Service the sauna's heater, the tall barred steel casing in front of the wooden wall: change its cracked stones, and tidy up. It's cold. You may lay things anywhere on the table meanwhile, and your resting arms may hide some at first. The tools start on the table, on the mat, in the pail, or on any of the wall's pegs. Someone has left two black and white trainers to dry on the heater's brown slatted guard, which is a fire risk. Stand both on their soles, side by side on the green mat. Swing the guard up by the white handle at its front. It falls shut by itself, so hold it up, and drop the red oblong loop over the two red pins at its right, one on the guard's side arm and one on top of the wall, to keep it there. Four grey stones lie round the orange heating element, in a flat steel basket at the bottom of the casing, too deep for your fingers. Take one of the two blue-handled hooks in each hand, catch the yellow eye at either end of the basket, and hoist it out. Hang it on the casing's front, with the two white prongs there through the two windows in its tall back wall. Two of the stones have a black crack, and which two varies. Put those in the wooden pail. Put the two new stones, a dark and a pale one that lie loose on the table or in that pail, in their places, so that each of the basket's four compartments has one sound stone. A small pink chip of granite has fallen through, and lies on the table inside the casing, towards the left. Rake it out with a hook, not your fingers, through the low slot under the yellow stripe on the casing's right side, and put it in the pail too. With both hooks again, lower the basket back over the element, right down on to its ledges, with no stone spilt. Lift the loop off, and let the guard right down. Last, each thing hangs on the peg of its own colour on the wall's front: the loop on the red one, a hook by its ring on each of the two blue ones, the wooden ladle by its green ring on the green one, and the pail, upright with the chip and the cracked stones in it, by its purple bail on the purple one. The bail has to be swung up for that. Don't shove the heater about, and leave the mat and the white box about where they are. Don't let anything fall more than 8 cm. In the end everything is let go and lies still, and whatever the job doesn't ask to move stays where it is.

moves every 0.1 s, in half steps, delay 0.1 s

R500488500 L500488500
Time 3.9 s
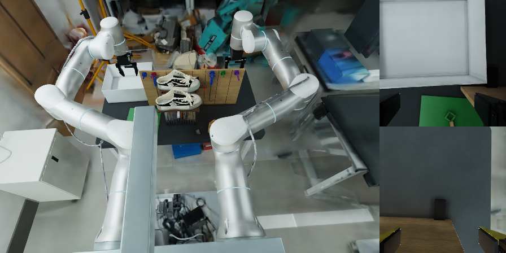C558 R574741511502600499600498506084e623667397 L395742505502600501600497503085e351669387

R500476500 L500476500
R499468503 L501466502
R502474503 L499472503
R503476501 L498474504
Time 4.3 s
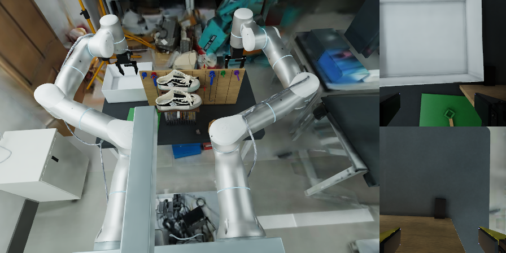C558 R574736511503600499600498507084e622665397 L396737505502600501600498502085e351667388

R503472501 L497472502
R501468502 L497466502
R502466503 L497464502
R502468503 L497466502
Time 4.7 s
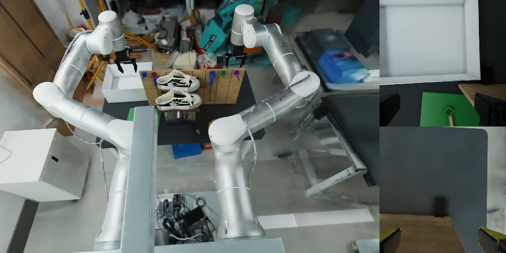C558 R574731511503600499600497507084e622662397 L396732505502600501600498502085e352665387

R502466503 L497466502
R503472501 L497472502
R503472501 L498470504
R503470501 L497468502
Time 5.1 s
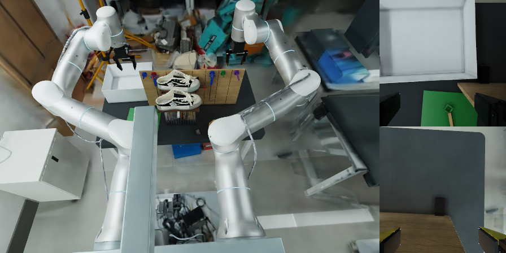C558 R574726511503600499600497507084e621660397 L396727505502600501600498502085e353662387

R502466503 L498466504
R502466503 L497466502
R501468502 L497466502
R501468502 L497464502
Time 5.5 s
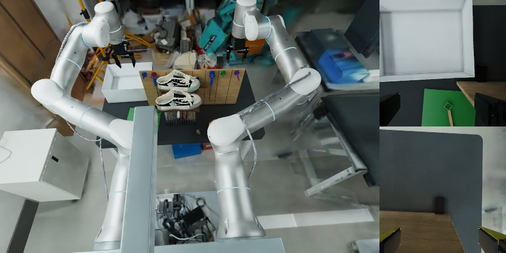C558 R574720511503600499600497507084e620657397 L396720505502600501600498502085e354659388

R501470502 L498468504
R502470503 L498468504
R503468501 L498468501
R501466502 L498466501
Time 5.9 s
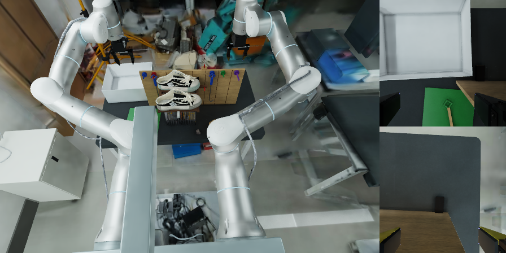C558 R574714511503600499600497507084e619654397 L396715505502600501600498502085e355657388

R501466502 L497466502
R502468503 L497464502
R502468503 L498464504
R501478502 L498476504
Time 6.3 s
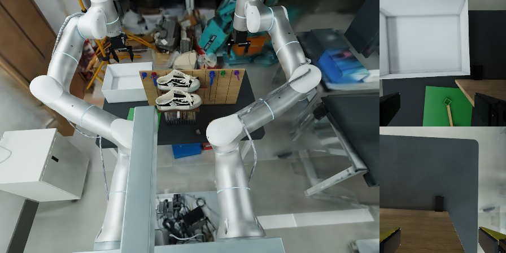C558 R574709511503600499600497507084e618652397 L396709505502600501600498502085e356654388

R501480502 L498480504
R502480499 L498480501
R501478502500500500460 L500476500500500500460
R501480502500500500460 L500480500500500500460
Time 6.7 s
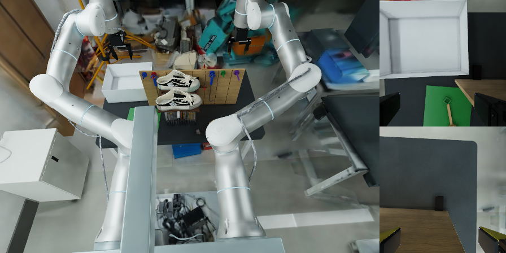C558 R574705511503600499600497507060e617650397 L395705505502600501600498503061e357652388

R501488502500500500470 L499488503502500499470
R499494503500500500490 L499494503502500499490
hold
hold
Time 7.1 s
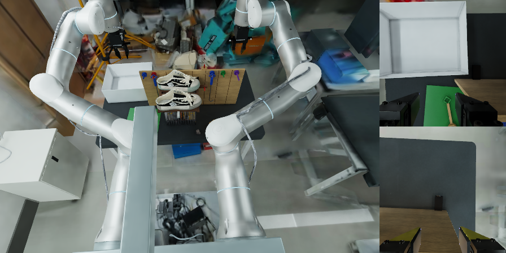C558 R574704511503600499600497506041e616650397 L395705505502600501600498502041e357652387

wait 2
L504488486e496498489
L515458450500500496500e486490460
L527420399502500492500e472480421
L533394351504500495500e466474383
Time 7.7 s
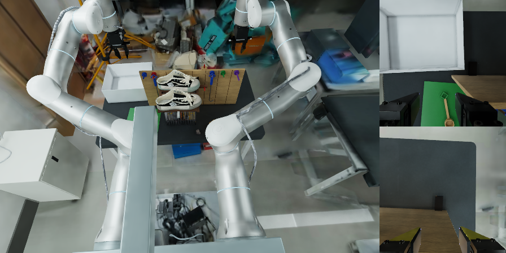C558 R574704511503600499600497506041e616650397 L400694491507600501600493504041e354649376

L538388311e468472359
L544398289503504505500e477472346
L540422287503504510500e488476345
L534452304501502513500e498482358
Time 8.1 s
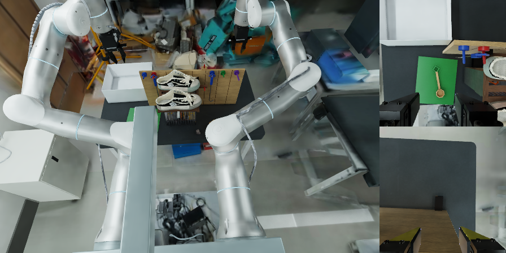C558 R574704511503600499600497506041e616650397 L407677456507600501600493503041e350646355

L525478340499500514500e505488386
L515494399500500512500e506492427
L505500458500500507500e505496469
L502502487
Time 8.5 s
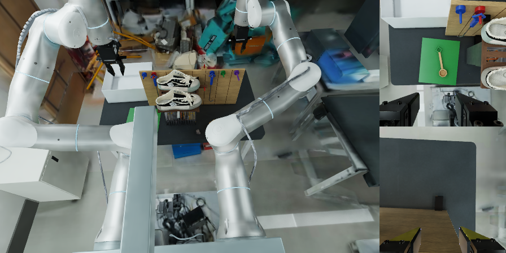C558 R574704511503600499600497506041e616650397 L411674434500600501600500503041e350644338

hold
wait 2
R496490486501500502500e508500486
R486460448501502506500e521494457
R477422398503502510500e538486418
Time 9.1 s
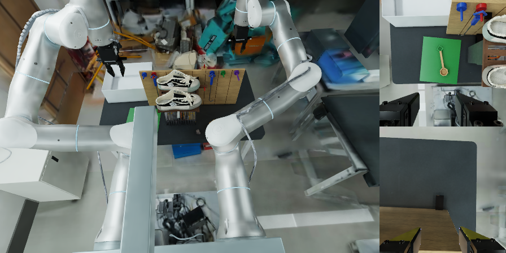C558 R572701507501600498600499506041e618649392 L411674434499600501600501503041e350644337

R472394349506500510500e547480382
R469388312506500506500e547478354
R467400288e538480343
R468424282504498495500e527486343
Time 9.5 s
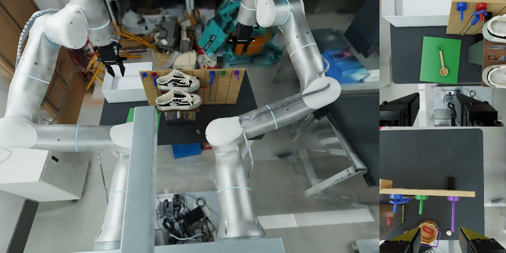C558 R565681472494600500600506504041e625645370 L411674434499600500600501503041e350644337

R474452300504500491500e515490355
R482478339500500488500e506494383
R491494397499500491500e501498426
R498500457e500500465
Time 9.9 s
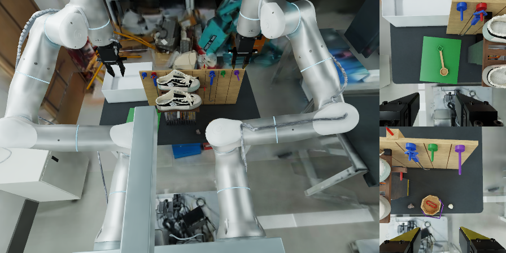C558 R561674439500600500600500504041e628644348 L411674434499600500600501503041e350644337

R500502488
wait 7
L498502501e498502501
L498504504499504498500e498504501
L494508506499508498500e496506505
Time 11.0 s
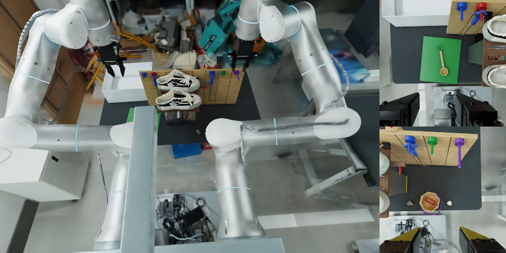C558 R561674439500600500600500504041e627643345 L411674434499600500600501502041e350644337

L491514508499510498500e494510506
L488518512498512497500e492514510
L487522514497516495500e491516512
L484526516497520495500e489520513
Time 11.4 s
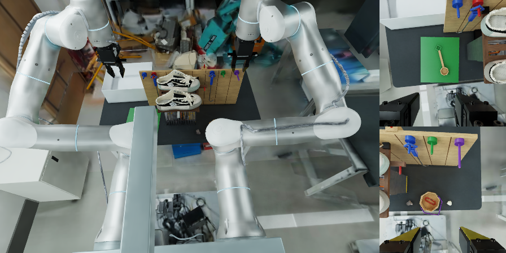C558 R561674439500600500600500504041e627643345 L409678435501600499600499491041e349646338

L482530517496522493500e488522516
L483534519496524493500e488524516
L482538520496526493500e488526519
L482542520495530491500e487530521
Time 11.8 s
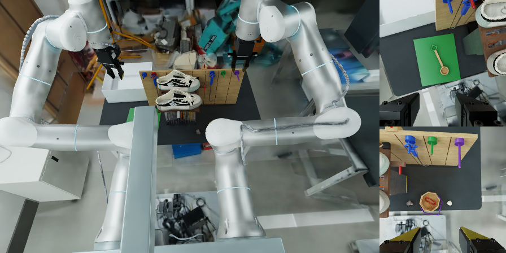C558 R561674439500600500600500504041e628643345 L405685439505600495595494469041e346652342

L482548520495532491500e487532521
L482552520494532490500e488534523
L484556521494534490500e486536524
L483560522494536490500e487538526
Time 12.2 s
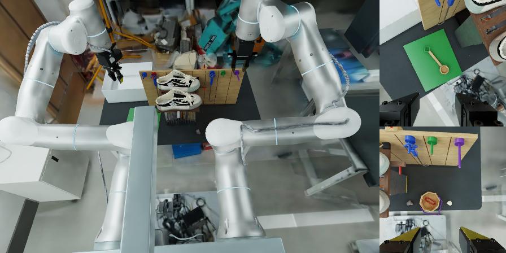C558 R561674439500600500600500504041e628643345 L402694442509599491584487448041e344657345

L486562520494540490500e487540526
L488566519495540487500e489540525
L489568518495542487500e489542525
L488572516495542487500e490544527
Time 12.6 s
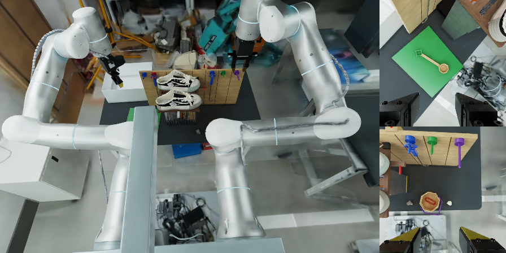C558 R561674439500600500600500504041e628643345 L399708446513598483558479422041e342666350

L493574516495544484500e493546527
L495576515495544484500e493546527
L496578514495544484500e496546528
L502578511495546484500e497546530
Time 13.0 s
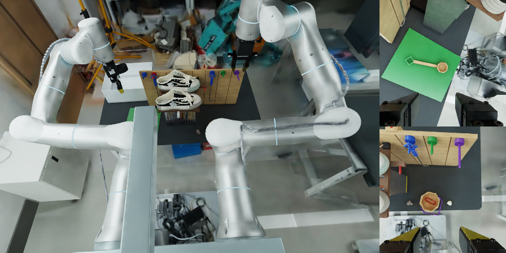C558 R561674439500600500600500504041e628643345 L398721448516596476529473408041e340674355

L503580510495546484500e498546529
L505580509497546483500e498546529
L508578507497546483500e500546528
L510578506496546481500e502544527
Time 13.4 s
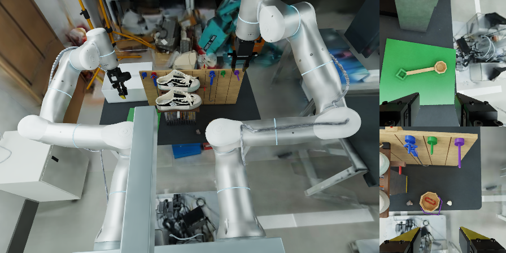C558 R561674439500600500600500504041e628643345 L399736450518593469491470405041e340683360

L512576505496544481500e503544529
L513576502497544483500e503544526
L514574501497544483500e505542525
L518570499497542483500e505540525
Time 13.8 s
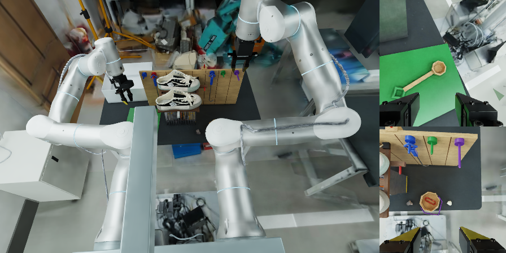C558 R561674439500600500600500504041e628643345 L402751450518591462454473415041e340692365

L517568497498542480500e506540522
L517566497498540480500e508538521
L517564497497538483500e508536521
L519558496498536485500e509534523
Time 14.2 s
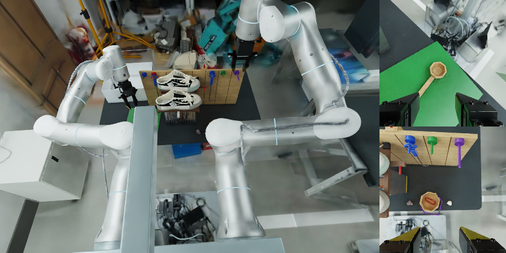C558 R561674439500600500600500504041e628643345 L405764449517588455427481435041e342699369

L519554496498534485500e509532520
L516550495498532485500e508530518
L516548495499530487500e508528518
L516544495497528488500e509524516
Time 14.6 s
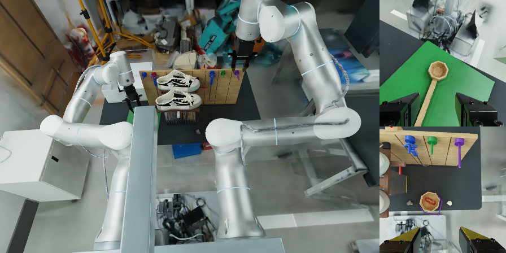C558 R561674439500600500600500504041e628643345 L409774448515586451410491458041e344706373

L516540495497526488500e509522516
L512534497498522489500e508520514
L510530497499518491500e506518510
L510524497500516493500e505514509
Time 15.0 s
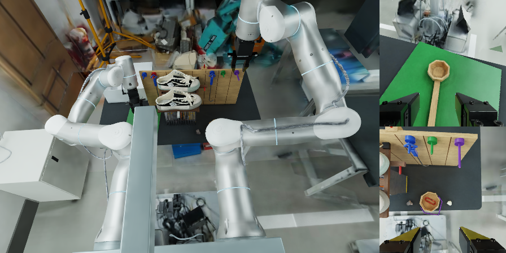C558 R561674439500600500600500504041e628643345 L411780447513584448404497472041e345709375

L508520498499512494500e505512509
L507516500500508496500e505508509
L503510501e503506505
L501506502e502504503
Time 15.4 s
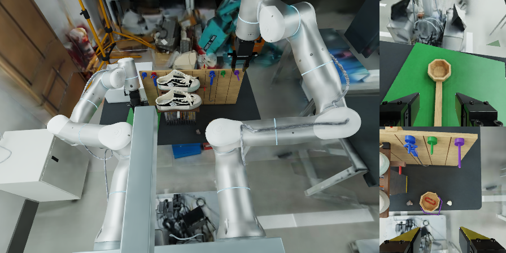C558 R561674439500600500600500504041e628644345 L412782447512584447402500478041e345710376

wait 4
R503502501e501502497
R510504501501496502500e506510494
R520506502504490502500e510520489
R531510505505486504500e513530483
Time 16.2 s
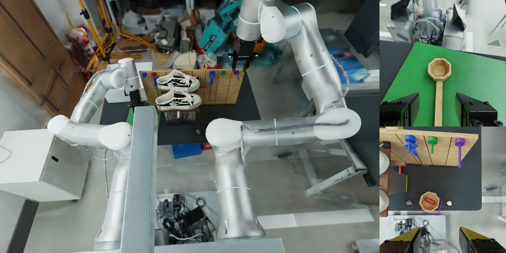C558 R563675439499600501600501508041e629646344 L412783447512584447402500478041e346711376

R538512506506480506500e517538478
R544518504507478508500e520548475
R551524505507476508500e521556472
R558528503507474508500e520562467
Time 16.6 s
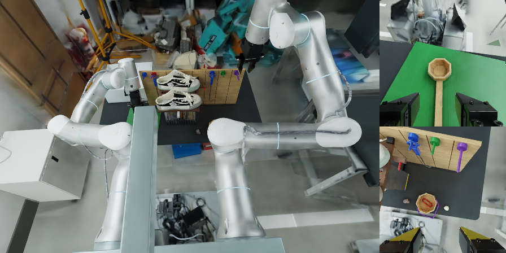C558 R573679440493600505596505528041e633657339 L412783447512584447402500478041e346711376

R561534501508472509500e518568464
R564540499510470508500e516574460
R566546498510470508500e513578458
R562552496510468508500e510578457
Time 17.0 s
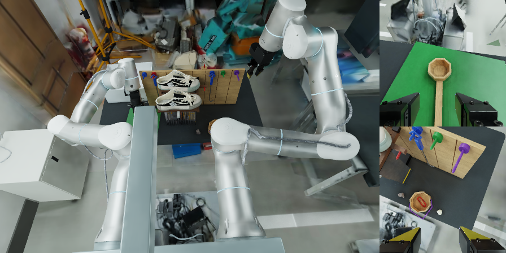C558 R585687440487599508587507549041e635669332 L412783447512584447402500478041e346711376

R564558495511468507500e505580458
R562564491511470507500e500582456
R557566487508470507500e496580458
R553568488508470507500e493574460
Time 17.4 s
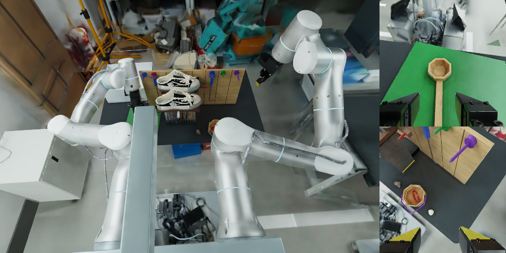C558 R597700439480597511571506570041e636685324 L412783447512584447402500478041e346711376

R548568486510472506500e489572462
R544570484507474505500e487568461
R537568483507476505500e484560465
R530562485506478503500e484554468
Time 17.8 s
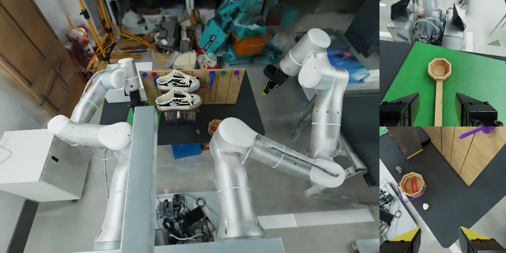C558 R607716436474596513551503586041e633700317 L412783447512584447402500478041e346711376

R525560483506480503500e484548472
R519550484506482503500e486540476
R515540486504488502500e487532482
R511528491503492501500e491520489
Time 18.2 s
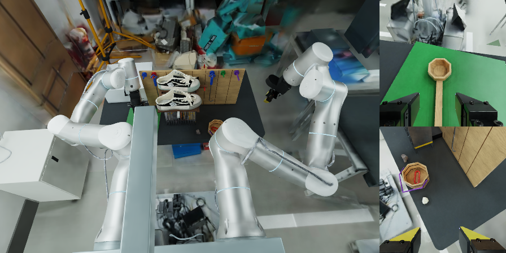C558 R611725433470595513541501591041e631707312 L412783447512584447402500478041e346711376

R507514496503494501500e496510493
R503504498e499504498
hold
hold
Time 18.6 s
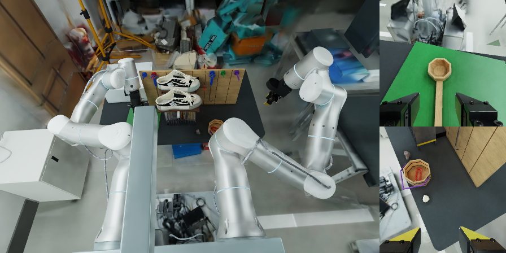C558 R611727433470594513539500592041e630710311 L412783447512584447402500478041e346711376

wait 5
L499512498
L501524497
L500530493
L499524494
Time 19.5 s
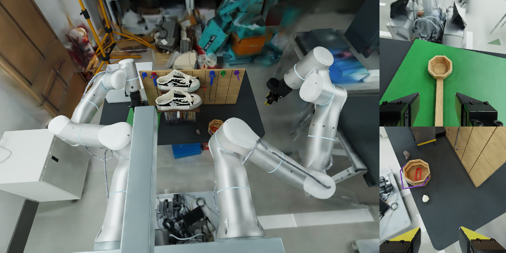C558 R611727433470594513539500592041e630710311 L413787447512584447402500478041e346712375

L499524494
L499526494
L499528491
L498528492
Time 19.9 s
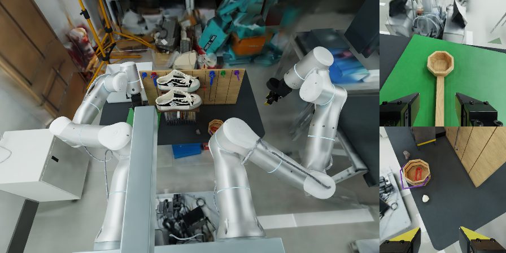C558 R611727433470594513539500592041e630710311 L413792446512584447402500478041e346715375

L498526492
L498522492
L498520492
L497516495
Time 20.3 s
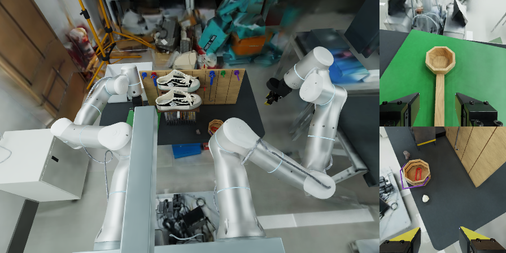C558 R611727433470594513539500592041e630710311 L413796445512584447402500478041e347717374

L499514494
L498512492
L499512491
L499512491
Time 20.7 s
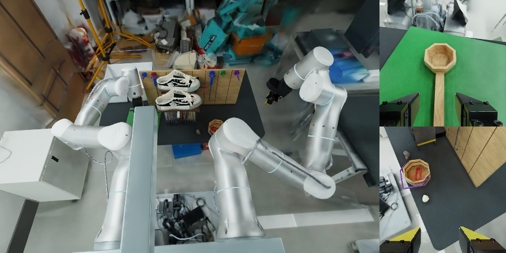C558 R611727433470594513539500592041e630710311 L413799445512584447402500478041e347718373

L499510491
L499508491
L500508493
L500508493
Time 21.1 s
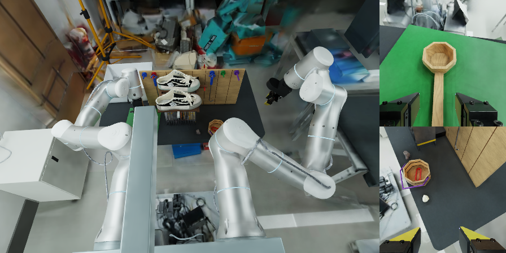C558 R611727433470594513539500592041e630710311 L413800444512584447402500478041e347718373

L500506493
L500504496
L500504496
L500504496
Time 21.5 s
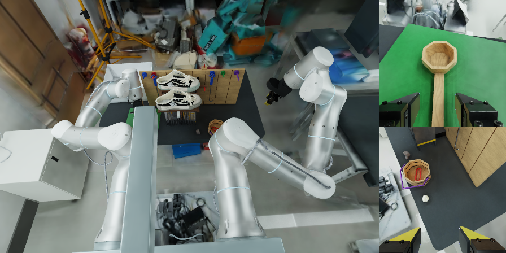C558 R611727433470594513539500592041e630710311 L413801443512584447402500478041e347719372

L500506493
L500506493
L500506493
L499506494
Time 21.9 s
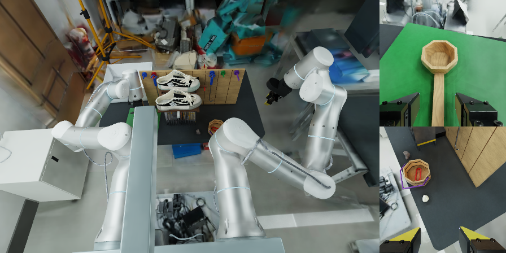C558 R611727433470594513539500592041e630710311 L413802443512584447402500478041e347719372

L500506493
L500504493
L500504493
L500504496
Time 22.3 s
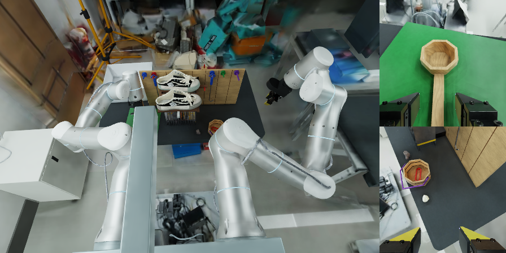C558 R611727433470594513539500592041e630710311 L413803442512584447402500478041e347720371

L500504496
hold
hold
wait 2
L500500500500502500460
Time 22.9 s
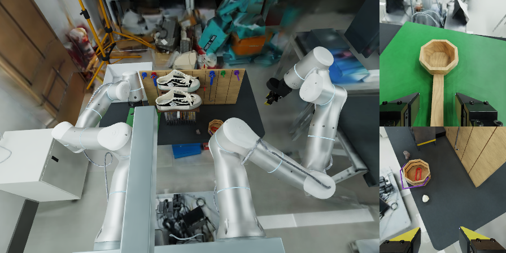C558 R611727433470594513539500592041e630710311 L413803441512584447402500478041e347720371

L500500500500502500460
L500498500500500500475
L500498500500500500489
L500498500500500500489
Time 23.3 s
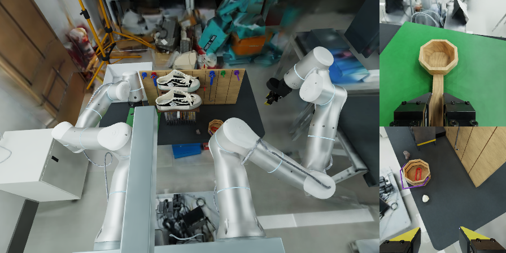C558 R611727433470594513539500592041e630710311 L413803441512584447402500479013e346719371

L500498500500500500489
L501486497
L501476495
L500478496
L500476496
L499472494
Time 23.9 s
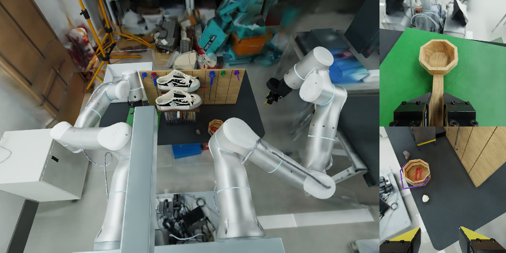C558 R611727433470594513539500592041e630710311 L414800440512584447402500479013e346718370

L500468496
L500470496
L499472494
L499474494
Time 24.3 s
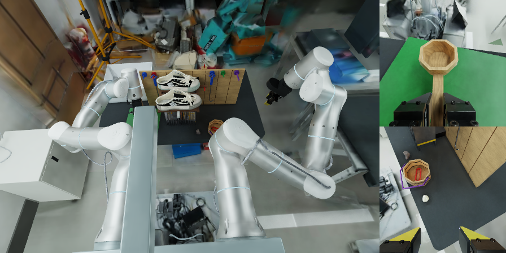C558 R611727433470594513539500592041e630710311 L414794438512584447402500479013e345716369

L499484498
L498494501
hold
hold
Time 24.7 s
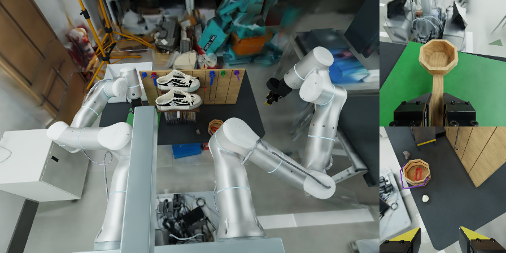C558 R611727433470594513539500592041e630710311 L414792438512584447402501478013e344715368

L505484509502498499490e500498500
L517444529510492494490e497496495
L533388557525486488490e495494487
L540332576537482483490e491490477
L540288576543478479490e489488474
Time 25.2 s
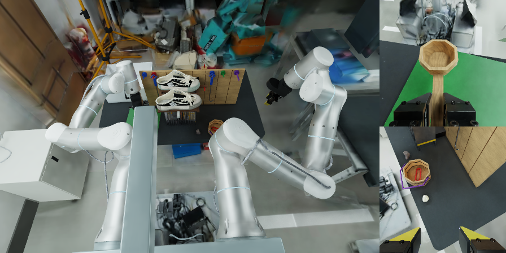C558 R611727433470594513539500592041e630710311 L421768449526589463406514468013e343714365

L535260563550478478490e488486468
L522248538551478480490e488484463
L515254510550480482490e487484461
L511278487546482487490e488484463
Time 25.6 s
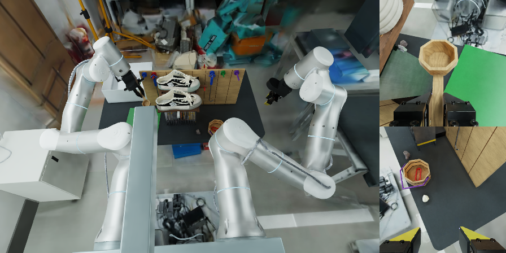C558 R611727433470594513539500592041e630710311 L427720454542590498416538462013e341711359

L508316470539486491490e491484468
L507364468532490495490e492488475
L503420477520494498490e494492482
L500466488509498499490e498496492
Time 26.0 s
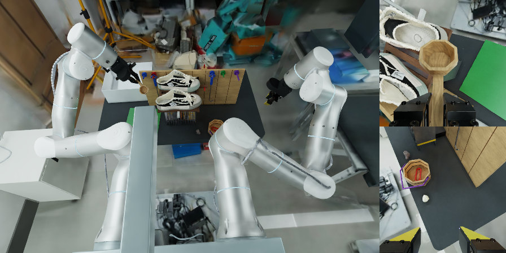C558 R611727433470594513539500592041e630710311 L428697449545588516420548464013e340709355

L499492498
hold
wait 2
L514494508502498503490e499492514
L552484530511496510490e503472554
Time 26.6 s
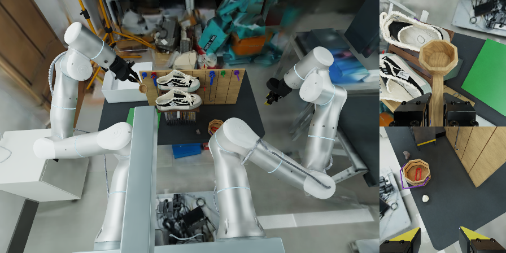C558 R611727433470594513539500592041e630710311 L428697450545588517420548463013e340707358

L611468551522496517490e510448605
L671458555531498521490e525428650
L718454544539502519490e547414676
L748456517542508513490e570412684
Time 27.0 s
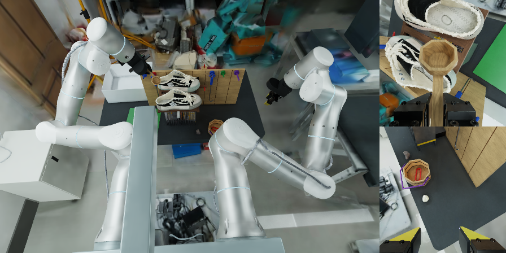C558 R611727433470594513539500592041e630710311 L455689463532586539419546464013e345696379

L757466484541514506490e588418675
L739476458537520499490e597430650
L693488443529520497490e588448615
L622498452515514498490e560470571
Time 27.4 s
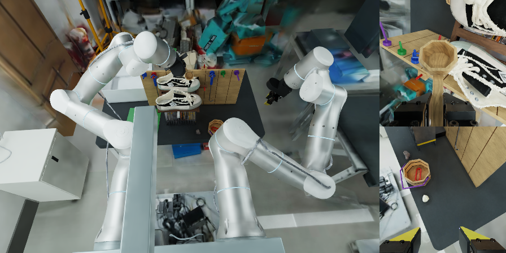C558 R611727433470594513539500592041e630710311 L500684459535574557417553482013e358683405

L556500472507510500490e531488533
L517498493
L504498500
hold
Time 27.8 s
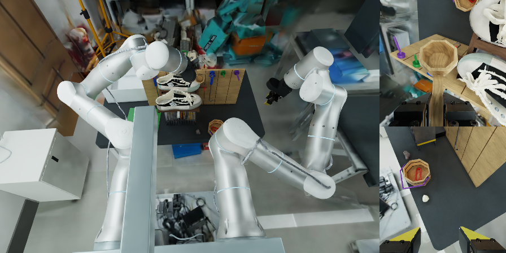C558 R611727433470594513539500592041e630710311 L506684456537572558416553487013e364681412

hold
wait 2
L507504505502500503490e510492508
L530520520507498512490e534470531
L561544536512498525490e572446560
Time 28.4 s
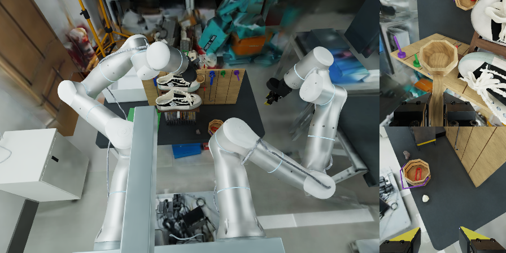C558 R611727433470594513539500592041e630710311 L510686460532572562413549488013e372676417

L592568543517500534490e613434582
L619592544522502538490e648438594
L633618538524504541490e677456596
L639644523521506541490e693484589
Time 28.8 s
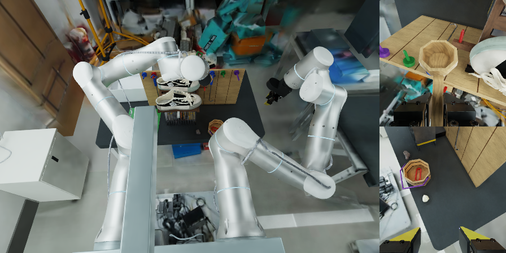C558 R611727433470594513539500592041e630710311 L528702470514566574404528493013e393668430

L632664508519506537490e694514574
L614670496516506532490e678540556
L590662484512506525490e649556538
L562632480508504518490e611556523
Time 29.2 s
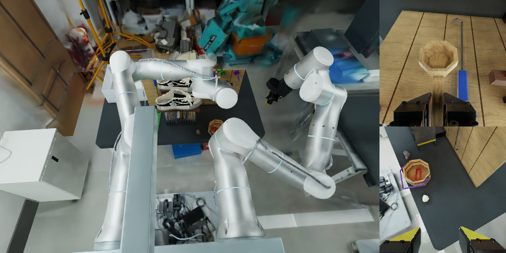C558 R611727433470594513539500592041e630710311 L549733473501556583400506498013e424670442

L536586482503502512490e569540511
L516536491e530518503
L505504501
L500498504
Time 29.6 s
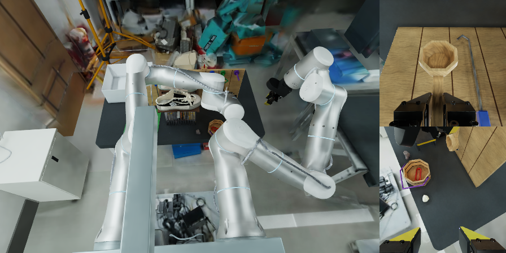C558 R611727433470594513539500592041e630710311 L553744470499555583400500499013e436676444

hold
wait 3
L498500513
L497500523
L491500528
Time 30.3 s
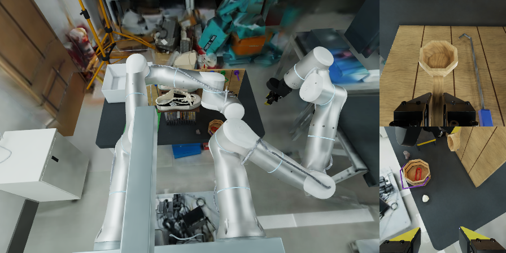C558 R611727433470594513539500592041e630710311 L554744472500555584400501499013e435676444

L488502528
L491504524
L492506521
L493508520
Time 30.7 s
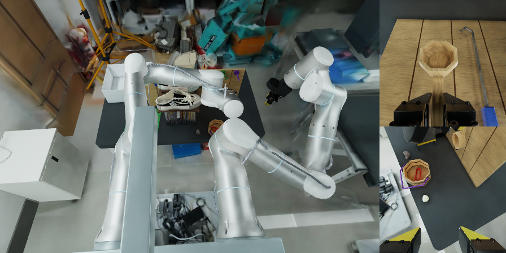C558 R611727433470594513539500592041e630710311 L554744477500555584400501499013e434674444

L494506517
L493506516
L494504510
L494504510
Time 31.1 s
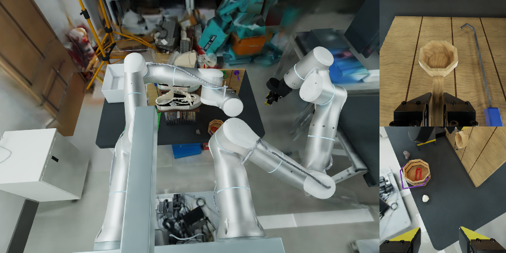C558 R611727433470594513539500592041e630710311 L553745479500555584400501499013e433674444

L495504512
L494506513
L494506513
L494504510
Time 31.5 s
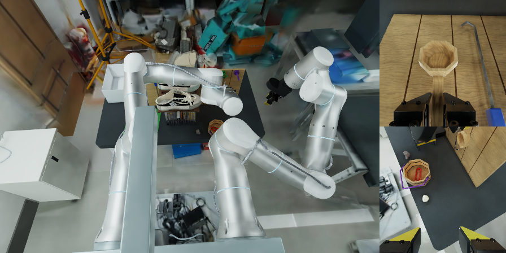C558 R611727433470594513539500592041e630710311 L553745481500555584400501499013e433674444

L494504510
L496504509
L496504509
L495504507
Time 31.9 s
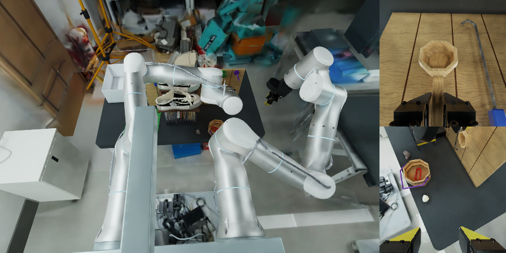C558 R611727433470594513539500592041e630710311 L553745482500555584400501499013e433674444

L495504507
L495504507
L495504507
L494506506
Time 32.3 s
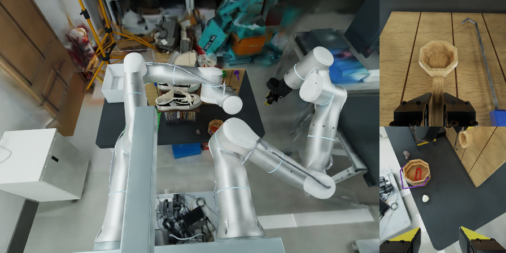C558 R611727433470594513539500592041e630710311 L553746483500555583400501499013e433674444

L496508505
L496508505
L496508505
L496508505
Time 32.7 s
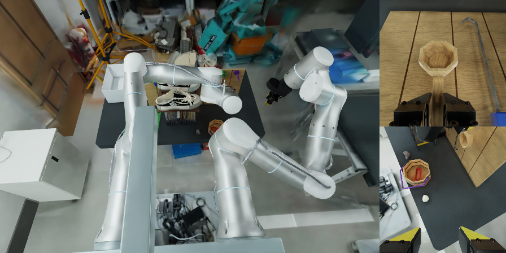C558 R611727433470594513539500592041e630710311 L553747484500555584400501499013e433674444

L498506504501500502524
L497504502501500502524
L497504499500500500518
L497504499
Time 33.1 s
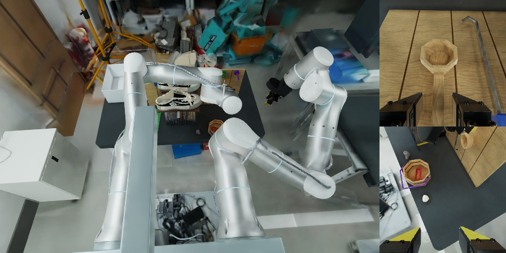C558 R611727433470594513539500592041e630710311 L553747484499555584400501499035e433674444

L497504499
L497504499
L497504499
L497504499
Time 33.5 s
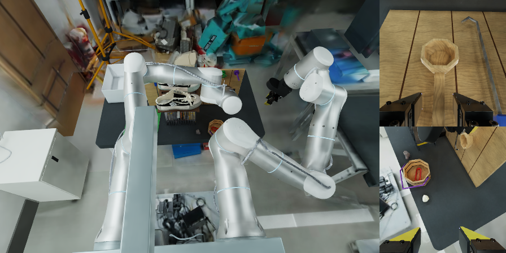C558 R611727433470594513539500592041e630710311 L553747484500555584400501499036e433674444

hold
hold
L498494489
L500486479
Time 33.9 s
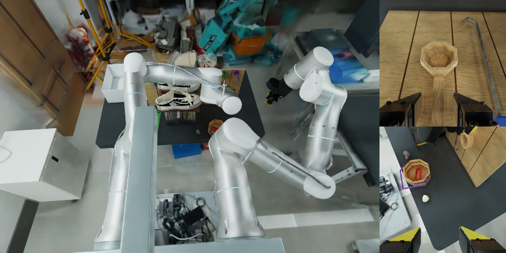C558 R611727433470594513539500592041e630710311 L552747484499555584400500498036e433674444

L503482473
L506478471
L506484478
L507484477
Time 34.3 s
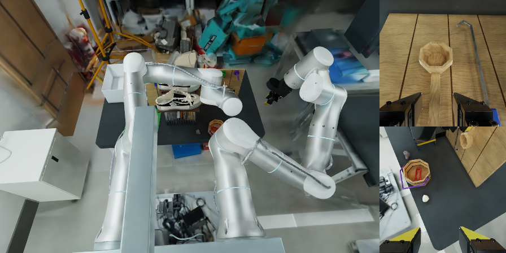C558 R611727433470594513539500592041e630710311 L552745480499554584400500498036e433674444

L505482474
L508486474
L508490479500502500540
L504490484500502500540
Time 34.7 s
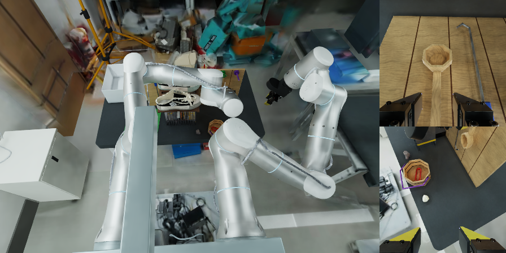C558 R611727433470594513539500592041e630710311 L552742477498554584400500498050e433674444

L506492487499502498534
L505494493499500498515
L503496498500500500505
L503496498
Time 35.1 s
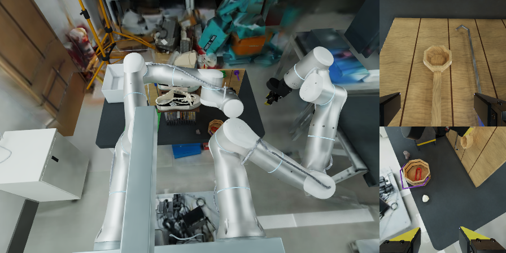C558 R611727433470594513539500592041e630710311 L552742475499555584400500499084e433674444

L503498498
L503498498
L503498498
L503498498
L503498498
L503498498
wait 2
L491486496496492493500e496498500
L468456484485470479500e486492499
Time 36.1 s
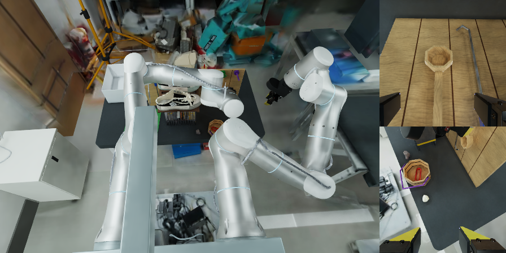C558 R611727433470594513539500592041e630710311 L552741475498556583400502496084e433674444

L443420466472448463500e475486496
L429384449467436455500e462482494
L420372438466436457500e458482495
L428388436472450468500e462486494
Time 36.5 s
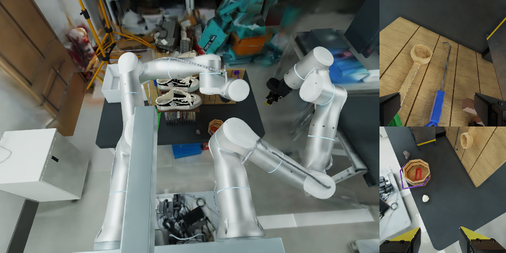C558 R611727433470594513539500592041e630710311 L535721460483578560418522448084e428672443

L451424459483470480500e472492496
L480466486493488492500e486496496
L493494500
hold
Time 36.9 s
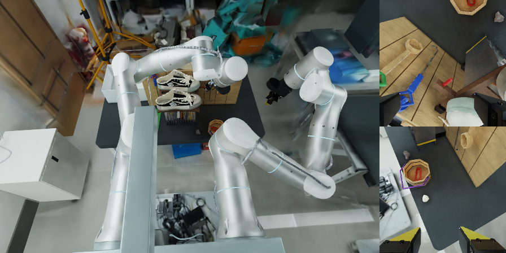C558 R611727433470594513539500592041e630710311 L531714456483582554424524439084e424670442

hold
hold
L487496501499496498500e485494497
L454480504496486493500e455486490
L409458507492474486500e412478477
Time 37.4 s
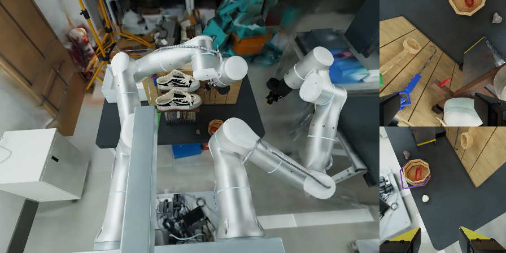C558 R611727433470594513539500592041e630710311 L527713456482584552427524436084e419669441

L369442505486460480500e373476461
L336442496482450478500e347482444
L319446483476446475500e331496425
L316456466472444472500e325514407
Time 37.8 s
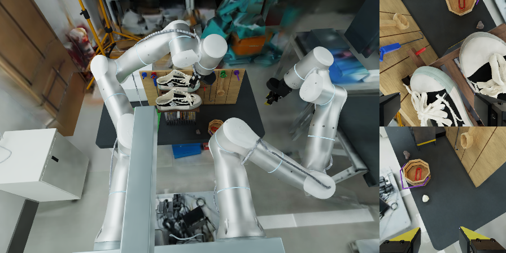C558 R611727433470594513539500592041e630710311 L499701452484593533456523413084e395668431

L322466453470444473500e336532397
L343478441469450474500e355544395
L372488440472458477500e381550400
L403496453478468483500e413546419
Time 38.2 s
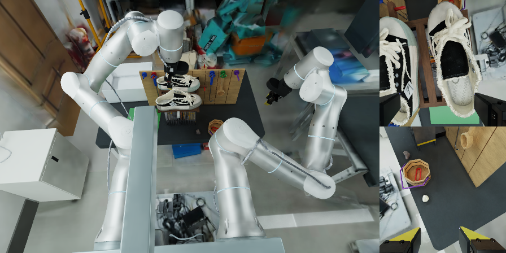C558 R611727433470594513539500592041e630710311 L469695440496600507493507401084e368673415

L441500470485480490500e448530447
L474504487494492497500e479514475
L494504497
L499504498
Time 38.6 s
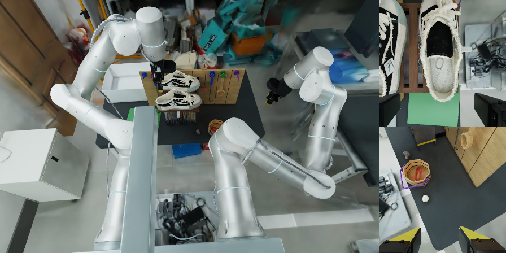C558 R611727433470594513539500592041e630710311 L462694436501600501501501400084e360678406

hold
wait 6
L506510499500498500500
L512520500
L515528498500496500500
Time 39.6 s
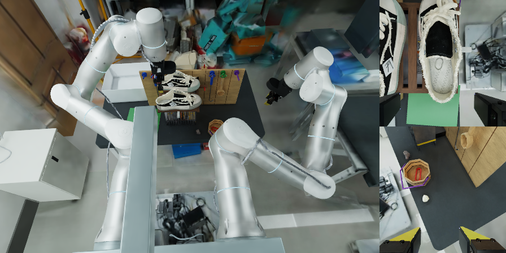C558 R611727433470594513539500592041e630710311 L463696436501600501502501400084e360679406

L517528497
L514528496500498500500
L515528498
L515530498498498501500
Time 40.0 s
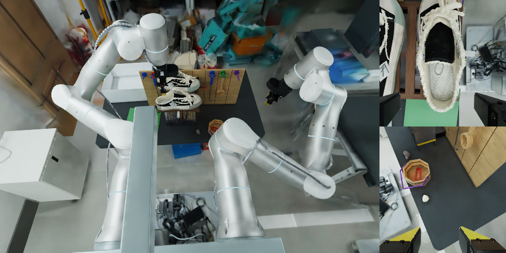C558 R611727433470594513539500592041e630710311 L465702436501600501505501400084e360680406

L516530495
L516528495500498500500
L517528497
L511520498500498500500
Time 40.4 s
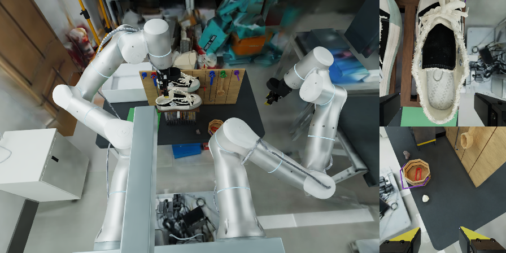C558 R611727433470594513539500592041e630710311 L468707436501600501507501400084e360682407

L507522496
L506524499
L503526498
L503524498
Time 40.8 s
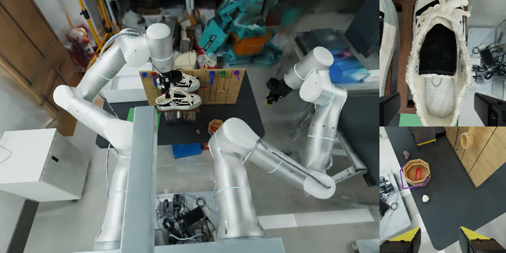C558 R611727433470594513539500592041e630710311 L469711435501600501508501400084e359684406

L503522498
L502514499
L500512500
L501512502
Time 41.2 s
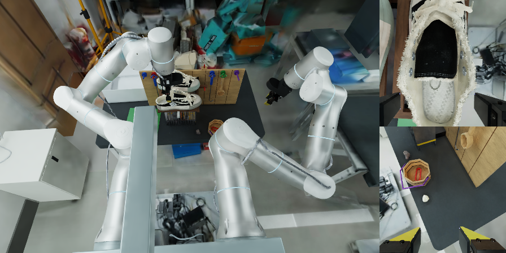C558 R611727433470594513539500592041e630710311 L470715435501600501508501400084e359685406

L500516500
L500514500
L500512500
L500512500
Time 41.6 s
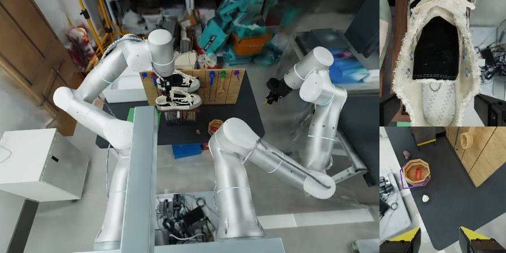C558 R611727433470594513539500592041e630710311 L470717435501600501508501400084e358686405

L500510500
L500510500
L500508500
L500508500
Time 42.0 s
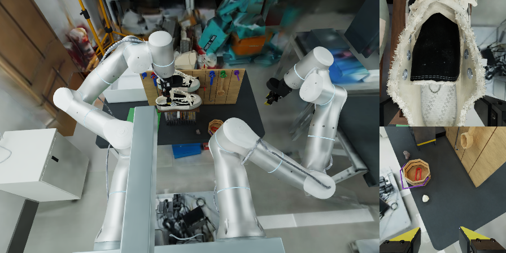C558 R611727433470594513539500592041e630710311 L469719435501600501508501400084e358687405

L501506502
L500506500
L500506500
L500506500
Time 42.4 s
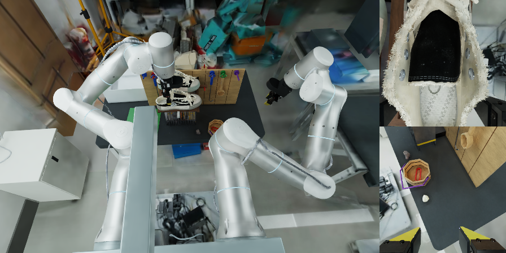C558 R611727433470594513539500592041e630710311 L469720435501600501508501400084e358687404

L501506502
L503506501
L502506499
L500506500
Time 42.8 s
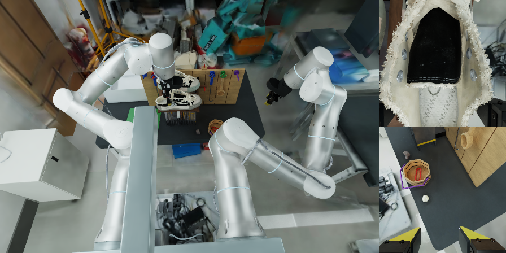C558 R611727433470594513539500592041e630710311 L470722435501600501508501400084e357688404

L501506502
L501506502
hold
hold
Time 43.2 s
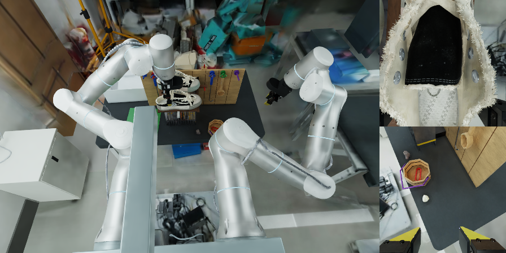C558 R611727433470594513539500592041e630710311 L470722435501600501508501400084e357688404

hold
hold
L500500500500498500460
L500500500500498500460
L500500500500500500460
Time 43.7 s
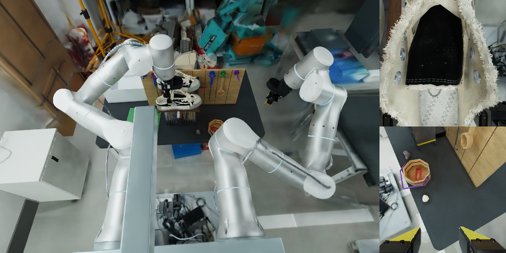C558 R611727433470594513539500592041e630710311 L470722435501600501509501400070e357688404

L500500500500500500460
L500500500500500500460
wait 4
L500490496
L500478488
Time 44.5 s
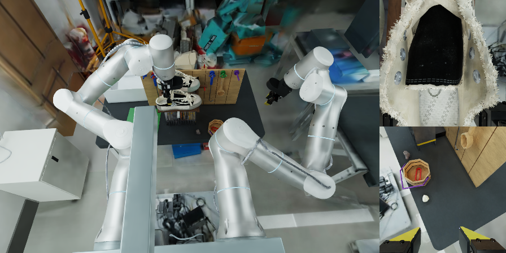C558 R611727433470594513539500592041e630710311 L469722434501600500509500400070e357688404

L501476490
L504476491
L503476489
L503482494
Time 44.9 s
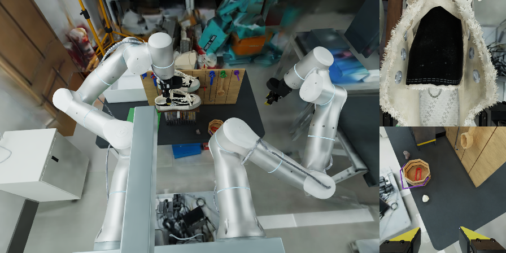C558 R611727433470594513539500592041e630710311 L469718432501600501509501400070e357687404

L503490498
L503496498
L503496498
L502496499
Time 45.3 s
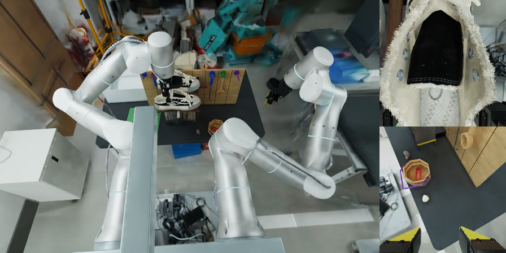C558 R611727433470594513539500592041e630710311 L469717432501600501509501400070e358686404

hold
hold
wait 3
L494494497500496500490e496500493
L472480488501488495490e477508469
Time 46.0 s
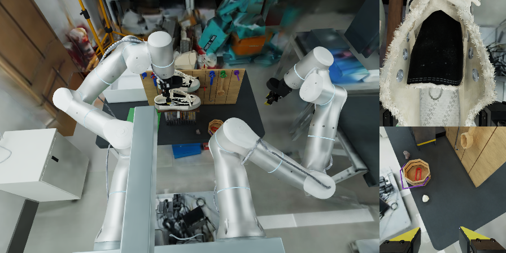C558 R611727433470594513539500592041e630710311 L468716431501600501511501401070e355688400

L443464478506476490490e453522432
L414452464508462486490e436534394
L396452449510452485490e429542363
L384462436511446487490e432552336
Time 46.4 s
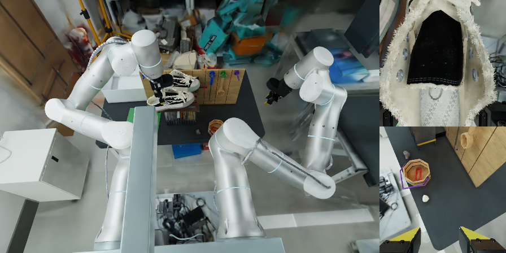C558 R611727433470594513539500592041e630710311 L452708422510599506538502407070e346694381

L383476422510442489490e443556320
L389494412507440492490e459556311
L403508409504440495490e479554313
L419520413502444499490e496544326
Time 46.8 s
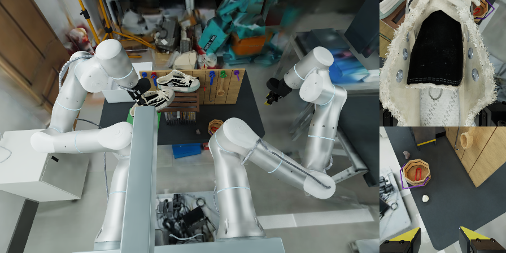C558 R611727433470594513539500592041e630710311 L432706404512599512571500430070e339703350

L439526424501454502490e507534350
L459524441499464503490e513524384
L474516464499476503490e510512427
L487508486501490502490e506506466
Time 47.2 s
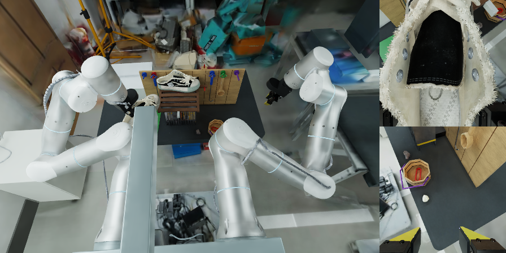C558 R611727433470594513539500592041e630710311 L425710394508599514584501446070e340708331

L495504496
hold
hold
hold
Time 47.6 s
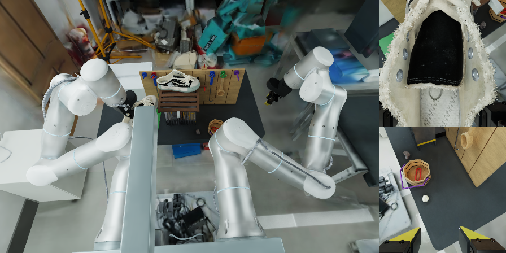C558 R611727433470594513539500592041e630710311 L424711395507599515586501448070e341710328

L499502505499498498490e501500497
L493510523498492497490e502506496
L483520547499486494490e506518494
L474534566498482492490e510530489
L465550578497478490490e513538486
L458570583494474490490e518546483
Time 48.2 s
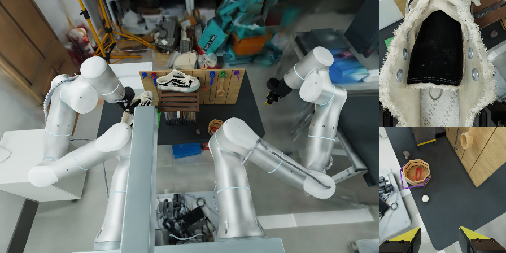C558 R611727433470594513539500592041e630710311 L418719410509598517592498461070e343716326

L449592583490472492490e521550481
L445612576487474494490e523550480
L443630566486474496490e525552476
L445646553486476499490e527550475
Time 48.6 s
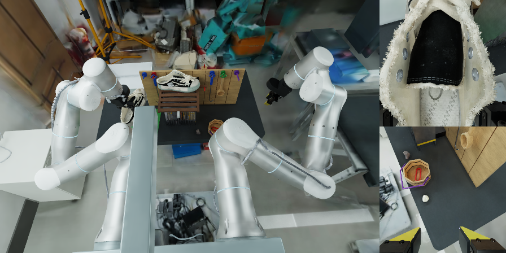C558 R611727433470594513539500592041e630710311 L404741427506599514598496481070e347725322

L453652534484480500490e527546475
L461652516483482503490e526542478
L468640505482486506490e524536481
L479620496484492505490e520528486
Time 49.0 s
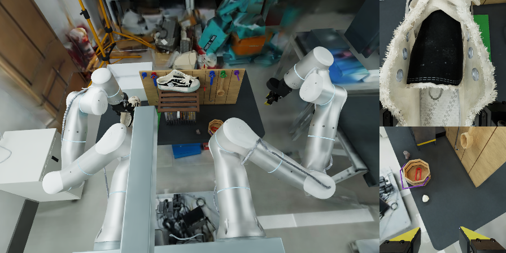C558 R611727433470594513539500592041e630710311 L396766431501600506600499493070e351732319

L489592493490496503490e515520486
L495558491494498501490e510512489
L500526493e502504496
L500506500
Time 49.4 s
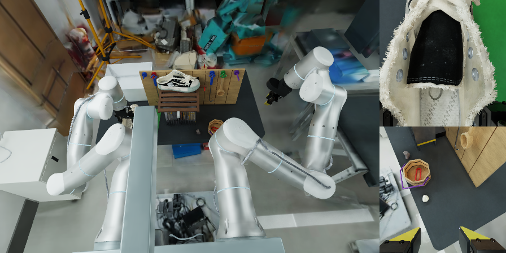C558 R611727433470594513539500592041e630710311 L394778430500600501600500494070e354736317

L500502500
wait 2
L499512503
L500524504
L501528502
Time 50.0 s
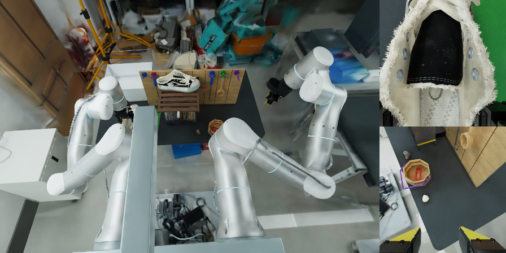C558 R611727433470594513539500592041e630710311 L394780431499600502600501494070e354736316

L501526502
L501522502
L500520500
L500520500
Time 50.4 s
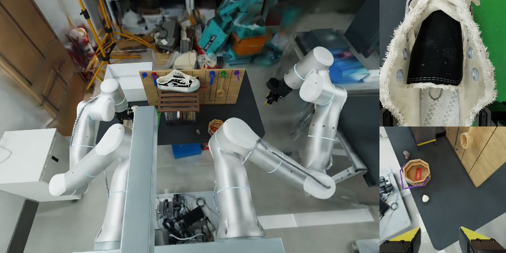C558 R611727433470594513539500592041e630710311 L394785432499600501600501494070e355738316

L500518500
L502516499
L501514497
L499514498
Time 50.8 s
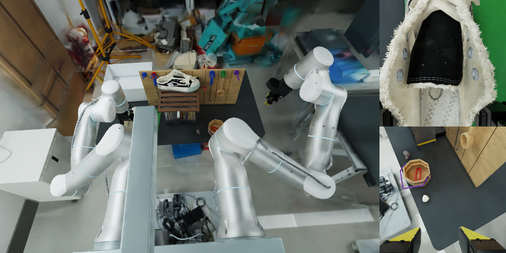C558 R611727433470594513539500592041e630710311 L394787432499600501600501494070e356739315

L499514498
L500512500
L502510499
L500510500
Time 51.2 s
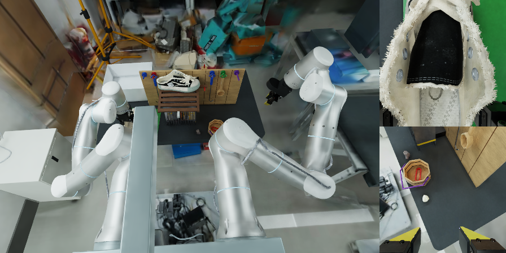C558 R611727433470594513539500592041e630710311 L394789432499600501600501495070e357740314

L500508500
L500508500
L500506500
L499508498
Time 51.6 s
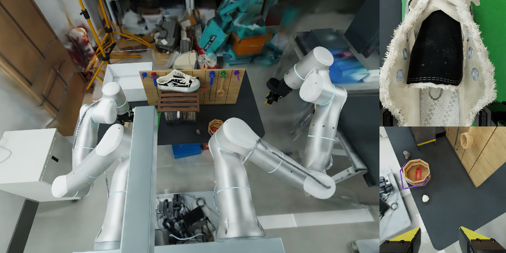C558 R611727433470594513539500592041e630710311 L394791432499600501600501494070e357741314

L499508498
L501508497
L500510500
L500510500
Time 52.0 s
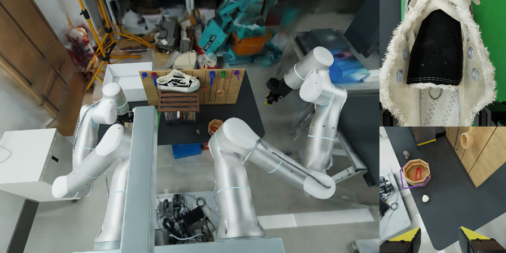C558 R611727433470594513539500592040e630710311 L394792432499600501600501494070e358741314

L500510500
L499510498
L499508498
L499506498498498501516
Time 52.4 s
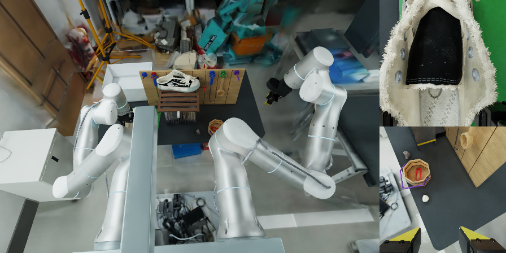C558 R611727433470594513539500592040e630710311 L394793432500600501600500494070e358741314

L497504499498498501516
L498504501500500500513
hold
hold
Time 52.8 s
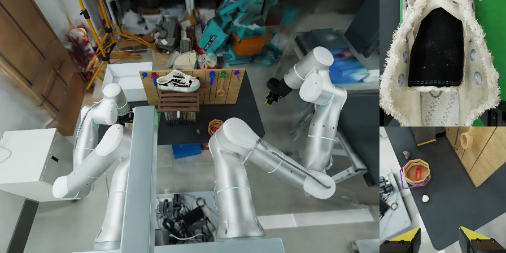C558 R611727433470594513539500592040e630710311 L394793432499600501600501495084e358741314

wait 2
L499490498
L499478498
L498468501
L500474504
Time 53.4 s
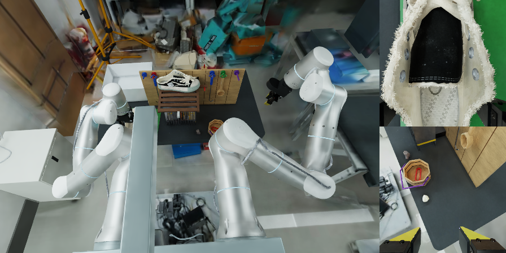C558 R611727433470594513539500592040e630710311 L394790431500600500600500495084e357740314

L500474504
L501472502
L500466504
L500464504
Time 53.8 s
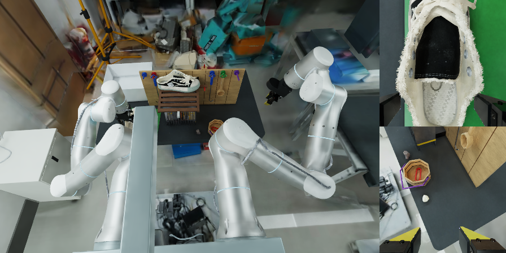C558 R611727433470594513539500592040e630710311 L394785431500600500600500495084e355738316

L500464504
L499470505
L500472504
L501468502
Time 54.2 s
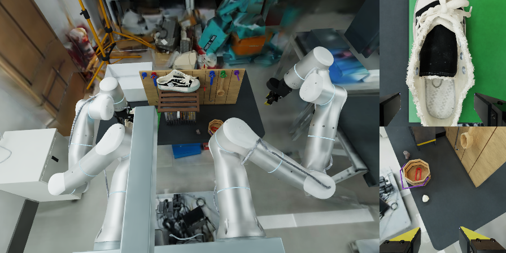C558 R611727433470594513539500592040e630710311 L394780431500600500600500495084e354736317

L500474504
L499486505
L501494502
hold
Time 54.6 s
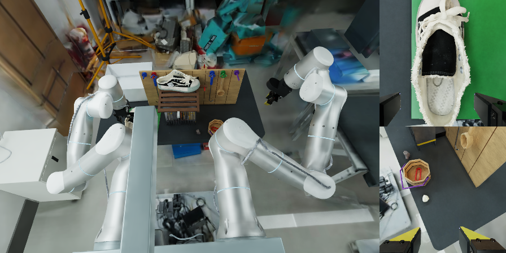C558 R611727433470594513539500592040e630710311 L394777432500600501600500495084e352735319

hold
L499488510501504502500e492494514
L494462534504514502500e478480541
L489424569506528503500e460458579
L491384600508540507500e449434618
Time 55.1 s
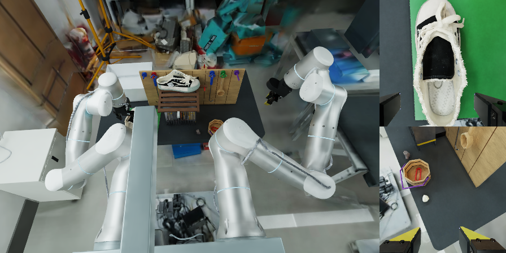C558 R611727433470594513539500592040e630710311 L393767439498600503598502480084e347727331

L512350623511550507500e450412652
L543322633513562506500e461390676
L580308629510570506500e480372692
L619306616506576506500e507360702
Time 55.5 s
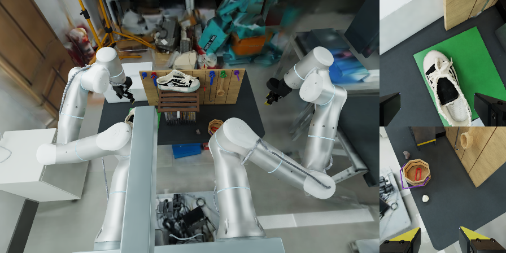C558 R611727433470594513539500592040e630710311 L404733462497600509577508437084e343706362

L656318597503580505500e536358701
L682338570498582504500e563368690
L691366541494578501500e585384673
L684396522491570501500e593406647
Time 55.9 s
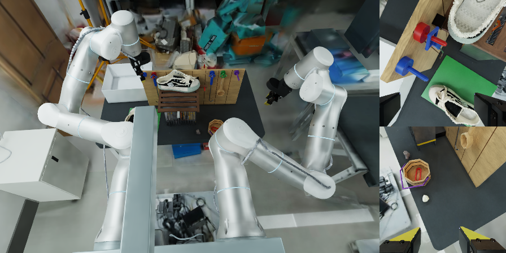C558 R611727433470594513539500592040e630710311 L434706472499600508535508407084e351684391

L660426504488560500500e592428618
L625452496490544499500e576452587
L578474499495524499500e548474551
L533488501497510499500e521490520
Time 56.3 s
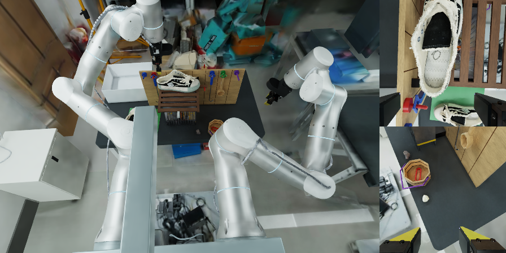C558 R611727433470594513539500592040e630710311 L459695471500600501502501400084e364672410

L506496503
hold
hold
hold
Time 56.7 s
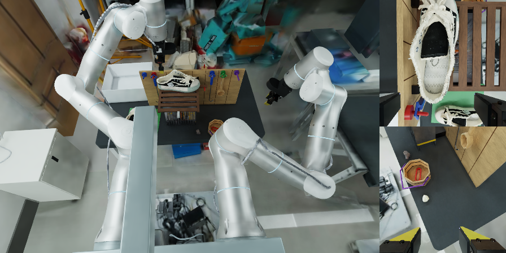C558 R611727433470594513539500592040e629712311 L460695471500600501501501400084e366671412

R484536505496502498500e498514501
R434624511491504496500e485552497
R352716508486502496500e467596491
R369658493489496502500e473570493
R314646479495488503500e463578489
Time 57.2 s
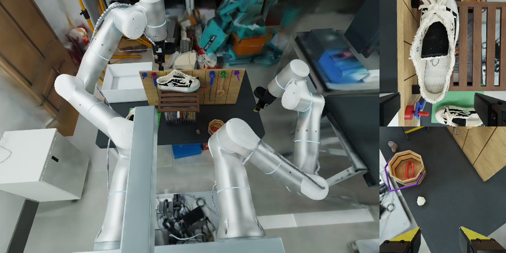C558 R592759436474596509544503590040e624725310 L460695471500600501501501400084e366671412

R271646485506496499500e448596486
R300604466501486506500e459574489
R318550463506484510500e463554489
R371530485510496506500e469542490
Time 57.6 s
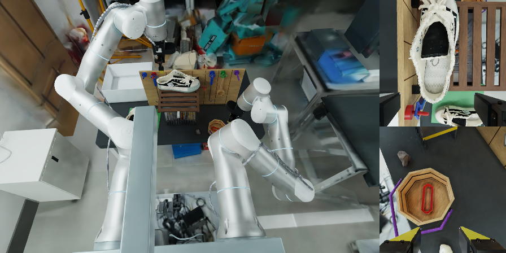C558 R557777433472595513541499591040e618737308 L460695471500600501501501400084e366671412

R402518474503492505500e479528496
R468500489
hold
hold
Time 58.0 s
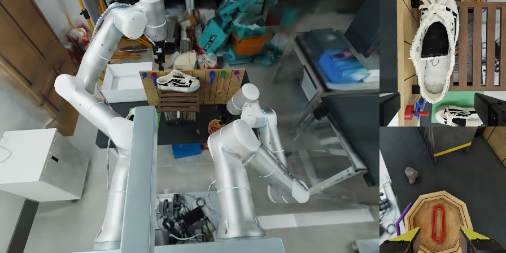C558 R549778431471595513539499592040e615741307 L460695471500600501501501400084e366671412

hold
R497510502 L505510501
R494522501498502501500 L509520504
R491528501 L513528506
R494526501 L514530504
R493526500 L514530501
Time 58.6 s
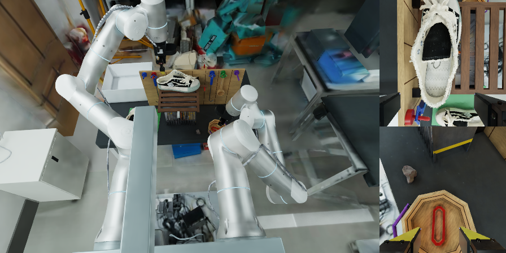C558 R548783431471595513540500592040e614742307 L462698472501600501501501400084e366672412

R493528500500502500500e498496492 L513532502
R493530500e500494493 L514532504
R494532497 L513532502500500500500
R494530497498502501500 L513532502
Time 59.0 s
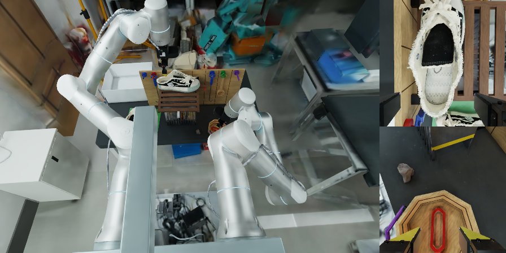C558 R547788432471595514540499591040e613743306 L465704473501600501501501400084e367674413

R493530500 L513532502
R495526499e504494500 L510528501
R496524498e508488502 L507528500
R498526497 L504528500
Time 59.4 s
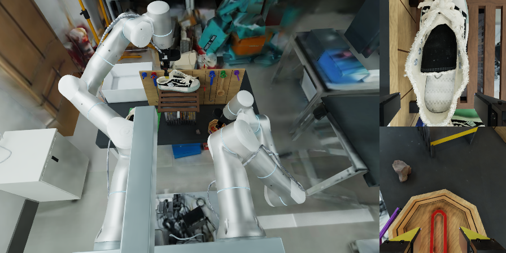C558 R546792432471595514541499591040e612743305 L466709474501600501501501400084e367676413

R496524498 L504528500
R496522500 L503526498
R496520500 L502524499
R497518499e512488505 L502522499
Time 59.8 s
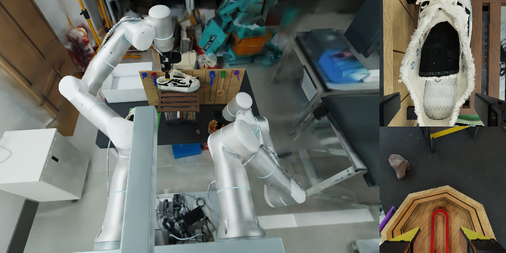C558 R545796432471595514541499591040e612743305 L467713474501600501501501400084e366678413

R498516501e516482507 L499520498
R501516497 L499518498
R498514497 L497516499
R500512500 L497516499
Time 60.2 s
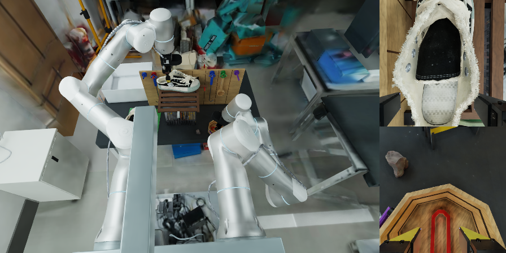C558 R545799432471595514541499591040e614741306 L467716474501600501501501400084e366679413

R500512500e514486508 L497514499
R498512501e518482511 L497514499
R501512497 L500512500
R498510497 L500510500
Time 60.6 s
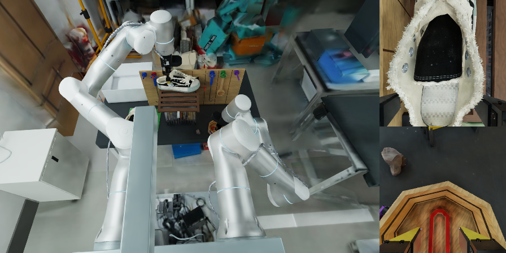C558 R545801432471595514541499591040e615739307 L467718474501600501501501400084e365680413

R500508500 L499510498
R500508500e516482512 L499510498
R500506500e521478513 L497508499
R501510497 L498508501
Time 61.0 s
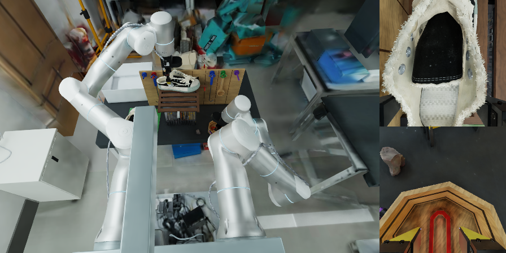C558 R545802432471595514541499591040e616738307 L467719474501600501501501400084e365680412

R499510498 L498508501
R500506500 L497510499
R500506500e517482513 L497508499
R498506501e521476516 L498508501
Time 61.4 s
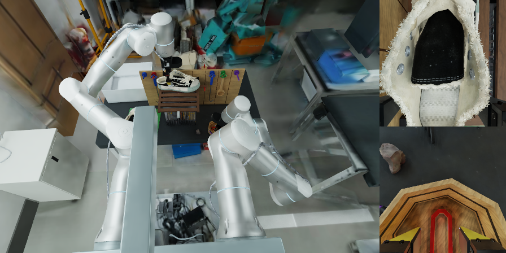C558 R544802432471594515542499591040e618736308 L467721474501600501501501400084e365681412

R501510497 L500508500
R499510498 L500510500
R500508500 L499510498
R500504500e517480513 L497506499
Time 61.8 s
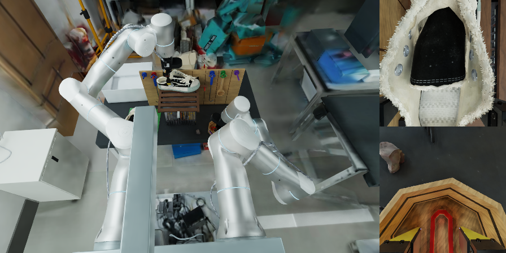C558 R544804432471595514541499591040e620733310 L467722474501600501501501400084e365681412

R500502500e517480513 L497504499
R503506498
R499504498
hold
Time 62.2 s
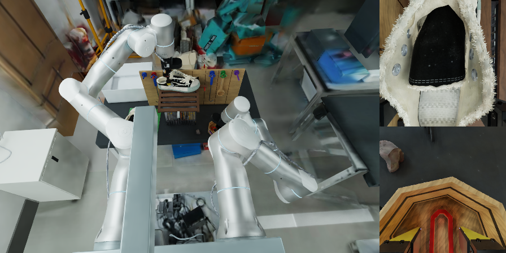C558 R544804432471595514541499591040e621731311 L467722474501600501501501400084e365681412

hold
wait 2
R501500502498502501460 L500500500500500500460
R503500501498502501460 L500500500500500500460
R503502501500500500475 L500500500500500500460
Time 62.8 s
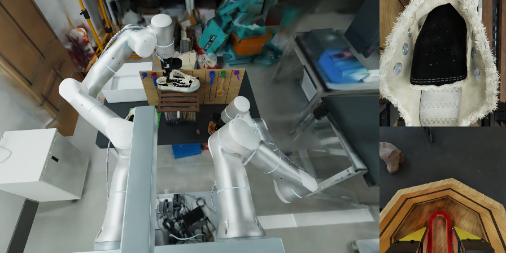C558 R544804432470594513542500591026e622731311 L467722474501600501501501400074e365681412

R503502501500500500475 L500500500500500500460
R503502501499500498475 L500500500500500500460
hold
hold
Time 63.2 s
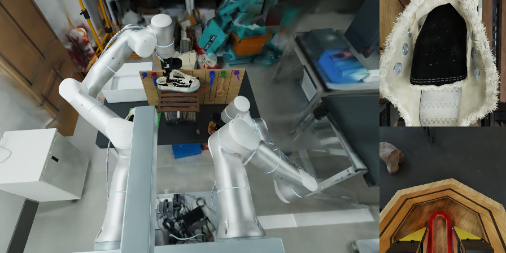C558 R544804432470595513542500591026e622731311 L467722474501600501501501400074e365681412

hold
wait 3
R502488499 L501490495
R502476499 L500482488
R501468502 L501474486
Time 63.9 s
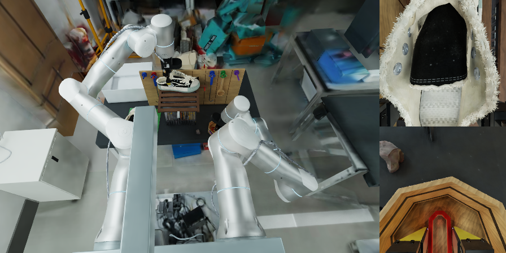C558 R545803432471595512542501591026e623730312 L467721473500600500501500400074e364681412

R497472502e517468509 L501476490
R497470502e520464511 L503478489
R495470499 L502480483
R493468500 L502478480
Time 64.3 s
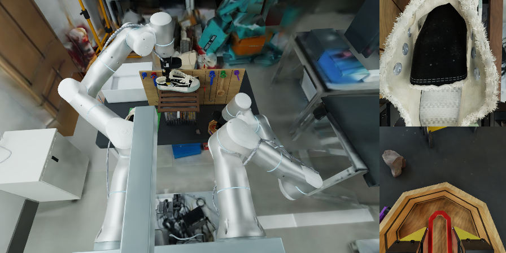C558 R545797432471595513542501591026e626724314 L467717470501600500501500400074e364680411

R494466501 L502478480
R497464502e516464507 L502478480
R497464502e517460509 L502478480
R496478500 L502484487
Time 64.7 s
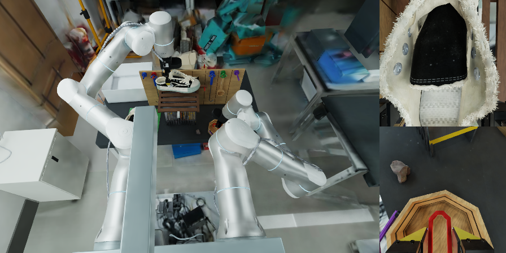C558 R545791432471595513542500591026e628720315 L467714466501600501501501400074e364679411

R492480498 L500484488
R493472500 L500482484
R496472500e510468506 L501482486
R497482502e509474504 L502488492
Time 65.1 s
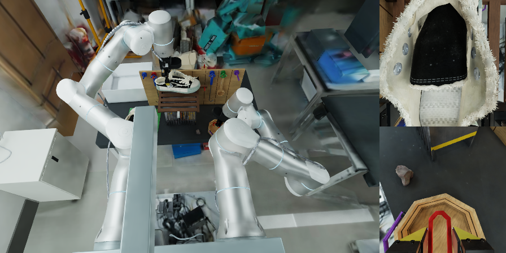C558 R545787433471595513542500591026e629717316 L467712463501600501501501400074e363679411

R495494499 L501494497
R491498496 L500496500
R494498497
R494498497
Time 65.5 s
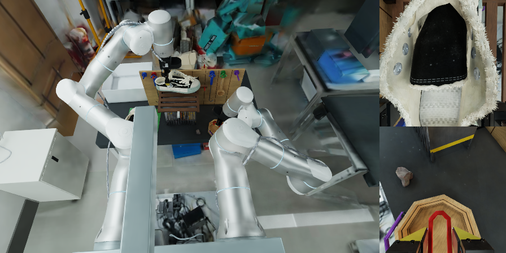C558 R545787432471595513542500591025e630714317 L467711463501600501501501400074e363679411

R495496499
R495496499
R495496499
R495496499
R495496499
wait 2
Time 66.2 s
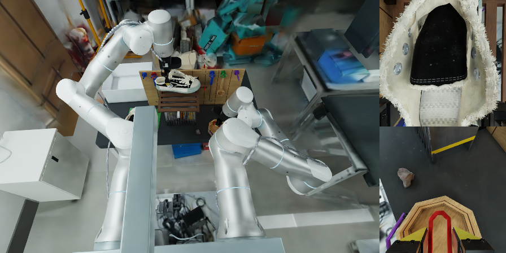C558 R545786432471595513542500591025e630714317 L467711463501600501501501400074e363679410

L485498495500494500490e491500489
L446492476502478503490e467498459
L396484449504460507490e438494418
L359480420507446512490e419490378
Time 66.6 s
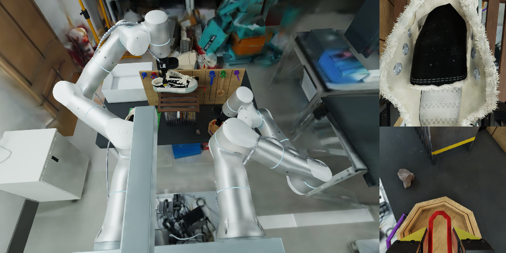C558 R544786432471595513542500591025e630714317 L453709456497600501523502403074e355678398

L337482399507434517490e416488348
L335488381509430520490e423486329
L347494374511432523490e439486325
L371500378511440523490e458486337
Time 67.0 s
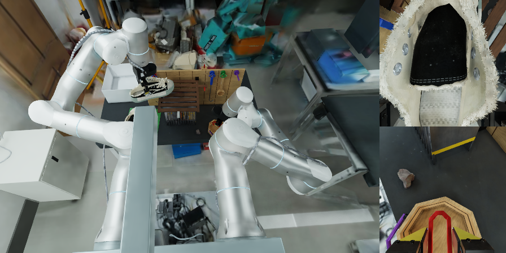C558 R544786432471595513542500591025e630714317 L423707432482598501566513426074e343676371

L404504399509452520490e475490366
L441504435505470513490e489494414
L475504473503488505490e497496463
L494502494
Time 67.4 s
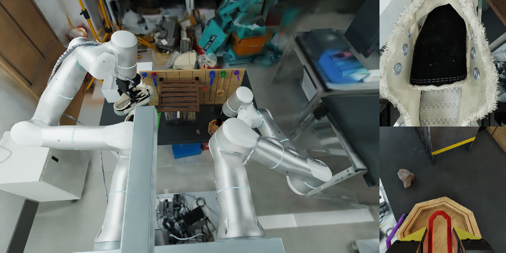C558 R544786432471595513542500591025e630714317 L412707421475597500577520439074e340675355

hold
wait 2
L498518504502494499490e498514497
L488562516503480494490e492552479
L483624522506464487490e490604455
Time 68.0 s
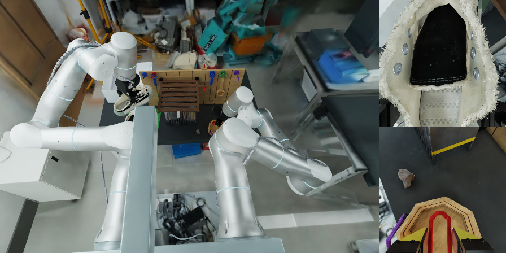C558 R544786432471595513542500591025e630714317 L412712424477597502581521446074e339682351

L491678512505452481490e495646436
L517710493501450478490e509666425
L549714473498454476490e526666422
L577692457496464477490e539650428
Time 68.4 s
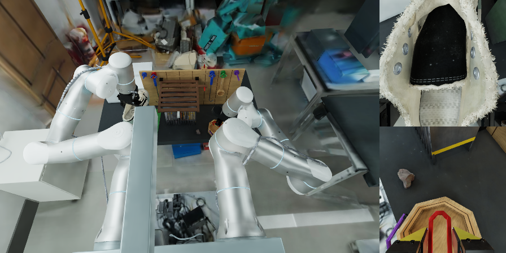C558 R544786432471595513542500591025e630714317 L412748428490599503598510482074e340708340

L584648453495474480490e542618441
L567590461496486486490e531572461
L533538476497496495490e513528483
L510510489
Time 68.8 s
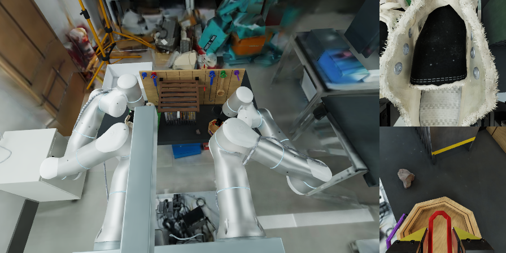C558 R544786432471595513542500591025e630714317 L424768422500600501600500496074e346726331

L503502498
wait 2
L500512504
L499522510
L500528512
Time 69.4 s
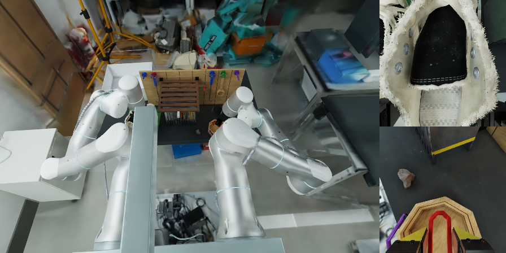C558 R544786432471595513542500591025e630714317 L424771423499600501600501496074e347728331

L501518509
L500518507
L498522513e500498500
L498528513e500500500
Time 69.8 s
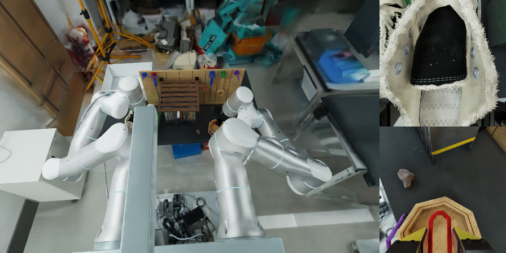C558 R544786432471595513542500591025e630714317 L423775426499600502600501496074e347729331

L497530511
L498530513
L500528512
L500518507
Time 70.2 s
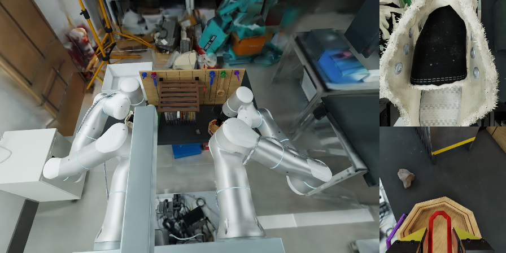C558 R544786432471595513542500591025e630714317 L422780428499600501600501496074e348730331

L501518506
L501522509
L501524506
L500522504
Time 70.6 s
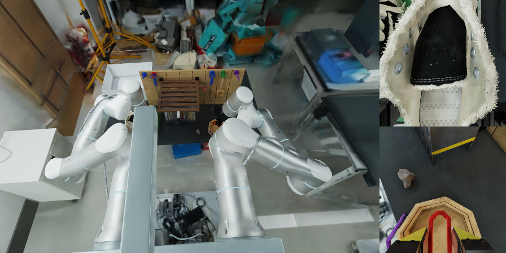C558 R544786432471595513542500591025e630714317 L422784429499600501600501495074e349732331

L500520504
L500518504
L501516502
L501510502e497494499
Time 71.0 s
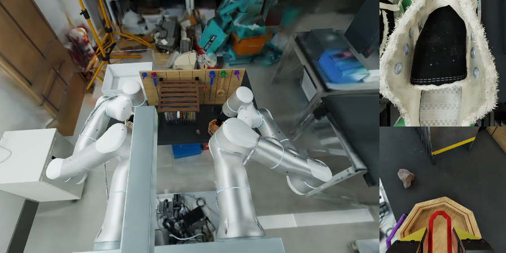C558 R544786432471595513542500591025e630714317 L422787430499600501600501495074e349733330

L500510500e497494499
L499512498
L500512500
L500512500
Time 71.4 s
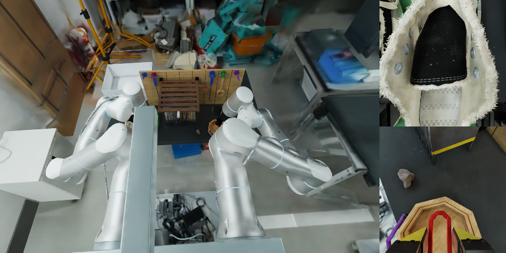C558 R544786432471595513542500591025e630714317 L422788430499600501600501495074e349733330

L500512500
L500510500
L500510500
L500508500
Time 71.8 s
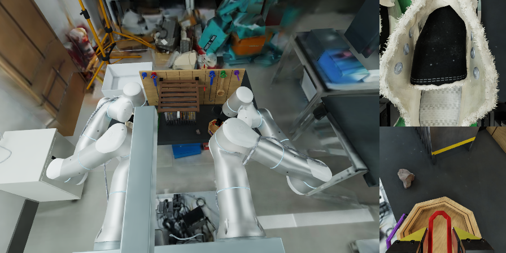C558 R544786432471595513542500591025e630714317 L422790431499600501600501495074e349733330

L502508499
L502506499
L500508500
L500508500
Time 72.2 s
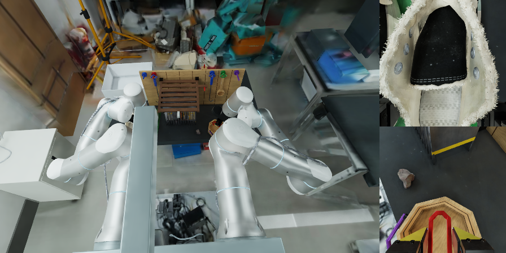C558 R544786432471595513542500591025e630714317 L422791431499600501600501495074e350734330

L499508498
L499508498
L500508500
L500508500
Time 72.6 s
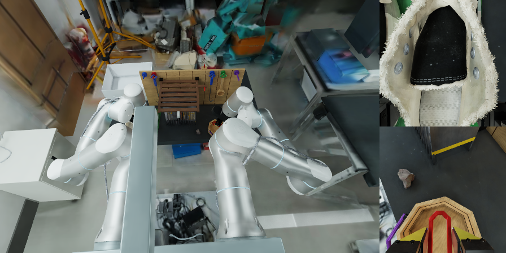C558 R544786432471595513542500591025e630714317 L422792431499600501600501495074e350734329

L502508499
L502508499
L499508498500500500514
L499506498500500500512
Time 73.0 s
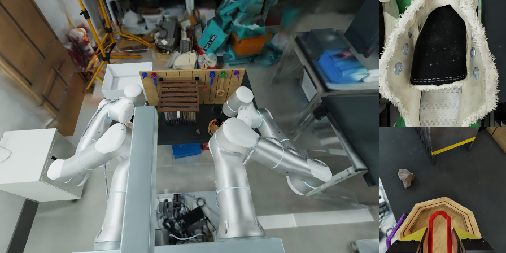C558 R544786432471595513542500591025e630714317 L422793431499600501600501495075e350734329

L499504498500500500510
hold
L501504497
hold
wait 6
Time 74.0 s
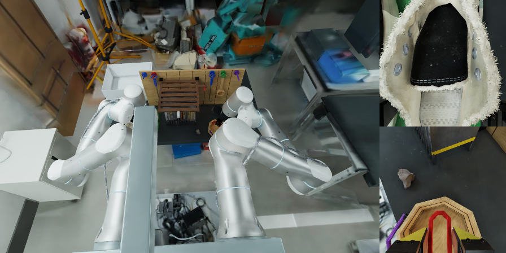C558 R544786432471595513542501591025e630714317 L422793430499600501600501495084e350734329

R499490503500498500490 L500488500
R498478504500496500490 L500476500
R500470507502494499490 L499466503
R499468510502494499490 L499464505
R500476507e511474519 L499472505
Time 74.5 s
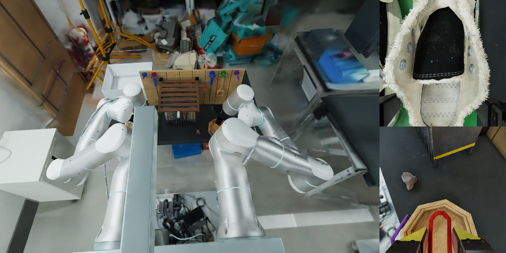C558 R544781433470595512539501592025e632711319 L422788430500600501600500495084e349733330

R498476508501494497490e512470521 L500474504500502500500
R499476505501494497490 L501470502
R498470508502494499490 L500466504503504501500
R498468508502494499490 L502466503
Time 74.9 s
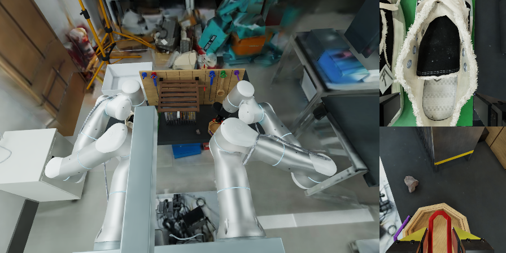C558 R544776434470595511536500593025e634707322 L422783430500600501600500494084e348731332

R499468510501494497490 L503468501502504499500
R498470508501494497490 L501468502
R497468511501494497490 L498468501501504502500
R498470508502494499490 L501468502
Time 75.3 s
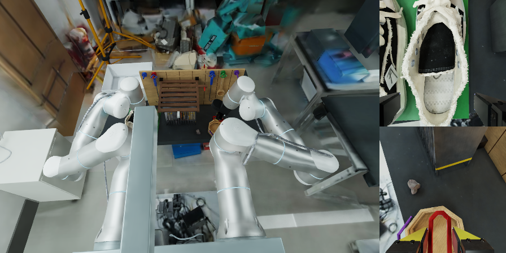C558 R543771435471595510533501594025e635704325 L423778429501600501600499492084e347729333

R499470510502494499490 L505472501502506499492
R500472507501494497490e507476519 L506478499503510498492
R499470510501494497490 L504480495503510498500
R498470508501494497490 L505480493502508499500
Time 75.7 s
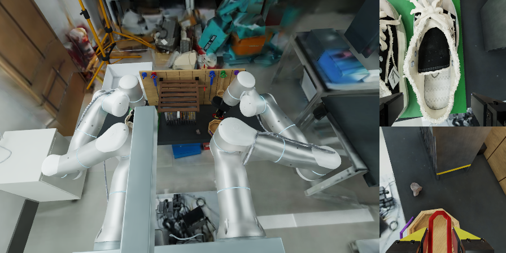C558 R543764436471595508529500596025e636699328 L424773428502600502599498485077e346727333

R499468510502494499490 L504480495502508499500
R499468510502494499490 L504480495502510499500
R499470510501494497490 L504480495502510499500e493478495
R499470510501494497490 L503482494502508499500e493478492
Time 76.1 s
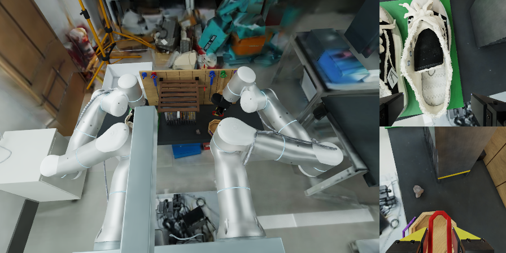C558 R542758437472596507525500597025e637696331 L426770427504600503598497478077e345725333

R502470511 L503484494502508499493
R502470511502496499490 L503484494502508499493
R502470511502494499490 L504482495502508499500
R500470512501494497490 L504480495503510498500
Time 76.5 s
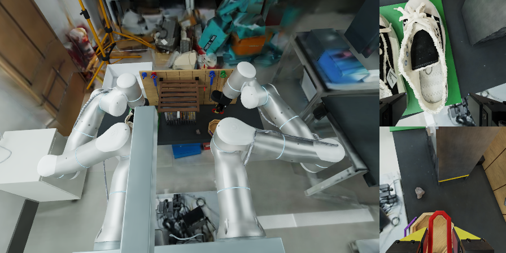C558 R542753437472596507521500598025e638693334 L427767426505600503596496473070e345723332

R500468512501494497490 L504480495503510498500
R500468512502494499490 L503482494502508499500
R502468511502496499490 L506482494502508499500
R502470511499496498490 L504482495502508499500e494478497
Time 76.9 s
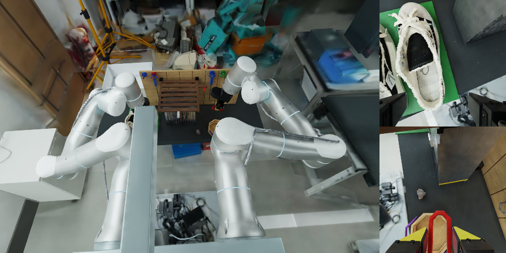C558 R541747439472596505517500598025e638688337 L428763425507600504594495465070e344721331

R500470512501494497490 L503482494502510499493e494478494
R500470512502494499490 L502484492502510499493
R499470510502494499490 L505484493502508499500
R500470512501496497490 L504482495502508499500
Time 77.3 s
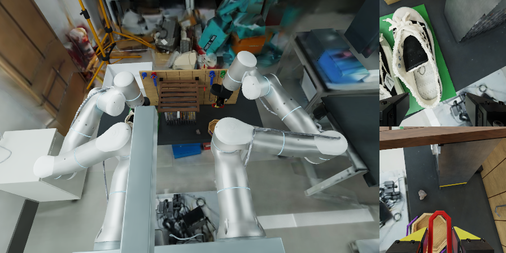C558 R541742440473596504514500599025e638685340 L429761423508600505591494459064e344719330

R499468510501496497490 L506482494502510499500
R499468510502494499490 L503482494502510499500
R502468511500494500490 L505482493502510499500
R502470511499496498490 L503482494502508499500
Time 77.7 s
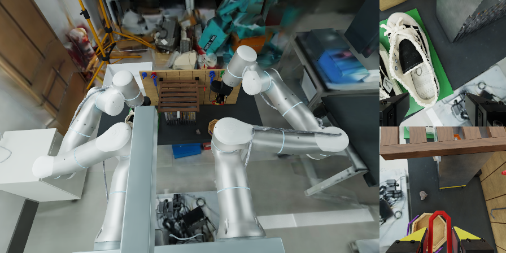C558 R541735441473596502510500600025e638681343 L431757422511599505587493452064e343717329

R500470512501496497490 L503482494502508499493e496480493
R499468510502494499490e499492519 L503482494502508499493e496478493
R499468510502494499490e501494518 L503484494502508499500
R498466513502496499490 L506484494502510499500
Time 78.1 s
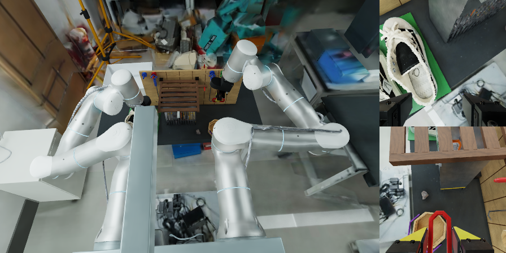C558 R540730442474597501507500600025e638679346 L432754421512599505584493447057e343715329

R498468513502494499490 L506482494502510499500
R500468512502494499490 L504480495502510499500
R499468510500496500490 L504482495502510499500
R499468510502496499490 L504484495502508499500
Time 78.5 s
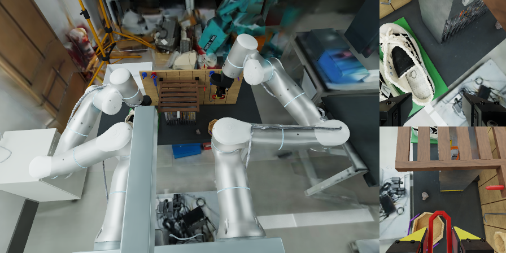C558 R540724443474597500502500600025e638675349 L433751420514599505580492440057e342714329

R499470510501494497490 L505484493502508499494
R499468510501494497490 L505482493502510499494
R498468513502494499490 L503482494502510499500
R499468510 L503482494502508499500e497484495
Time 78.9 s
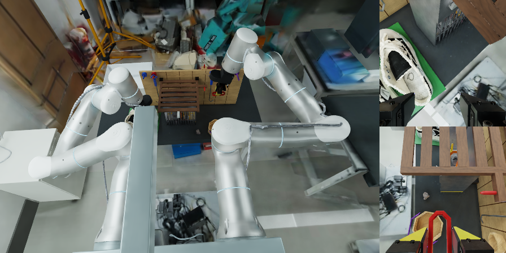C558 R539719444475597500498500600025e637672351 L434748418516599505576491435052e342713328

R499468510500496500490 L503482494502508499500e498484492
R499466510499494498490 L503484494502510499500
R499466510501494497490 L506482494503510498500
R499468510 L506484494502508499500
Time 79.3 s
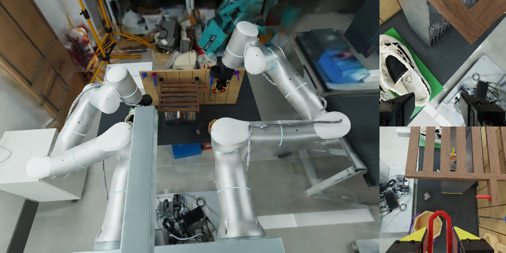C558 R539713445476597498495501600025e636668354 L436745417518598505571491430052e342711328

R497470511502496499490 L504484495502508499494
R497470511500494500490 L504486495502510499494
R497468511500492500490 L506484494503510498500
R498468513500492500490 L506484494503510498500
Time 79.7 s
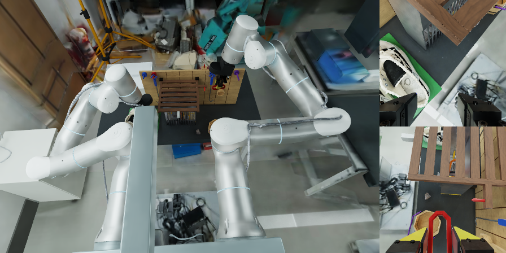C558 R539707446477597497491501600025e635665357 L437742416519598505566491425046e342711328

R498466513502494499490 L506486494502508499500
R497466511502494499490 L506486494502508499500
R497466511500494500490 L507486496502510499500
R497470511500494500490 L507486496503510501500
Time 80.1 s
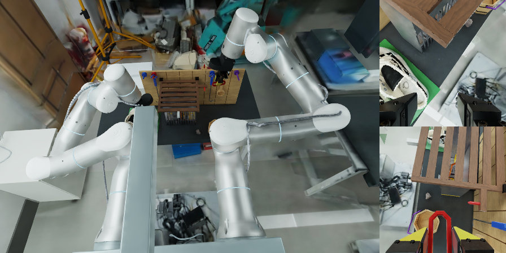C558 R538701447477597496486501599025e634661360 L438739415521598505561491421046e342711328

R498470513501492497490 L507486496504510500500
R496470514499490498490 L507486496503510498500
R493468516500490500490e492490530 L507488496503510498500
R496468516500490500490e492492530 L507488496503510498500
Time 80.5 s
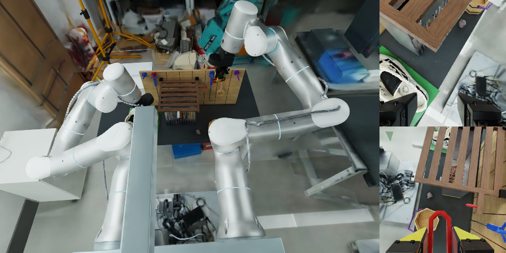C558 R538696449479598493479502598025e632658364 L439737414522597506554493416046e342711328

R495468515500490500490 L508488493503510498500
R494468517500490500490 L506488494504510500500
R495470515500490500490 L507488496503510501500
R494470517500488500490 L509488495503514498493
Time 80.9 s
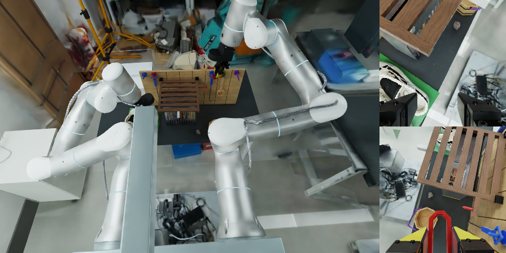C558 R537690452480598491470503595025e630655370 L441735413524597506547494412045e342712329

R492472521500484500490 L511486496505518497493
R491474524498482501490 L511486496508516498500
R491474524498482501490 L513488495508516498500
R494480517498490501490 L510492497504512500500
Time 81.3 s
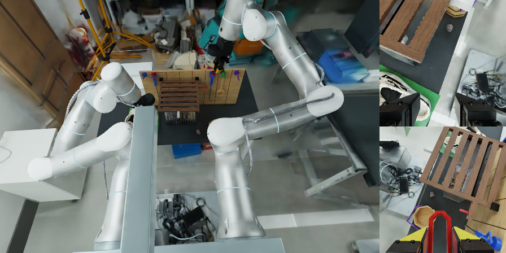C558 R536686455481597487459504591025e627652376 L443733412526596508536497407040e342714329

R491486519498486501490 L511492498506514499500
R491488524497478499490 L515492498510522497500
R488488530496478500490 L519492496511522496500
R487492533497476502490 L520494498512522497500
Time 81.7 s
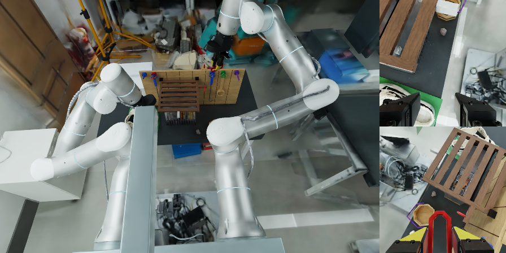C558 R534684458483597483447506585025e624650382 L446731412529595509524502403040e343718330

R489496532497476502490 L518496499512524497500e511540510
R489500529496478500490 L516498500512522497500e511542510
R488502530496478500490 L517498502512522497500
R488504530497476502490 L519498501512522497500
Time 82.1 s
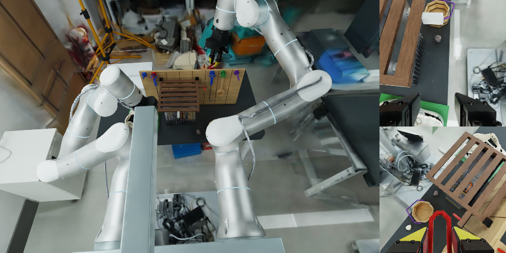C558 R532684464486596477432507573025e620648391 L449731412533594512507511401040e345724331

R489506529495476503490 L519498501512522497500
R489510529495478503490 L518498499512520497500
R489514529495480503490 L518498499511520496500
R488514528495480503490 L516498500511522496500
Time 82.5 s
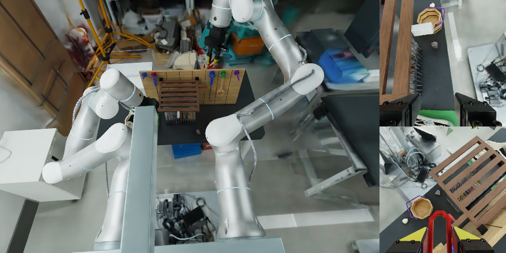C558 R530686469488595472420508560025e615648398 L452731412537592515491519402040e347730331

R492510518497486502490 L509500499506512499500
R492510518497488502490 L509500499506510499500
R492514521495482503490 L513500499511518498500
R491520524495480503490 L515500498510518497500
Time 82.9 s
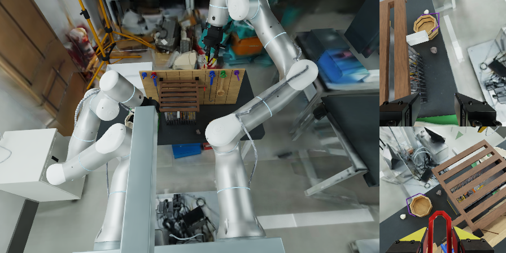C558 R529689473491594468412507547025e611649404 L455731412541590516478527406040e350735331

R492516521497486502490 L512500497508514498500
R493516520495486503490 L512500500506514499500e513526506
R493518520495484503490 L513500499508516498500e514528508
R490522522495484503490 L514498501510518497500
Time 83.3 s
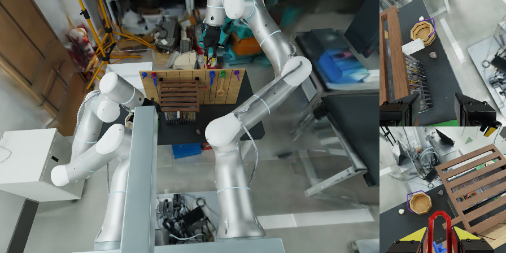C558 R527692477492593464407506535025e607650409 L457731412544588517468533411040e352740331

R491522519495484503490 L513500499508516498500
R492522521495484503490 L513500499508516498500
R492522521495484503490 L513500499508516498500
R492522521495484503490 L513500499508516498500
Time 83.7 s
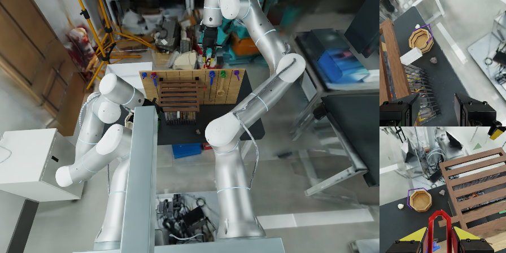C558 R526696480495592461403504523025e603651414 L459731412548586516458539418040e355745331

R492524521493484504490 L513500499508516498500
R495516515497492502490e484514523 L511498498505510497500
R495516515497492502490 L511498498505510497500
R491516517496484505490 L511500498508516498500
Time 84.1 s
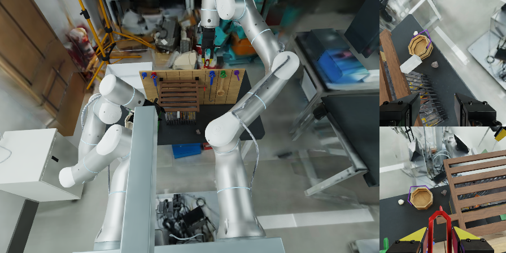C558 R525699483497591458401503515025e600653418 L461731412550585516452543423040e357747332

R489520520495482503490 L513500499508518498500
R491522519495484503490 L513500499508516498500
R492520518495486503490 L518500499512522497500
R494520517495488503490 L523498500516530495500
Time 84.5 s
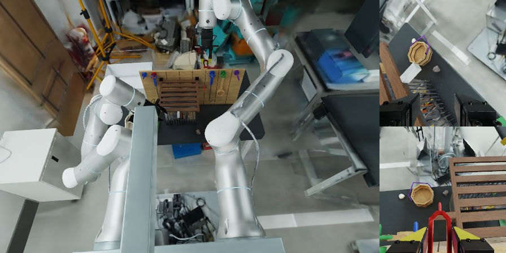C558 R523704487500589454400500501025e596654423 L465731412554583515440550438040e360752332

R495512512497494502490 L527498498515532494500
R499506505 L525498499515532494500
L514500501510518497500
L514500501508516498500
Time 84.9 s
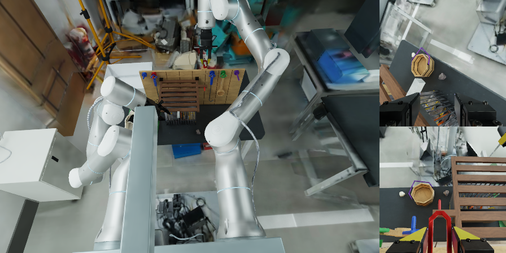C558 R523705488500589453400499499025e594654424 L468731411559580512432557453040e363756333

L517498502512524497500
L517498502510520497500
L514498501507518496500
L514500501510520497500
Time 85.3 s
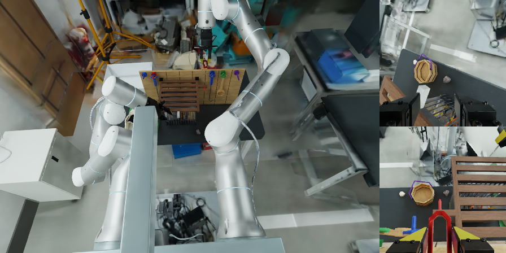C558 R523705488500588453400499499025e594654424 L472731411562578509427562472040e366759335

L513500502510518497500
L512500500505514497500
L509498504503510498500
L507498508506508499500
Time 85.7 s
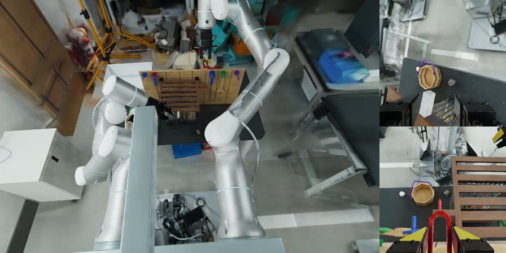C558 R523705488500588453400499499025e594654424 L474731412564576507426564481040e368761337

L505500509506508499500
L506500506505508497500
L507498508503506498500
L504498507503504498500
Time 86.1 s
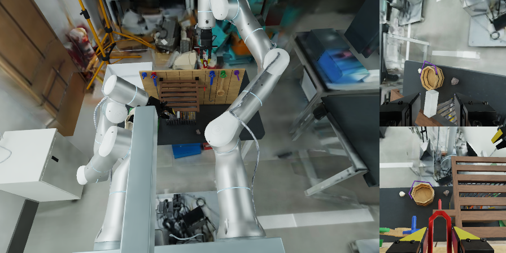C558 R523705488500588453400499499025e594654424 L475731413566575506426566487040e369762338

L504498507504506500500
L503500505504506500500
L503500505504506500500
L503500505
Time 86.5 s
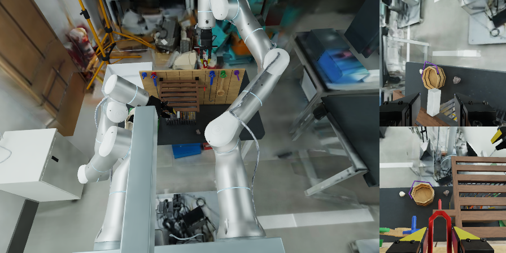C558 R523705488500588453400499499025e594654424 L475731414566575506425566493040e369763339

L503498505502502499500
L503498505
L504498507503504498500
L504498507503504498500
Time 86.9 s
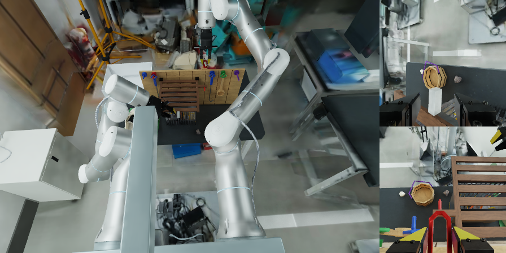C558 R523705488500588453400499499025e594654424 L476731415567574506426567496040e369763340

L503500505502504499500e495496503
L503500505503504501500e493494504
L501500506502504499500
L502498503
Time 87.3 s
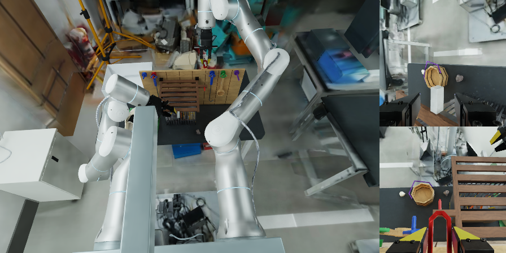C558 R523705488500588453400499499025e594654424 L477731415567574506426567499040e369763340

hold
hold
hold
L508508502
L517516502
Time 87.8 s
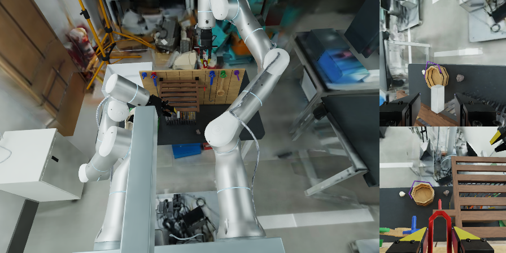C558 R523705488500588453400499499025e594654424 L477731416567574506426568499040e370764340

L522520499
L522520499
L521522497
L521522497
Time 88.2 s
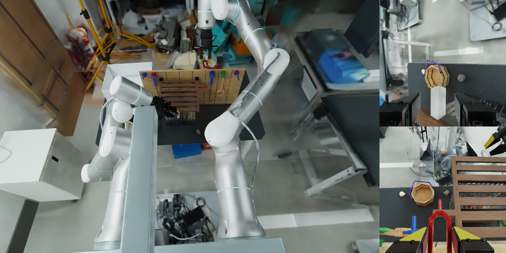C558 R523705488500588453400499499026e594654424 L482736417568574506426568499040e373766339

L521522497
L516516495e498496489
L514508496e492492498
L515506498498498501500
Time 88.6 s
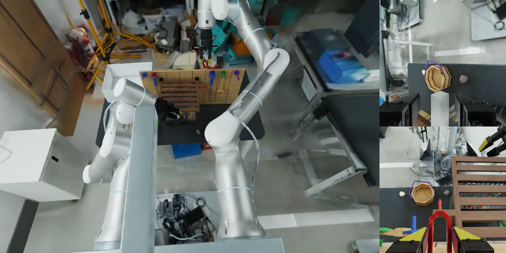C558 R523705488500588453400499499026e594654424 L485738417568573506427568498040e374767340

L513490499497496502500
L511476498
L508472502500498500500
L505470504497496499500
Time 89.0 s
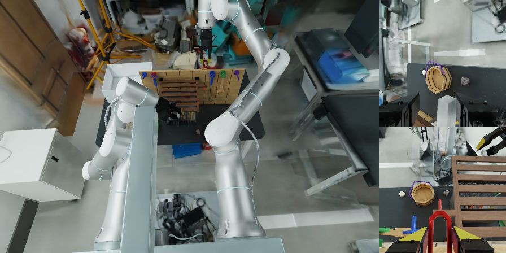C558 R523705488500588453400499499026e594654424 L487735417567574506426567495041e372765345

L502468503497496499500e480480542
L500466504497496499500e479478543
L500468504497496499500
L501468506497496499500
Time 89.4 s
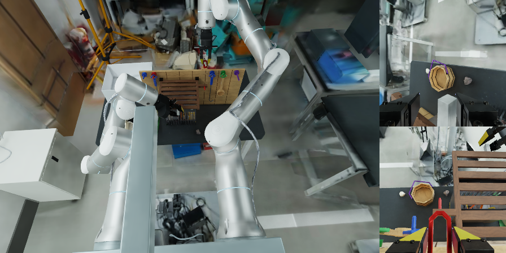C558 R523705488500588453400499499026e594654424 L487729417568573506427568489041e369762352

L501468506497496499500
L500472504498496501500
L501472506498496501500
L500470507497496499500
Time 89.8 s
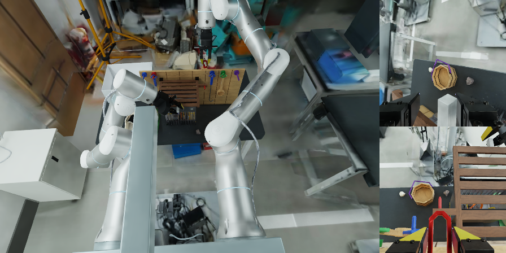C558 R523705488500588453400499499026e594654424 L487724418567574506428567484041e367760360

L501468509497496499500
L501468509496494500500
L501468509496494500500
L501468509497496499500
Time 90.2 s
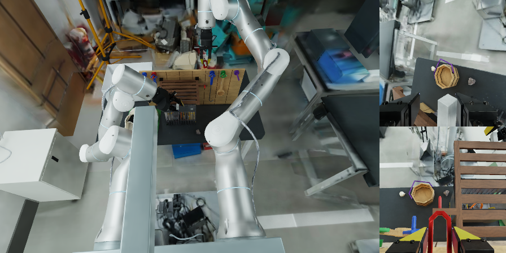C558 R523705488500588453400499499026e594654424 L487718419567574506429567478041e366756367

L501472509497496499500
L499472510497496499500
L500470512497496499500
L501470513496494500500
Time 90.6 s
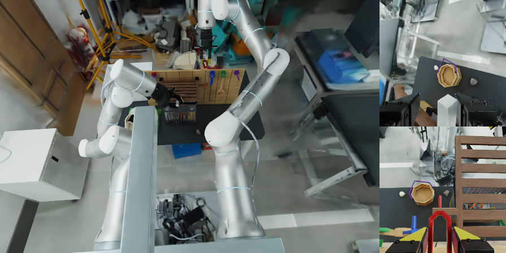C558 R523705488500588453400499499026e594654424 L487713421568573506430566473041e365752374

L499470514496494500500
L499468514497494499500
L499468514495494499500
L500472512496496500500
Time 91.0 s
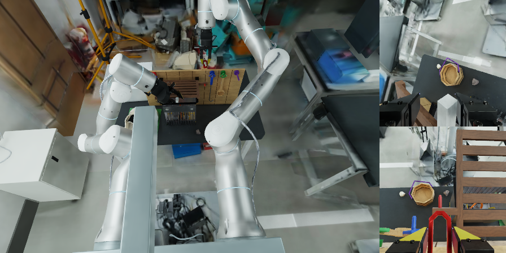C558 R523705488500588453400499499026e594654424 L487707423568573506432565466040e364748380

L499474514497496499500
L500472516497494499500
L500472516495492499500
L499470519495492499500
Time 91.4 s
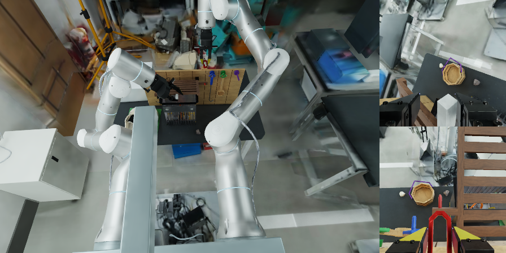C558 R523705488500588453400499499026e594654424 L487702426568573506434564460040e363743386

L499470519495494499500
L499470519496494500500
L499474514496494500500
L500474516496494500500
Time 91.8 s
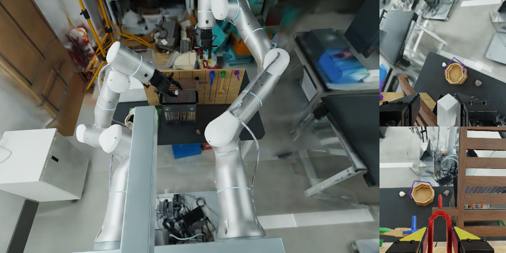C558 R523705488500588453400499499026e594654424 L487698429568574506436562455040e363739391

L499474519495494499500
L499474522495494499500
L499474522493492500500
L499472522493492500500
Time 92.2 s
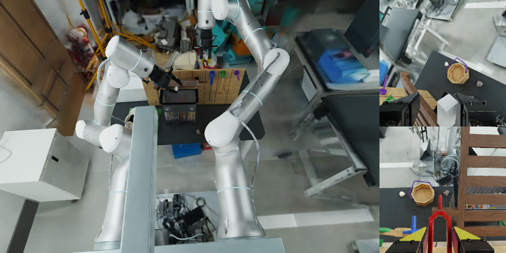C558 R523705488500588453400499499026e594654424 L487693432568573506439560448040e363735395

L500472521495492499500
L499480514
L499482514497496499500
L499478519493492500500
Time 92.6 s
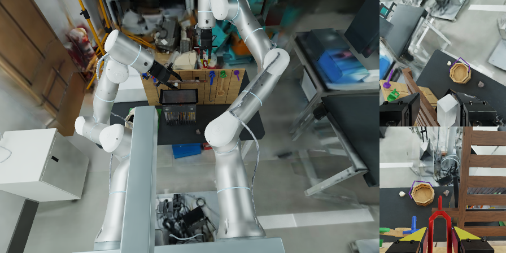C558 R523705488500588453400499499026e594654424 L486689436568573506443558442040e363730399

L500474523493492500500
L500474523493492500500
L499476522493492500500
L498478520495494499500
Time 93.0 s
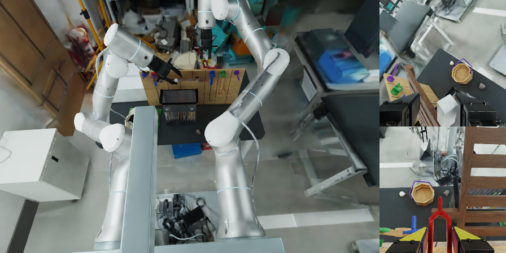C558 R523705488500588453400499499026e594654424 L486685440568573506446555436040e363726402

L499478522495492499500
L500478523493492500500
L499478526493492500500
L499478526492490498500
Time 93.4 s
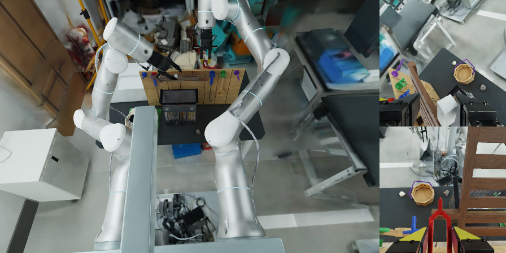C558 R523705488500588453400499499026e594654424 L486682444568573507450552431040e364723404

L498478524492490498500
L498484517496494500500
L499484519496494500500
L500482523493492500500
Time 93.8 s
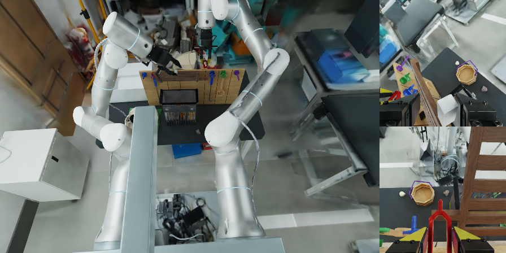C558 R523705488500588453400499499026e594654424 L486678448567573507455548425040e364719407

L499480526490492499500
L499482526490490499500
L498482524492490498500
L498484524492492498500
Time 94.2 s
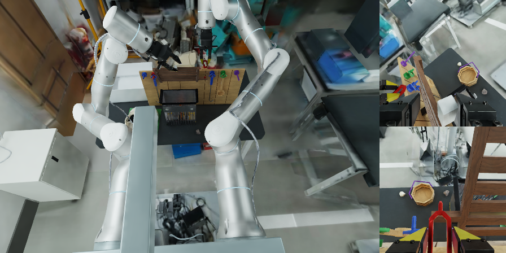C558 R523705488500588453400499499026e594654424 L486675453568573507461543419040e365715409

L498482529490490499500
L499482531490490499500
L500482528493490500500
L499486522493492500500
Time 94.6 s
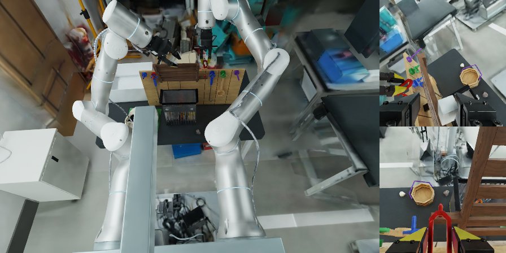C558 R523705488500588453400499499026e594654424 L486673458568573507467538413040e366712411

L499486522493492500500e510492513
L499488526490490499500
L499486531490488499500
L498488524493492500500
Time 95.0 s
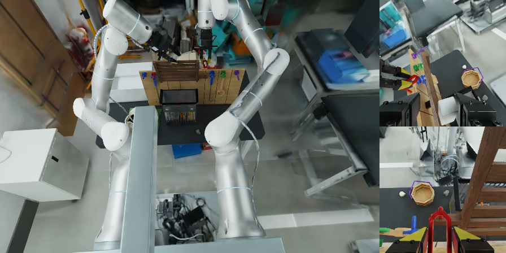C558 R523705488500588453400499499026e594654424 L485671463568573506474532409040e367710413

L500490523495492499500
L498490524492490498500
L497490527490490499500
L498490520493492500500
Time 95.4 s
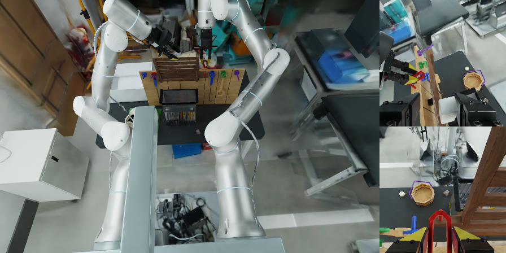C558 R523705488500588453400499499026e594654424 L485670467568573507480527406040e368708414

L499492519496494500500
L499492519495492499500
L499492519493492500500
L499494514496494500500
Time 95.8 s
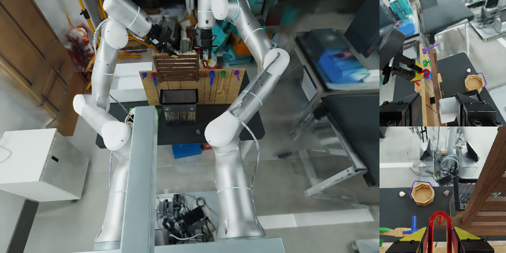C558 R523705488500588453400499499026e594654424 L485668471568573507485523404040e368706415

L501494513496496500500
L499496514496496500500
L499496514495494499500
L499496510496496500500
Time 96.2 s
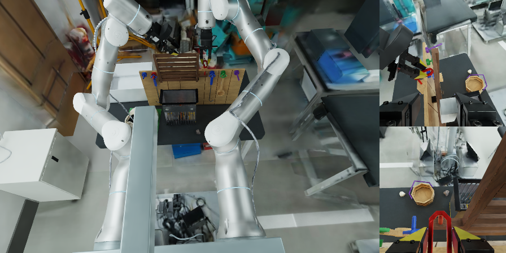C558 R523705488500588453400499499026e594654424 L485668473568573507489520403040e369705416

L499496510497496499500
L501496509497496499500
L499496510497496499500
L499498510496496500500
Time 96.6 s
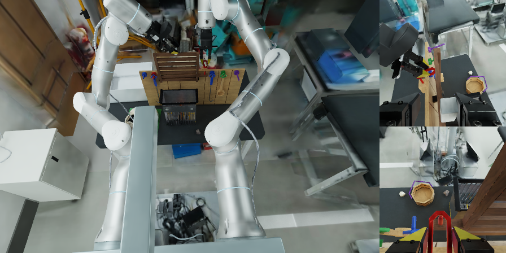C558 R523705488500588453400499499026e594654424 L484667475568573507491517402040e369704416

L501498506
L501496506
L500496504498498501500
L499498505
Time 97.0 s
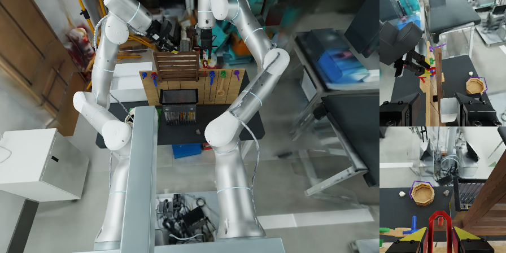C558 R523705488500588453400499499026e594654424 L485667476568573507493516401040e369703417

L500498507499498498500
L500498507497496499500
L500498507
L501498506
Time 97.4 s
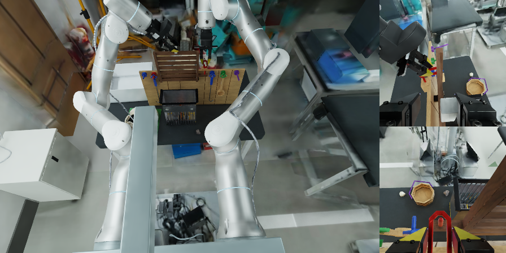C558 R523705488500588453400499499026e594654424 L484667477568573507495514401040e369703417

L501498506498498501500
L499498505
L499498505497498499500
L500498507497496499500
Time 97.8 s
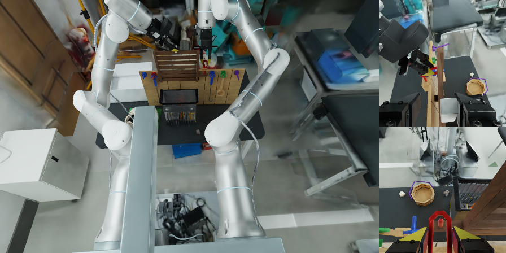C558 R523705488500588453400499499026e594654424 L484667479568573507496513401040e370702417

L501498506
hold
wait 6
R499508498506500499490
R498516497512498497490
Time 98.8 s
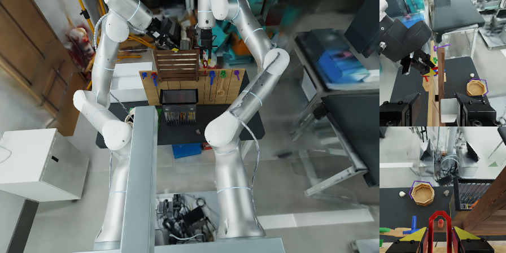C558 R523705488500589455400500500026e595655424 L484667479568573507497512401040e370702417

R499514491509498499490
R499514491504498500490
R501516497
R501516497503500498490
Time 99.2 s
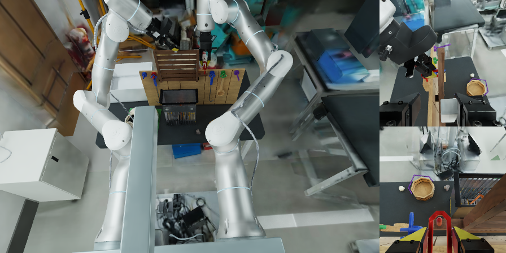C558 R522708488501591459400500498026e597656422 L484667479568573507497512401040e370702417

R501516497
R502510496
R502510499
R502510499
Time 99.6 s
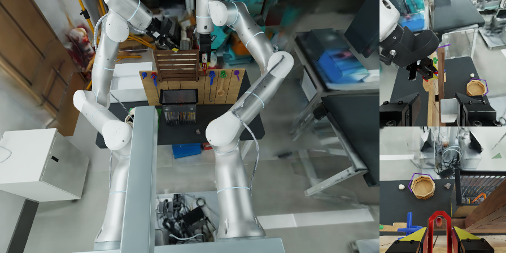C558 R522711487501592460400501498026e598656422 L484667479568573507497512401040e370702417

R502510499
R502510499
R502510499
R502508499
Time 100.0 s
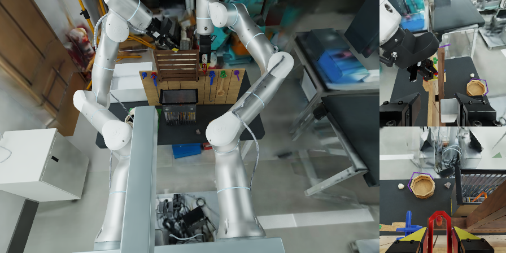C558 R522713487501592460400501498026e599657422 L484667479568573507497512401040e370702417

R500508500
R500506500
R502506499
R499506498
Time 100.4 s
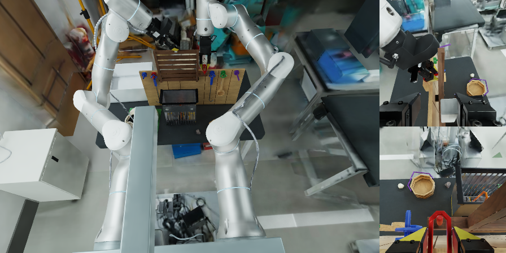C558 R523713487501592460400501498026e599658422 L484667479568573507497512401040e370702417

R499506498
R500506500
R500506500
R500508500
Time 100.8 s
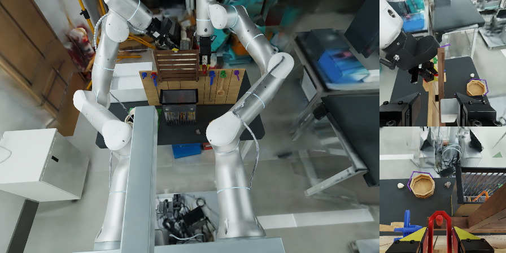C558 R523714487501592460400501499026e599658422 L484667479568573507497512401040e370702417

R500508500
R499508498
R499506498
R499504498
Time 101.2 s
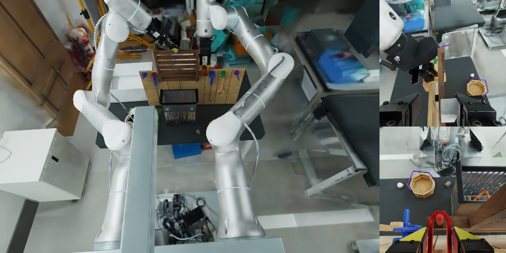C558 R523716487501592460400501499026e599659422 L484667479568573507497512401040e370702417

R500502500500500500514
R500502500501500502514
R500502500501500502511
hold
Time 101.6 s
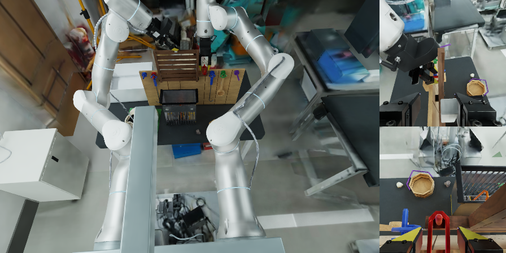C558 R522716487501592460400500498038e600659422 L484667479568573507497512401040e370702417

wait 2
R502490503 L498500497
R500482507 L499500494
R499476510 L500502493
R497476511 L499502491503502501500
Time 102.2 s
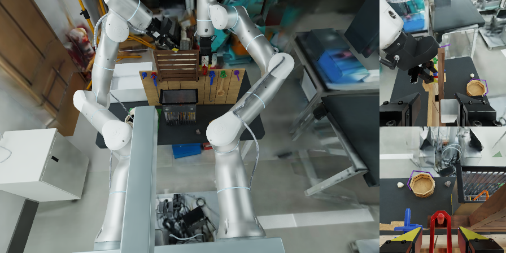C558 R523713488501592461400501499038e599658422 L485667478567573507497513401040e370702417

R496480509 L498502492
R496482509 L499502494
R497486506 L497502495
R496486505 L497502495
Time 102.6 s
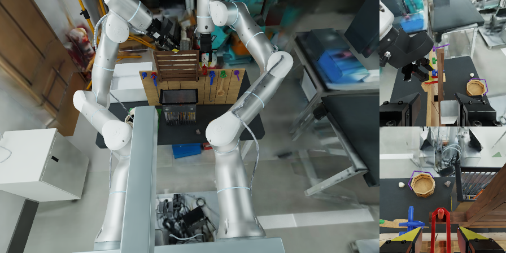C558 R523710490501592461400500499038e597656422 L485667477567574507496513401040e370702417

R498486504 L497502495500502500500
R498486504 L497502495
R498488504 L499502494
R496488505 L499502494
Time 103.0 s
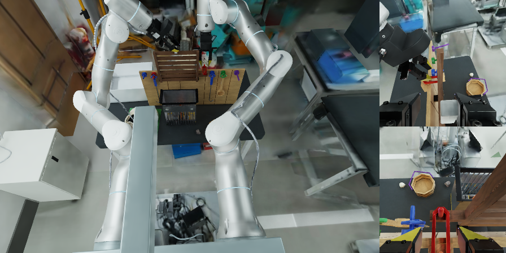C558 R523709490501592461400500499038e597655423 L485667477567574507496514401040e370703417

R496488505 L498502492502502499500
R496490505 L497502495
R498492504 L497504495
R497492502 L499504494
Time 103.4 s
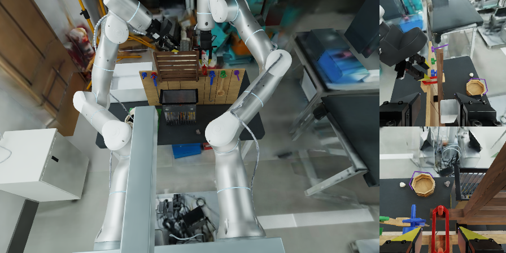C558 R523707491501592461400500499038e596655423 L485667476568573507495514401040e369703417

R497492502 L499504494
R497492502 L500502496
R497492502 L498502497
R498494501 L499502494501502502500
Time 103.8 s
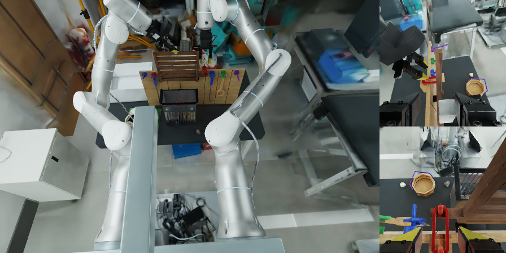C558 R523706492501592461400500499038e595654423 L485667476568573507495515401040e369703417

R498496501 L498504492
L499504491
L499502491
R497498499 L498502492502502499500
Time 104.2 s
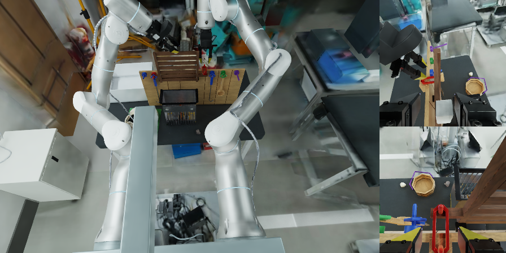C558 R523706492501592461400500499038e595654423 L485667475567574507494515401040e369703417

R497498499 L498502492
L498502492
L499504494
L498504497
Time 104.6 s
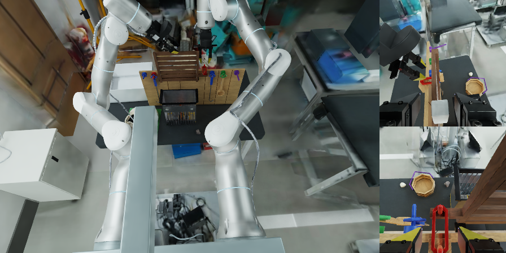C558 R523706492501592461400500499038e595654423 L485667474568573508494516401040e369704416

L499504498
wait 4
R500488500502500499500 L492492498
R500476500 L483482498
R500468500504500500500 L477474500
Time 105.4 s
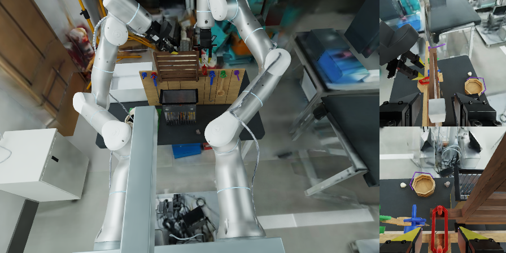C558 R522704491502592461400501498038e595653423 L484666473568573507493516401040e368704416

R503468501507500500500 L476474502
R504468500507500500500 L480480498503500501500
R503470498507500500500 L484486493504502502500
R503470498506502499500 L487488489
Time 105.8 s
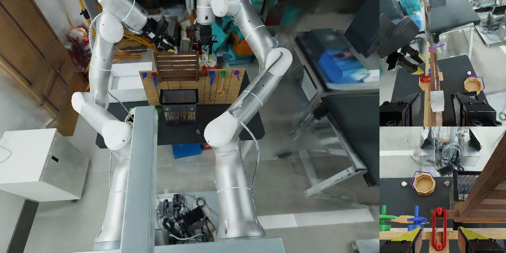C558 R522698491501594465400500498038e595651422 L480663473567574507492517402040e368702416

R505468497506502499500 L487490486504502502500
R503468498507500500500 L487490486
R503468498507500500500 L489490485505502501500
R503470498506500499500 L487490486505502501500
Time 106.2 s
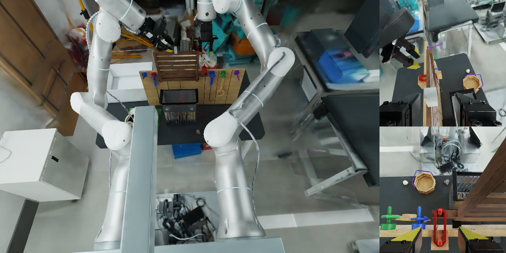C558 R523691491501595469400500498038e595648420 L477661470566574508490519402040e367701415

R503476498 L489492490
R504482495509500499500 L493498483506502503491
R506482494513500502500 L495506475510506506491
R508480490514500501500 L495510471511506507495
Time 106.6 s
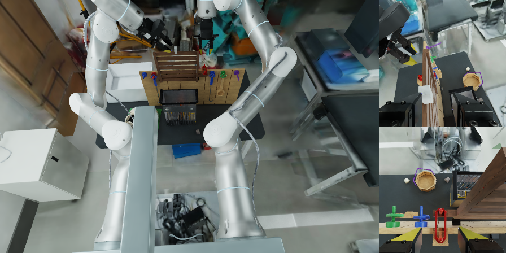C558 R523688490501596474400500498038e597647417 L476661467565575510488523404031e366702414

R508482490514500501500 L493510472511506507500
R507482489514500501500 L493508472513506506500
R507486492512500500500 L494506478509504504500
R509492488516500500500 L491512484511506507500
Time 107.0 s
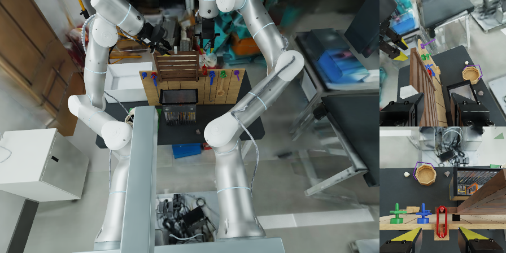C558 R524684489500598483400500498038e603647413 L475663461563577513483530406031e364703412

R510498485521500500500 L487520489515510510500
R513500479523500500500 L484522488516510512500
R509500483516500500500 L488518491510506508500
R509502481516498500500 L488518495510506508500
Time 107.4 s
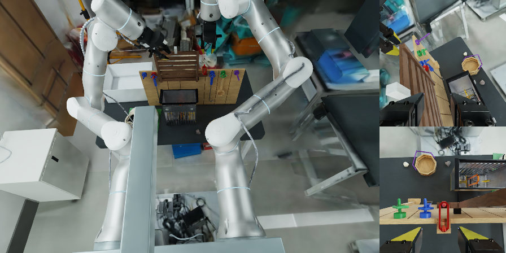C558 R526684487500600498400500499038e611650406 L473667459558580516473537411031e362704409

R510502485521500500500 L484522500513508511500
R511500480521500500500 L483524498514510513500
R508500482516498500500 L487520498512508509500
R508502482518498499500 L486520499511506507500
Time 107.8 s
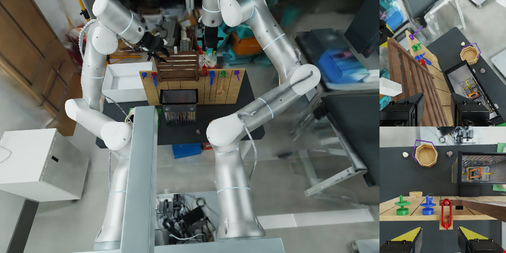C558 R527684484500600509400500499038e616653400 L470671459554582519465543417031e361705407

R509504483521500500500 L484524500513508511500
R511504480522500501500e537538464 L484528500514510513500
R511504482516500500500e529532471 L487522498511508510500
R506510483519498501500 L487522498510506508500
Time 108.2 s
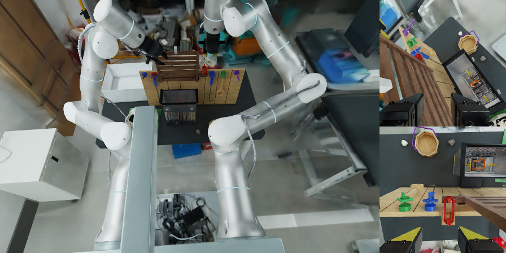C558 R529684482499598522400500499038e623659394 L468675459549584524456547424031e359707405

R507518484522500501500 L484524500513508511500
R510524478521500500500 L483528498514510513500
R508522482515498498500 L487524498511508510500
R506526483513498499500 L489520497507506508500
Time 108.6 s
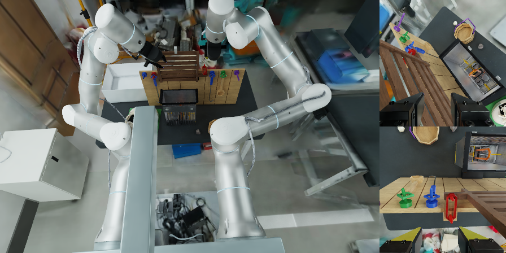C558 R530687479499593536400499498038e628665388 L465680459545585528448551432031e357709402

R506530487513500499500 L490518499507506508500
R507534484513500499500 L488518500510504508500
R505534485513500499500 L488518500510506508500
R507534484512500500500 L490518499508506507500
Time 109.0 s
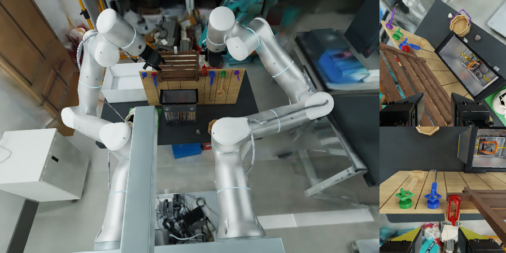C558 R532692478499589546400500498038e632673382 L463683459541585532441552438031e356710399

R505528485509500499500 L493514500506504506500
R505528488507500500500 L493514500506504506500
R503530489510500501500 L493514500507504505500
R505536488510500501500 L492514498507504505500
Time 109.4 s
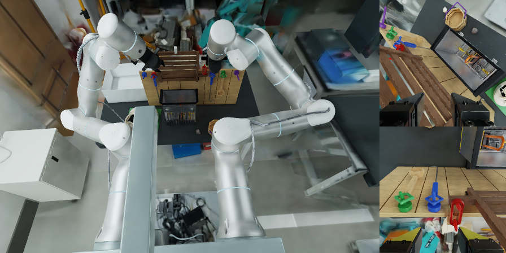C558 R532696477499585552400499499038e634678377 L461685459540585534437552442031e355712397

R504538486507500500500 L490514499506504506500
R503536489507500500500 L491514501506504506500
R503534489507500500500 L492514502506504506500
R502536487507500500500 L493514500507504505500
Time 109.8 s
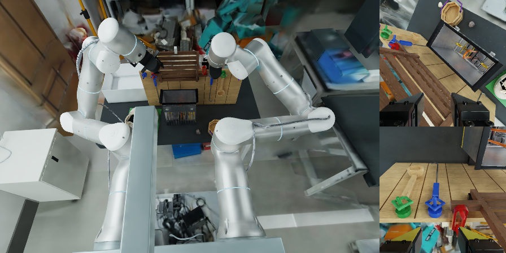C558 R533702475498582557400499498038e636685373 L460688459537585537433552447031e354714394

R501528490506500499500 L495510499505502504500
R503530489504500500500 L495510499505504504500
R502530492507500500500 L492512502506506506500
R503536489508500502500 L491514501506504506500
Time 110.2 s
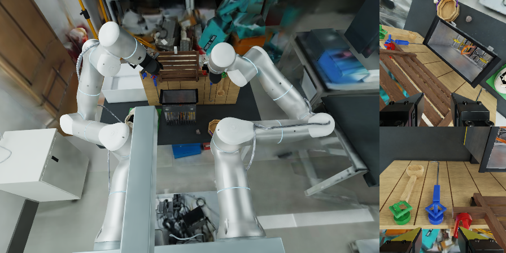C558 R534707475499579562400499499038e637691368 L459690459536585539429552452031e353716392

R502536487507500500500 L491514501507504508500
R504538486507500500500 L493514500508504507500
R502536487507500500500 L493514500507504505500
R501538486507500500500 L490516499506504506500
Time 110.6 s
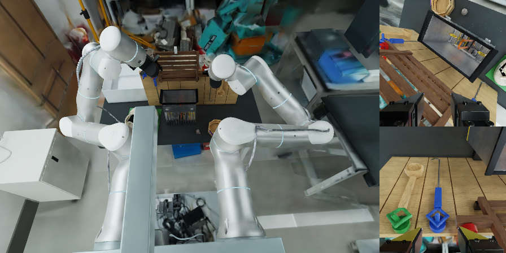C558 R535713473499574567400499499038e638697362 L457692460534584542426551457031e352718390

R498524489 L493510500
R498524489503498501500e502504471 L491514501507506508500
R501524495505498501500e501504467 L489522504512510512500
R506536490504500500500 L485528502512508512500
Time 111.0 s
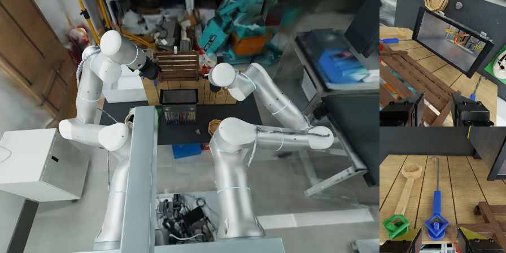C558 R535717473498571570400499498038e638701357 L455695460531583545421549464031e352720386

R503530489 L488524500510506508500
R498516489 L487522501511506510500
R500506496 L485526502511510515500
Re502480492 L485528502511510515500
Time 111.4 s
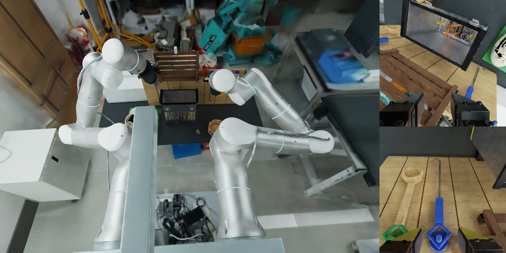C558 R535720471498571571400499498038e638702353 L452699461528582550414545474031e351724381

Re502476492 L488522503508506509500
R503504498 L488524503509506511500
R502504499 L485524506511508515500
L486528504509510516500
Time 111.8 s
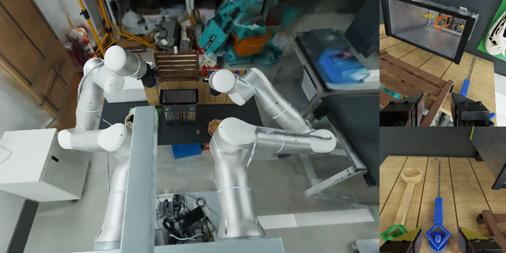C558 R535720471498570571400499497038e639699352 L450704462523580555409538483031e350728375

Re501482495 L488522503506508510500
Re501476495 L489524504506506510500
R503504498 L486524508511508515500
R502504499 L485528506509508516500
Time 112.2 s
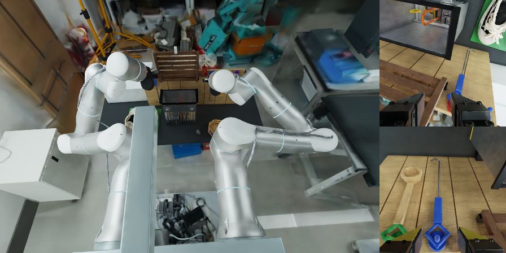C558 R535720471498570571400499497038e639697352 L447708464520578559405530492031e349730369

L488524503506506510500e490498464
L490520503506506510500e490494467
Re500478493 L485524506505504513500
Re500474493 L489522504505506513500
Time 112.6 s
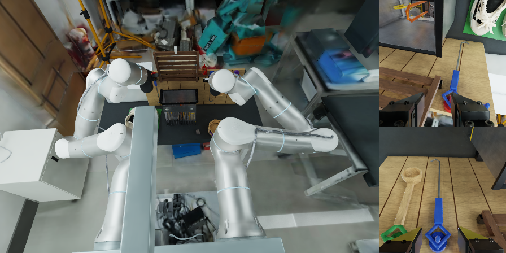C558 R534720471497570571400499497038e639696352 L445711465516576563403522498031e348731363

R504504500 L490520503506506510500
R504502500 L491518505505504509500
R502502499 L494514501501502506500e492488479
L497510502503502505500e491484480
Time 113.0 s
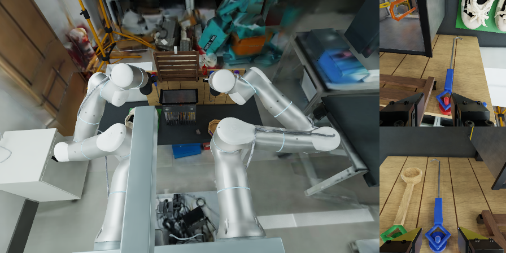C558 R535720471498571571400499498038e639692351 L443714466514575565401516502031e348732359

Re500478496 L491512505504504507500
Re500474493 L490516503502504508500
R504504500 L492512502501502506500
L497510502503502505500
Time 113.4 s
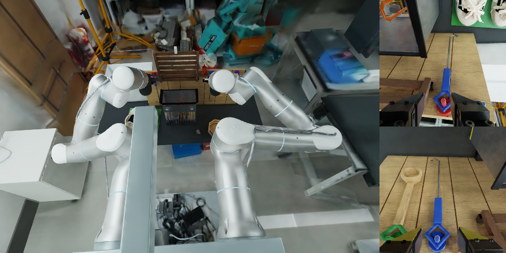C558 R535720471498570571400499497038e639690351 L442716467512574567401511505031e347730355

L495508503503502505500e492486479
L496510500502502503500e490482478
Re500480496 L494510501500502504500
Re500476496 L494510501500502504500
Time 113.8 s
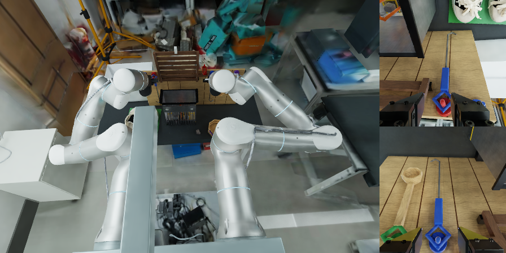C558 R535720471497570571400498497038e639689350 L442717468511573568401509507031e346729353

L493506504
L493506504502500503500
L495504503e492482486
L498506501502502503500e491478484
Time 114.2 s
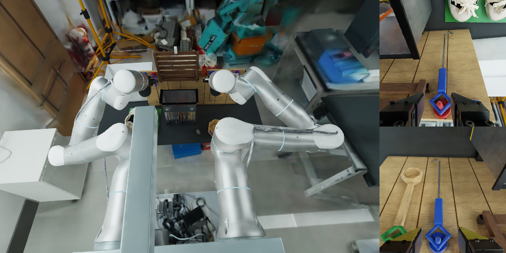C558 R535720471498571571400499498038e639686350 L441718468511572569401506509031e346728351

Re498480497 L494508501
Re498476497 L494510501499500503500
L493506504502500503500
L493506504502502503500
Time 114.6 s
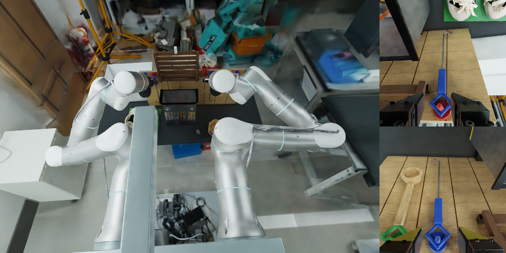C558 R535720471498571571400499498038e639684349 L440719469510571570401504510031e345726349

L494508501502502503500e494480485
L497506502e492476486
Re498482497 L494508501500500504500
Re498482497 L495504503
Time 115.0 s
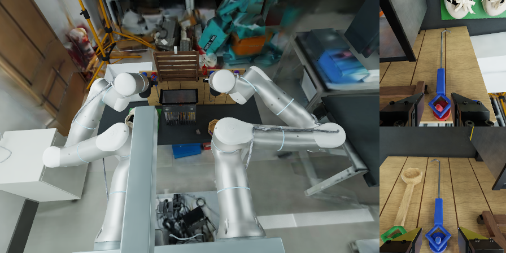C558 R535720471497570571400498498038e639683349 L440720469510570570401502511031e344724347

L497502502
hold
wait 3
R500508507 L499510510
R500518516 L499518519
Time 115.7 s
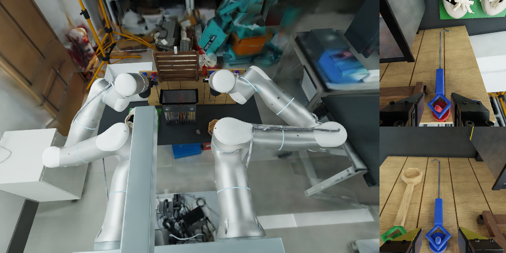C558 R535721472498570571400499498038e639682350 L439721470508570571401501511031e344724347

R499524519 L502522520
R497520515 L505520516e498494508
R497520515e499498519 L506520518e496490509
R497520518e498496520 L502522520
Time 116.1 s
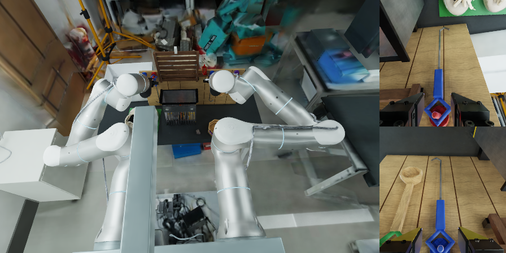C558 R535724475497570571400499498038e639683352 L440724473509570571401501511031e344725348

R499524519 L505522520496500498500
R498522517 L506520518
R497520515 L504518519
R496518514 L505516516
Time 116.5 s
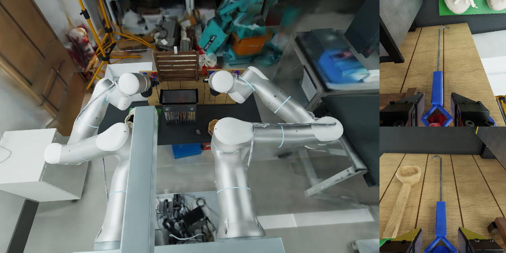C558 R536729479498570571400499498038e638684355 L440728477509571570401502511031e344725350

R495516512 L504514514e498492508
R495510507 L503508510e496488505
R497508506 L501512509
R496508509 L503510510
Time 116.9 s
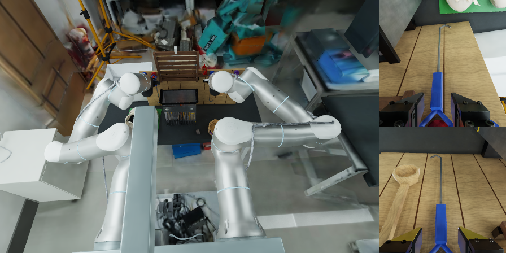C558 R536731481498571571400499498038e638685358 L440731479509571570401502511031e344724351

R497510511e498496513 L503510510
R496510509e498496513 L503508510
R500510507 L502508508
R498508508 L502506508
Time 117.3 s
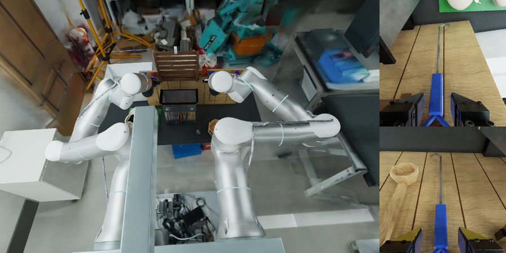C558 R536733482498571571400499498038e638685359 L441732481509571570401502511031e345725352

R497506506 L504506507e499492505
R497506506 L504506507e498492504
R496504505 L501506506
R496504505 L500504504
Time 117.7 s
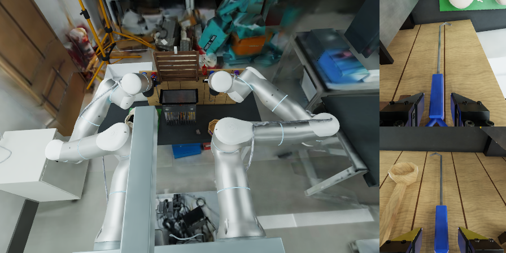C558 R536734483498571571400499498038e638686360 L441733482509571570401502511031e344724353

R496504505 L500502504
R498504504 L503504505
R498504504 L503504505
R498504504 L503504505
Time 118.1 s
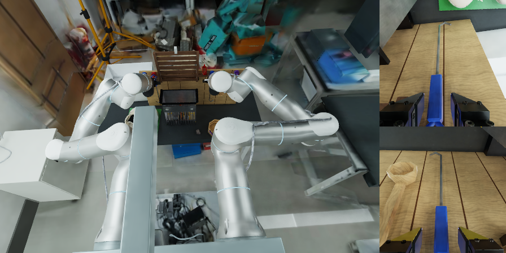C558 R536734484498571571400499498038e638686361 L441734482509571570401502511031e345724353

R496504505 L503502505
R496504505 L503504505
R496504505 L503504505
R496504505 L503504505
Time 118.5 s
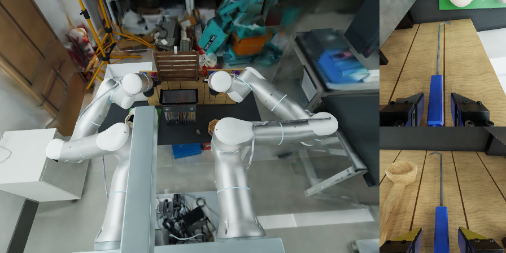C558 R536735485498571571400499498038e638687362 L441735483509571570401502511031e345725354

R496504505 L503502505
R498504504 L503502505
R498502504 L502502503
R497500502500502500462 L501500502502500499470
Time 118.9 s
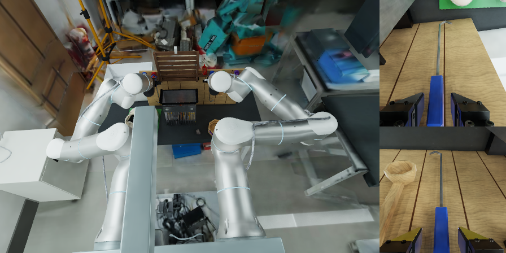C558 R536736485498571571400499498038e638687362 L441735484509571570401502511031e345725354

R497500502500500500462 L501500502502500499470
R496498500502498499477 L500500500500500500485e498492501
R498498501502500499484 L500500500500500500485e497492502
R497500499500500500485 L500500500500500500485
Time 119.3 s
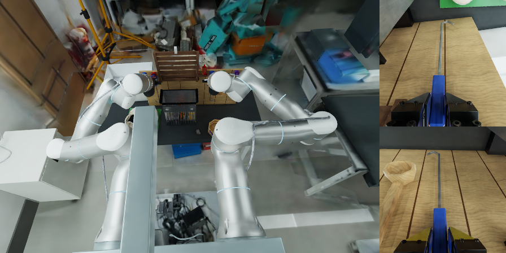C558 R536736486498570571400499499016e638687363 L441735484509571570401502511016e345725354

R497500499500500500485
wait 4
R498490497 L499492498
R499482494 L500484496
R498482485 L499484487
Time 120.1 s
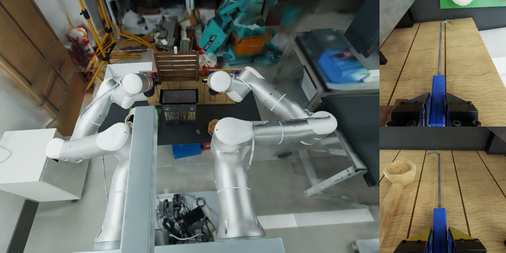C558 R535735485498571571400499499016e638686362 L441735484509571570401503511016e344724354

R502488476 L501486478
R501492469 L502490471
R501492474 L500492477
R499490475 L499492475
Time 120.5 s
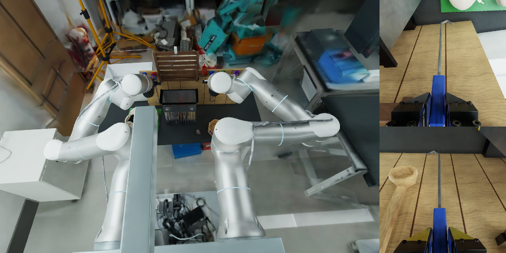C558 R535733480498571571400499499016e638685358 L442733479510571570401503511016e344722351

R501488474 L500490472e491478477
R501488474 L499488470e491474477
R501482478 L499484478
R502476483 L500480484
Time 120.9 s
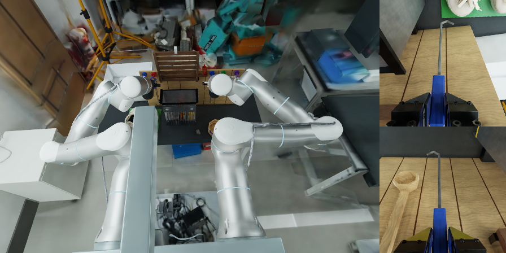C558 R535731475498571571400499499016e638682354 L442731474510571570401503511016e342719348

R501470486 L501476486
R501470486e499468478 L499474487
R501476490e498470480 L498480489e493474495
R500476493500496500490 L500478493501502502490e492468498
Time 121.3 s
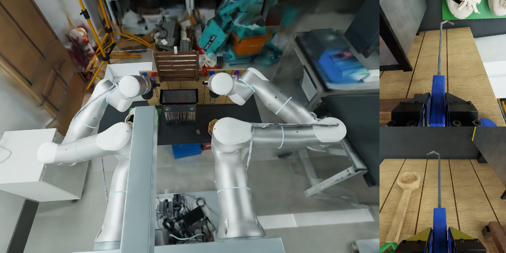C558 R535726472498571570400499498016e638679351 L442727472510571570401503511016e341715347

R498472492498494501490 L500476493
R500468496499494498490 L500470493499504503490
R498466497499494498490e496472489 L502468492498506501490
R498466497499496498490e496470489 L501466495
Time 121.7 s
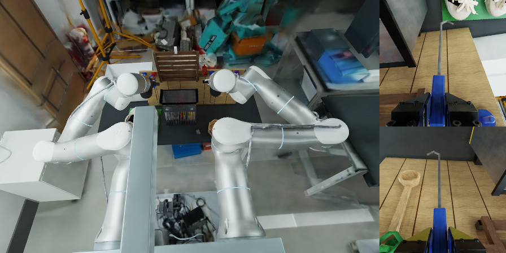C558 R533721471495572569400499493016e638676349 L442723470511572568401502514016e340711347

R502468499499496498490 L501468497501504502490e494470501
R501468497499494498490 L502468496e494466501
R502468499 L500472496501504502490
R502468499499496498490 L500470496498506501490
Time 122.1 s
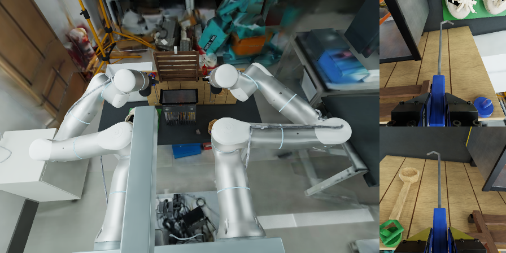C558 R533716469493573568400500490016e637672347 L443717469513572568402502517016e339706347

R499466498499492498490 L501470497498504501490
R500466500500494500490 L498466501501504502490
R500466500499496498490e495478491 L503466498499506503490
R499466498499494498490e493474492 L501468497498506501490e496470505
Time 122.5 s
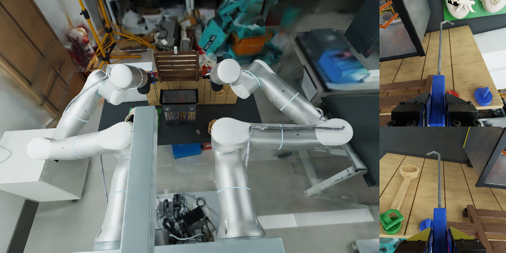C558 R531709468490575565401501484016e637669346 L444711467516574565402501522016e339702348

R500466500499494498490 L502466499501506502490e497472502
R502468499497496499490 L499468498499504503490
R500466500499494498490 L499468498498506501490
R500466500499494498490 L500466500500506500490
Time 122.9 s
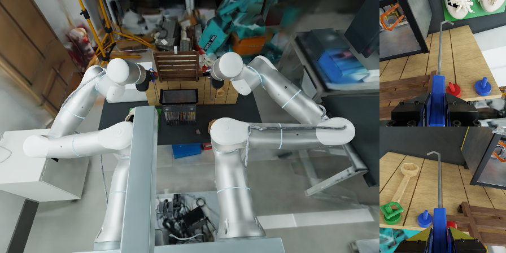C558 R530703467487576563402501479016e636666345 L444705466518575563404501526016e338698349

R499466498497496499490 L500468500500504500490
R499464498500494500490 L503468498499506503490
R498464501500494500490 L503468498499506503490
R499468498499496498490 L502468499500506500490
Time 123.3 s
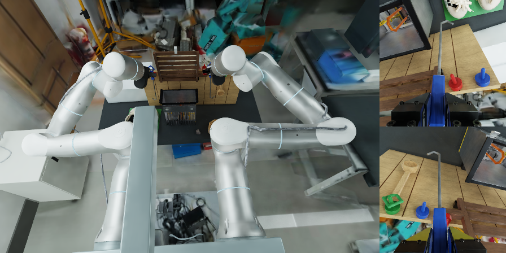C558 R530698466485578561403501475016e635664345 L445701465520576562404500530016e338695350

R497466499499494498490 L502468499500506500490
R496466498499492498490 L501468497498506501490
R498466501499494498490 L502466496499506503490
R497466499499494498490 L502466499499504503490
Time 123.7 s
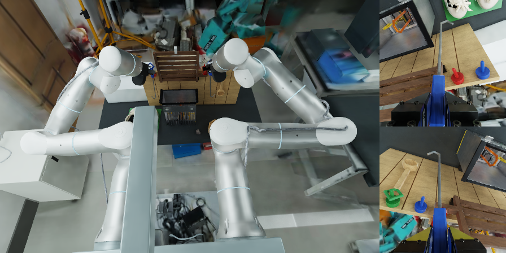C558 R529692465483579559405502469016e635662345 L445694464522577559406500534016e338692352

R496464498498494501490 L503468498499506503490
R495464499498494501490 L503466498500506500490
R496466500499492498490 L502468499500506500490
R495466499499492498490 L502468499498506501490
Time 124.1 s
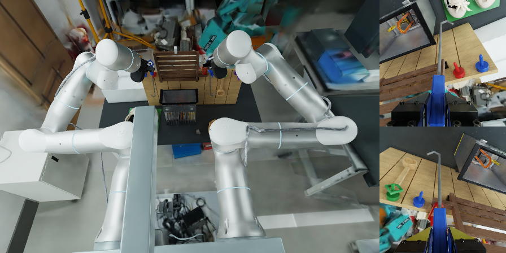C558 R527686464480580556407502464016e634660346 L446689463524578557408500539016e338688353

R495466499497494499490 L503468498498506501490
R495466499499492498490 L503466498501506502490
R495464499500492500490e500500512 L502468496501506502490
R495468499498492501490 L502468496498508501490
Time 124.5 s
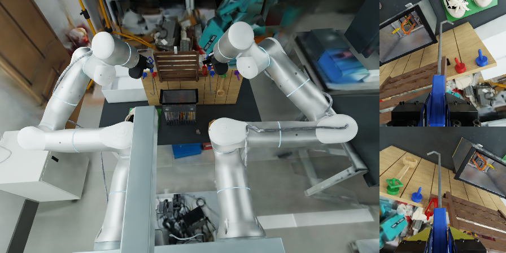C558 R527681463478582553409502460016e634659347 L446684462526579556409500542016e339685355

R493468500498490501490 L505466497498510501490
R492468498498490501490 L503464498498508501490
R492470498500490500490 L505466497498508501490
R492470498499490498490 L505466497500510500490
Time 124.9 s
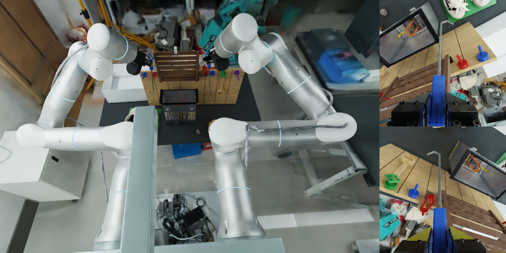C558 R525676462474582550412501453016e634658350 L447678461529581552412500548016e339682357

R492470498497490499490 L505466497500510500490
R493468500498490501490 L505466497498510501490
R490472499498486501490 L507468496497514499490
R486474496498482501490 L507468496497516499490
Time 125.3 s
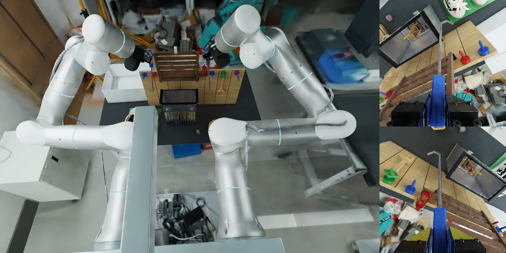C558 R523671460470584545418501443016e634657353 L449672460533582547418501557016e340680360

R484474496497480502490 L507468496497518499490
R485474497497482502490 L510468497499518498490
R480480498498474504490 L512474497498524497490
R475484496496466505490e504532555 L515482494496532498490
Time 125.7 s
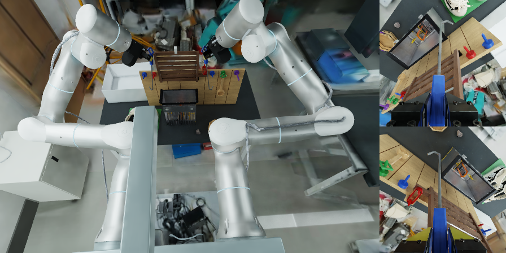C558 R519668459462585537429499429016e634659359 L451667458541582539429502571016e340680365

R484490500496480505490 L511488498496518498490
R479494500499478505490 L512498500498518497490e506524534
R473500493499468505490 L517504493498532497490e507538540
R482502497497480506490 L514500496497522495490
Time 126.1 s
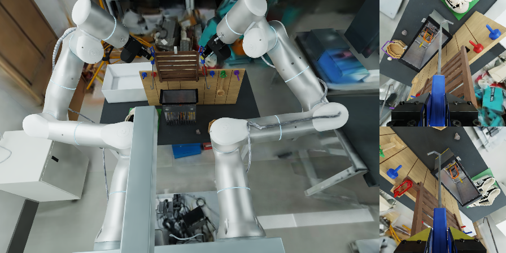C558 R515667458455584528443497418016e634664366 L453666457548582531442504581016e341683370

R483506498497480506490 L512504497499518494490
R477510493500472507490 L516510491499528494490
R481510495498478508490 L512512493497522495490
R482512492498478508490 L513512495499520494490
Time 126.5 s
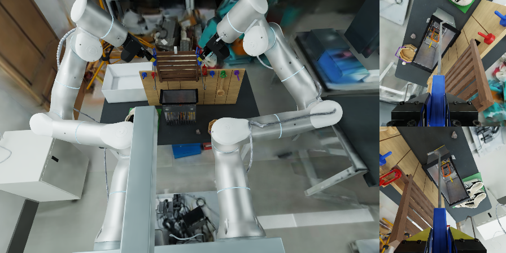C558 R511669456446582519458494409016e634671373 L455668456555580521456506590016e343690375

R482514492501476509490 L513514490500524493490
R480516493501476509490 L514518492500522493490
R482516492500480507490 L514518492500518493490
R484514493500484507490 L513518490500518493490
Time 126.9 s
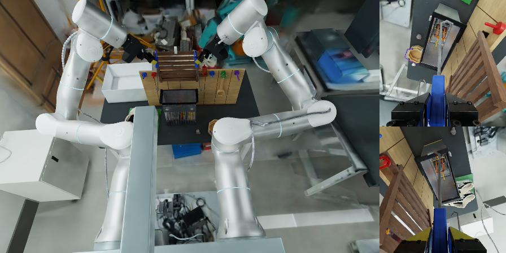C558 R508672455441580512472493404016e634678377 L457670454561578515469507595016e343696378

R486514492500484507490e497542523 L510516489500516496490
R489512493500486507490e496540521 L509514492500514496490
R488510495501488506490 L508512493501512495490e508530514
R492506498500492504490 L504508495500506496490
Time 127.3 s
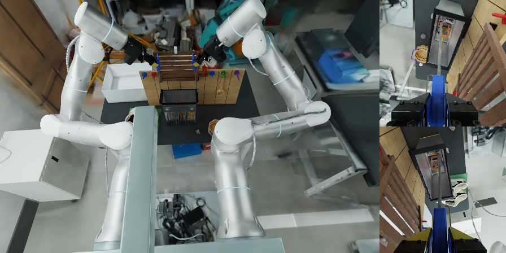C558 R506674453436577506482493402016e634684381 L459673453565575509479507598016e344701379

R494506497499494503490 L505506497501506497490
R494506497500492504490 L507508496501510497490
R494508497500490504490 L506510494501510497490
R494508497500492504490 L504508495501508497490
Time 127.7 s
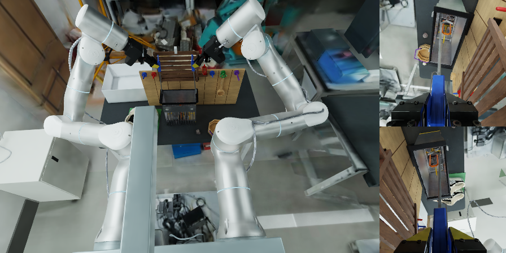C558 R504676453434575502489493401016e633688382 L460675452567574505485507599016e345705380

R494506497500494504490 L504506495501506497490
R494506497499494503490 L504506495499506498490
R494504497499494503490 L504506495499506498490
R495504499499494503490 L505504497501506497490
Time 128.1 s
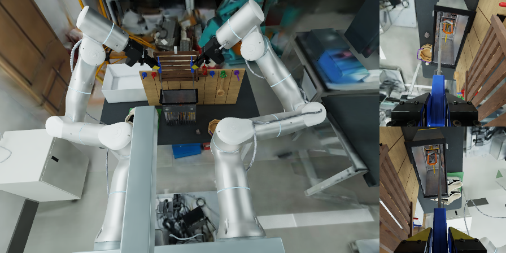C558 R503677452433574499493493400016e633690384 L460676451568573503489507599016e346707381

R497504499500494504490 L505504497501506497490
R497504499499494503490 L504504495
R496502498499496503490 L502504496501506497490
L502502496
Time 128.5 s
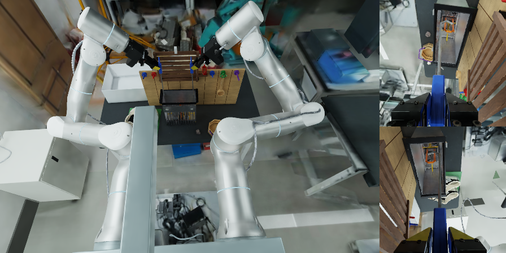C558 R502678452432573497496493400016e633692384 L461677451569572501492506599016e346708381

R497502499501496502490 L503504498
R495502499 L503504498500504500490
R495502499499496503490 L504504495
R496504498499496503490 L504504495501504497490
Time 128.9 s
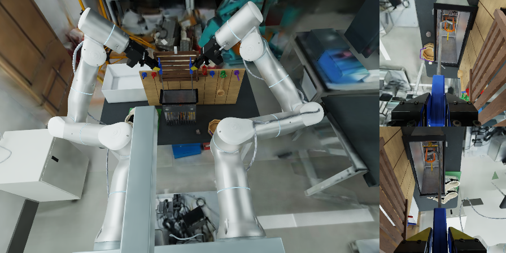C558 R502678451431573496499494400016e632693385 L461678451570572500494506600016e347709382

R497504499499496503490 L504504495501506497490
R497504499501494502490 L504504495499506498490
R496502498502494503490 L504504495499506498490
L502502499
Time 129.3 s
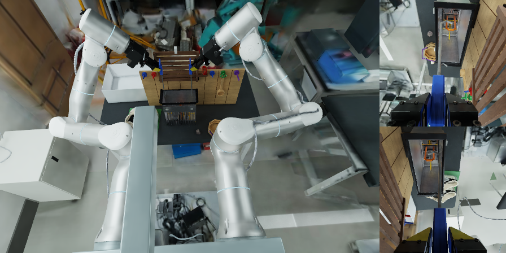C558 R501679451431572494502494400016e632694386 L462678450571571497497506600016e347710382

hold
hold
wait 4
R498512501 L502512499
R498524501 L502524499
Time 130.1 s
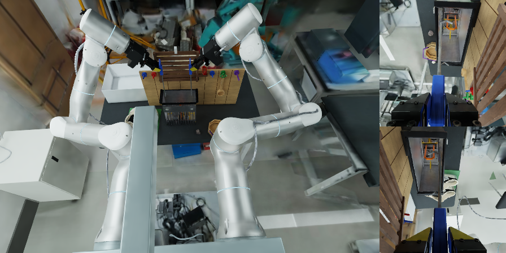C558 R501679451430571494503495400016e632696386 L462679450571570497498506600016e347712382

R500532500 L501532497
R502534499 L499532498
R502524499 L499524498
R502524499497502499490 L499524498
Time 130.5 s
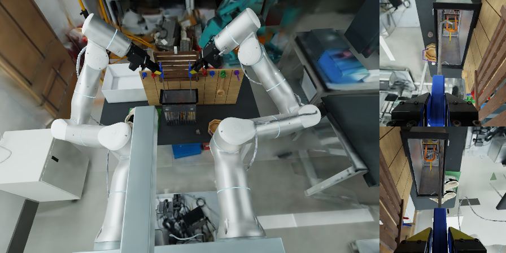C558 R501685451430571494503494400016e632699384 L462684450571570496498507600016e348715380

R502528499 L499528498
R503534498 L499532498
R502534499 L499534498
R502532499 L499534498
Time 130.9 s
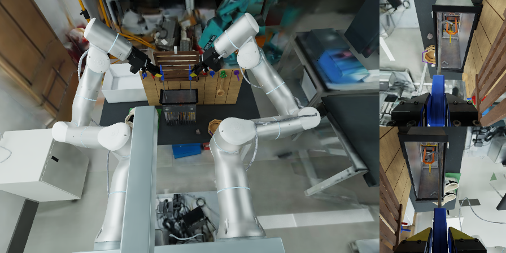C558 R501691451430571494502494400016e633702382 L462690450571570497498506600016e348719378

R502532499 L501534497
R502532499499500498490 L501532497e506528490
R502532499 L501530497e506528490
R502530499e498524497 L499530498
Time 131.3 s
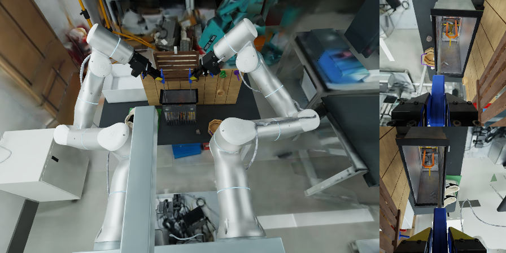C558 R501697451430572494503494400016e633705381 L462696450571570497498506600016e348723375

R502532499e497526495 L499532498
R502532499 L499532498
R502532499 L501532497
R502532499 L501532497
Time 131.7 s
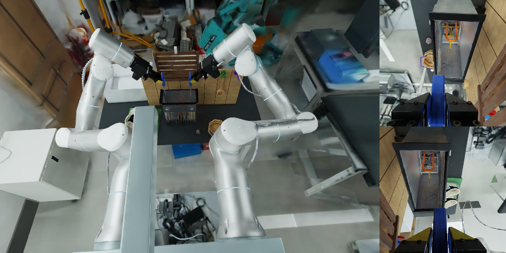C558 R501702451430572494503494400016e632709380 L462701450571570497498506600016e349726373

R502532499 L500532496
R502532499 L498532497
R502532499499500498490 L499532498
R502532499 L499532498
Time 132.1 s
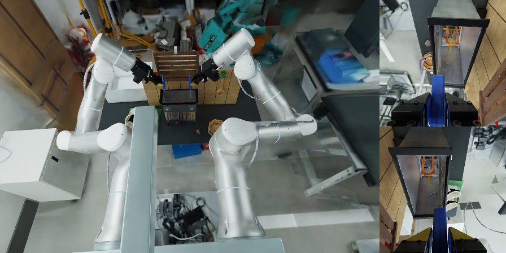C558 R501709451431572493503494400016e632712377 L462708450571570497498506600016e350730370

R502532499 L501532497
R502532499 L501532497e508526486
R502532499 L499532498e508526486
R503532498e495524491 L499532498
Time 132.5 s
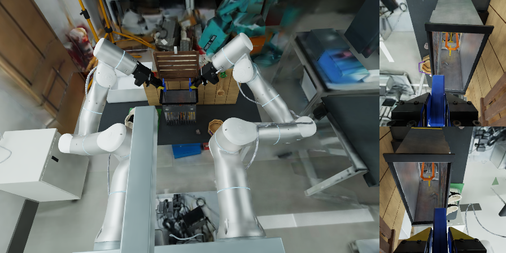C558 R500714451431572493503494400016e632714376 L462713450571570497498506600016e351733367

R503534498e495526491 L498532497
R502524499 L500524496
R502524499 L501524497
R502528499 L500528500
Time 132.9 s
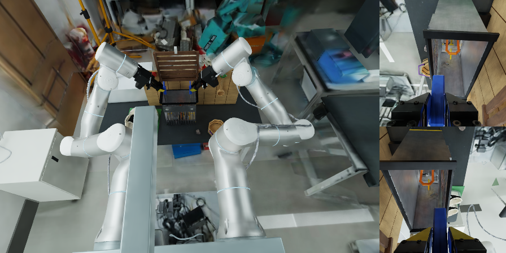C558 R501720451431572493503494400016e632719374 L462719450571570497498506600016e352737364

R502532499 L499534498
R502532499 L499534498
R502524499 L501524497
R502526499 L501524497
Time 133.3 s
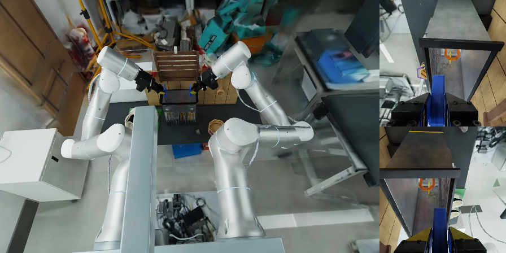C558 R501724450431572493503493400016e631721372 L462724450571570496498507600016e352739362

R503528501 L499528498
R502532499 L499532498
R502528499 L499528498
R502520508502500499490 L500520504503500501490
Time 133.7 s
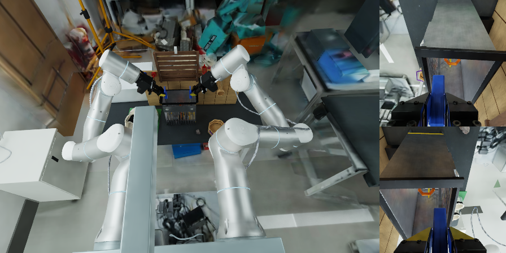C558 R500730450431572493503494400016e631723371 L462729450571570497499506600016e354742360

R502514515506500499490 L498512513507498500490
R503502517506502499490e495514503 L499500514507498500490e508514502
R502494515504502500490e496510505 L499494510507500500490e506510506
R503478512 L500478507
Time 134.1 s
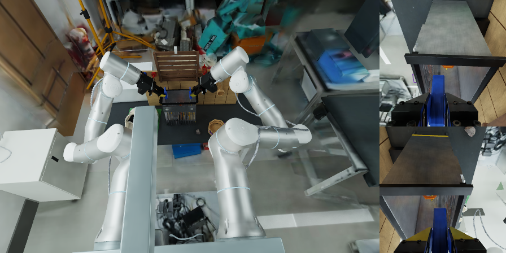C558 R500731452431572496503497400016e630724371 L462730452571571500498502600016e354743360

R502472508 L500470504
R503478505 L499476503
R502478503 L498476501
R504474502 L500472500
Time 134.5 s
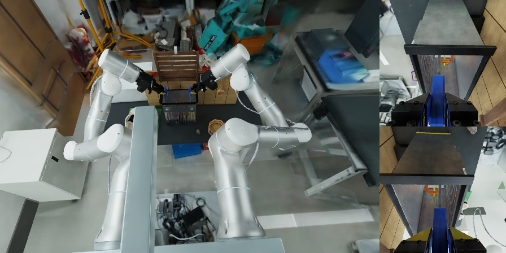C558 R500726453431572496503498400016e630723373 L462725452571570500498501600016e354742362

R502468503 L499468503
R502476503 L499476503
R502476503 L499476503
R504472502 L498472501
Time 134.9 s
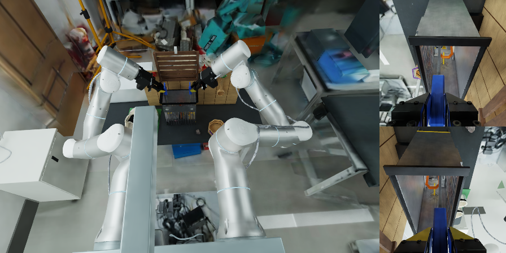C558 R500721453431572496503497400016e631721375 L462721452571571500498501600016e353739365

R503468505 L498466501
R503468505 L498466504
R503468505 L498466504
R503478505 L498476504
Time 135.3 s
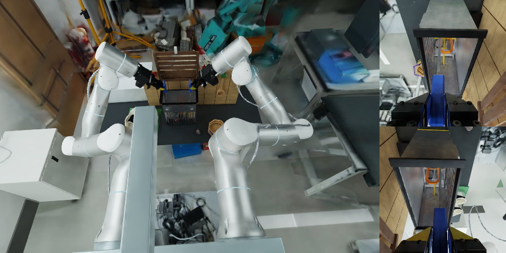C558 R500715453431572496503498400016e631718377 L462714452571571500499501600016e352736368

R503478505e497498511 L499476503
R502472503e498496513 L498472501
R500464504 L499466503
R503466505 L499466503e501492522
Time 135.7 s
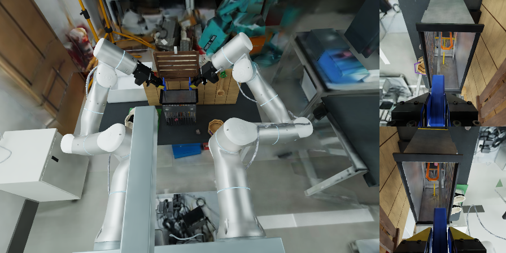C558 R500711453431572496503497400016e631717379 L462710452571571500498501600016e352734370

R503466505 L499466503e503492521
R503472505 L499468503
R502472503 L498470504
R502470503 L499468503
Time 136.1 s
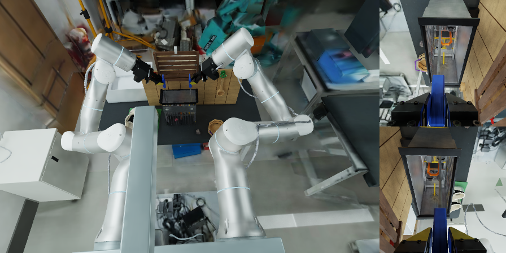C558 R500705453431572496503497400016e631713381 L462704452571571500498501600016e352732374

R503466505 L499466503
R503466505 L499466503
R502466503 L498466501
R502472503 L498470501
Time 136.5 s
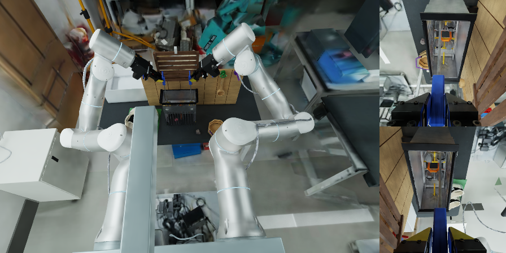C558 R500699453431572496503497400016e631711383 L462699452571571500498501600016e351729377

R503472505 L499470503
R503470505 L499470503
R503466505e496492516 L499466503
R502466503e496492516 L499466503
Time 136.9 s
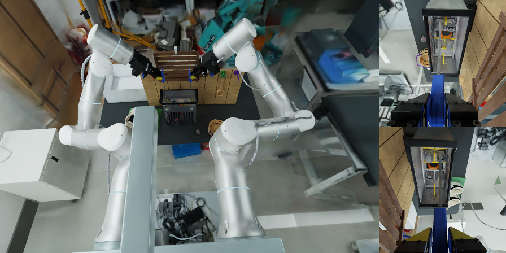C558 R500694453431573496503497400016e630708386 L462692452571571500499501600016e351725380

R500464504 L498466504
R503470505 L499470503
R502470503 L499470503e504492519
R502468503 L498468501e505490520
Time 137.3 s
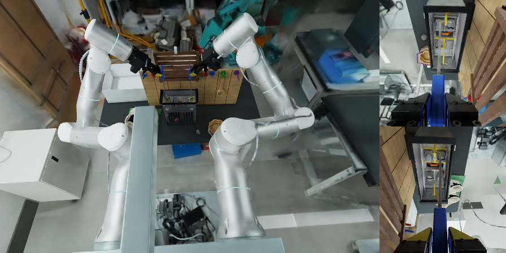C558 R500689453431572496503497400016e630706388 L462688452570571500498501600016e351722382

R502466503 L499464503
R503466505 L499464503
R501466506 L499466503
R500470504 L498470501
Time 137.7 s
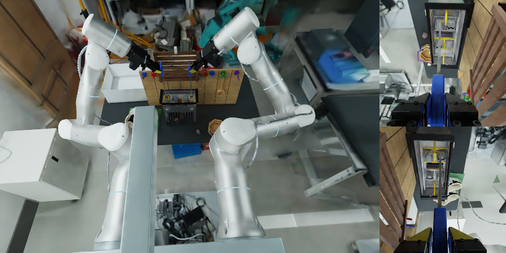C558 R500683453431573496503498400016e629702390 L462682452571571500499501600016e351719386

R502470503 L498470501
R502468503 L499468503
R502466503 L499466503
R502466503 L499464503
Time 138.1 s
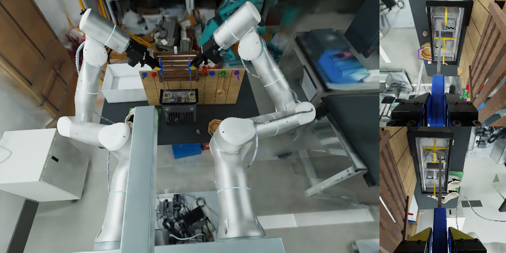C558 R500677453431573496503498400016e629699392 L462677452571571500498501600016e351716388

R502466503 L498464501
R503470505e493492516 L498470501
R502470503e493492516 L499470503
R500466504 L499468503
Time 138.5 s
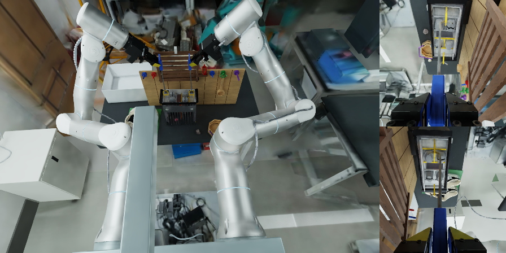C558 R500671453431573496503497400016e628696395 L462670452571571500498501600016e352712391

R502464503 L501466502e508486521
R502466503 L500466500e508486521
R502466503 L501464502
R502470503 L499468503
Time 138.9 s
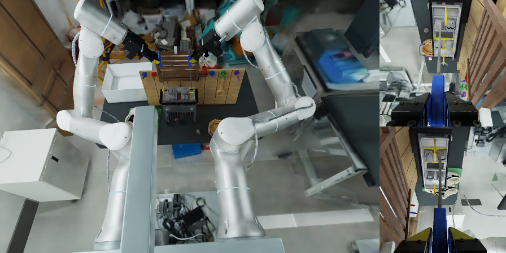C558 R500666453431573496503498400016e627693397 L462665452571571500498501600016e352709394

R501474495 L499474491
R502478483 L498478480
R500480477 L499480475
R502482476 L501482474
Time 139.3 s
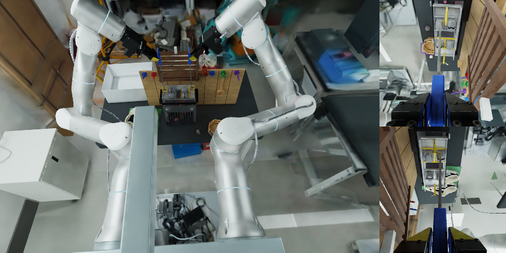C558 R500662451431572496503497400016e627691397 L462661449571571500498501600016e352707395

R502484480 L501486478
R503490477 L499492478
R503496473 L498496473
R503498470 L498498469
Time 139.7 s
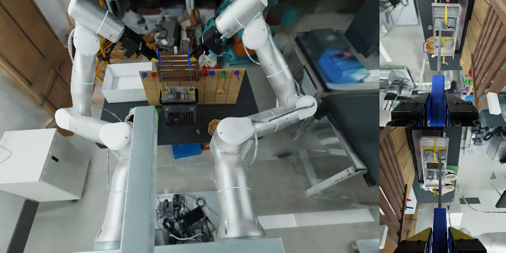C558 R500660446431573496503497400016e628691396 L462659445571571500498501600016e352707394

R503498470 L500500468
R503498470 L498500469
R502498468e502516496 L498500469
R502498468e502516496 L498498469e501514497
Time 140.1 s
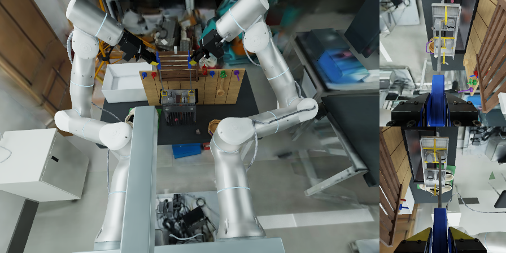C558 R500660440431573496502497400016e629693394 L462659439571571500499501600016e352708393

R503496470 L498500469e502514499
R503498470 L501498469
R503498470 L502498468
R503500470 L501500469
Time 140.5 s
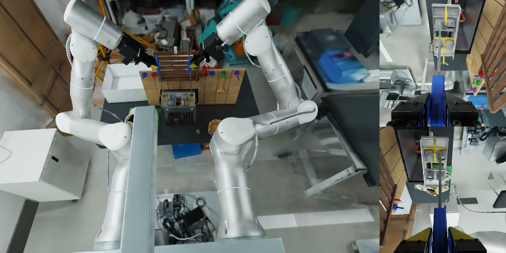C558 R501660434431573496503497400016e629695393 L462659433571571500498501600016e352710392

R503500470 L498502469
R503502470 L498504469
R502502468 L498504469
R502502471 L499504470
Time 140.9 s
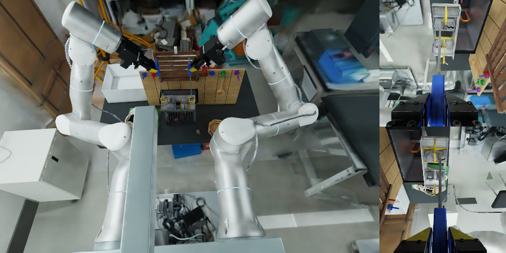C558 R501661428431573496503497400016e630697391 L462660427571571500499501600016e351712390

R502512480 L500514479
R503522489 L500524488
R501528495 L499530494
R501532495e500532493 L499532494e506534490
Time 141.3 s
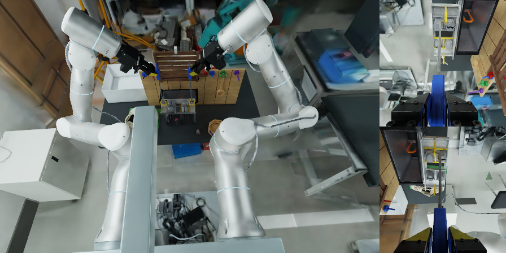C558 R501665425431572497503498400016e631701389 L462664424571571501499501600016e351717388

R501528495e499530494 L499530494e507532492
R502528496 L501528495
R502530499 L502530499
R502532499 L500532500
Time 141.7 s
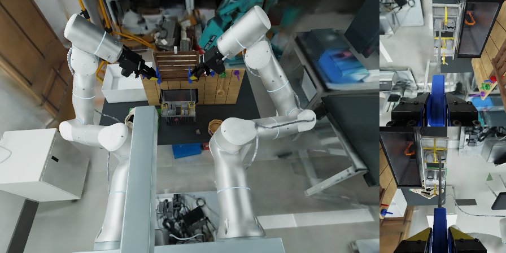C558 R501670424431572497503498400016e631706387 L462669423571571501499500600016e352722386

R500532500 L500534500
R500530500 L500532500
R502518499 L501520497
R503516501 L501518497
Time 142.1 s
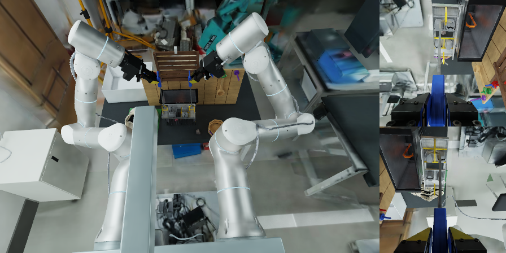C558 R501675424431573496503498400016e631709385 L462674423571571500499501600016e352726384

R501520502 L500520500
R501522502 L500524500
R500520500 L500522500
R501518502 L500520500
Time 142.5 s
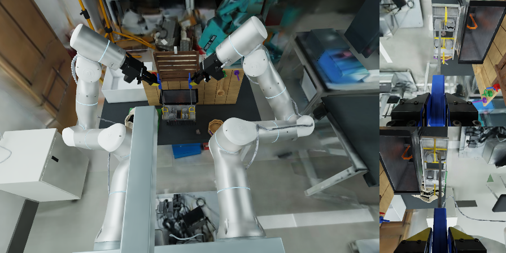C558 R501679424431573497503498400016e631712383 L462678423571571501499501600016e353729381

R503516501 L500518500
R503514501 L500516500
R501512502 L500514500
R501512502 L500514500
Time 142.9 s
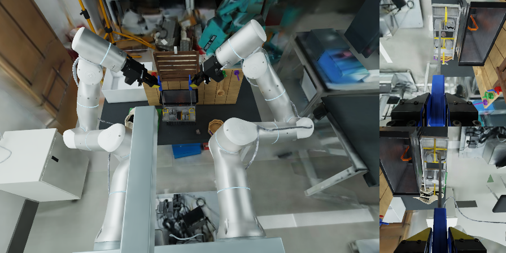C558 R501682424431573496503498400016e631714382 L462681423571571501499501600016e353732380

R501508502 L499510498e506512499
R501506502 L499508498e507512500
R501508502 L500508500
R501510502e496516498 L502508499
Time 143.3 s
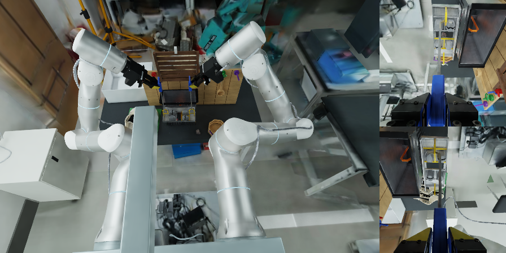C558 R501683424431573497503498400016e631716381 L462682423571571501498501600016e354734379

R503508501e496514498 L502508499
R502506499 L500508500
R500506500 L500508500
R500508500 L500508500
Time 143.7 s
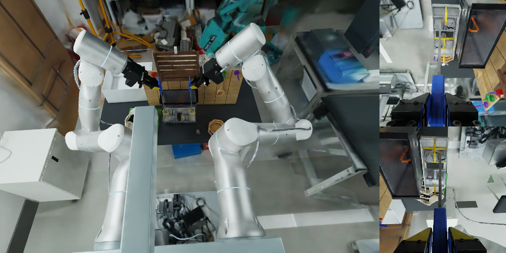C558 R501684424431573497503498400016e630717381 L462683423571571501499501600016e355735379

R501508502 L500508500
R501506502 L500508500
R501506502 L500508500
R501506502 L500508500
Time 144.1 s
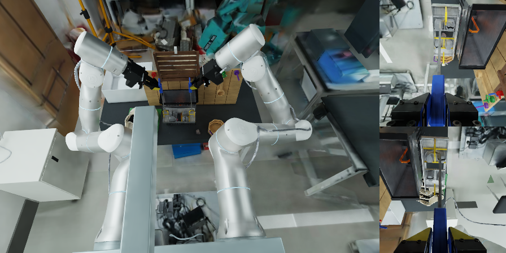C558 R501685424431573496503498400016e630718380 L462685423571571501499501600016e355736378

R501506502 L500508500
R501506502 L500508500
R501506502 L500508500
R503506501 L500508500
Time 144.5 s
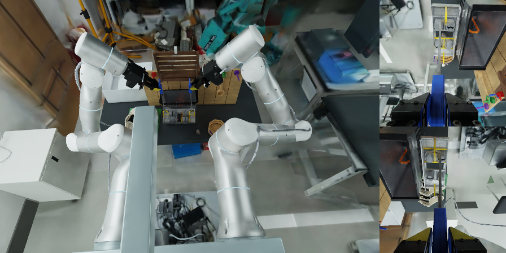C558 R501687424431573496503498400016e630719380 L462686423571571501499501600016e355737377

L500504500
hold
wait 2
R499498510 L499498505
R498496517 L498494508
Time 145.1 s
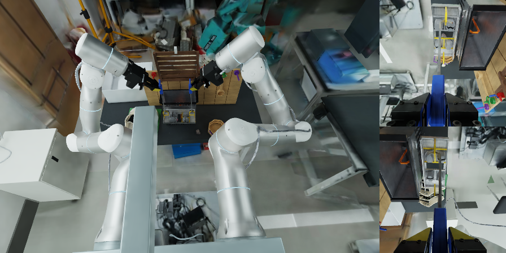C558 R501687424431573497503498400016e630719380 L462686423571571501499501600016e355737377

R498496524 L498494517
R500498528 L499496526
R499504522 L499502522
R500510516 L499508514
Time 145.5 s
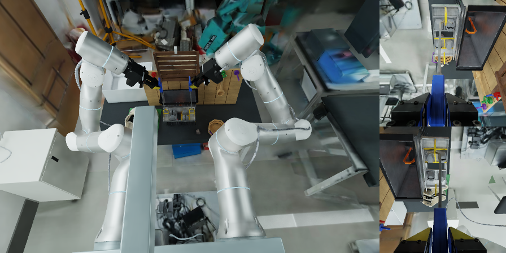C558 R501687429431573497503498400016e630719381 L462686427571571501498500600016e355736378

R500518507 L500516507
R499520503 L500522504
R500526500 L500528500
R501530497 L501530497
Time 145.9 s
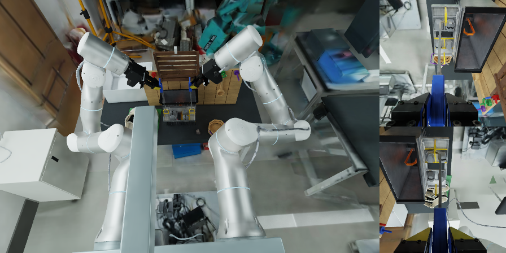C558 R501691430431573497503498400016e629721380 L462690428571571501498500600016e356738376

R501520497 L501520497
R501520497 L501520497
R499524498 L501526497
R500520496 L501522497
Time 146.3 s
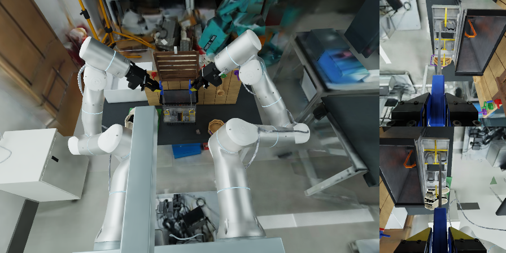C558 R501695430431572497502498400016e629724377 L462694428571571501498500600016e356741374

R500512488497500499490 L501512490495498499490
R500506484493500500490 L501506486491500501490
R499500482491500501490 L500502484491500501490
R500496484492500498490 L500496484493500500490e501500506
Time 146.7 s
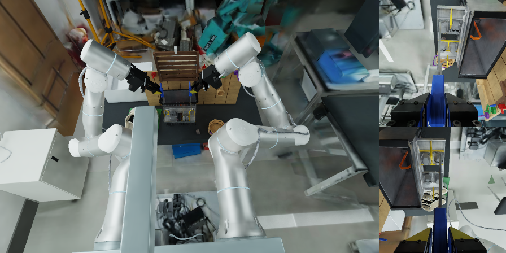C558 R501696427431572494502494400016e629724376 L462695425571570498498506600016e357743372

R501486490 L499484491e502494515
R501476497e498490520 L501472497
R501470502e496490525 L500468500
R499470503 L499472503
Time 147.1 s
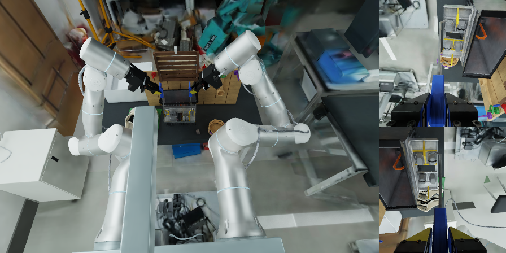C558 R501693426432573493502492400016e629722378 L462692424571570496498507600016e356741374

R502470503 L499472503
R501470502 L499468503
R500468504 L499466503
R499468503 L499466503
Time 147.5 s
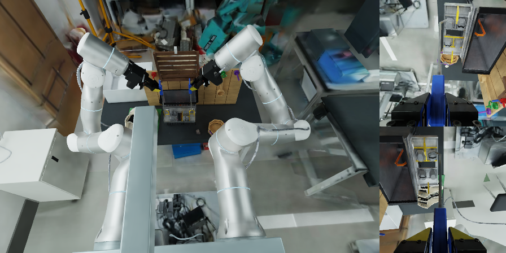C558 R501687426432573493502492400016e629719382 L462686424571570496498507600016e355737378

R501468502 L499466503
R501480502 L499478503
R502480503 L499478503
R501474502 L501474502
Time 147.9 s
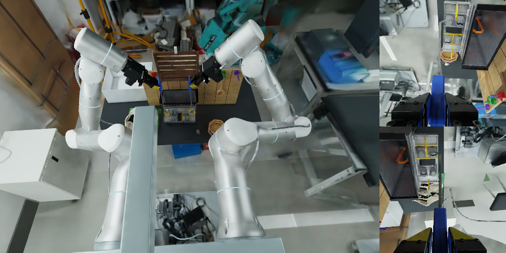C558 R501683426432573493502492400016e629715384 L462682424571570496498507600016e355733381

R499470503 L501468502
R501482502 L499480503e503488521
R501492502 L499490503e506498515
L499496503
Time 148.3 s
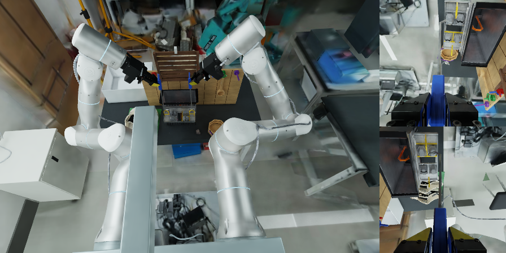C558 R501679426432573493502493400016e629713386 L462678424571570496498507600016e354730384

hold
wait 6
L465500507e496504489
L381500514507500500490e490520459
L313500512511496498490e486532432
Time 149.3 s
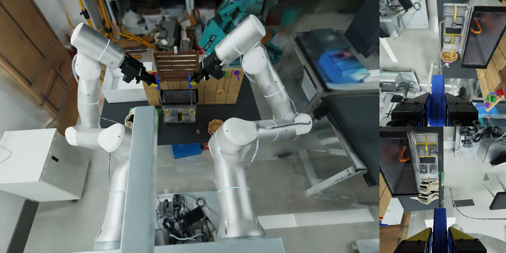C558 R501679426432573493502492400016e629713386 L448680424569572497502503600016e354732381

L332494506506492494490e488530435
L414492504501492495490e493514465
L476496502
hold
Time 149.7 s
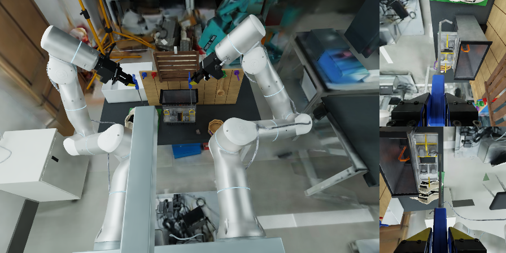C558 R501679426432573493502492400016e629712388 L432679425571570500498501600016e353735374

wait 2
R496496537501500502490e492498518
R489490615506500503490e474488559
R478492677510500501490e458476591
R477496655e460476582
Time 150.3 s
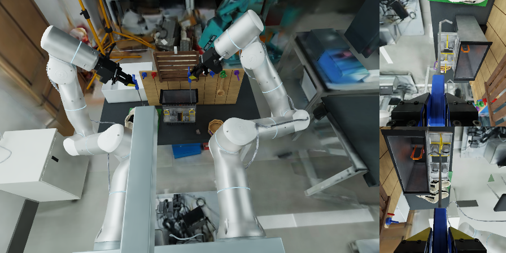C558 R499678445432573497503499400016e626711394 L432679425571571500498501600016e353735374

R486498575e478488541
R496500521
R499502503
hold
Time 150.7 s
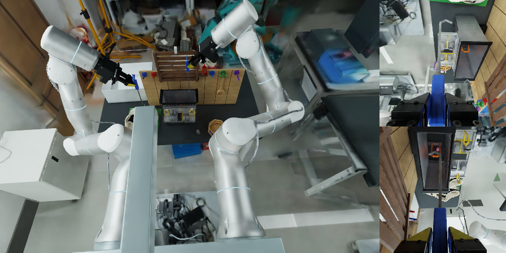C558 R497678455431573497502498400016e623709401 L432679425571571500498501600016e353735374

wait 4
R502502496496506500490
R502506492490512499490
R504506491493508500490
R504506491493508500490
R504506491491510501490
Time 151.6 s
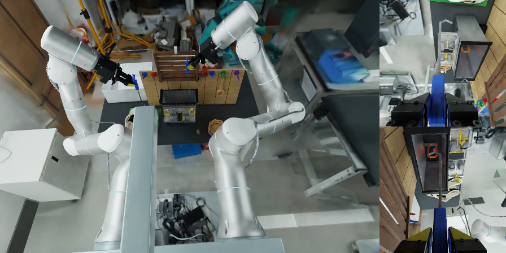C558 R498679454431572497495492400016e624709399 L432679425571571500498501600016e353735374

R506506490491508501490
R504506491491508501490
R502504492491508501490
R504504491493508500490
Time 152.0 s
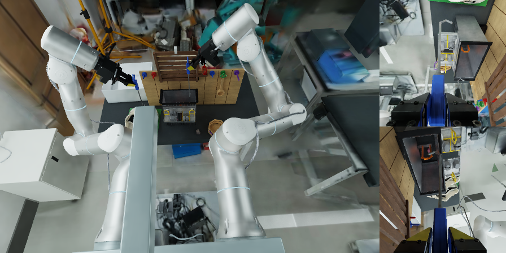C558 R498680452431572497489485402016e625709397 L432679425571571500498501600016e353735374

R503504494495506499490
R503504494496504500490
R503502494496504500490
R503504494495506499490
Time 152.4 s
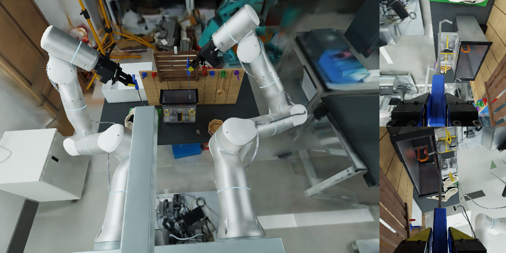C558 R499680451431572497485482403016e625710396 L432679425571571500498501600016e353735374

R503504494495506499490
R503504494496506500490
R503502494494506501490
R502504492493504500490
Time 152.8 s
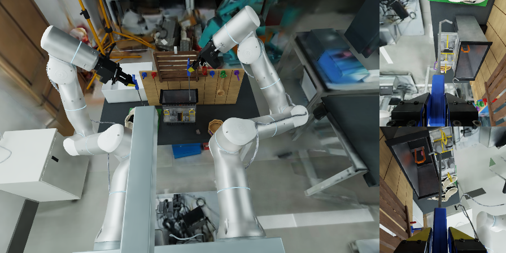C558 R499681450431572498480478404016e626710395 L432679425571571500498501600016e353735374

R501504495495504499490
R503504494495506499490
R503504494496506500490
R501502495
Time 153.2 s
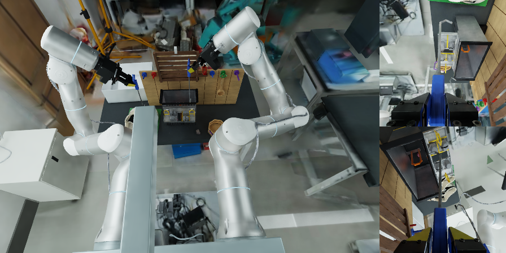C558 R499681450431572498477474406016e627710394 L432679425571571500498501600016e353735374

R501502497
hold
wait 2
R511508503493506500490e504502491
R533528513480518498490e510510473
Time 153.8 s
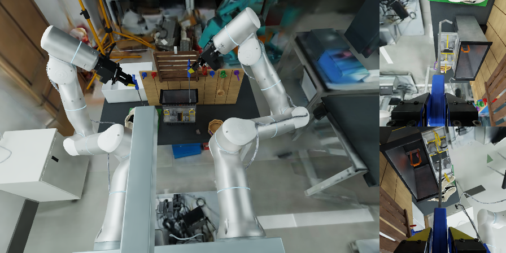C558 R500682449431572497475473407016e628711391 L432679425571571500498501600016e353735374

R563556525464532498490e518522448
R595584535448546498490e524534421
R619610533433556497490e526540402
R633628522424562496490e521542386
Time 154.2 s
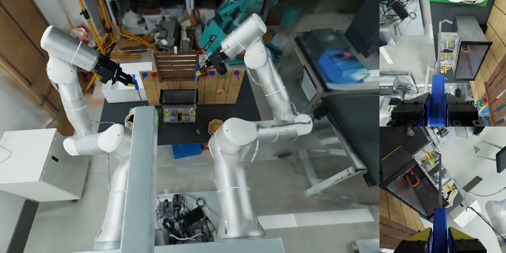C558 R519700454431572492445441441016e631717375 L432679425571571500498501600016e353735374

R640642506419564496490e516544377
R636648488417564497490e508542370
R625646469418560499490e500538373
R607636454426552499490e494532383
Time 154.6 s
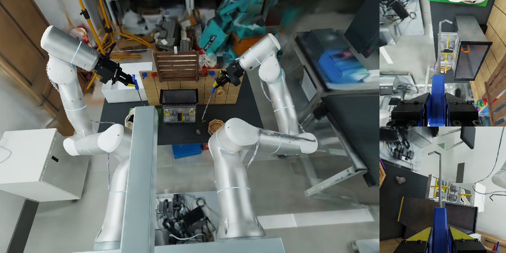C558 R542725452428567484432427502016e633724356 L432679425571571500498501600016e353735374

R586616450436544501490e490524399
R563588454452532500490e490516423
R539554468470518501490e493508453
R517522485488508500490e498502480
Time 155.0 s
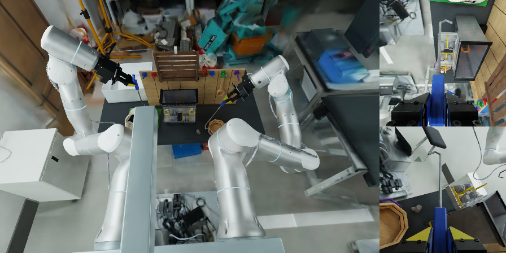C558 R555743443423560479438435544016e631728340 L432679425571571500498501600016e353735374

R504506495
hold
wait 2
R503508505496504500490e499502503
R512530521486514496490e497508502
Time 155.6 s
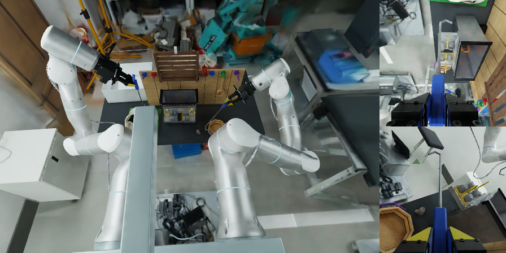C558 R555743443423560479438436546016e631729338 L432679425571571500498501600016e353735374

R523562540477530493490e492518502
R530590552468542493490e487528498
R538614554460548491490e484532496
R545638550455554490490e482534497
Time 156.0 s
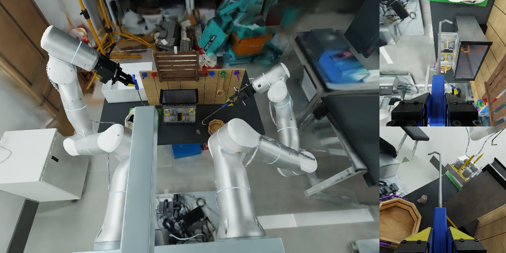C558 R562764454422562490455458579016e628734338 L432679425571571500498501600016e353735374

R547648544453556491490e481536495
R543652530453552491490e481536495
R541646518457548490490e481532495
R534628510463540492490e484528496
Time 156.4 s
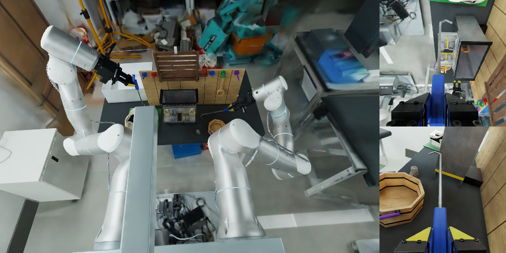C558 R571792461425567498488489599016e625740337 L432679425571571500498501600016e353735374

R524600502471530494490e487522498
R514562501482518497490e492512498
R504524500495506499490e497504499
R501506502
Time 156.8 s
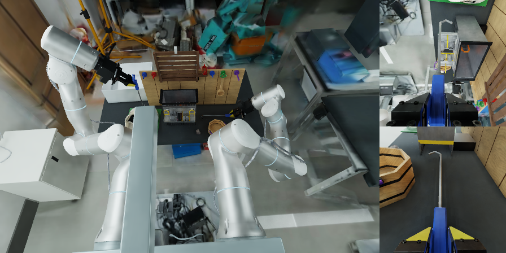C558 R573803461427568499499500600016e623743336 L432679425571571500498501600016e353735374

hold
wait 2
R488500500
R476500502
R468498500
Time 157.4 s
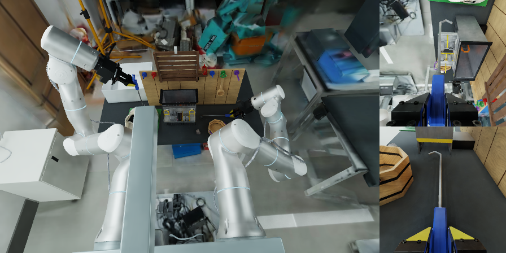C558 R571803461427568500499500600016e623743337 L432679425571571500498501600016e353735374

R466498501500498500490
R478498501
R478498501
R473498502
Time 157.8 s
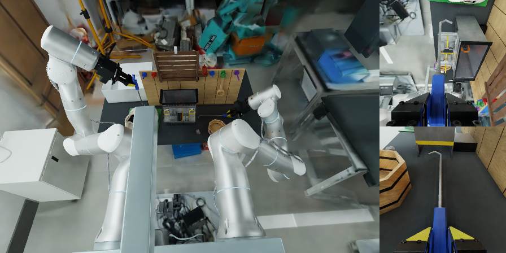C558 R567803462427569499499500600016e622745337 L432679425571571500498501600016e353735374

R467498499
R465498500
R467498499
R472498500
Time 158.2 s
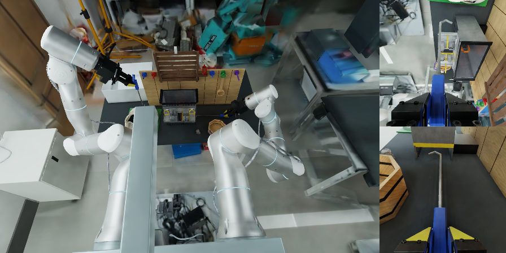C558 R561803461427569499499500600016e621746337 L432679425571571500498501600016e353735374

R472498500
R470498501
R465498500
R465498500
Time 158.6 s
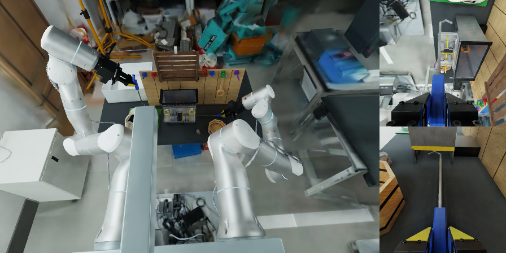C558 R555803461427569499499500600016e620748337 L432679425571571500498501600016e353735374

R467498499
R474498499
R474498499
R470498501
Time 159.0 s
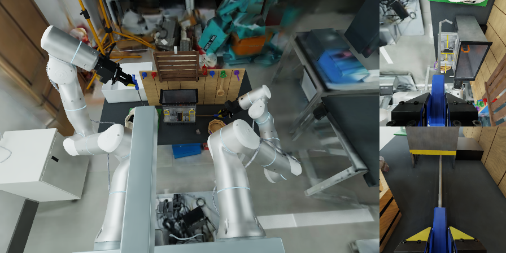C558 R550803461427569499499500600016e619749338 L432679425571571500498501600016e353735374

R465498500
R465498500
R467498499
R474498499
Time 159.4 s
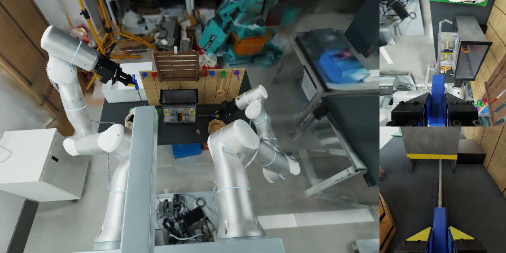C558 R544804461427569499499500600016e618751338 L432679425571571500498501600016e353735374

R472498500
R469498499
R467498499
R467498499
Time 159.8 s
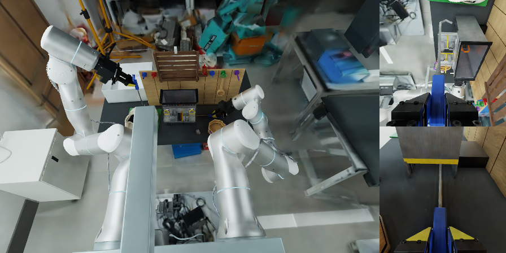C558 R539804461427569499499500600016e617752339 L432679425571571500498501600016e353735374

R467498499
R472498500
R472498500
R472498500
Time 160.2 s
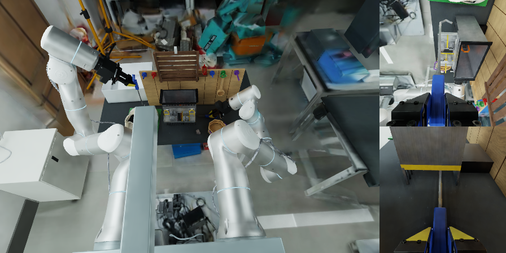C558 R534804461427569499499500600016e616753340 L432679425571571500498501600016e353735374

R467498499
R467498499
R467498499
R474498499
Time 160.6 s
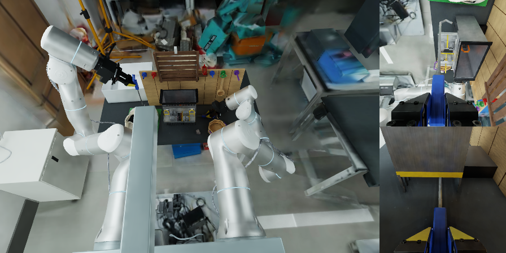C558 R528804461427569499499500600016e614755341 L432679425571571500498501600016e353735374

R472498500
R470498501
R467498499
R467498499
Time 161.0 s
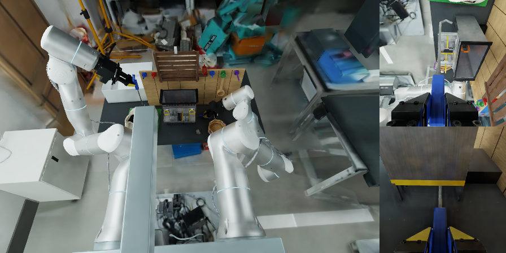C558 R522804461427569499499500600016e613757342 L432679425571571500498501600016e353735374

R467498499
R478496499
R481498499501498497490
R482502501
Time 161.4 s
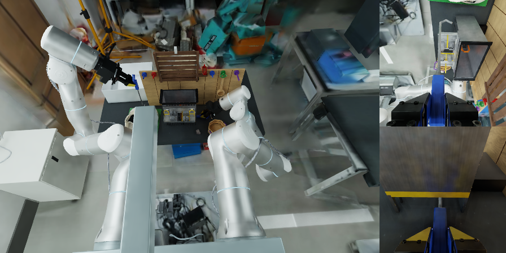C558 R519804461428569499499500600016e612758343 L432679425571571500498501600016e353735374

R484502500501498495490
R493504500501500490490
R504500495500500493490
R513498490500498496490
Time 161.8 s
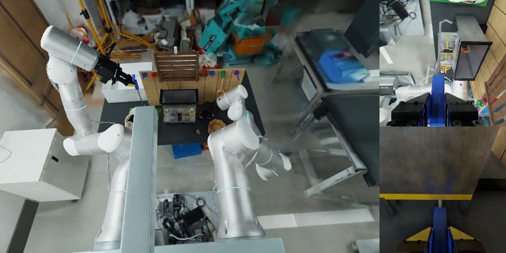C558 R517805461431572499498499600016e613757345 L432679425571571500498501600016e353735374

R518500492
R521500492
R526500497
R532498500
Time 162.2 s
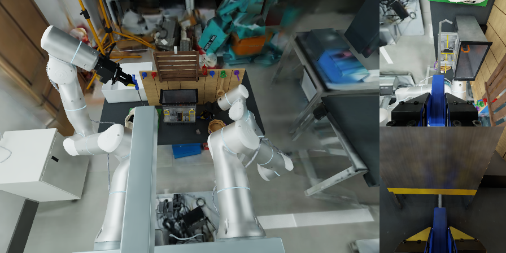C558 R521805459432573498497500600016e614755343 L432679425571571500498501600016e353735374

R529498502
R530500503
R533502501
R536502502
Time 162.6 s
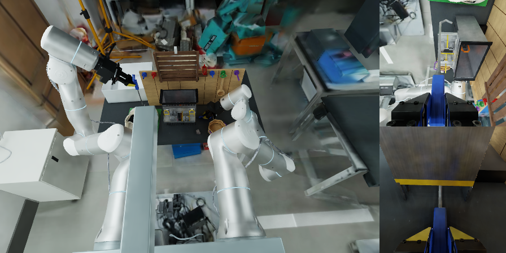C558 R526804459432573498497500600016e616754342 L432679425571571500498501600016e353735374

R536502502
R536502502
R536500502
R537500504
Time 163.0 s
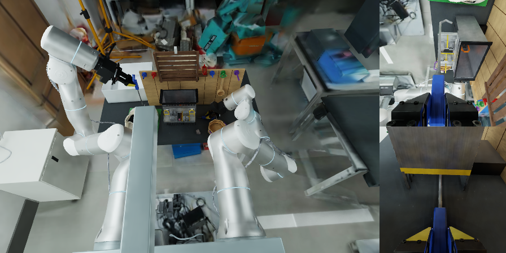C558 R531805459432573498497500600016e617752340 L432679425571571500498501600016e353735374

R537500504
R532502502
R533502501
R533500501
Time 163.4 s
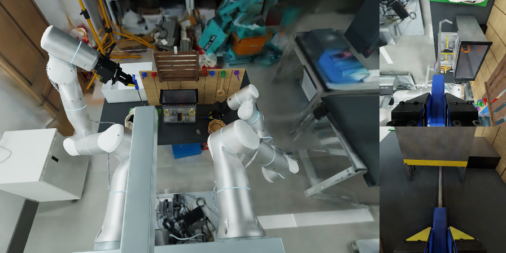C558 R536805459432573498497500600016e618751339 L432679425571571500498501600016e353735374

R539500503
R538500501
R532502502
R532500502
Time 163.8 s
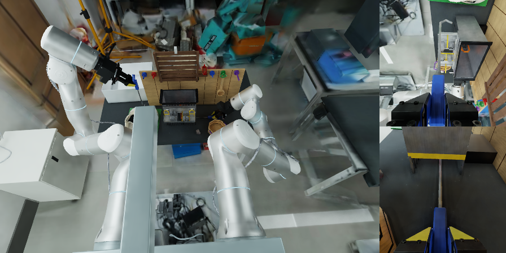C558 R542805459432573498497500600016e619749338 L432679425571571500498501600016e353735374

R533500501
R539500503
R538500501
R532500502
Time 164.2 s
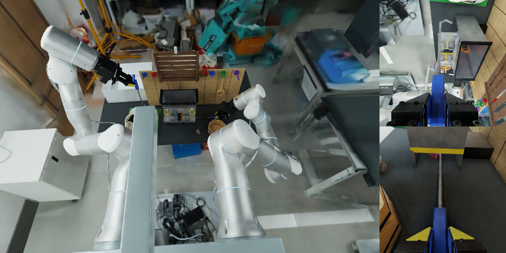C558 R547805459432573498497500600016e620748337 L432679425571571500498501600016e353735374

R532500502
R533500501
R538500501
R538500501
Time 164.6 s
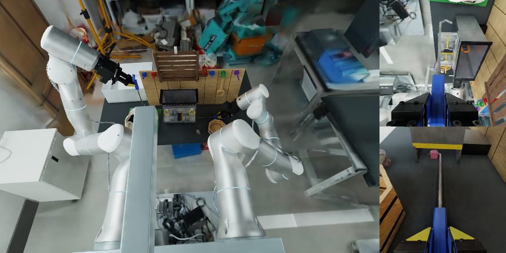C558 R552805459432573498497500600016e621746337 L432679425571571500498501600016e353735374

R532500502
R532500502
R533500501
R539500503
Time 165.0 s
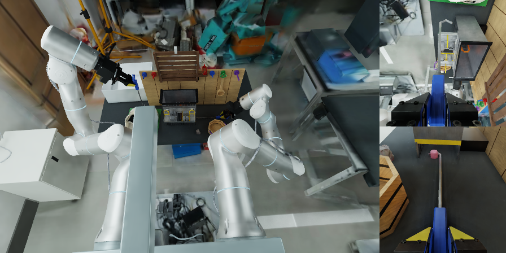C558 R558805460432573498497500600016e622745336 L432679425571571500498501600016e353735374

R539500503
R532498502
R531498501
R533500501
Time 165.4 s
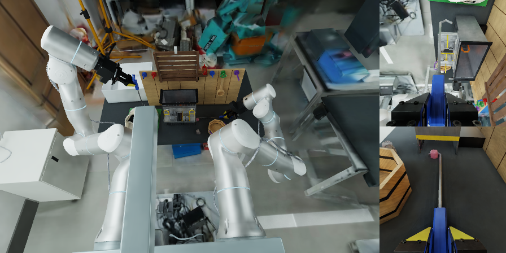C558 R563805460432573498497500600016e622744336 L432679425571571500498501600016e353735374

R538500501
R536500502
R532498502
R529498502
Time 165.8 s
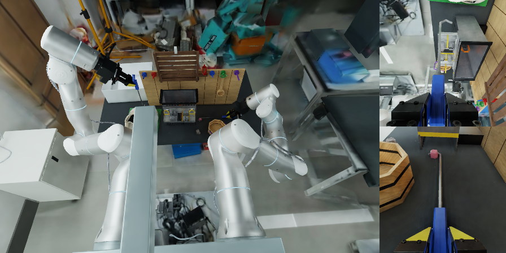C558 R569805460432573498497500600016e623742336 L432679425571571500498501600016e353735374

R529498502
R528500500
R526500501
R522498501
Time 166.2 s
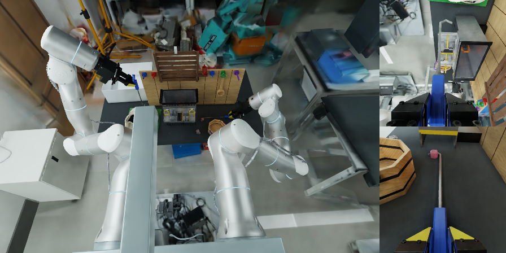C558 R573805460432573498497500600016e624741336 L432679425571571500498501600016e353735374

R520498502
R519498501
R519498501
R517498502
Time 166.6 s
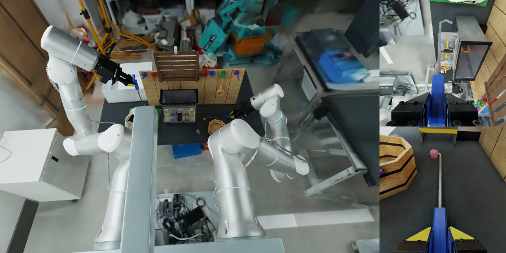C558 R575805460432573498497500600016e624741336 L432679425571571500498501600016e353735374

R515498503
R514498501
R514498501
R513498502
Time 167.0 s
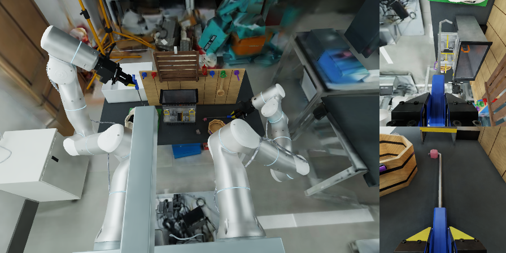C558 R577805460432573498497500600016e625740336 L432679425571571500498501600016e353735374

R512498500
R512498500
R512498500
R513498502
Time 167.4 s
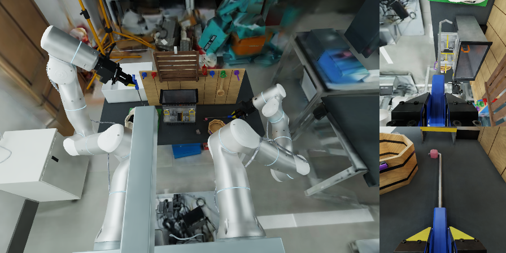C558 R578805460432573498497500600016e625740336 L432679425571571500498501600016e353735374

R510498501
R510498501
R512498500
R513498502
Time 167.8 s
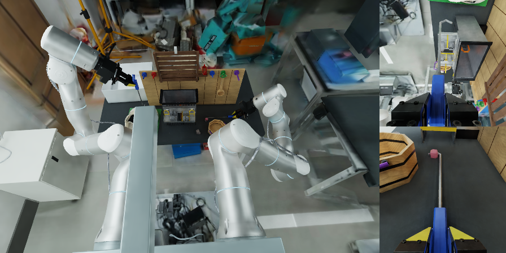C558 R579805460432573498498500600016e625740336 L432679425571571500498501600016e353735374

R513498502
R510498501
R510498501
R507498500
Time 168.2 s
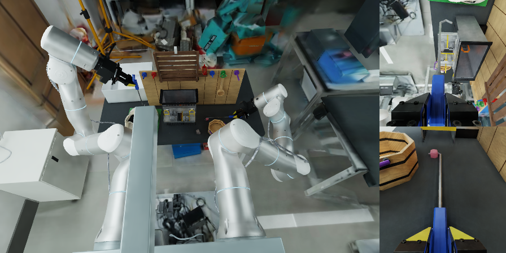C558 R580805460432573498498500600016e625739336 L432679425571571500498501600016e353735374

R505498501
R505498501
R505498501
R505498501
R503498501
hold
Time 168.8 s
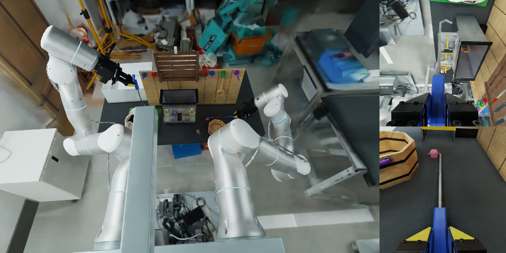C558 R581805460432573499498500600016e625739336 L432679425571571500498501600016e353735374

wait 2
R492498502
R485498506
R479498508
R478500506
R483502503
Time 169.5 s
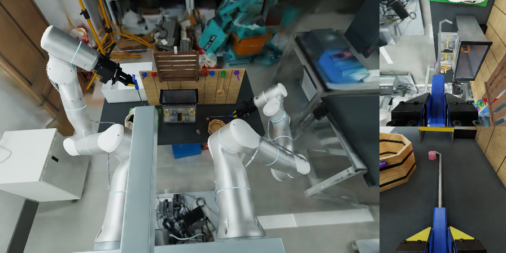C558 R579804461432573499498500600016e625740337 L432679425571571500498501600016e353735374

R485502502
R483502503
R483502503
R483502503
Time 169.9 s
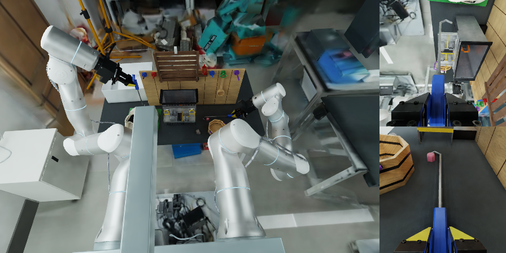C558 R577804462432573499498500600016e625740337 L432679425571571500498501600016e353735374

R486502504
R485502502
R485502502
R487502501
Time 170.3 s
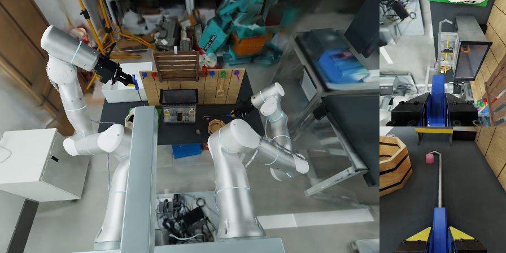C558 R575804462432573499498500600016e624741338 L432679425571571500498501600016e353735374

R488502503
R489502502
R489502502
R489502502
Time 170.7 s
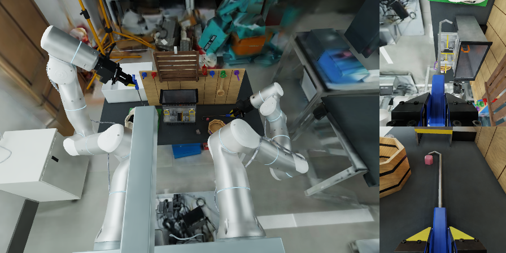C558 R574804463432573499498500600016e624741338 L432679425571571500498501600016e353735374

R488502500
R488502500
R488504500
R489504502
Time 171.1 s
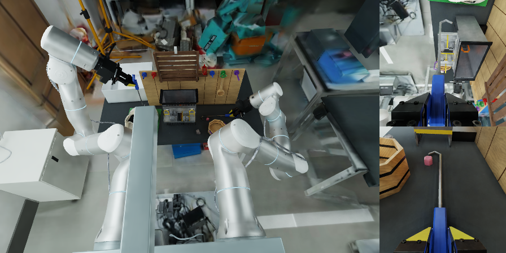C558 R573805463432573499498500600016e624742339 L432679425571571500498501600016e353735374

R488502503501500502490
R488502503
R490502499
R493502500500500500521
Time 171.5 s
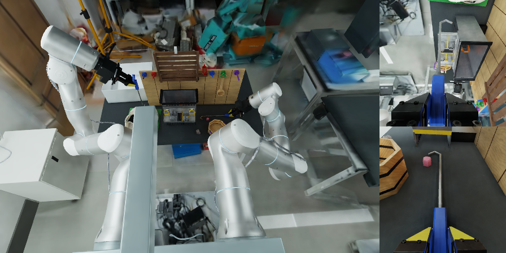C558 R572805463432573499498499600018e624742339 L432679425571571500498501600016e353735374

R495502499500500500521
R495502499500500500516
R495502499
R496502498
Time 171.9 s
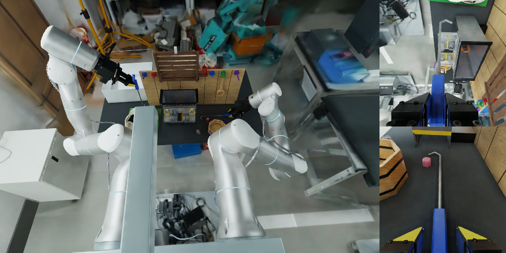C558 R572805464432573499498499600035e624742339 L432679425571571500498501600016e353735374

R496504498
R496504498
R497502499
hold
hold
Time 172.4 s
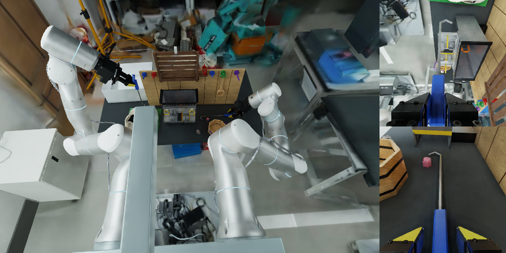C558 R571805463432573499498500600035e624742339 L432679425571571500498501600016e353735374

hold
R507492500
R516482500
R523476500
R527474503
R520482502
R520484502
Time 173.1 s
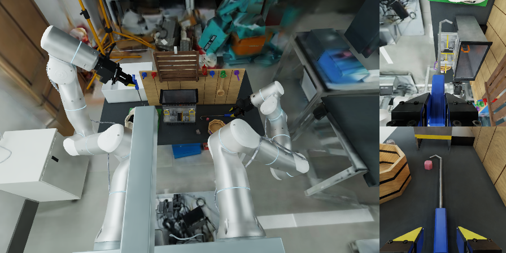C558 R575801463432573499498499600035e625740339 L432679425571571500498501600016e353735374

R522482501
R522484501
R517486502
R514488501
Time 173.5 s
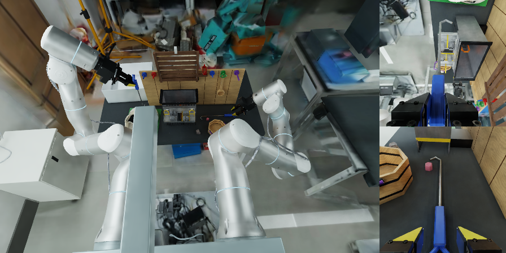C558 R577798463432573499498499600035e626738339 L432679425571571500498501600016e353735374

R512492500
R510496501
R504500500
R504500500
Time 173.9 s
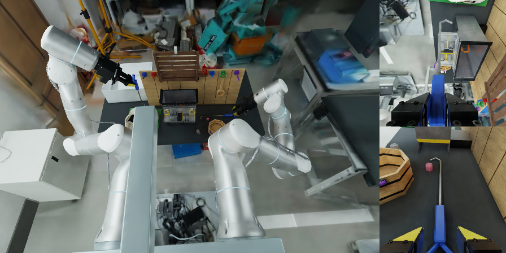C558 R578797463432573499498499600035e626738338 L432679425571571500498501600016e353735374

R504498500
R504498500
R504498500
hold
R497500499502498496500e502498499
R480500498508494486500e502494492
R458496495518488471500e503488482
R431484489527482463500e503484473
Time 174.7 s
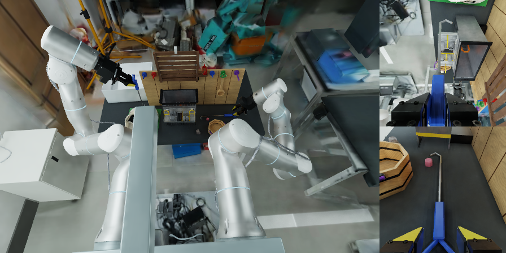C558 R577798464440580502495494600035e627736336 L432679425571571500498501600016e353735374

R412468484535476461500e504482467
R406456481538474462500e503480466
R405446479536476467500e502482468
R413446479533480476500e501484474
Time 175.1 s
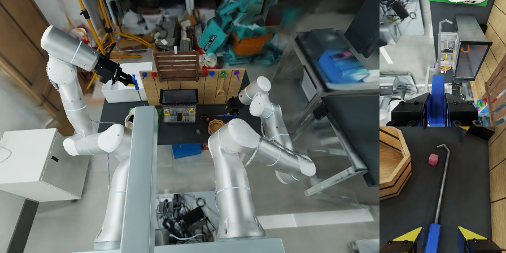C558 R561789462465592520475470592035e627733331 L432679425571571500498501600016e353735374

R439462482521486488500e501490481
R469484486507494496500e499496491
R490498494
R497500499
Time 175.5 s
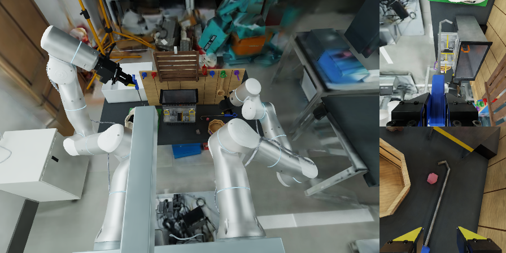C558 R556786460468592524470466589035e628731329 L432679425571571500498501600016e353735374

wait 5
R488498500502492496500e505496513
R468494505502470487500e518484550
R439490506502442476500e529466601
R420488505501422467500e534448642
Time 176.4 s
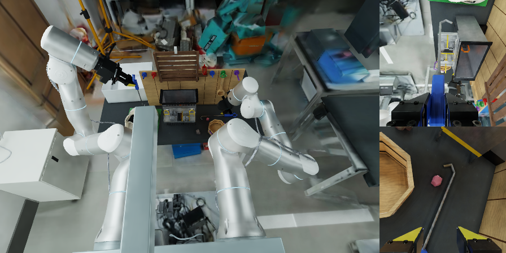C558 R550785460472594518448469580035e630727339 L432679425571571500498501600016e353735374

R414494495498412462500e526434663
R419502487496410461500e513426669
R432508479492418463500e497426657
R451512480492434470500e489438627
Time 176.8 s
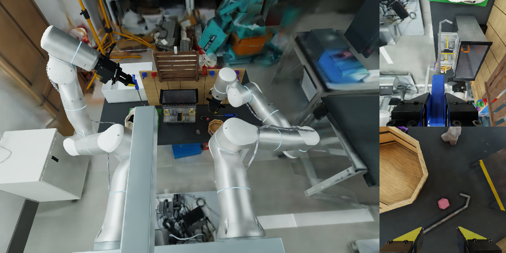C558 R536786457493600503406492533035e634715365 L432679425571571500498501600016e353735374

R470508488493458481500e487460581
R487506494498484492500e492484535
hold
hold
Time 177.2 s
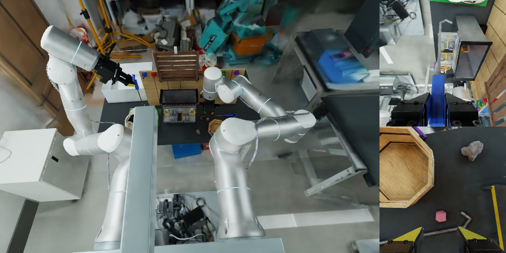C558 R532787455500600500401500515035e632709378 L432679425571571500498501600016e353735374

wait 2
R502512499
R500524500
R498530497
R498522497
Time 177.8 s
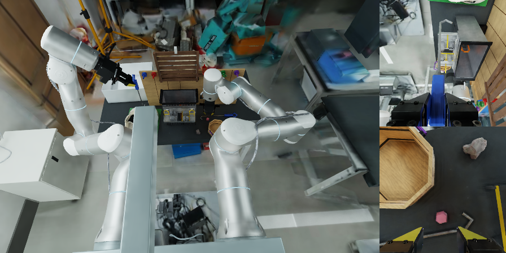C558 R532790455501600501401501515035e632710378 L432679425571571500498501600016e353735374

R496522498
R497524499
R496526498
R496524498497502499500
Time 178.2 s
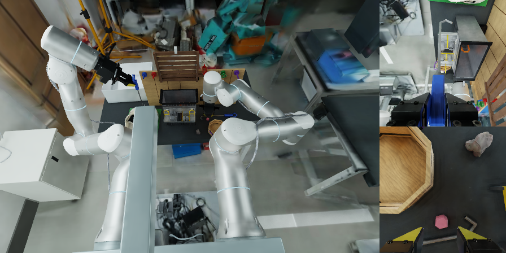C558 R532795455501600501401501515035e632712378 L432679425571571500498501600016e353735374

R496522498
R496520500
R497516499
R497514499
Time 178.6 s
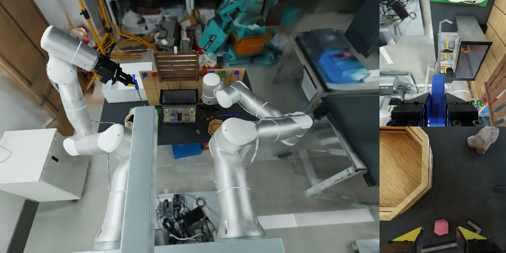C558 R532799455501600500401501516035e631714378 L432679425571571500498501600016e353735374

R498514501
R498514501
R498512501
R497510499
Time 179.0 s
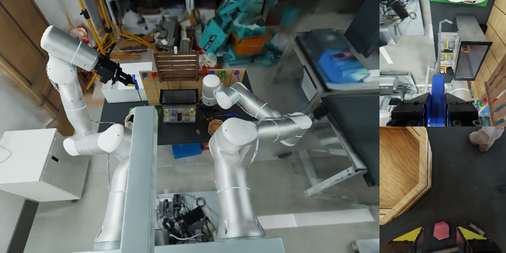C558 R532801455501600499401501516035e631715378 L432679425571571500498501600016e353735374

R497510499
R498508501
R498508501
R498506501
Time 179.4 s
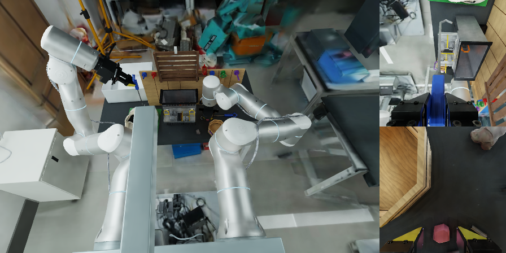C558 R532803455501600499401501516035e631716378 L432679425571571500498501600016e353735374

R498506501
R497504502
R498506501
R497506502
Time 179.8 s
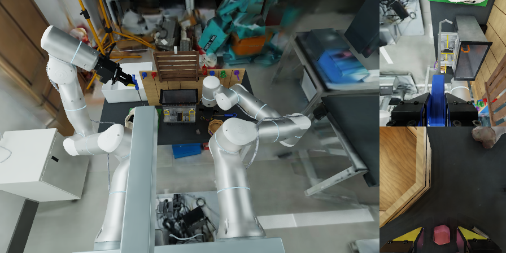C558 R532804455501600499401501516035e631716378 L432679425571571500498501600016e353735374

R498506501
R498506501
R498506501
R498506501
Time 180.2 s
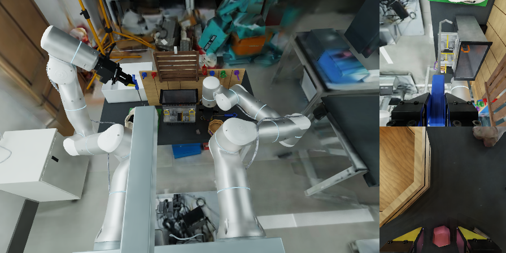C558 R532805455501600499401501516035e630717378 L432679425571571500498501600016e353735374

R498506501
R498506501
R498506501
R498504501
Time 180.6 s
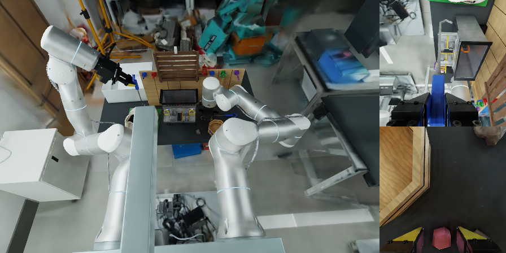C558 R532805455501600499401501516035e630717378 L432679425571571500498501600016e353735374

hold
hold
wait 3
R498500501500500500464
R498500501500498500464
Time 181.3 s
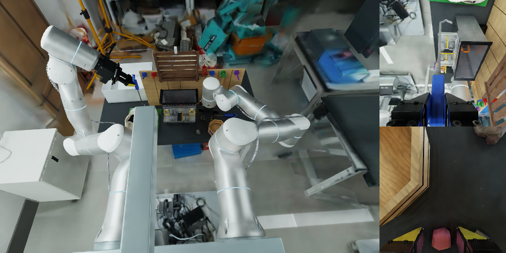C558 R532806455501600499401501516021e630718378 L432679425571571500498501600016e353735374

R500500500500500500479
R500500500500500500482
R500500500500500500482
R500500500500500500482
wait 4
R500488500
R500476500
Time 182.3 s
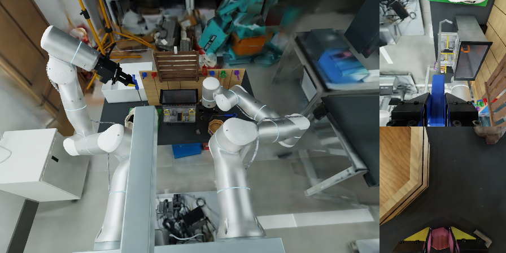C558 R532806455501600499401501516019e630717378 L432679425571571500498501600016e353735374

R498466501
R498464501
R498474501
R503476498
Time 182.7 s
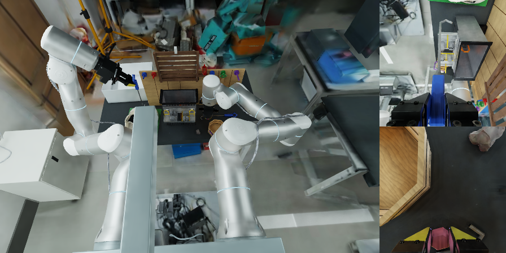C558 R532800455501600499401501516019e631715378 L432679425571571500498501600016e353735374

R508472493
R509468492
R509468492
R508470490
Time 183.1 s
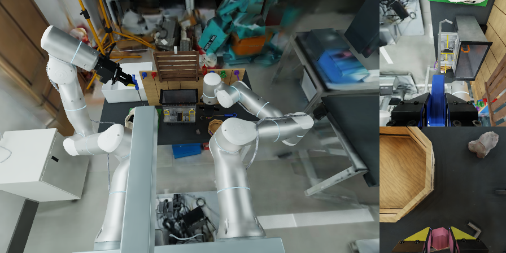C558 R533795453501600499401501515019e632712377 L432679425571571500498501600016e353735374

R511470491
R508480493
R511484491
R516484484
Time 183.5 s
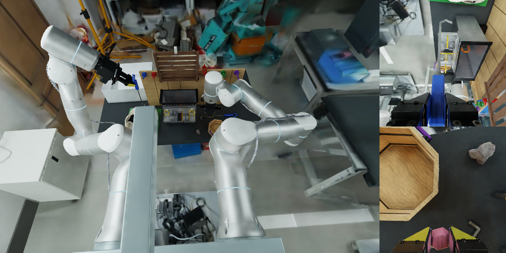C558 R535791451501600499401501515019e634709373 L432679425571571500498501600016e353735374

R519482482
R520482479
R520482479
R520482479
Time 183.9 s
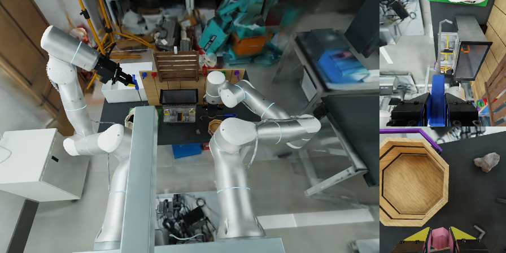C558 R538788448501600499401501515019e635707369 L432679425571571500498501600016e353735374

R518482480
R516484484
R518484483
R518482480
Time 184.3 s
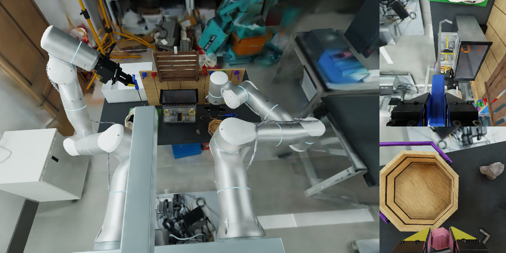C558 R541785445501600499401501515019e637704363 L432679425571571500498501600016e353735374

R520480479
R518482480
R520482479
R520482479
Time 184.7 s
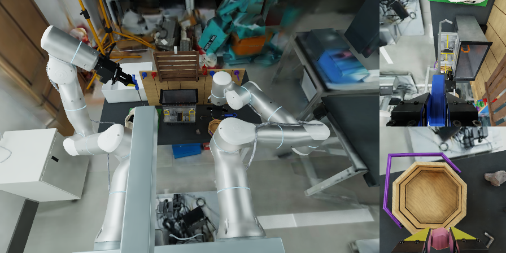C558 R545782440501600499401501515019e638701356 L432679425571571500498501600016e353735374

R520482479
R516484484
R516484484
R518482480
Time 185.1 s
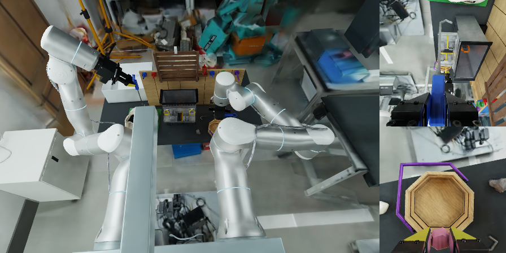C558 R548779437501600499401501515019e638698350 L432679425571571500498501600016e353735374

R520482479
R514486485
R508494493
R503496498
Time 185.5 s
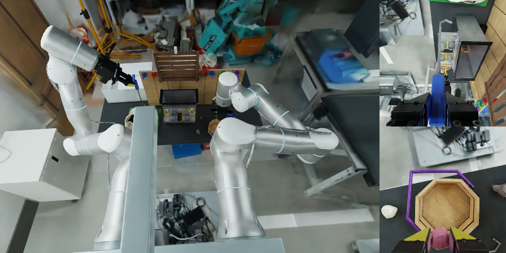C558 R550777435501600499401501516019e638697346 L432679425571571500498501600016e353735374

R502498499
hold
R500510496
R500522493
R497528488
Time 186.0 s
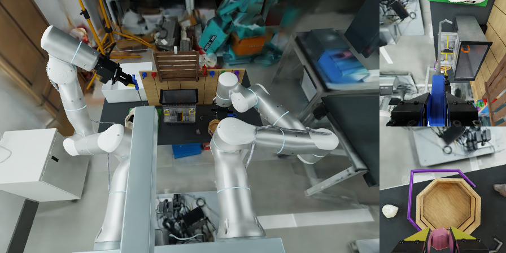C558 R550779435501600500401501515019e638697345 L432679425571571500498501600016e353735374

R497530488
R499520491
R499520491
R500526493
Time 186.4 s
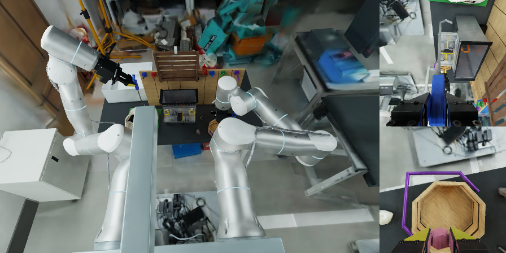C558 R550784433501600500401501515019e638700344 L432679425571571500498501600016e353735374

R498530489
R498530489
R499530491
R500528493
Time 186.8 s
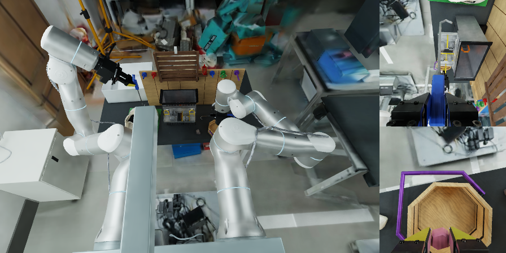C558 R550789432501600500401501515019e638703343 L432679425571571500498501600016e353735374

R500526493
R501516495
R501514495
R501516497
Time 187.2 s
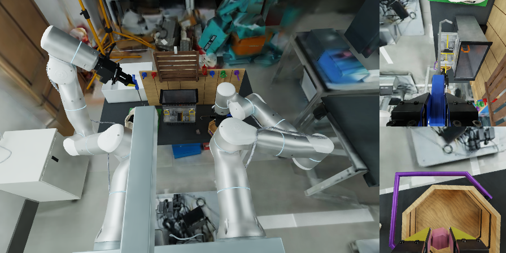C558 R550793431501600500401501515019e637705342 L432679425571571500498501600016e353735374

R501518497
R501516497
R501514497
R501514497
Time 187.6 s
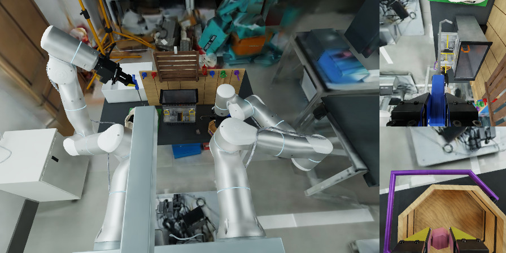C558 R550796431501600500401501515019e637707342 L432679425571571500498501600016e353735374

R501512497
R501512497
R502510499
R502508499
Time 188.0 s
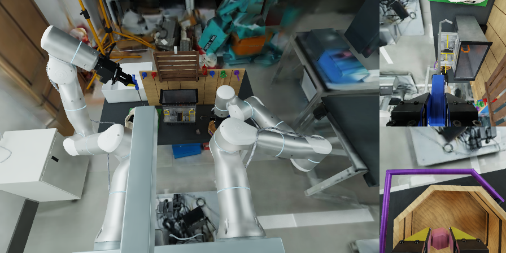C558 R550798431501600500401501515019e637708342 L432679425571571500498501600016e353735374

R502508499
R500508500
R499506498
R500506500
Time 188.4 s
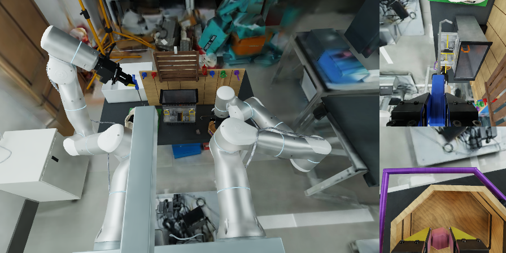C558 R550800431501600499401501515019e637709342 L432679425571571500498501600016e353735374

R500506500
R500506500
R499506498
R500506500
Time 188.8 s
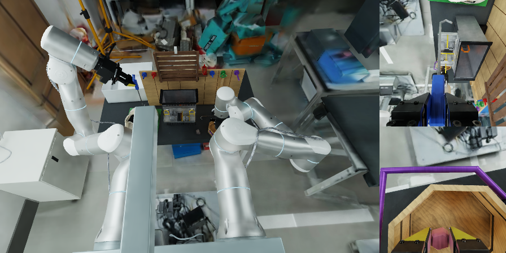C558 R550801431501600499401501516019e637709342 L432679425571571500498501600016e353735374

R500506500
R500506500
R499506498
R499506498
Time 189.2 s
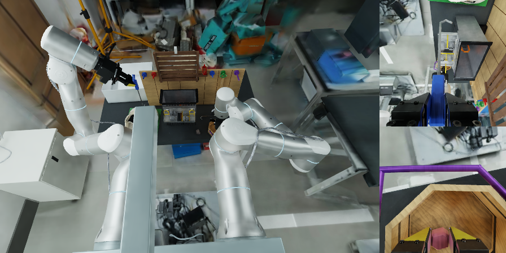C558 R550802431501600499401501516019e636710342 L432679425571571500498501600016e353735374

hold
R500502500501500502514
R500500500501500502507
hold
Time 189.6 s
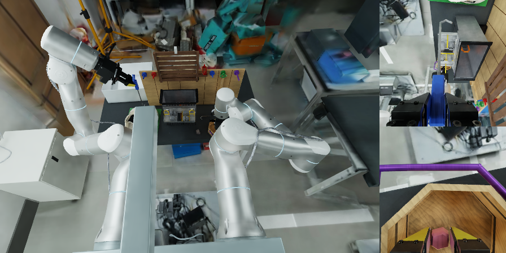C558 R550802431500600500401500515027e636710341 L432679425571571500498501600016e353735374

hold
hold
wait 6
R500488500
R500476500
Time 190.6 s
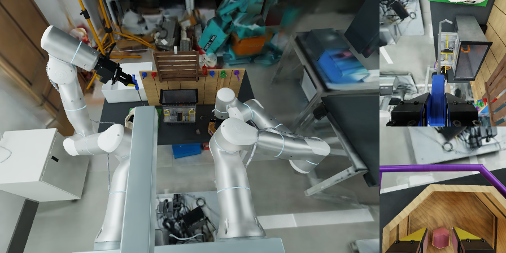C558 R550802431500600499401500516026e636710341 L432679425571571500498501600016e353735374

R502472503
R502470503
R502468503
R502466503
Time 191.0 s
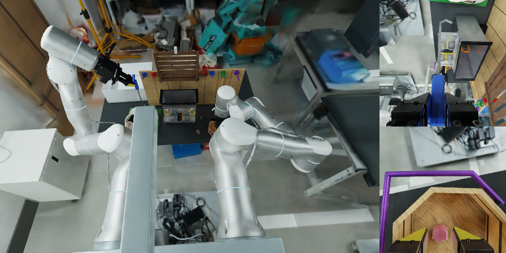C558 R550797430500600499401500515026e637707341 L432679425571571500498501600016e353735374

R502468503
R502472503
R502478503
R502482503
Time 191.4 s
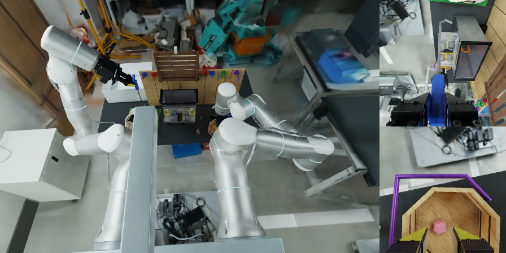C558 R550792431500600500401500515026e637704341 L432679425571571500498501600016e353735374

R501484502499500498522
R501484502499500498522
R500488504502500499512
R502494503
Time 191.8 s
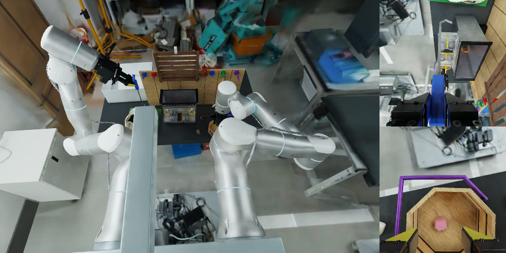C558 R550789431500600499401501516047e638702342 L432679425571571500498501600016e353735374

hold
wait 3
R495482507e503488517
R480442517499496494500e506456561
R453396523496488489500e505416620
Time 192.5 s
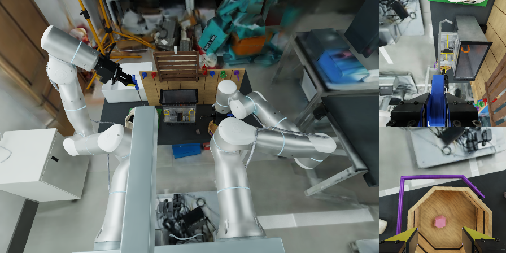C558 R548782431503600496401503516047e637694353 L432679425571571500498501600016e353735374

R421362519495480484500e490382666
R397354491494474478500e464364688
R386368455489468474500e436364692
R394394430488466475500e416382674
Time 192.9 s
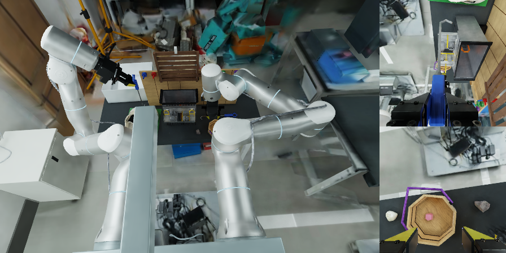C558 R532758427517598489402517503047e632675377 L432679425571571500498501600016e353735374

R418424427487470478500e417412636
R449456449491480484500e439448586
R476482482499490494500e472480539
R492496498
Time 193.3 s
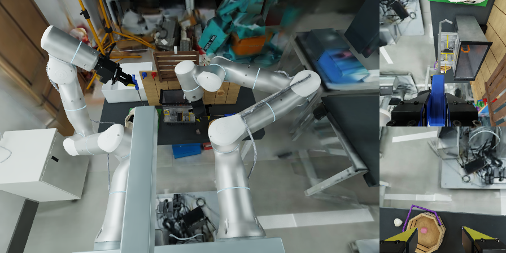C558 R521747416529595486405527488047e621662398 L432679425571571500498501600016e353735374

hold
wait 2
R442488527514504515500e494526522
R333450572540512548500e482572561
R303424576543510558500e474582571
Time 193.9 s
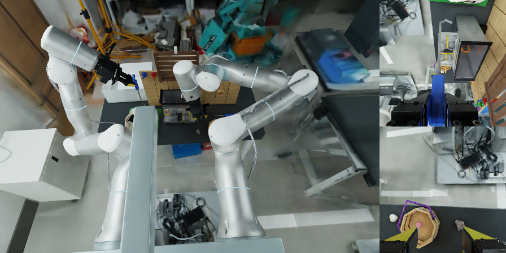C558 R501742425509600502400509499047e619666403 L432679425571571500498501600016e353735374

R390446534521500532500e480544544
R469482506505498509500
R497496502
hold
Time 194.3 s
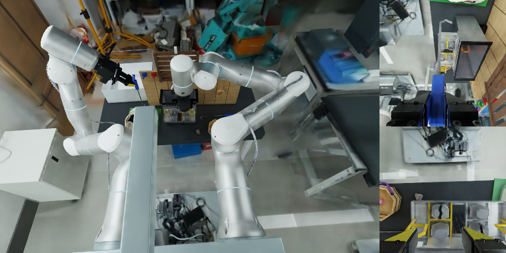C558 R492738428500600508400500499047e617673409 L432679425571571500498501600016e353735374

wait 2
R500512500
R500524500
R502532496
R501532495
R501534495
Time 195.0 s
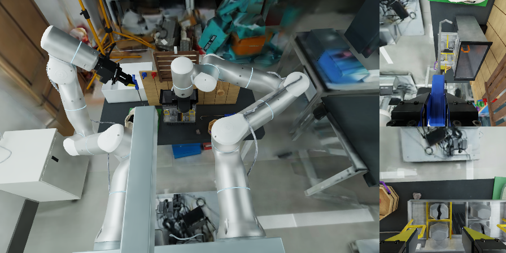C558 R492742428500600508400500499047e617674409 L432679425571571500498501600016e353735374

R501534495
R501532495
R501528495
R501520495
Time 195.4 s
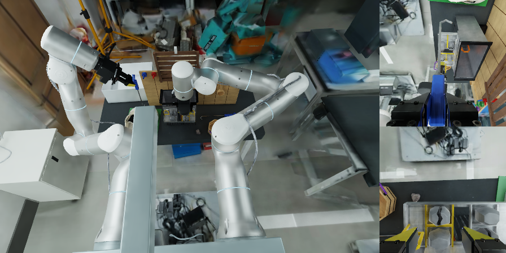C558 R492748428500600508400500499047e618675408 L432679425571571500498501600016e353735374

R501518495
R500518496
R500520496
R500518496
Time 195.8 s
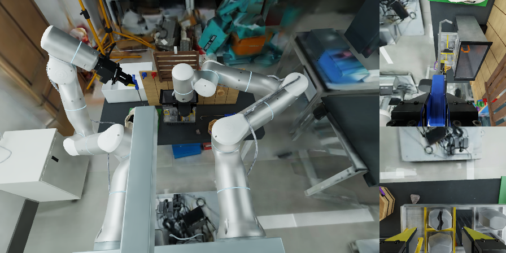C558 R492751428500600508400500499047e618676408 L432679425571571500498501600016e353735374

R500518496
R500516496
R501514497
R501512497
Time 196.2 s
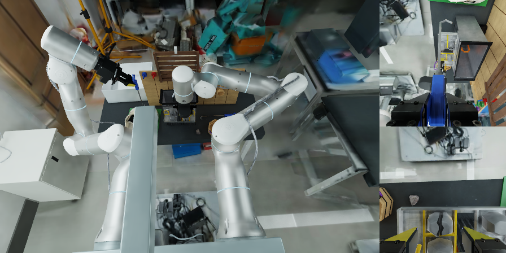C558 R493754428500600508400500499047e618677409 L432679425571571500498501600016e353735374

R499508498
R499508498
R499508498
R499508498
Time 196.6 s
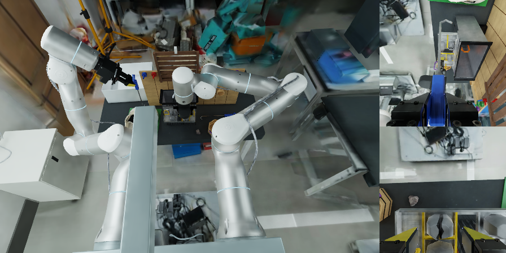C558 R493755427500600508400500499047e618677409 L432679425571571500498501600016e353735374

R500508500
R500508500
R500508500
R500508500
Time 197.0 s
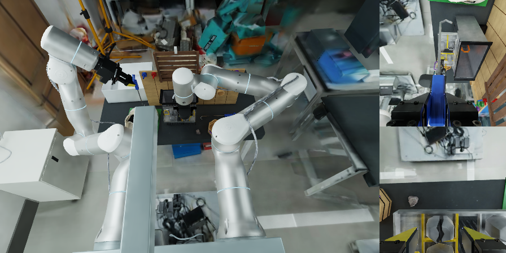C558 R492756427500600508400500499047e618677409 L432679425571571500498501600016e353735374

R500508500
R500508500
R499508498
R499508498
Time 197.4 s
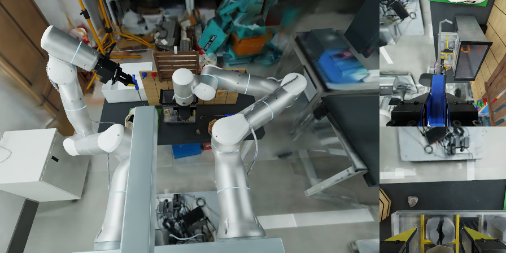C558 R492757427500600508400500499047e618677409 L432679425571571500498501600016e353735374

R500508500
R500506500
R500506500
R500504500499498498460
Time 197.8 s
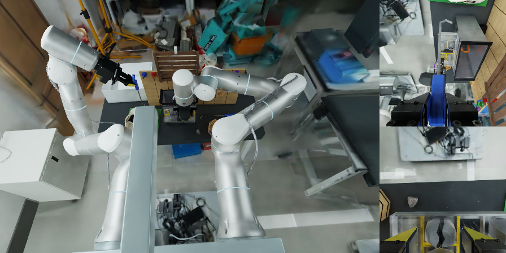C558 R492758427500600508400500499040e617678409 L432679425571571500498501600016e353735374

R500504500499500498460
R500502500500500500467
R502502499500500500467
R502502499500500500467
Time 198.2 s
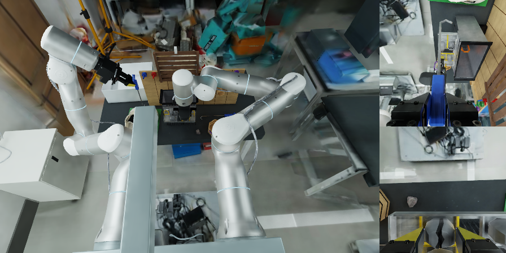C558 R492758427500600508400500499033e617678409 L432679425571571500498501600016e353735374

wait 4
R502490499
R502478499
R498468501
R498466504
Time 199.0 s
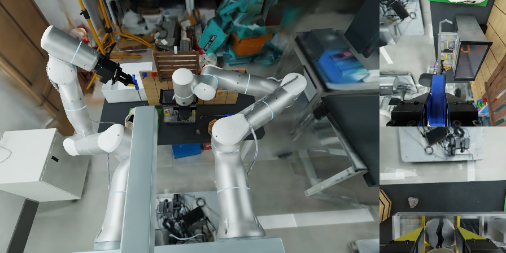C558 R493755427500600507400500499033e618677409 L432679425571571500498501600016e353735374

R498474504
R498474504
R498470501
R498466504
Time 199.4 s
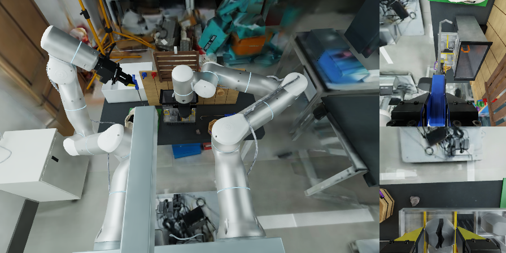C558 R493750427500600507400500499033e617676409 L432679425571571500498501600016e353735374

R498466504
R498466504
R498466504
R499466505
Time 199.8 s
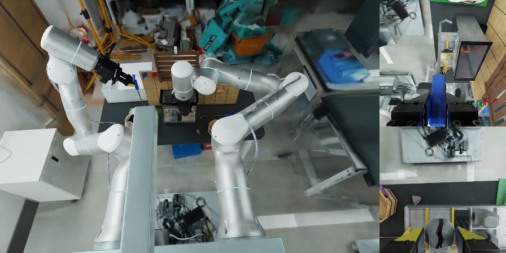C558 R492744427500600507400500499033e617675409 L432679425571571500498501600016e353735374

R499472505
R499472505
R500468504
R499464505
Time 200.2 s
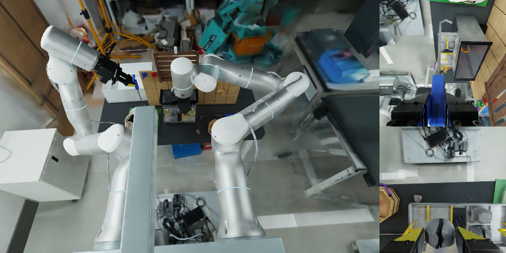C558 R493739426500600507400501498033e617674409 L432679425571571500498501600016e353735374

R497474506
R499486505
R499494503
hold
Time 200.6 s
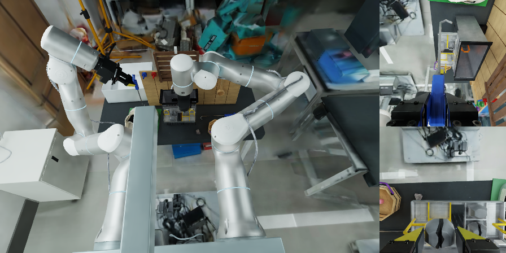C558 R492736427500600508400500499033e618673408 L432679425571571500498501600016e353735374

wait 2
R529492506497498495490e512496481
R582482510494496490490e540496442
R593478513494498490490e548498428
R552484509e528500456
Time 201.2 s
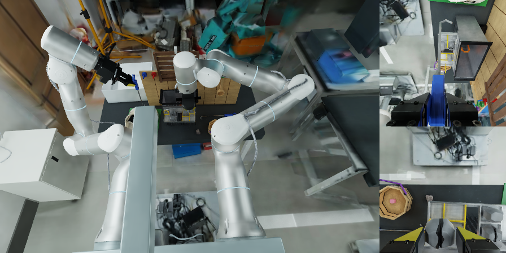C558 R505734428506600504400507495033e621672403 L432679425571571500498501600016e353735374

R512494505
hold
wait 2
R511508507501502502490e510508485
R544534528502508503490e533524449
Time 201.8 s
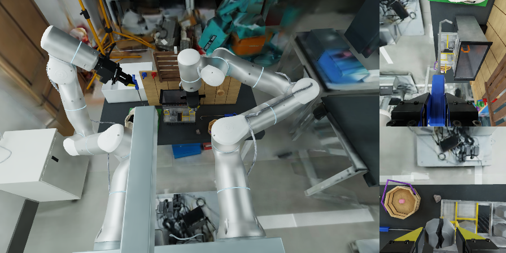C558 R508735430506600505400506496033e627675393 L432679425571571500498501600016e353735374

R586570545502516503490e555546400
R623606540498522504490e566566359
R641636515493524504490e561580330
R639652481490524506490e545586316
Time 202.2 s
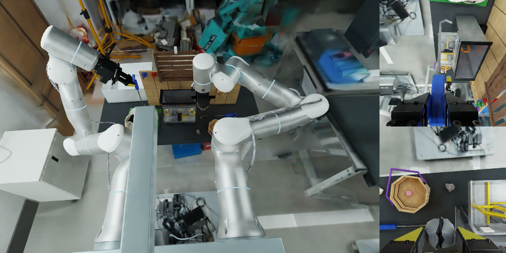C558 R527751440504600507400503506033e634684375 L432679425571571500498501600016e353735374

R617650450487518505490e526578323
R584628437487514505490e508562354
R545584446489510504490e500538405
R516538468495504503490e498516457
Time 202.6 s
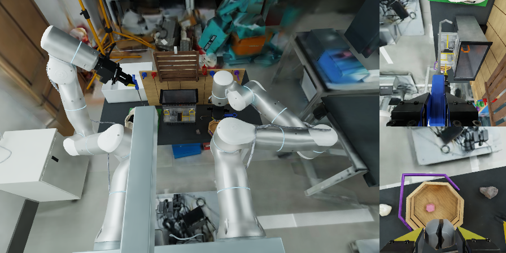C558 R546776431501600500401501516034e638696348 L432679425571571500498501600016e353735374

R501510490
R500502496
hold
hold
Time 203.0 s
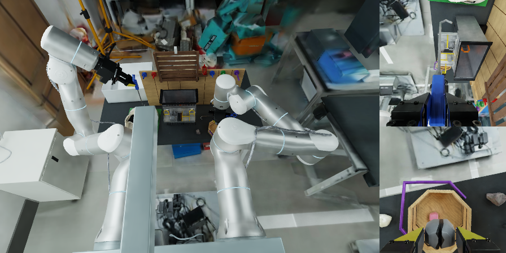C558 R546777430500600500401500516034e638698344 L432679425571571500498501600016e353735374

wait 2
R498512497
R498522492
R497528488
R497528488
R497528490
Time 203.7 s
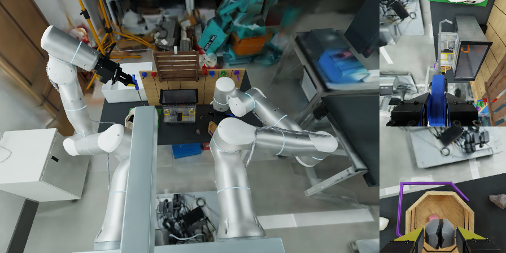C558 R546782429501600501401501515034e638700343 L432679425571571500498501600016e353735374

R497528490
R499530491
R499530491
R500528493
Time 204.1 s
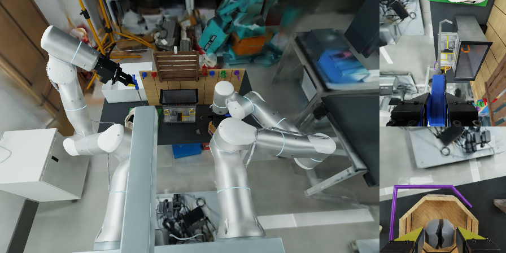C558 R545787428501600501401500515034e638703342 L432679425571571500498501600016e353735374

R500526493
R501520495
R500518496
R500518500
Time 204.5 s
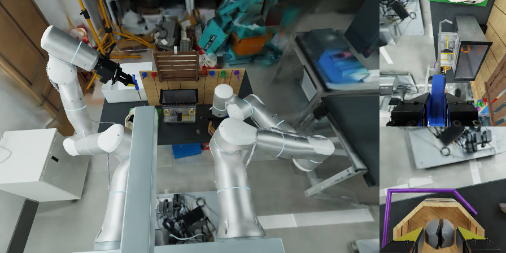C558 R545791427500600500401500515034e637705341 L432679425571571500498501600016e353735374

R500518500
R502516499
R500516500
R500514500
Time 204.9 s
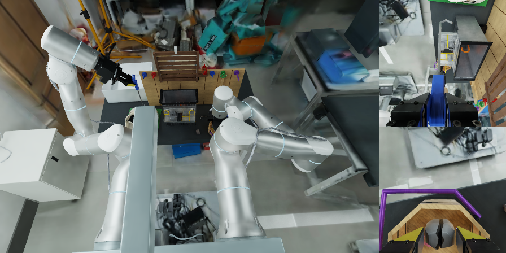C558 R545794426500600500401500515034e637707340 L432679425571571500498501600016e353735374

R500512500
R500510500
R500510500
R500508500
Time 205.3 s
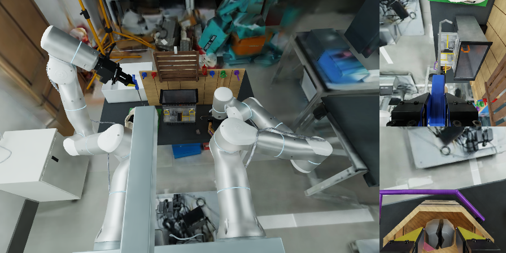C558 R545796426500600500401500515034e637708340 L432679425571571500498501600016e353735374

R501508502
R501508502
R501508502
R500508500
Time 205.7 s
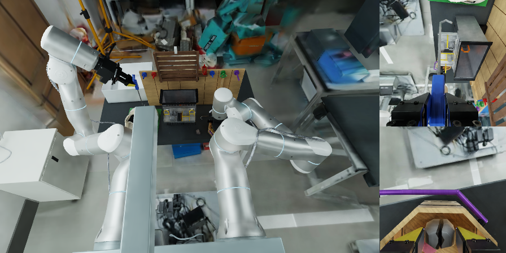C558 R545797426500600500401500515034e637708340 L432679425571571500498501600016e353735374

R500506500
R500506500
R501506502
R501508502
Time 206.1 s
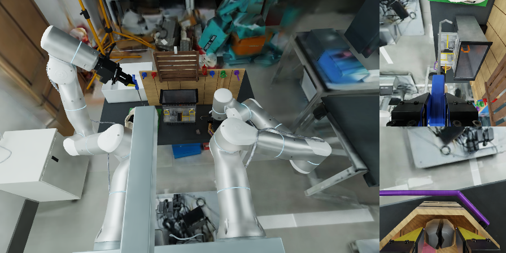C558 R545798426500600500401500515034e636709340 L432679425571571500498501600016e353735374

R501508502
R501508502
R501506502
R500506500
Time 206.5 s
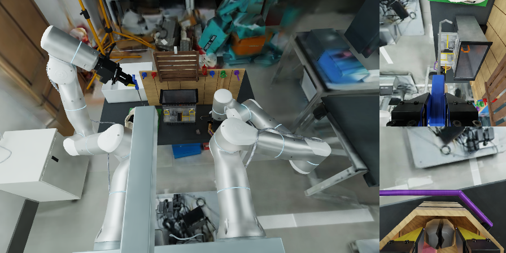C558 R545800426500600500401500515034e636710340 L432679425571571500498501600016e353735374

R500504500497500499514
R501502502497500499506
hold
hold
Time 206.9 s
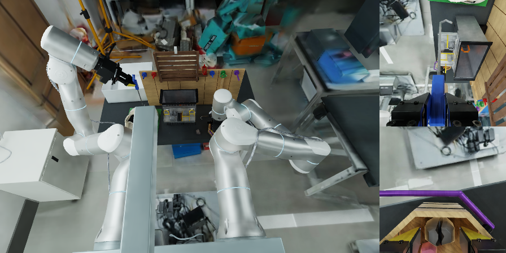C558 R545800426501600499401501515040e636710341 L432679425571571500498501600016e353735374

hold
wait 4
R500488500
R500476500
R499468503
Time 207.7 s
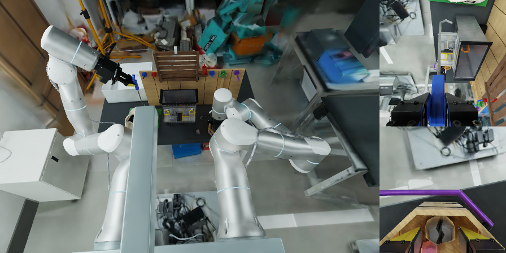C558 R545798426500600498401501516039e637709341 L432679425571571500498501600016e353735374

R498468501
R498476501
R496476500503496501500
R492474498504494502500
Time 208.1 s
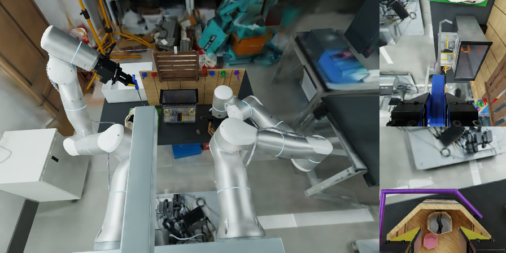C558 R545793426500600499401500515039e637706341 L432679425571571500498501600016e353735374

R490470499505492501500
R490470499504492502500
R487470498504490502500
R493480500503494501500
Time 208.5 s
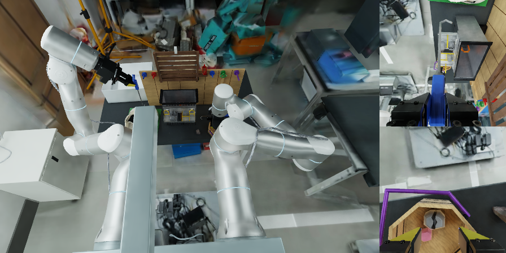C558 R543787426498600501400498509039e637704340 L432679425571571500498501600016e353735374

R485492497506488503508
R476498495508480507508
R470502488507478508500
R481502491505488504500e500498496
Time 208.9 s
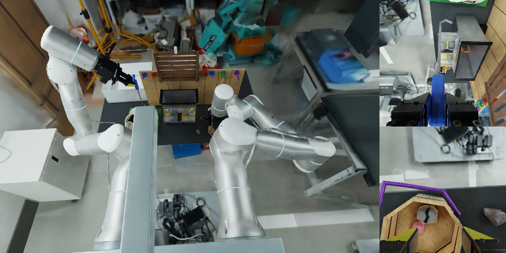C558 R539786426495600506400495496047e637704339 L432679425571571500498501600016e353735374

R479502492505488504500e501496497
R474504492506480503500
R470504488507476505500
R478502490505484504500
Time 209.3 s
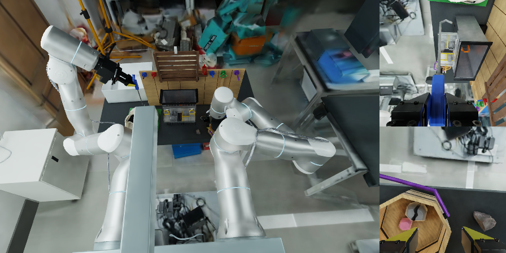C558 R534786426490599510402492482047e637705337 L432679425571571500498501600016e353735374

R478504490505488504500
R473502493507482505500
R470502488507480505500e500498496
R478502490506486503500e500492500
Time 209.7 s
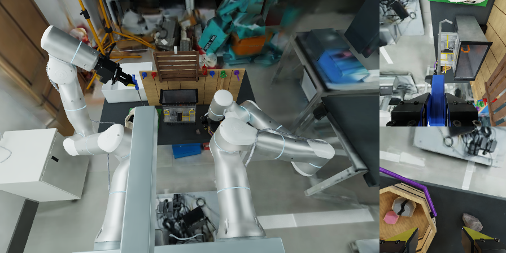C558 R529786425486598514405491470047e637705336 L432679425571571500498501600016e353735374

R482504489505486501500
R479502492505484501500
R479502492505486501500
R479502492506486503500
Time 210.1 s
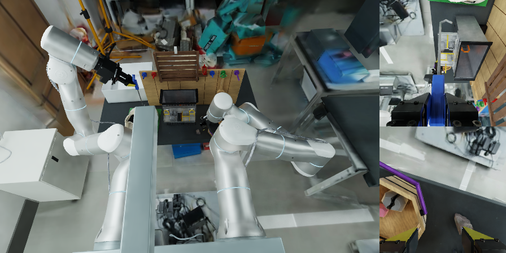C558 R527787425484597517408492462047e637705336 L432679425571571500498501600016e353735374

R479500492505488504500
R486502492501494502500e501490506
R490502494503492501500e503488510
R490502494504490500500
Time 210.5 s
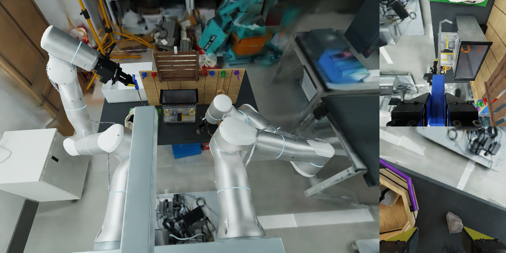C558 R523786424481596519411491455047e637705336 L432679425571571500498501600016e353735374

R490504494504492500500
R487502494503492501500
R487500494504492502500
R488500495504492502500
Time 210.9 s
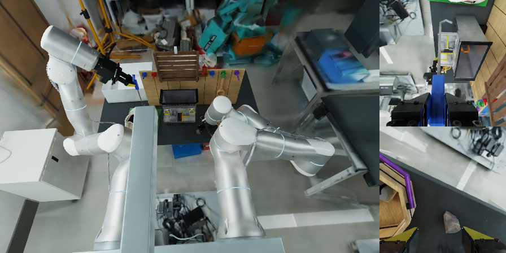C558 R522787424480596521414493450047e637704337 L432679425571571500498501600016e353735374

R489502493e503488510
R490500494503496501500e504486514
R493502495502492499500
R495502496502494499500
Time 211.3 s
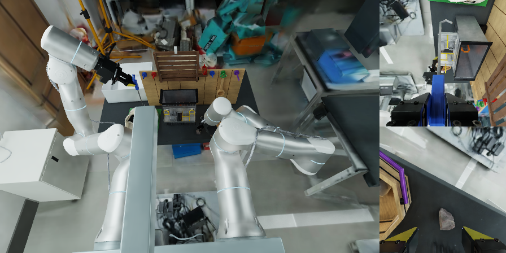C558 R520787423478595521416493446047e637703338 L432679425571571500498501600016e353735374

R495502499503496501500
R496502498
R497502495500498500500
R495500496503496501500e502488508
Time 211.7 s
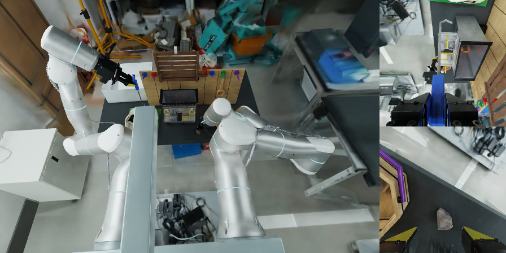C558 R519787423477595522417493445047e637703339 L432679425571571500498501600016e353735374

R494500497503494501500e503486510
R497504495
R494504497502496499500
R494502497503494501500
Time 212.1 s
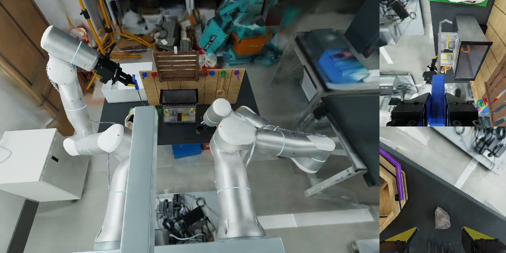C558 R518787423477595523418494443047e637702339 L432679425571571500498501600016e353735374

R494500497501494502500
R498502497
Re501492506
Re501492506
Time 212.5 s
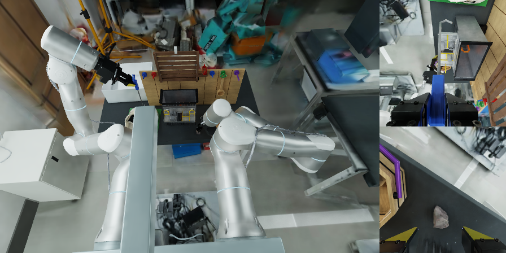C558 R517787423476594523420494441047e638701340 L432679425571571500498501600016e353735374

hold
hold
hold
R495512503502502499500
R492522507
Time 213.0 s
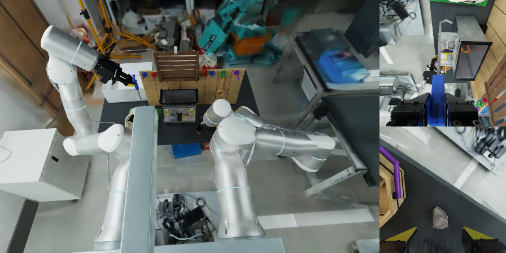C558 R517788423477594524419495441047e638702341 L432679425571571500498501600016e353735374

R489524504
R491526505502500499500
R492526507
R491524505499502498500e499516526
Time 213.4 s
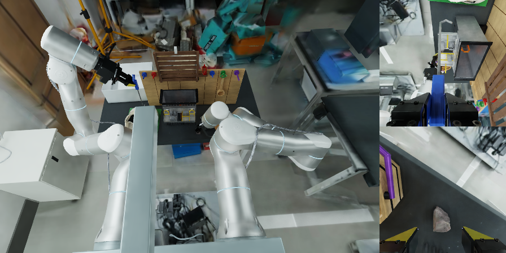C558 R515793425477594525419496442047e637706345 L432679425571571500498501600016e353735374

R492522507e499512526
R491520505
R493520504502500499500
R497516502
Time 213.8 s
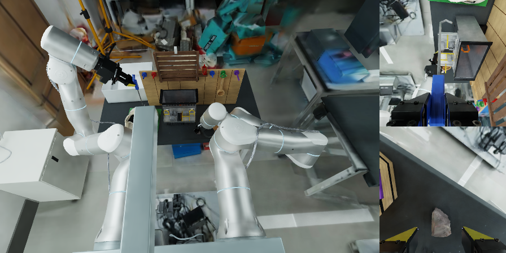C558 R514797426479594525418497442047e637709348 L432679425571571500498501600016e353735374

R496512500
R495512503
R495512503
R498512504
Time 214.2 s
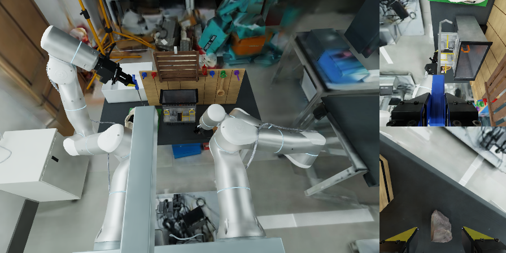C558 R514799426479594525418497442047e636711349 L432679425571571500498501600016e353735374

R498512504
R497510502
R497508502
R497506502
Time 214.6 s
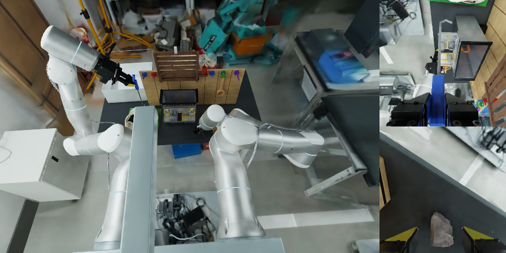C558 R513801427479594525418497442047e636713350 L432679425571571500498501600016e353735374

R497506502
R497506502
R497506502
R498506501
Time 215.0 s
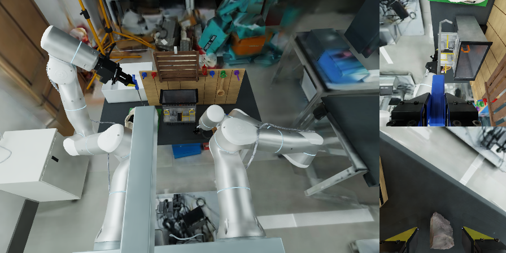C558 R513802427479594525418497442047e636714350 L432679425571571500498501600016e353735374

R498506501
R498506501
R497506502
R497506502
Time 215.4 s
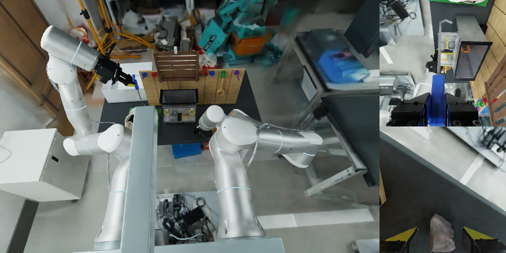C558 R513803427479594525418497442047e636714351 L432679425571571500498501600016e353735374

R497506502
R498506501
R497504502
R498504501
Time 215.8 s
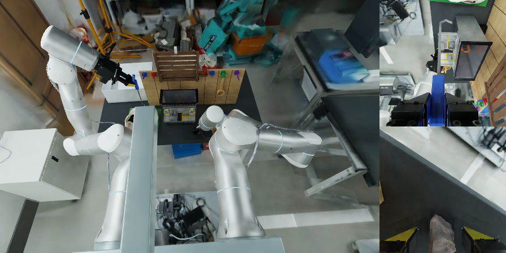C558 R513804428479594525418497442047e635715351 L432679425571571500498501600016e353735374

hold
hold
hold
hold
R497500499500500500460
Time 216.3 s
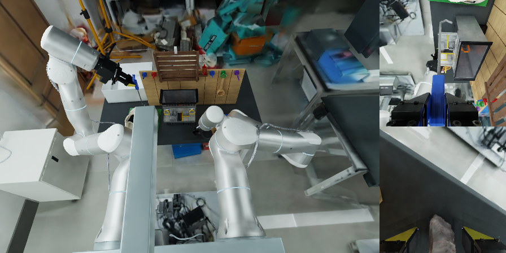C558 R513804428478594525418497442039e635716351 L432679425571571500498501600016e353735374

R500500500500500500460
R500500500500500500468
R500500500500500500474
R500500500500500500474
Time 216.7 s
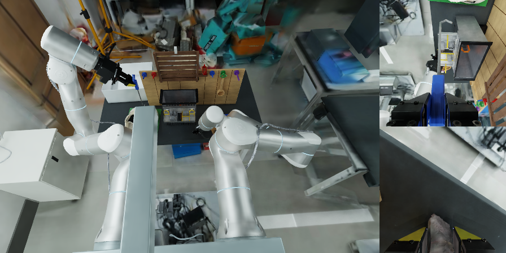C558 R512804428478594526418497442027e635715351 L432679425571571500498501600016e353735374

R500500500500500500473
R502488496
R505476493
R507470492
R506470494
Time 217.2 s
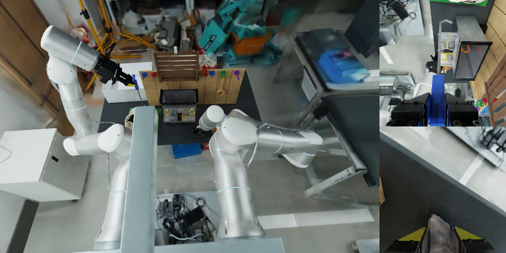C558 R513801427478594525418497442027e636713350 L432679425571571500498501600016e353735374

R505468493
R504468491
R504468491
R504468491
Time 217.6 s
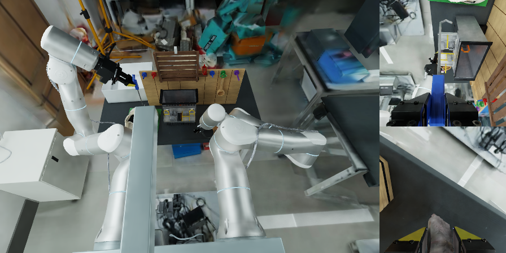C558 R514796425478594525418497442027e637709348 L432679425571571500498501600016e353735374

R504468491
R503468489502502499490
R503468489
R502474492e504468500
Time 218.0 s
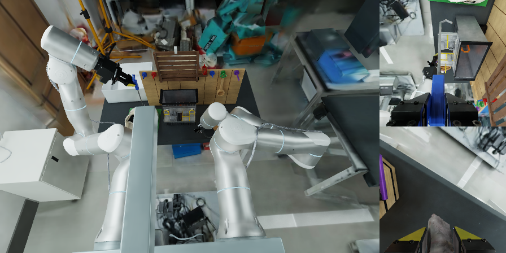C558 R515790423479594526418497443027e638704346 L432679425571571500498501600016e353735374

R502476492e504466502
R500474488500502500490
R496470486
R497470488
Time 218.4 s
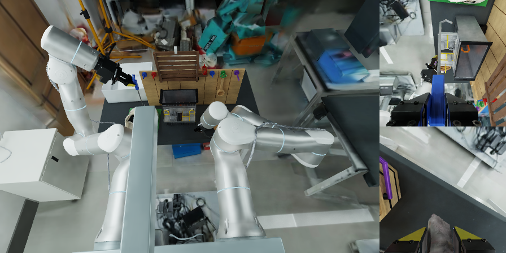C558 R515786421479594526417497444027e638698345 L432679425571571500498501600016e353735374

R499470487502502499490e503464501
R499470487e502460503
R498470485502500499490
R496474489
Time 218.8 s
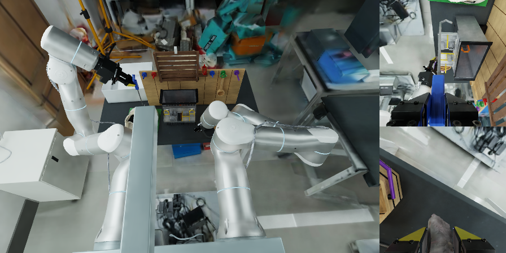C558 R515780418479594526416497445027e638692344 L432679425571571500498501600016e353735374

R495474491500504500490
R494472490500506500490e501468513
R492470491502506499490e500462516
R491470489
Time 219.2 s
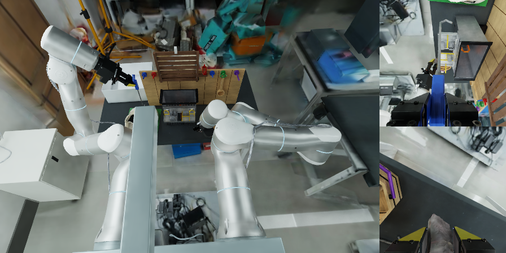C558 R514776416481594527414497450027e638688344 L432679425571571500498501600016e353735374

R488468488502502499490
R491470489502506499490
R489470490502504499490e497460515
R492474493502502499490e497456518
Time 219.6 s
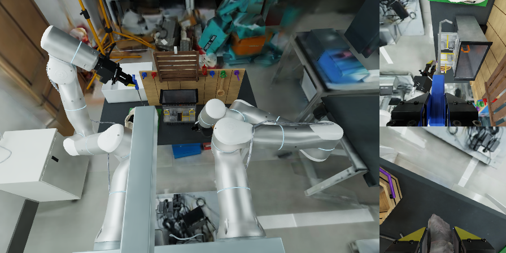C558 R512770414482594528412497453027e638683347 L432679425571571500498501600016e353735374

R488478495502506499490
R484476496503510501490
R477472497503508501490e495474551
R476472495502510499490e492466562
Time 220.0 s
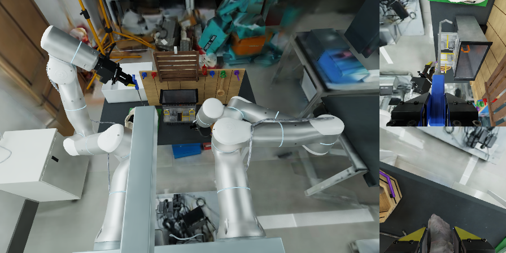C558 R510766413484594529408496461027e638679353 L432679425571571500498501600016e353735374

R478474499502510496490
R480478498
R480478502504504500490
R480478502503512501490e485466557
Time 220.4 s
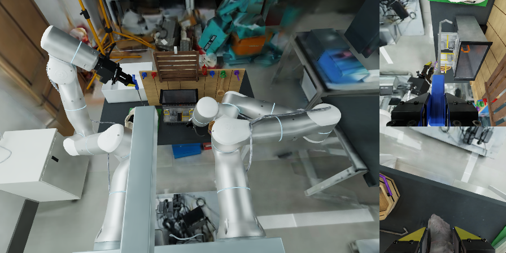C558 R507762413487594531405497469027e636674364 L432679425571571500498501600016e353735374

R475474505503510501490e479458570
R478476506503508498490
R478474506503510498490
R482480506
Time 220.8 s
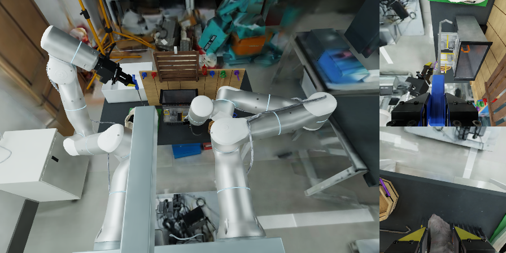C558 R503758413491594532402497479027e633669375 L432679425571571500498501600016e353735374

R484480512504502500490
R487480514502508499490e481472534
R485476518502508499490e478466538
R486474520502508499490
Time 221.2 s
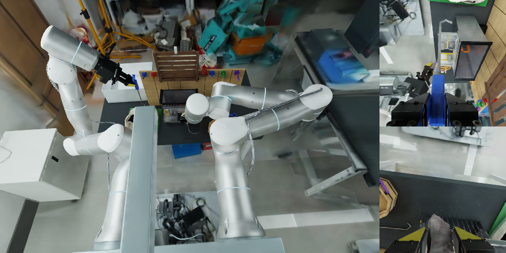C558 R500754415493594533401498484027e629665384 L432679425571571500498501600016e353735374

R486474520503508501490
R484474521504508500490
R485476518503508501490
R487482514
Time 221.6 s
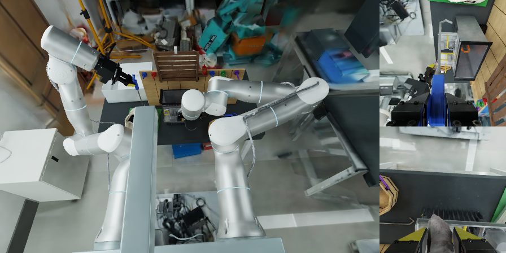C558 R498750418494594535401497490027e626661389 L432679425571571500498501600016e353735374

R493484516502504499490e486480515
R491482517502506499490e482476517
R490476522502506499490
R490476522503506501490
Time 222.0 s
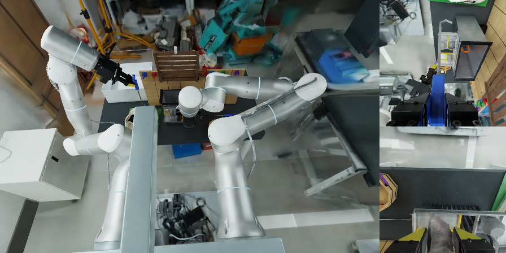C558 R496746421496594535400498494027e623658392 L432679425571571500498501600016e353735374

R488476523503506501490
R489476520502506499490
R488476523502506499490
R493484516
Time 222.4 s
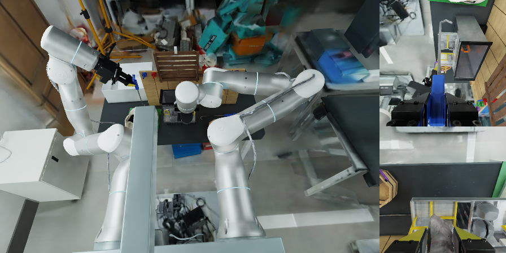C558 R494742425497593536400498499027e620656395 L432679425571571500498501600016e353735374

R493484516503504501490
R493480516503506501490
R491478519503506501490
R494486513
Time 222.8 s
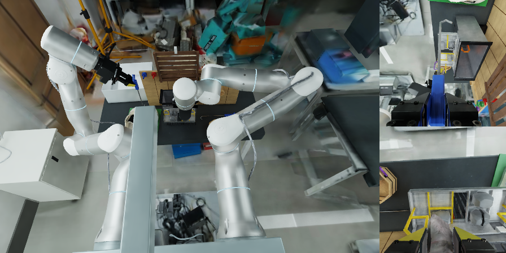C558 R493739428498593538400497503027e619654397 L432679425571571500498501600016e353735374

R496494505
hold
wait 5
R500512500
R500524500
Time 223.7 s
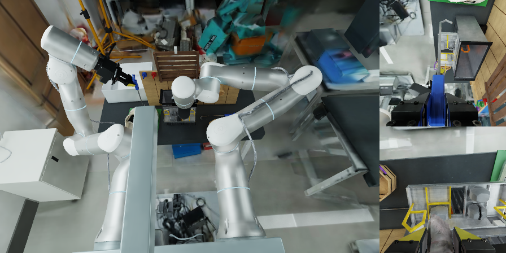C558 R492738429498592538400497503027e618653398 L432679425571571500498501600016e353735374

R502532496
R502526496
R502526496
R501528497
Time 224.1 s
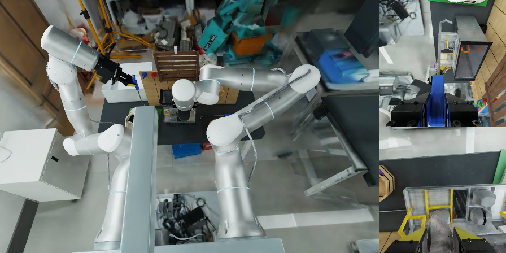C558 R493744429498592539400497503027e617654400 L432679425571571500498501600016e353735374

R502532496
R501530497
R500520496
R501518497
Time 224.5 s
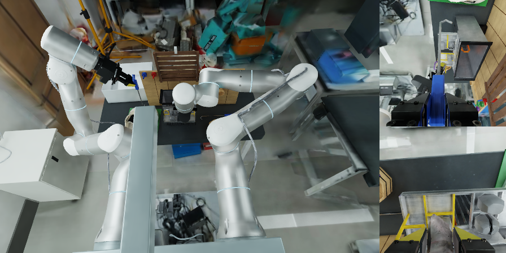C558 R493749429498592538400497503027e616655401 L432679425571571500498501600016e353735374

R500518500
R501520497
R501520497
R501518497
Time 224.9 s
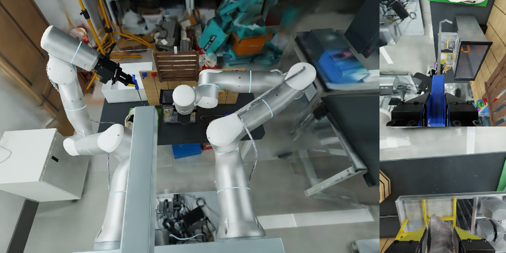C558 R493752429498592538400497503027e616655402 L432679425571571500498501600016e353735374

R501514497
R499512498
R500512500
R500512500
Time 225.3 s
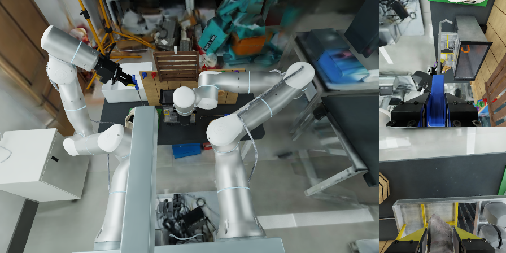C558 R493754429499592538400497503027e615656403 L432679425571571500498501600016e353735374

R499512498
R499510498
R499508498
R500508500
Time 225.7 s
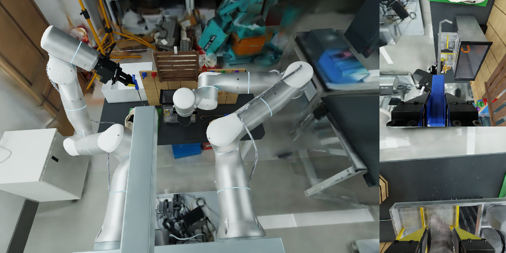C558 R493756429499592538400497503027e615656404 L432679425571571500498501600016e353735374

R500508500
R502508499
R499506498
R499506498e495492503
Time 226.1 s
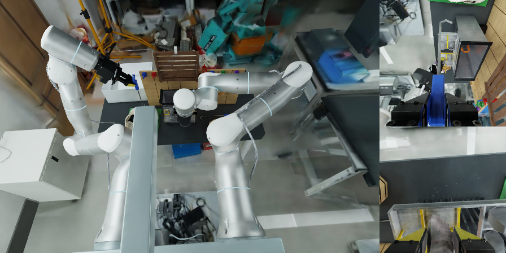C558 R493757429499592538400497503027e614656404 L432679425571571500498501600016e353735374

R500506500
R503508501
R502508499
R500508500
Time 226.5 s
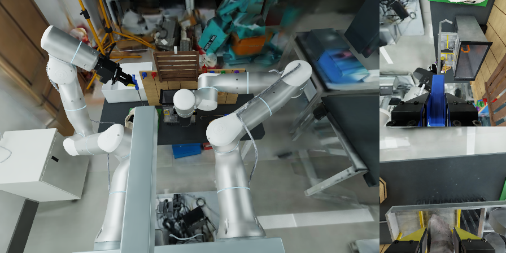C558 R493758429498592538400497503027e614655405 L432679425571571500498501600016e353735374

R500508500
R500508500
R501506497
R501504497499500498514
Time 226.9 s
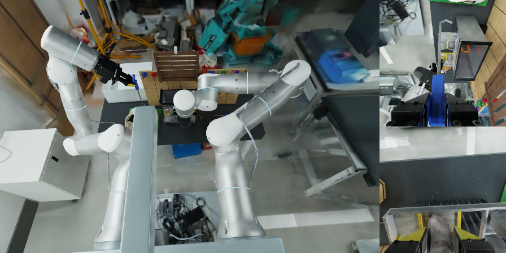C558 R493759429498592538400497503027e613655406 L432679425571571500498501600016e353735374

R502502499499500498510
R500500500500500500508
hold
hold
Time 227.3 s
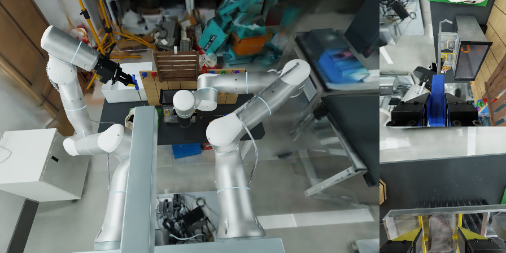C558 R493759429499593538400498503037e613655406 L432679425571571500498501600016e353735374

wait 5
R500488500
R500476500
R498470501
R498474501
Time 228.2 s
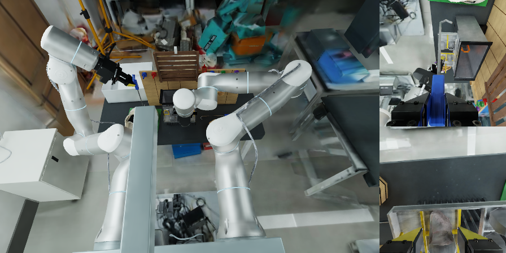C558 R493756429499593537400498503037e614655404 L432679425571571500498501600016e353735374

R498472501
R500470500
R498468501
R498468501
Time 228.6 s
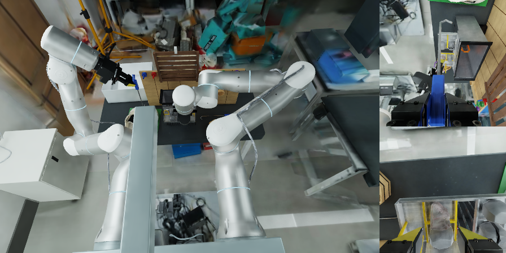C558 R493750429499593537400498503037e615654402 L432679425571571500498501600016e353735374

R498468501
R498468501
R498476501
R498478501
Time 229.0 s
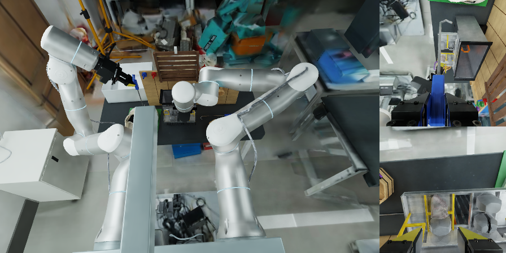C558 R493745429499593538400497503037e616653400 L432679425571571500498501600016e353735374

R500478500
R500478500500500500511
R500480500500500500511
R501488502500498500506
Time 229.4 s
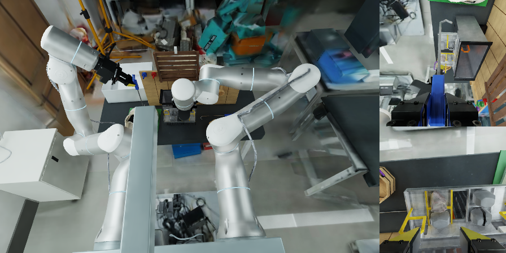C558 R493741429499593537400497503047e617653399 L432679425571571500498501600016e353735374

R501496502
hold
hold
R490498506495500499500e489500518
R462494522483498498500e461500555
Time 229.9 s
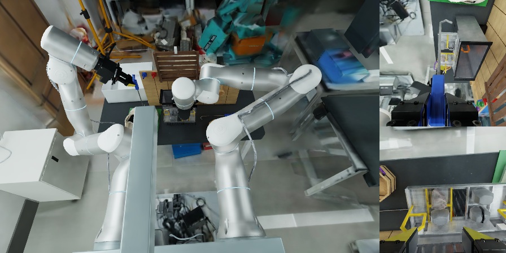C558 R492740429499593536400498503047e614653402 L432679425571571500498501600016e353735374

R426486541470496497500e426500596
R404484549461496497500e401504616
R396484544462496499500e399510608
R424490533476498498500e423510575
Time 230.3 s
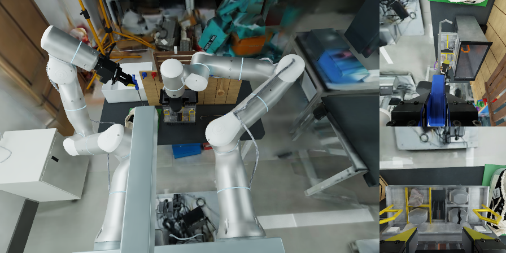C558 R477738435500599512400500499047e604653415 L432679425571571500498501600016e353735374

R463494519490500499500e462506534
R487498505
hold
hold
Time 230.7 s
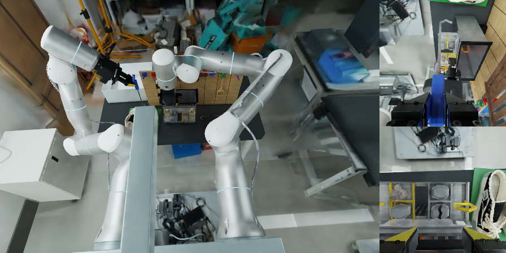C558 R472737437501600507400501499047e596654422 L432679425571571500498501600016e353735374

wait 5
R500512500
R500524500
R502532499
R502534499
R502534499
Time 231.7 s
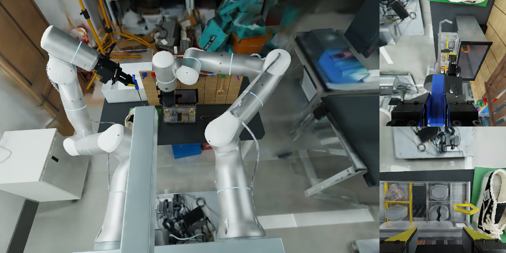C558 R471743437500600508400501499047e595655423 L432679425571571500498501600016e353735374

R502534496
R502530496
R502528496
R502520499
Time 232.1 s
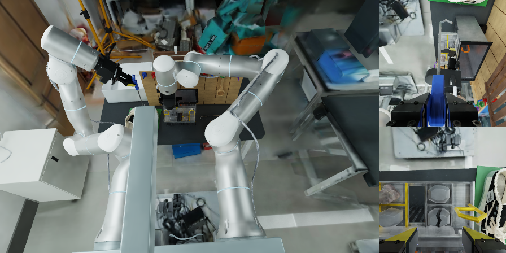C558 R471747437501600508400501499047e595656424 L432679425571571500498501600016e353735374

R503518498
R502518499
R502520499
R501518497
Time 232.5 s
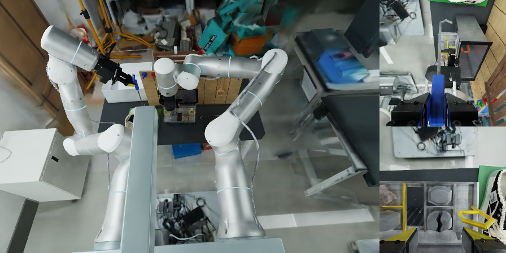C558 R472751437501600508400501499047e594656424 L432679425571571500498501600016e353735374

R501516497
R500514500
R500514500
R500512500
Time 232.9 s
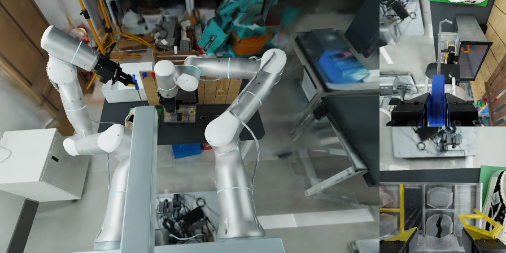C558 R472754437501600507400501499047e594656425 L432679425571571500498501600016e353735374

R500508500
R500506500
R500508500
R500510500
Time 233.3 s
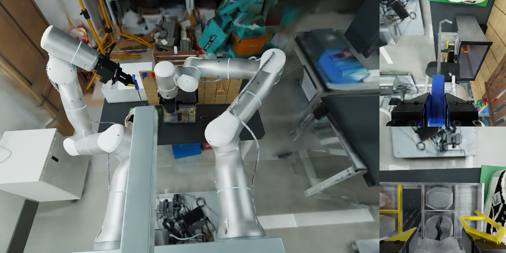C558 R472755437501600507400501499047e593657425 L432679425571571500498501600016e353735374

R500508500
R501508502
R501508502
R502508499
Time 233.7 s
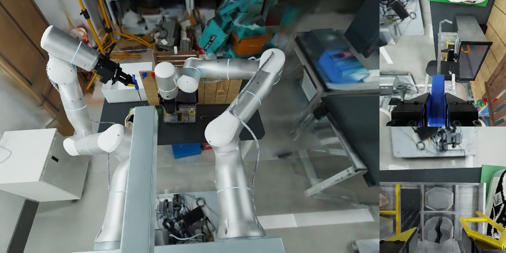C558 R472756437501600507400501499047e593657425 L432679425571571500498501600016e353735374

R500506500
R500506500
R500508500
R500508500
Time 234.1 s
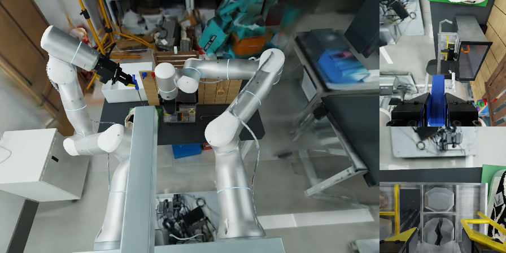C558 R472757437501600507400501499047e593657426 L432679425571571500498501600016e353735374

R502508499
R500508500
R500506500
R500504500500500500460
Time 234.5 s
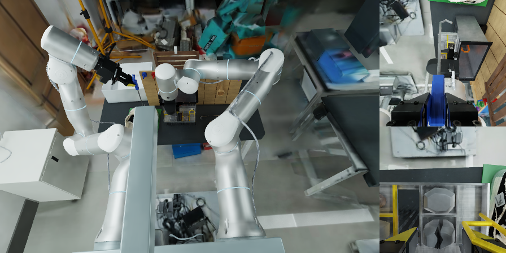C558 R472758437501600507400501498047e593657426 L432679425571571500498501600016e353735374

R501502502501500502460
R501502502501500502465
R504502500500500500465
R503502498499500498465
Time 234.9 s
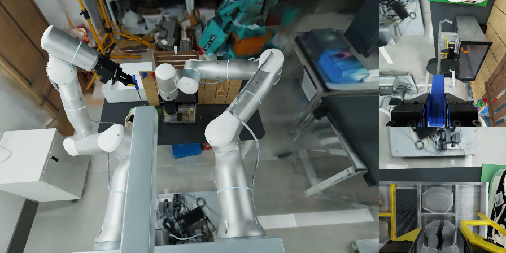C558 R471758437500600508400500499035e593657426 L432679425571571500498501600016e353735374

hold
hold
R502490499
R502478499
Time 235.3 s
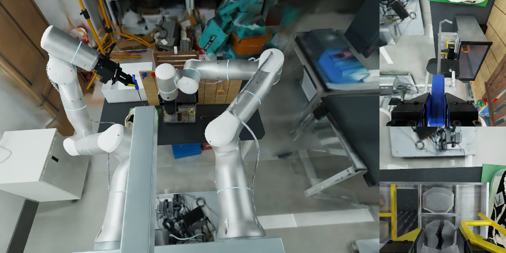C558 R472758437501600507400501499035e593657426 L432679425571571500498501600016e353735374

R498468501
R498466504
R498474501
R498474501
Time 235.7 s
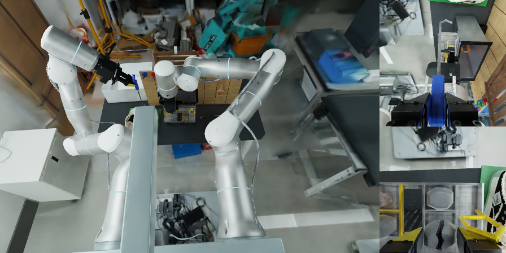C558 R472752437501600507400501499035e594656425 L432679425571571500498501600016e353735374

R500472500
R498466501
R498466501
R498466501
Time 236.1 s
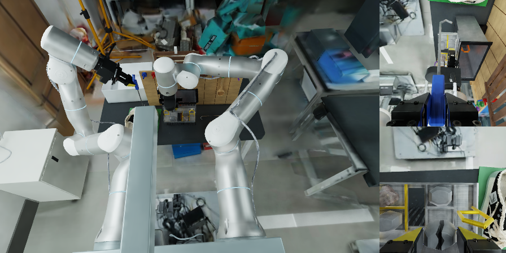C558 R472747437501600507400501499035e595656424 L432679425571571500498501600016e353735374

R498466501
R498466501
R498472501
R498472501
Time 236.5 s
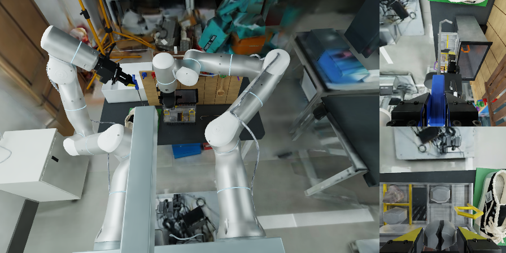C558 R472742437501600507400501499035e595655423 L432679425571571500498501600016e353735374

R498470501
R498466504
R498474504
R498486504
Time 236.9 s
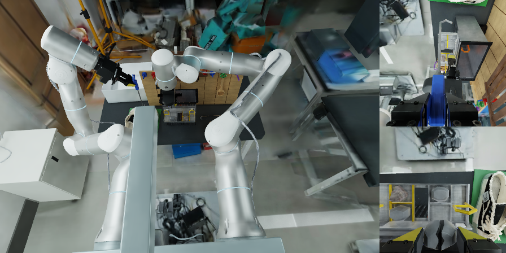C558 R472737437501600507400501498035e596654423 L432679425571571500498501600016e353735374

R501496502
hold
hold
R508494507501500502490e515502489
R530480520504500507490e544510468
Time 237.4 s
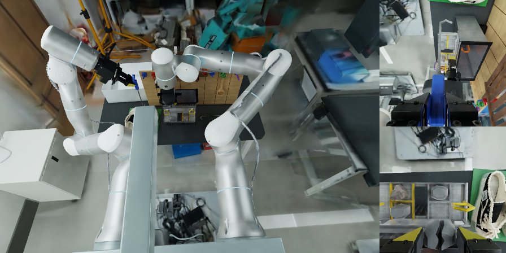C558 R473735438500600508400500498035e601656419 L432679425571571500498501600016e353735374

R562464535506500510490e582524438
R593456545506502515490e612542407
R616460544504506519490e628564379
R633474533503508521490e630586354
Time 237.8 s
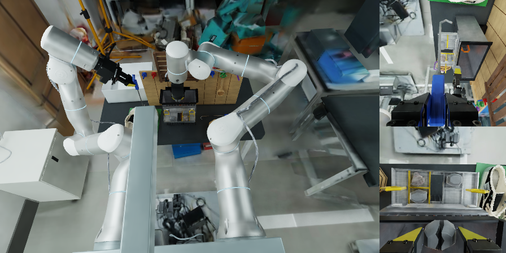C558 R491727446488599511401489496035e618666401 L432679425571571500498501600016e353735374

R638492519501508522490e617604339
R632510500499506522490e595614333
R615526484498506520490e568614340
R592534474497506518490e542602357
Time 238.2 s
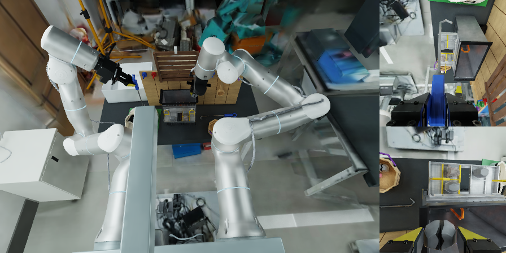C558 R515728447474596512403474497035e635684374 L432679425571571500498501600016e353735374

R565532473495504515490e522580387
R537522481496504509490e508550430
R515510489e503520470
R501504495
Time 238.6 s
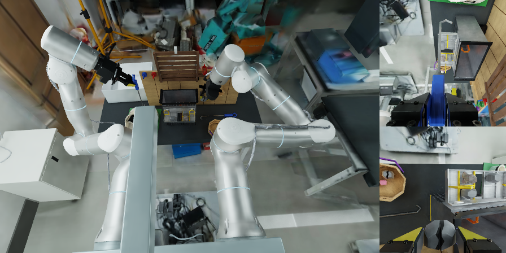C558 R521732444469595511405469500035e638695360 L432679425571571500498501600016e353735374

hold
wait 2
R511528503497502495490e501498497
R544596509491510484490e499492491
R586668505485518470490e500484484
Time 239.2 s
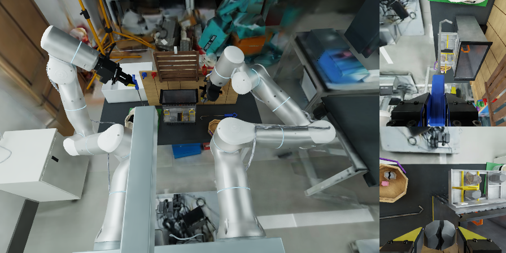C558 R528744446478597510403478505035e638694358 L432679425571571500498501600016e353735374

R618710484478520462490e501480478
R619698463479516464490e501480481
R587638458483510475490e501486486
R537562472489504490490e500492496
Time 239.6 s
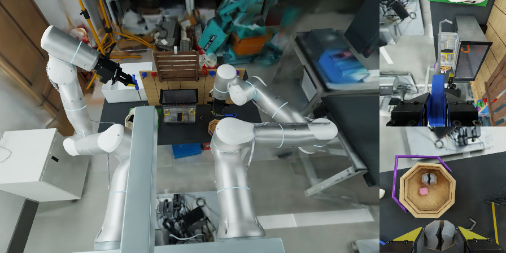C558 R547776441500600501401500515035e638691355 L432679425571571500498501600016e353735374

R509516492
hold
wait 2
R501512497
R500522493
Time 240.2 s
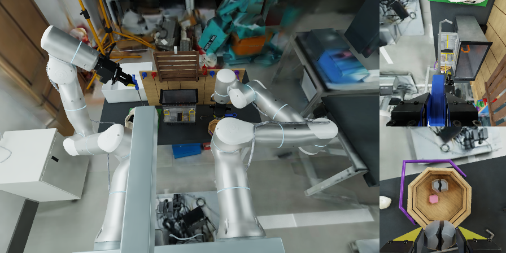C558 R548777441501600500401500515035e638691354 L432679425571571500498501600016e353735374

R498530489
R498528489
R498528489
R499530491
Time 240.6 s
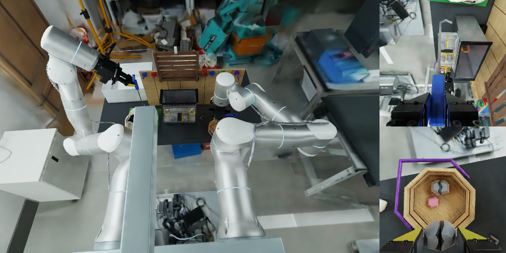C558 R547783439501600500401501515035e638694354 L432679425571571500498501600016e353735374

R499530491
R499530491
R499528494
R499526494
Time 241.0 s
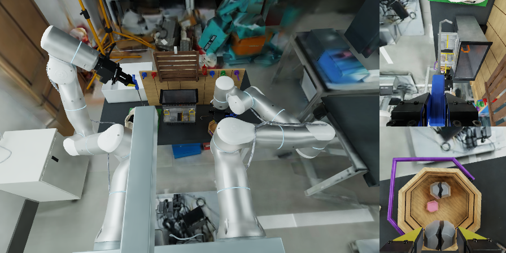C558 R547788438501600500401501515035e638696353 L432679425571571500498501600016e353735374

R499520494
R500518496
R499516498
R499516498
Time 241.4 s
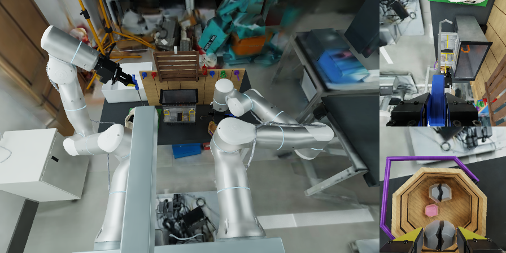C558 R547792437501600500401501515035e638699353 L432679425571571500498501600016e353735374

R499516498
R499516498
R499514498
R499512498
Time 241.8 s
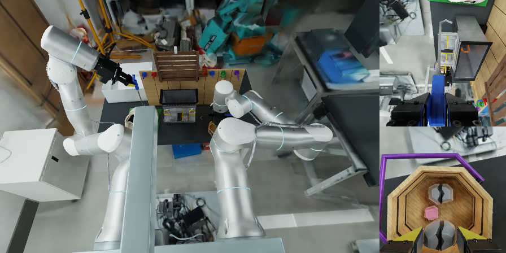C558 R547795437501600500401501516035e638700353 L432679425571571500498501600016e353735374

R498510501
R498508501
R498508501
R498508501
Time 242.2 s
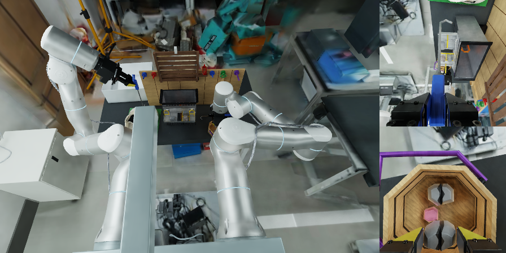C558 R547796437500600500401501516035e638701353 L432679425571571500498501600016e353735374

R497506499
R499506498
R500506500
R500506500
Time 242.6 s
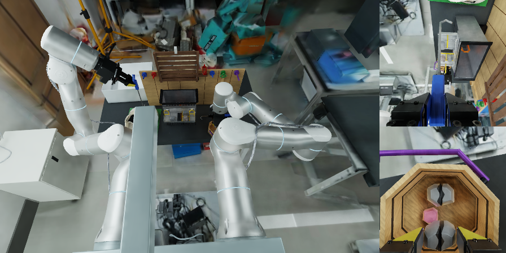C558 R547797437500600500401500515035e638702353 L432679425571571500498501600016e353735374

R500508500
R499508498
R498506501
R498506501
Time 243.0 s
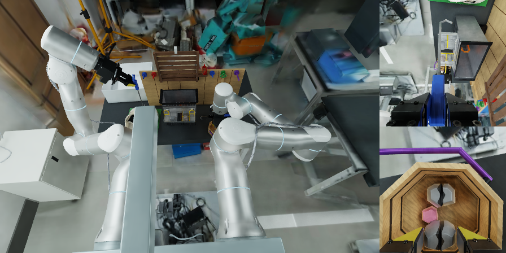C558 R547799437500600500401501516035e638702353 L432679425571571500498501600016e353735374

R498506501
R497506499
R498506501
R498504501500500500514
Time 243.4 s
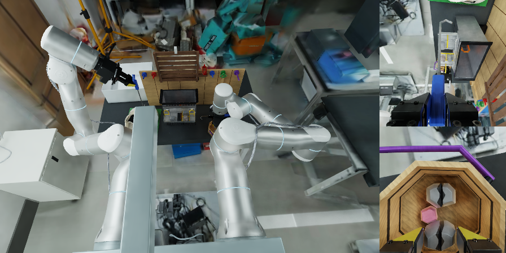C558 R547800437500600500401500516035e638703353 L432679425571571500498501600016e353735374

R500502500500500500507
R498500501500500500505
R500500500
hold
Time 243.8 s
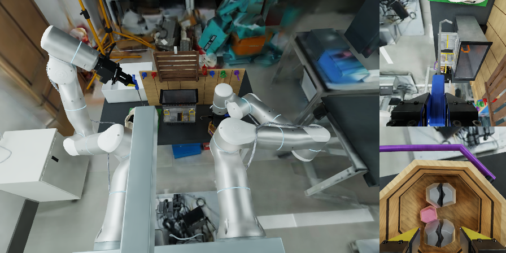C558 R547800437501600500401501516042e638703353 L432679425571571500498501600016e353735374

hold
R500488500
R498476501
R499472503
R499472503
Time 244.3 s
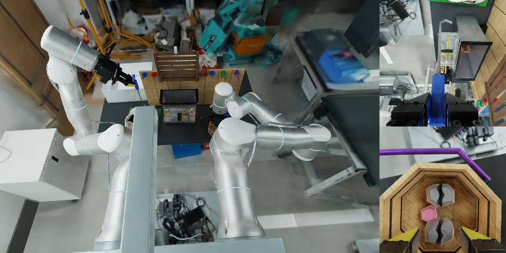C558 R547797437500600499401501516042e638701353 L432679425571571500498501600016e353735374

R500470500
R500466500
R501466502
R501472502
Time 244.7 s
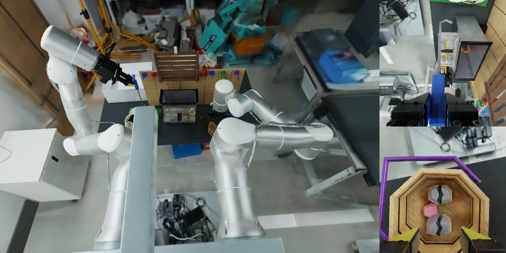C558 R547791437500600499401500516042e638698353 L432679425571571500498501600016e353735374

R501478502
R500482500
R500484500500500500507
R500484500500500500507
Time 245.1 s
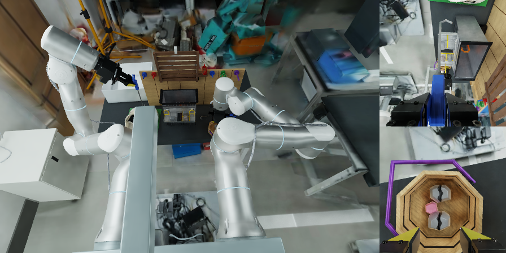C558 R547787437500600499401500515047e638696353 L432679425571571500498501600016e353735374

R501488502
R501494502
hold
hold
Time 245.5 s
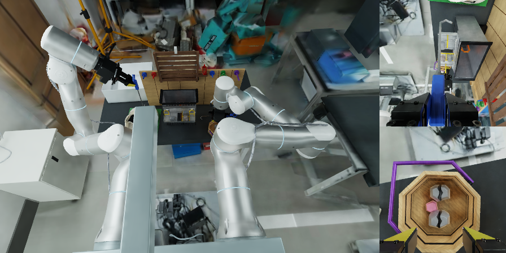C558 R547786437500600499401501516049e638695350 L432679425571571500498501600016e353735374

hold
R519500496500510500500e501496481
R563500489500532500500e500484433
R615502479500554500500e495472380
R647500465499566498500e485466351
R644498460499566498500e475468357
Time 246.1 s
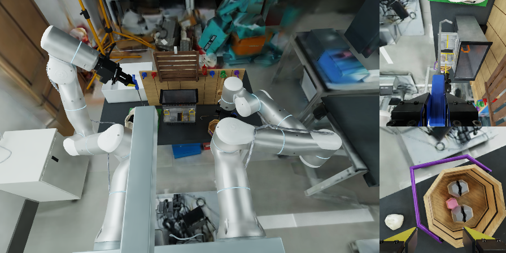C558 R568786432500600500414501551049e637691333 L432679425571571500498501600016e353735374

R600498469500546500500e476478400
R545500483500518500500e487492454
R510502494
hold
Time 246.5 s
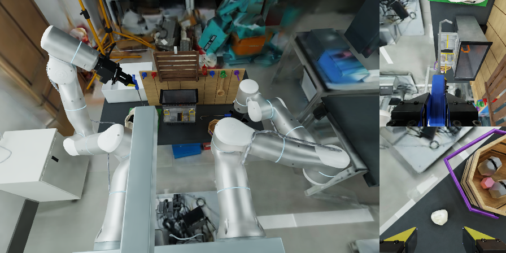C558 R578785430501600500422501563049e634689320 L432679425571571500498501600016e353735374

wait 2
R499514498500500504500
R501526497502500508500
R504534495502502511500
R506522494501504506500
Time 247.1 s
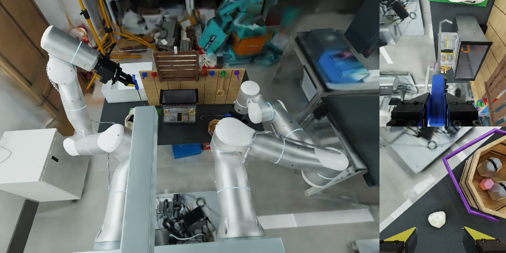C558 R577789430496600501422496562049e634691318 L432679425571571500498501600016e353735374

R505520497501504506500e497496490
R503524498502500508500e498496492
R507532492500500507500
R505528493500502507500
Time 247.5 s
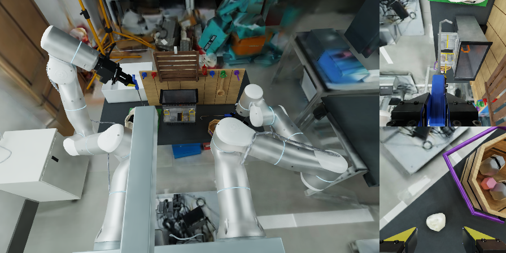C558 R578794429491600503422491562049e633692315 L432679425571571500498501600016e353735374

R502524496501502506500
R503522498501502506500e499496498
R502518496e502488503
R506520494
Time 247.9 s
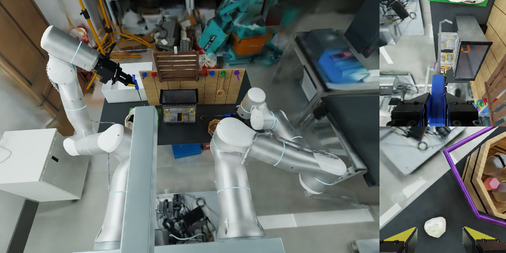C558 R578797429487599504423488563049e632694314 L432679425571571500498501600016e353735374

R501516497
R500514500
R498514501e506488515
R498514501e507482519
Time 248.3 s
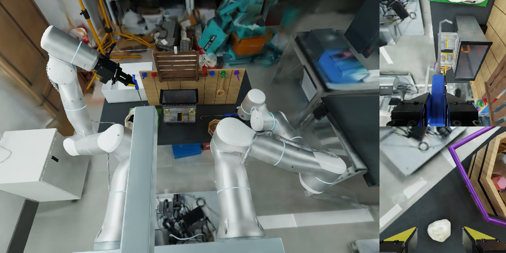C558 R578799429487599505423487562049e633693316 L432679425571571500498501600016e353735374

R501514497
R500512496
R500510500
R500508500
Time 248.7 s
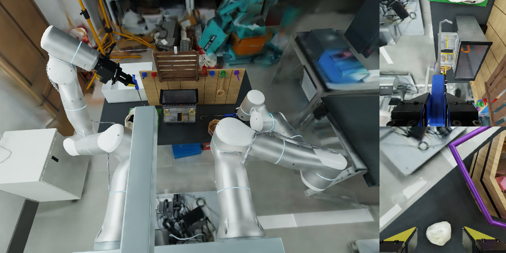C558 R578801429487599504423488562049e634691318 L432679425571571500498501600016e353735374

R500506500e504484514
R501506502e506480518
R501510497
R499510498
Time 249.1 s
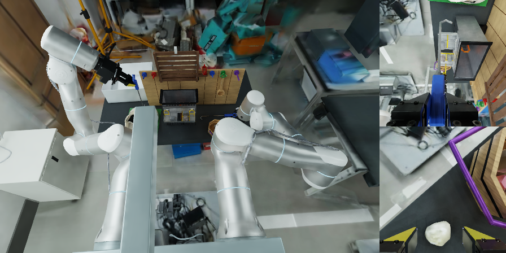C558 R577802429487599504423488562049e634690319 L432679425571571500498501600016e353735374

R500508500
R501508502
R500508500e503488512
R500508500e504486514
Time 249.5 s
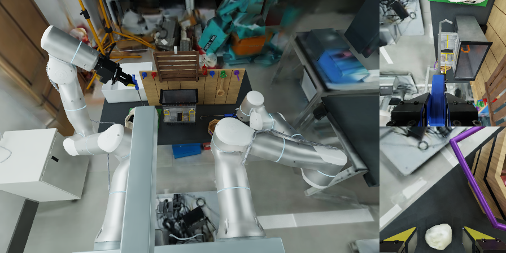C558 R577803430487599505423487562049e634690320 L432679425571571500498501600016e353735374

R501510497
R501510497
R501508502
R500506500
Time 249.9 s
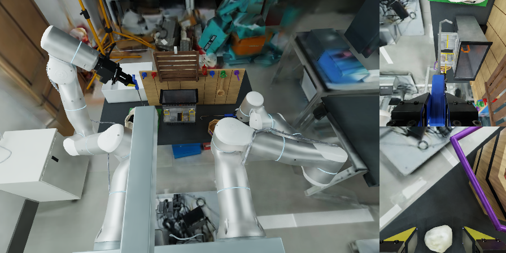C558 R577804429487599504423488562049e635689322 L432679425571571500498501600016e353735374

hold
hold
hold
R501502502500502500460
R501502502500500500460
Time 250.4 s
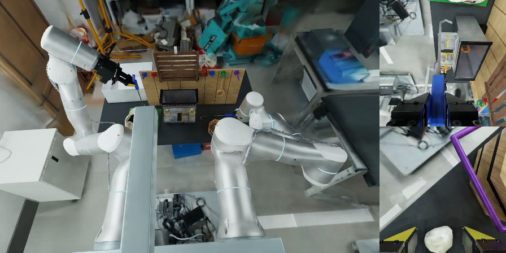C558 R577804429487599504423488563032e635689322 L432679425571571500498501600016e353735374

R500500500500500500466
R500500500500500500471
R500500500500500500471
R500500500500500500471
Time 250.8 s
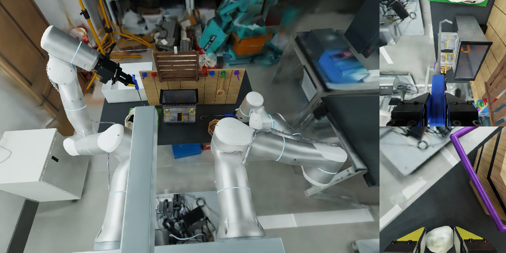C558 R577804429487599504423488563029e635688322 L432679425571571500498501600016e353735374

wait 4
R502488499
R504476500
R504474500
R504474500
R504470500
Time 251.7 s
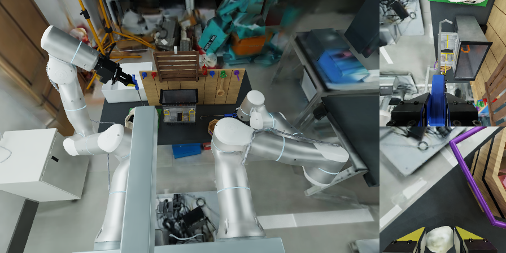C558 R578800429487599504423488563029e634685321 L432679425571571500498501600016e353735374

R505468501e497462499
R505466501e496458500
R502480496
R500484496
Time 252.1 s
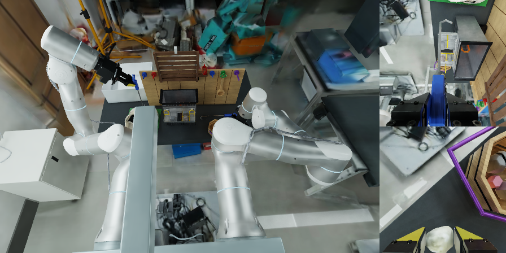C558 R579795429488599504423488563029e634680320 L432679425571571500498501600016e353735374

R502478496
R503482498
R501492502e499486503
Re500490504
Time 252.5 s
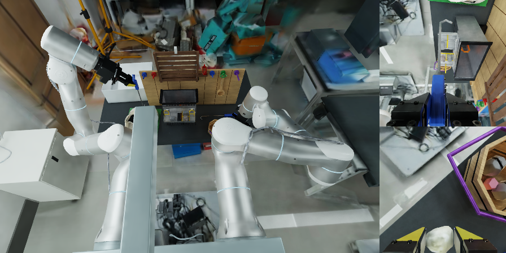C558 R579792429487599504423488563029e633678320 L432679425571571500498501600016e353735374

hold
R496490509e502496508
R483458538e507486535
R459418573501496497490e515472573
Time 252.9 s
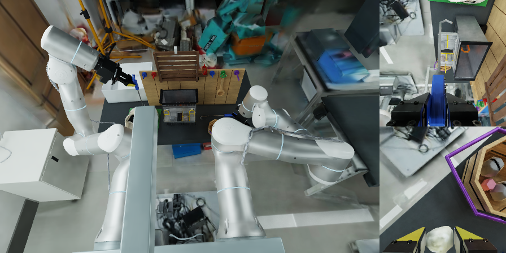C558 R577790430487599503424488564029e634675325 L432679425571571500498501600016e353735374

R428380600502492496490e516458611
R388350605502488496490e510448640
R349336590500482496490e499442661
R317332563499476494490e484438671
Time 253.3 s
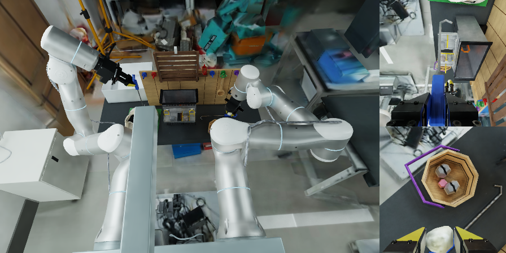C558 R558764447488599499422492562029e634666347 L432679425571571500498501600016e353735374

R302338525498474492490e466438672
R302354486496472493490e453444662
R318376458494472494490e446452645
R351402443494474494490e444462623
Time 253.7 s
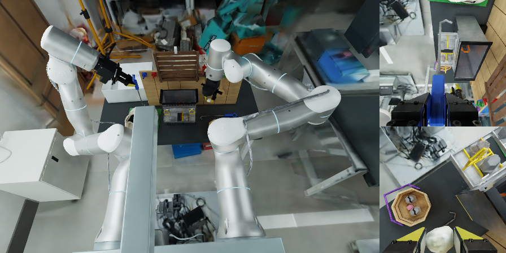C558 R522736444494599490414500551029e628656376 L432679425571571500498501600016e353735374

R390428446496478493490e452474593
R432456463498486497490e467484559
R469480486502492499490e486494524
R494494497
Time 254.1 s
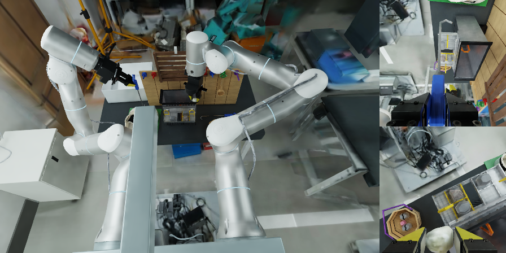C558 R506726436498599488409503542029e621652391 L432679425571571500498501600016e353735374

hold
hold
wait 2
R481506504503492498490e489498520
R435522515512474497490e455494570
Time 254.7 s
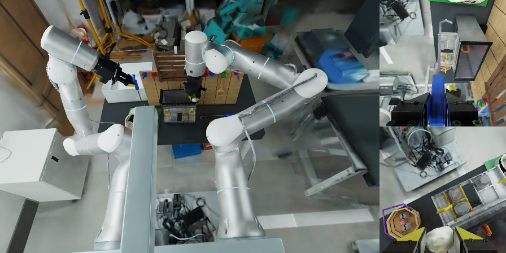C558 R506727437499599489409504540029e617651396 L432679425571571500498501600016e353735374

R376542517521454497490e416494621
R338554500524442498490e383498645
R337552479521442500490e379506633
R383536474512460500490e411510589
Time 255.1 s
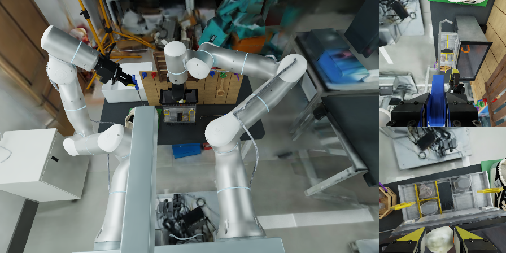C558 R476737438502600507400501503029e603651414 L432679425571571500498501600016e353735374

R444516484503482501490e457508541
R483502498
R496498505
R498498504
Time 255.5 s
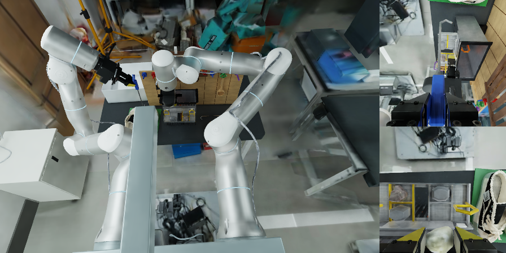C558 R472738436501600507400501498029e595652422 L432679425571571500498501600016e353735374

R498498504
R498498504
R499498503
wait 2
R498510501
R498522501
R502532499
R503526498
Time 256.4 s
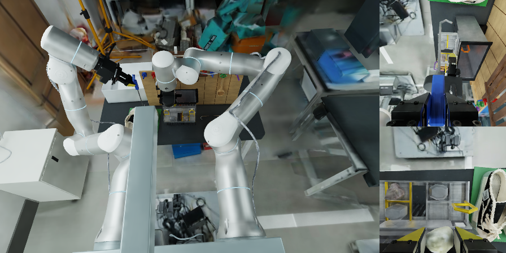C558 R471741437500600508400501498029e595652422 L432679425571571500498501600016e353735374

R503526498
R501528497
R502532496
R502530496
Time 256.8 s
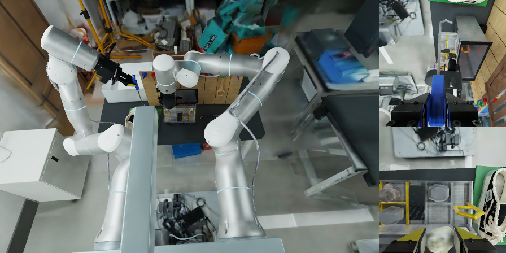C558 R471746437500600508400500498029e594653423 L432679425571571500498501600016e353735374

R503520498
R503518498
R502520499
R502522499
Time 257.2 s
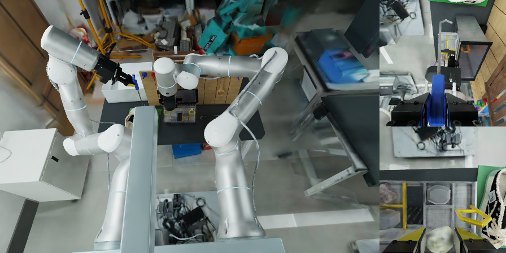C558 R471750437501600508400501498029e594654424 L432679425571571500498501600016e353735374

R502520499
R502518499
R502514499
R502512499
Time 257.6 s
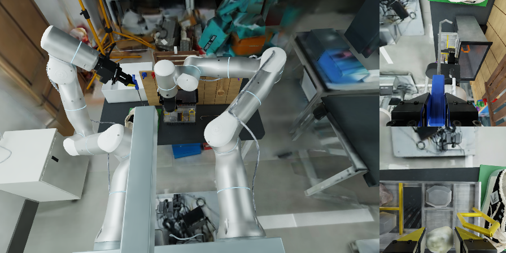C558 R471753437501600508400501498029e593654424 L432679425571571500498501600016e353735374

R502512499
R502512499
R503512501
R502512499
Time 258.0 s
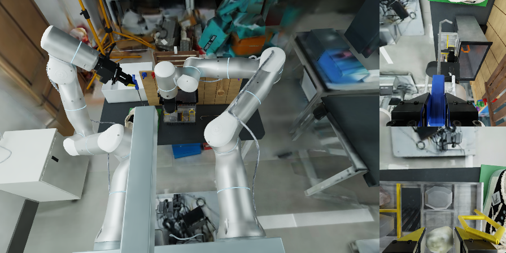C558 R471755437501600508400501498029e593654425 L432679425571571500498501600016e353735374

R502510499
R502510499
R503508501
R503508501
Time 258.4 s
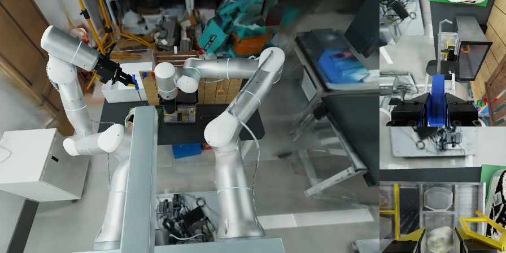C558 R472756437501600508400501498029e592655425 L432679425571571500498501600016e353735374

R502508499
R502508499
R502508499
R502508499
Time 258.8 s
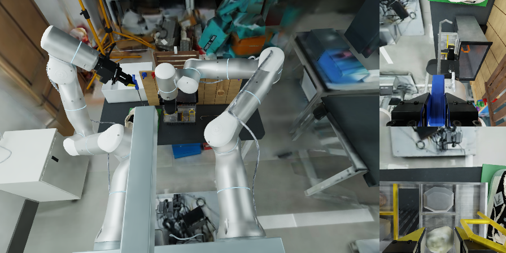C558 R472757437501600508400501498029e592655425 L432679425571571500498501600016e353735374

R502508499
R503508501
R503508501
R502508499
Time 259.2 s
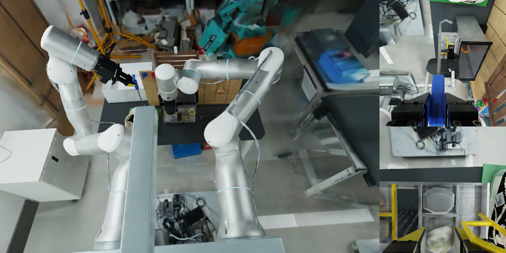C558 R472758437501600508400501498029e592655425 L432679425571571500498501600016e353735374

R500508500
R500504500500500500514
R503502501500500500510
R503502501500500500507
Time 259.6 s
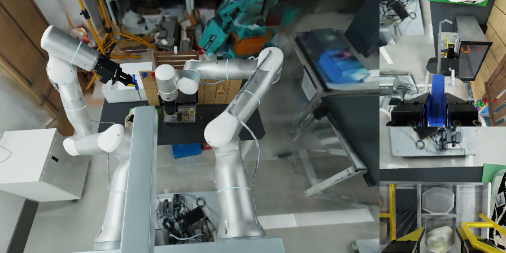C558 R471759437500600508400501498039e592655426 L432679425571571500498501600016e353735374

hold
hold
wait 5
R500488500
R499476498
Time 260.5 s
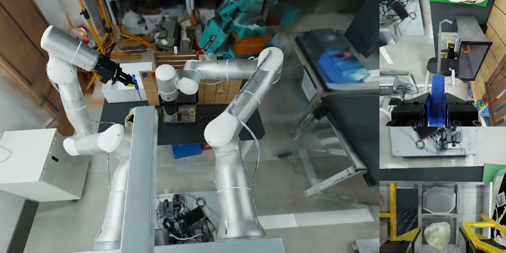C558 R472759437501600508400501498039e592655425 L432679425571571500498501600016e353735374

R497468499
R497476499
R497476499
R499472498
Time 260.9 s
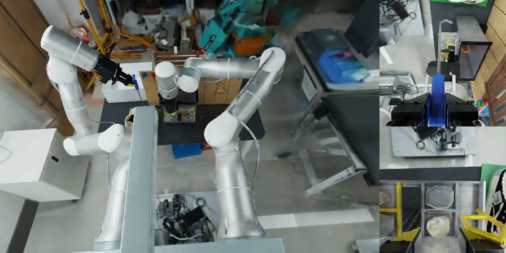C558 R472754437501600508400501498039e593654424 L432679425571571500498501600016e353735374

R497468499
R496466500
R497466499
R497466499
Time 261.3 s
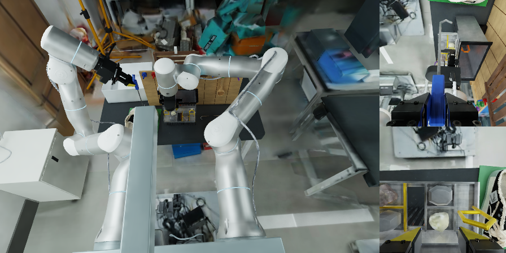C558 R472748437501600508400501498039e594653423 L432679425571571500498501600016e353735374

R497476499
R498476497
R501472495
R501468495
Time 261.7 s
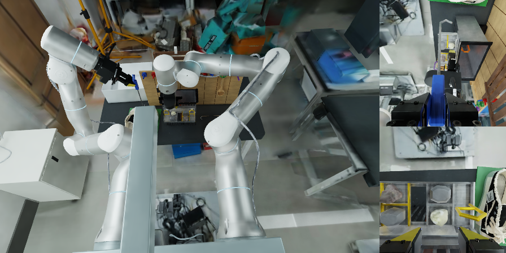C558 R472743437501600508400501498039e595652422 L432679425571571500498501600016e353735374

R501466495
R501468495
R500472496
R501478495
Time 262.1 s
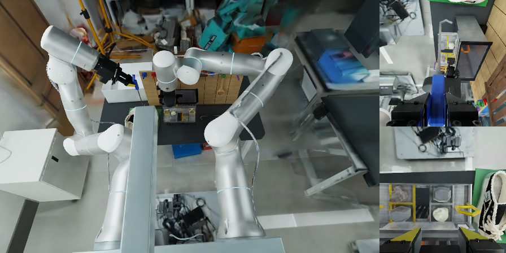C558 R473738436501600508400501499039e597652421 L432679425571571500498501600016e353735374

R503482494
R503484494
R503484494
R501490495
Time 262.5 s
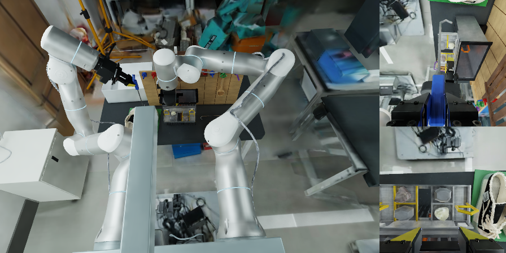C558 R474735435501600508400501498039e598651420 L432679425571571500498501600016e353735374

R500494496
R500498496
hold
R505494504498502501500e509502495
R525484523497510506500e534510475
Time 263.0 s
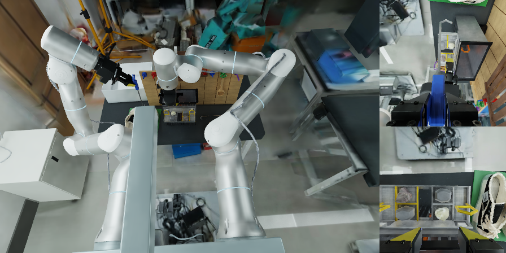C558 R474734435499600507400500499039e602653416 L432679425571571500498501600016e353735374

R551474547496520514500e570522445
R582470568495532519500e599540416
R612472576492540526500e617560388
R637484575486544531500e624584360
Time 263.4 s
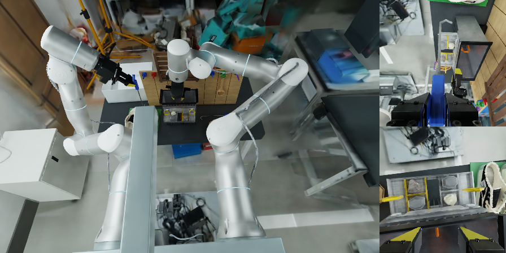C558 R487728446488599505402487516039e615661403 L432679425571571500498501600016e353735374

R657506566480550537500e619608338
R664532548476554542500e601628320
R664560523472554544500e575642308
R651584497469550546500e546646304
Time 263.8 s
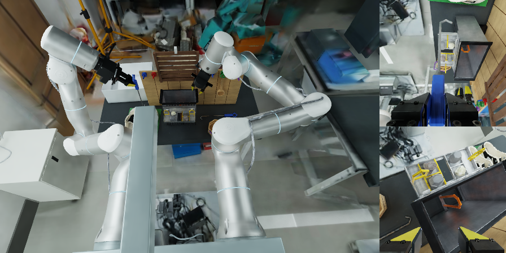C558 R520733456456590499424463553039e634687367 L432679425571571500498501600016e353735374

R630604473467546547500e515642308
R604614456469544546500e491628318
R574612445469538541500e471608336
R548600440472530535500e464584366
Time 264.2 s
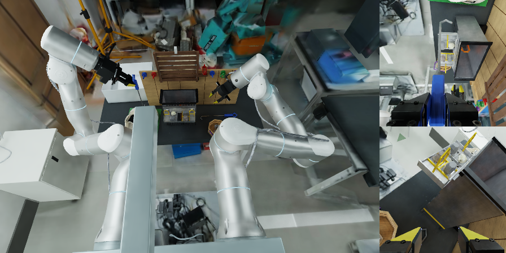C558 R538751449433574498451457576039e636708338 L432679425571571500498501600016e353735374

R527578452481522527500e465560400
R513548467488514516500e475532438
R505520485494506506500e489512474
R501504497
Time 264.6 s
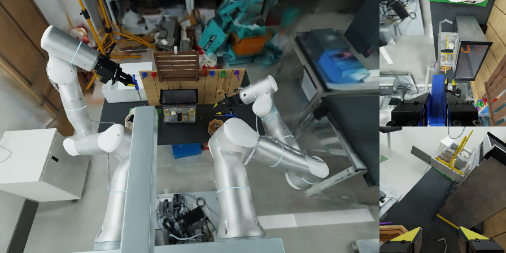C558 R541762442424565500465460585039e631718323 L432679425571571500498501600016e353735374

hold
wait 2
R512508509496504500500e500500504
R544530528486512496500e506498518
R588560551477520493500e511496535
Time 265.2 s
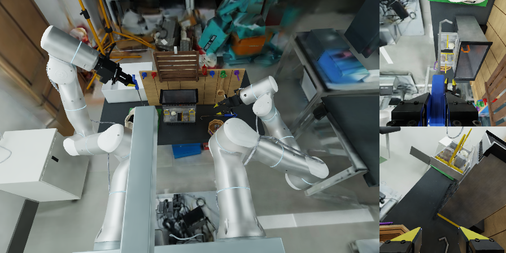C558 R544764444424565500468463587039e631718325 L432679425571571500498501600016e353735374

R625582568469526490500e514492552
R648592576463532489500e515490561
R655590574463534489500e514490564
R646580563468532489500e511490558
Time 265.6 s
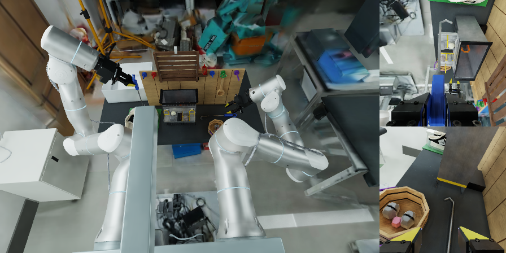C558 R569780457429570498485488598039e634717333 L432679425571571500498501600016e353735374

R621562548474528492500e508490546
R579540528484518493500e505492529
R535518512494508497500e502496515
R508504502
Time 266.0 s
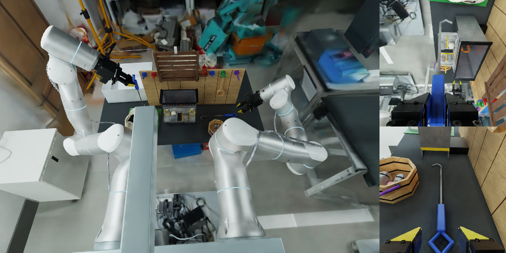C558 R586788463431573499499500600039e635716340 L432679425571571500498501600016e353735374

hold
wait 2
R494510501
R485518502
R478524501
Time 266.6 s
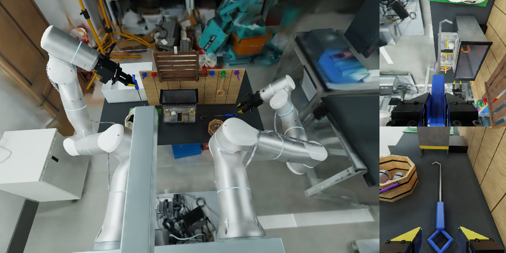C558 R585791463432573499499500600039e635717340 L432679425571571500498501600016e353735374

R479522500
R478520501500498500500
R478520501
R475520501
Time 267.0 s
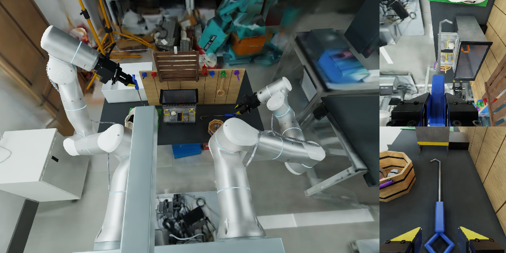C558 R581795464432573499499500600039e634719341 L432679425571571500498501600016e353735374

R477520500
R479518500
R482516501
R482516501
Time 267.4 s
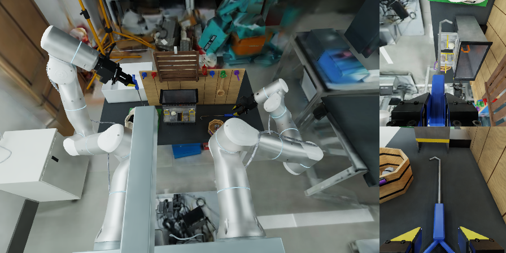C558 R578798464432573499498500600039e633721342 L432679425571571500498501600016e353735374

R487512501
R488510500
R488510500
R487510501
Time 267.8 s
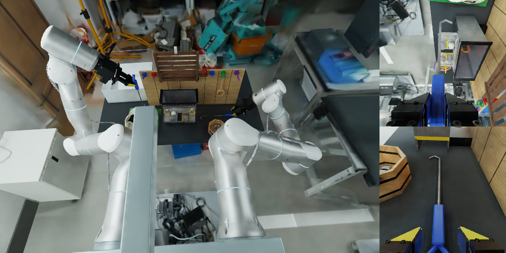C558 R576800464432573499498500600039e633723342 L432679425571571500498501600016e353735374

R486510499
R488508500
R490508499
R491506501
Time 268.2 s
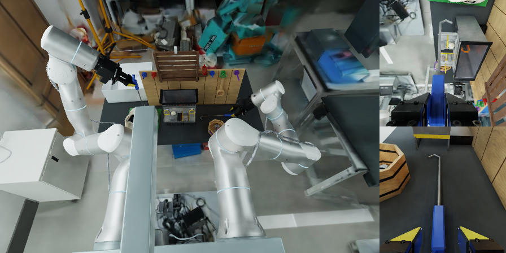C558 R575802464432573499498500600039e633724343 L432679425571571500498501600016e353735374

R491506501
R491506501
R491506501
R493504500
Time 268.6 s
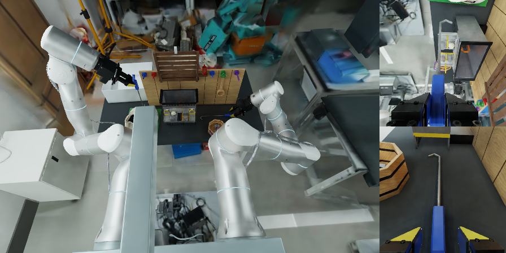C558 R574803464432573499498500600039e632725343 L432679425571571500498501600016e353735374

R493504500
R493504500
R491504501
R491504501
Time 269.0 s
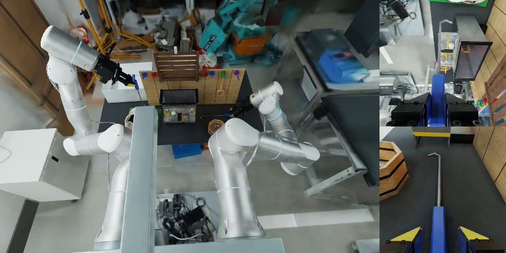C558 R573803464432573499498500600039e632725343 L432679425571571500498501600016e353735374

R491506501
R493506500
R493504500
R493504500
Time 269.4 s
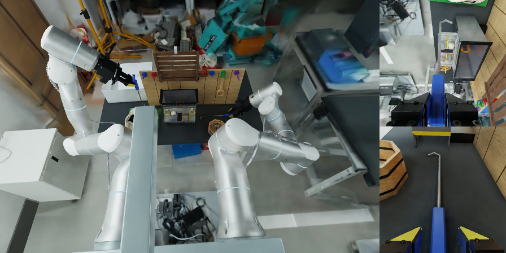C558 R572804464432573499498500600039e632726343 L432679425571571500498501600016e353735374

R491504501
R493504500
R496502500
hold
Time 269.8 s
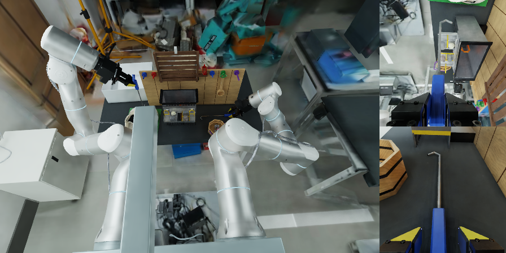C558 R572805464432573499498500600039e632726343 L432679425571571500498501600016e353735374

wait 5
R497500499500498500461
R497500499500498500461
R500500500500500500477
R502500499500500500485
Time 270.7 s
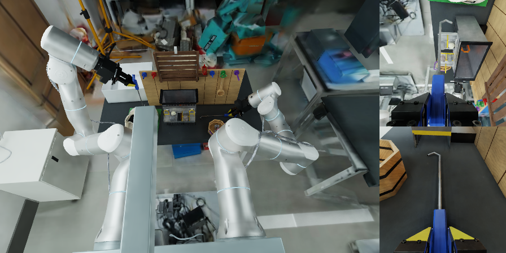C558 R571805464432573498498500600016e632726343 L432679425571571500498501600016e353735374

R502500499499500498485
R502500499499500498485
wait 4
R500488500
R500476500
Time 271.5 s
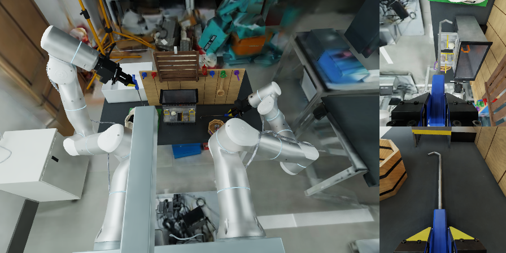C558 R571804464432574498498501600016e632725344 L432679425571571500498501600016e353735374

R500474500
R501472502
R503470501
R504466502
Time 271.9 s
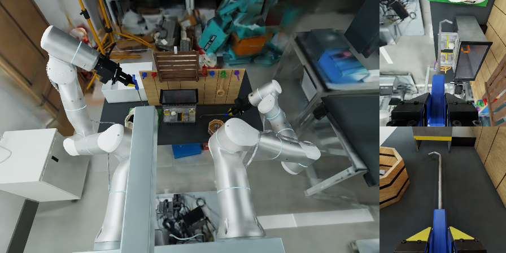C558 R571800464432574497497501600016e633723343 L432679425571571500498501600016e353735374

R502464503
R501476502
R501478502
R502474499
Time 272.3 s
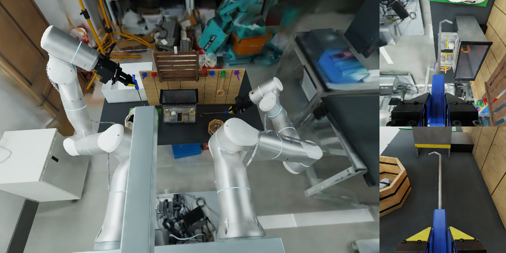C558 R571794464432574497497501600016e634721343 L432679425571571500498501600016e353735374

R503480501
R502490503
R501496502
hold
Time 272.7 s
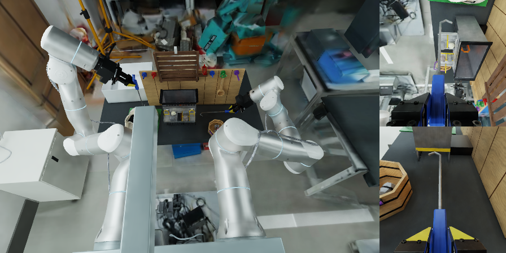C558 R571792464432574498497500600016e634720343 L433679425571570501497501600016e354736378

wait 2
L538500506e508502518
L622502510493498500490e526502561
L689508494489504502490e542498596
L672514474493512504490e540494585
L589512474500510504490e522496545
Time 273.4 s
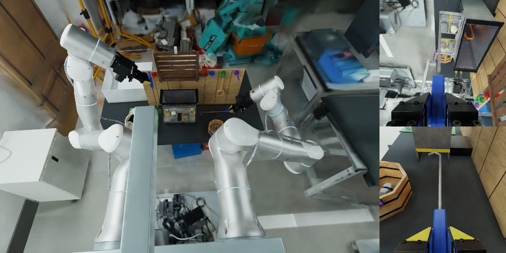C558 R571792464432574498497500600016e634720343 L459679426571570497496508600016e357736385

L523504489
hold
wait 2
R497494499503496501490e499500498
R489478497514486501490e500500493
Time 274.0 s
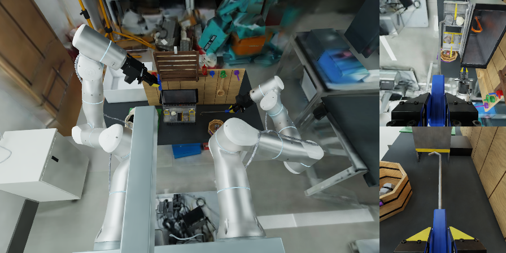C558 R571792464432573498496500600016e634720342 L462679424571571497498507600016e359735389

R477454497528474500490e500496484
R464432491537464497490e500494479
R458416487545456494490e501492474
R455406482553450492490e501490469
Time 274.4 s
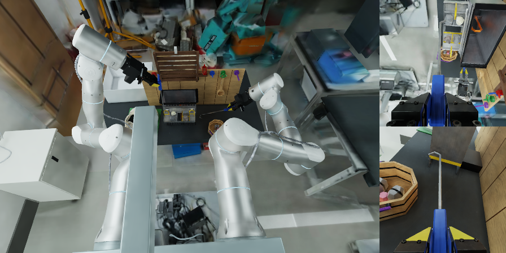C558 R566781462434575500471475592016e634719339 L462679424571571497498507600016e360735389

R454404476555446491490e499488466
R452406470554446489490e499488466
R454412469553448488490e500488468
R459422466548452486490e498488469
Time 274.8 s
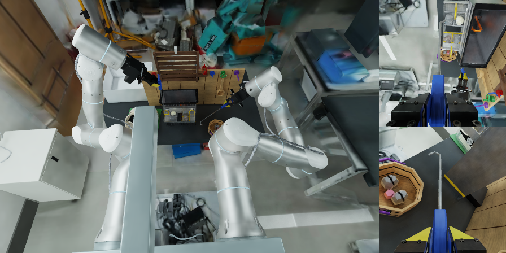C558 R557764457438579505437447558016e634717333 L462679424571571497498507600016e360735389

R465436467539458487490e499490475
R473454474529468490490e499492482
R484472484519482493490e500496488
R493488492507494496490e499498494
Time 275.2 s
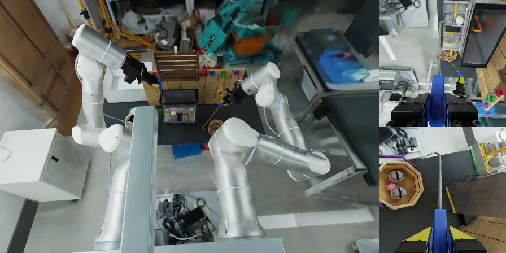C558 R552754452443581508423443529016e633716329 L462679424571571497498507600016e360735389

R497496499
hold
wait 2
R492492502503494501490e502502508
R472470507510482501490e503508526
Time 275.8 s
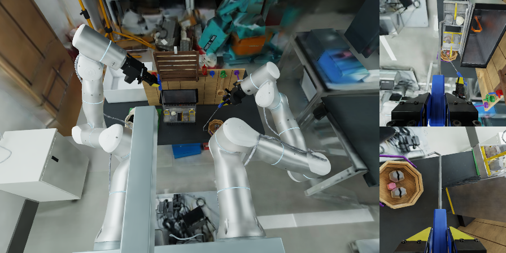C558 R550753452443582507422443525016e634717332 L462679424571571497498507600016e360735389

R443436513523466503490e504516551
R415402513534452506490e505522576
R396376505542440508490e503526596
R385356493549430508490e498526615
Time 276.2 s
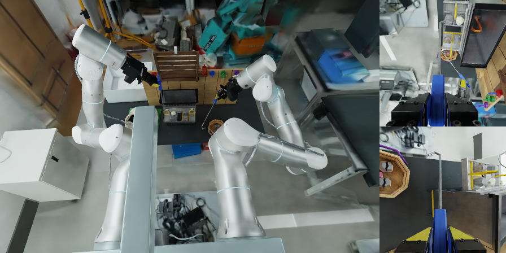C558 R537737453438578504422439489016e634720343 L462679424571571497498507600016e360735389

R383344478554424510490e491526628
R386338460561422509490e483524633
R398342444563424509490e475520632
R410350430562426510490e468516628
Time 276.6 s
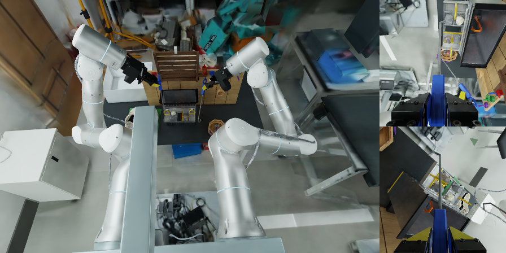C558 R515707445432573498450452427016e631724366 L462679424571571497498507600016e360735389

R430366423559430510490e465510618
R447386425554438510490e464506605
R462408432546452508490e466502585
R476434447535464505490e473500565
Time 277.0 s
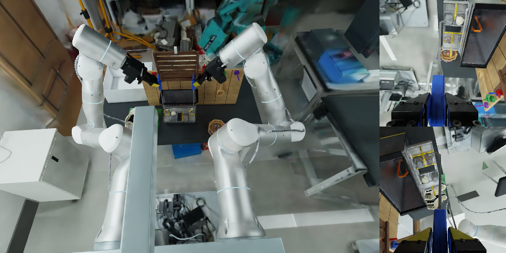C558 R504685430430571494492483402016e625726385 L462679424571571497498507600016e360735389

R485460467523478503490e482498541
R494482485508492502490e491500517
R499494494
hold
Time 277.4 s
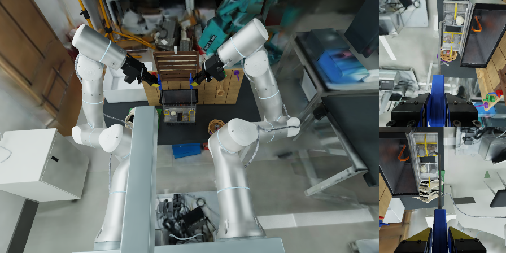C558 R502680425429571494501493400016e623726391 L462679424571571497498507600016e360736389

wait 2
R500512500 L500512500
R500524500 L500524500
R500532500 L501532497
R499528498 L501528497
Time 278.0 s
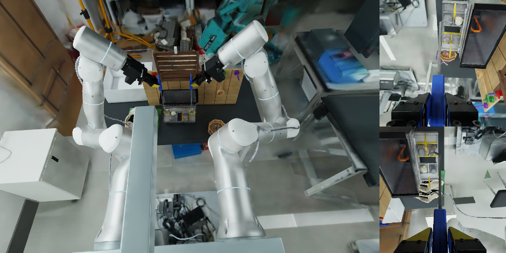C558 R502683425429570494502493400016e622729390 L462682425571570497497506600016e360738387

R499528498 L501530497
R500532500 L501532497
R502534499 L500534496
R502534499 L500536496
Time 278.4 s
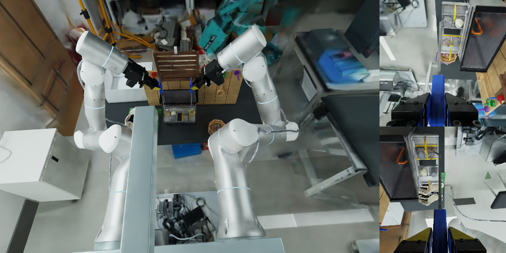C558 R502688425429570494502493400016e622733387 L462687425571570498497506600016e361742384

R499524498 L500526496
R499524498 L500526496
R500528500499500498490 L499530498
R500532500 L499536498
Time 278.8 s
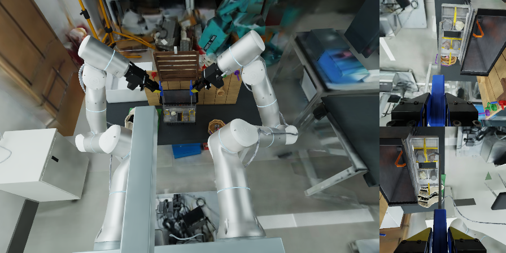C558 R502693425429571494502493400016e621736383 L462692425571570498497506600016e362746380

R500528500 L501528497
R500520504502500499490 L501520502503502501490
R501514513506500499490 L500516512507502500490
R500504516509500499490 L499506514507500500490
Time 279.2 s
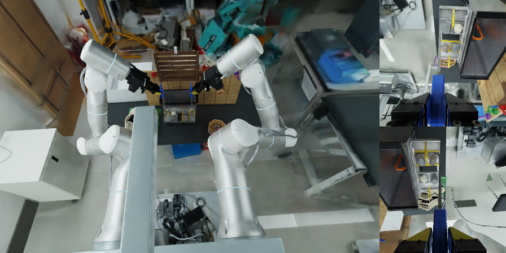C558 R502697427430571495502495400016e621738381 L462696426571570499498503600016e363748378

R499496514507500500490 L500496512505500501490
R499482510 L500484507
R500474507 L500474504
R500478504 L499478503
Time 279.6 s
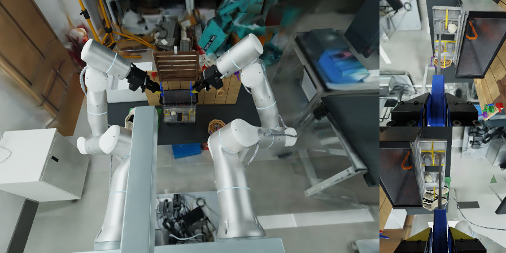C558 R502695428430571497502498400016e621737383 L462694428571571501498501600016e363747380

R500478504 L498478501
R500474504 L498476501
R501472506 L499472503
R500474504 L501474502
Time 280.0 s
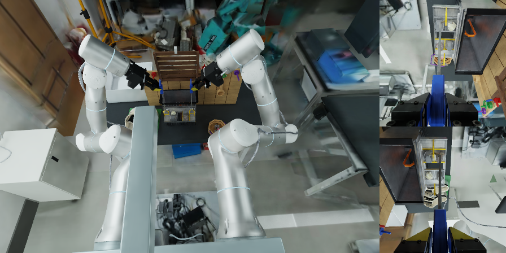C558 R502690428430571497502498400016e622733386 L462689428570571501498501600016e362744383

R501480497 L499478494
R501484490 L499484487
R502484483 L500486479
R500484477 L501486474
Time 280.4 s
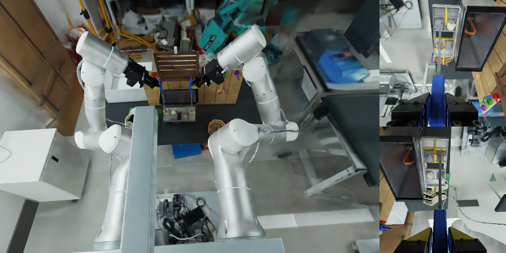C558 R503687427430571497502498400016e622731388 L462686426571571501498501600016e361741385

R500490484 L502490483
R500484496 L500484493
R500476500 L501476497
R499470503 L499470498
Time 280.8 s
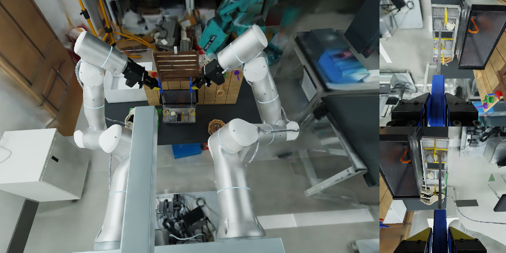C558 R502683424430571497502498400016e622729390 L462682423570571501498501600016e360739387

R500468504 L498468501
R500476504 L498476501
R502476503 L498476501
R501472502 L500472500
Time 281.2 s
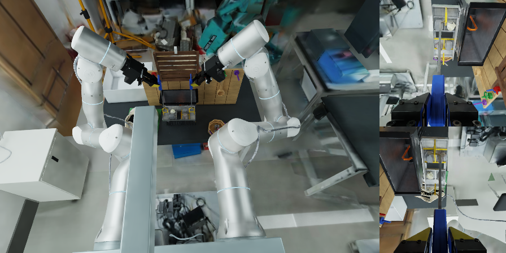C558 R502678424430571497502498400016e623724393 L462677423570571501498501600016e360734390

R500468504 L501468502
R500468504 L500468500
R500468504 L498468501
R500468504 L498466501
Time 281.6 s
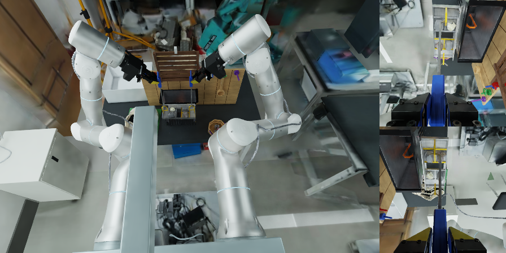C558 R502673424430571497502498400016e623720396 L462672423570571501498501600016e359730393

R500468504 L499466503
R500468504 L499466503
R502466503 L498466501
R502468503 L500468500
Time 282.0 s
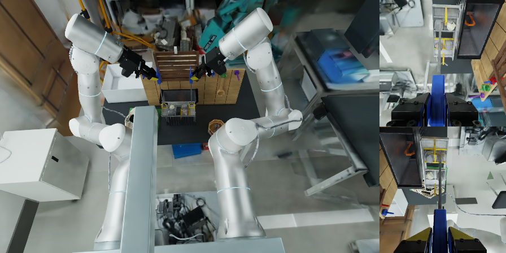C558 R502666424430571497502498400016e623715399 L462666423570571501498501600016e359724397

R501470513 L501472509
R500474521 L498474517
R500474523 L498474520
R500474523 L498474520
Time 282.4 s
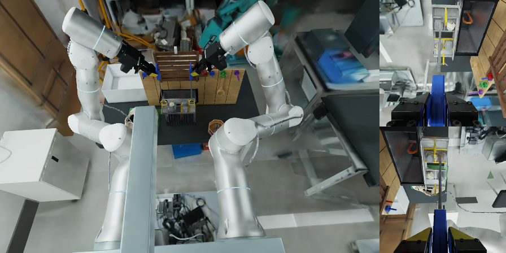C558 R502662427430572498502498400016e622710402 L462661426570571501498501600016e359719400

R500480516 L499480514
R500490521 L499490519
R500496528 L499496526
R499498533 L499498531
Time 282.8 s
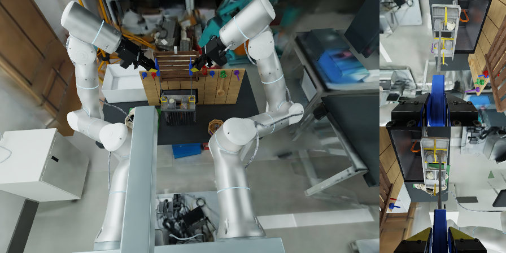C558 R502660430430571498502499400016e622708403 L462659430571571501498500600016e359717401

R499498533 L499500531
R498498529 L499500526
R499500531 L499500526
R500500532 L499500531
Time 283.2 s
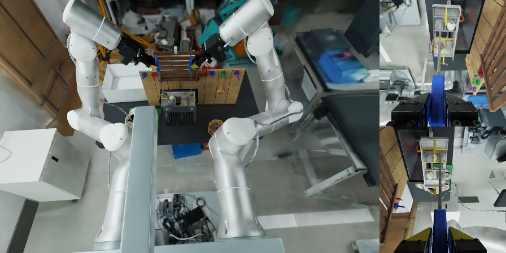C558 R502660436430571498502499400016e621707404 L462659435571571501498500600016e359716402

R500500535 L500500532
R499500533 L499500531
R498500529 L499500526
R498498529 L501500525
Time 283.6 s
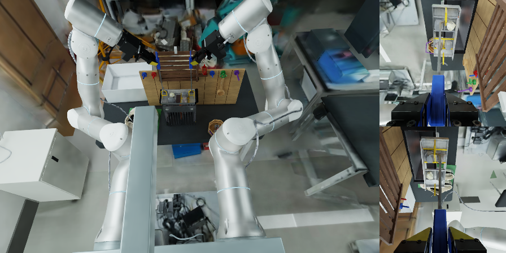C558 R502660442430571498502499400016e620706406 L462659441571571501498500600016e360715403

R498498529 L501500525
R500500528 L501500525
R499500526 L500500523
R498500524 L500500521
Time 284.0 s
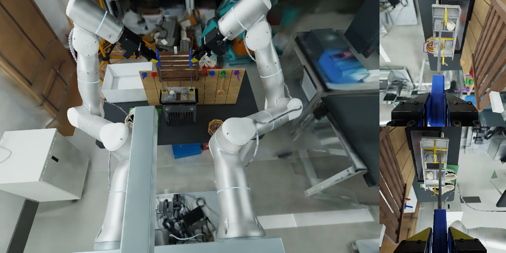C558 R502660446430571498502499400016e620705407 L462659445571571501498500600016e360714404

R499500522 L499500519
R499500519 L500500516
R498500517 L501502513
R498502517 L501504513
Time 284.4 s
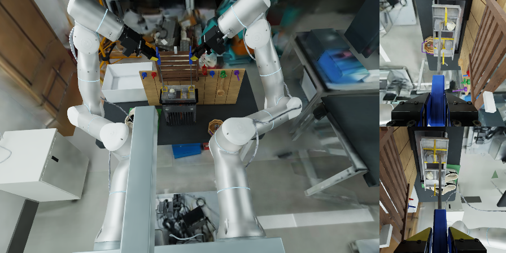C558 R502660449430571498502499400016e619704407 L462659449571571501498500600016e361713405

R500502516 L501504513
R499502514 L501502513
R499502514 L502502511
R498502513 L501502509
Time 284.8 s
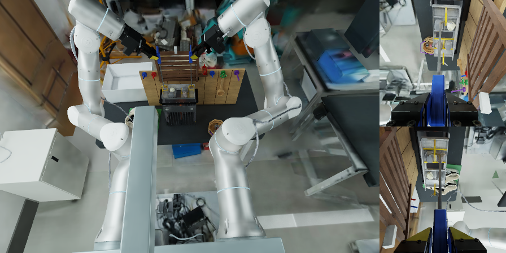C558 R502660451430571498502499400016e619704408 L462659451571571501498500600016e361713405

R500500512 L501502509
R499500510 L501502509
R499502510 L500502507
R500504507 L500504504
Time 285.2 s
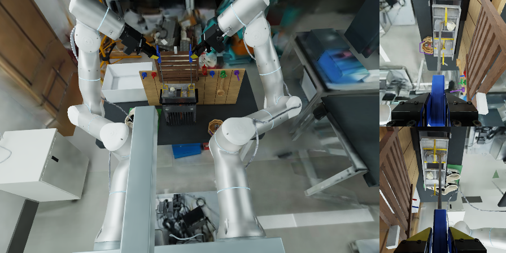C558 R502661453430571497502498400016e619704408 L462659452571571501498500600016e361713405

R499504505 L501506502
R500506504 L501506502
R500506504 L501506502
R500506504 L500506500
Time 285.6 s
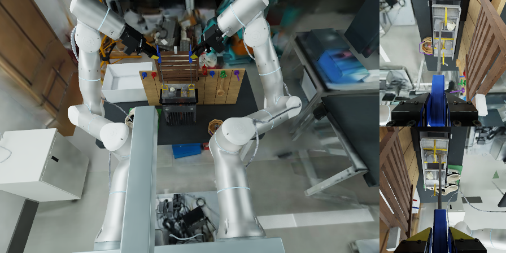C558 R502661453430571497502498400016e619704408 L462660452571571501498501600016e361713405

R499506503 L500508500
R499506503 L500508500
R499506503 L500508500
R501506502 L498508501
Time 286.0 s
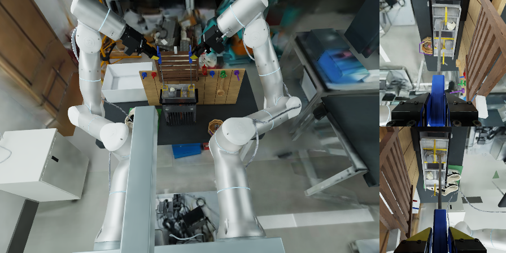C558 R502662453430571497502498400016e619705408 L462661452571571501498501600016e361714405

R501506502 L498508501
R501504502 L499506498
R500502504 L499504498
R500502504
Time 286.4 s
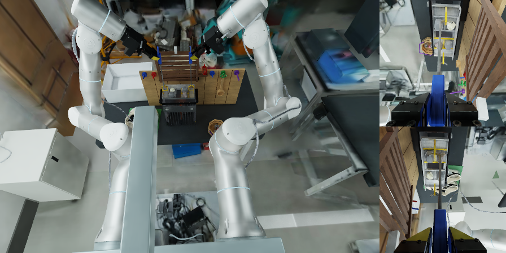C558 R502663453430571497502498400016e619706407 L462662452571571501498501600016e361715404

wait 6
R503508501 L503506501
R504516502 L505512501
R503524501 L503522501
R499528498 L502528499
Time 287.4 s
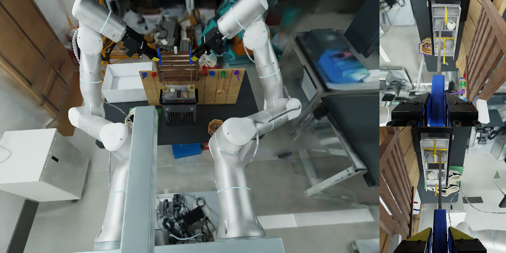C558 R502666454430571498502499400016e620708406 L462665453571571501498500600016e361717403

R498530497 L500530500
R498530497 L502532499
R500528496 L502528499
R500530496 L501530497
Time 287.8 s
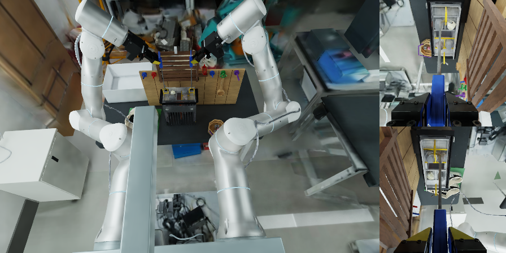C558 R502671454430571498502498400016e620712404 L462670453571571501498501600016e360721401

R499530498 L500530500
R499532498 L500532500
R498532497 L502532499
R498526497 L501528497
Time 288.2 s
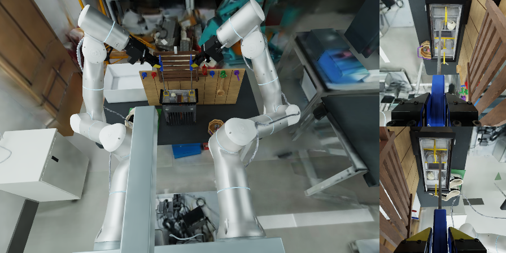C558 R502678454430571498502498400016e621716401 L462676453571571501498501600016e360725398

R498526497 L501526497
R499528498 L500528500
R500532496 L500530500
R500532496 L502532499
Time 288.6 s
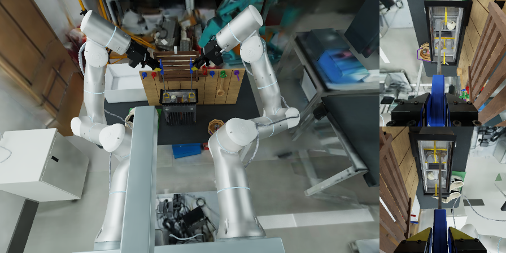C558 R502683454430571498502499400016e621720399 L462681453571571501498500600016e360729395

R498528497 L502530499
R498528497 L501530497
R498530497 L499530498
R500530496 L500530500
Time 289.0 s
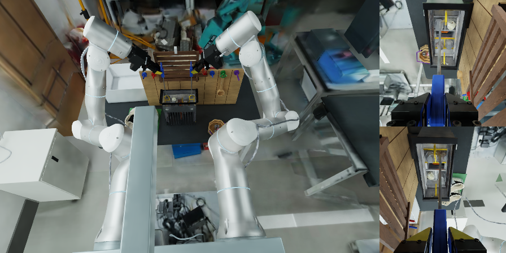C558 R502688454430571498502499400016e621723396 L462687453571571501498500600016e360733392

R500530496 L500532500
R499528498 L501530497
R499530498 L501530497
R498530497 L502530499
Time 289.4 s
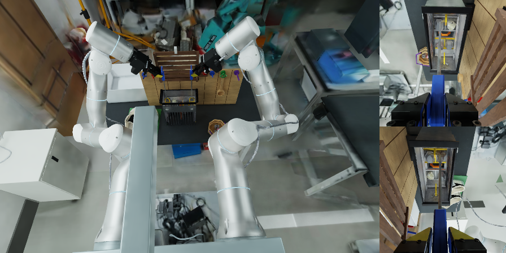C558 R502694454430571498502499400016e621727393 L462693453571571501498500600016e360737389

R500532496 L500530500
R500530496 L499530498
R498528497 L501528497
R498528497 L502530499
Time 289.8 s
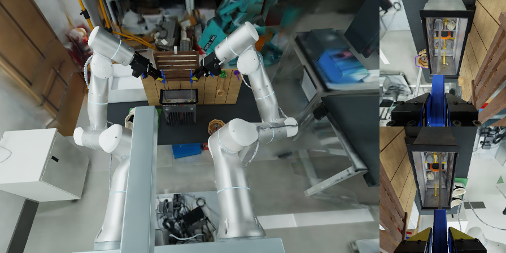C558 R502700454430571498502499400016e621731389 L462699453571571501498500600016e361741385

R498530497 L502530499
R498530497 L501532497
R500530496 L501530497
R500528496 L501528497
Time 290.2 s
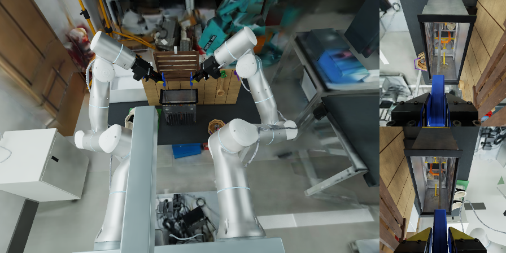C558 R502706454430571498502499400016e621734386 L462704453571571501498500600016e362744382

R498528497 L500528500
R498530497 L500530500
R498530497 L499532498
R500530496 L501532497
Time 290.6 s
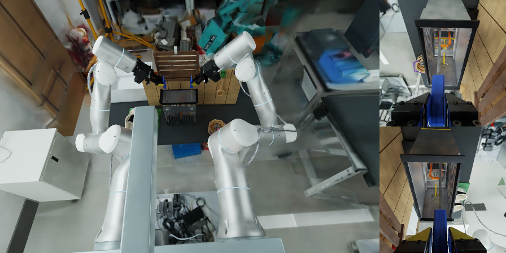C558 R502711454430571498502499400016e621737383 L462710453571571501498500600016e362747378

R500528496 L501528497
R498528497 L501528497
R498528497 L500530500
R498530497 L500532500
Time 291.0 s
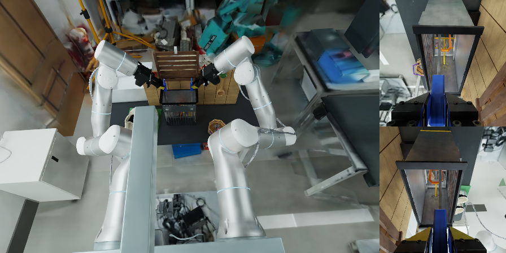C558 R502718454430571498502499400016e620741379 L462716453571571501498500600016e363750374

R500530496 L501532497
R500522496 L501522497
R499522498 L501522497
R499526498 L500526500
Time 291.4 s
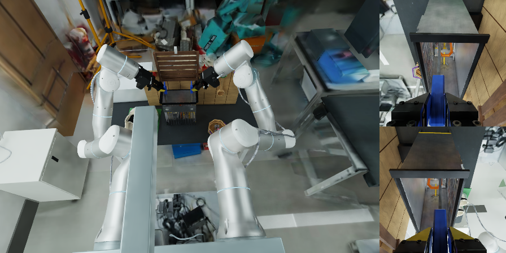C558 R502722454430571498502499400016e620743377 L462720453571571501498500600016e364753371

R498530497 L500532500
R498520497 L502520499
R498520497 L501520497
R498524497 L501524497
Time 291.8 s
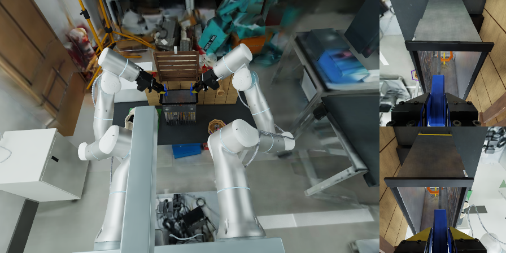C558 R502727454430571498502499400016e619745374 L462726453571571501498500600016e365755367

R500526496 L501526497
R500520493497500499490 L501522495497500499490
R499516491 L500518493496500500490
R497510483493500500490 L499510487493500500490
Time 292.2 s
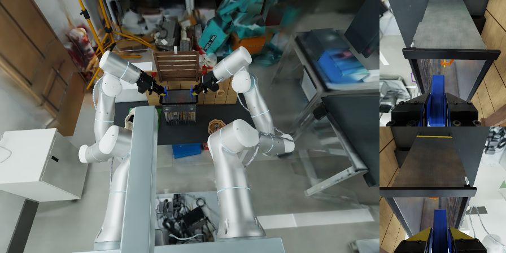C558 R503731453430571497501498400016e619746372 L462729452571570500498502600016e366756365

R499502478488500500490 L501504481490500499490
R500488484493498500490 L501490486493500500490
R500478493 L500478493
R500472500 L499472498
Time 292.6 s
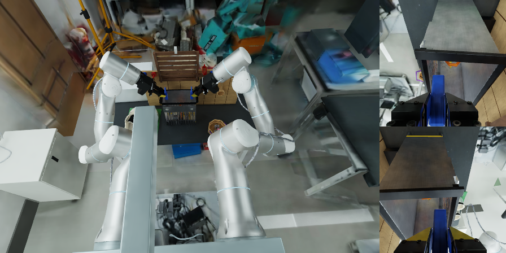C558 R502729450430571494502492400016e619746372 L462728449571570497498507600016e365756365

R500470500 L499470503
R500470500 L501470502
R501468502 L499468503
R501468502 L499468503
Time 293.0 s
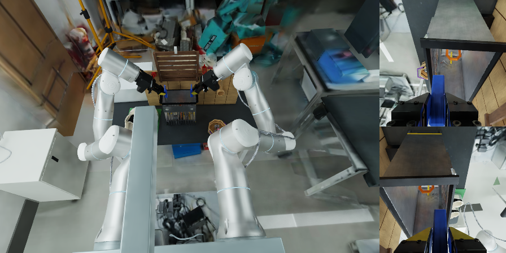C558 R502724450430571493502493400016e620743375 L463722449571570497498507600016e364754369

R499468503 L499466503
R499468503 L499468503
R501468502 L499468503
R501478502 L499478503
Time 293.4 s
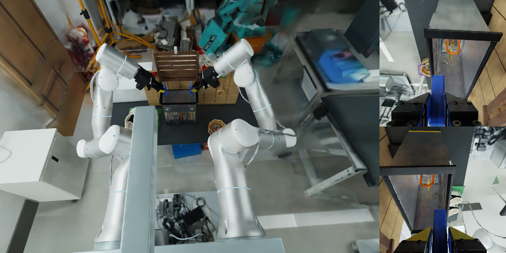C558 R502717450430571494502493400016e620740379 L463716449571570497498506600016e363750373

R501478502 L499476503
R500472500 L498472501
R499468503 L498468504
R499468503 L498468504
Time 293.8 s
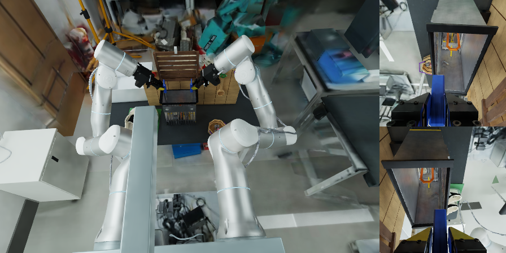C558 R502713451430571494502493400016e621738382 L462712449571570497498506600016e362748376

R501468502 L499468503
R501468502 L499468503
R499468503 L499468503
R498472501 L499472503
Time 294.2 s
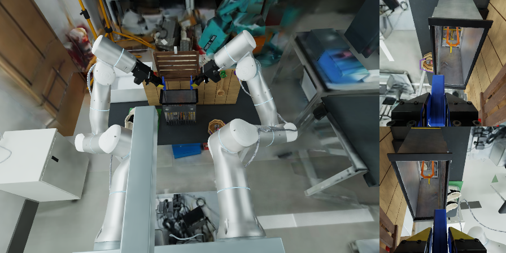C558 R502707451430571494502493400016e621734385 L462706449571570497498507600016e361745380

R498470501 L499470503
R501470502 L499470503
R501468502 L500468504
R499468503502500499490 L499468503
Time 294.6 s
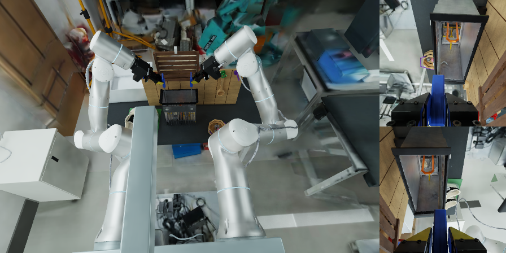C558 R502701451430571494502493400016e621731389 L462700450571570497498506600016e361742383

R499468503 L499466503503500501490
R498466501 L498466504
R499466503 L499466503
R501472502 L499472503
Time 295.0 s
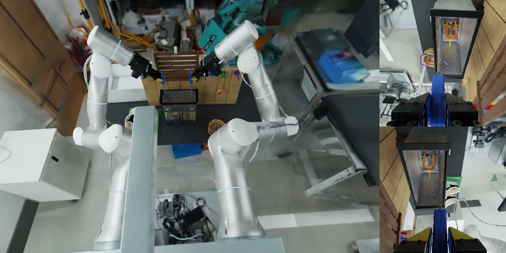C558 R502695451430571494502493400016e621728392 L462694450571570498498506600016e360738387

R501472502 L499472503
R498470501 L499470503
R498468501502500499490 L499466503
R498468501 L499466503
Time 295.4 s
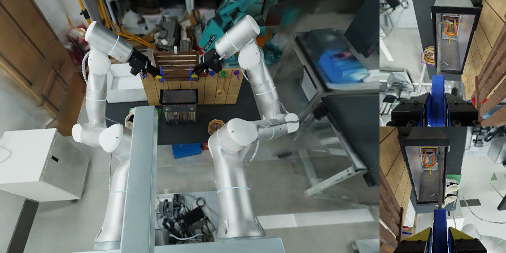C558 R502690451430571494502494400016e621724395 L462689450571570498498506600016e360734390

R501466502 L499468503
R501466502 L499468503
R499466503 L499466503
R498476501 L501474502503500501490
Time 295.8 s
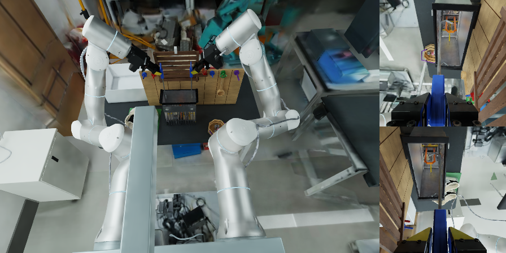C558 R502684452430571495501494400016e621720398 L462683450571570498498506600016e360730393

R498476501503500501490 L501476502
R500474500 L500472500
R500468500 L499468503
R498478501 L499478503
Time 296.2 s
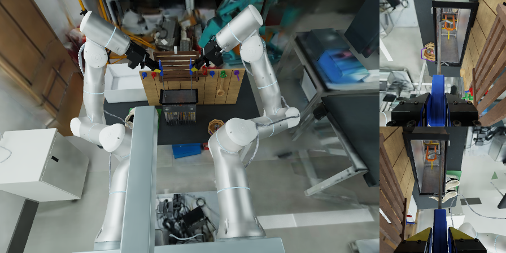C558 R502679452430571495501495400016e621718400 L462678450571571499498504600016e360727395

R498490501 L499490503
hold
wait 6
R506494503500508496490 L495494503499492503490
R512488509498516492490 L488486507499484505490
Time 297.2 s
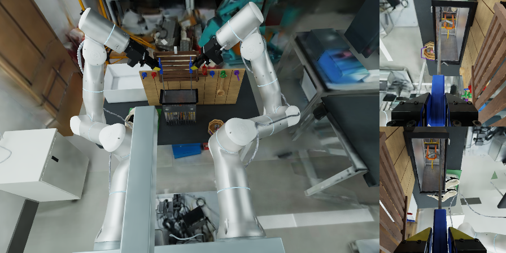C558 R502677452431572497497494400016e622714401 L461676451570571500494506600016e359724397

R518482511499520491490 L480482509498480508490
R520482511499524491490 L478480510499478510490
R520480511499524491490 L477480511499476510490
R520480511499522491490 L476480510499476510490
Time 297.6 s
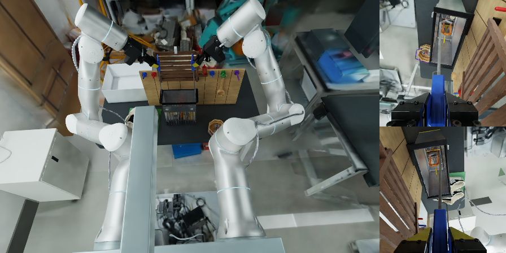C558 R506674455435576505482492402016e624708400 L458673453565575508480507598016e356718396

R521480513498524489490 L476482510499476510490
R523482512498524489490 L477482511499476510490
R523482512501524490490 L476484510499474510490
R525484511501528490490 L474484511501472509490
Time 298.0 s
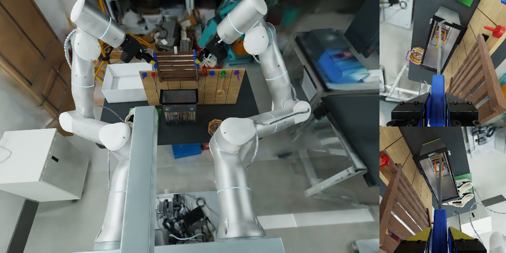C558 R509670457443581514465492407016e626699397 L454669455558580517462508592016e353711394

R521486508502524492490 L477486509501478506490
R523488507502524492490 L476488507501474506490
R527490510500530493490 L471490510501468509490
R520492507501522495490 L477492504502478508490
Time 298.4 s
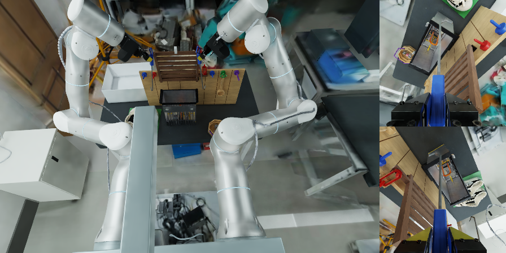C558 R514668459452584525445494417016e629691393 L449667457548583528443505582016e350704391

R521494504504524495490 L476494502503476505490
R526496508503532494490 L471496505503466505490
R517496502504520495490 L480496502503478505490
R518502503505522497490 L480502502505480504490
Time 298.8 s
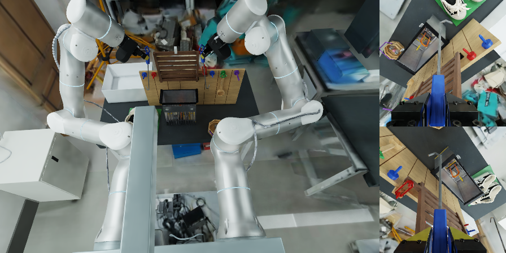C558 R518667460460585535431496428016e631687389 L445666458540584537428503570016e347700387

R525508506505532497490 L472508507505468504490
R519506501504520495490 L479508500505478504490
R513512499504514495490 L486514499504486502490
R515520505503518498490 L482522506503482501490
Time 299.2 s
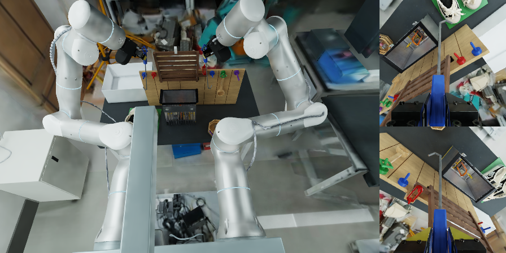C558 R521668461466584542421499439016e633685385 L441667459533584544419501559016e345699383

R516526504506520499490 L481526504504480502490
R514526504503518498490 L485526502504482502490
R512528500502512499490 L488528503504486502490
R509530504503510498490 L488532503503488501490
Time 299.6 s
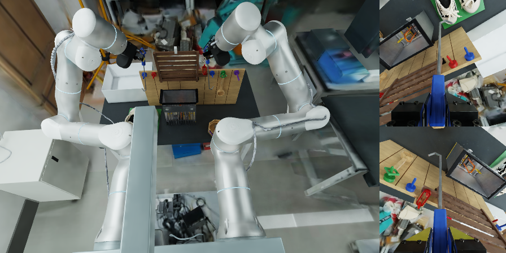C558 R524672462473583548414501449016e634686381 L438671460526583550412499548016e344701379

R509532504504510500490 L490534503503490501490
R508534502503510501490 L490534503503490501490
R508534502503510501490 L492534502503490501490
R508534502502510499490 L490534503503490501490
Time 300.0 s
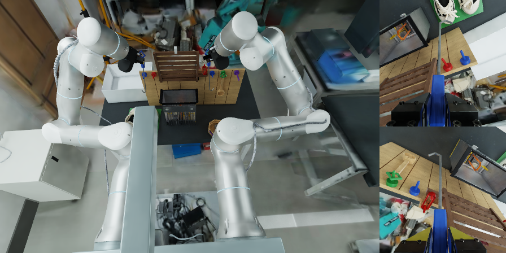C558 R526678464477582553410502457016e635689377 L436677462522581554408498540016e343706375

R507530500502510499490 L492532502502490499490
R505530501503508501490 L494532501502492499490
R505532501503506501490 L494532501503494501490
R505536501500506500490 L494534501503492501490
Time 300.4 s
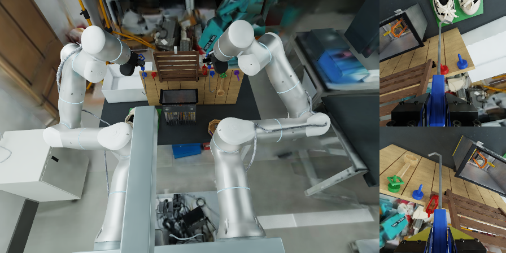C558 R527684465480581555407502463016e636693375 L435683463519580557406498534016e343711372

R505534501500506500490 L495536503502492499490
R504534502503506501490 L495536503500494500490
R505534501503506501490 L494536501500494500490
R504536500503506501490 L495534503502494499490
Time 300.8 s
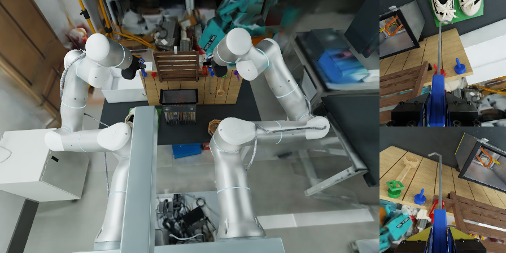C558 R528689466482580557406502467016e637696373 L434688464517579559405498530016e344715369

R504532502503506501490 L497534502502494499490
R503534501500506500490 L496534500503494501490
R503534501500506500490 L496534500503494501490
R503534501503504501490 L496536500502494499490
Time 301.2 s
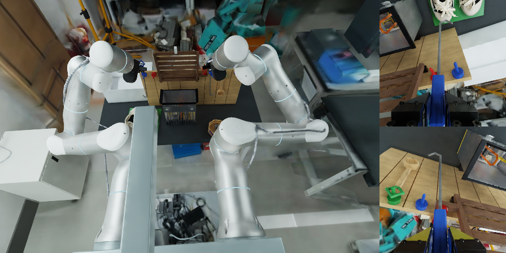C558 R529694467484579559404502471016e637700370 L432693465515578561403498526016e344721365

R504534500503504501490 L497536502502494499490
R504536500501506502490 L497536502502494499490
R503534501501506502490 L497536502500494500490
R503536501501506502490 L496536500500494500490
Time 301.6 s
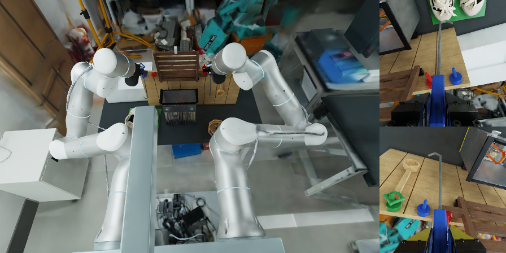C558 R530701468486577562403502476016e637705367 L431700466512577563402498521016e346726361

R503534501 L497532502502494499490
R502534499502504499490 L497534499502494499490
R503534501503506501490e501510478 L497536499502494499490e501514467
R502534499501506502490e502508476 L497536499e502512464
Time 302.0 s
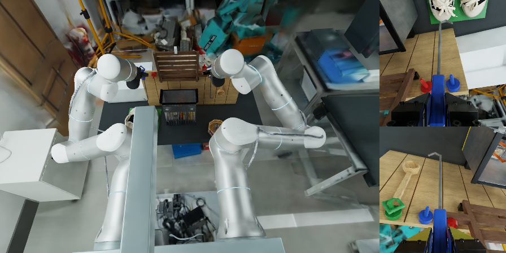C558 R531705469488576564402502480016e637708365 L431704467510575565401499517016e347730357

R506538499500506500490 L494538501500494500490
R503534501503504501490 L495536503502494499490
R502534499501504502490 L497536499502494499490
R502536499501506502490 L497538499500494500490
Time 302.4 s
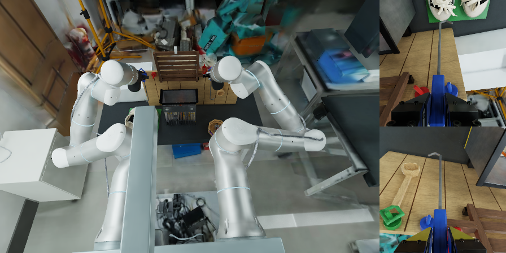C558 R532712469490575565401501484016e636711361 L429711468508574567401499512016e348733352

R503534501501506502490 L499534498500496500490e502506468
R501534497500504500490e502502480 L500534500502496499490e501504467
R502534499500504500490e501496478 L494536501500494500490
R504534500502506499490 L496536498500494500490
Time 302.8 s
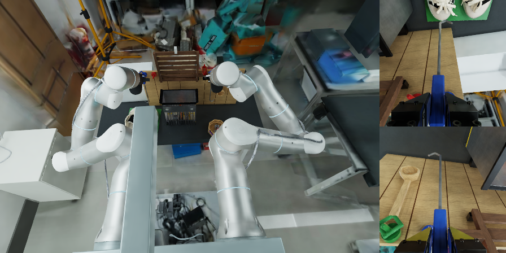C558 R533717470492574567401501488016e636713358 L428716469505573568400499508016e349736347

R503532498 L497532499502494499490
R499528498501504502490 L499530498
R500526500 L502526499500496500490e499496475
R499524498500502500490e503492485 L500524500e495488475
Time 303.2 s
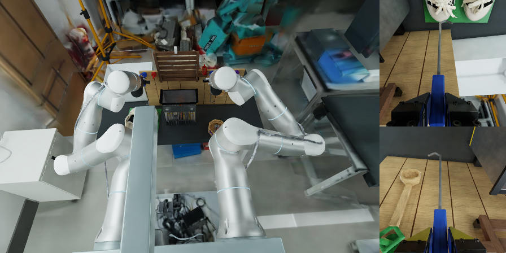C558 R534722471495573568400500492016e636714356 L427721470503572569400500504016e350738343

R501522497500502500490e504484484 L499524498500498500490
R503522498500504500490 L496522498
R503520498 L499520498500498500490
R501516497 L499518498500496500490e496488481
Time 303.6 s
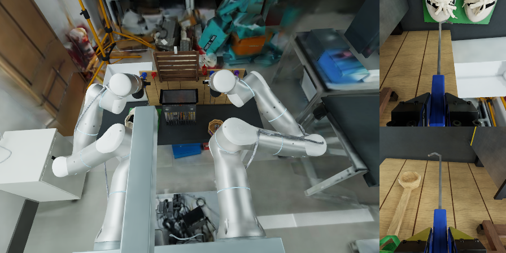C558 R534725471496572569400500494016e636713354 L426724470502572570400500503016e350737340

R499512498500502500490e504486491 L502514499e493482483
R500512500e505482493 L497514499
R502512499 L497514499500498500490
R503512501500502500490 L497512499
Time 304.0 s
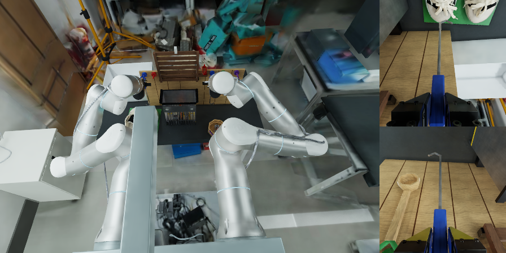C558 R534727471496572569400500495016e637711353 L426726470501571570400500501016e349735339

R503510501 L499512498e495486484
R502510499e504484491 L499510498502498499490e493480483
R502510499e504480491 L496514498
R504512500500502500490 L497514499
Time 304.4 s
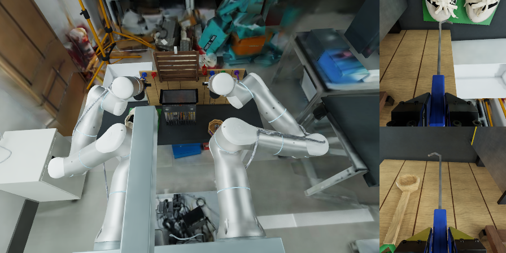C558 R535728472497572569400500496016e637710353 L426727470501571571400501500016e348733337

R502510499 L498510501
R502510499 L497508499e493482492
R500508500e504482495 L497508499500498500490e491478489
R500508500500502500490e504478495 L495512499
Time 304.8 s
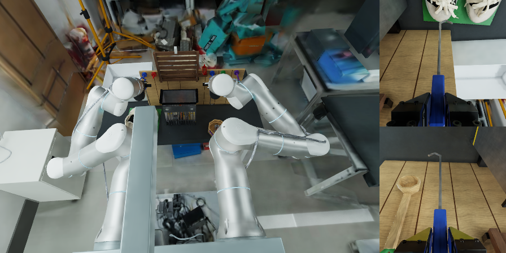C558 R534729472497571570400499496016e637709352 L426728471500571571400501500016e348732336

R504510500 L497512499
R502510499 L497510499
R502508499 L498510501500498500490e493484492
R500508500501502502490e502484496 L498510501e493480492
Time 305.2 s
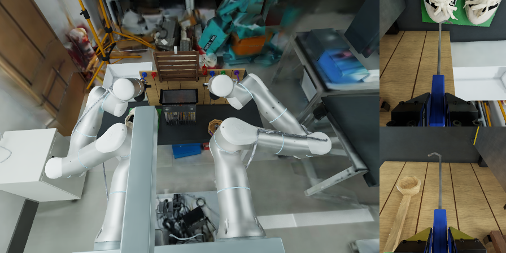C558 R535731472498572570400500497016e638706351 L426729471500570571400501499016e347731335

R502506499e502478496 L496510498
R503508498 L496508498
R503506501 L497504499
R502502499
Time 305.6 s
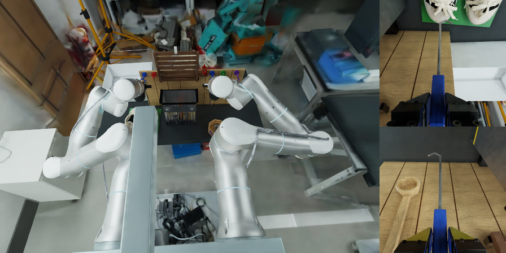C558 R535731472498571570400499498016e638704351 L426730471500571571400501499016e346729335

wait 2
R501502509 L499504510
R499504519 L498504520
R500504523 L501504522
R498504520 L504502519
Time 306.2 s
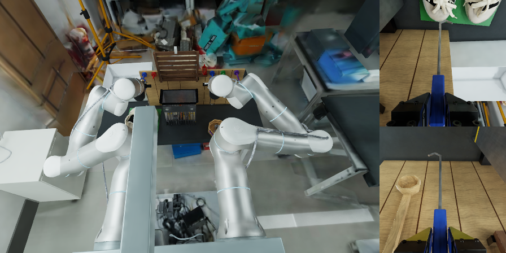C558 R535732475498571570400499499016e638704353 L425731473499571571400501498016e346728336

R498504517e500486516 L504502519e493486516
R498506517e500484516 L503504517e493484516
R500508516 L500506516
R499506514 L502504515
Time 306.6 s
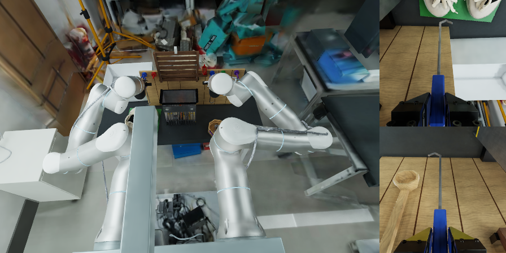C558 R535732478498571570400499499016e638703356 L425732477499571571400501498016e345727339

R498504513 L504502514
R498504508 L503502510
R500504507 L504502507
R498504508 L502502508e496488505
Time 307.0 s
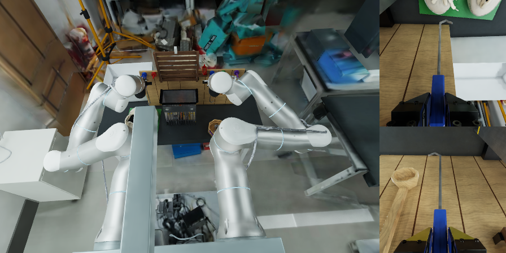C558 R535733480498571570400499499016e638702358 L425732479499571571400501498016e345727341

R499504510e501490509 L503500510e495486507
R498504508e501488509 L501502509
R500504507 L504502507
R499504505 L503502505
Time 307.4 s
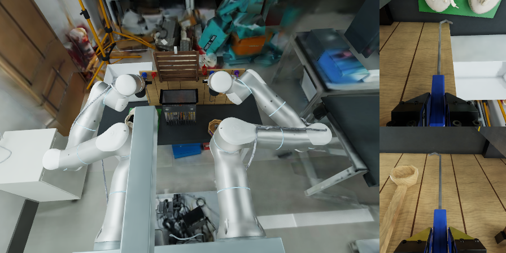C558 R535733482498571570400499499016e638701359 L425732480499571571400501498016e345726343

R499504505 L503502505
R499504505 L502502508
R500502507 L504500507
R499502505 L503500505
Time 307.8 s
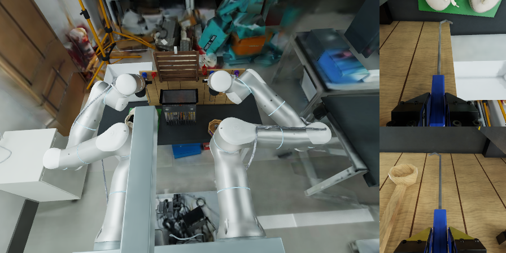C558 R535733483498571570400499499016e638701360 L425733481499571571400501498016e345725343

R499504503 L502502503e497490502
R498506501 L502504503e497490499
R499508503 L501506502
R499508503e500492504 L504506502
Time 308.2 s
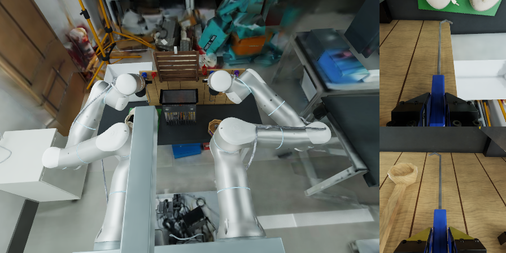C558 R535734483498571570400499499016e638701360 L425733482499571571400501498016e344725344

R498508504e500492504 L504506502
R499508503 L504506502
R498506501 L503504501
R498504501500500500521 L503502501502500499521
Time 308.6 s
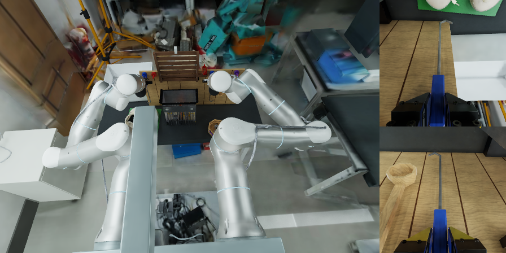C558 R535735484498571570400499499016e638701361 L425734482499571571400501498016e344725344

R498502501500500500521 L503500501502500499521
R500502500500500500516 L502502499500500500516e498492501
Le496490500
hold
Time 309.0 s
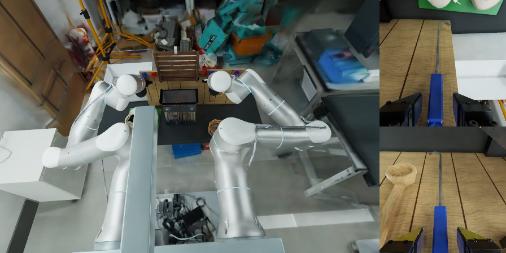C558 R535735484498571570400499499035e638701361 L425734483499570571400500498036e344724344

hold
R499494491 L503492489
R500486484 L503484482
R500478479 L501476478
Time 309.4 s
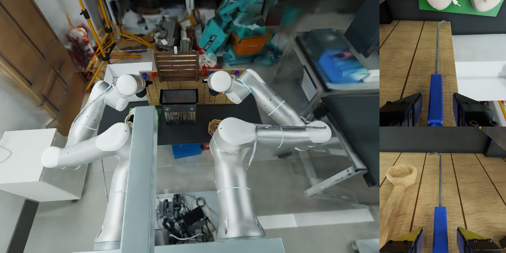C558 R535734482498571570400499499035e638700360 L426733481499571571400501498036e344723343

R500476479 L500476477
R501484486 L500482484
R501480490 L503482485499498498500
R500476488 L506480483497496495500
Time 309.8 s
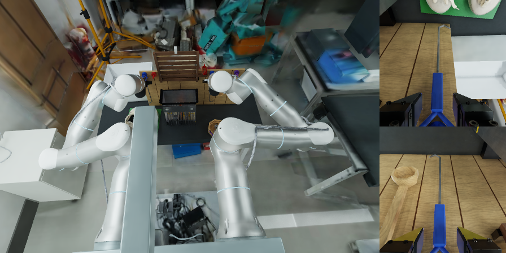C558 R535731479498572570400499499035e638697358 L426730477500571570400502497036e343721341

R500468488e503468494 L507474484499498494500
R500468488499500498500e503466494 L507474484500498496500e492474498
R503470489 L506476483497496495500e491468496
R501468490 L506476483498498497500
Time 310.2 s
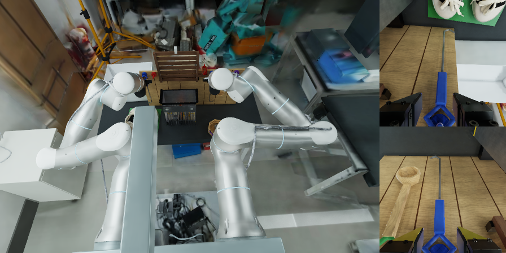C558 R535725477498572569400499499035e639693357 L428725474502573568400507495036e342717341

R499478491 L506480490
R501476497 L507486492500498496500
R499474498497500499500 L508486490496496493500
R501468502e499466505 L510484489495496491500e493478508
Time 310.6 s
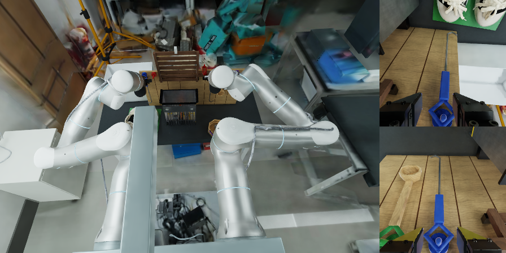C558 R535721475498573568400499499035e639690357 L429723472503574567401511492036e341715342

R500464504499498498500e499466505 L512480493498496492500e493476508
R502466503 L509484495496496493500
R502466503498500501500 L510484494496496493500
R500466504 L510482494498496492500
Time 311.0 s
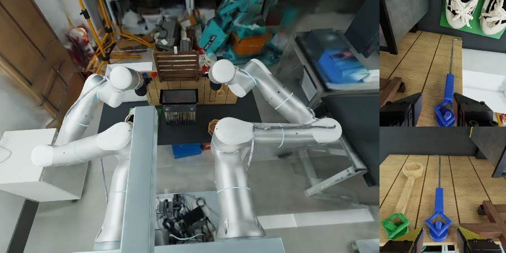C558 R535714476498574567400499498035e638684358 L431720469506576564402517488036e340712343

R501472506 L509486495
R500474504499500498505 L507486496497498495500
R498472501497500499505 L510486494496496493500
R498464504 L510482494498496492500
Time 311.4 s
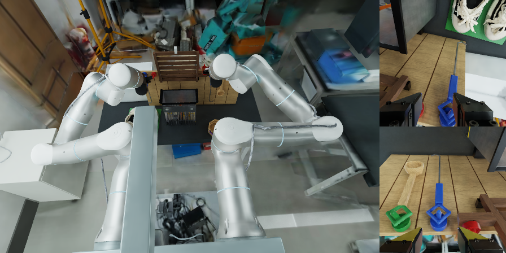C558 R535710476498575566400499498040e638681359 L432718468507578563403521485036e340710345

R500464504499500498500 L512482493498496492500e497480506
R500466504 L510482494496496493500e497476506
R500466504497500499500 L509484495496498493500
R499466503 L509484495496496493500
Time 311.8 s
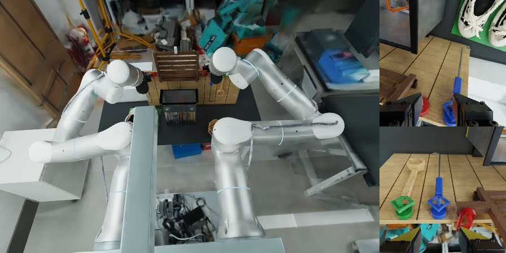C558 R535703476498577564400499498040e637676361 L435715466510579560405527481036e339707346

R500470504 L506488494497496495500
R499472505497500499500 L509484495499498494500
R498470504493500500500 L510484494496496493500
R498464508495500499500 L511484496496496493500
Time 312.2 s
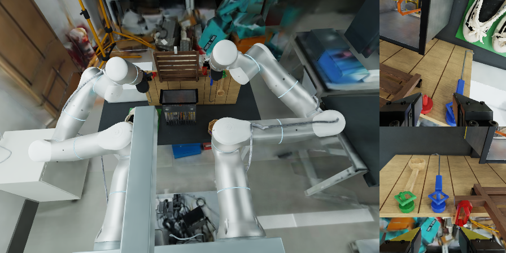C558 R535698476499579561400499499040e636672363 L436713465513580558408531477036e339706348

R499464510496500500500 L511482496496496493500
R498466508496500500500 L510484494495496491500
R500466507493500500500 L510482497498496492500
R497466506493500500500 L510484497496496493500
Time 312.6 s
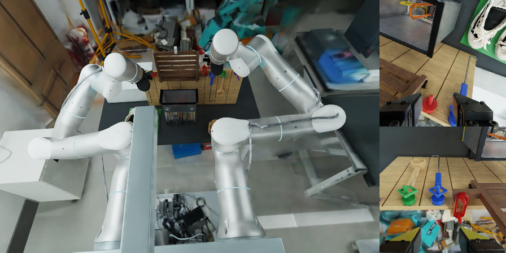C558 R534693477499582558400499498040e635667366 L438710464515581556410535474036e339704350

R498470508 L509488495497498495500e499482505
R496476509493500500500 L511482496496496493500e498480508
R493478508486500499500 L514480492491492489500
R493472516484500500500 L516474495491492489500
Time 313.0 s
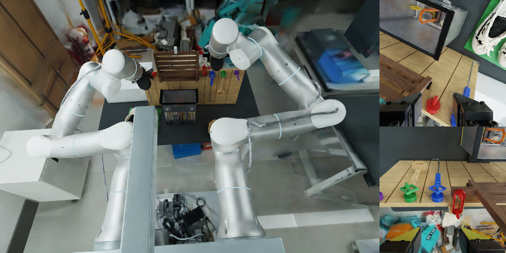C558 R533688478499586550400500499040e632661370 L441707462519583552415540467036e339701352

R494472517484500500500 L516472495493494488500
R496478514488500500500 L512478497495496491500
R495486515488500500500 L511480498495494491500
R494494513486500499500 L516476495491492489500
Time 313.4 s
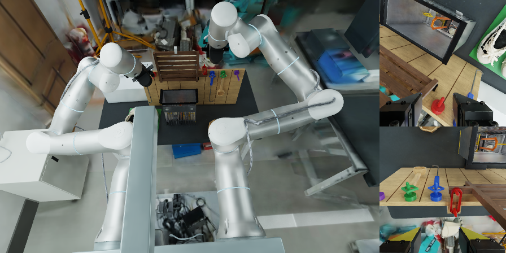C558 R532685480499591542400500499040e628655376 L444703460523584548420544460036e339698356

R492494514484500500500 L519474496491492489500
R492496514482500501500 L518472499491492489500
R495498512488500500500 L513480499493496492500
R496500514488500500500 L513480502493496492500
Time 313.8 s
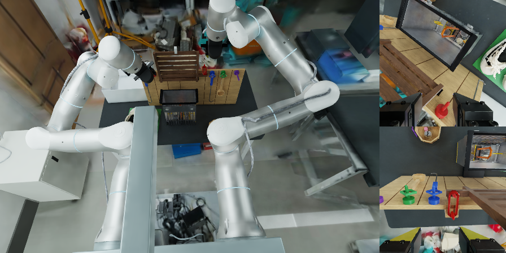C558 R531684482499595532400500499040e624650382 L447699460527586544425547453036e339694360

R494502510484500500500 L515478498489492490500
R493500516481502499500 L518472499489492490500
R493500516481500499500 L519472501489492490500
R494500513488500500500 L513480502494496494500
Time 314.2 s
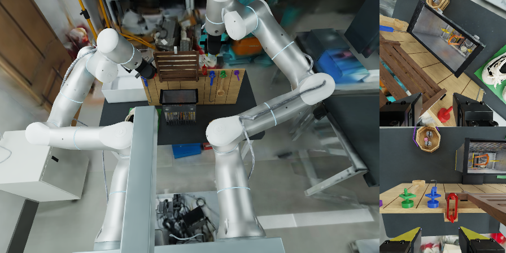C558 R530684484500598521400500498040e620647388 L450694459530587539432549445036e340691364

R495500512488502500500 L511482503494496494500
R494502510484500500500 L516478500489492490500
R493502516481500499500 L518474503488492488500
R493502516481502499500 L518472503489492490500
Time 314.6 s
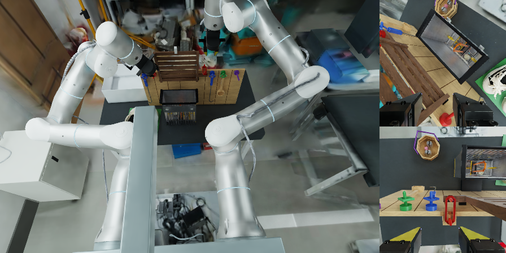C558 R529684486500600509400500499040e616644393 L453690459534587535439549437036e341688368

R494500513488500500500 L511482503494496494500
R495504512488500500500 L513482502493496492500
R494508510484500500500 L516478500489492490500
R492510514482500501500 L517474502488492491500
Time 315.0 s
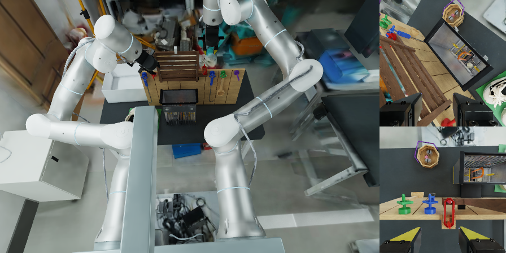C558 R528685487500600499400500498040e610641399 L456686459538587530446548431036e342685371

R493510516481502499500 L519474501488492491500
R495506512488502500500 L511482503493496492500
R495512512488500500500 L511482503493496492500
R495516507484500500500 L516478500489492490500
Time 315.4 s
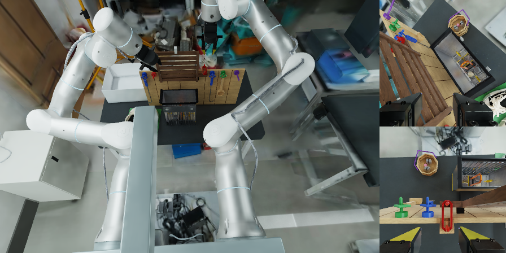C558 R527686489500600491400500499040e605640404 L458683459541587527451546426036e343682374

R492520514481500499500 L520476502489492490500
R492522514481500499500 L520474502489494490500
R495514512488502500500 L513482502493496492500
R496518509488502500500 L511482503493494492500
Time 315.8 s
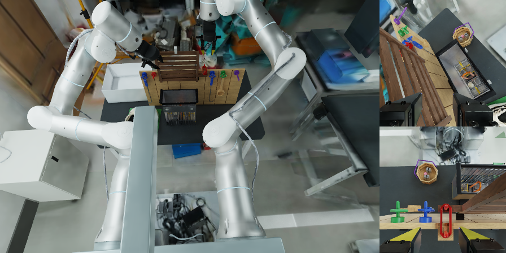C558 R526690491501598479400501499040e600640410 L461679459546586523458543420036e344680377

R493522508484500500500 L516478500489492490500
R493530511481500499500 L519476501489494490500
R492530514481500499500 L519474501489494490500
R495522512488500500500 L513482502492494493500
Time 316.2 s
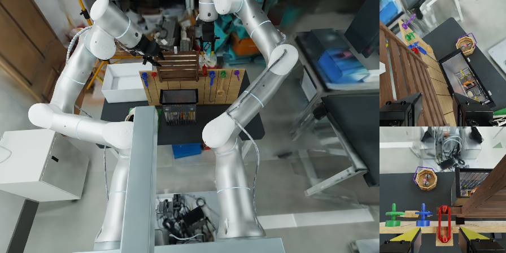C558 R525695493501594467400501499040e594642416 L464674459551584518467539414036e345679379

R494522510488502500500 L513482502493494492500
R495524507484500500500 L516478500489494490500
R495530512484500500500 L519476501489494490500
R494530513484502500500 L518476503489492490500
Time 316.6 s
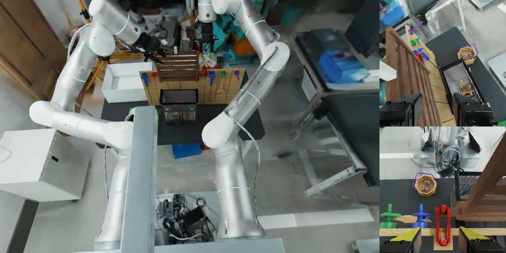C558 R524699494501591459400500498040e589643421 L467670459555582516473535410036e346678381

R494522510488502500500 L514482501492494493500
R495516507490500499500 L514482501492494493500
R496512505493500500500 L517478502489494490500
R497514506493500500500 L520476502488494488500
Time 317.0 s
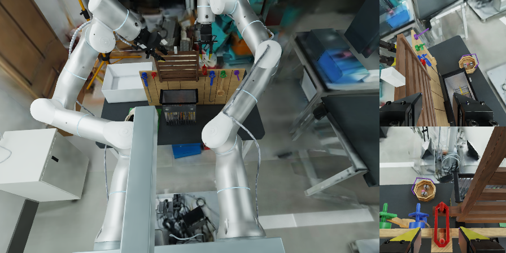C558 R523703496501588453400501499040e584645425 L470666459559580513480530407036e347677384

R498514504491500501500 L518476503488492488500
R498510504 L513486502493494492500
R498504501 L509490511495498496500
L508490518494498497500
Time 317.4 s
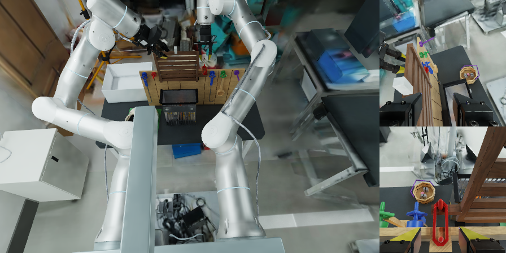C558 R523704496501586450400500499040e582646427 L472663460563577511486525404036e348676386

L509490523494496497500
L508492521494498497500
L508492518495498496500
L508492518495498496500
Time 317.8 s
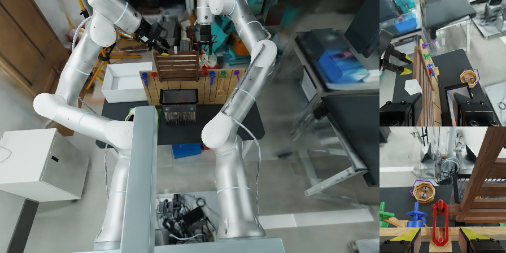C558 R523704496501586450400500499040e582646427 L474661465565575509489521403036e349675389

L506494515496498498500
L506494515496498498500
L507494512
L506496510496498498500
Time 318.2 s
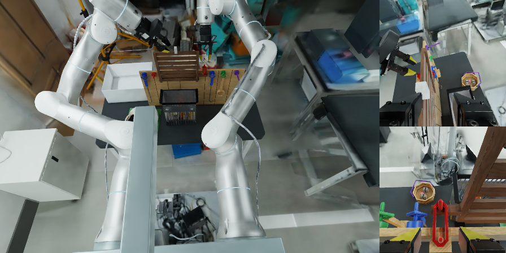C558 R523704496501586450400500499040e582646427 L474659467566575509491519402036e350674391

L505496509
L502498508
L504498507
L504498507497500499500
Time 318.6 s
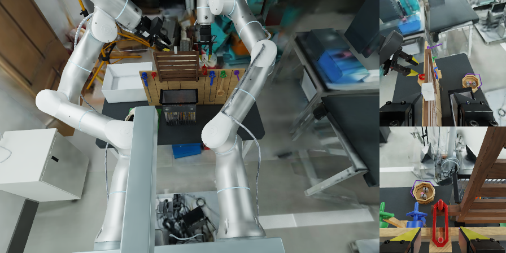C558 R523704496501586449400500499040e582646427 L475659469567574509492518402036e351673392

L504498507
L504500507
L503500505
L503500505
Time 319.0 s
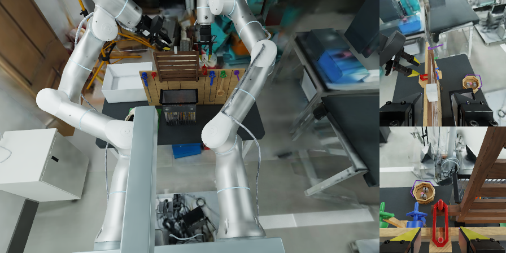C558 R523704496501586449400500499040e582646427 L475658470567574508493517402036e352673393

L503500505499500498500
L503500505
L502500503
L502498503
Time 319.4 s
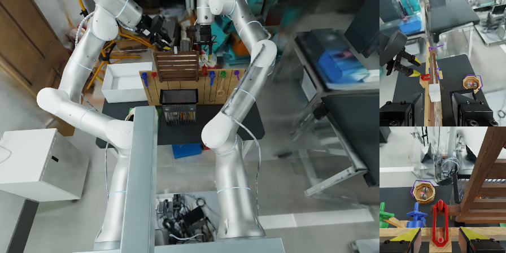C558 R523704496501586449400500499040e582646427 L475658472567574508493517402036e352673393

L503498505497500499500
L503498505
L503500505
L504500502
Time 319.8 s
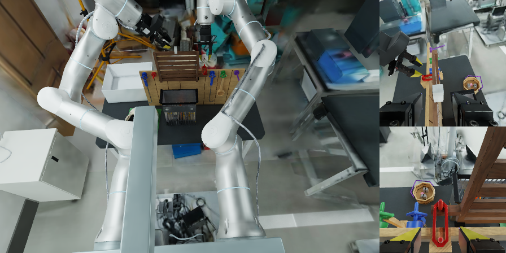C558 R523704496501586449400500499040e582646427 L475658473567573507494516401036e353672394

L504500502
hold
hold
hold
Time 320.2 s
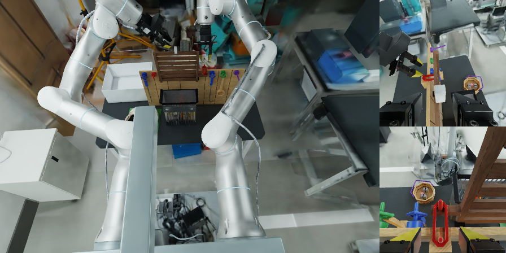C558 R523704496501586449400500499040e582647427 L476658473567573507493516401036e353672394

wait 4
R500508496 L507510500
R499516491 L516518500
R500522488 L521524500
R503520489 L521524497
R504522486 L520522498
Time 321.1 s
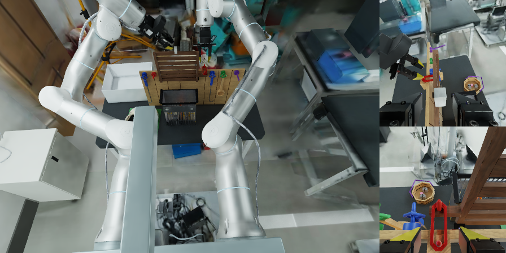C558 R522708494501586449400500499040e584648427 L479661474567573507493516401036e354673395

R504522486 L518520499
R504522486 L515518498
R502520487 L513516499
R503518489 L513514499
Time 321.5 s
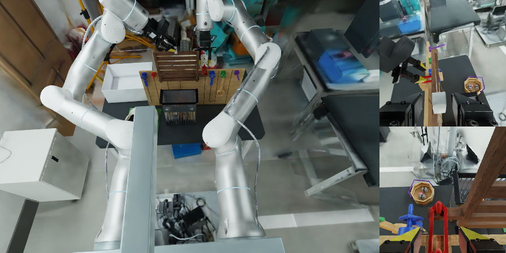C558 R522712492501586449400500499040e587650426 L482665474567574507493516401036e354674397

R504514491 L511510498
R505514493 L507508500
R503514494 L506506503
R503512494 L506506503497498499500
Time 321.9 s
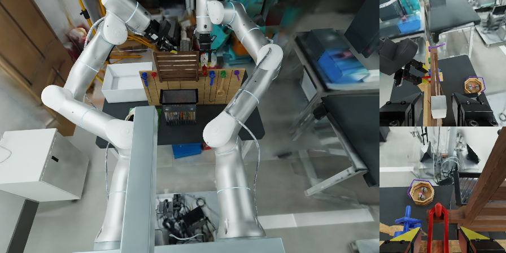C558 R522714490501586449400500499040e589651425 L483666474567574507493515401036e354675397

R503512494 L505504504
R504510495 L504504507
R505506497 L503502505
R503506498 L500500504
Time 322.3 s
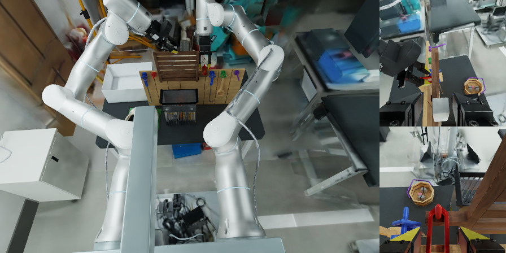C558 R522716489501586449400500499040e590652425 L484667475567574506494514401036e355675398

R503508498 L500498507
R502508496 L500498507
R502508496 L501498506500498500500
R503506498 L501498506
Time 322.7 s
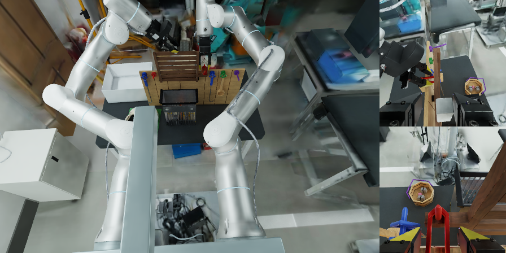C558 R522717488501586449400500499040e591652425 L484667475568574506494514401036e355674398

R503506498 L500498507500498500500
R503506498 L500498507
R503506498 L499498505
R504504500502500499460 L500498507497498499500
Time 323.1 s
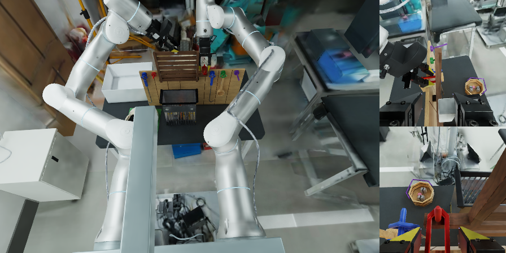C558 R522718488501586449400500499033e592652424 L484667476567574506495513401036e355674399

R503502501502500499460 L500498507
R503500501500500500475 L500500507
R500500500500500500475 L500500507
R501500502500500500475 L500500507500498500500
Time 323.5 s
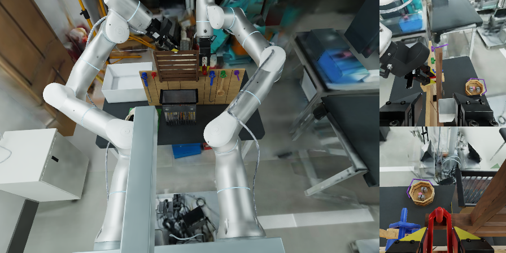C558 R522718488501586450400501498026e592652424 L484667478568573506495513401036e356674399

L500498507
L500498507498498501500
L500498504
hold
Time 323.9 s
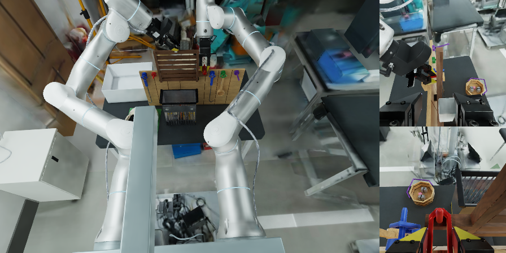C558 R522718488501586449400500498026e592652424 L484667479567574506496512401036e356673400

hold
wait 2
R500488500
R500476500
R498474501
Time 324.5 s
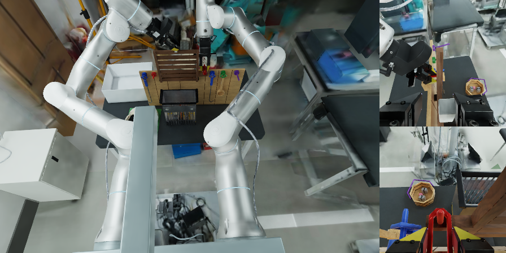C558 R523717488502586449400501498026e591652424 L484667479567574506496512401036e356673400

R499470503
R501468502
R499464503
R499474503
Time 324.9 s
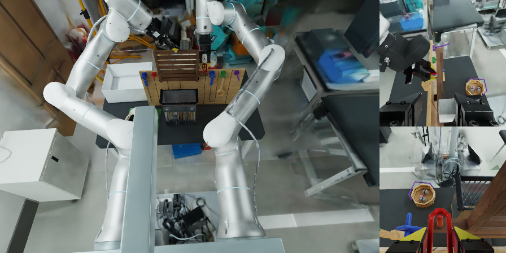C558 R522711488502586449400501498026e590650424 L484667479567574506496512401036e356673400

R501476509
R502474511
R499470514
R496482509
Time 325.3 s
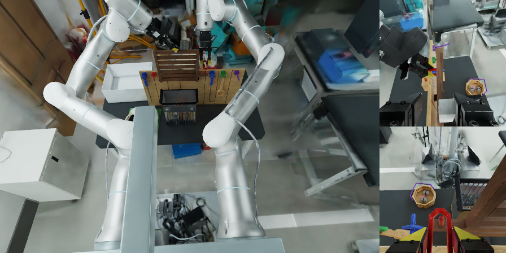C558 R523707490502586449400501498026e588648424 L484667479567574506496512401036e356673400

R496492505
hold
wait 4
L500502488504504500500
L500506477509510499500
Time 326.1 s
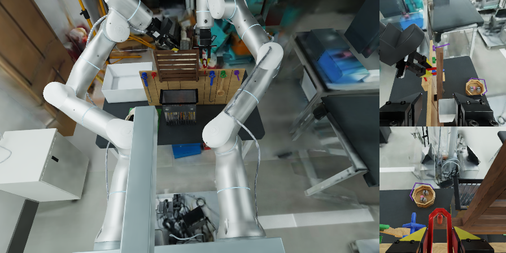C558 R523706490501586449400501498026e588648425 L485667477567574506494514401036e356674399

L501506474509510499500
L501508474510508501500
L500508472511510503500
L500508468510512501500
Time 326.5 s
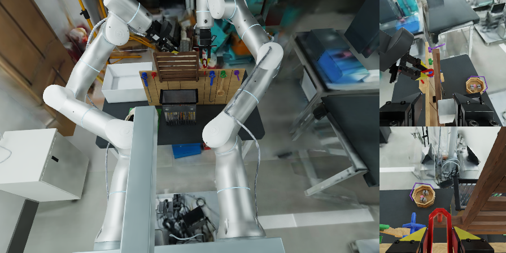C558 R523706490501586449400501498026e588648425 L485668473568573507487521403036e354677398

L500508468512512500500
L500508472510510501500
L502510471508510502500
L502512471510512501500
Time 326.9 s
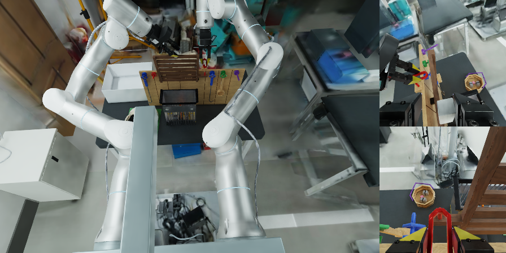C558 R523706490501586449400501498026e588648425 L485669468568573507480527406036e353680396

L500512468510512501500
L500512468510512501500
L499514470510510501500
L499516470508510502500
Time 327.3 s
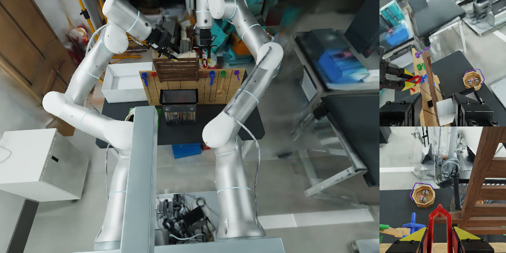C558 R523706490501586449400501498026e588648425 L485671462568573507472534410036e351683394

L501516469510512501500
L501516469510512501500
L501518469508510502500
L501518469511510503500
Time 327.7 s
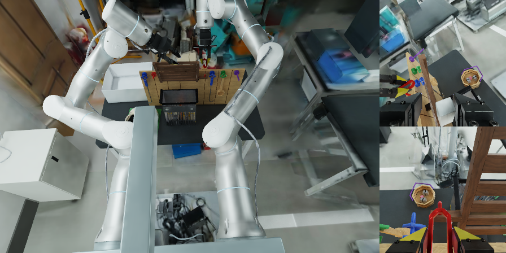C558 R523706490501586449400501498026e588648425 L486673457568573507464541416036e350687393

L500514479505508501500
L500514479505506501500
L500516477507508500500
L501520469510510501500
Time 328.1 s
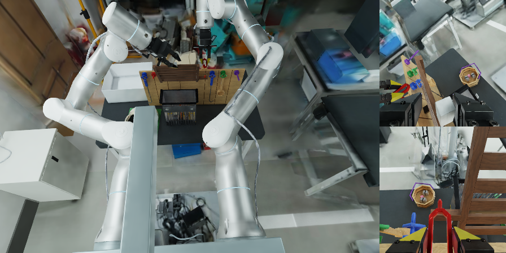C558 R523706490501586449400501498026e588648425 L486675452568573507459545420036e349690391

L501520469508510502500
L501520469508510502500
L500516477507508500500
L500518477507508500500
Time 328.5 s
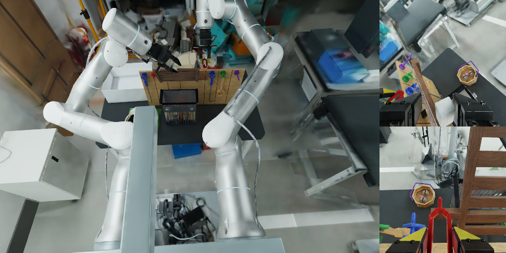C558 R523706490501586449400501498026e588648425 L486678448568573507455549425036e348693389

L500522477507510500500
L501524474508510502500
L501524474508508502500
L500522472507510500500
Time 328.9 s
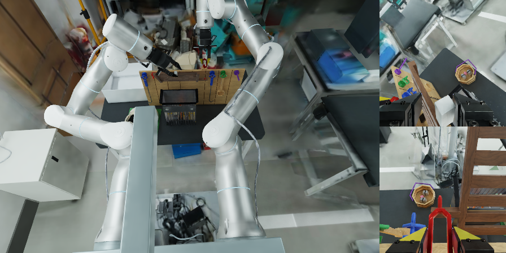C558 R523706490501586449400501498026e588648425 L486682443568573507449553433036e347698386

L500522472507510500500
L499516482504504502500
L501518481504506502500
L501522481507508500500
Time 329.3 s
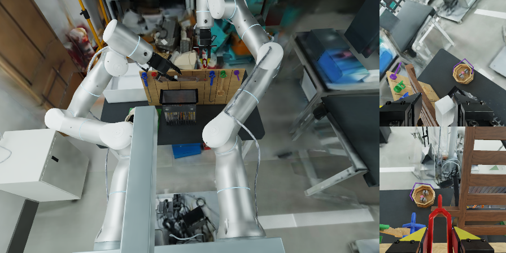C558 R523706490501586449400501498026e588648425 L486684440568573506445556438036e347702384

L500526477507508500500
L501528474507508500500
L501526474507508500500
L501526474505508501500
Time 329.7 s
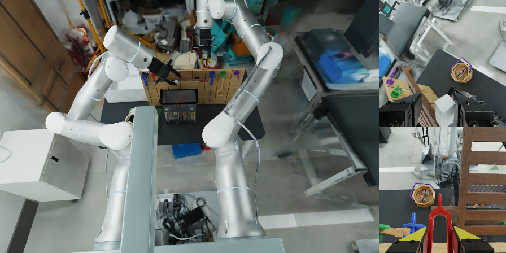C558 R523706490501586449400501498026e588648425 L486689435568573506441559444036e346706382

L501522478505508501500
L501524478505508501500
L501528478505508501500
L501530478505508501500
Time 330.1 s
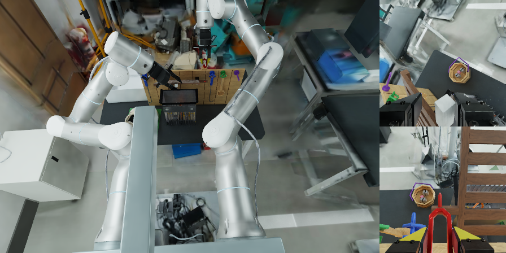C558 R523706490501586449400501498026e588648425 L486693432568573506438561450036e346709379

L501530478505506501500
L501528478507506500500
L500528477507508500500
L500528477504508500500
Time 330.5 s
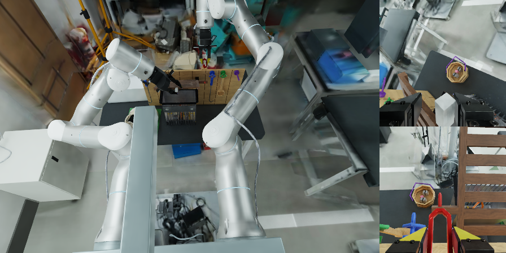C558 R523706490501586449400501498026e588648425 L486698429567574507436563457036e346714376

L501522481503506501500
L500524484504506500500
L502528483505508501500
L502530483505506501500
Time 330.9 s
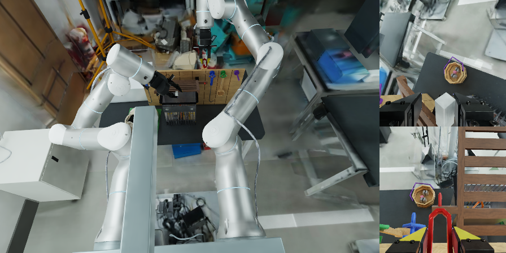C558 R523706490501586449400501498026e588648425 L486702426568573506433564462036e346718372

L502530483505506501500
L501530481504506500500
L501530481504508500500e507536477
L501530481504508500500e507536477
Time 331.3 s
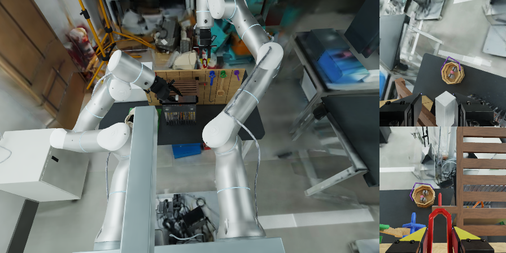C558 R523706490501586449400501498026e588648425 L486708424567574506431566469036e346723368

L502526483504506500500
L503528485504506500500
L503530485504506500500
L503530485503506501500
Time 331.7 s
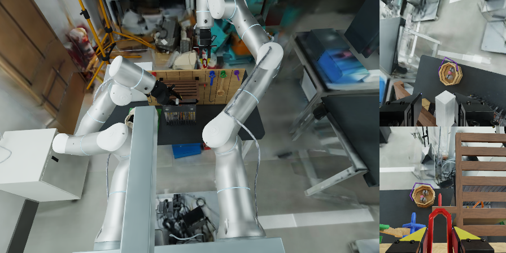C558 R523706490501586449400501498026e588648425 L486714422567574506430567475037e348729363

L503530485503506501500
L503530485504506500500
L503532485504506500500
L503530485504506500500
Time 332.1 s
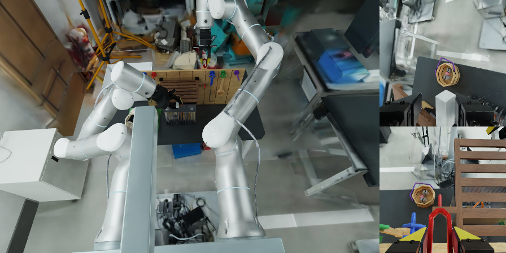C558 R523706490501586449400501498026e588648425 L486719420567574506428567481037e349733358

L504528486504506500500
L502528487503506501500e513528474
L502528487503506501500
L503528489504506500500
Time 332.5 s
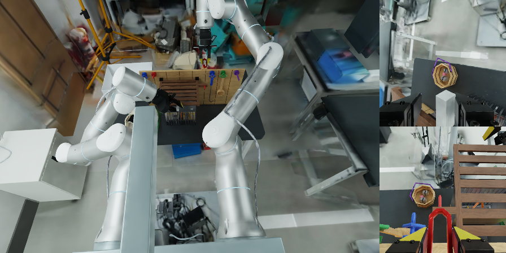C558 R523706490501586449400501498026e588648425 L486725419567574506427567487037e350738352

L503530489504506500500
L503528489502506499500
L503524489502504499500
L504522491502504499500
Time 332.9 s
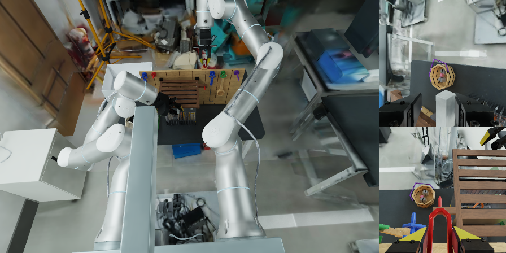C558 R523706490501586449400501498026e588648425 L486730418567574506427567491037e352741348

L502516492
L502514492502504499500
L503514494
L503516494502502499500
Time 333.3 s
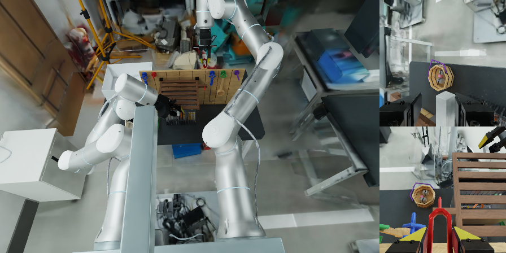C558 R523706490501586449400501498026e588648425 L486733417567574506426567494037e353743344

L503514494
L503512494502502499500
L503508494
L503506494500502500500
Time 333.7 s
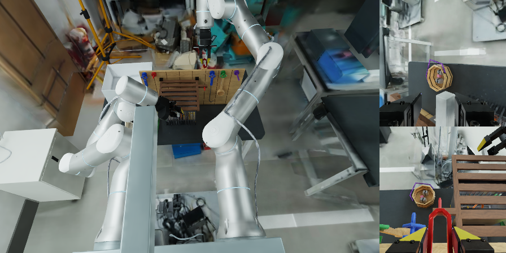C558 R523706490501586449400501498026e588648425 L486735417567574506426568495037e354744342

L503508494
L503508494502504499500
L501508495
L502508496e497494490
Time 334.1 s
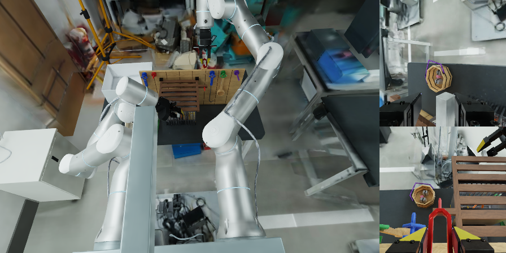C558 R523706490501586449400501498026e588648425 L486737417567574506426568497037e354744340

L502508496e494492494
L501508495500502500500
L501506495
L500504496
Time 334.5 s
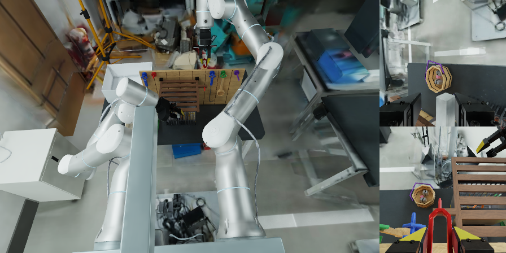C558 R523706490501586449400501498026e588648425 L486738417568574506426568498037e354743339

L498504497
L498506497
L498506497
L498506497
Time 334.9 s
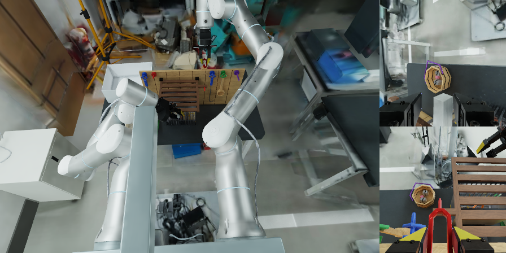C558 R523706490501586449400501498026e588648425 L486739417567574506426568498037e354743338

L499506498
L498506497500502500500
L498504497e493490492
Le494490494
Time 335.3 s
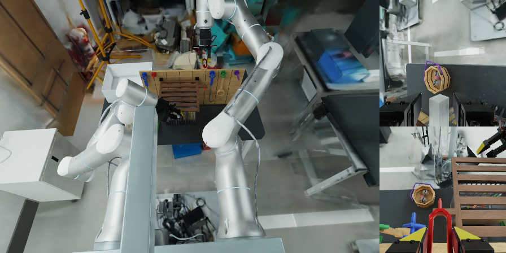C558 R523706490501586449400501498026e588648425 L485739417568573506426568499037e354743337

L499504498
hold
hold
R498502501504500500490 L494492497
R497502499507500500490 L485484497
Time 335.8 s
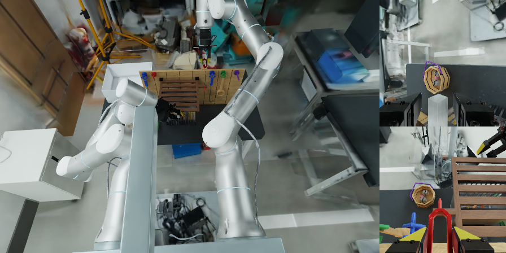C558 R522706490501587451400501499026e589648424 L485738416568573505427568499037e353741336

R495500496510500501490 L478478499
R496500498510500501490 L478478499
R497500495505498501490 L485484497
R497502495506498499490 L482486501502498503500
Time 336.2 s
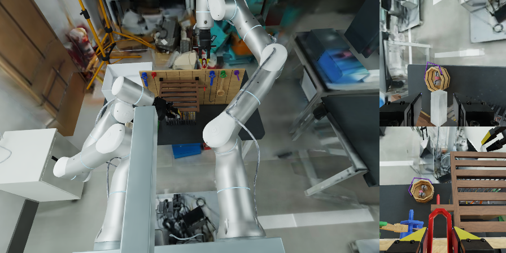C558 R522706490501589455400500499026e591648422 L481735416568573505427568498037e351739335

R495502499509500499490 L479484500
R494500497510498501490 L476482502500498504500
R495502496510498501490 L473484502
R494502494509500499490 L473482504
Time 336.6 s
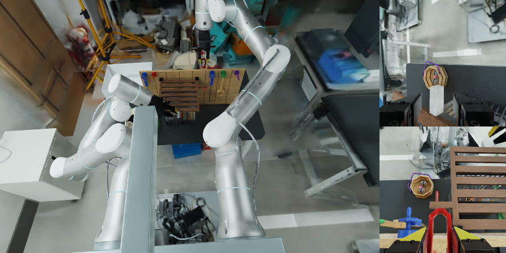C558 R520707490501593462400500499026e594648420 L476731416566575505425566498037e349735333

R494502494509500499490 L473484504500498504500
R494502497509498499490 L473484504
R495500496509498499490 L475484505500498504500
R490502494510500501490 L473486509499496505500
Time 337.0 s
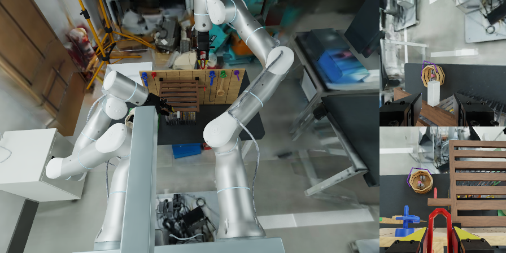C558 R519707490501594467400501499026e597648418 L472728417564576505424564497037e348731332

R487502494510500501490 L472488507499496505500
R486502492509498499490 L471488510499498505500
R484502493509498499490 L470488508499498505500
R483502494510498501490 L469488511499496505500
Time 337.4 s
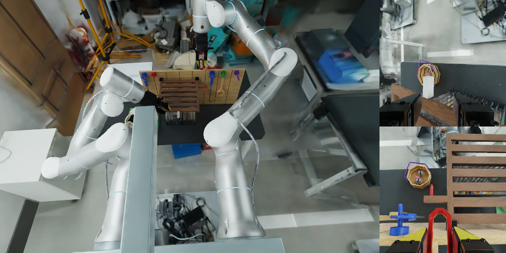C558 R516708489501597475400501499026e599648416 L466726418561579505421561495037e346726332

R484502493510498501490 L470488508499496505500
R484502493509498499490 L470486508499498505500
R484504493509498499490 L473486509499498505500
R479504492510500501490 L471488510499496505500
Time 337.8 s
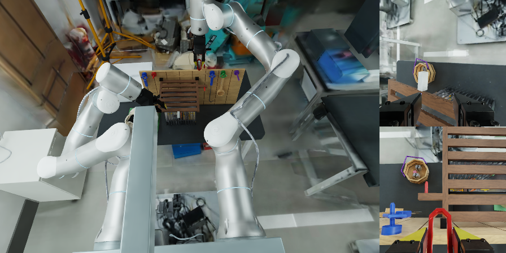C558 R513708489501598480400501498026e601649415 L462724419558581504419559493037e344722332

R478502490510500501490 L470490508499496505500
R475502489507498500490 L470490508499496505500
R473504490509498499490 L470488508500498507500
R472504491509498499490 L470488508500498507500e496488500
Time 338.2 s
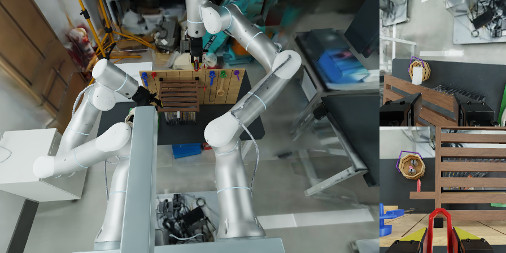C558 R508709487501599488400501499026e602649415 L455722420554584504416554491037e343717331

R471504487509498499490 L468488509e497492499
R472504491510498501490 L471486510500496504500
R473504490508498502490 L470488508499496505500
R473504490507498500490 L472490507499498505500
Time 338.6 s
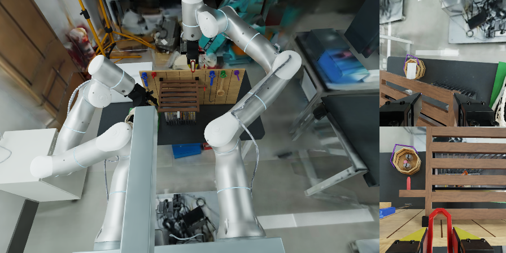C558 R503709486500600493400500499026e602649415 L451720421551586504415552489037e342714331

R473504490509498499490 L470492508499496505500
R471504489509498499490 L468492509499496505500
R470506488509498499490 L467492508499498505500
R470504488509498499490 L467492508499496505500
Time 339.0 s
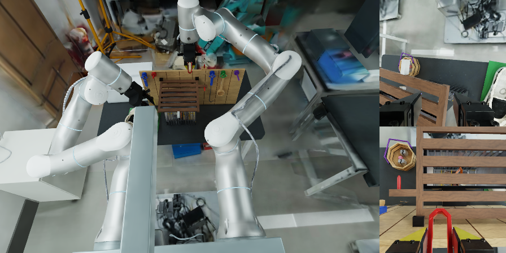C558 R498710485500600500400500500026e601650415 L444718423548588504413548487037e341709330

R470504488509498499490 L468492509499496505500
R471504489509498499490 L469492506499496505500
R471506489509496499490 L470492508499496505500
R471506489509498499490 L469494506499498505500e499492498
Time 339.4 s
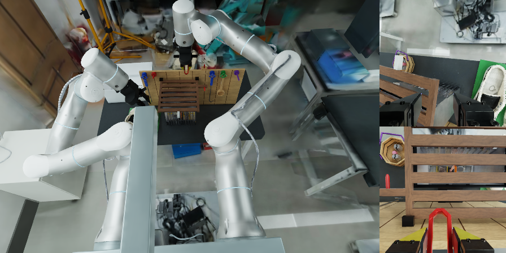C558 R493711484501600506400501499026e601649416 L439717424545589504412545485037e341706329

R470506488507498500490 L469496506499498505500e499492498
R470504488509498499490 L469496511500496504500
R471504489509498499490 L468498509500496507500
R470504488509496499490 L467498508500496507500
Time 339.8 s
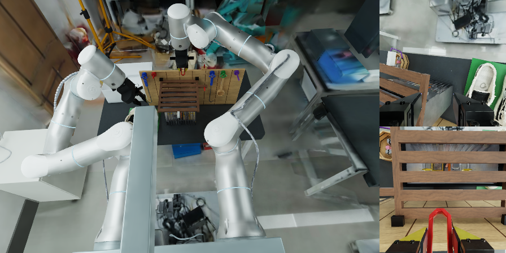C558 R487711482500599513400501499026e599649417 L433716425540591504410540483037e340704328

R471506489509498499490 L467496508499498505500
R470506488509498499490 L467498508499496505500
R471506489507498500490 L468498509499496505500
R471504489507498500490 L469498506499496505500
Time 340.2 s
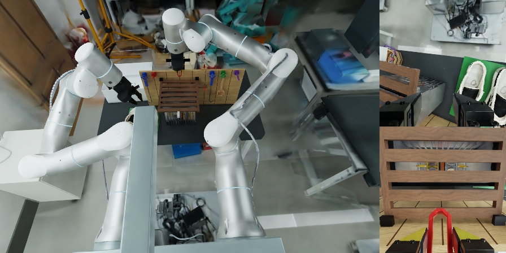C558 R482712481500598518400500499026e597648419 L427716426537593503409537481037e340700327

R471504489509498499490 L467498508499496505500
R468504489509498499490 L467500508500496507500
R470504488509498499490 L467500508500496507500
R471504489509498499490 L468500505499498505500
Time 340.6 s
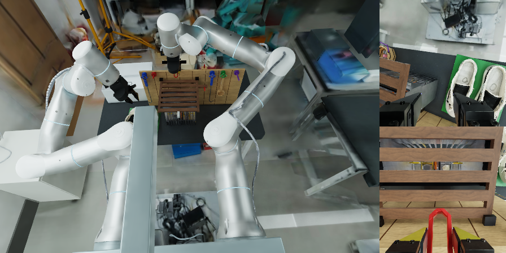C558 R476713479501597525400501500026e595648420 L421716428533594503408533479037e340698326

R470504488510496501490 L467500508499496505500
R468506489510496501490 L467500508499496505500
R471506487509498499490 L469500506499498505500
R471504489508498498490 L467500508499496505500
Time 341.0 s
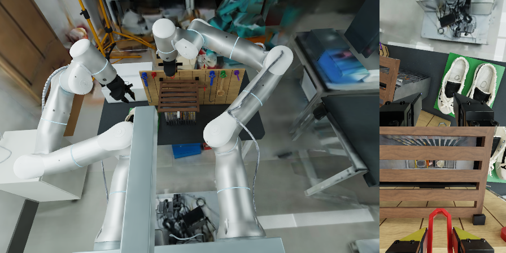C558 R471714478500595531400501499026e592647422 L415716429529596502407529478037e340695325

R469504490509498499490 L467500508500496507500
R468504489508498502490 L466500506500496507500
R470504488507498500490 L468500505499496505500
R471504489509498499490 L469500506499496505500
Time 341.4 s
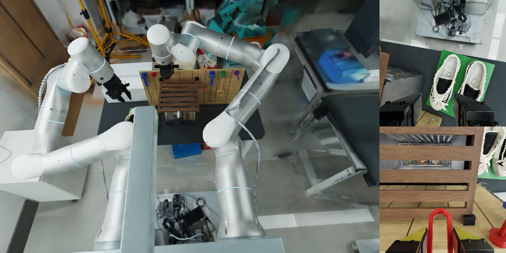C558 R466714477500593537400500500026e588646423 L409716430525597502406525475037e340693324

R468504489509498499490 L467500508499496505500
R470504488509498499490 L468502505499498505500
R470504488509496499490 L468502505499496505500
R470504488509496499490 L469502506500496507500
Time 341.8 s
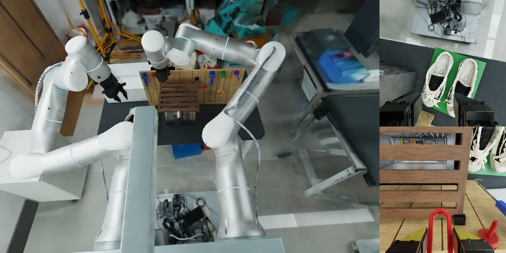C558 R460715475500590543400501499026e584645425 L403717431521598502406521473037e340691324

R471504489509498499490 L469502506500496507500
R471504489509498499490 L468502505499496505500
R472504488510498501490 L468502505499498505500
R472506488510498501490 L468502505499496505500
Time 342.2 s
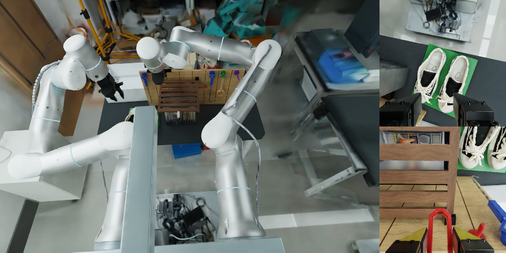C558 R456715474500588548400500500026e580644427 L398717433517599502405517472037e341689323

R472506488509498499490 L468502505499496505500
R470506488509498499490 L468502505497498506500
R471504489509498499490 L468504505497496506500
R478508490509498499490 L471504505499496505500
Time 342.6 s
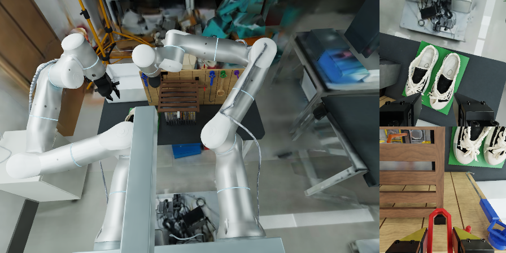C558 R450717473500584554400500500026e576643429 L391717434512599501406512469037e341686323

R481510491509498499490 L471504505499498505500
R483510491509498499490 L471504505499498505500
R483510491509498499490 L471502505499496505500
R483510491509498499490 L473504504499496505500
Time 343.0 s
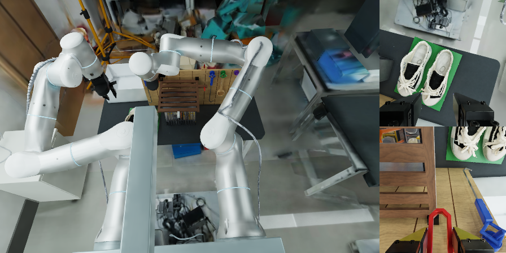C558 R448718472500580560400501500026e572642430 L386717435508600501406508468037e341685323

R485510490507496500490 L474504503
R488508491507496500490 L476504502499498505500
R490508494507498500490 L476502502499496505500
R489508493 L480502502e499504503
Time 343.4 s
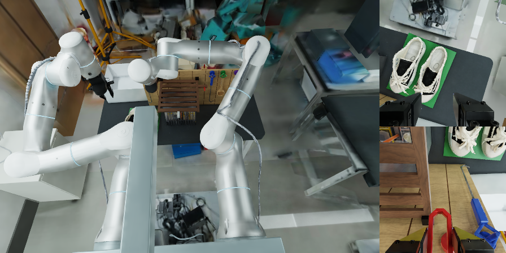C558 R446720472499577564400500499026e570642431 L381718436505600500406505466037e341684323

R492506493504500500490 L487504501e499508503
R493508495507500500490 L490500503501500502500
R493512495509498499490 L488500503
R492514493508498498490 L488500503499498503500
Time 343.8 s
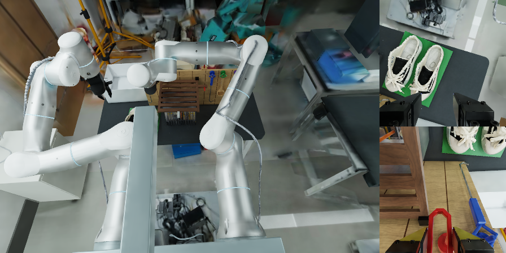C558 R445721472500574567400500499026e568642431 L379718436504600500406504466037e341684323

R493512492506498499490 L488500503
R494510494507498500490 L489500502499500503500
R495510496507498500490 L491502501
R494510494 L494502501499500503500
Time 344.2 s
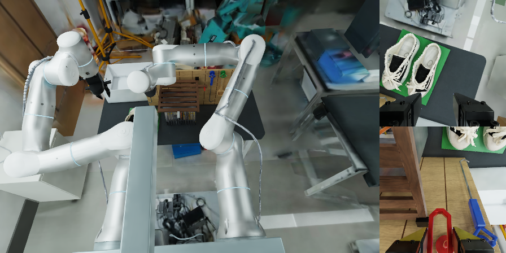C558 R444723471500570571400500499026e566641432 L377718437502600500406502465037e341683323

R494508494504498500490 L492502502
R494506497 L494502501
R494508494504498500490 L494502501498498501500
R496508498 L495504499
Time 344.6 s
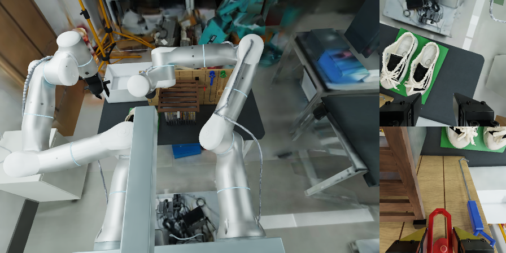C558 R443724471499568573400500499026e564641432 L375718437501600500407501464037e341683323

R497508495503500498490 L496502500
R498506497
R495506496503498501490
R496506498505498501490
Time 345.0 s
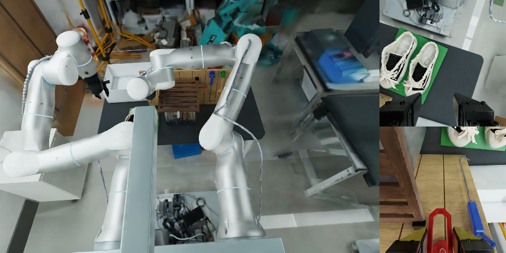C558 R442725471499567575400500499026e563641433 L375718437501600500407501464037e341683323

R498508497
R499510494503500498490
R498506497
R494506494504498500490
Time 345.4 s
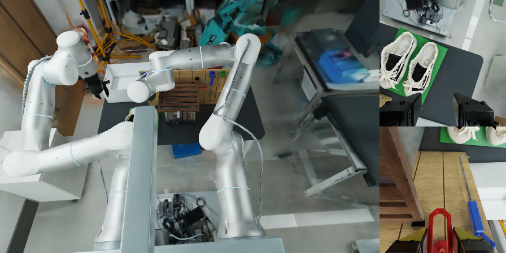C558 R442726471500565576400501499026e562641433 L375718437501600500407501464037e341683323

R496504498
R500506496
Re501510506
Re501510506
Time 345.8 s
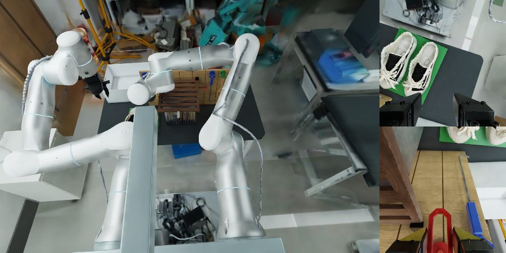C558 R442726471499563577400500499026e561642434 L375718437501600500407501464037e341683323

R498504497
R501504497
R501502497
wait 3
R499504510
R498508517
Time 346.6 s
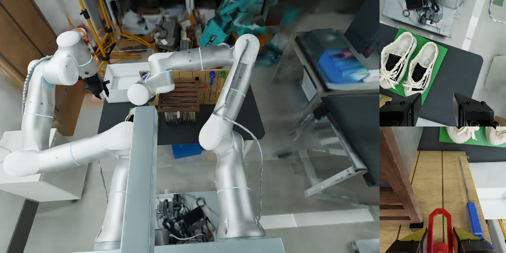C558 R442727471499563577400500498026e561642434 L375718437501600500407501464037e341683323

R500510523
R500510521
R502508520
R501506518
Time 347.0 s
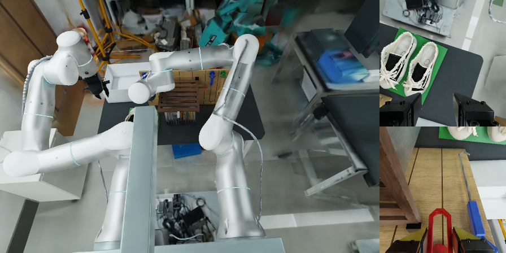C558 R442728475499563577400500498026e561643434 L375718437501600500407501464037e341683323

R501504518
R500504516
R500504516
R500504512
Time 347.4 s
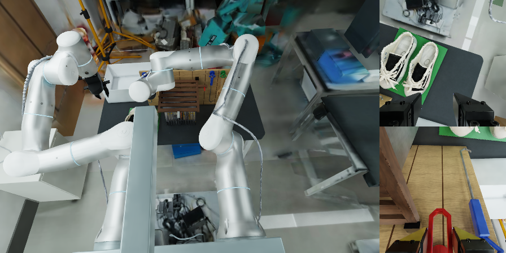C558 R442729478499563577400500498026e561643434 L375718437501600500407501464037e341683323

R502504511
R501504509
R500504512
R500502512
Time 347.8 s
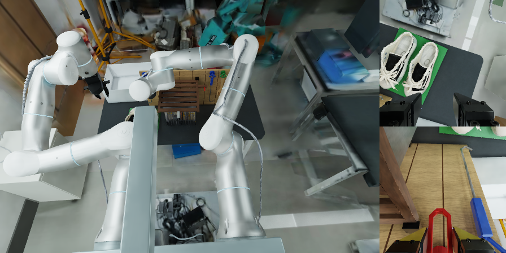C558 R442729479499563577400500498026e561643434 L375718437501600500407501464037e341683323

R501502509
R501502509
R501502509
R501504509
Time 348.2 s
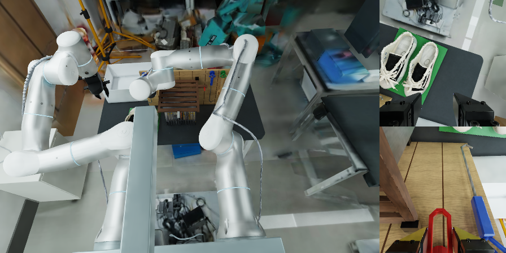C558 R442730481499563577400500498026e561643434 L375718437501600500407501464037e341683323

R500504507
R500502507
R500504504
R500506504
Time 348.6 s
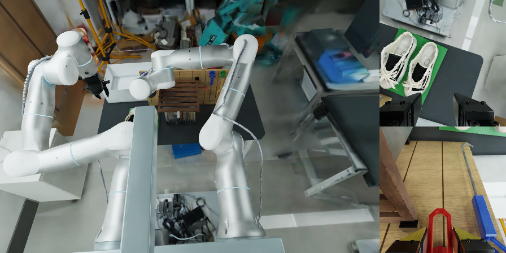C558 R441730481499563577400500498026e561643434 L375718437501600500407501464037e341683323

R499508503
R501508502
R501508502
R501508502
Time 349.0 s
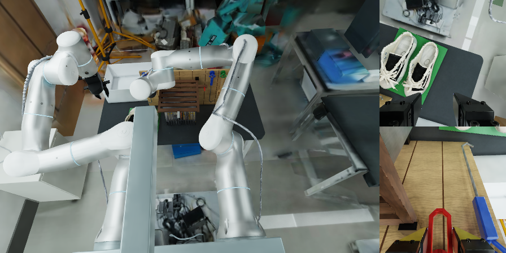C558 R442731482499563577400500498026e561644435 L375718437501600500407501464037e341683323

R501506502
R499504503500500500515
R499502503500500500515
R501502502500500500512
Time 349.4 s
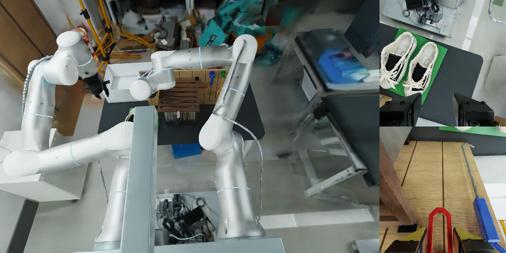C558 R441731482499563577400500498039e561644435 L375718437501600500407501464037e341683323

hold
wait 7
R499492491
R499484482
R498478476
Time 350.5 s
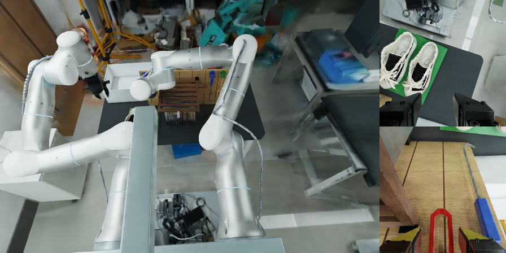C558 R442731481500563577400501499039e561643434 L375718437501600500407501464037e341683323

R496480477
R498478476498500501494
R497478474498500501494
R495474475
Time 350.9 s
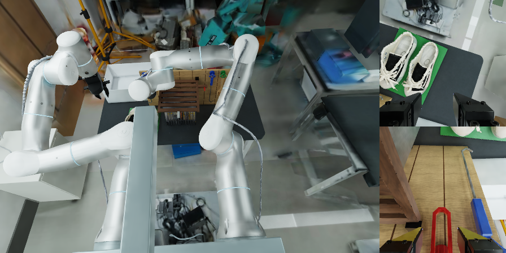C558 R442727476500564577400501499034e561643434 L375718437501600500407501464037e341683323

R497476474
R498476473
R497476471
R497480479
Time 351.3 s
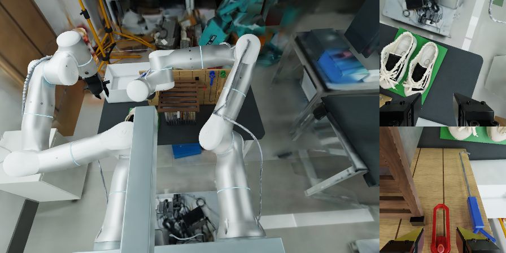C558 R442724472500564577400501499034e562642434 L375718437501600500407501464037e341683323

R495480480501498502494
R499478478501500502494
R499480478
R496486486
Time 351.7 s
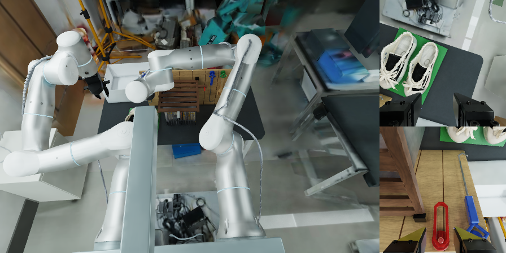C558 R442721468500564577400500499028e562641433 L375718437501600500407501464037e341683323

R497494495
R498496497
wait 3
R513502499498498497500e510494494
R551510505491500489500e537482476
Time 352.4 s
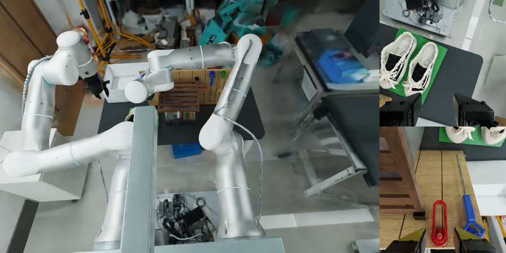C558 R442720467499564577400501498028e565640431 L375718437501600500407501464037e341683323

R607518512481502479500e571466451
R657522515471506475500e603454423
R693522510464512477500e629450395
R711522497456514484500e639456370
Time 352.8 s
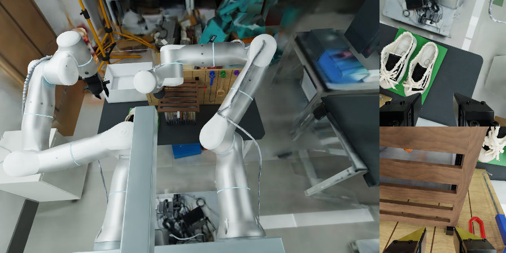C558 R467724466510578561401516495028e581634418 L375718437501600500407501464037e341683323

R709518482454516497500e644468346
R698514470452520509500e636484333
R674510461455522522500e620500328
R646502464463522528500e599512333
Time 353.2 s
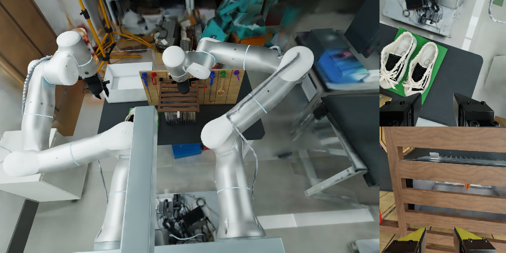C558 R504725459505596527400506498028e608630386 L375718437501600500407501464037e341683323

R617498466472520531500e576518352
R584498474481518527500e551518385
R554500485489514518500e529514427
R525504492495506507500e511506471
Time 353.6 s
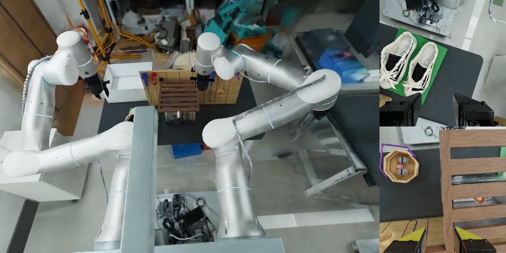C558 R518724455492598516401491508028e618632368 L375718437501600500407501464037e341683323

R507504496
hold
hold
hold
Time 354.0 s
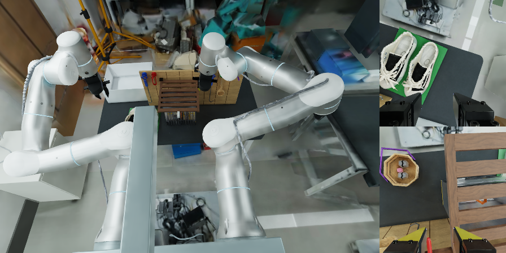C558 R519724454491598516401490508028e619633364 L375718437501600500407501464037e341683323

R501502497498500501500e500500500
R505510493493498504500e502502496
R513522486486498508500e504506491
R520532479482498513500e510510485
R527540475478498518500e513514479
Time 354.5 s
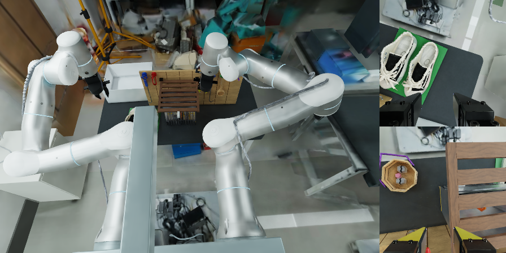C558 R520727451485599507401485505028e620634363 L375718437501600500407501464037e341683323

R533548469475500524500e514516473
R539554468472504528500e516518468
R544560465473506532500e517520465
R550562466475508536500e517522462
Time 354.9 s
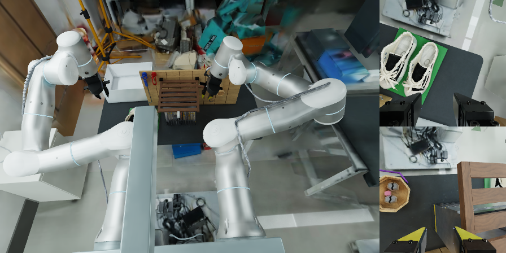C558 R525736445465593490406465507028e623637357 L375718437501600500407501464037e341683323

R556566465476512537500e515524459
R561570466479516540500e514524457
R569576464482520541500e513522455
R576582460484524540500e512522453
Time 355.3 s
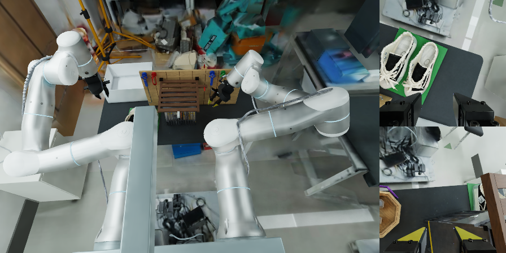C558 R536749439435574484424438520028e626642348 L375718437501600500407501464037e341683323

R583588456489528537500e510522455
R586592450490532531500e508520454
R588596440490534527500e507518457
R586598433494534522500e506518459
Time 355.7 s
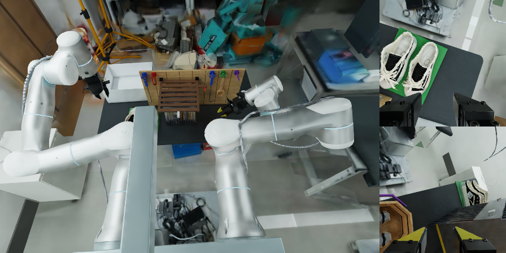C558 R550763432419558495444424533028e627646341 L375718437501600500407501464037e341683323

R584598426494532517500e504516463
R574592417494530513500e503514466
R566586419495528507500e501512469
R556574421494524506500e501508474
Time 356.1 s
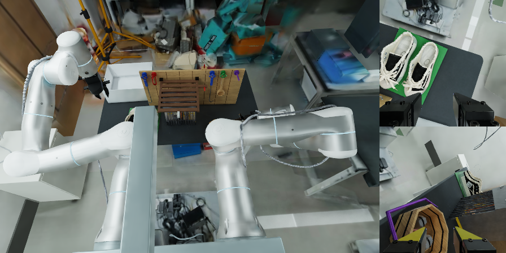C558 R566782417414549514461419544028e628649334 L375718437501600500407501464037e341683323

R543560431495520503500e500508479
R533546446496516500500e500504484
R517526465497508502500e499504491
R507512484e501502497
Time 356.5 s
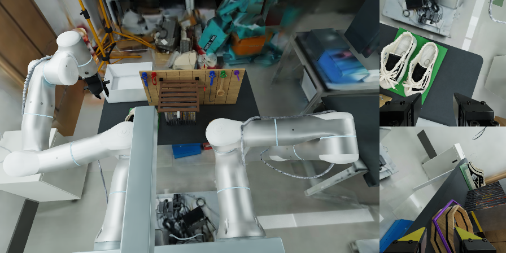C558 R572789408415549520466420548028e628650331 L375718437501600500407501464037e341683323

R505504497
hold
hold
hold
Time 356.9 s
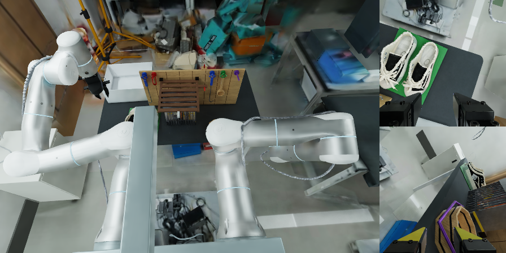C558 R572790408415549520466420549028e629651331 L375718437501600500407501464037e341683323

R490506503
R481512507
R470512508
R476506507
R476506507
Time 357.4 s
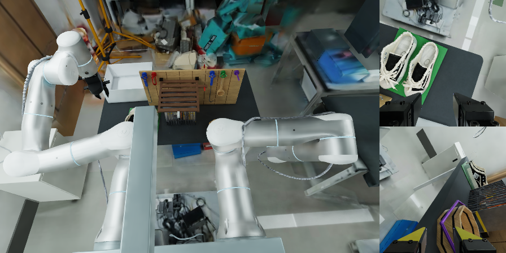C558 R569792409415548520466420549028e630653332 L375718437501600500407501464037e341683323

R477510509
R472508507
R475506508
R479506508
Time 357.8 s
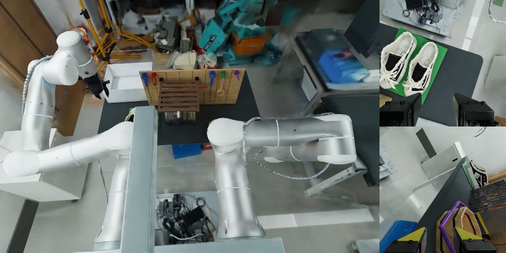C558 R565794410415549521466420549028e631656333 L375718437501600500407501464037e341683323

R481506507
R482504506
R482504506
R484504505
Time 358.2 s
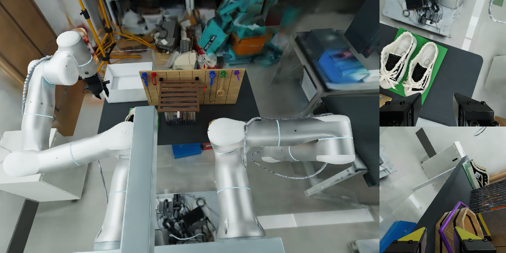C558 R563796411415549520466420549028e632658334 L375718437501600500407501464037e341683323

R484504505
R486502504
R486502504
R488502503
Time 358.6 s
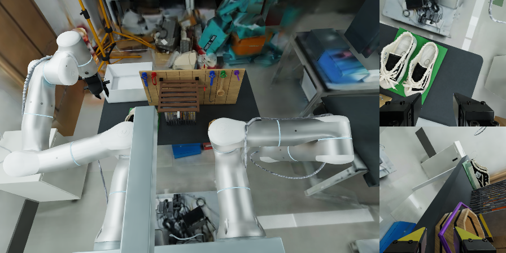C558 R561797411415549521466420549028e633660335 L375718437501600500407501464037e341683323

R489502504
R490500503
R490500503
R492500502
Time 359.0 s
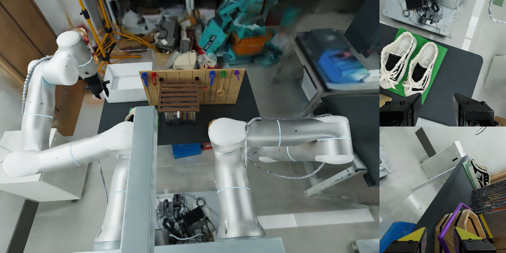C558 R560797412415549520466420549028e633661335 L375718437501600500407501464037e341683323

R490500503
R490500503
R490500503
R490500503
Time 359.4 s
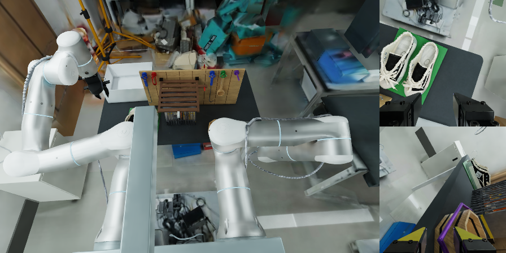C558 R559798412415549520466420549028e633662335 L375718437501600500407501464037e341683323

R490502503
R490500503
R492500502
R492500502
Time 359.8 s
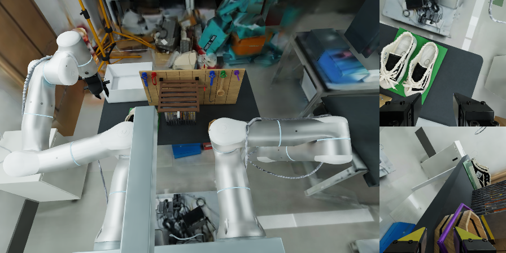C558 R558798412415549520466420549028e634663336 L375718437501600500407501464037e341683323

R490502503
R492500502
R494498501
R497498502
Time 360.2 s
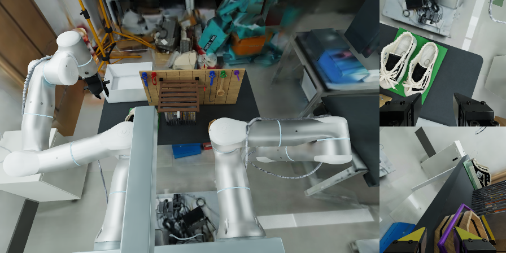C558 R557799412415548520466420549028e634663336 L375718437501600500407501464037e341683323

R497498502
R497498502
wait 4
R496490505500500500494
R490480511502502499494
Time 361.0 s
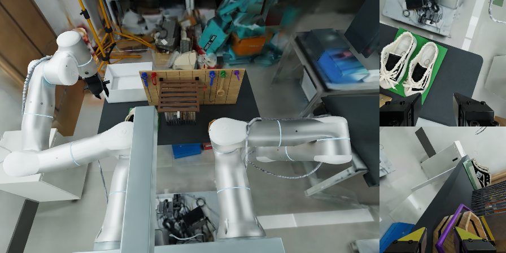C558 R556798413415548520466420549026e634663336 L375718437501600500407501464037e341683323

R489476513
R489472509
R492470507
R494468506
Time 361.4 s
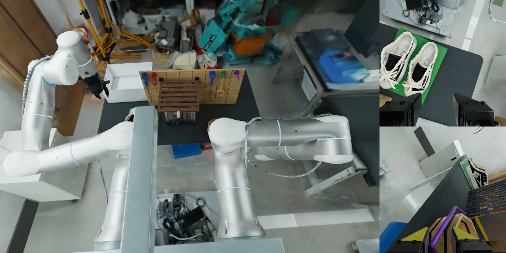C558 R554792415415549521466420548023e633660335 L375718437501600500407501464037e341683323

R496474505
R497474506
R495472507
R494470510
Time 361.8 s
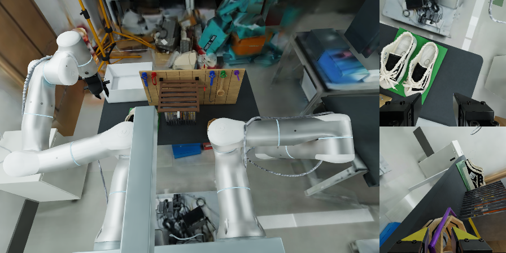C558 R553788416415549521465420548023e631656335 L375718437501600500407501464037e341683323

R495474507
R494476510499502498500
R494474513495504496500
R493474511497502495500
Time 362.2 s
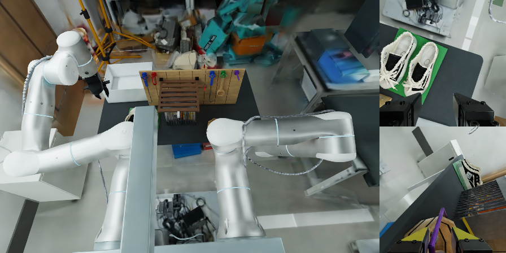C558 R552783417416551522465421551023e630652334 L375718437501600500407501464037e341683323

R493480511497504490500
R491484512493506488500
R484480509491504489500
R486482508493504488500
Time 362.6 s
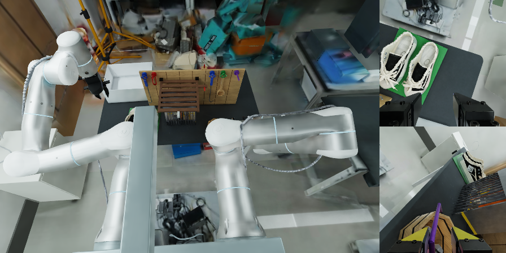C558 R552780420423560522460428557023e627646337 L375718437501600500407501464037e341683323

R489486509495506487500
R488488507493506488500
R487490505493504488500
R488492507492502486500
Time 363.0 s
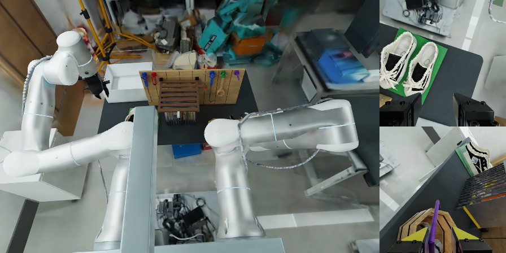C558 R551778422431568523457435563023e625641341 L375718437501600500407501464037e341683323

R488490507492504486500
R488490507492504486500e493486523
R487492505493504488500e494488525
R497496506495504487500
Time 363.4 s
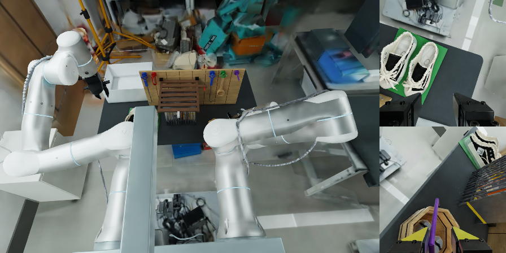C558 R550777424438575522454442567023e623637347 L375718437501600500407501464037e341683323

R492494507494502485500
R490492506494500485500
R488492507492502486500
R490494506491502484500
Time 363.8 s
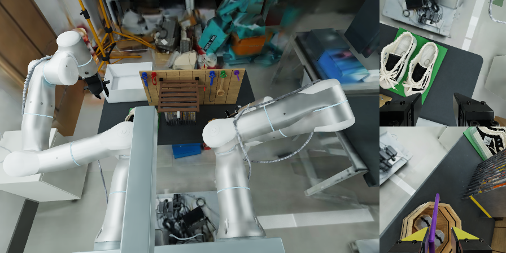C558 R550776426448584519450453573023e618632358 L375718437501600500407501464037e341683323

R490494506493500483500e474474550
R490494506494502485500e472474547
R507502508494502482500
R495496507493502483500
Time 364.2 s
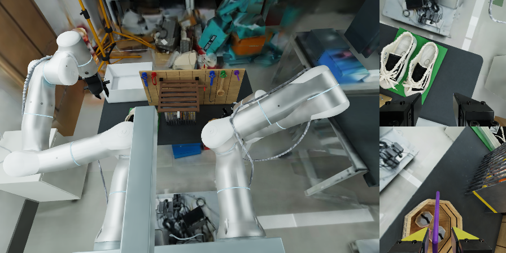C558 R549775428458589517448461576023e612626367 L375718437501600500407501464037e341683323

R488496507494500485500
R491496508494500485500
R491496508493500483500
R492496510493498483500
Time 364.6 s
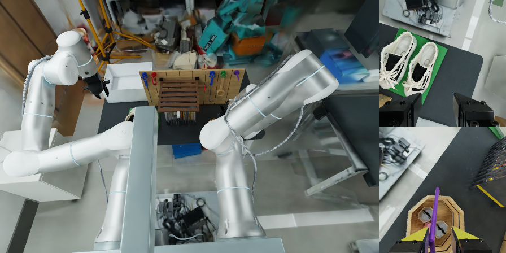C558 R548774429468594513446471579023e601619378 L375718437501600500407501464037e341683323

R489496509493498483500e431466540
R492496510493500483500e431468536
R512500516496500481500
R503498517496500481500
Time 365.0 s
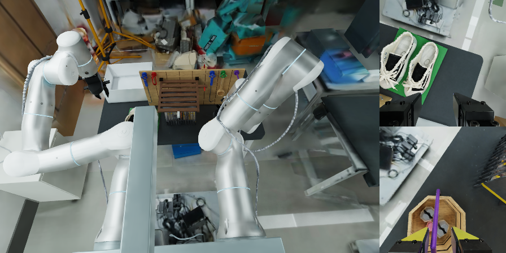C558 R546773431479597508445481581023e586612386 L375718437501600500407501464037e341683323

R494498513493498483500
R490498511494496485500
R494496513498498489500e459488510
R494498510497498490500e470492504
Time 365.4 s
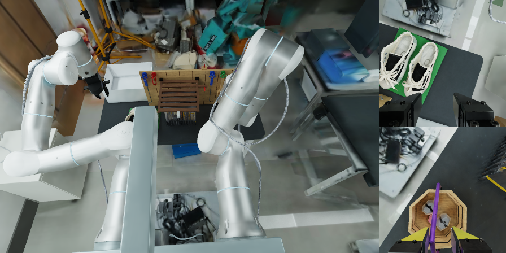C558 R544773432489599503443491582023e570607391 L375718437501600500407501464037e341683323

R508498518498500489500
R506496522498500489500
R499498510498498492500
R499498510498498492500
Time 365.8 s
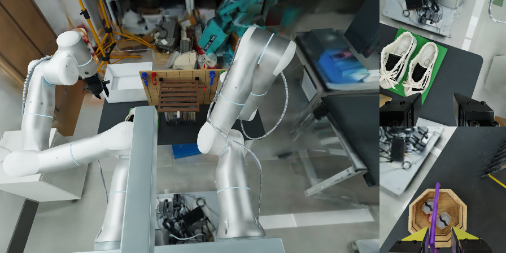C558 R544772433496600501443497582023e565605392 L375718437501600500407501464037e341683323

R500498507498500492500e495496496
R503496517499498491500e505498493
R508494521500500493500
R508492518502500496491
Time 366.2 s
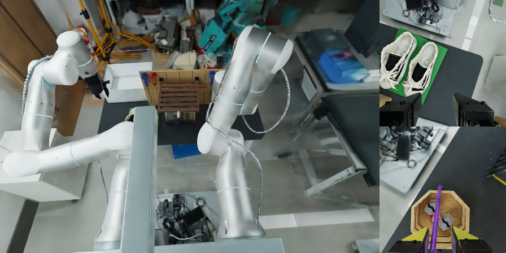C558 R544772434500600499443501582021e564604391 L375718437501600500407501464037e341683323

R506494506502500499491
R507496500502500499495e535502484
R508498498e543504482
R512494509
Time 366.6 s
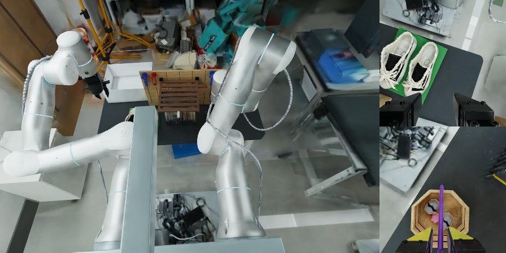C558 R544772433501600500443501582014e567605389 L375718437501600500407501464037e341683323

R513494506
R509496499e531504482
R508498498e541506479
R510494508
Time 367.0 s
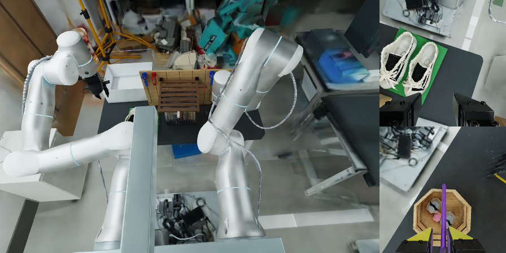C558 R544772432501600499442501582014e571605387 L375718437501600500407501464037e341683323

R511496507
R508498502500500500486e534506483
R505498501500500500486e543510479
R504496511503502501494
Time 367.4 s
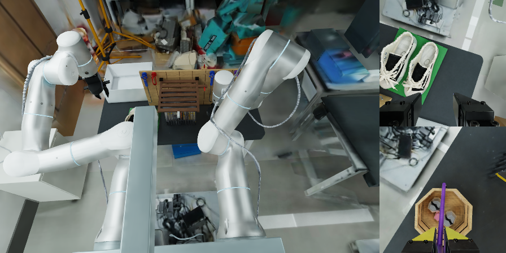C558 R545772432501600499443501582006e577606385 L375718437501600500407501464037e341683323

R503496510503500501494
R504498507500500500494
R505498504
R506498506
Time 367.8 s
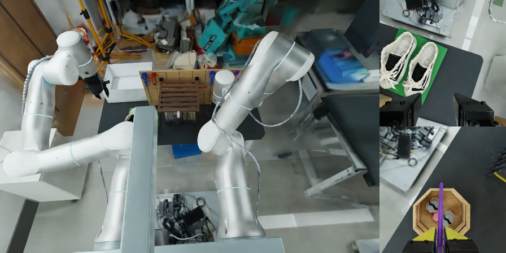C558 R545772432500600499443501582006e579607384 L375718437501600500407501464037e341683323

R503498505
R503498505
R505498504
R505498504
R505498504
R505498504
R505498504
R502498503
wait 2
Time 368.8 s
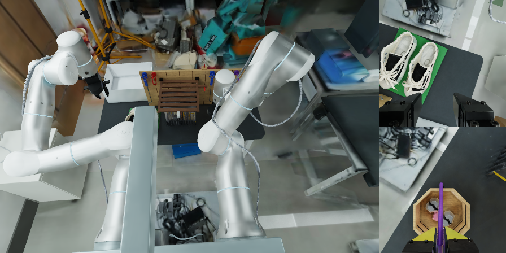C558 R545771433500600499443501582006e579606382 L375718437501600500407501464037e341683323

hold
R500488500
R500476500
R498468501e534496443
R498480501e545508455
R497476515
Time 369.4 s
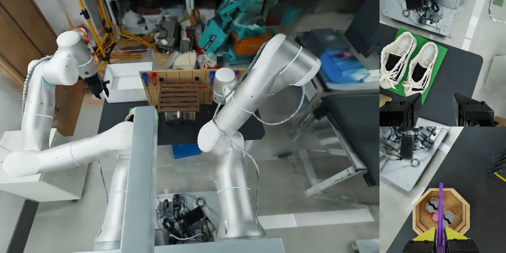C558 R545767432501600499443501582006e583606375 L375718437501600500407501464037e341683323

R504472514503502501495
R504468511503504501495e533504449
R506470506502504499495e540510446
R502468515
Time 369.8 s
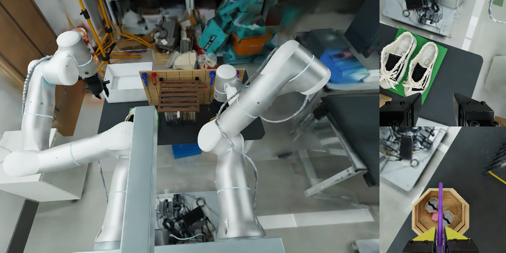C558 R547762433501600498445502583006e588606367 L375718437501600500407501464037e341683323

R507470519503504501495
R510472517503508501495e524508463
R515472517502508499495e529512462
R512470521503506501495
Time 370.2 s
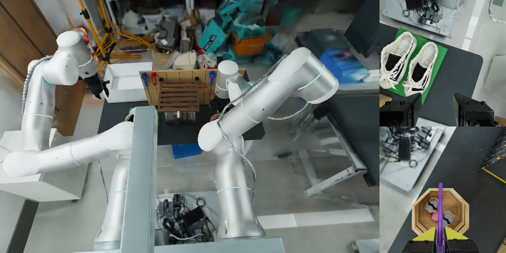C558 R549757435501600498448502586006e592607360 L375718437501600500407501464037e341683323

R512472521503508501495
R512474516503508501495
R514474515502506499495e519510473
R512480512e525516479
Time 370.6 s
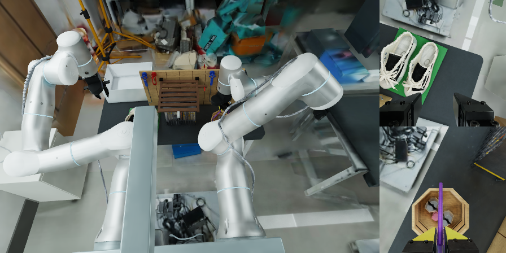C558 R551753437501600498453502588006e594608355 L375718437501600500407501464037e341683323

R507478519503504501495
R510476517503508501495
R514474515503508501495
R515474514500508500495e511508480
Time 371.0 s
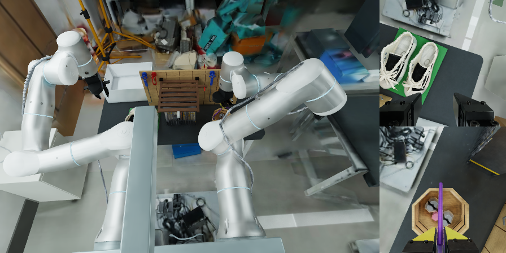C558 R553748440500600500457500590006e596610351 L375718437501600500407501464037e341683323

R516474516500508500495e513510483
R513472522503506501495
R514472520502508499495
R514474515502508499495
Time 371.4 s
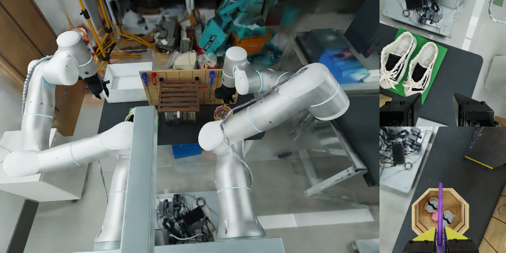C558 R556744442500600499462501592006e598611347 L375718437501600500407501464037e341683323

R509484511e512508488
R511484510502504499495e516512488
R508478514500506500495
R513472518502508499495
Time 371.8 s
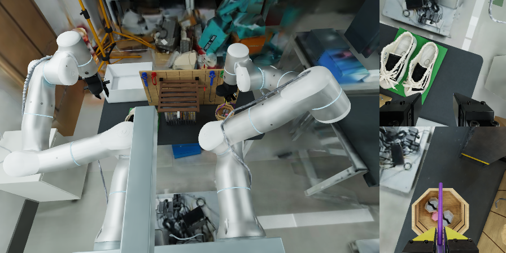C558 R558740444500600499466501594006e598611345 L375718437501600500407501464037e341683323

R516472519502506499495
R516474516502508499495e506504487
R516474516502508499495e509506488
R513472518503506501495
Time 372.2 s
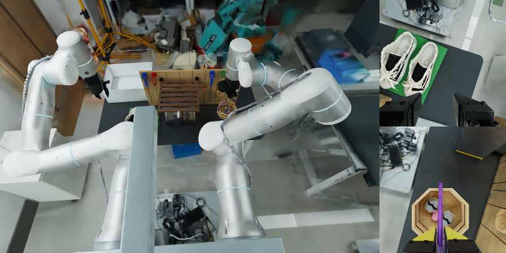C558 R560735446500600499471501596006e598611343 L375718437501600500407501464037e341683323

R513472518503508501495
R515474517502508499495
R516474516502508499495
R516472516500508500495e506504494
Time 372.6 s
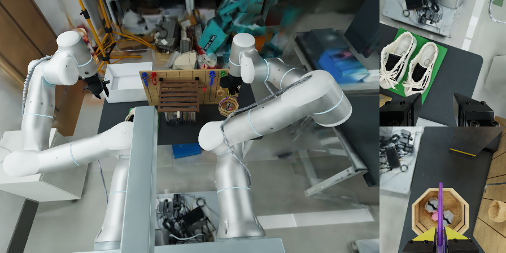C558 R563730449500600499477501597006e598611342 L375718437501600500407501464037e341683323

R515472514500508500495e509506495
R514472520502506499495
R513472518502506499495
R515474517502508499495
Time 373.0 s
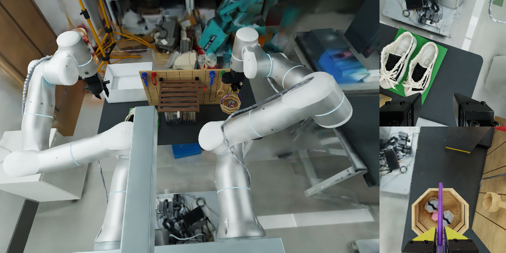C558 R566726452500600499481501598006e598611341 L375718437501600500407501464037e341683323

R515474517502508499495
R511482510e510508497
R511482510502504499495e512510497
R510478513501506502495
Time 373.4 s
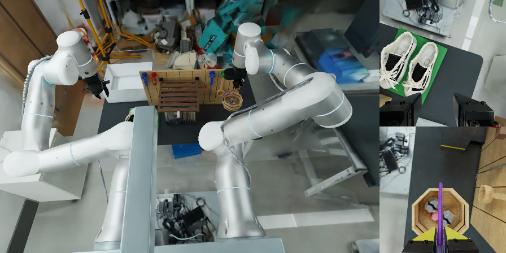C558 R568722454500600499485501599006e598611340 L375718437501600500407501464037e341683323

R513472518502508499495
R515472517502508499495
R514472515502508499495
R516474516502508499495e505504501
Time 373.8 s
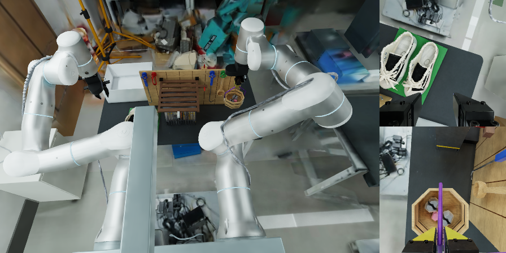C558 R570717456500600500490500600006e598611340 L375718437501600500407501464037e341683323

R516474516502508499495e508506502
R512474516500506500495
R514474515500506500495
R515474517502506499495
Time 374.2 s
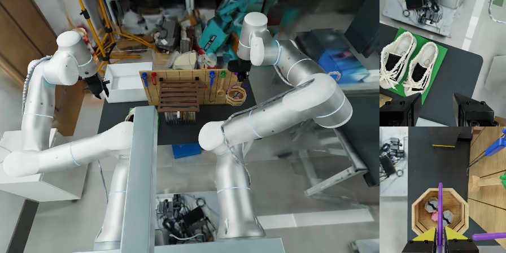C558 R573712458500600499495501600006e598611340 L375718437501600500407501464037e341683323

R514476515502508499495
R510482513502506499495e507506505
R504490507e512508505
R499496505
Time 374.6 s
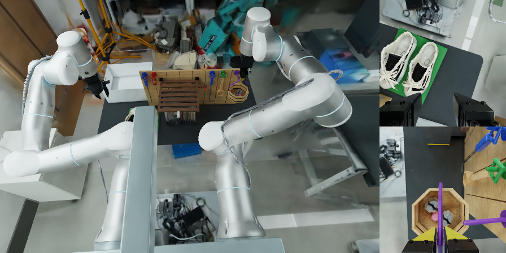C558 R575709460500600500499500600006e598611341 L375718437501600500407501464037e341683323

hold
hold
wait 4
R500504512
R499508522
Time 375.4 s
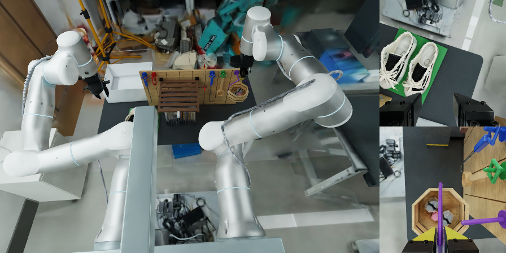C558 R575709461500600500499500600006e599612342 L375718437501600500407501464037e341683323

R498510524
R498510524
R500510523
R501510522
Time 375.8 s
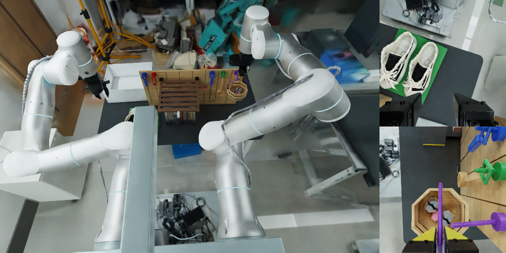C558 R574711466500600500499500600006e600612347 L375718437501600500407501464037e341683323

R502510520
R503506512
R502506511
R501506513
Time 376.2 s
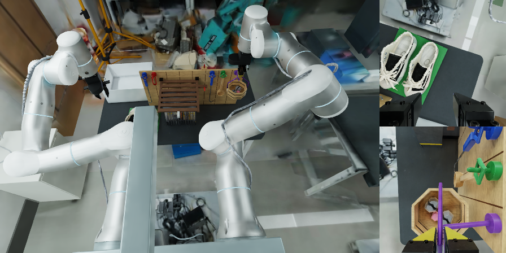C558 R574712469500600500499500600006e600613351 L375718437501600500407501464037e341683323

R499508514e509508520
R501508513e508508518
R498506513
R500504512
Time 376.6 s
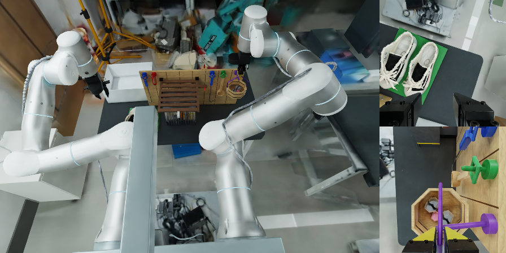C558 R574713472500600500499500600006e601613353 L375718437501600500407501464037e341683323

R501502509
R501504506
R500506504
R500508504
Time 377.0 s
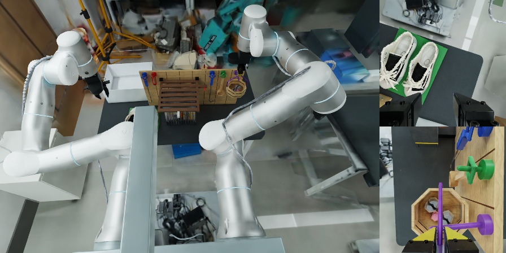C558 R574714473500600500499500600006e601614355 L375718437501600500407501464037e341683323

R500508504
R502508503
R502508503
R502506503
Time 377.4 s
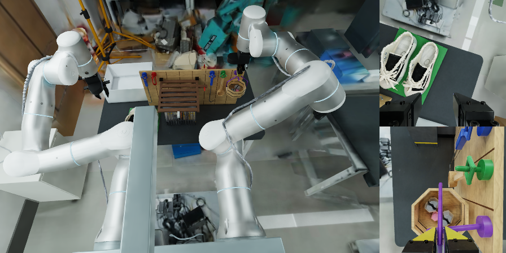C558 R574715474500600500499500600006e602614356 L375718437501600500407501464037e341683323

R501504502
R503506501
R503508501
R502508499
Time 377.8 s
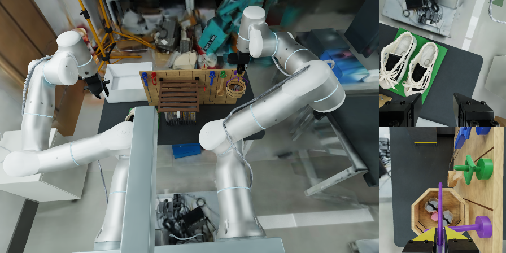C558 R574716474500600500499500600006e602614356 L375718437501600500407501464037e341683323

R500508500
R500508500
R499508498
R499508498
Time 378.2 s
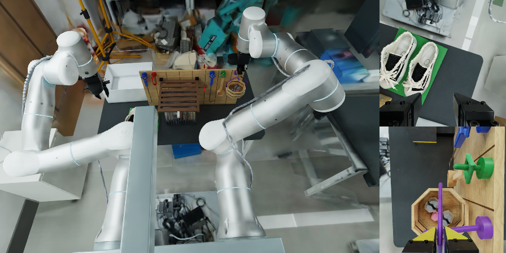C558 R574716474500600500499500600006e602614357 L375718437501600500407501464037e341683323

R500508500
R501508497498498501519
R501504497498498501519
R501502497500500500513
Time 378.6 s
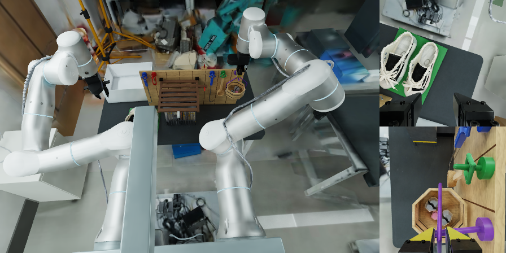C558 R574717474500600500498500600022e602615357 L375718437501600500407501464037e341683323

hold
hold
R501504497
R501504497
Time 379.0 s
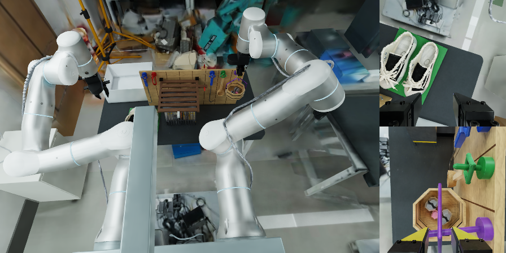C558 R574717475500600501498499600023e602615357 L375718437501600500407501464037e341683323

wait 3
R501490497
R500476500
R501466502
R500466504
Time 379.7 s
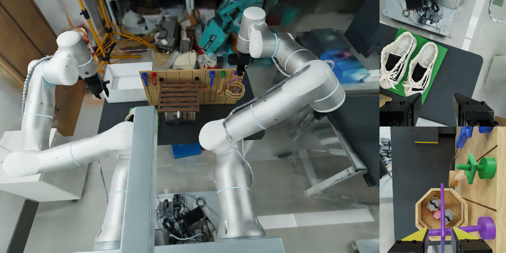C558 R574715474500600500498500600023e602614356 L375718437501600500407501464037e341683323

R500466504
R499466503
R500466504
R500478504
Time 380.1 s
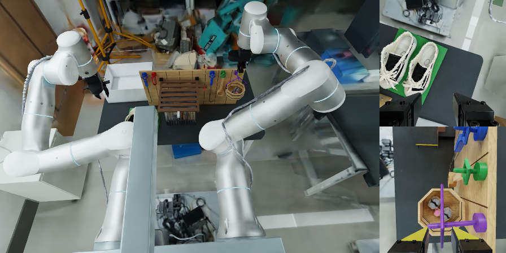C558 R574709474500600500498500600023e600613355 L375718437501600500407501464037e341683323

R500488504
R500496500
R500496500
R498496501
R498496501
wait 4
R500484472e512508472
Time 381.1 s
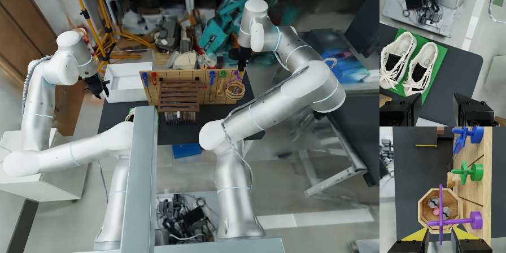C558 R574707473500600500498500600023e602614349 L375718437501600500407501464037e341683323

R505458409499498503500e539530403
R514442362501498502500e553556349
R518450381e539554364
R504472444e514528429
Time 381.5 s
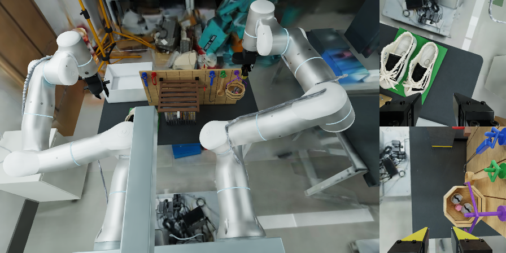C558 R577699452500600500498500600023e607619335 L375718437501600500407501464037e341683323

R496492486
R496502498
R499504498
hold
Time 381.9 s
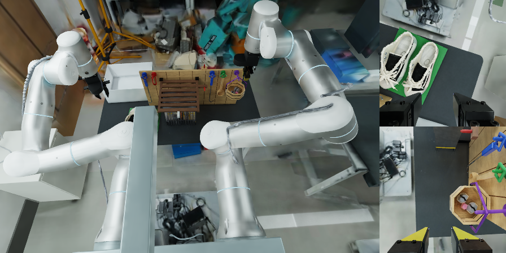C558 R577699451500600500497500600023e608621330 L375718437501600500407501464037e341683323

hold
hold
hold
hold
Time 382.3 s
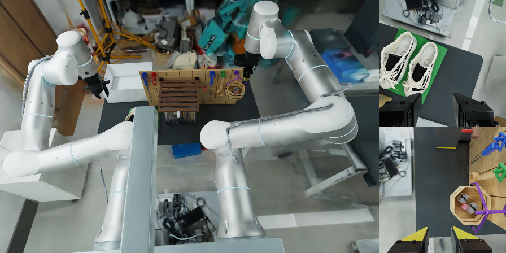C558 R577699451500600500497500600023e608621330 L375718437501600500407501464037e341683323

hold
hold
hold
hold
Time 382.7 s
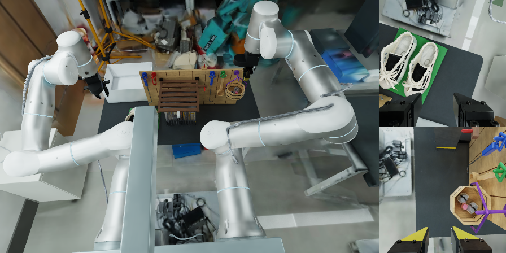C558 R577699451500600500498500600023e608621330 L375718437501600500407501464037e341683323

hold
hold
hold
hold
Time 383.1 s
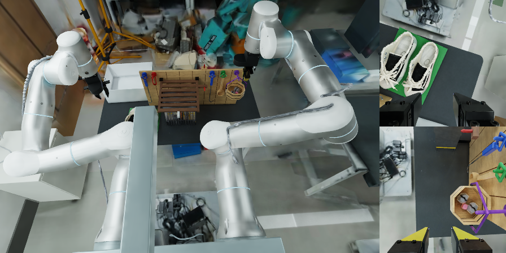C558 R577699451500600500498500600023e608621330 L375718437501600500407501464037e341683323

done
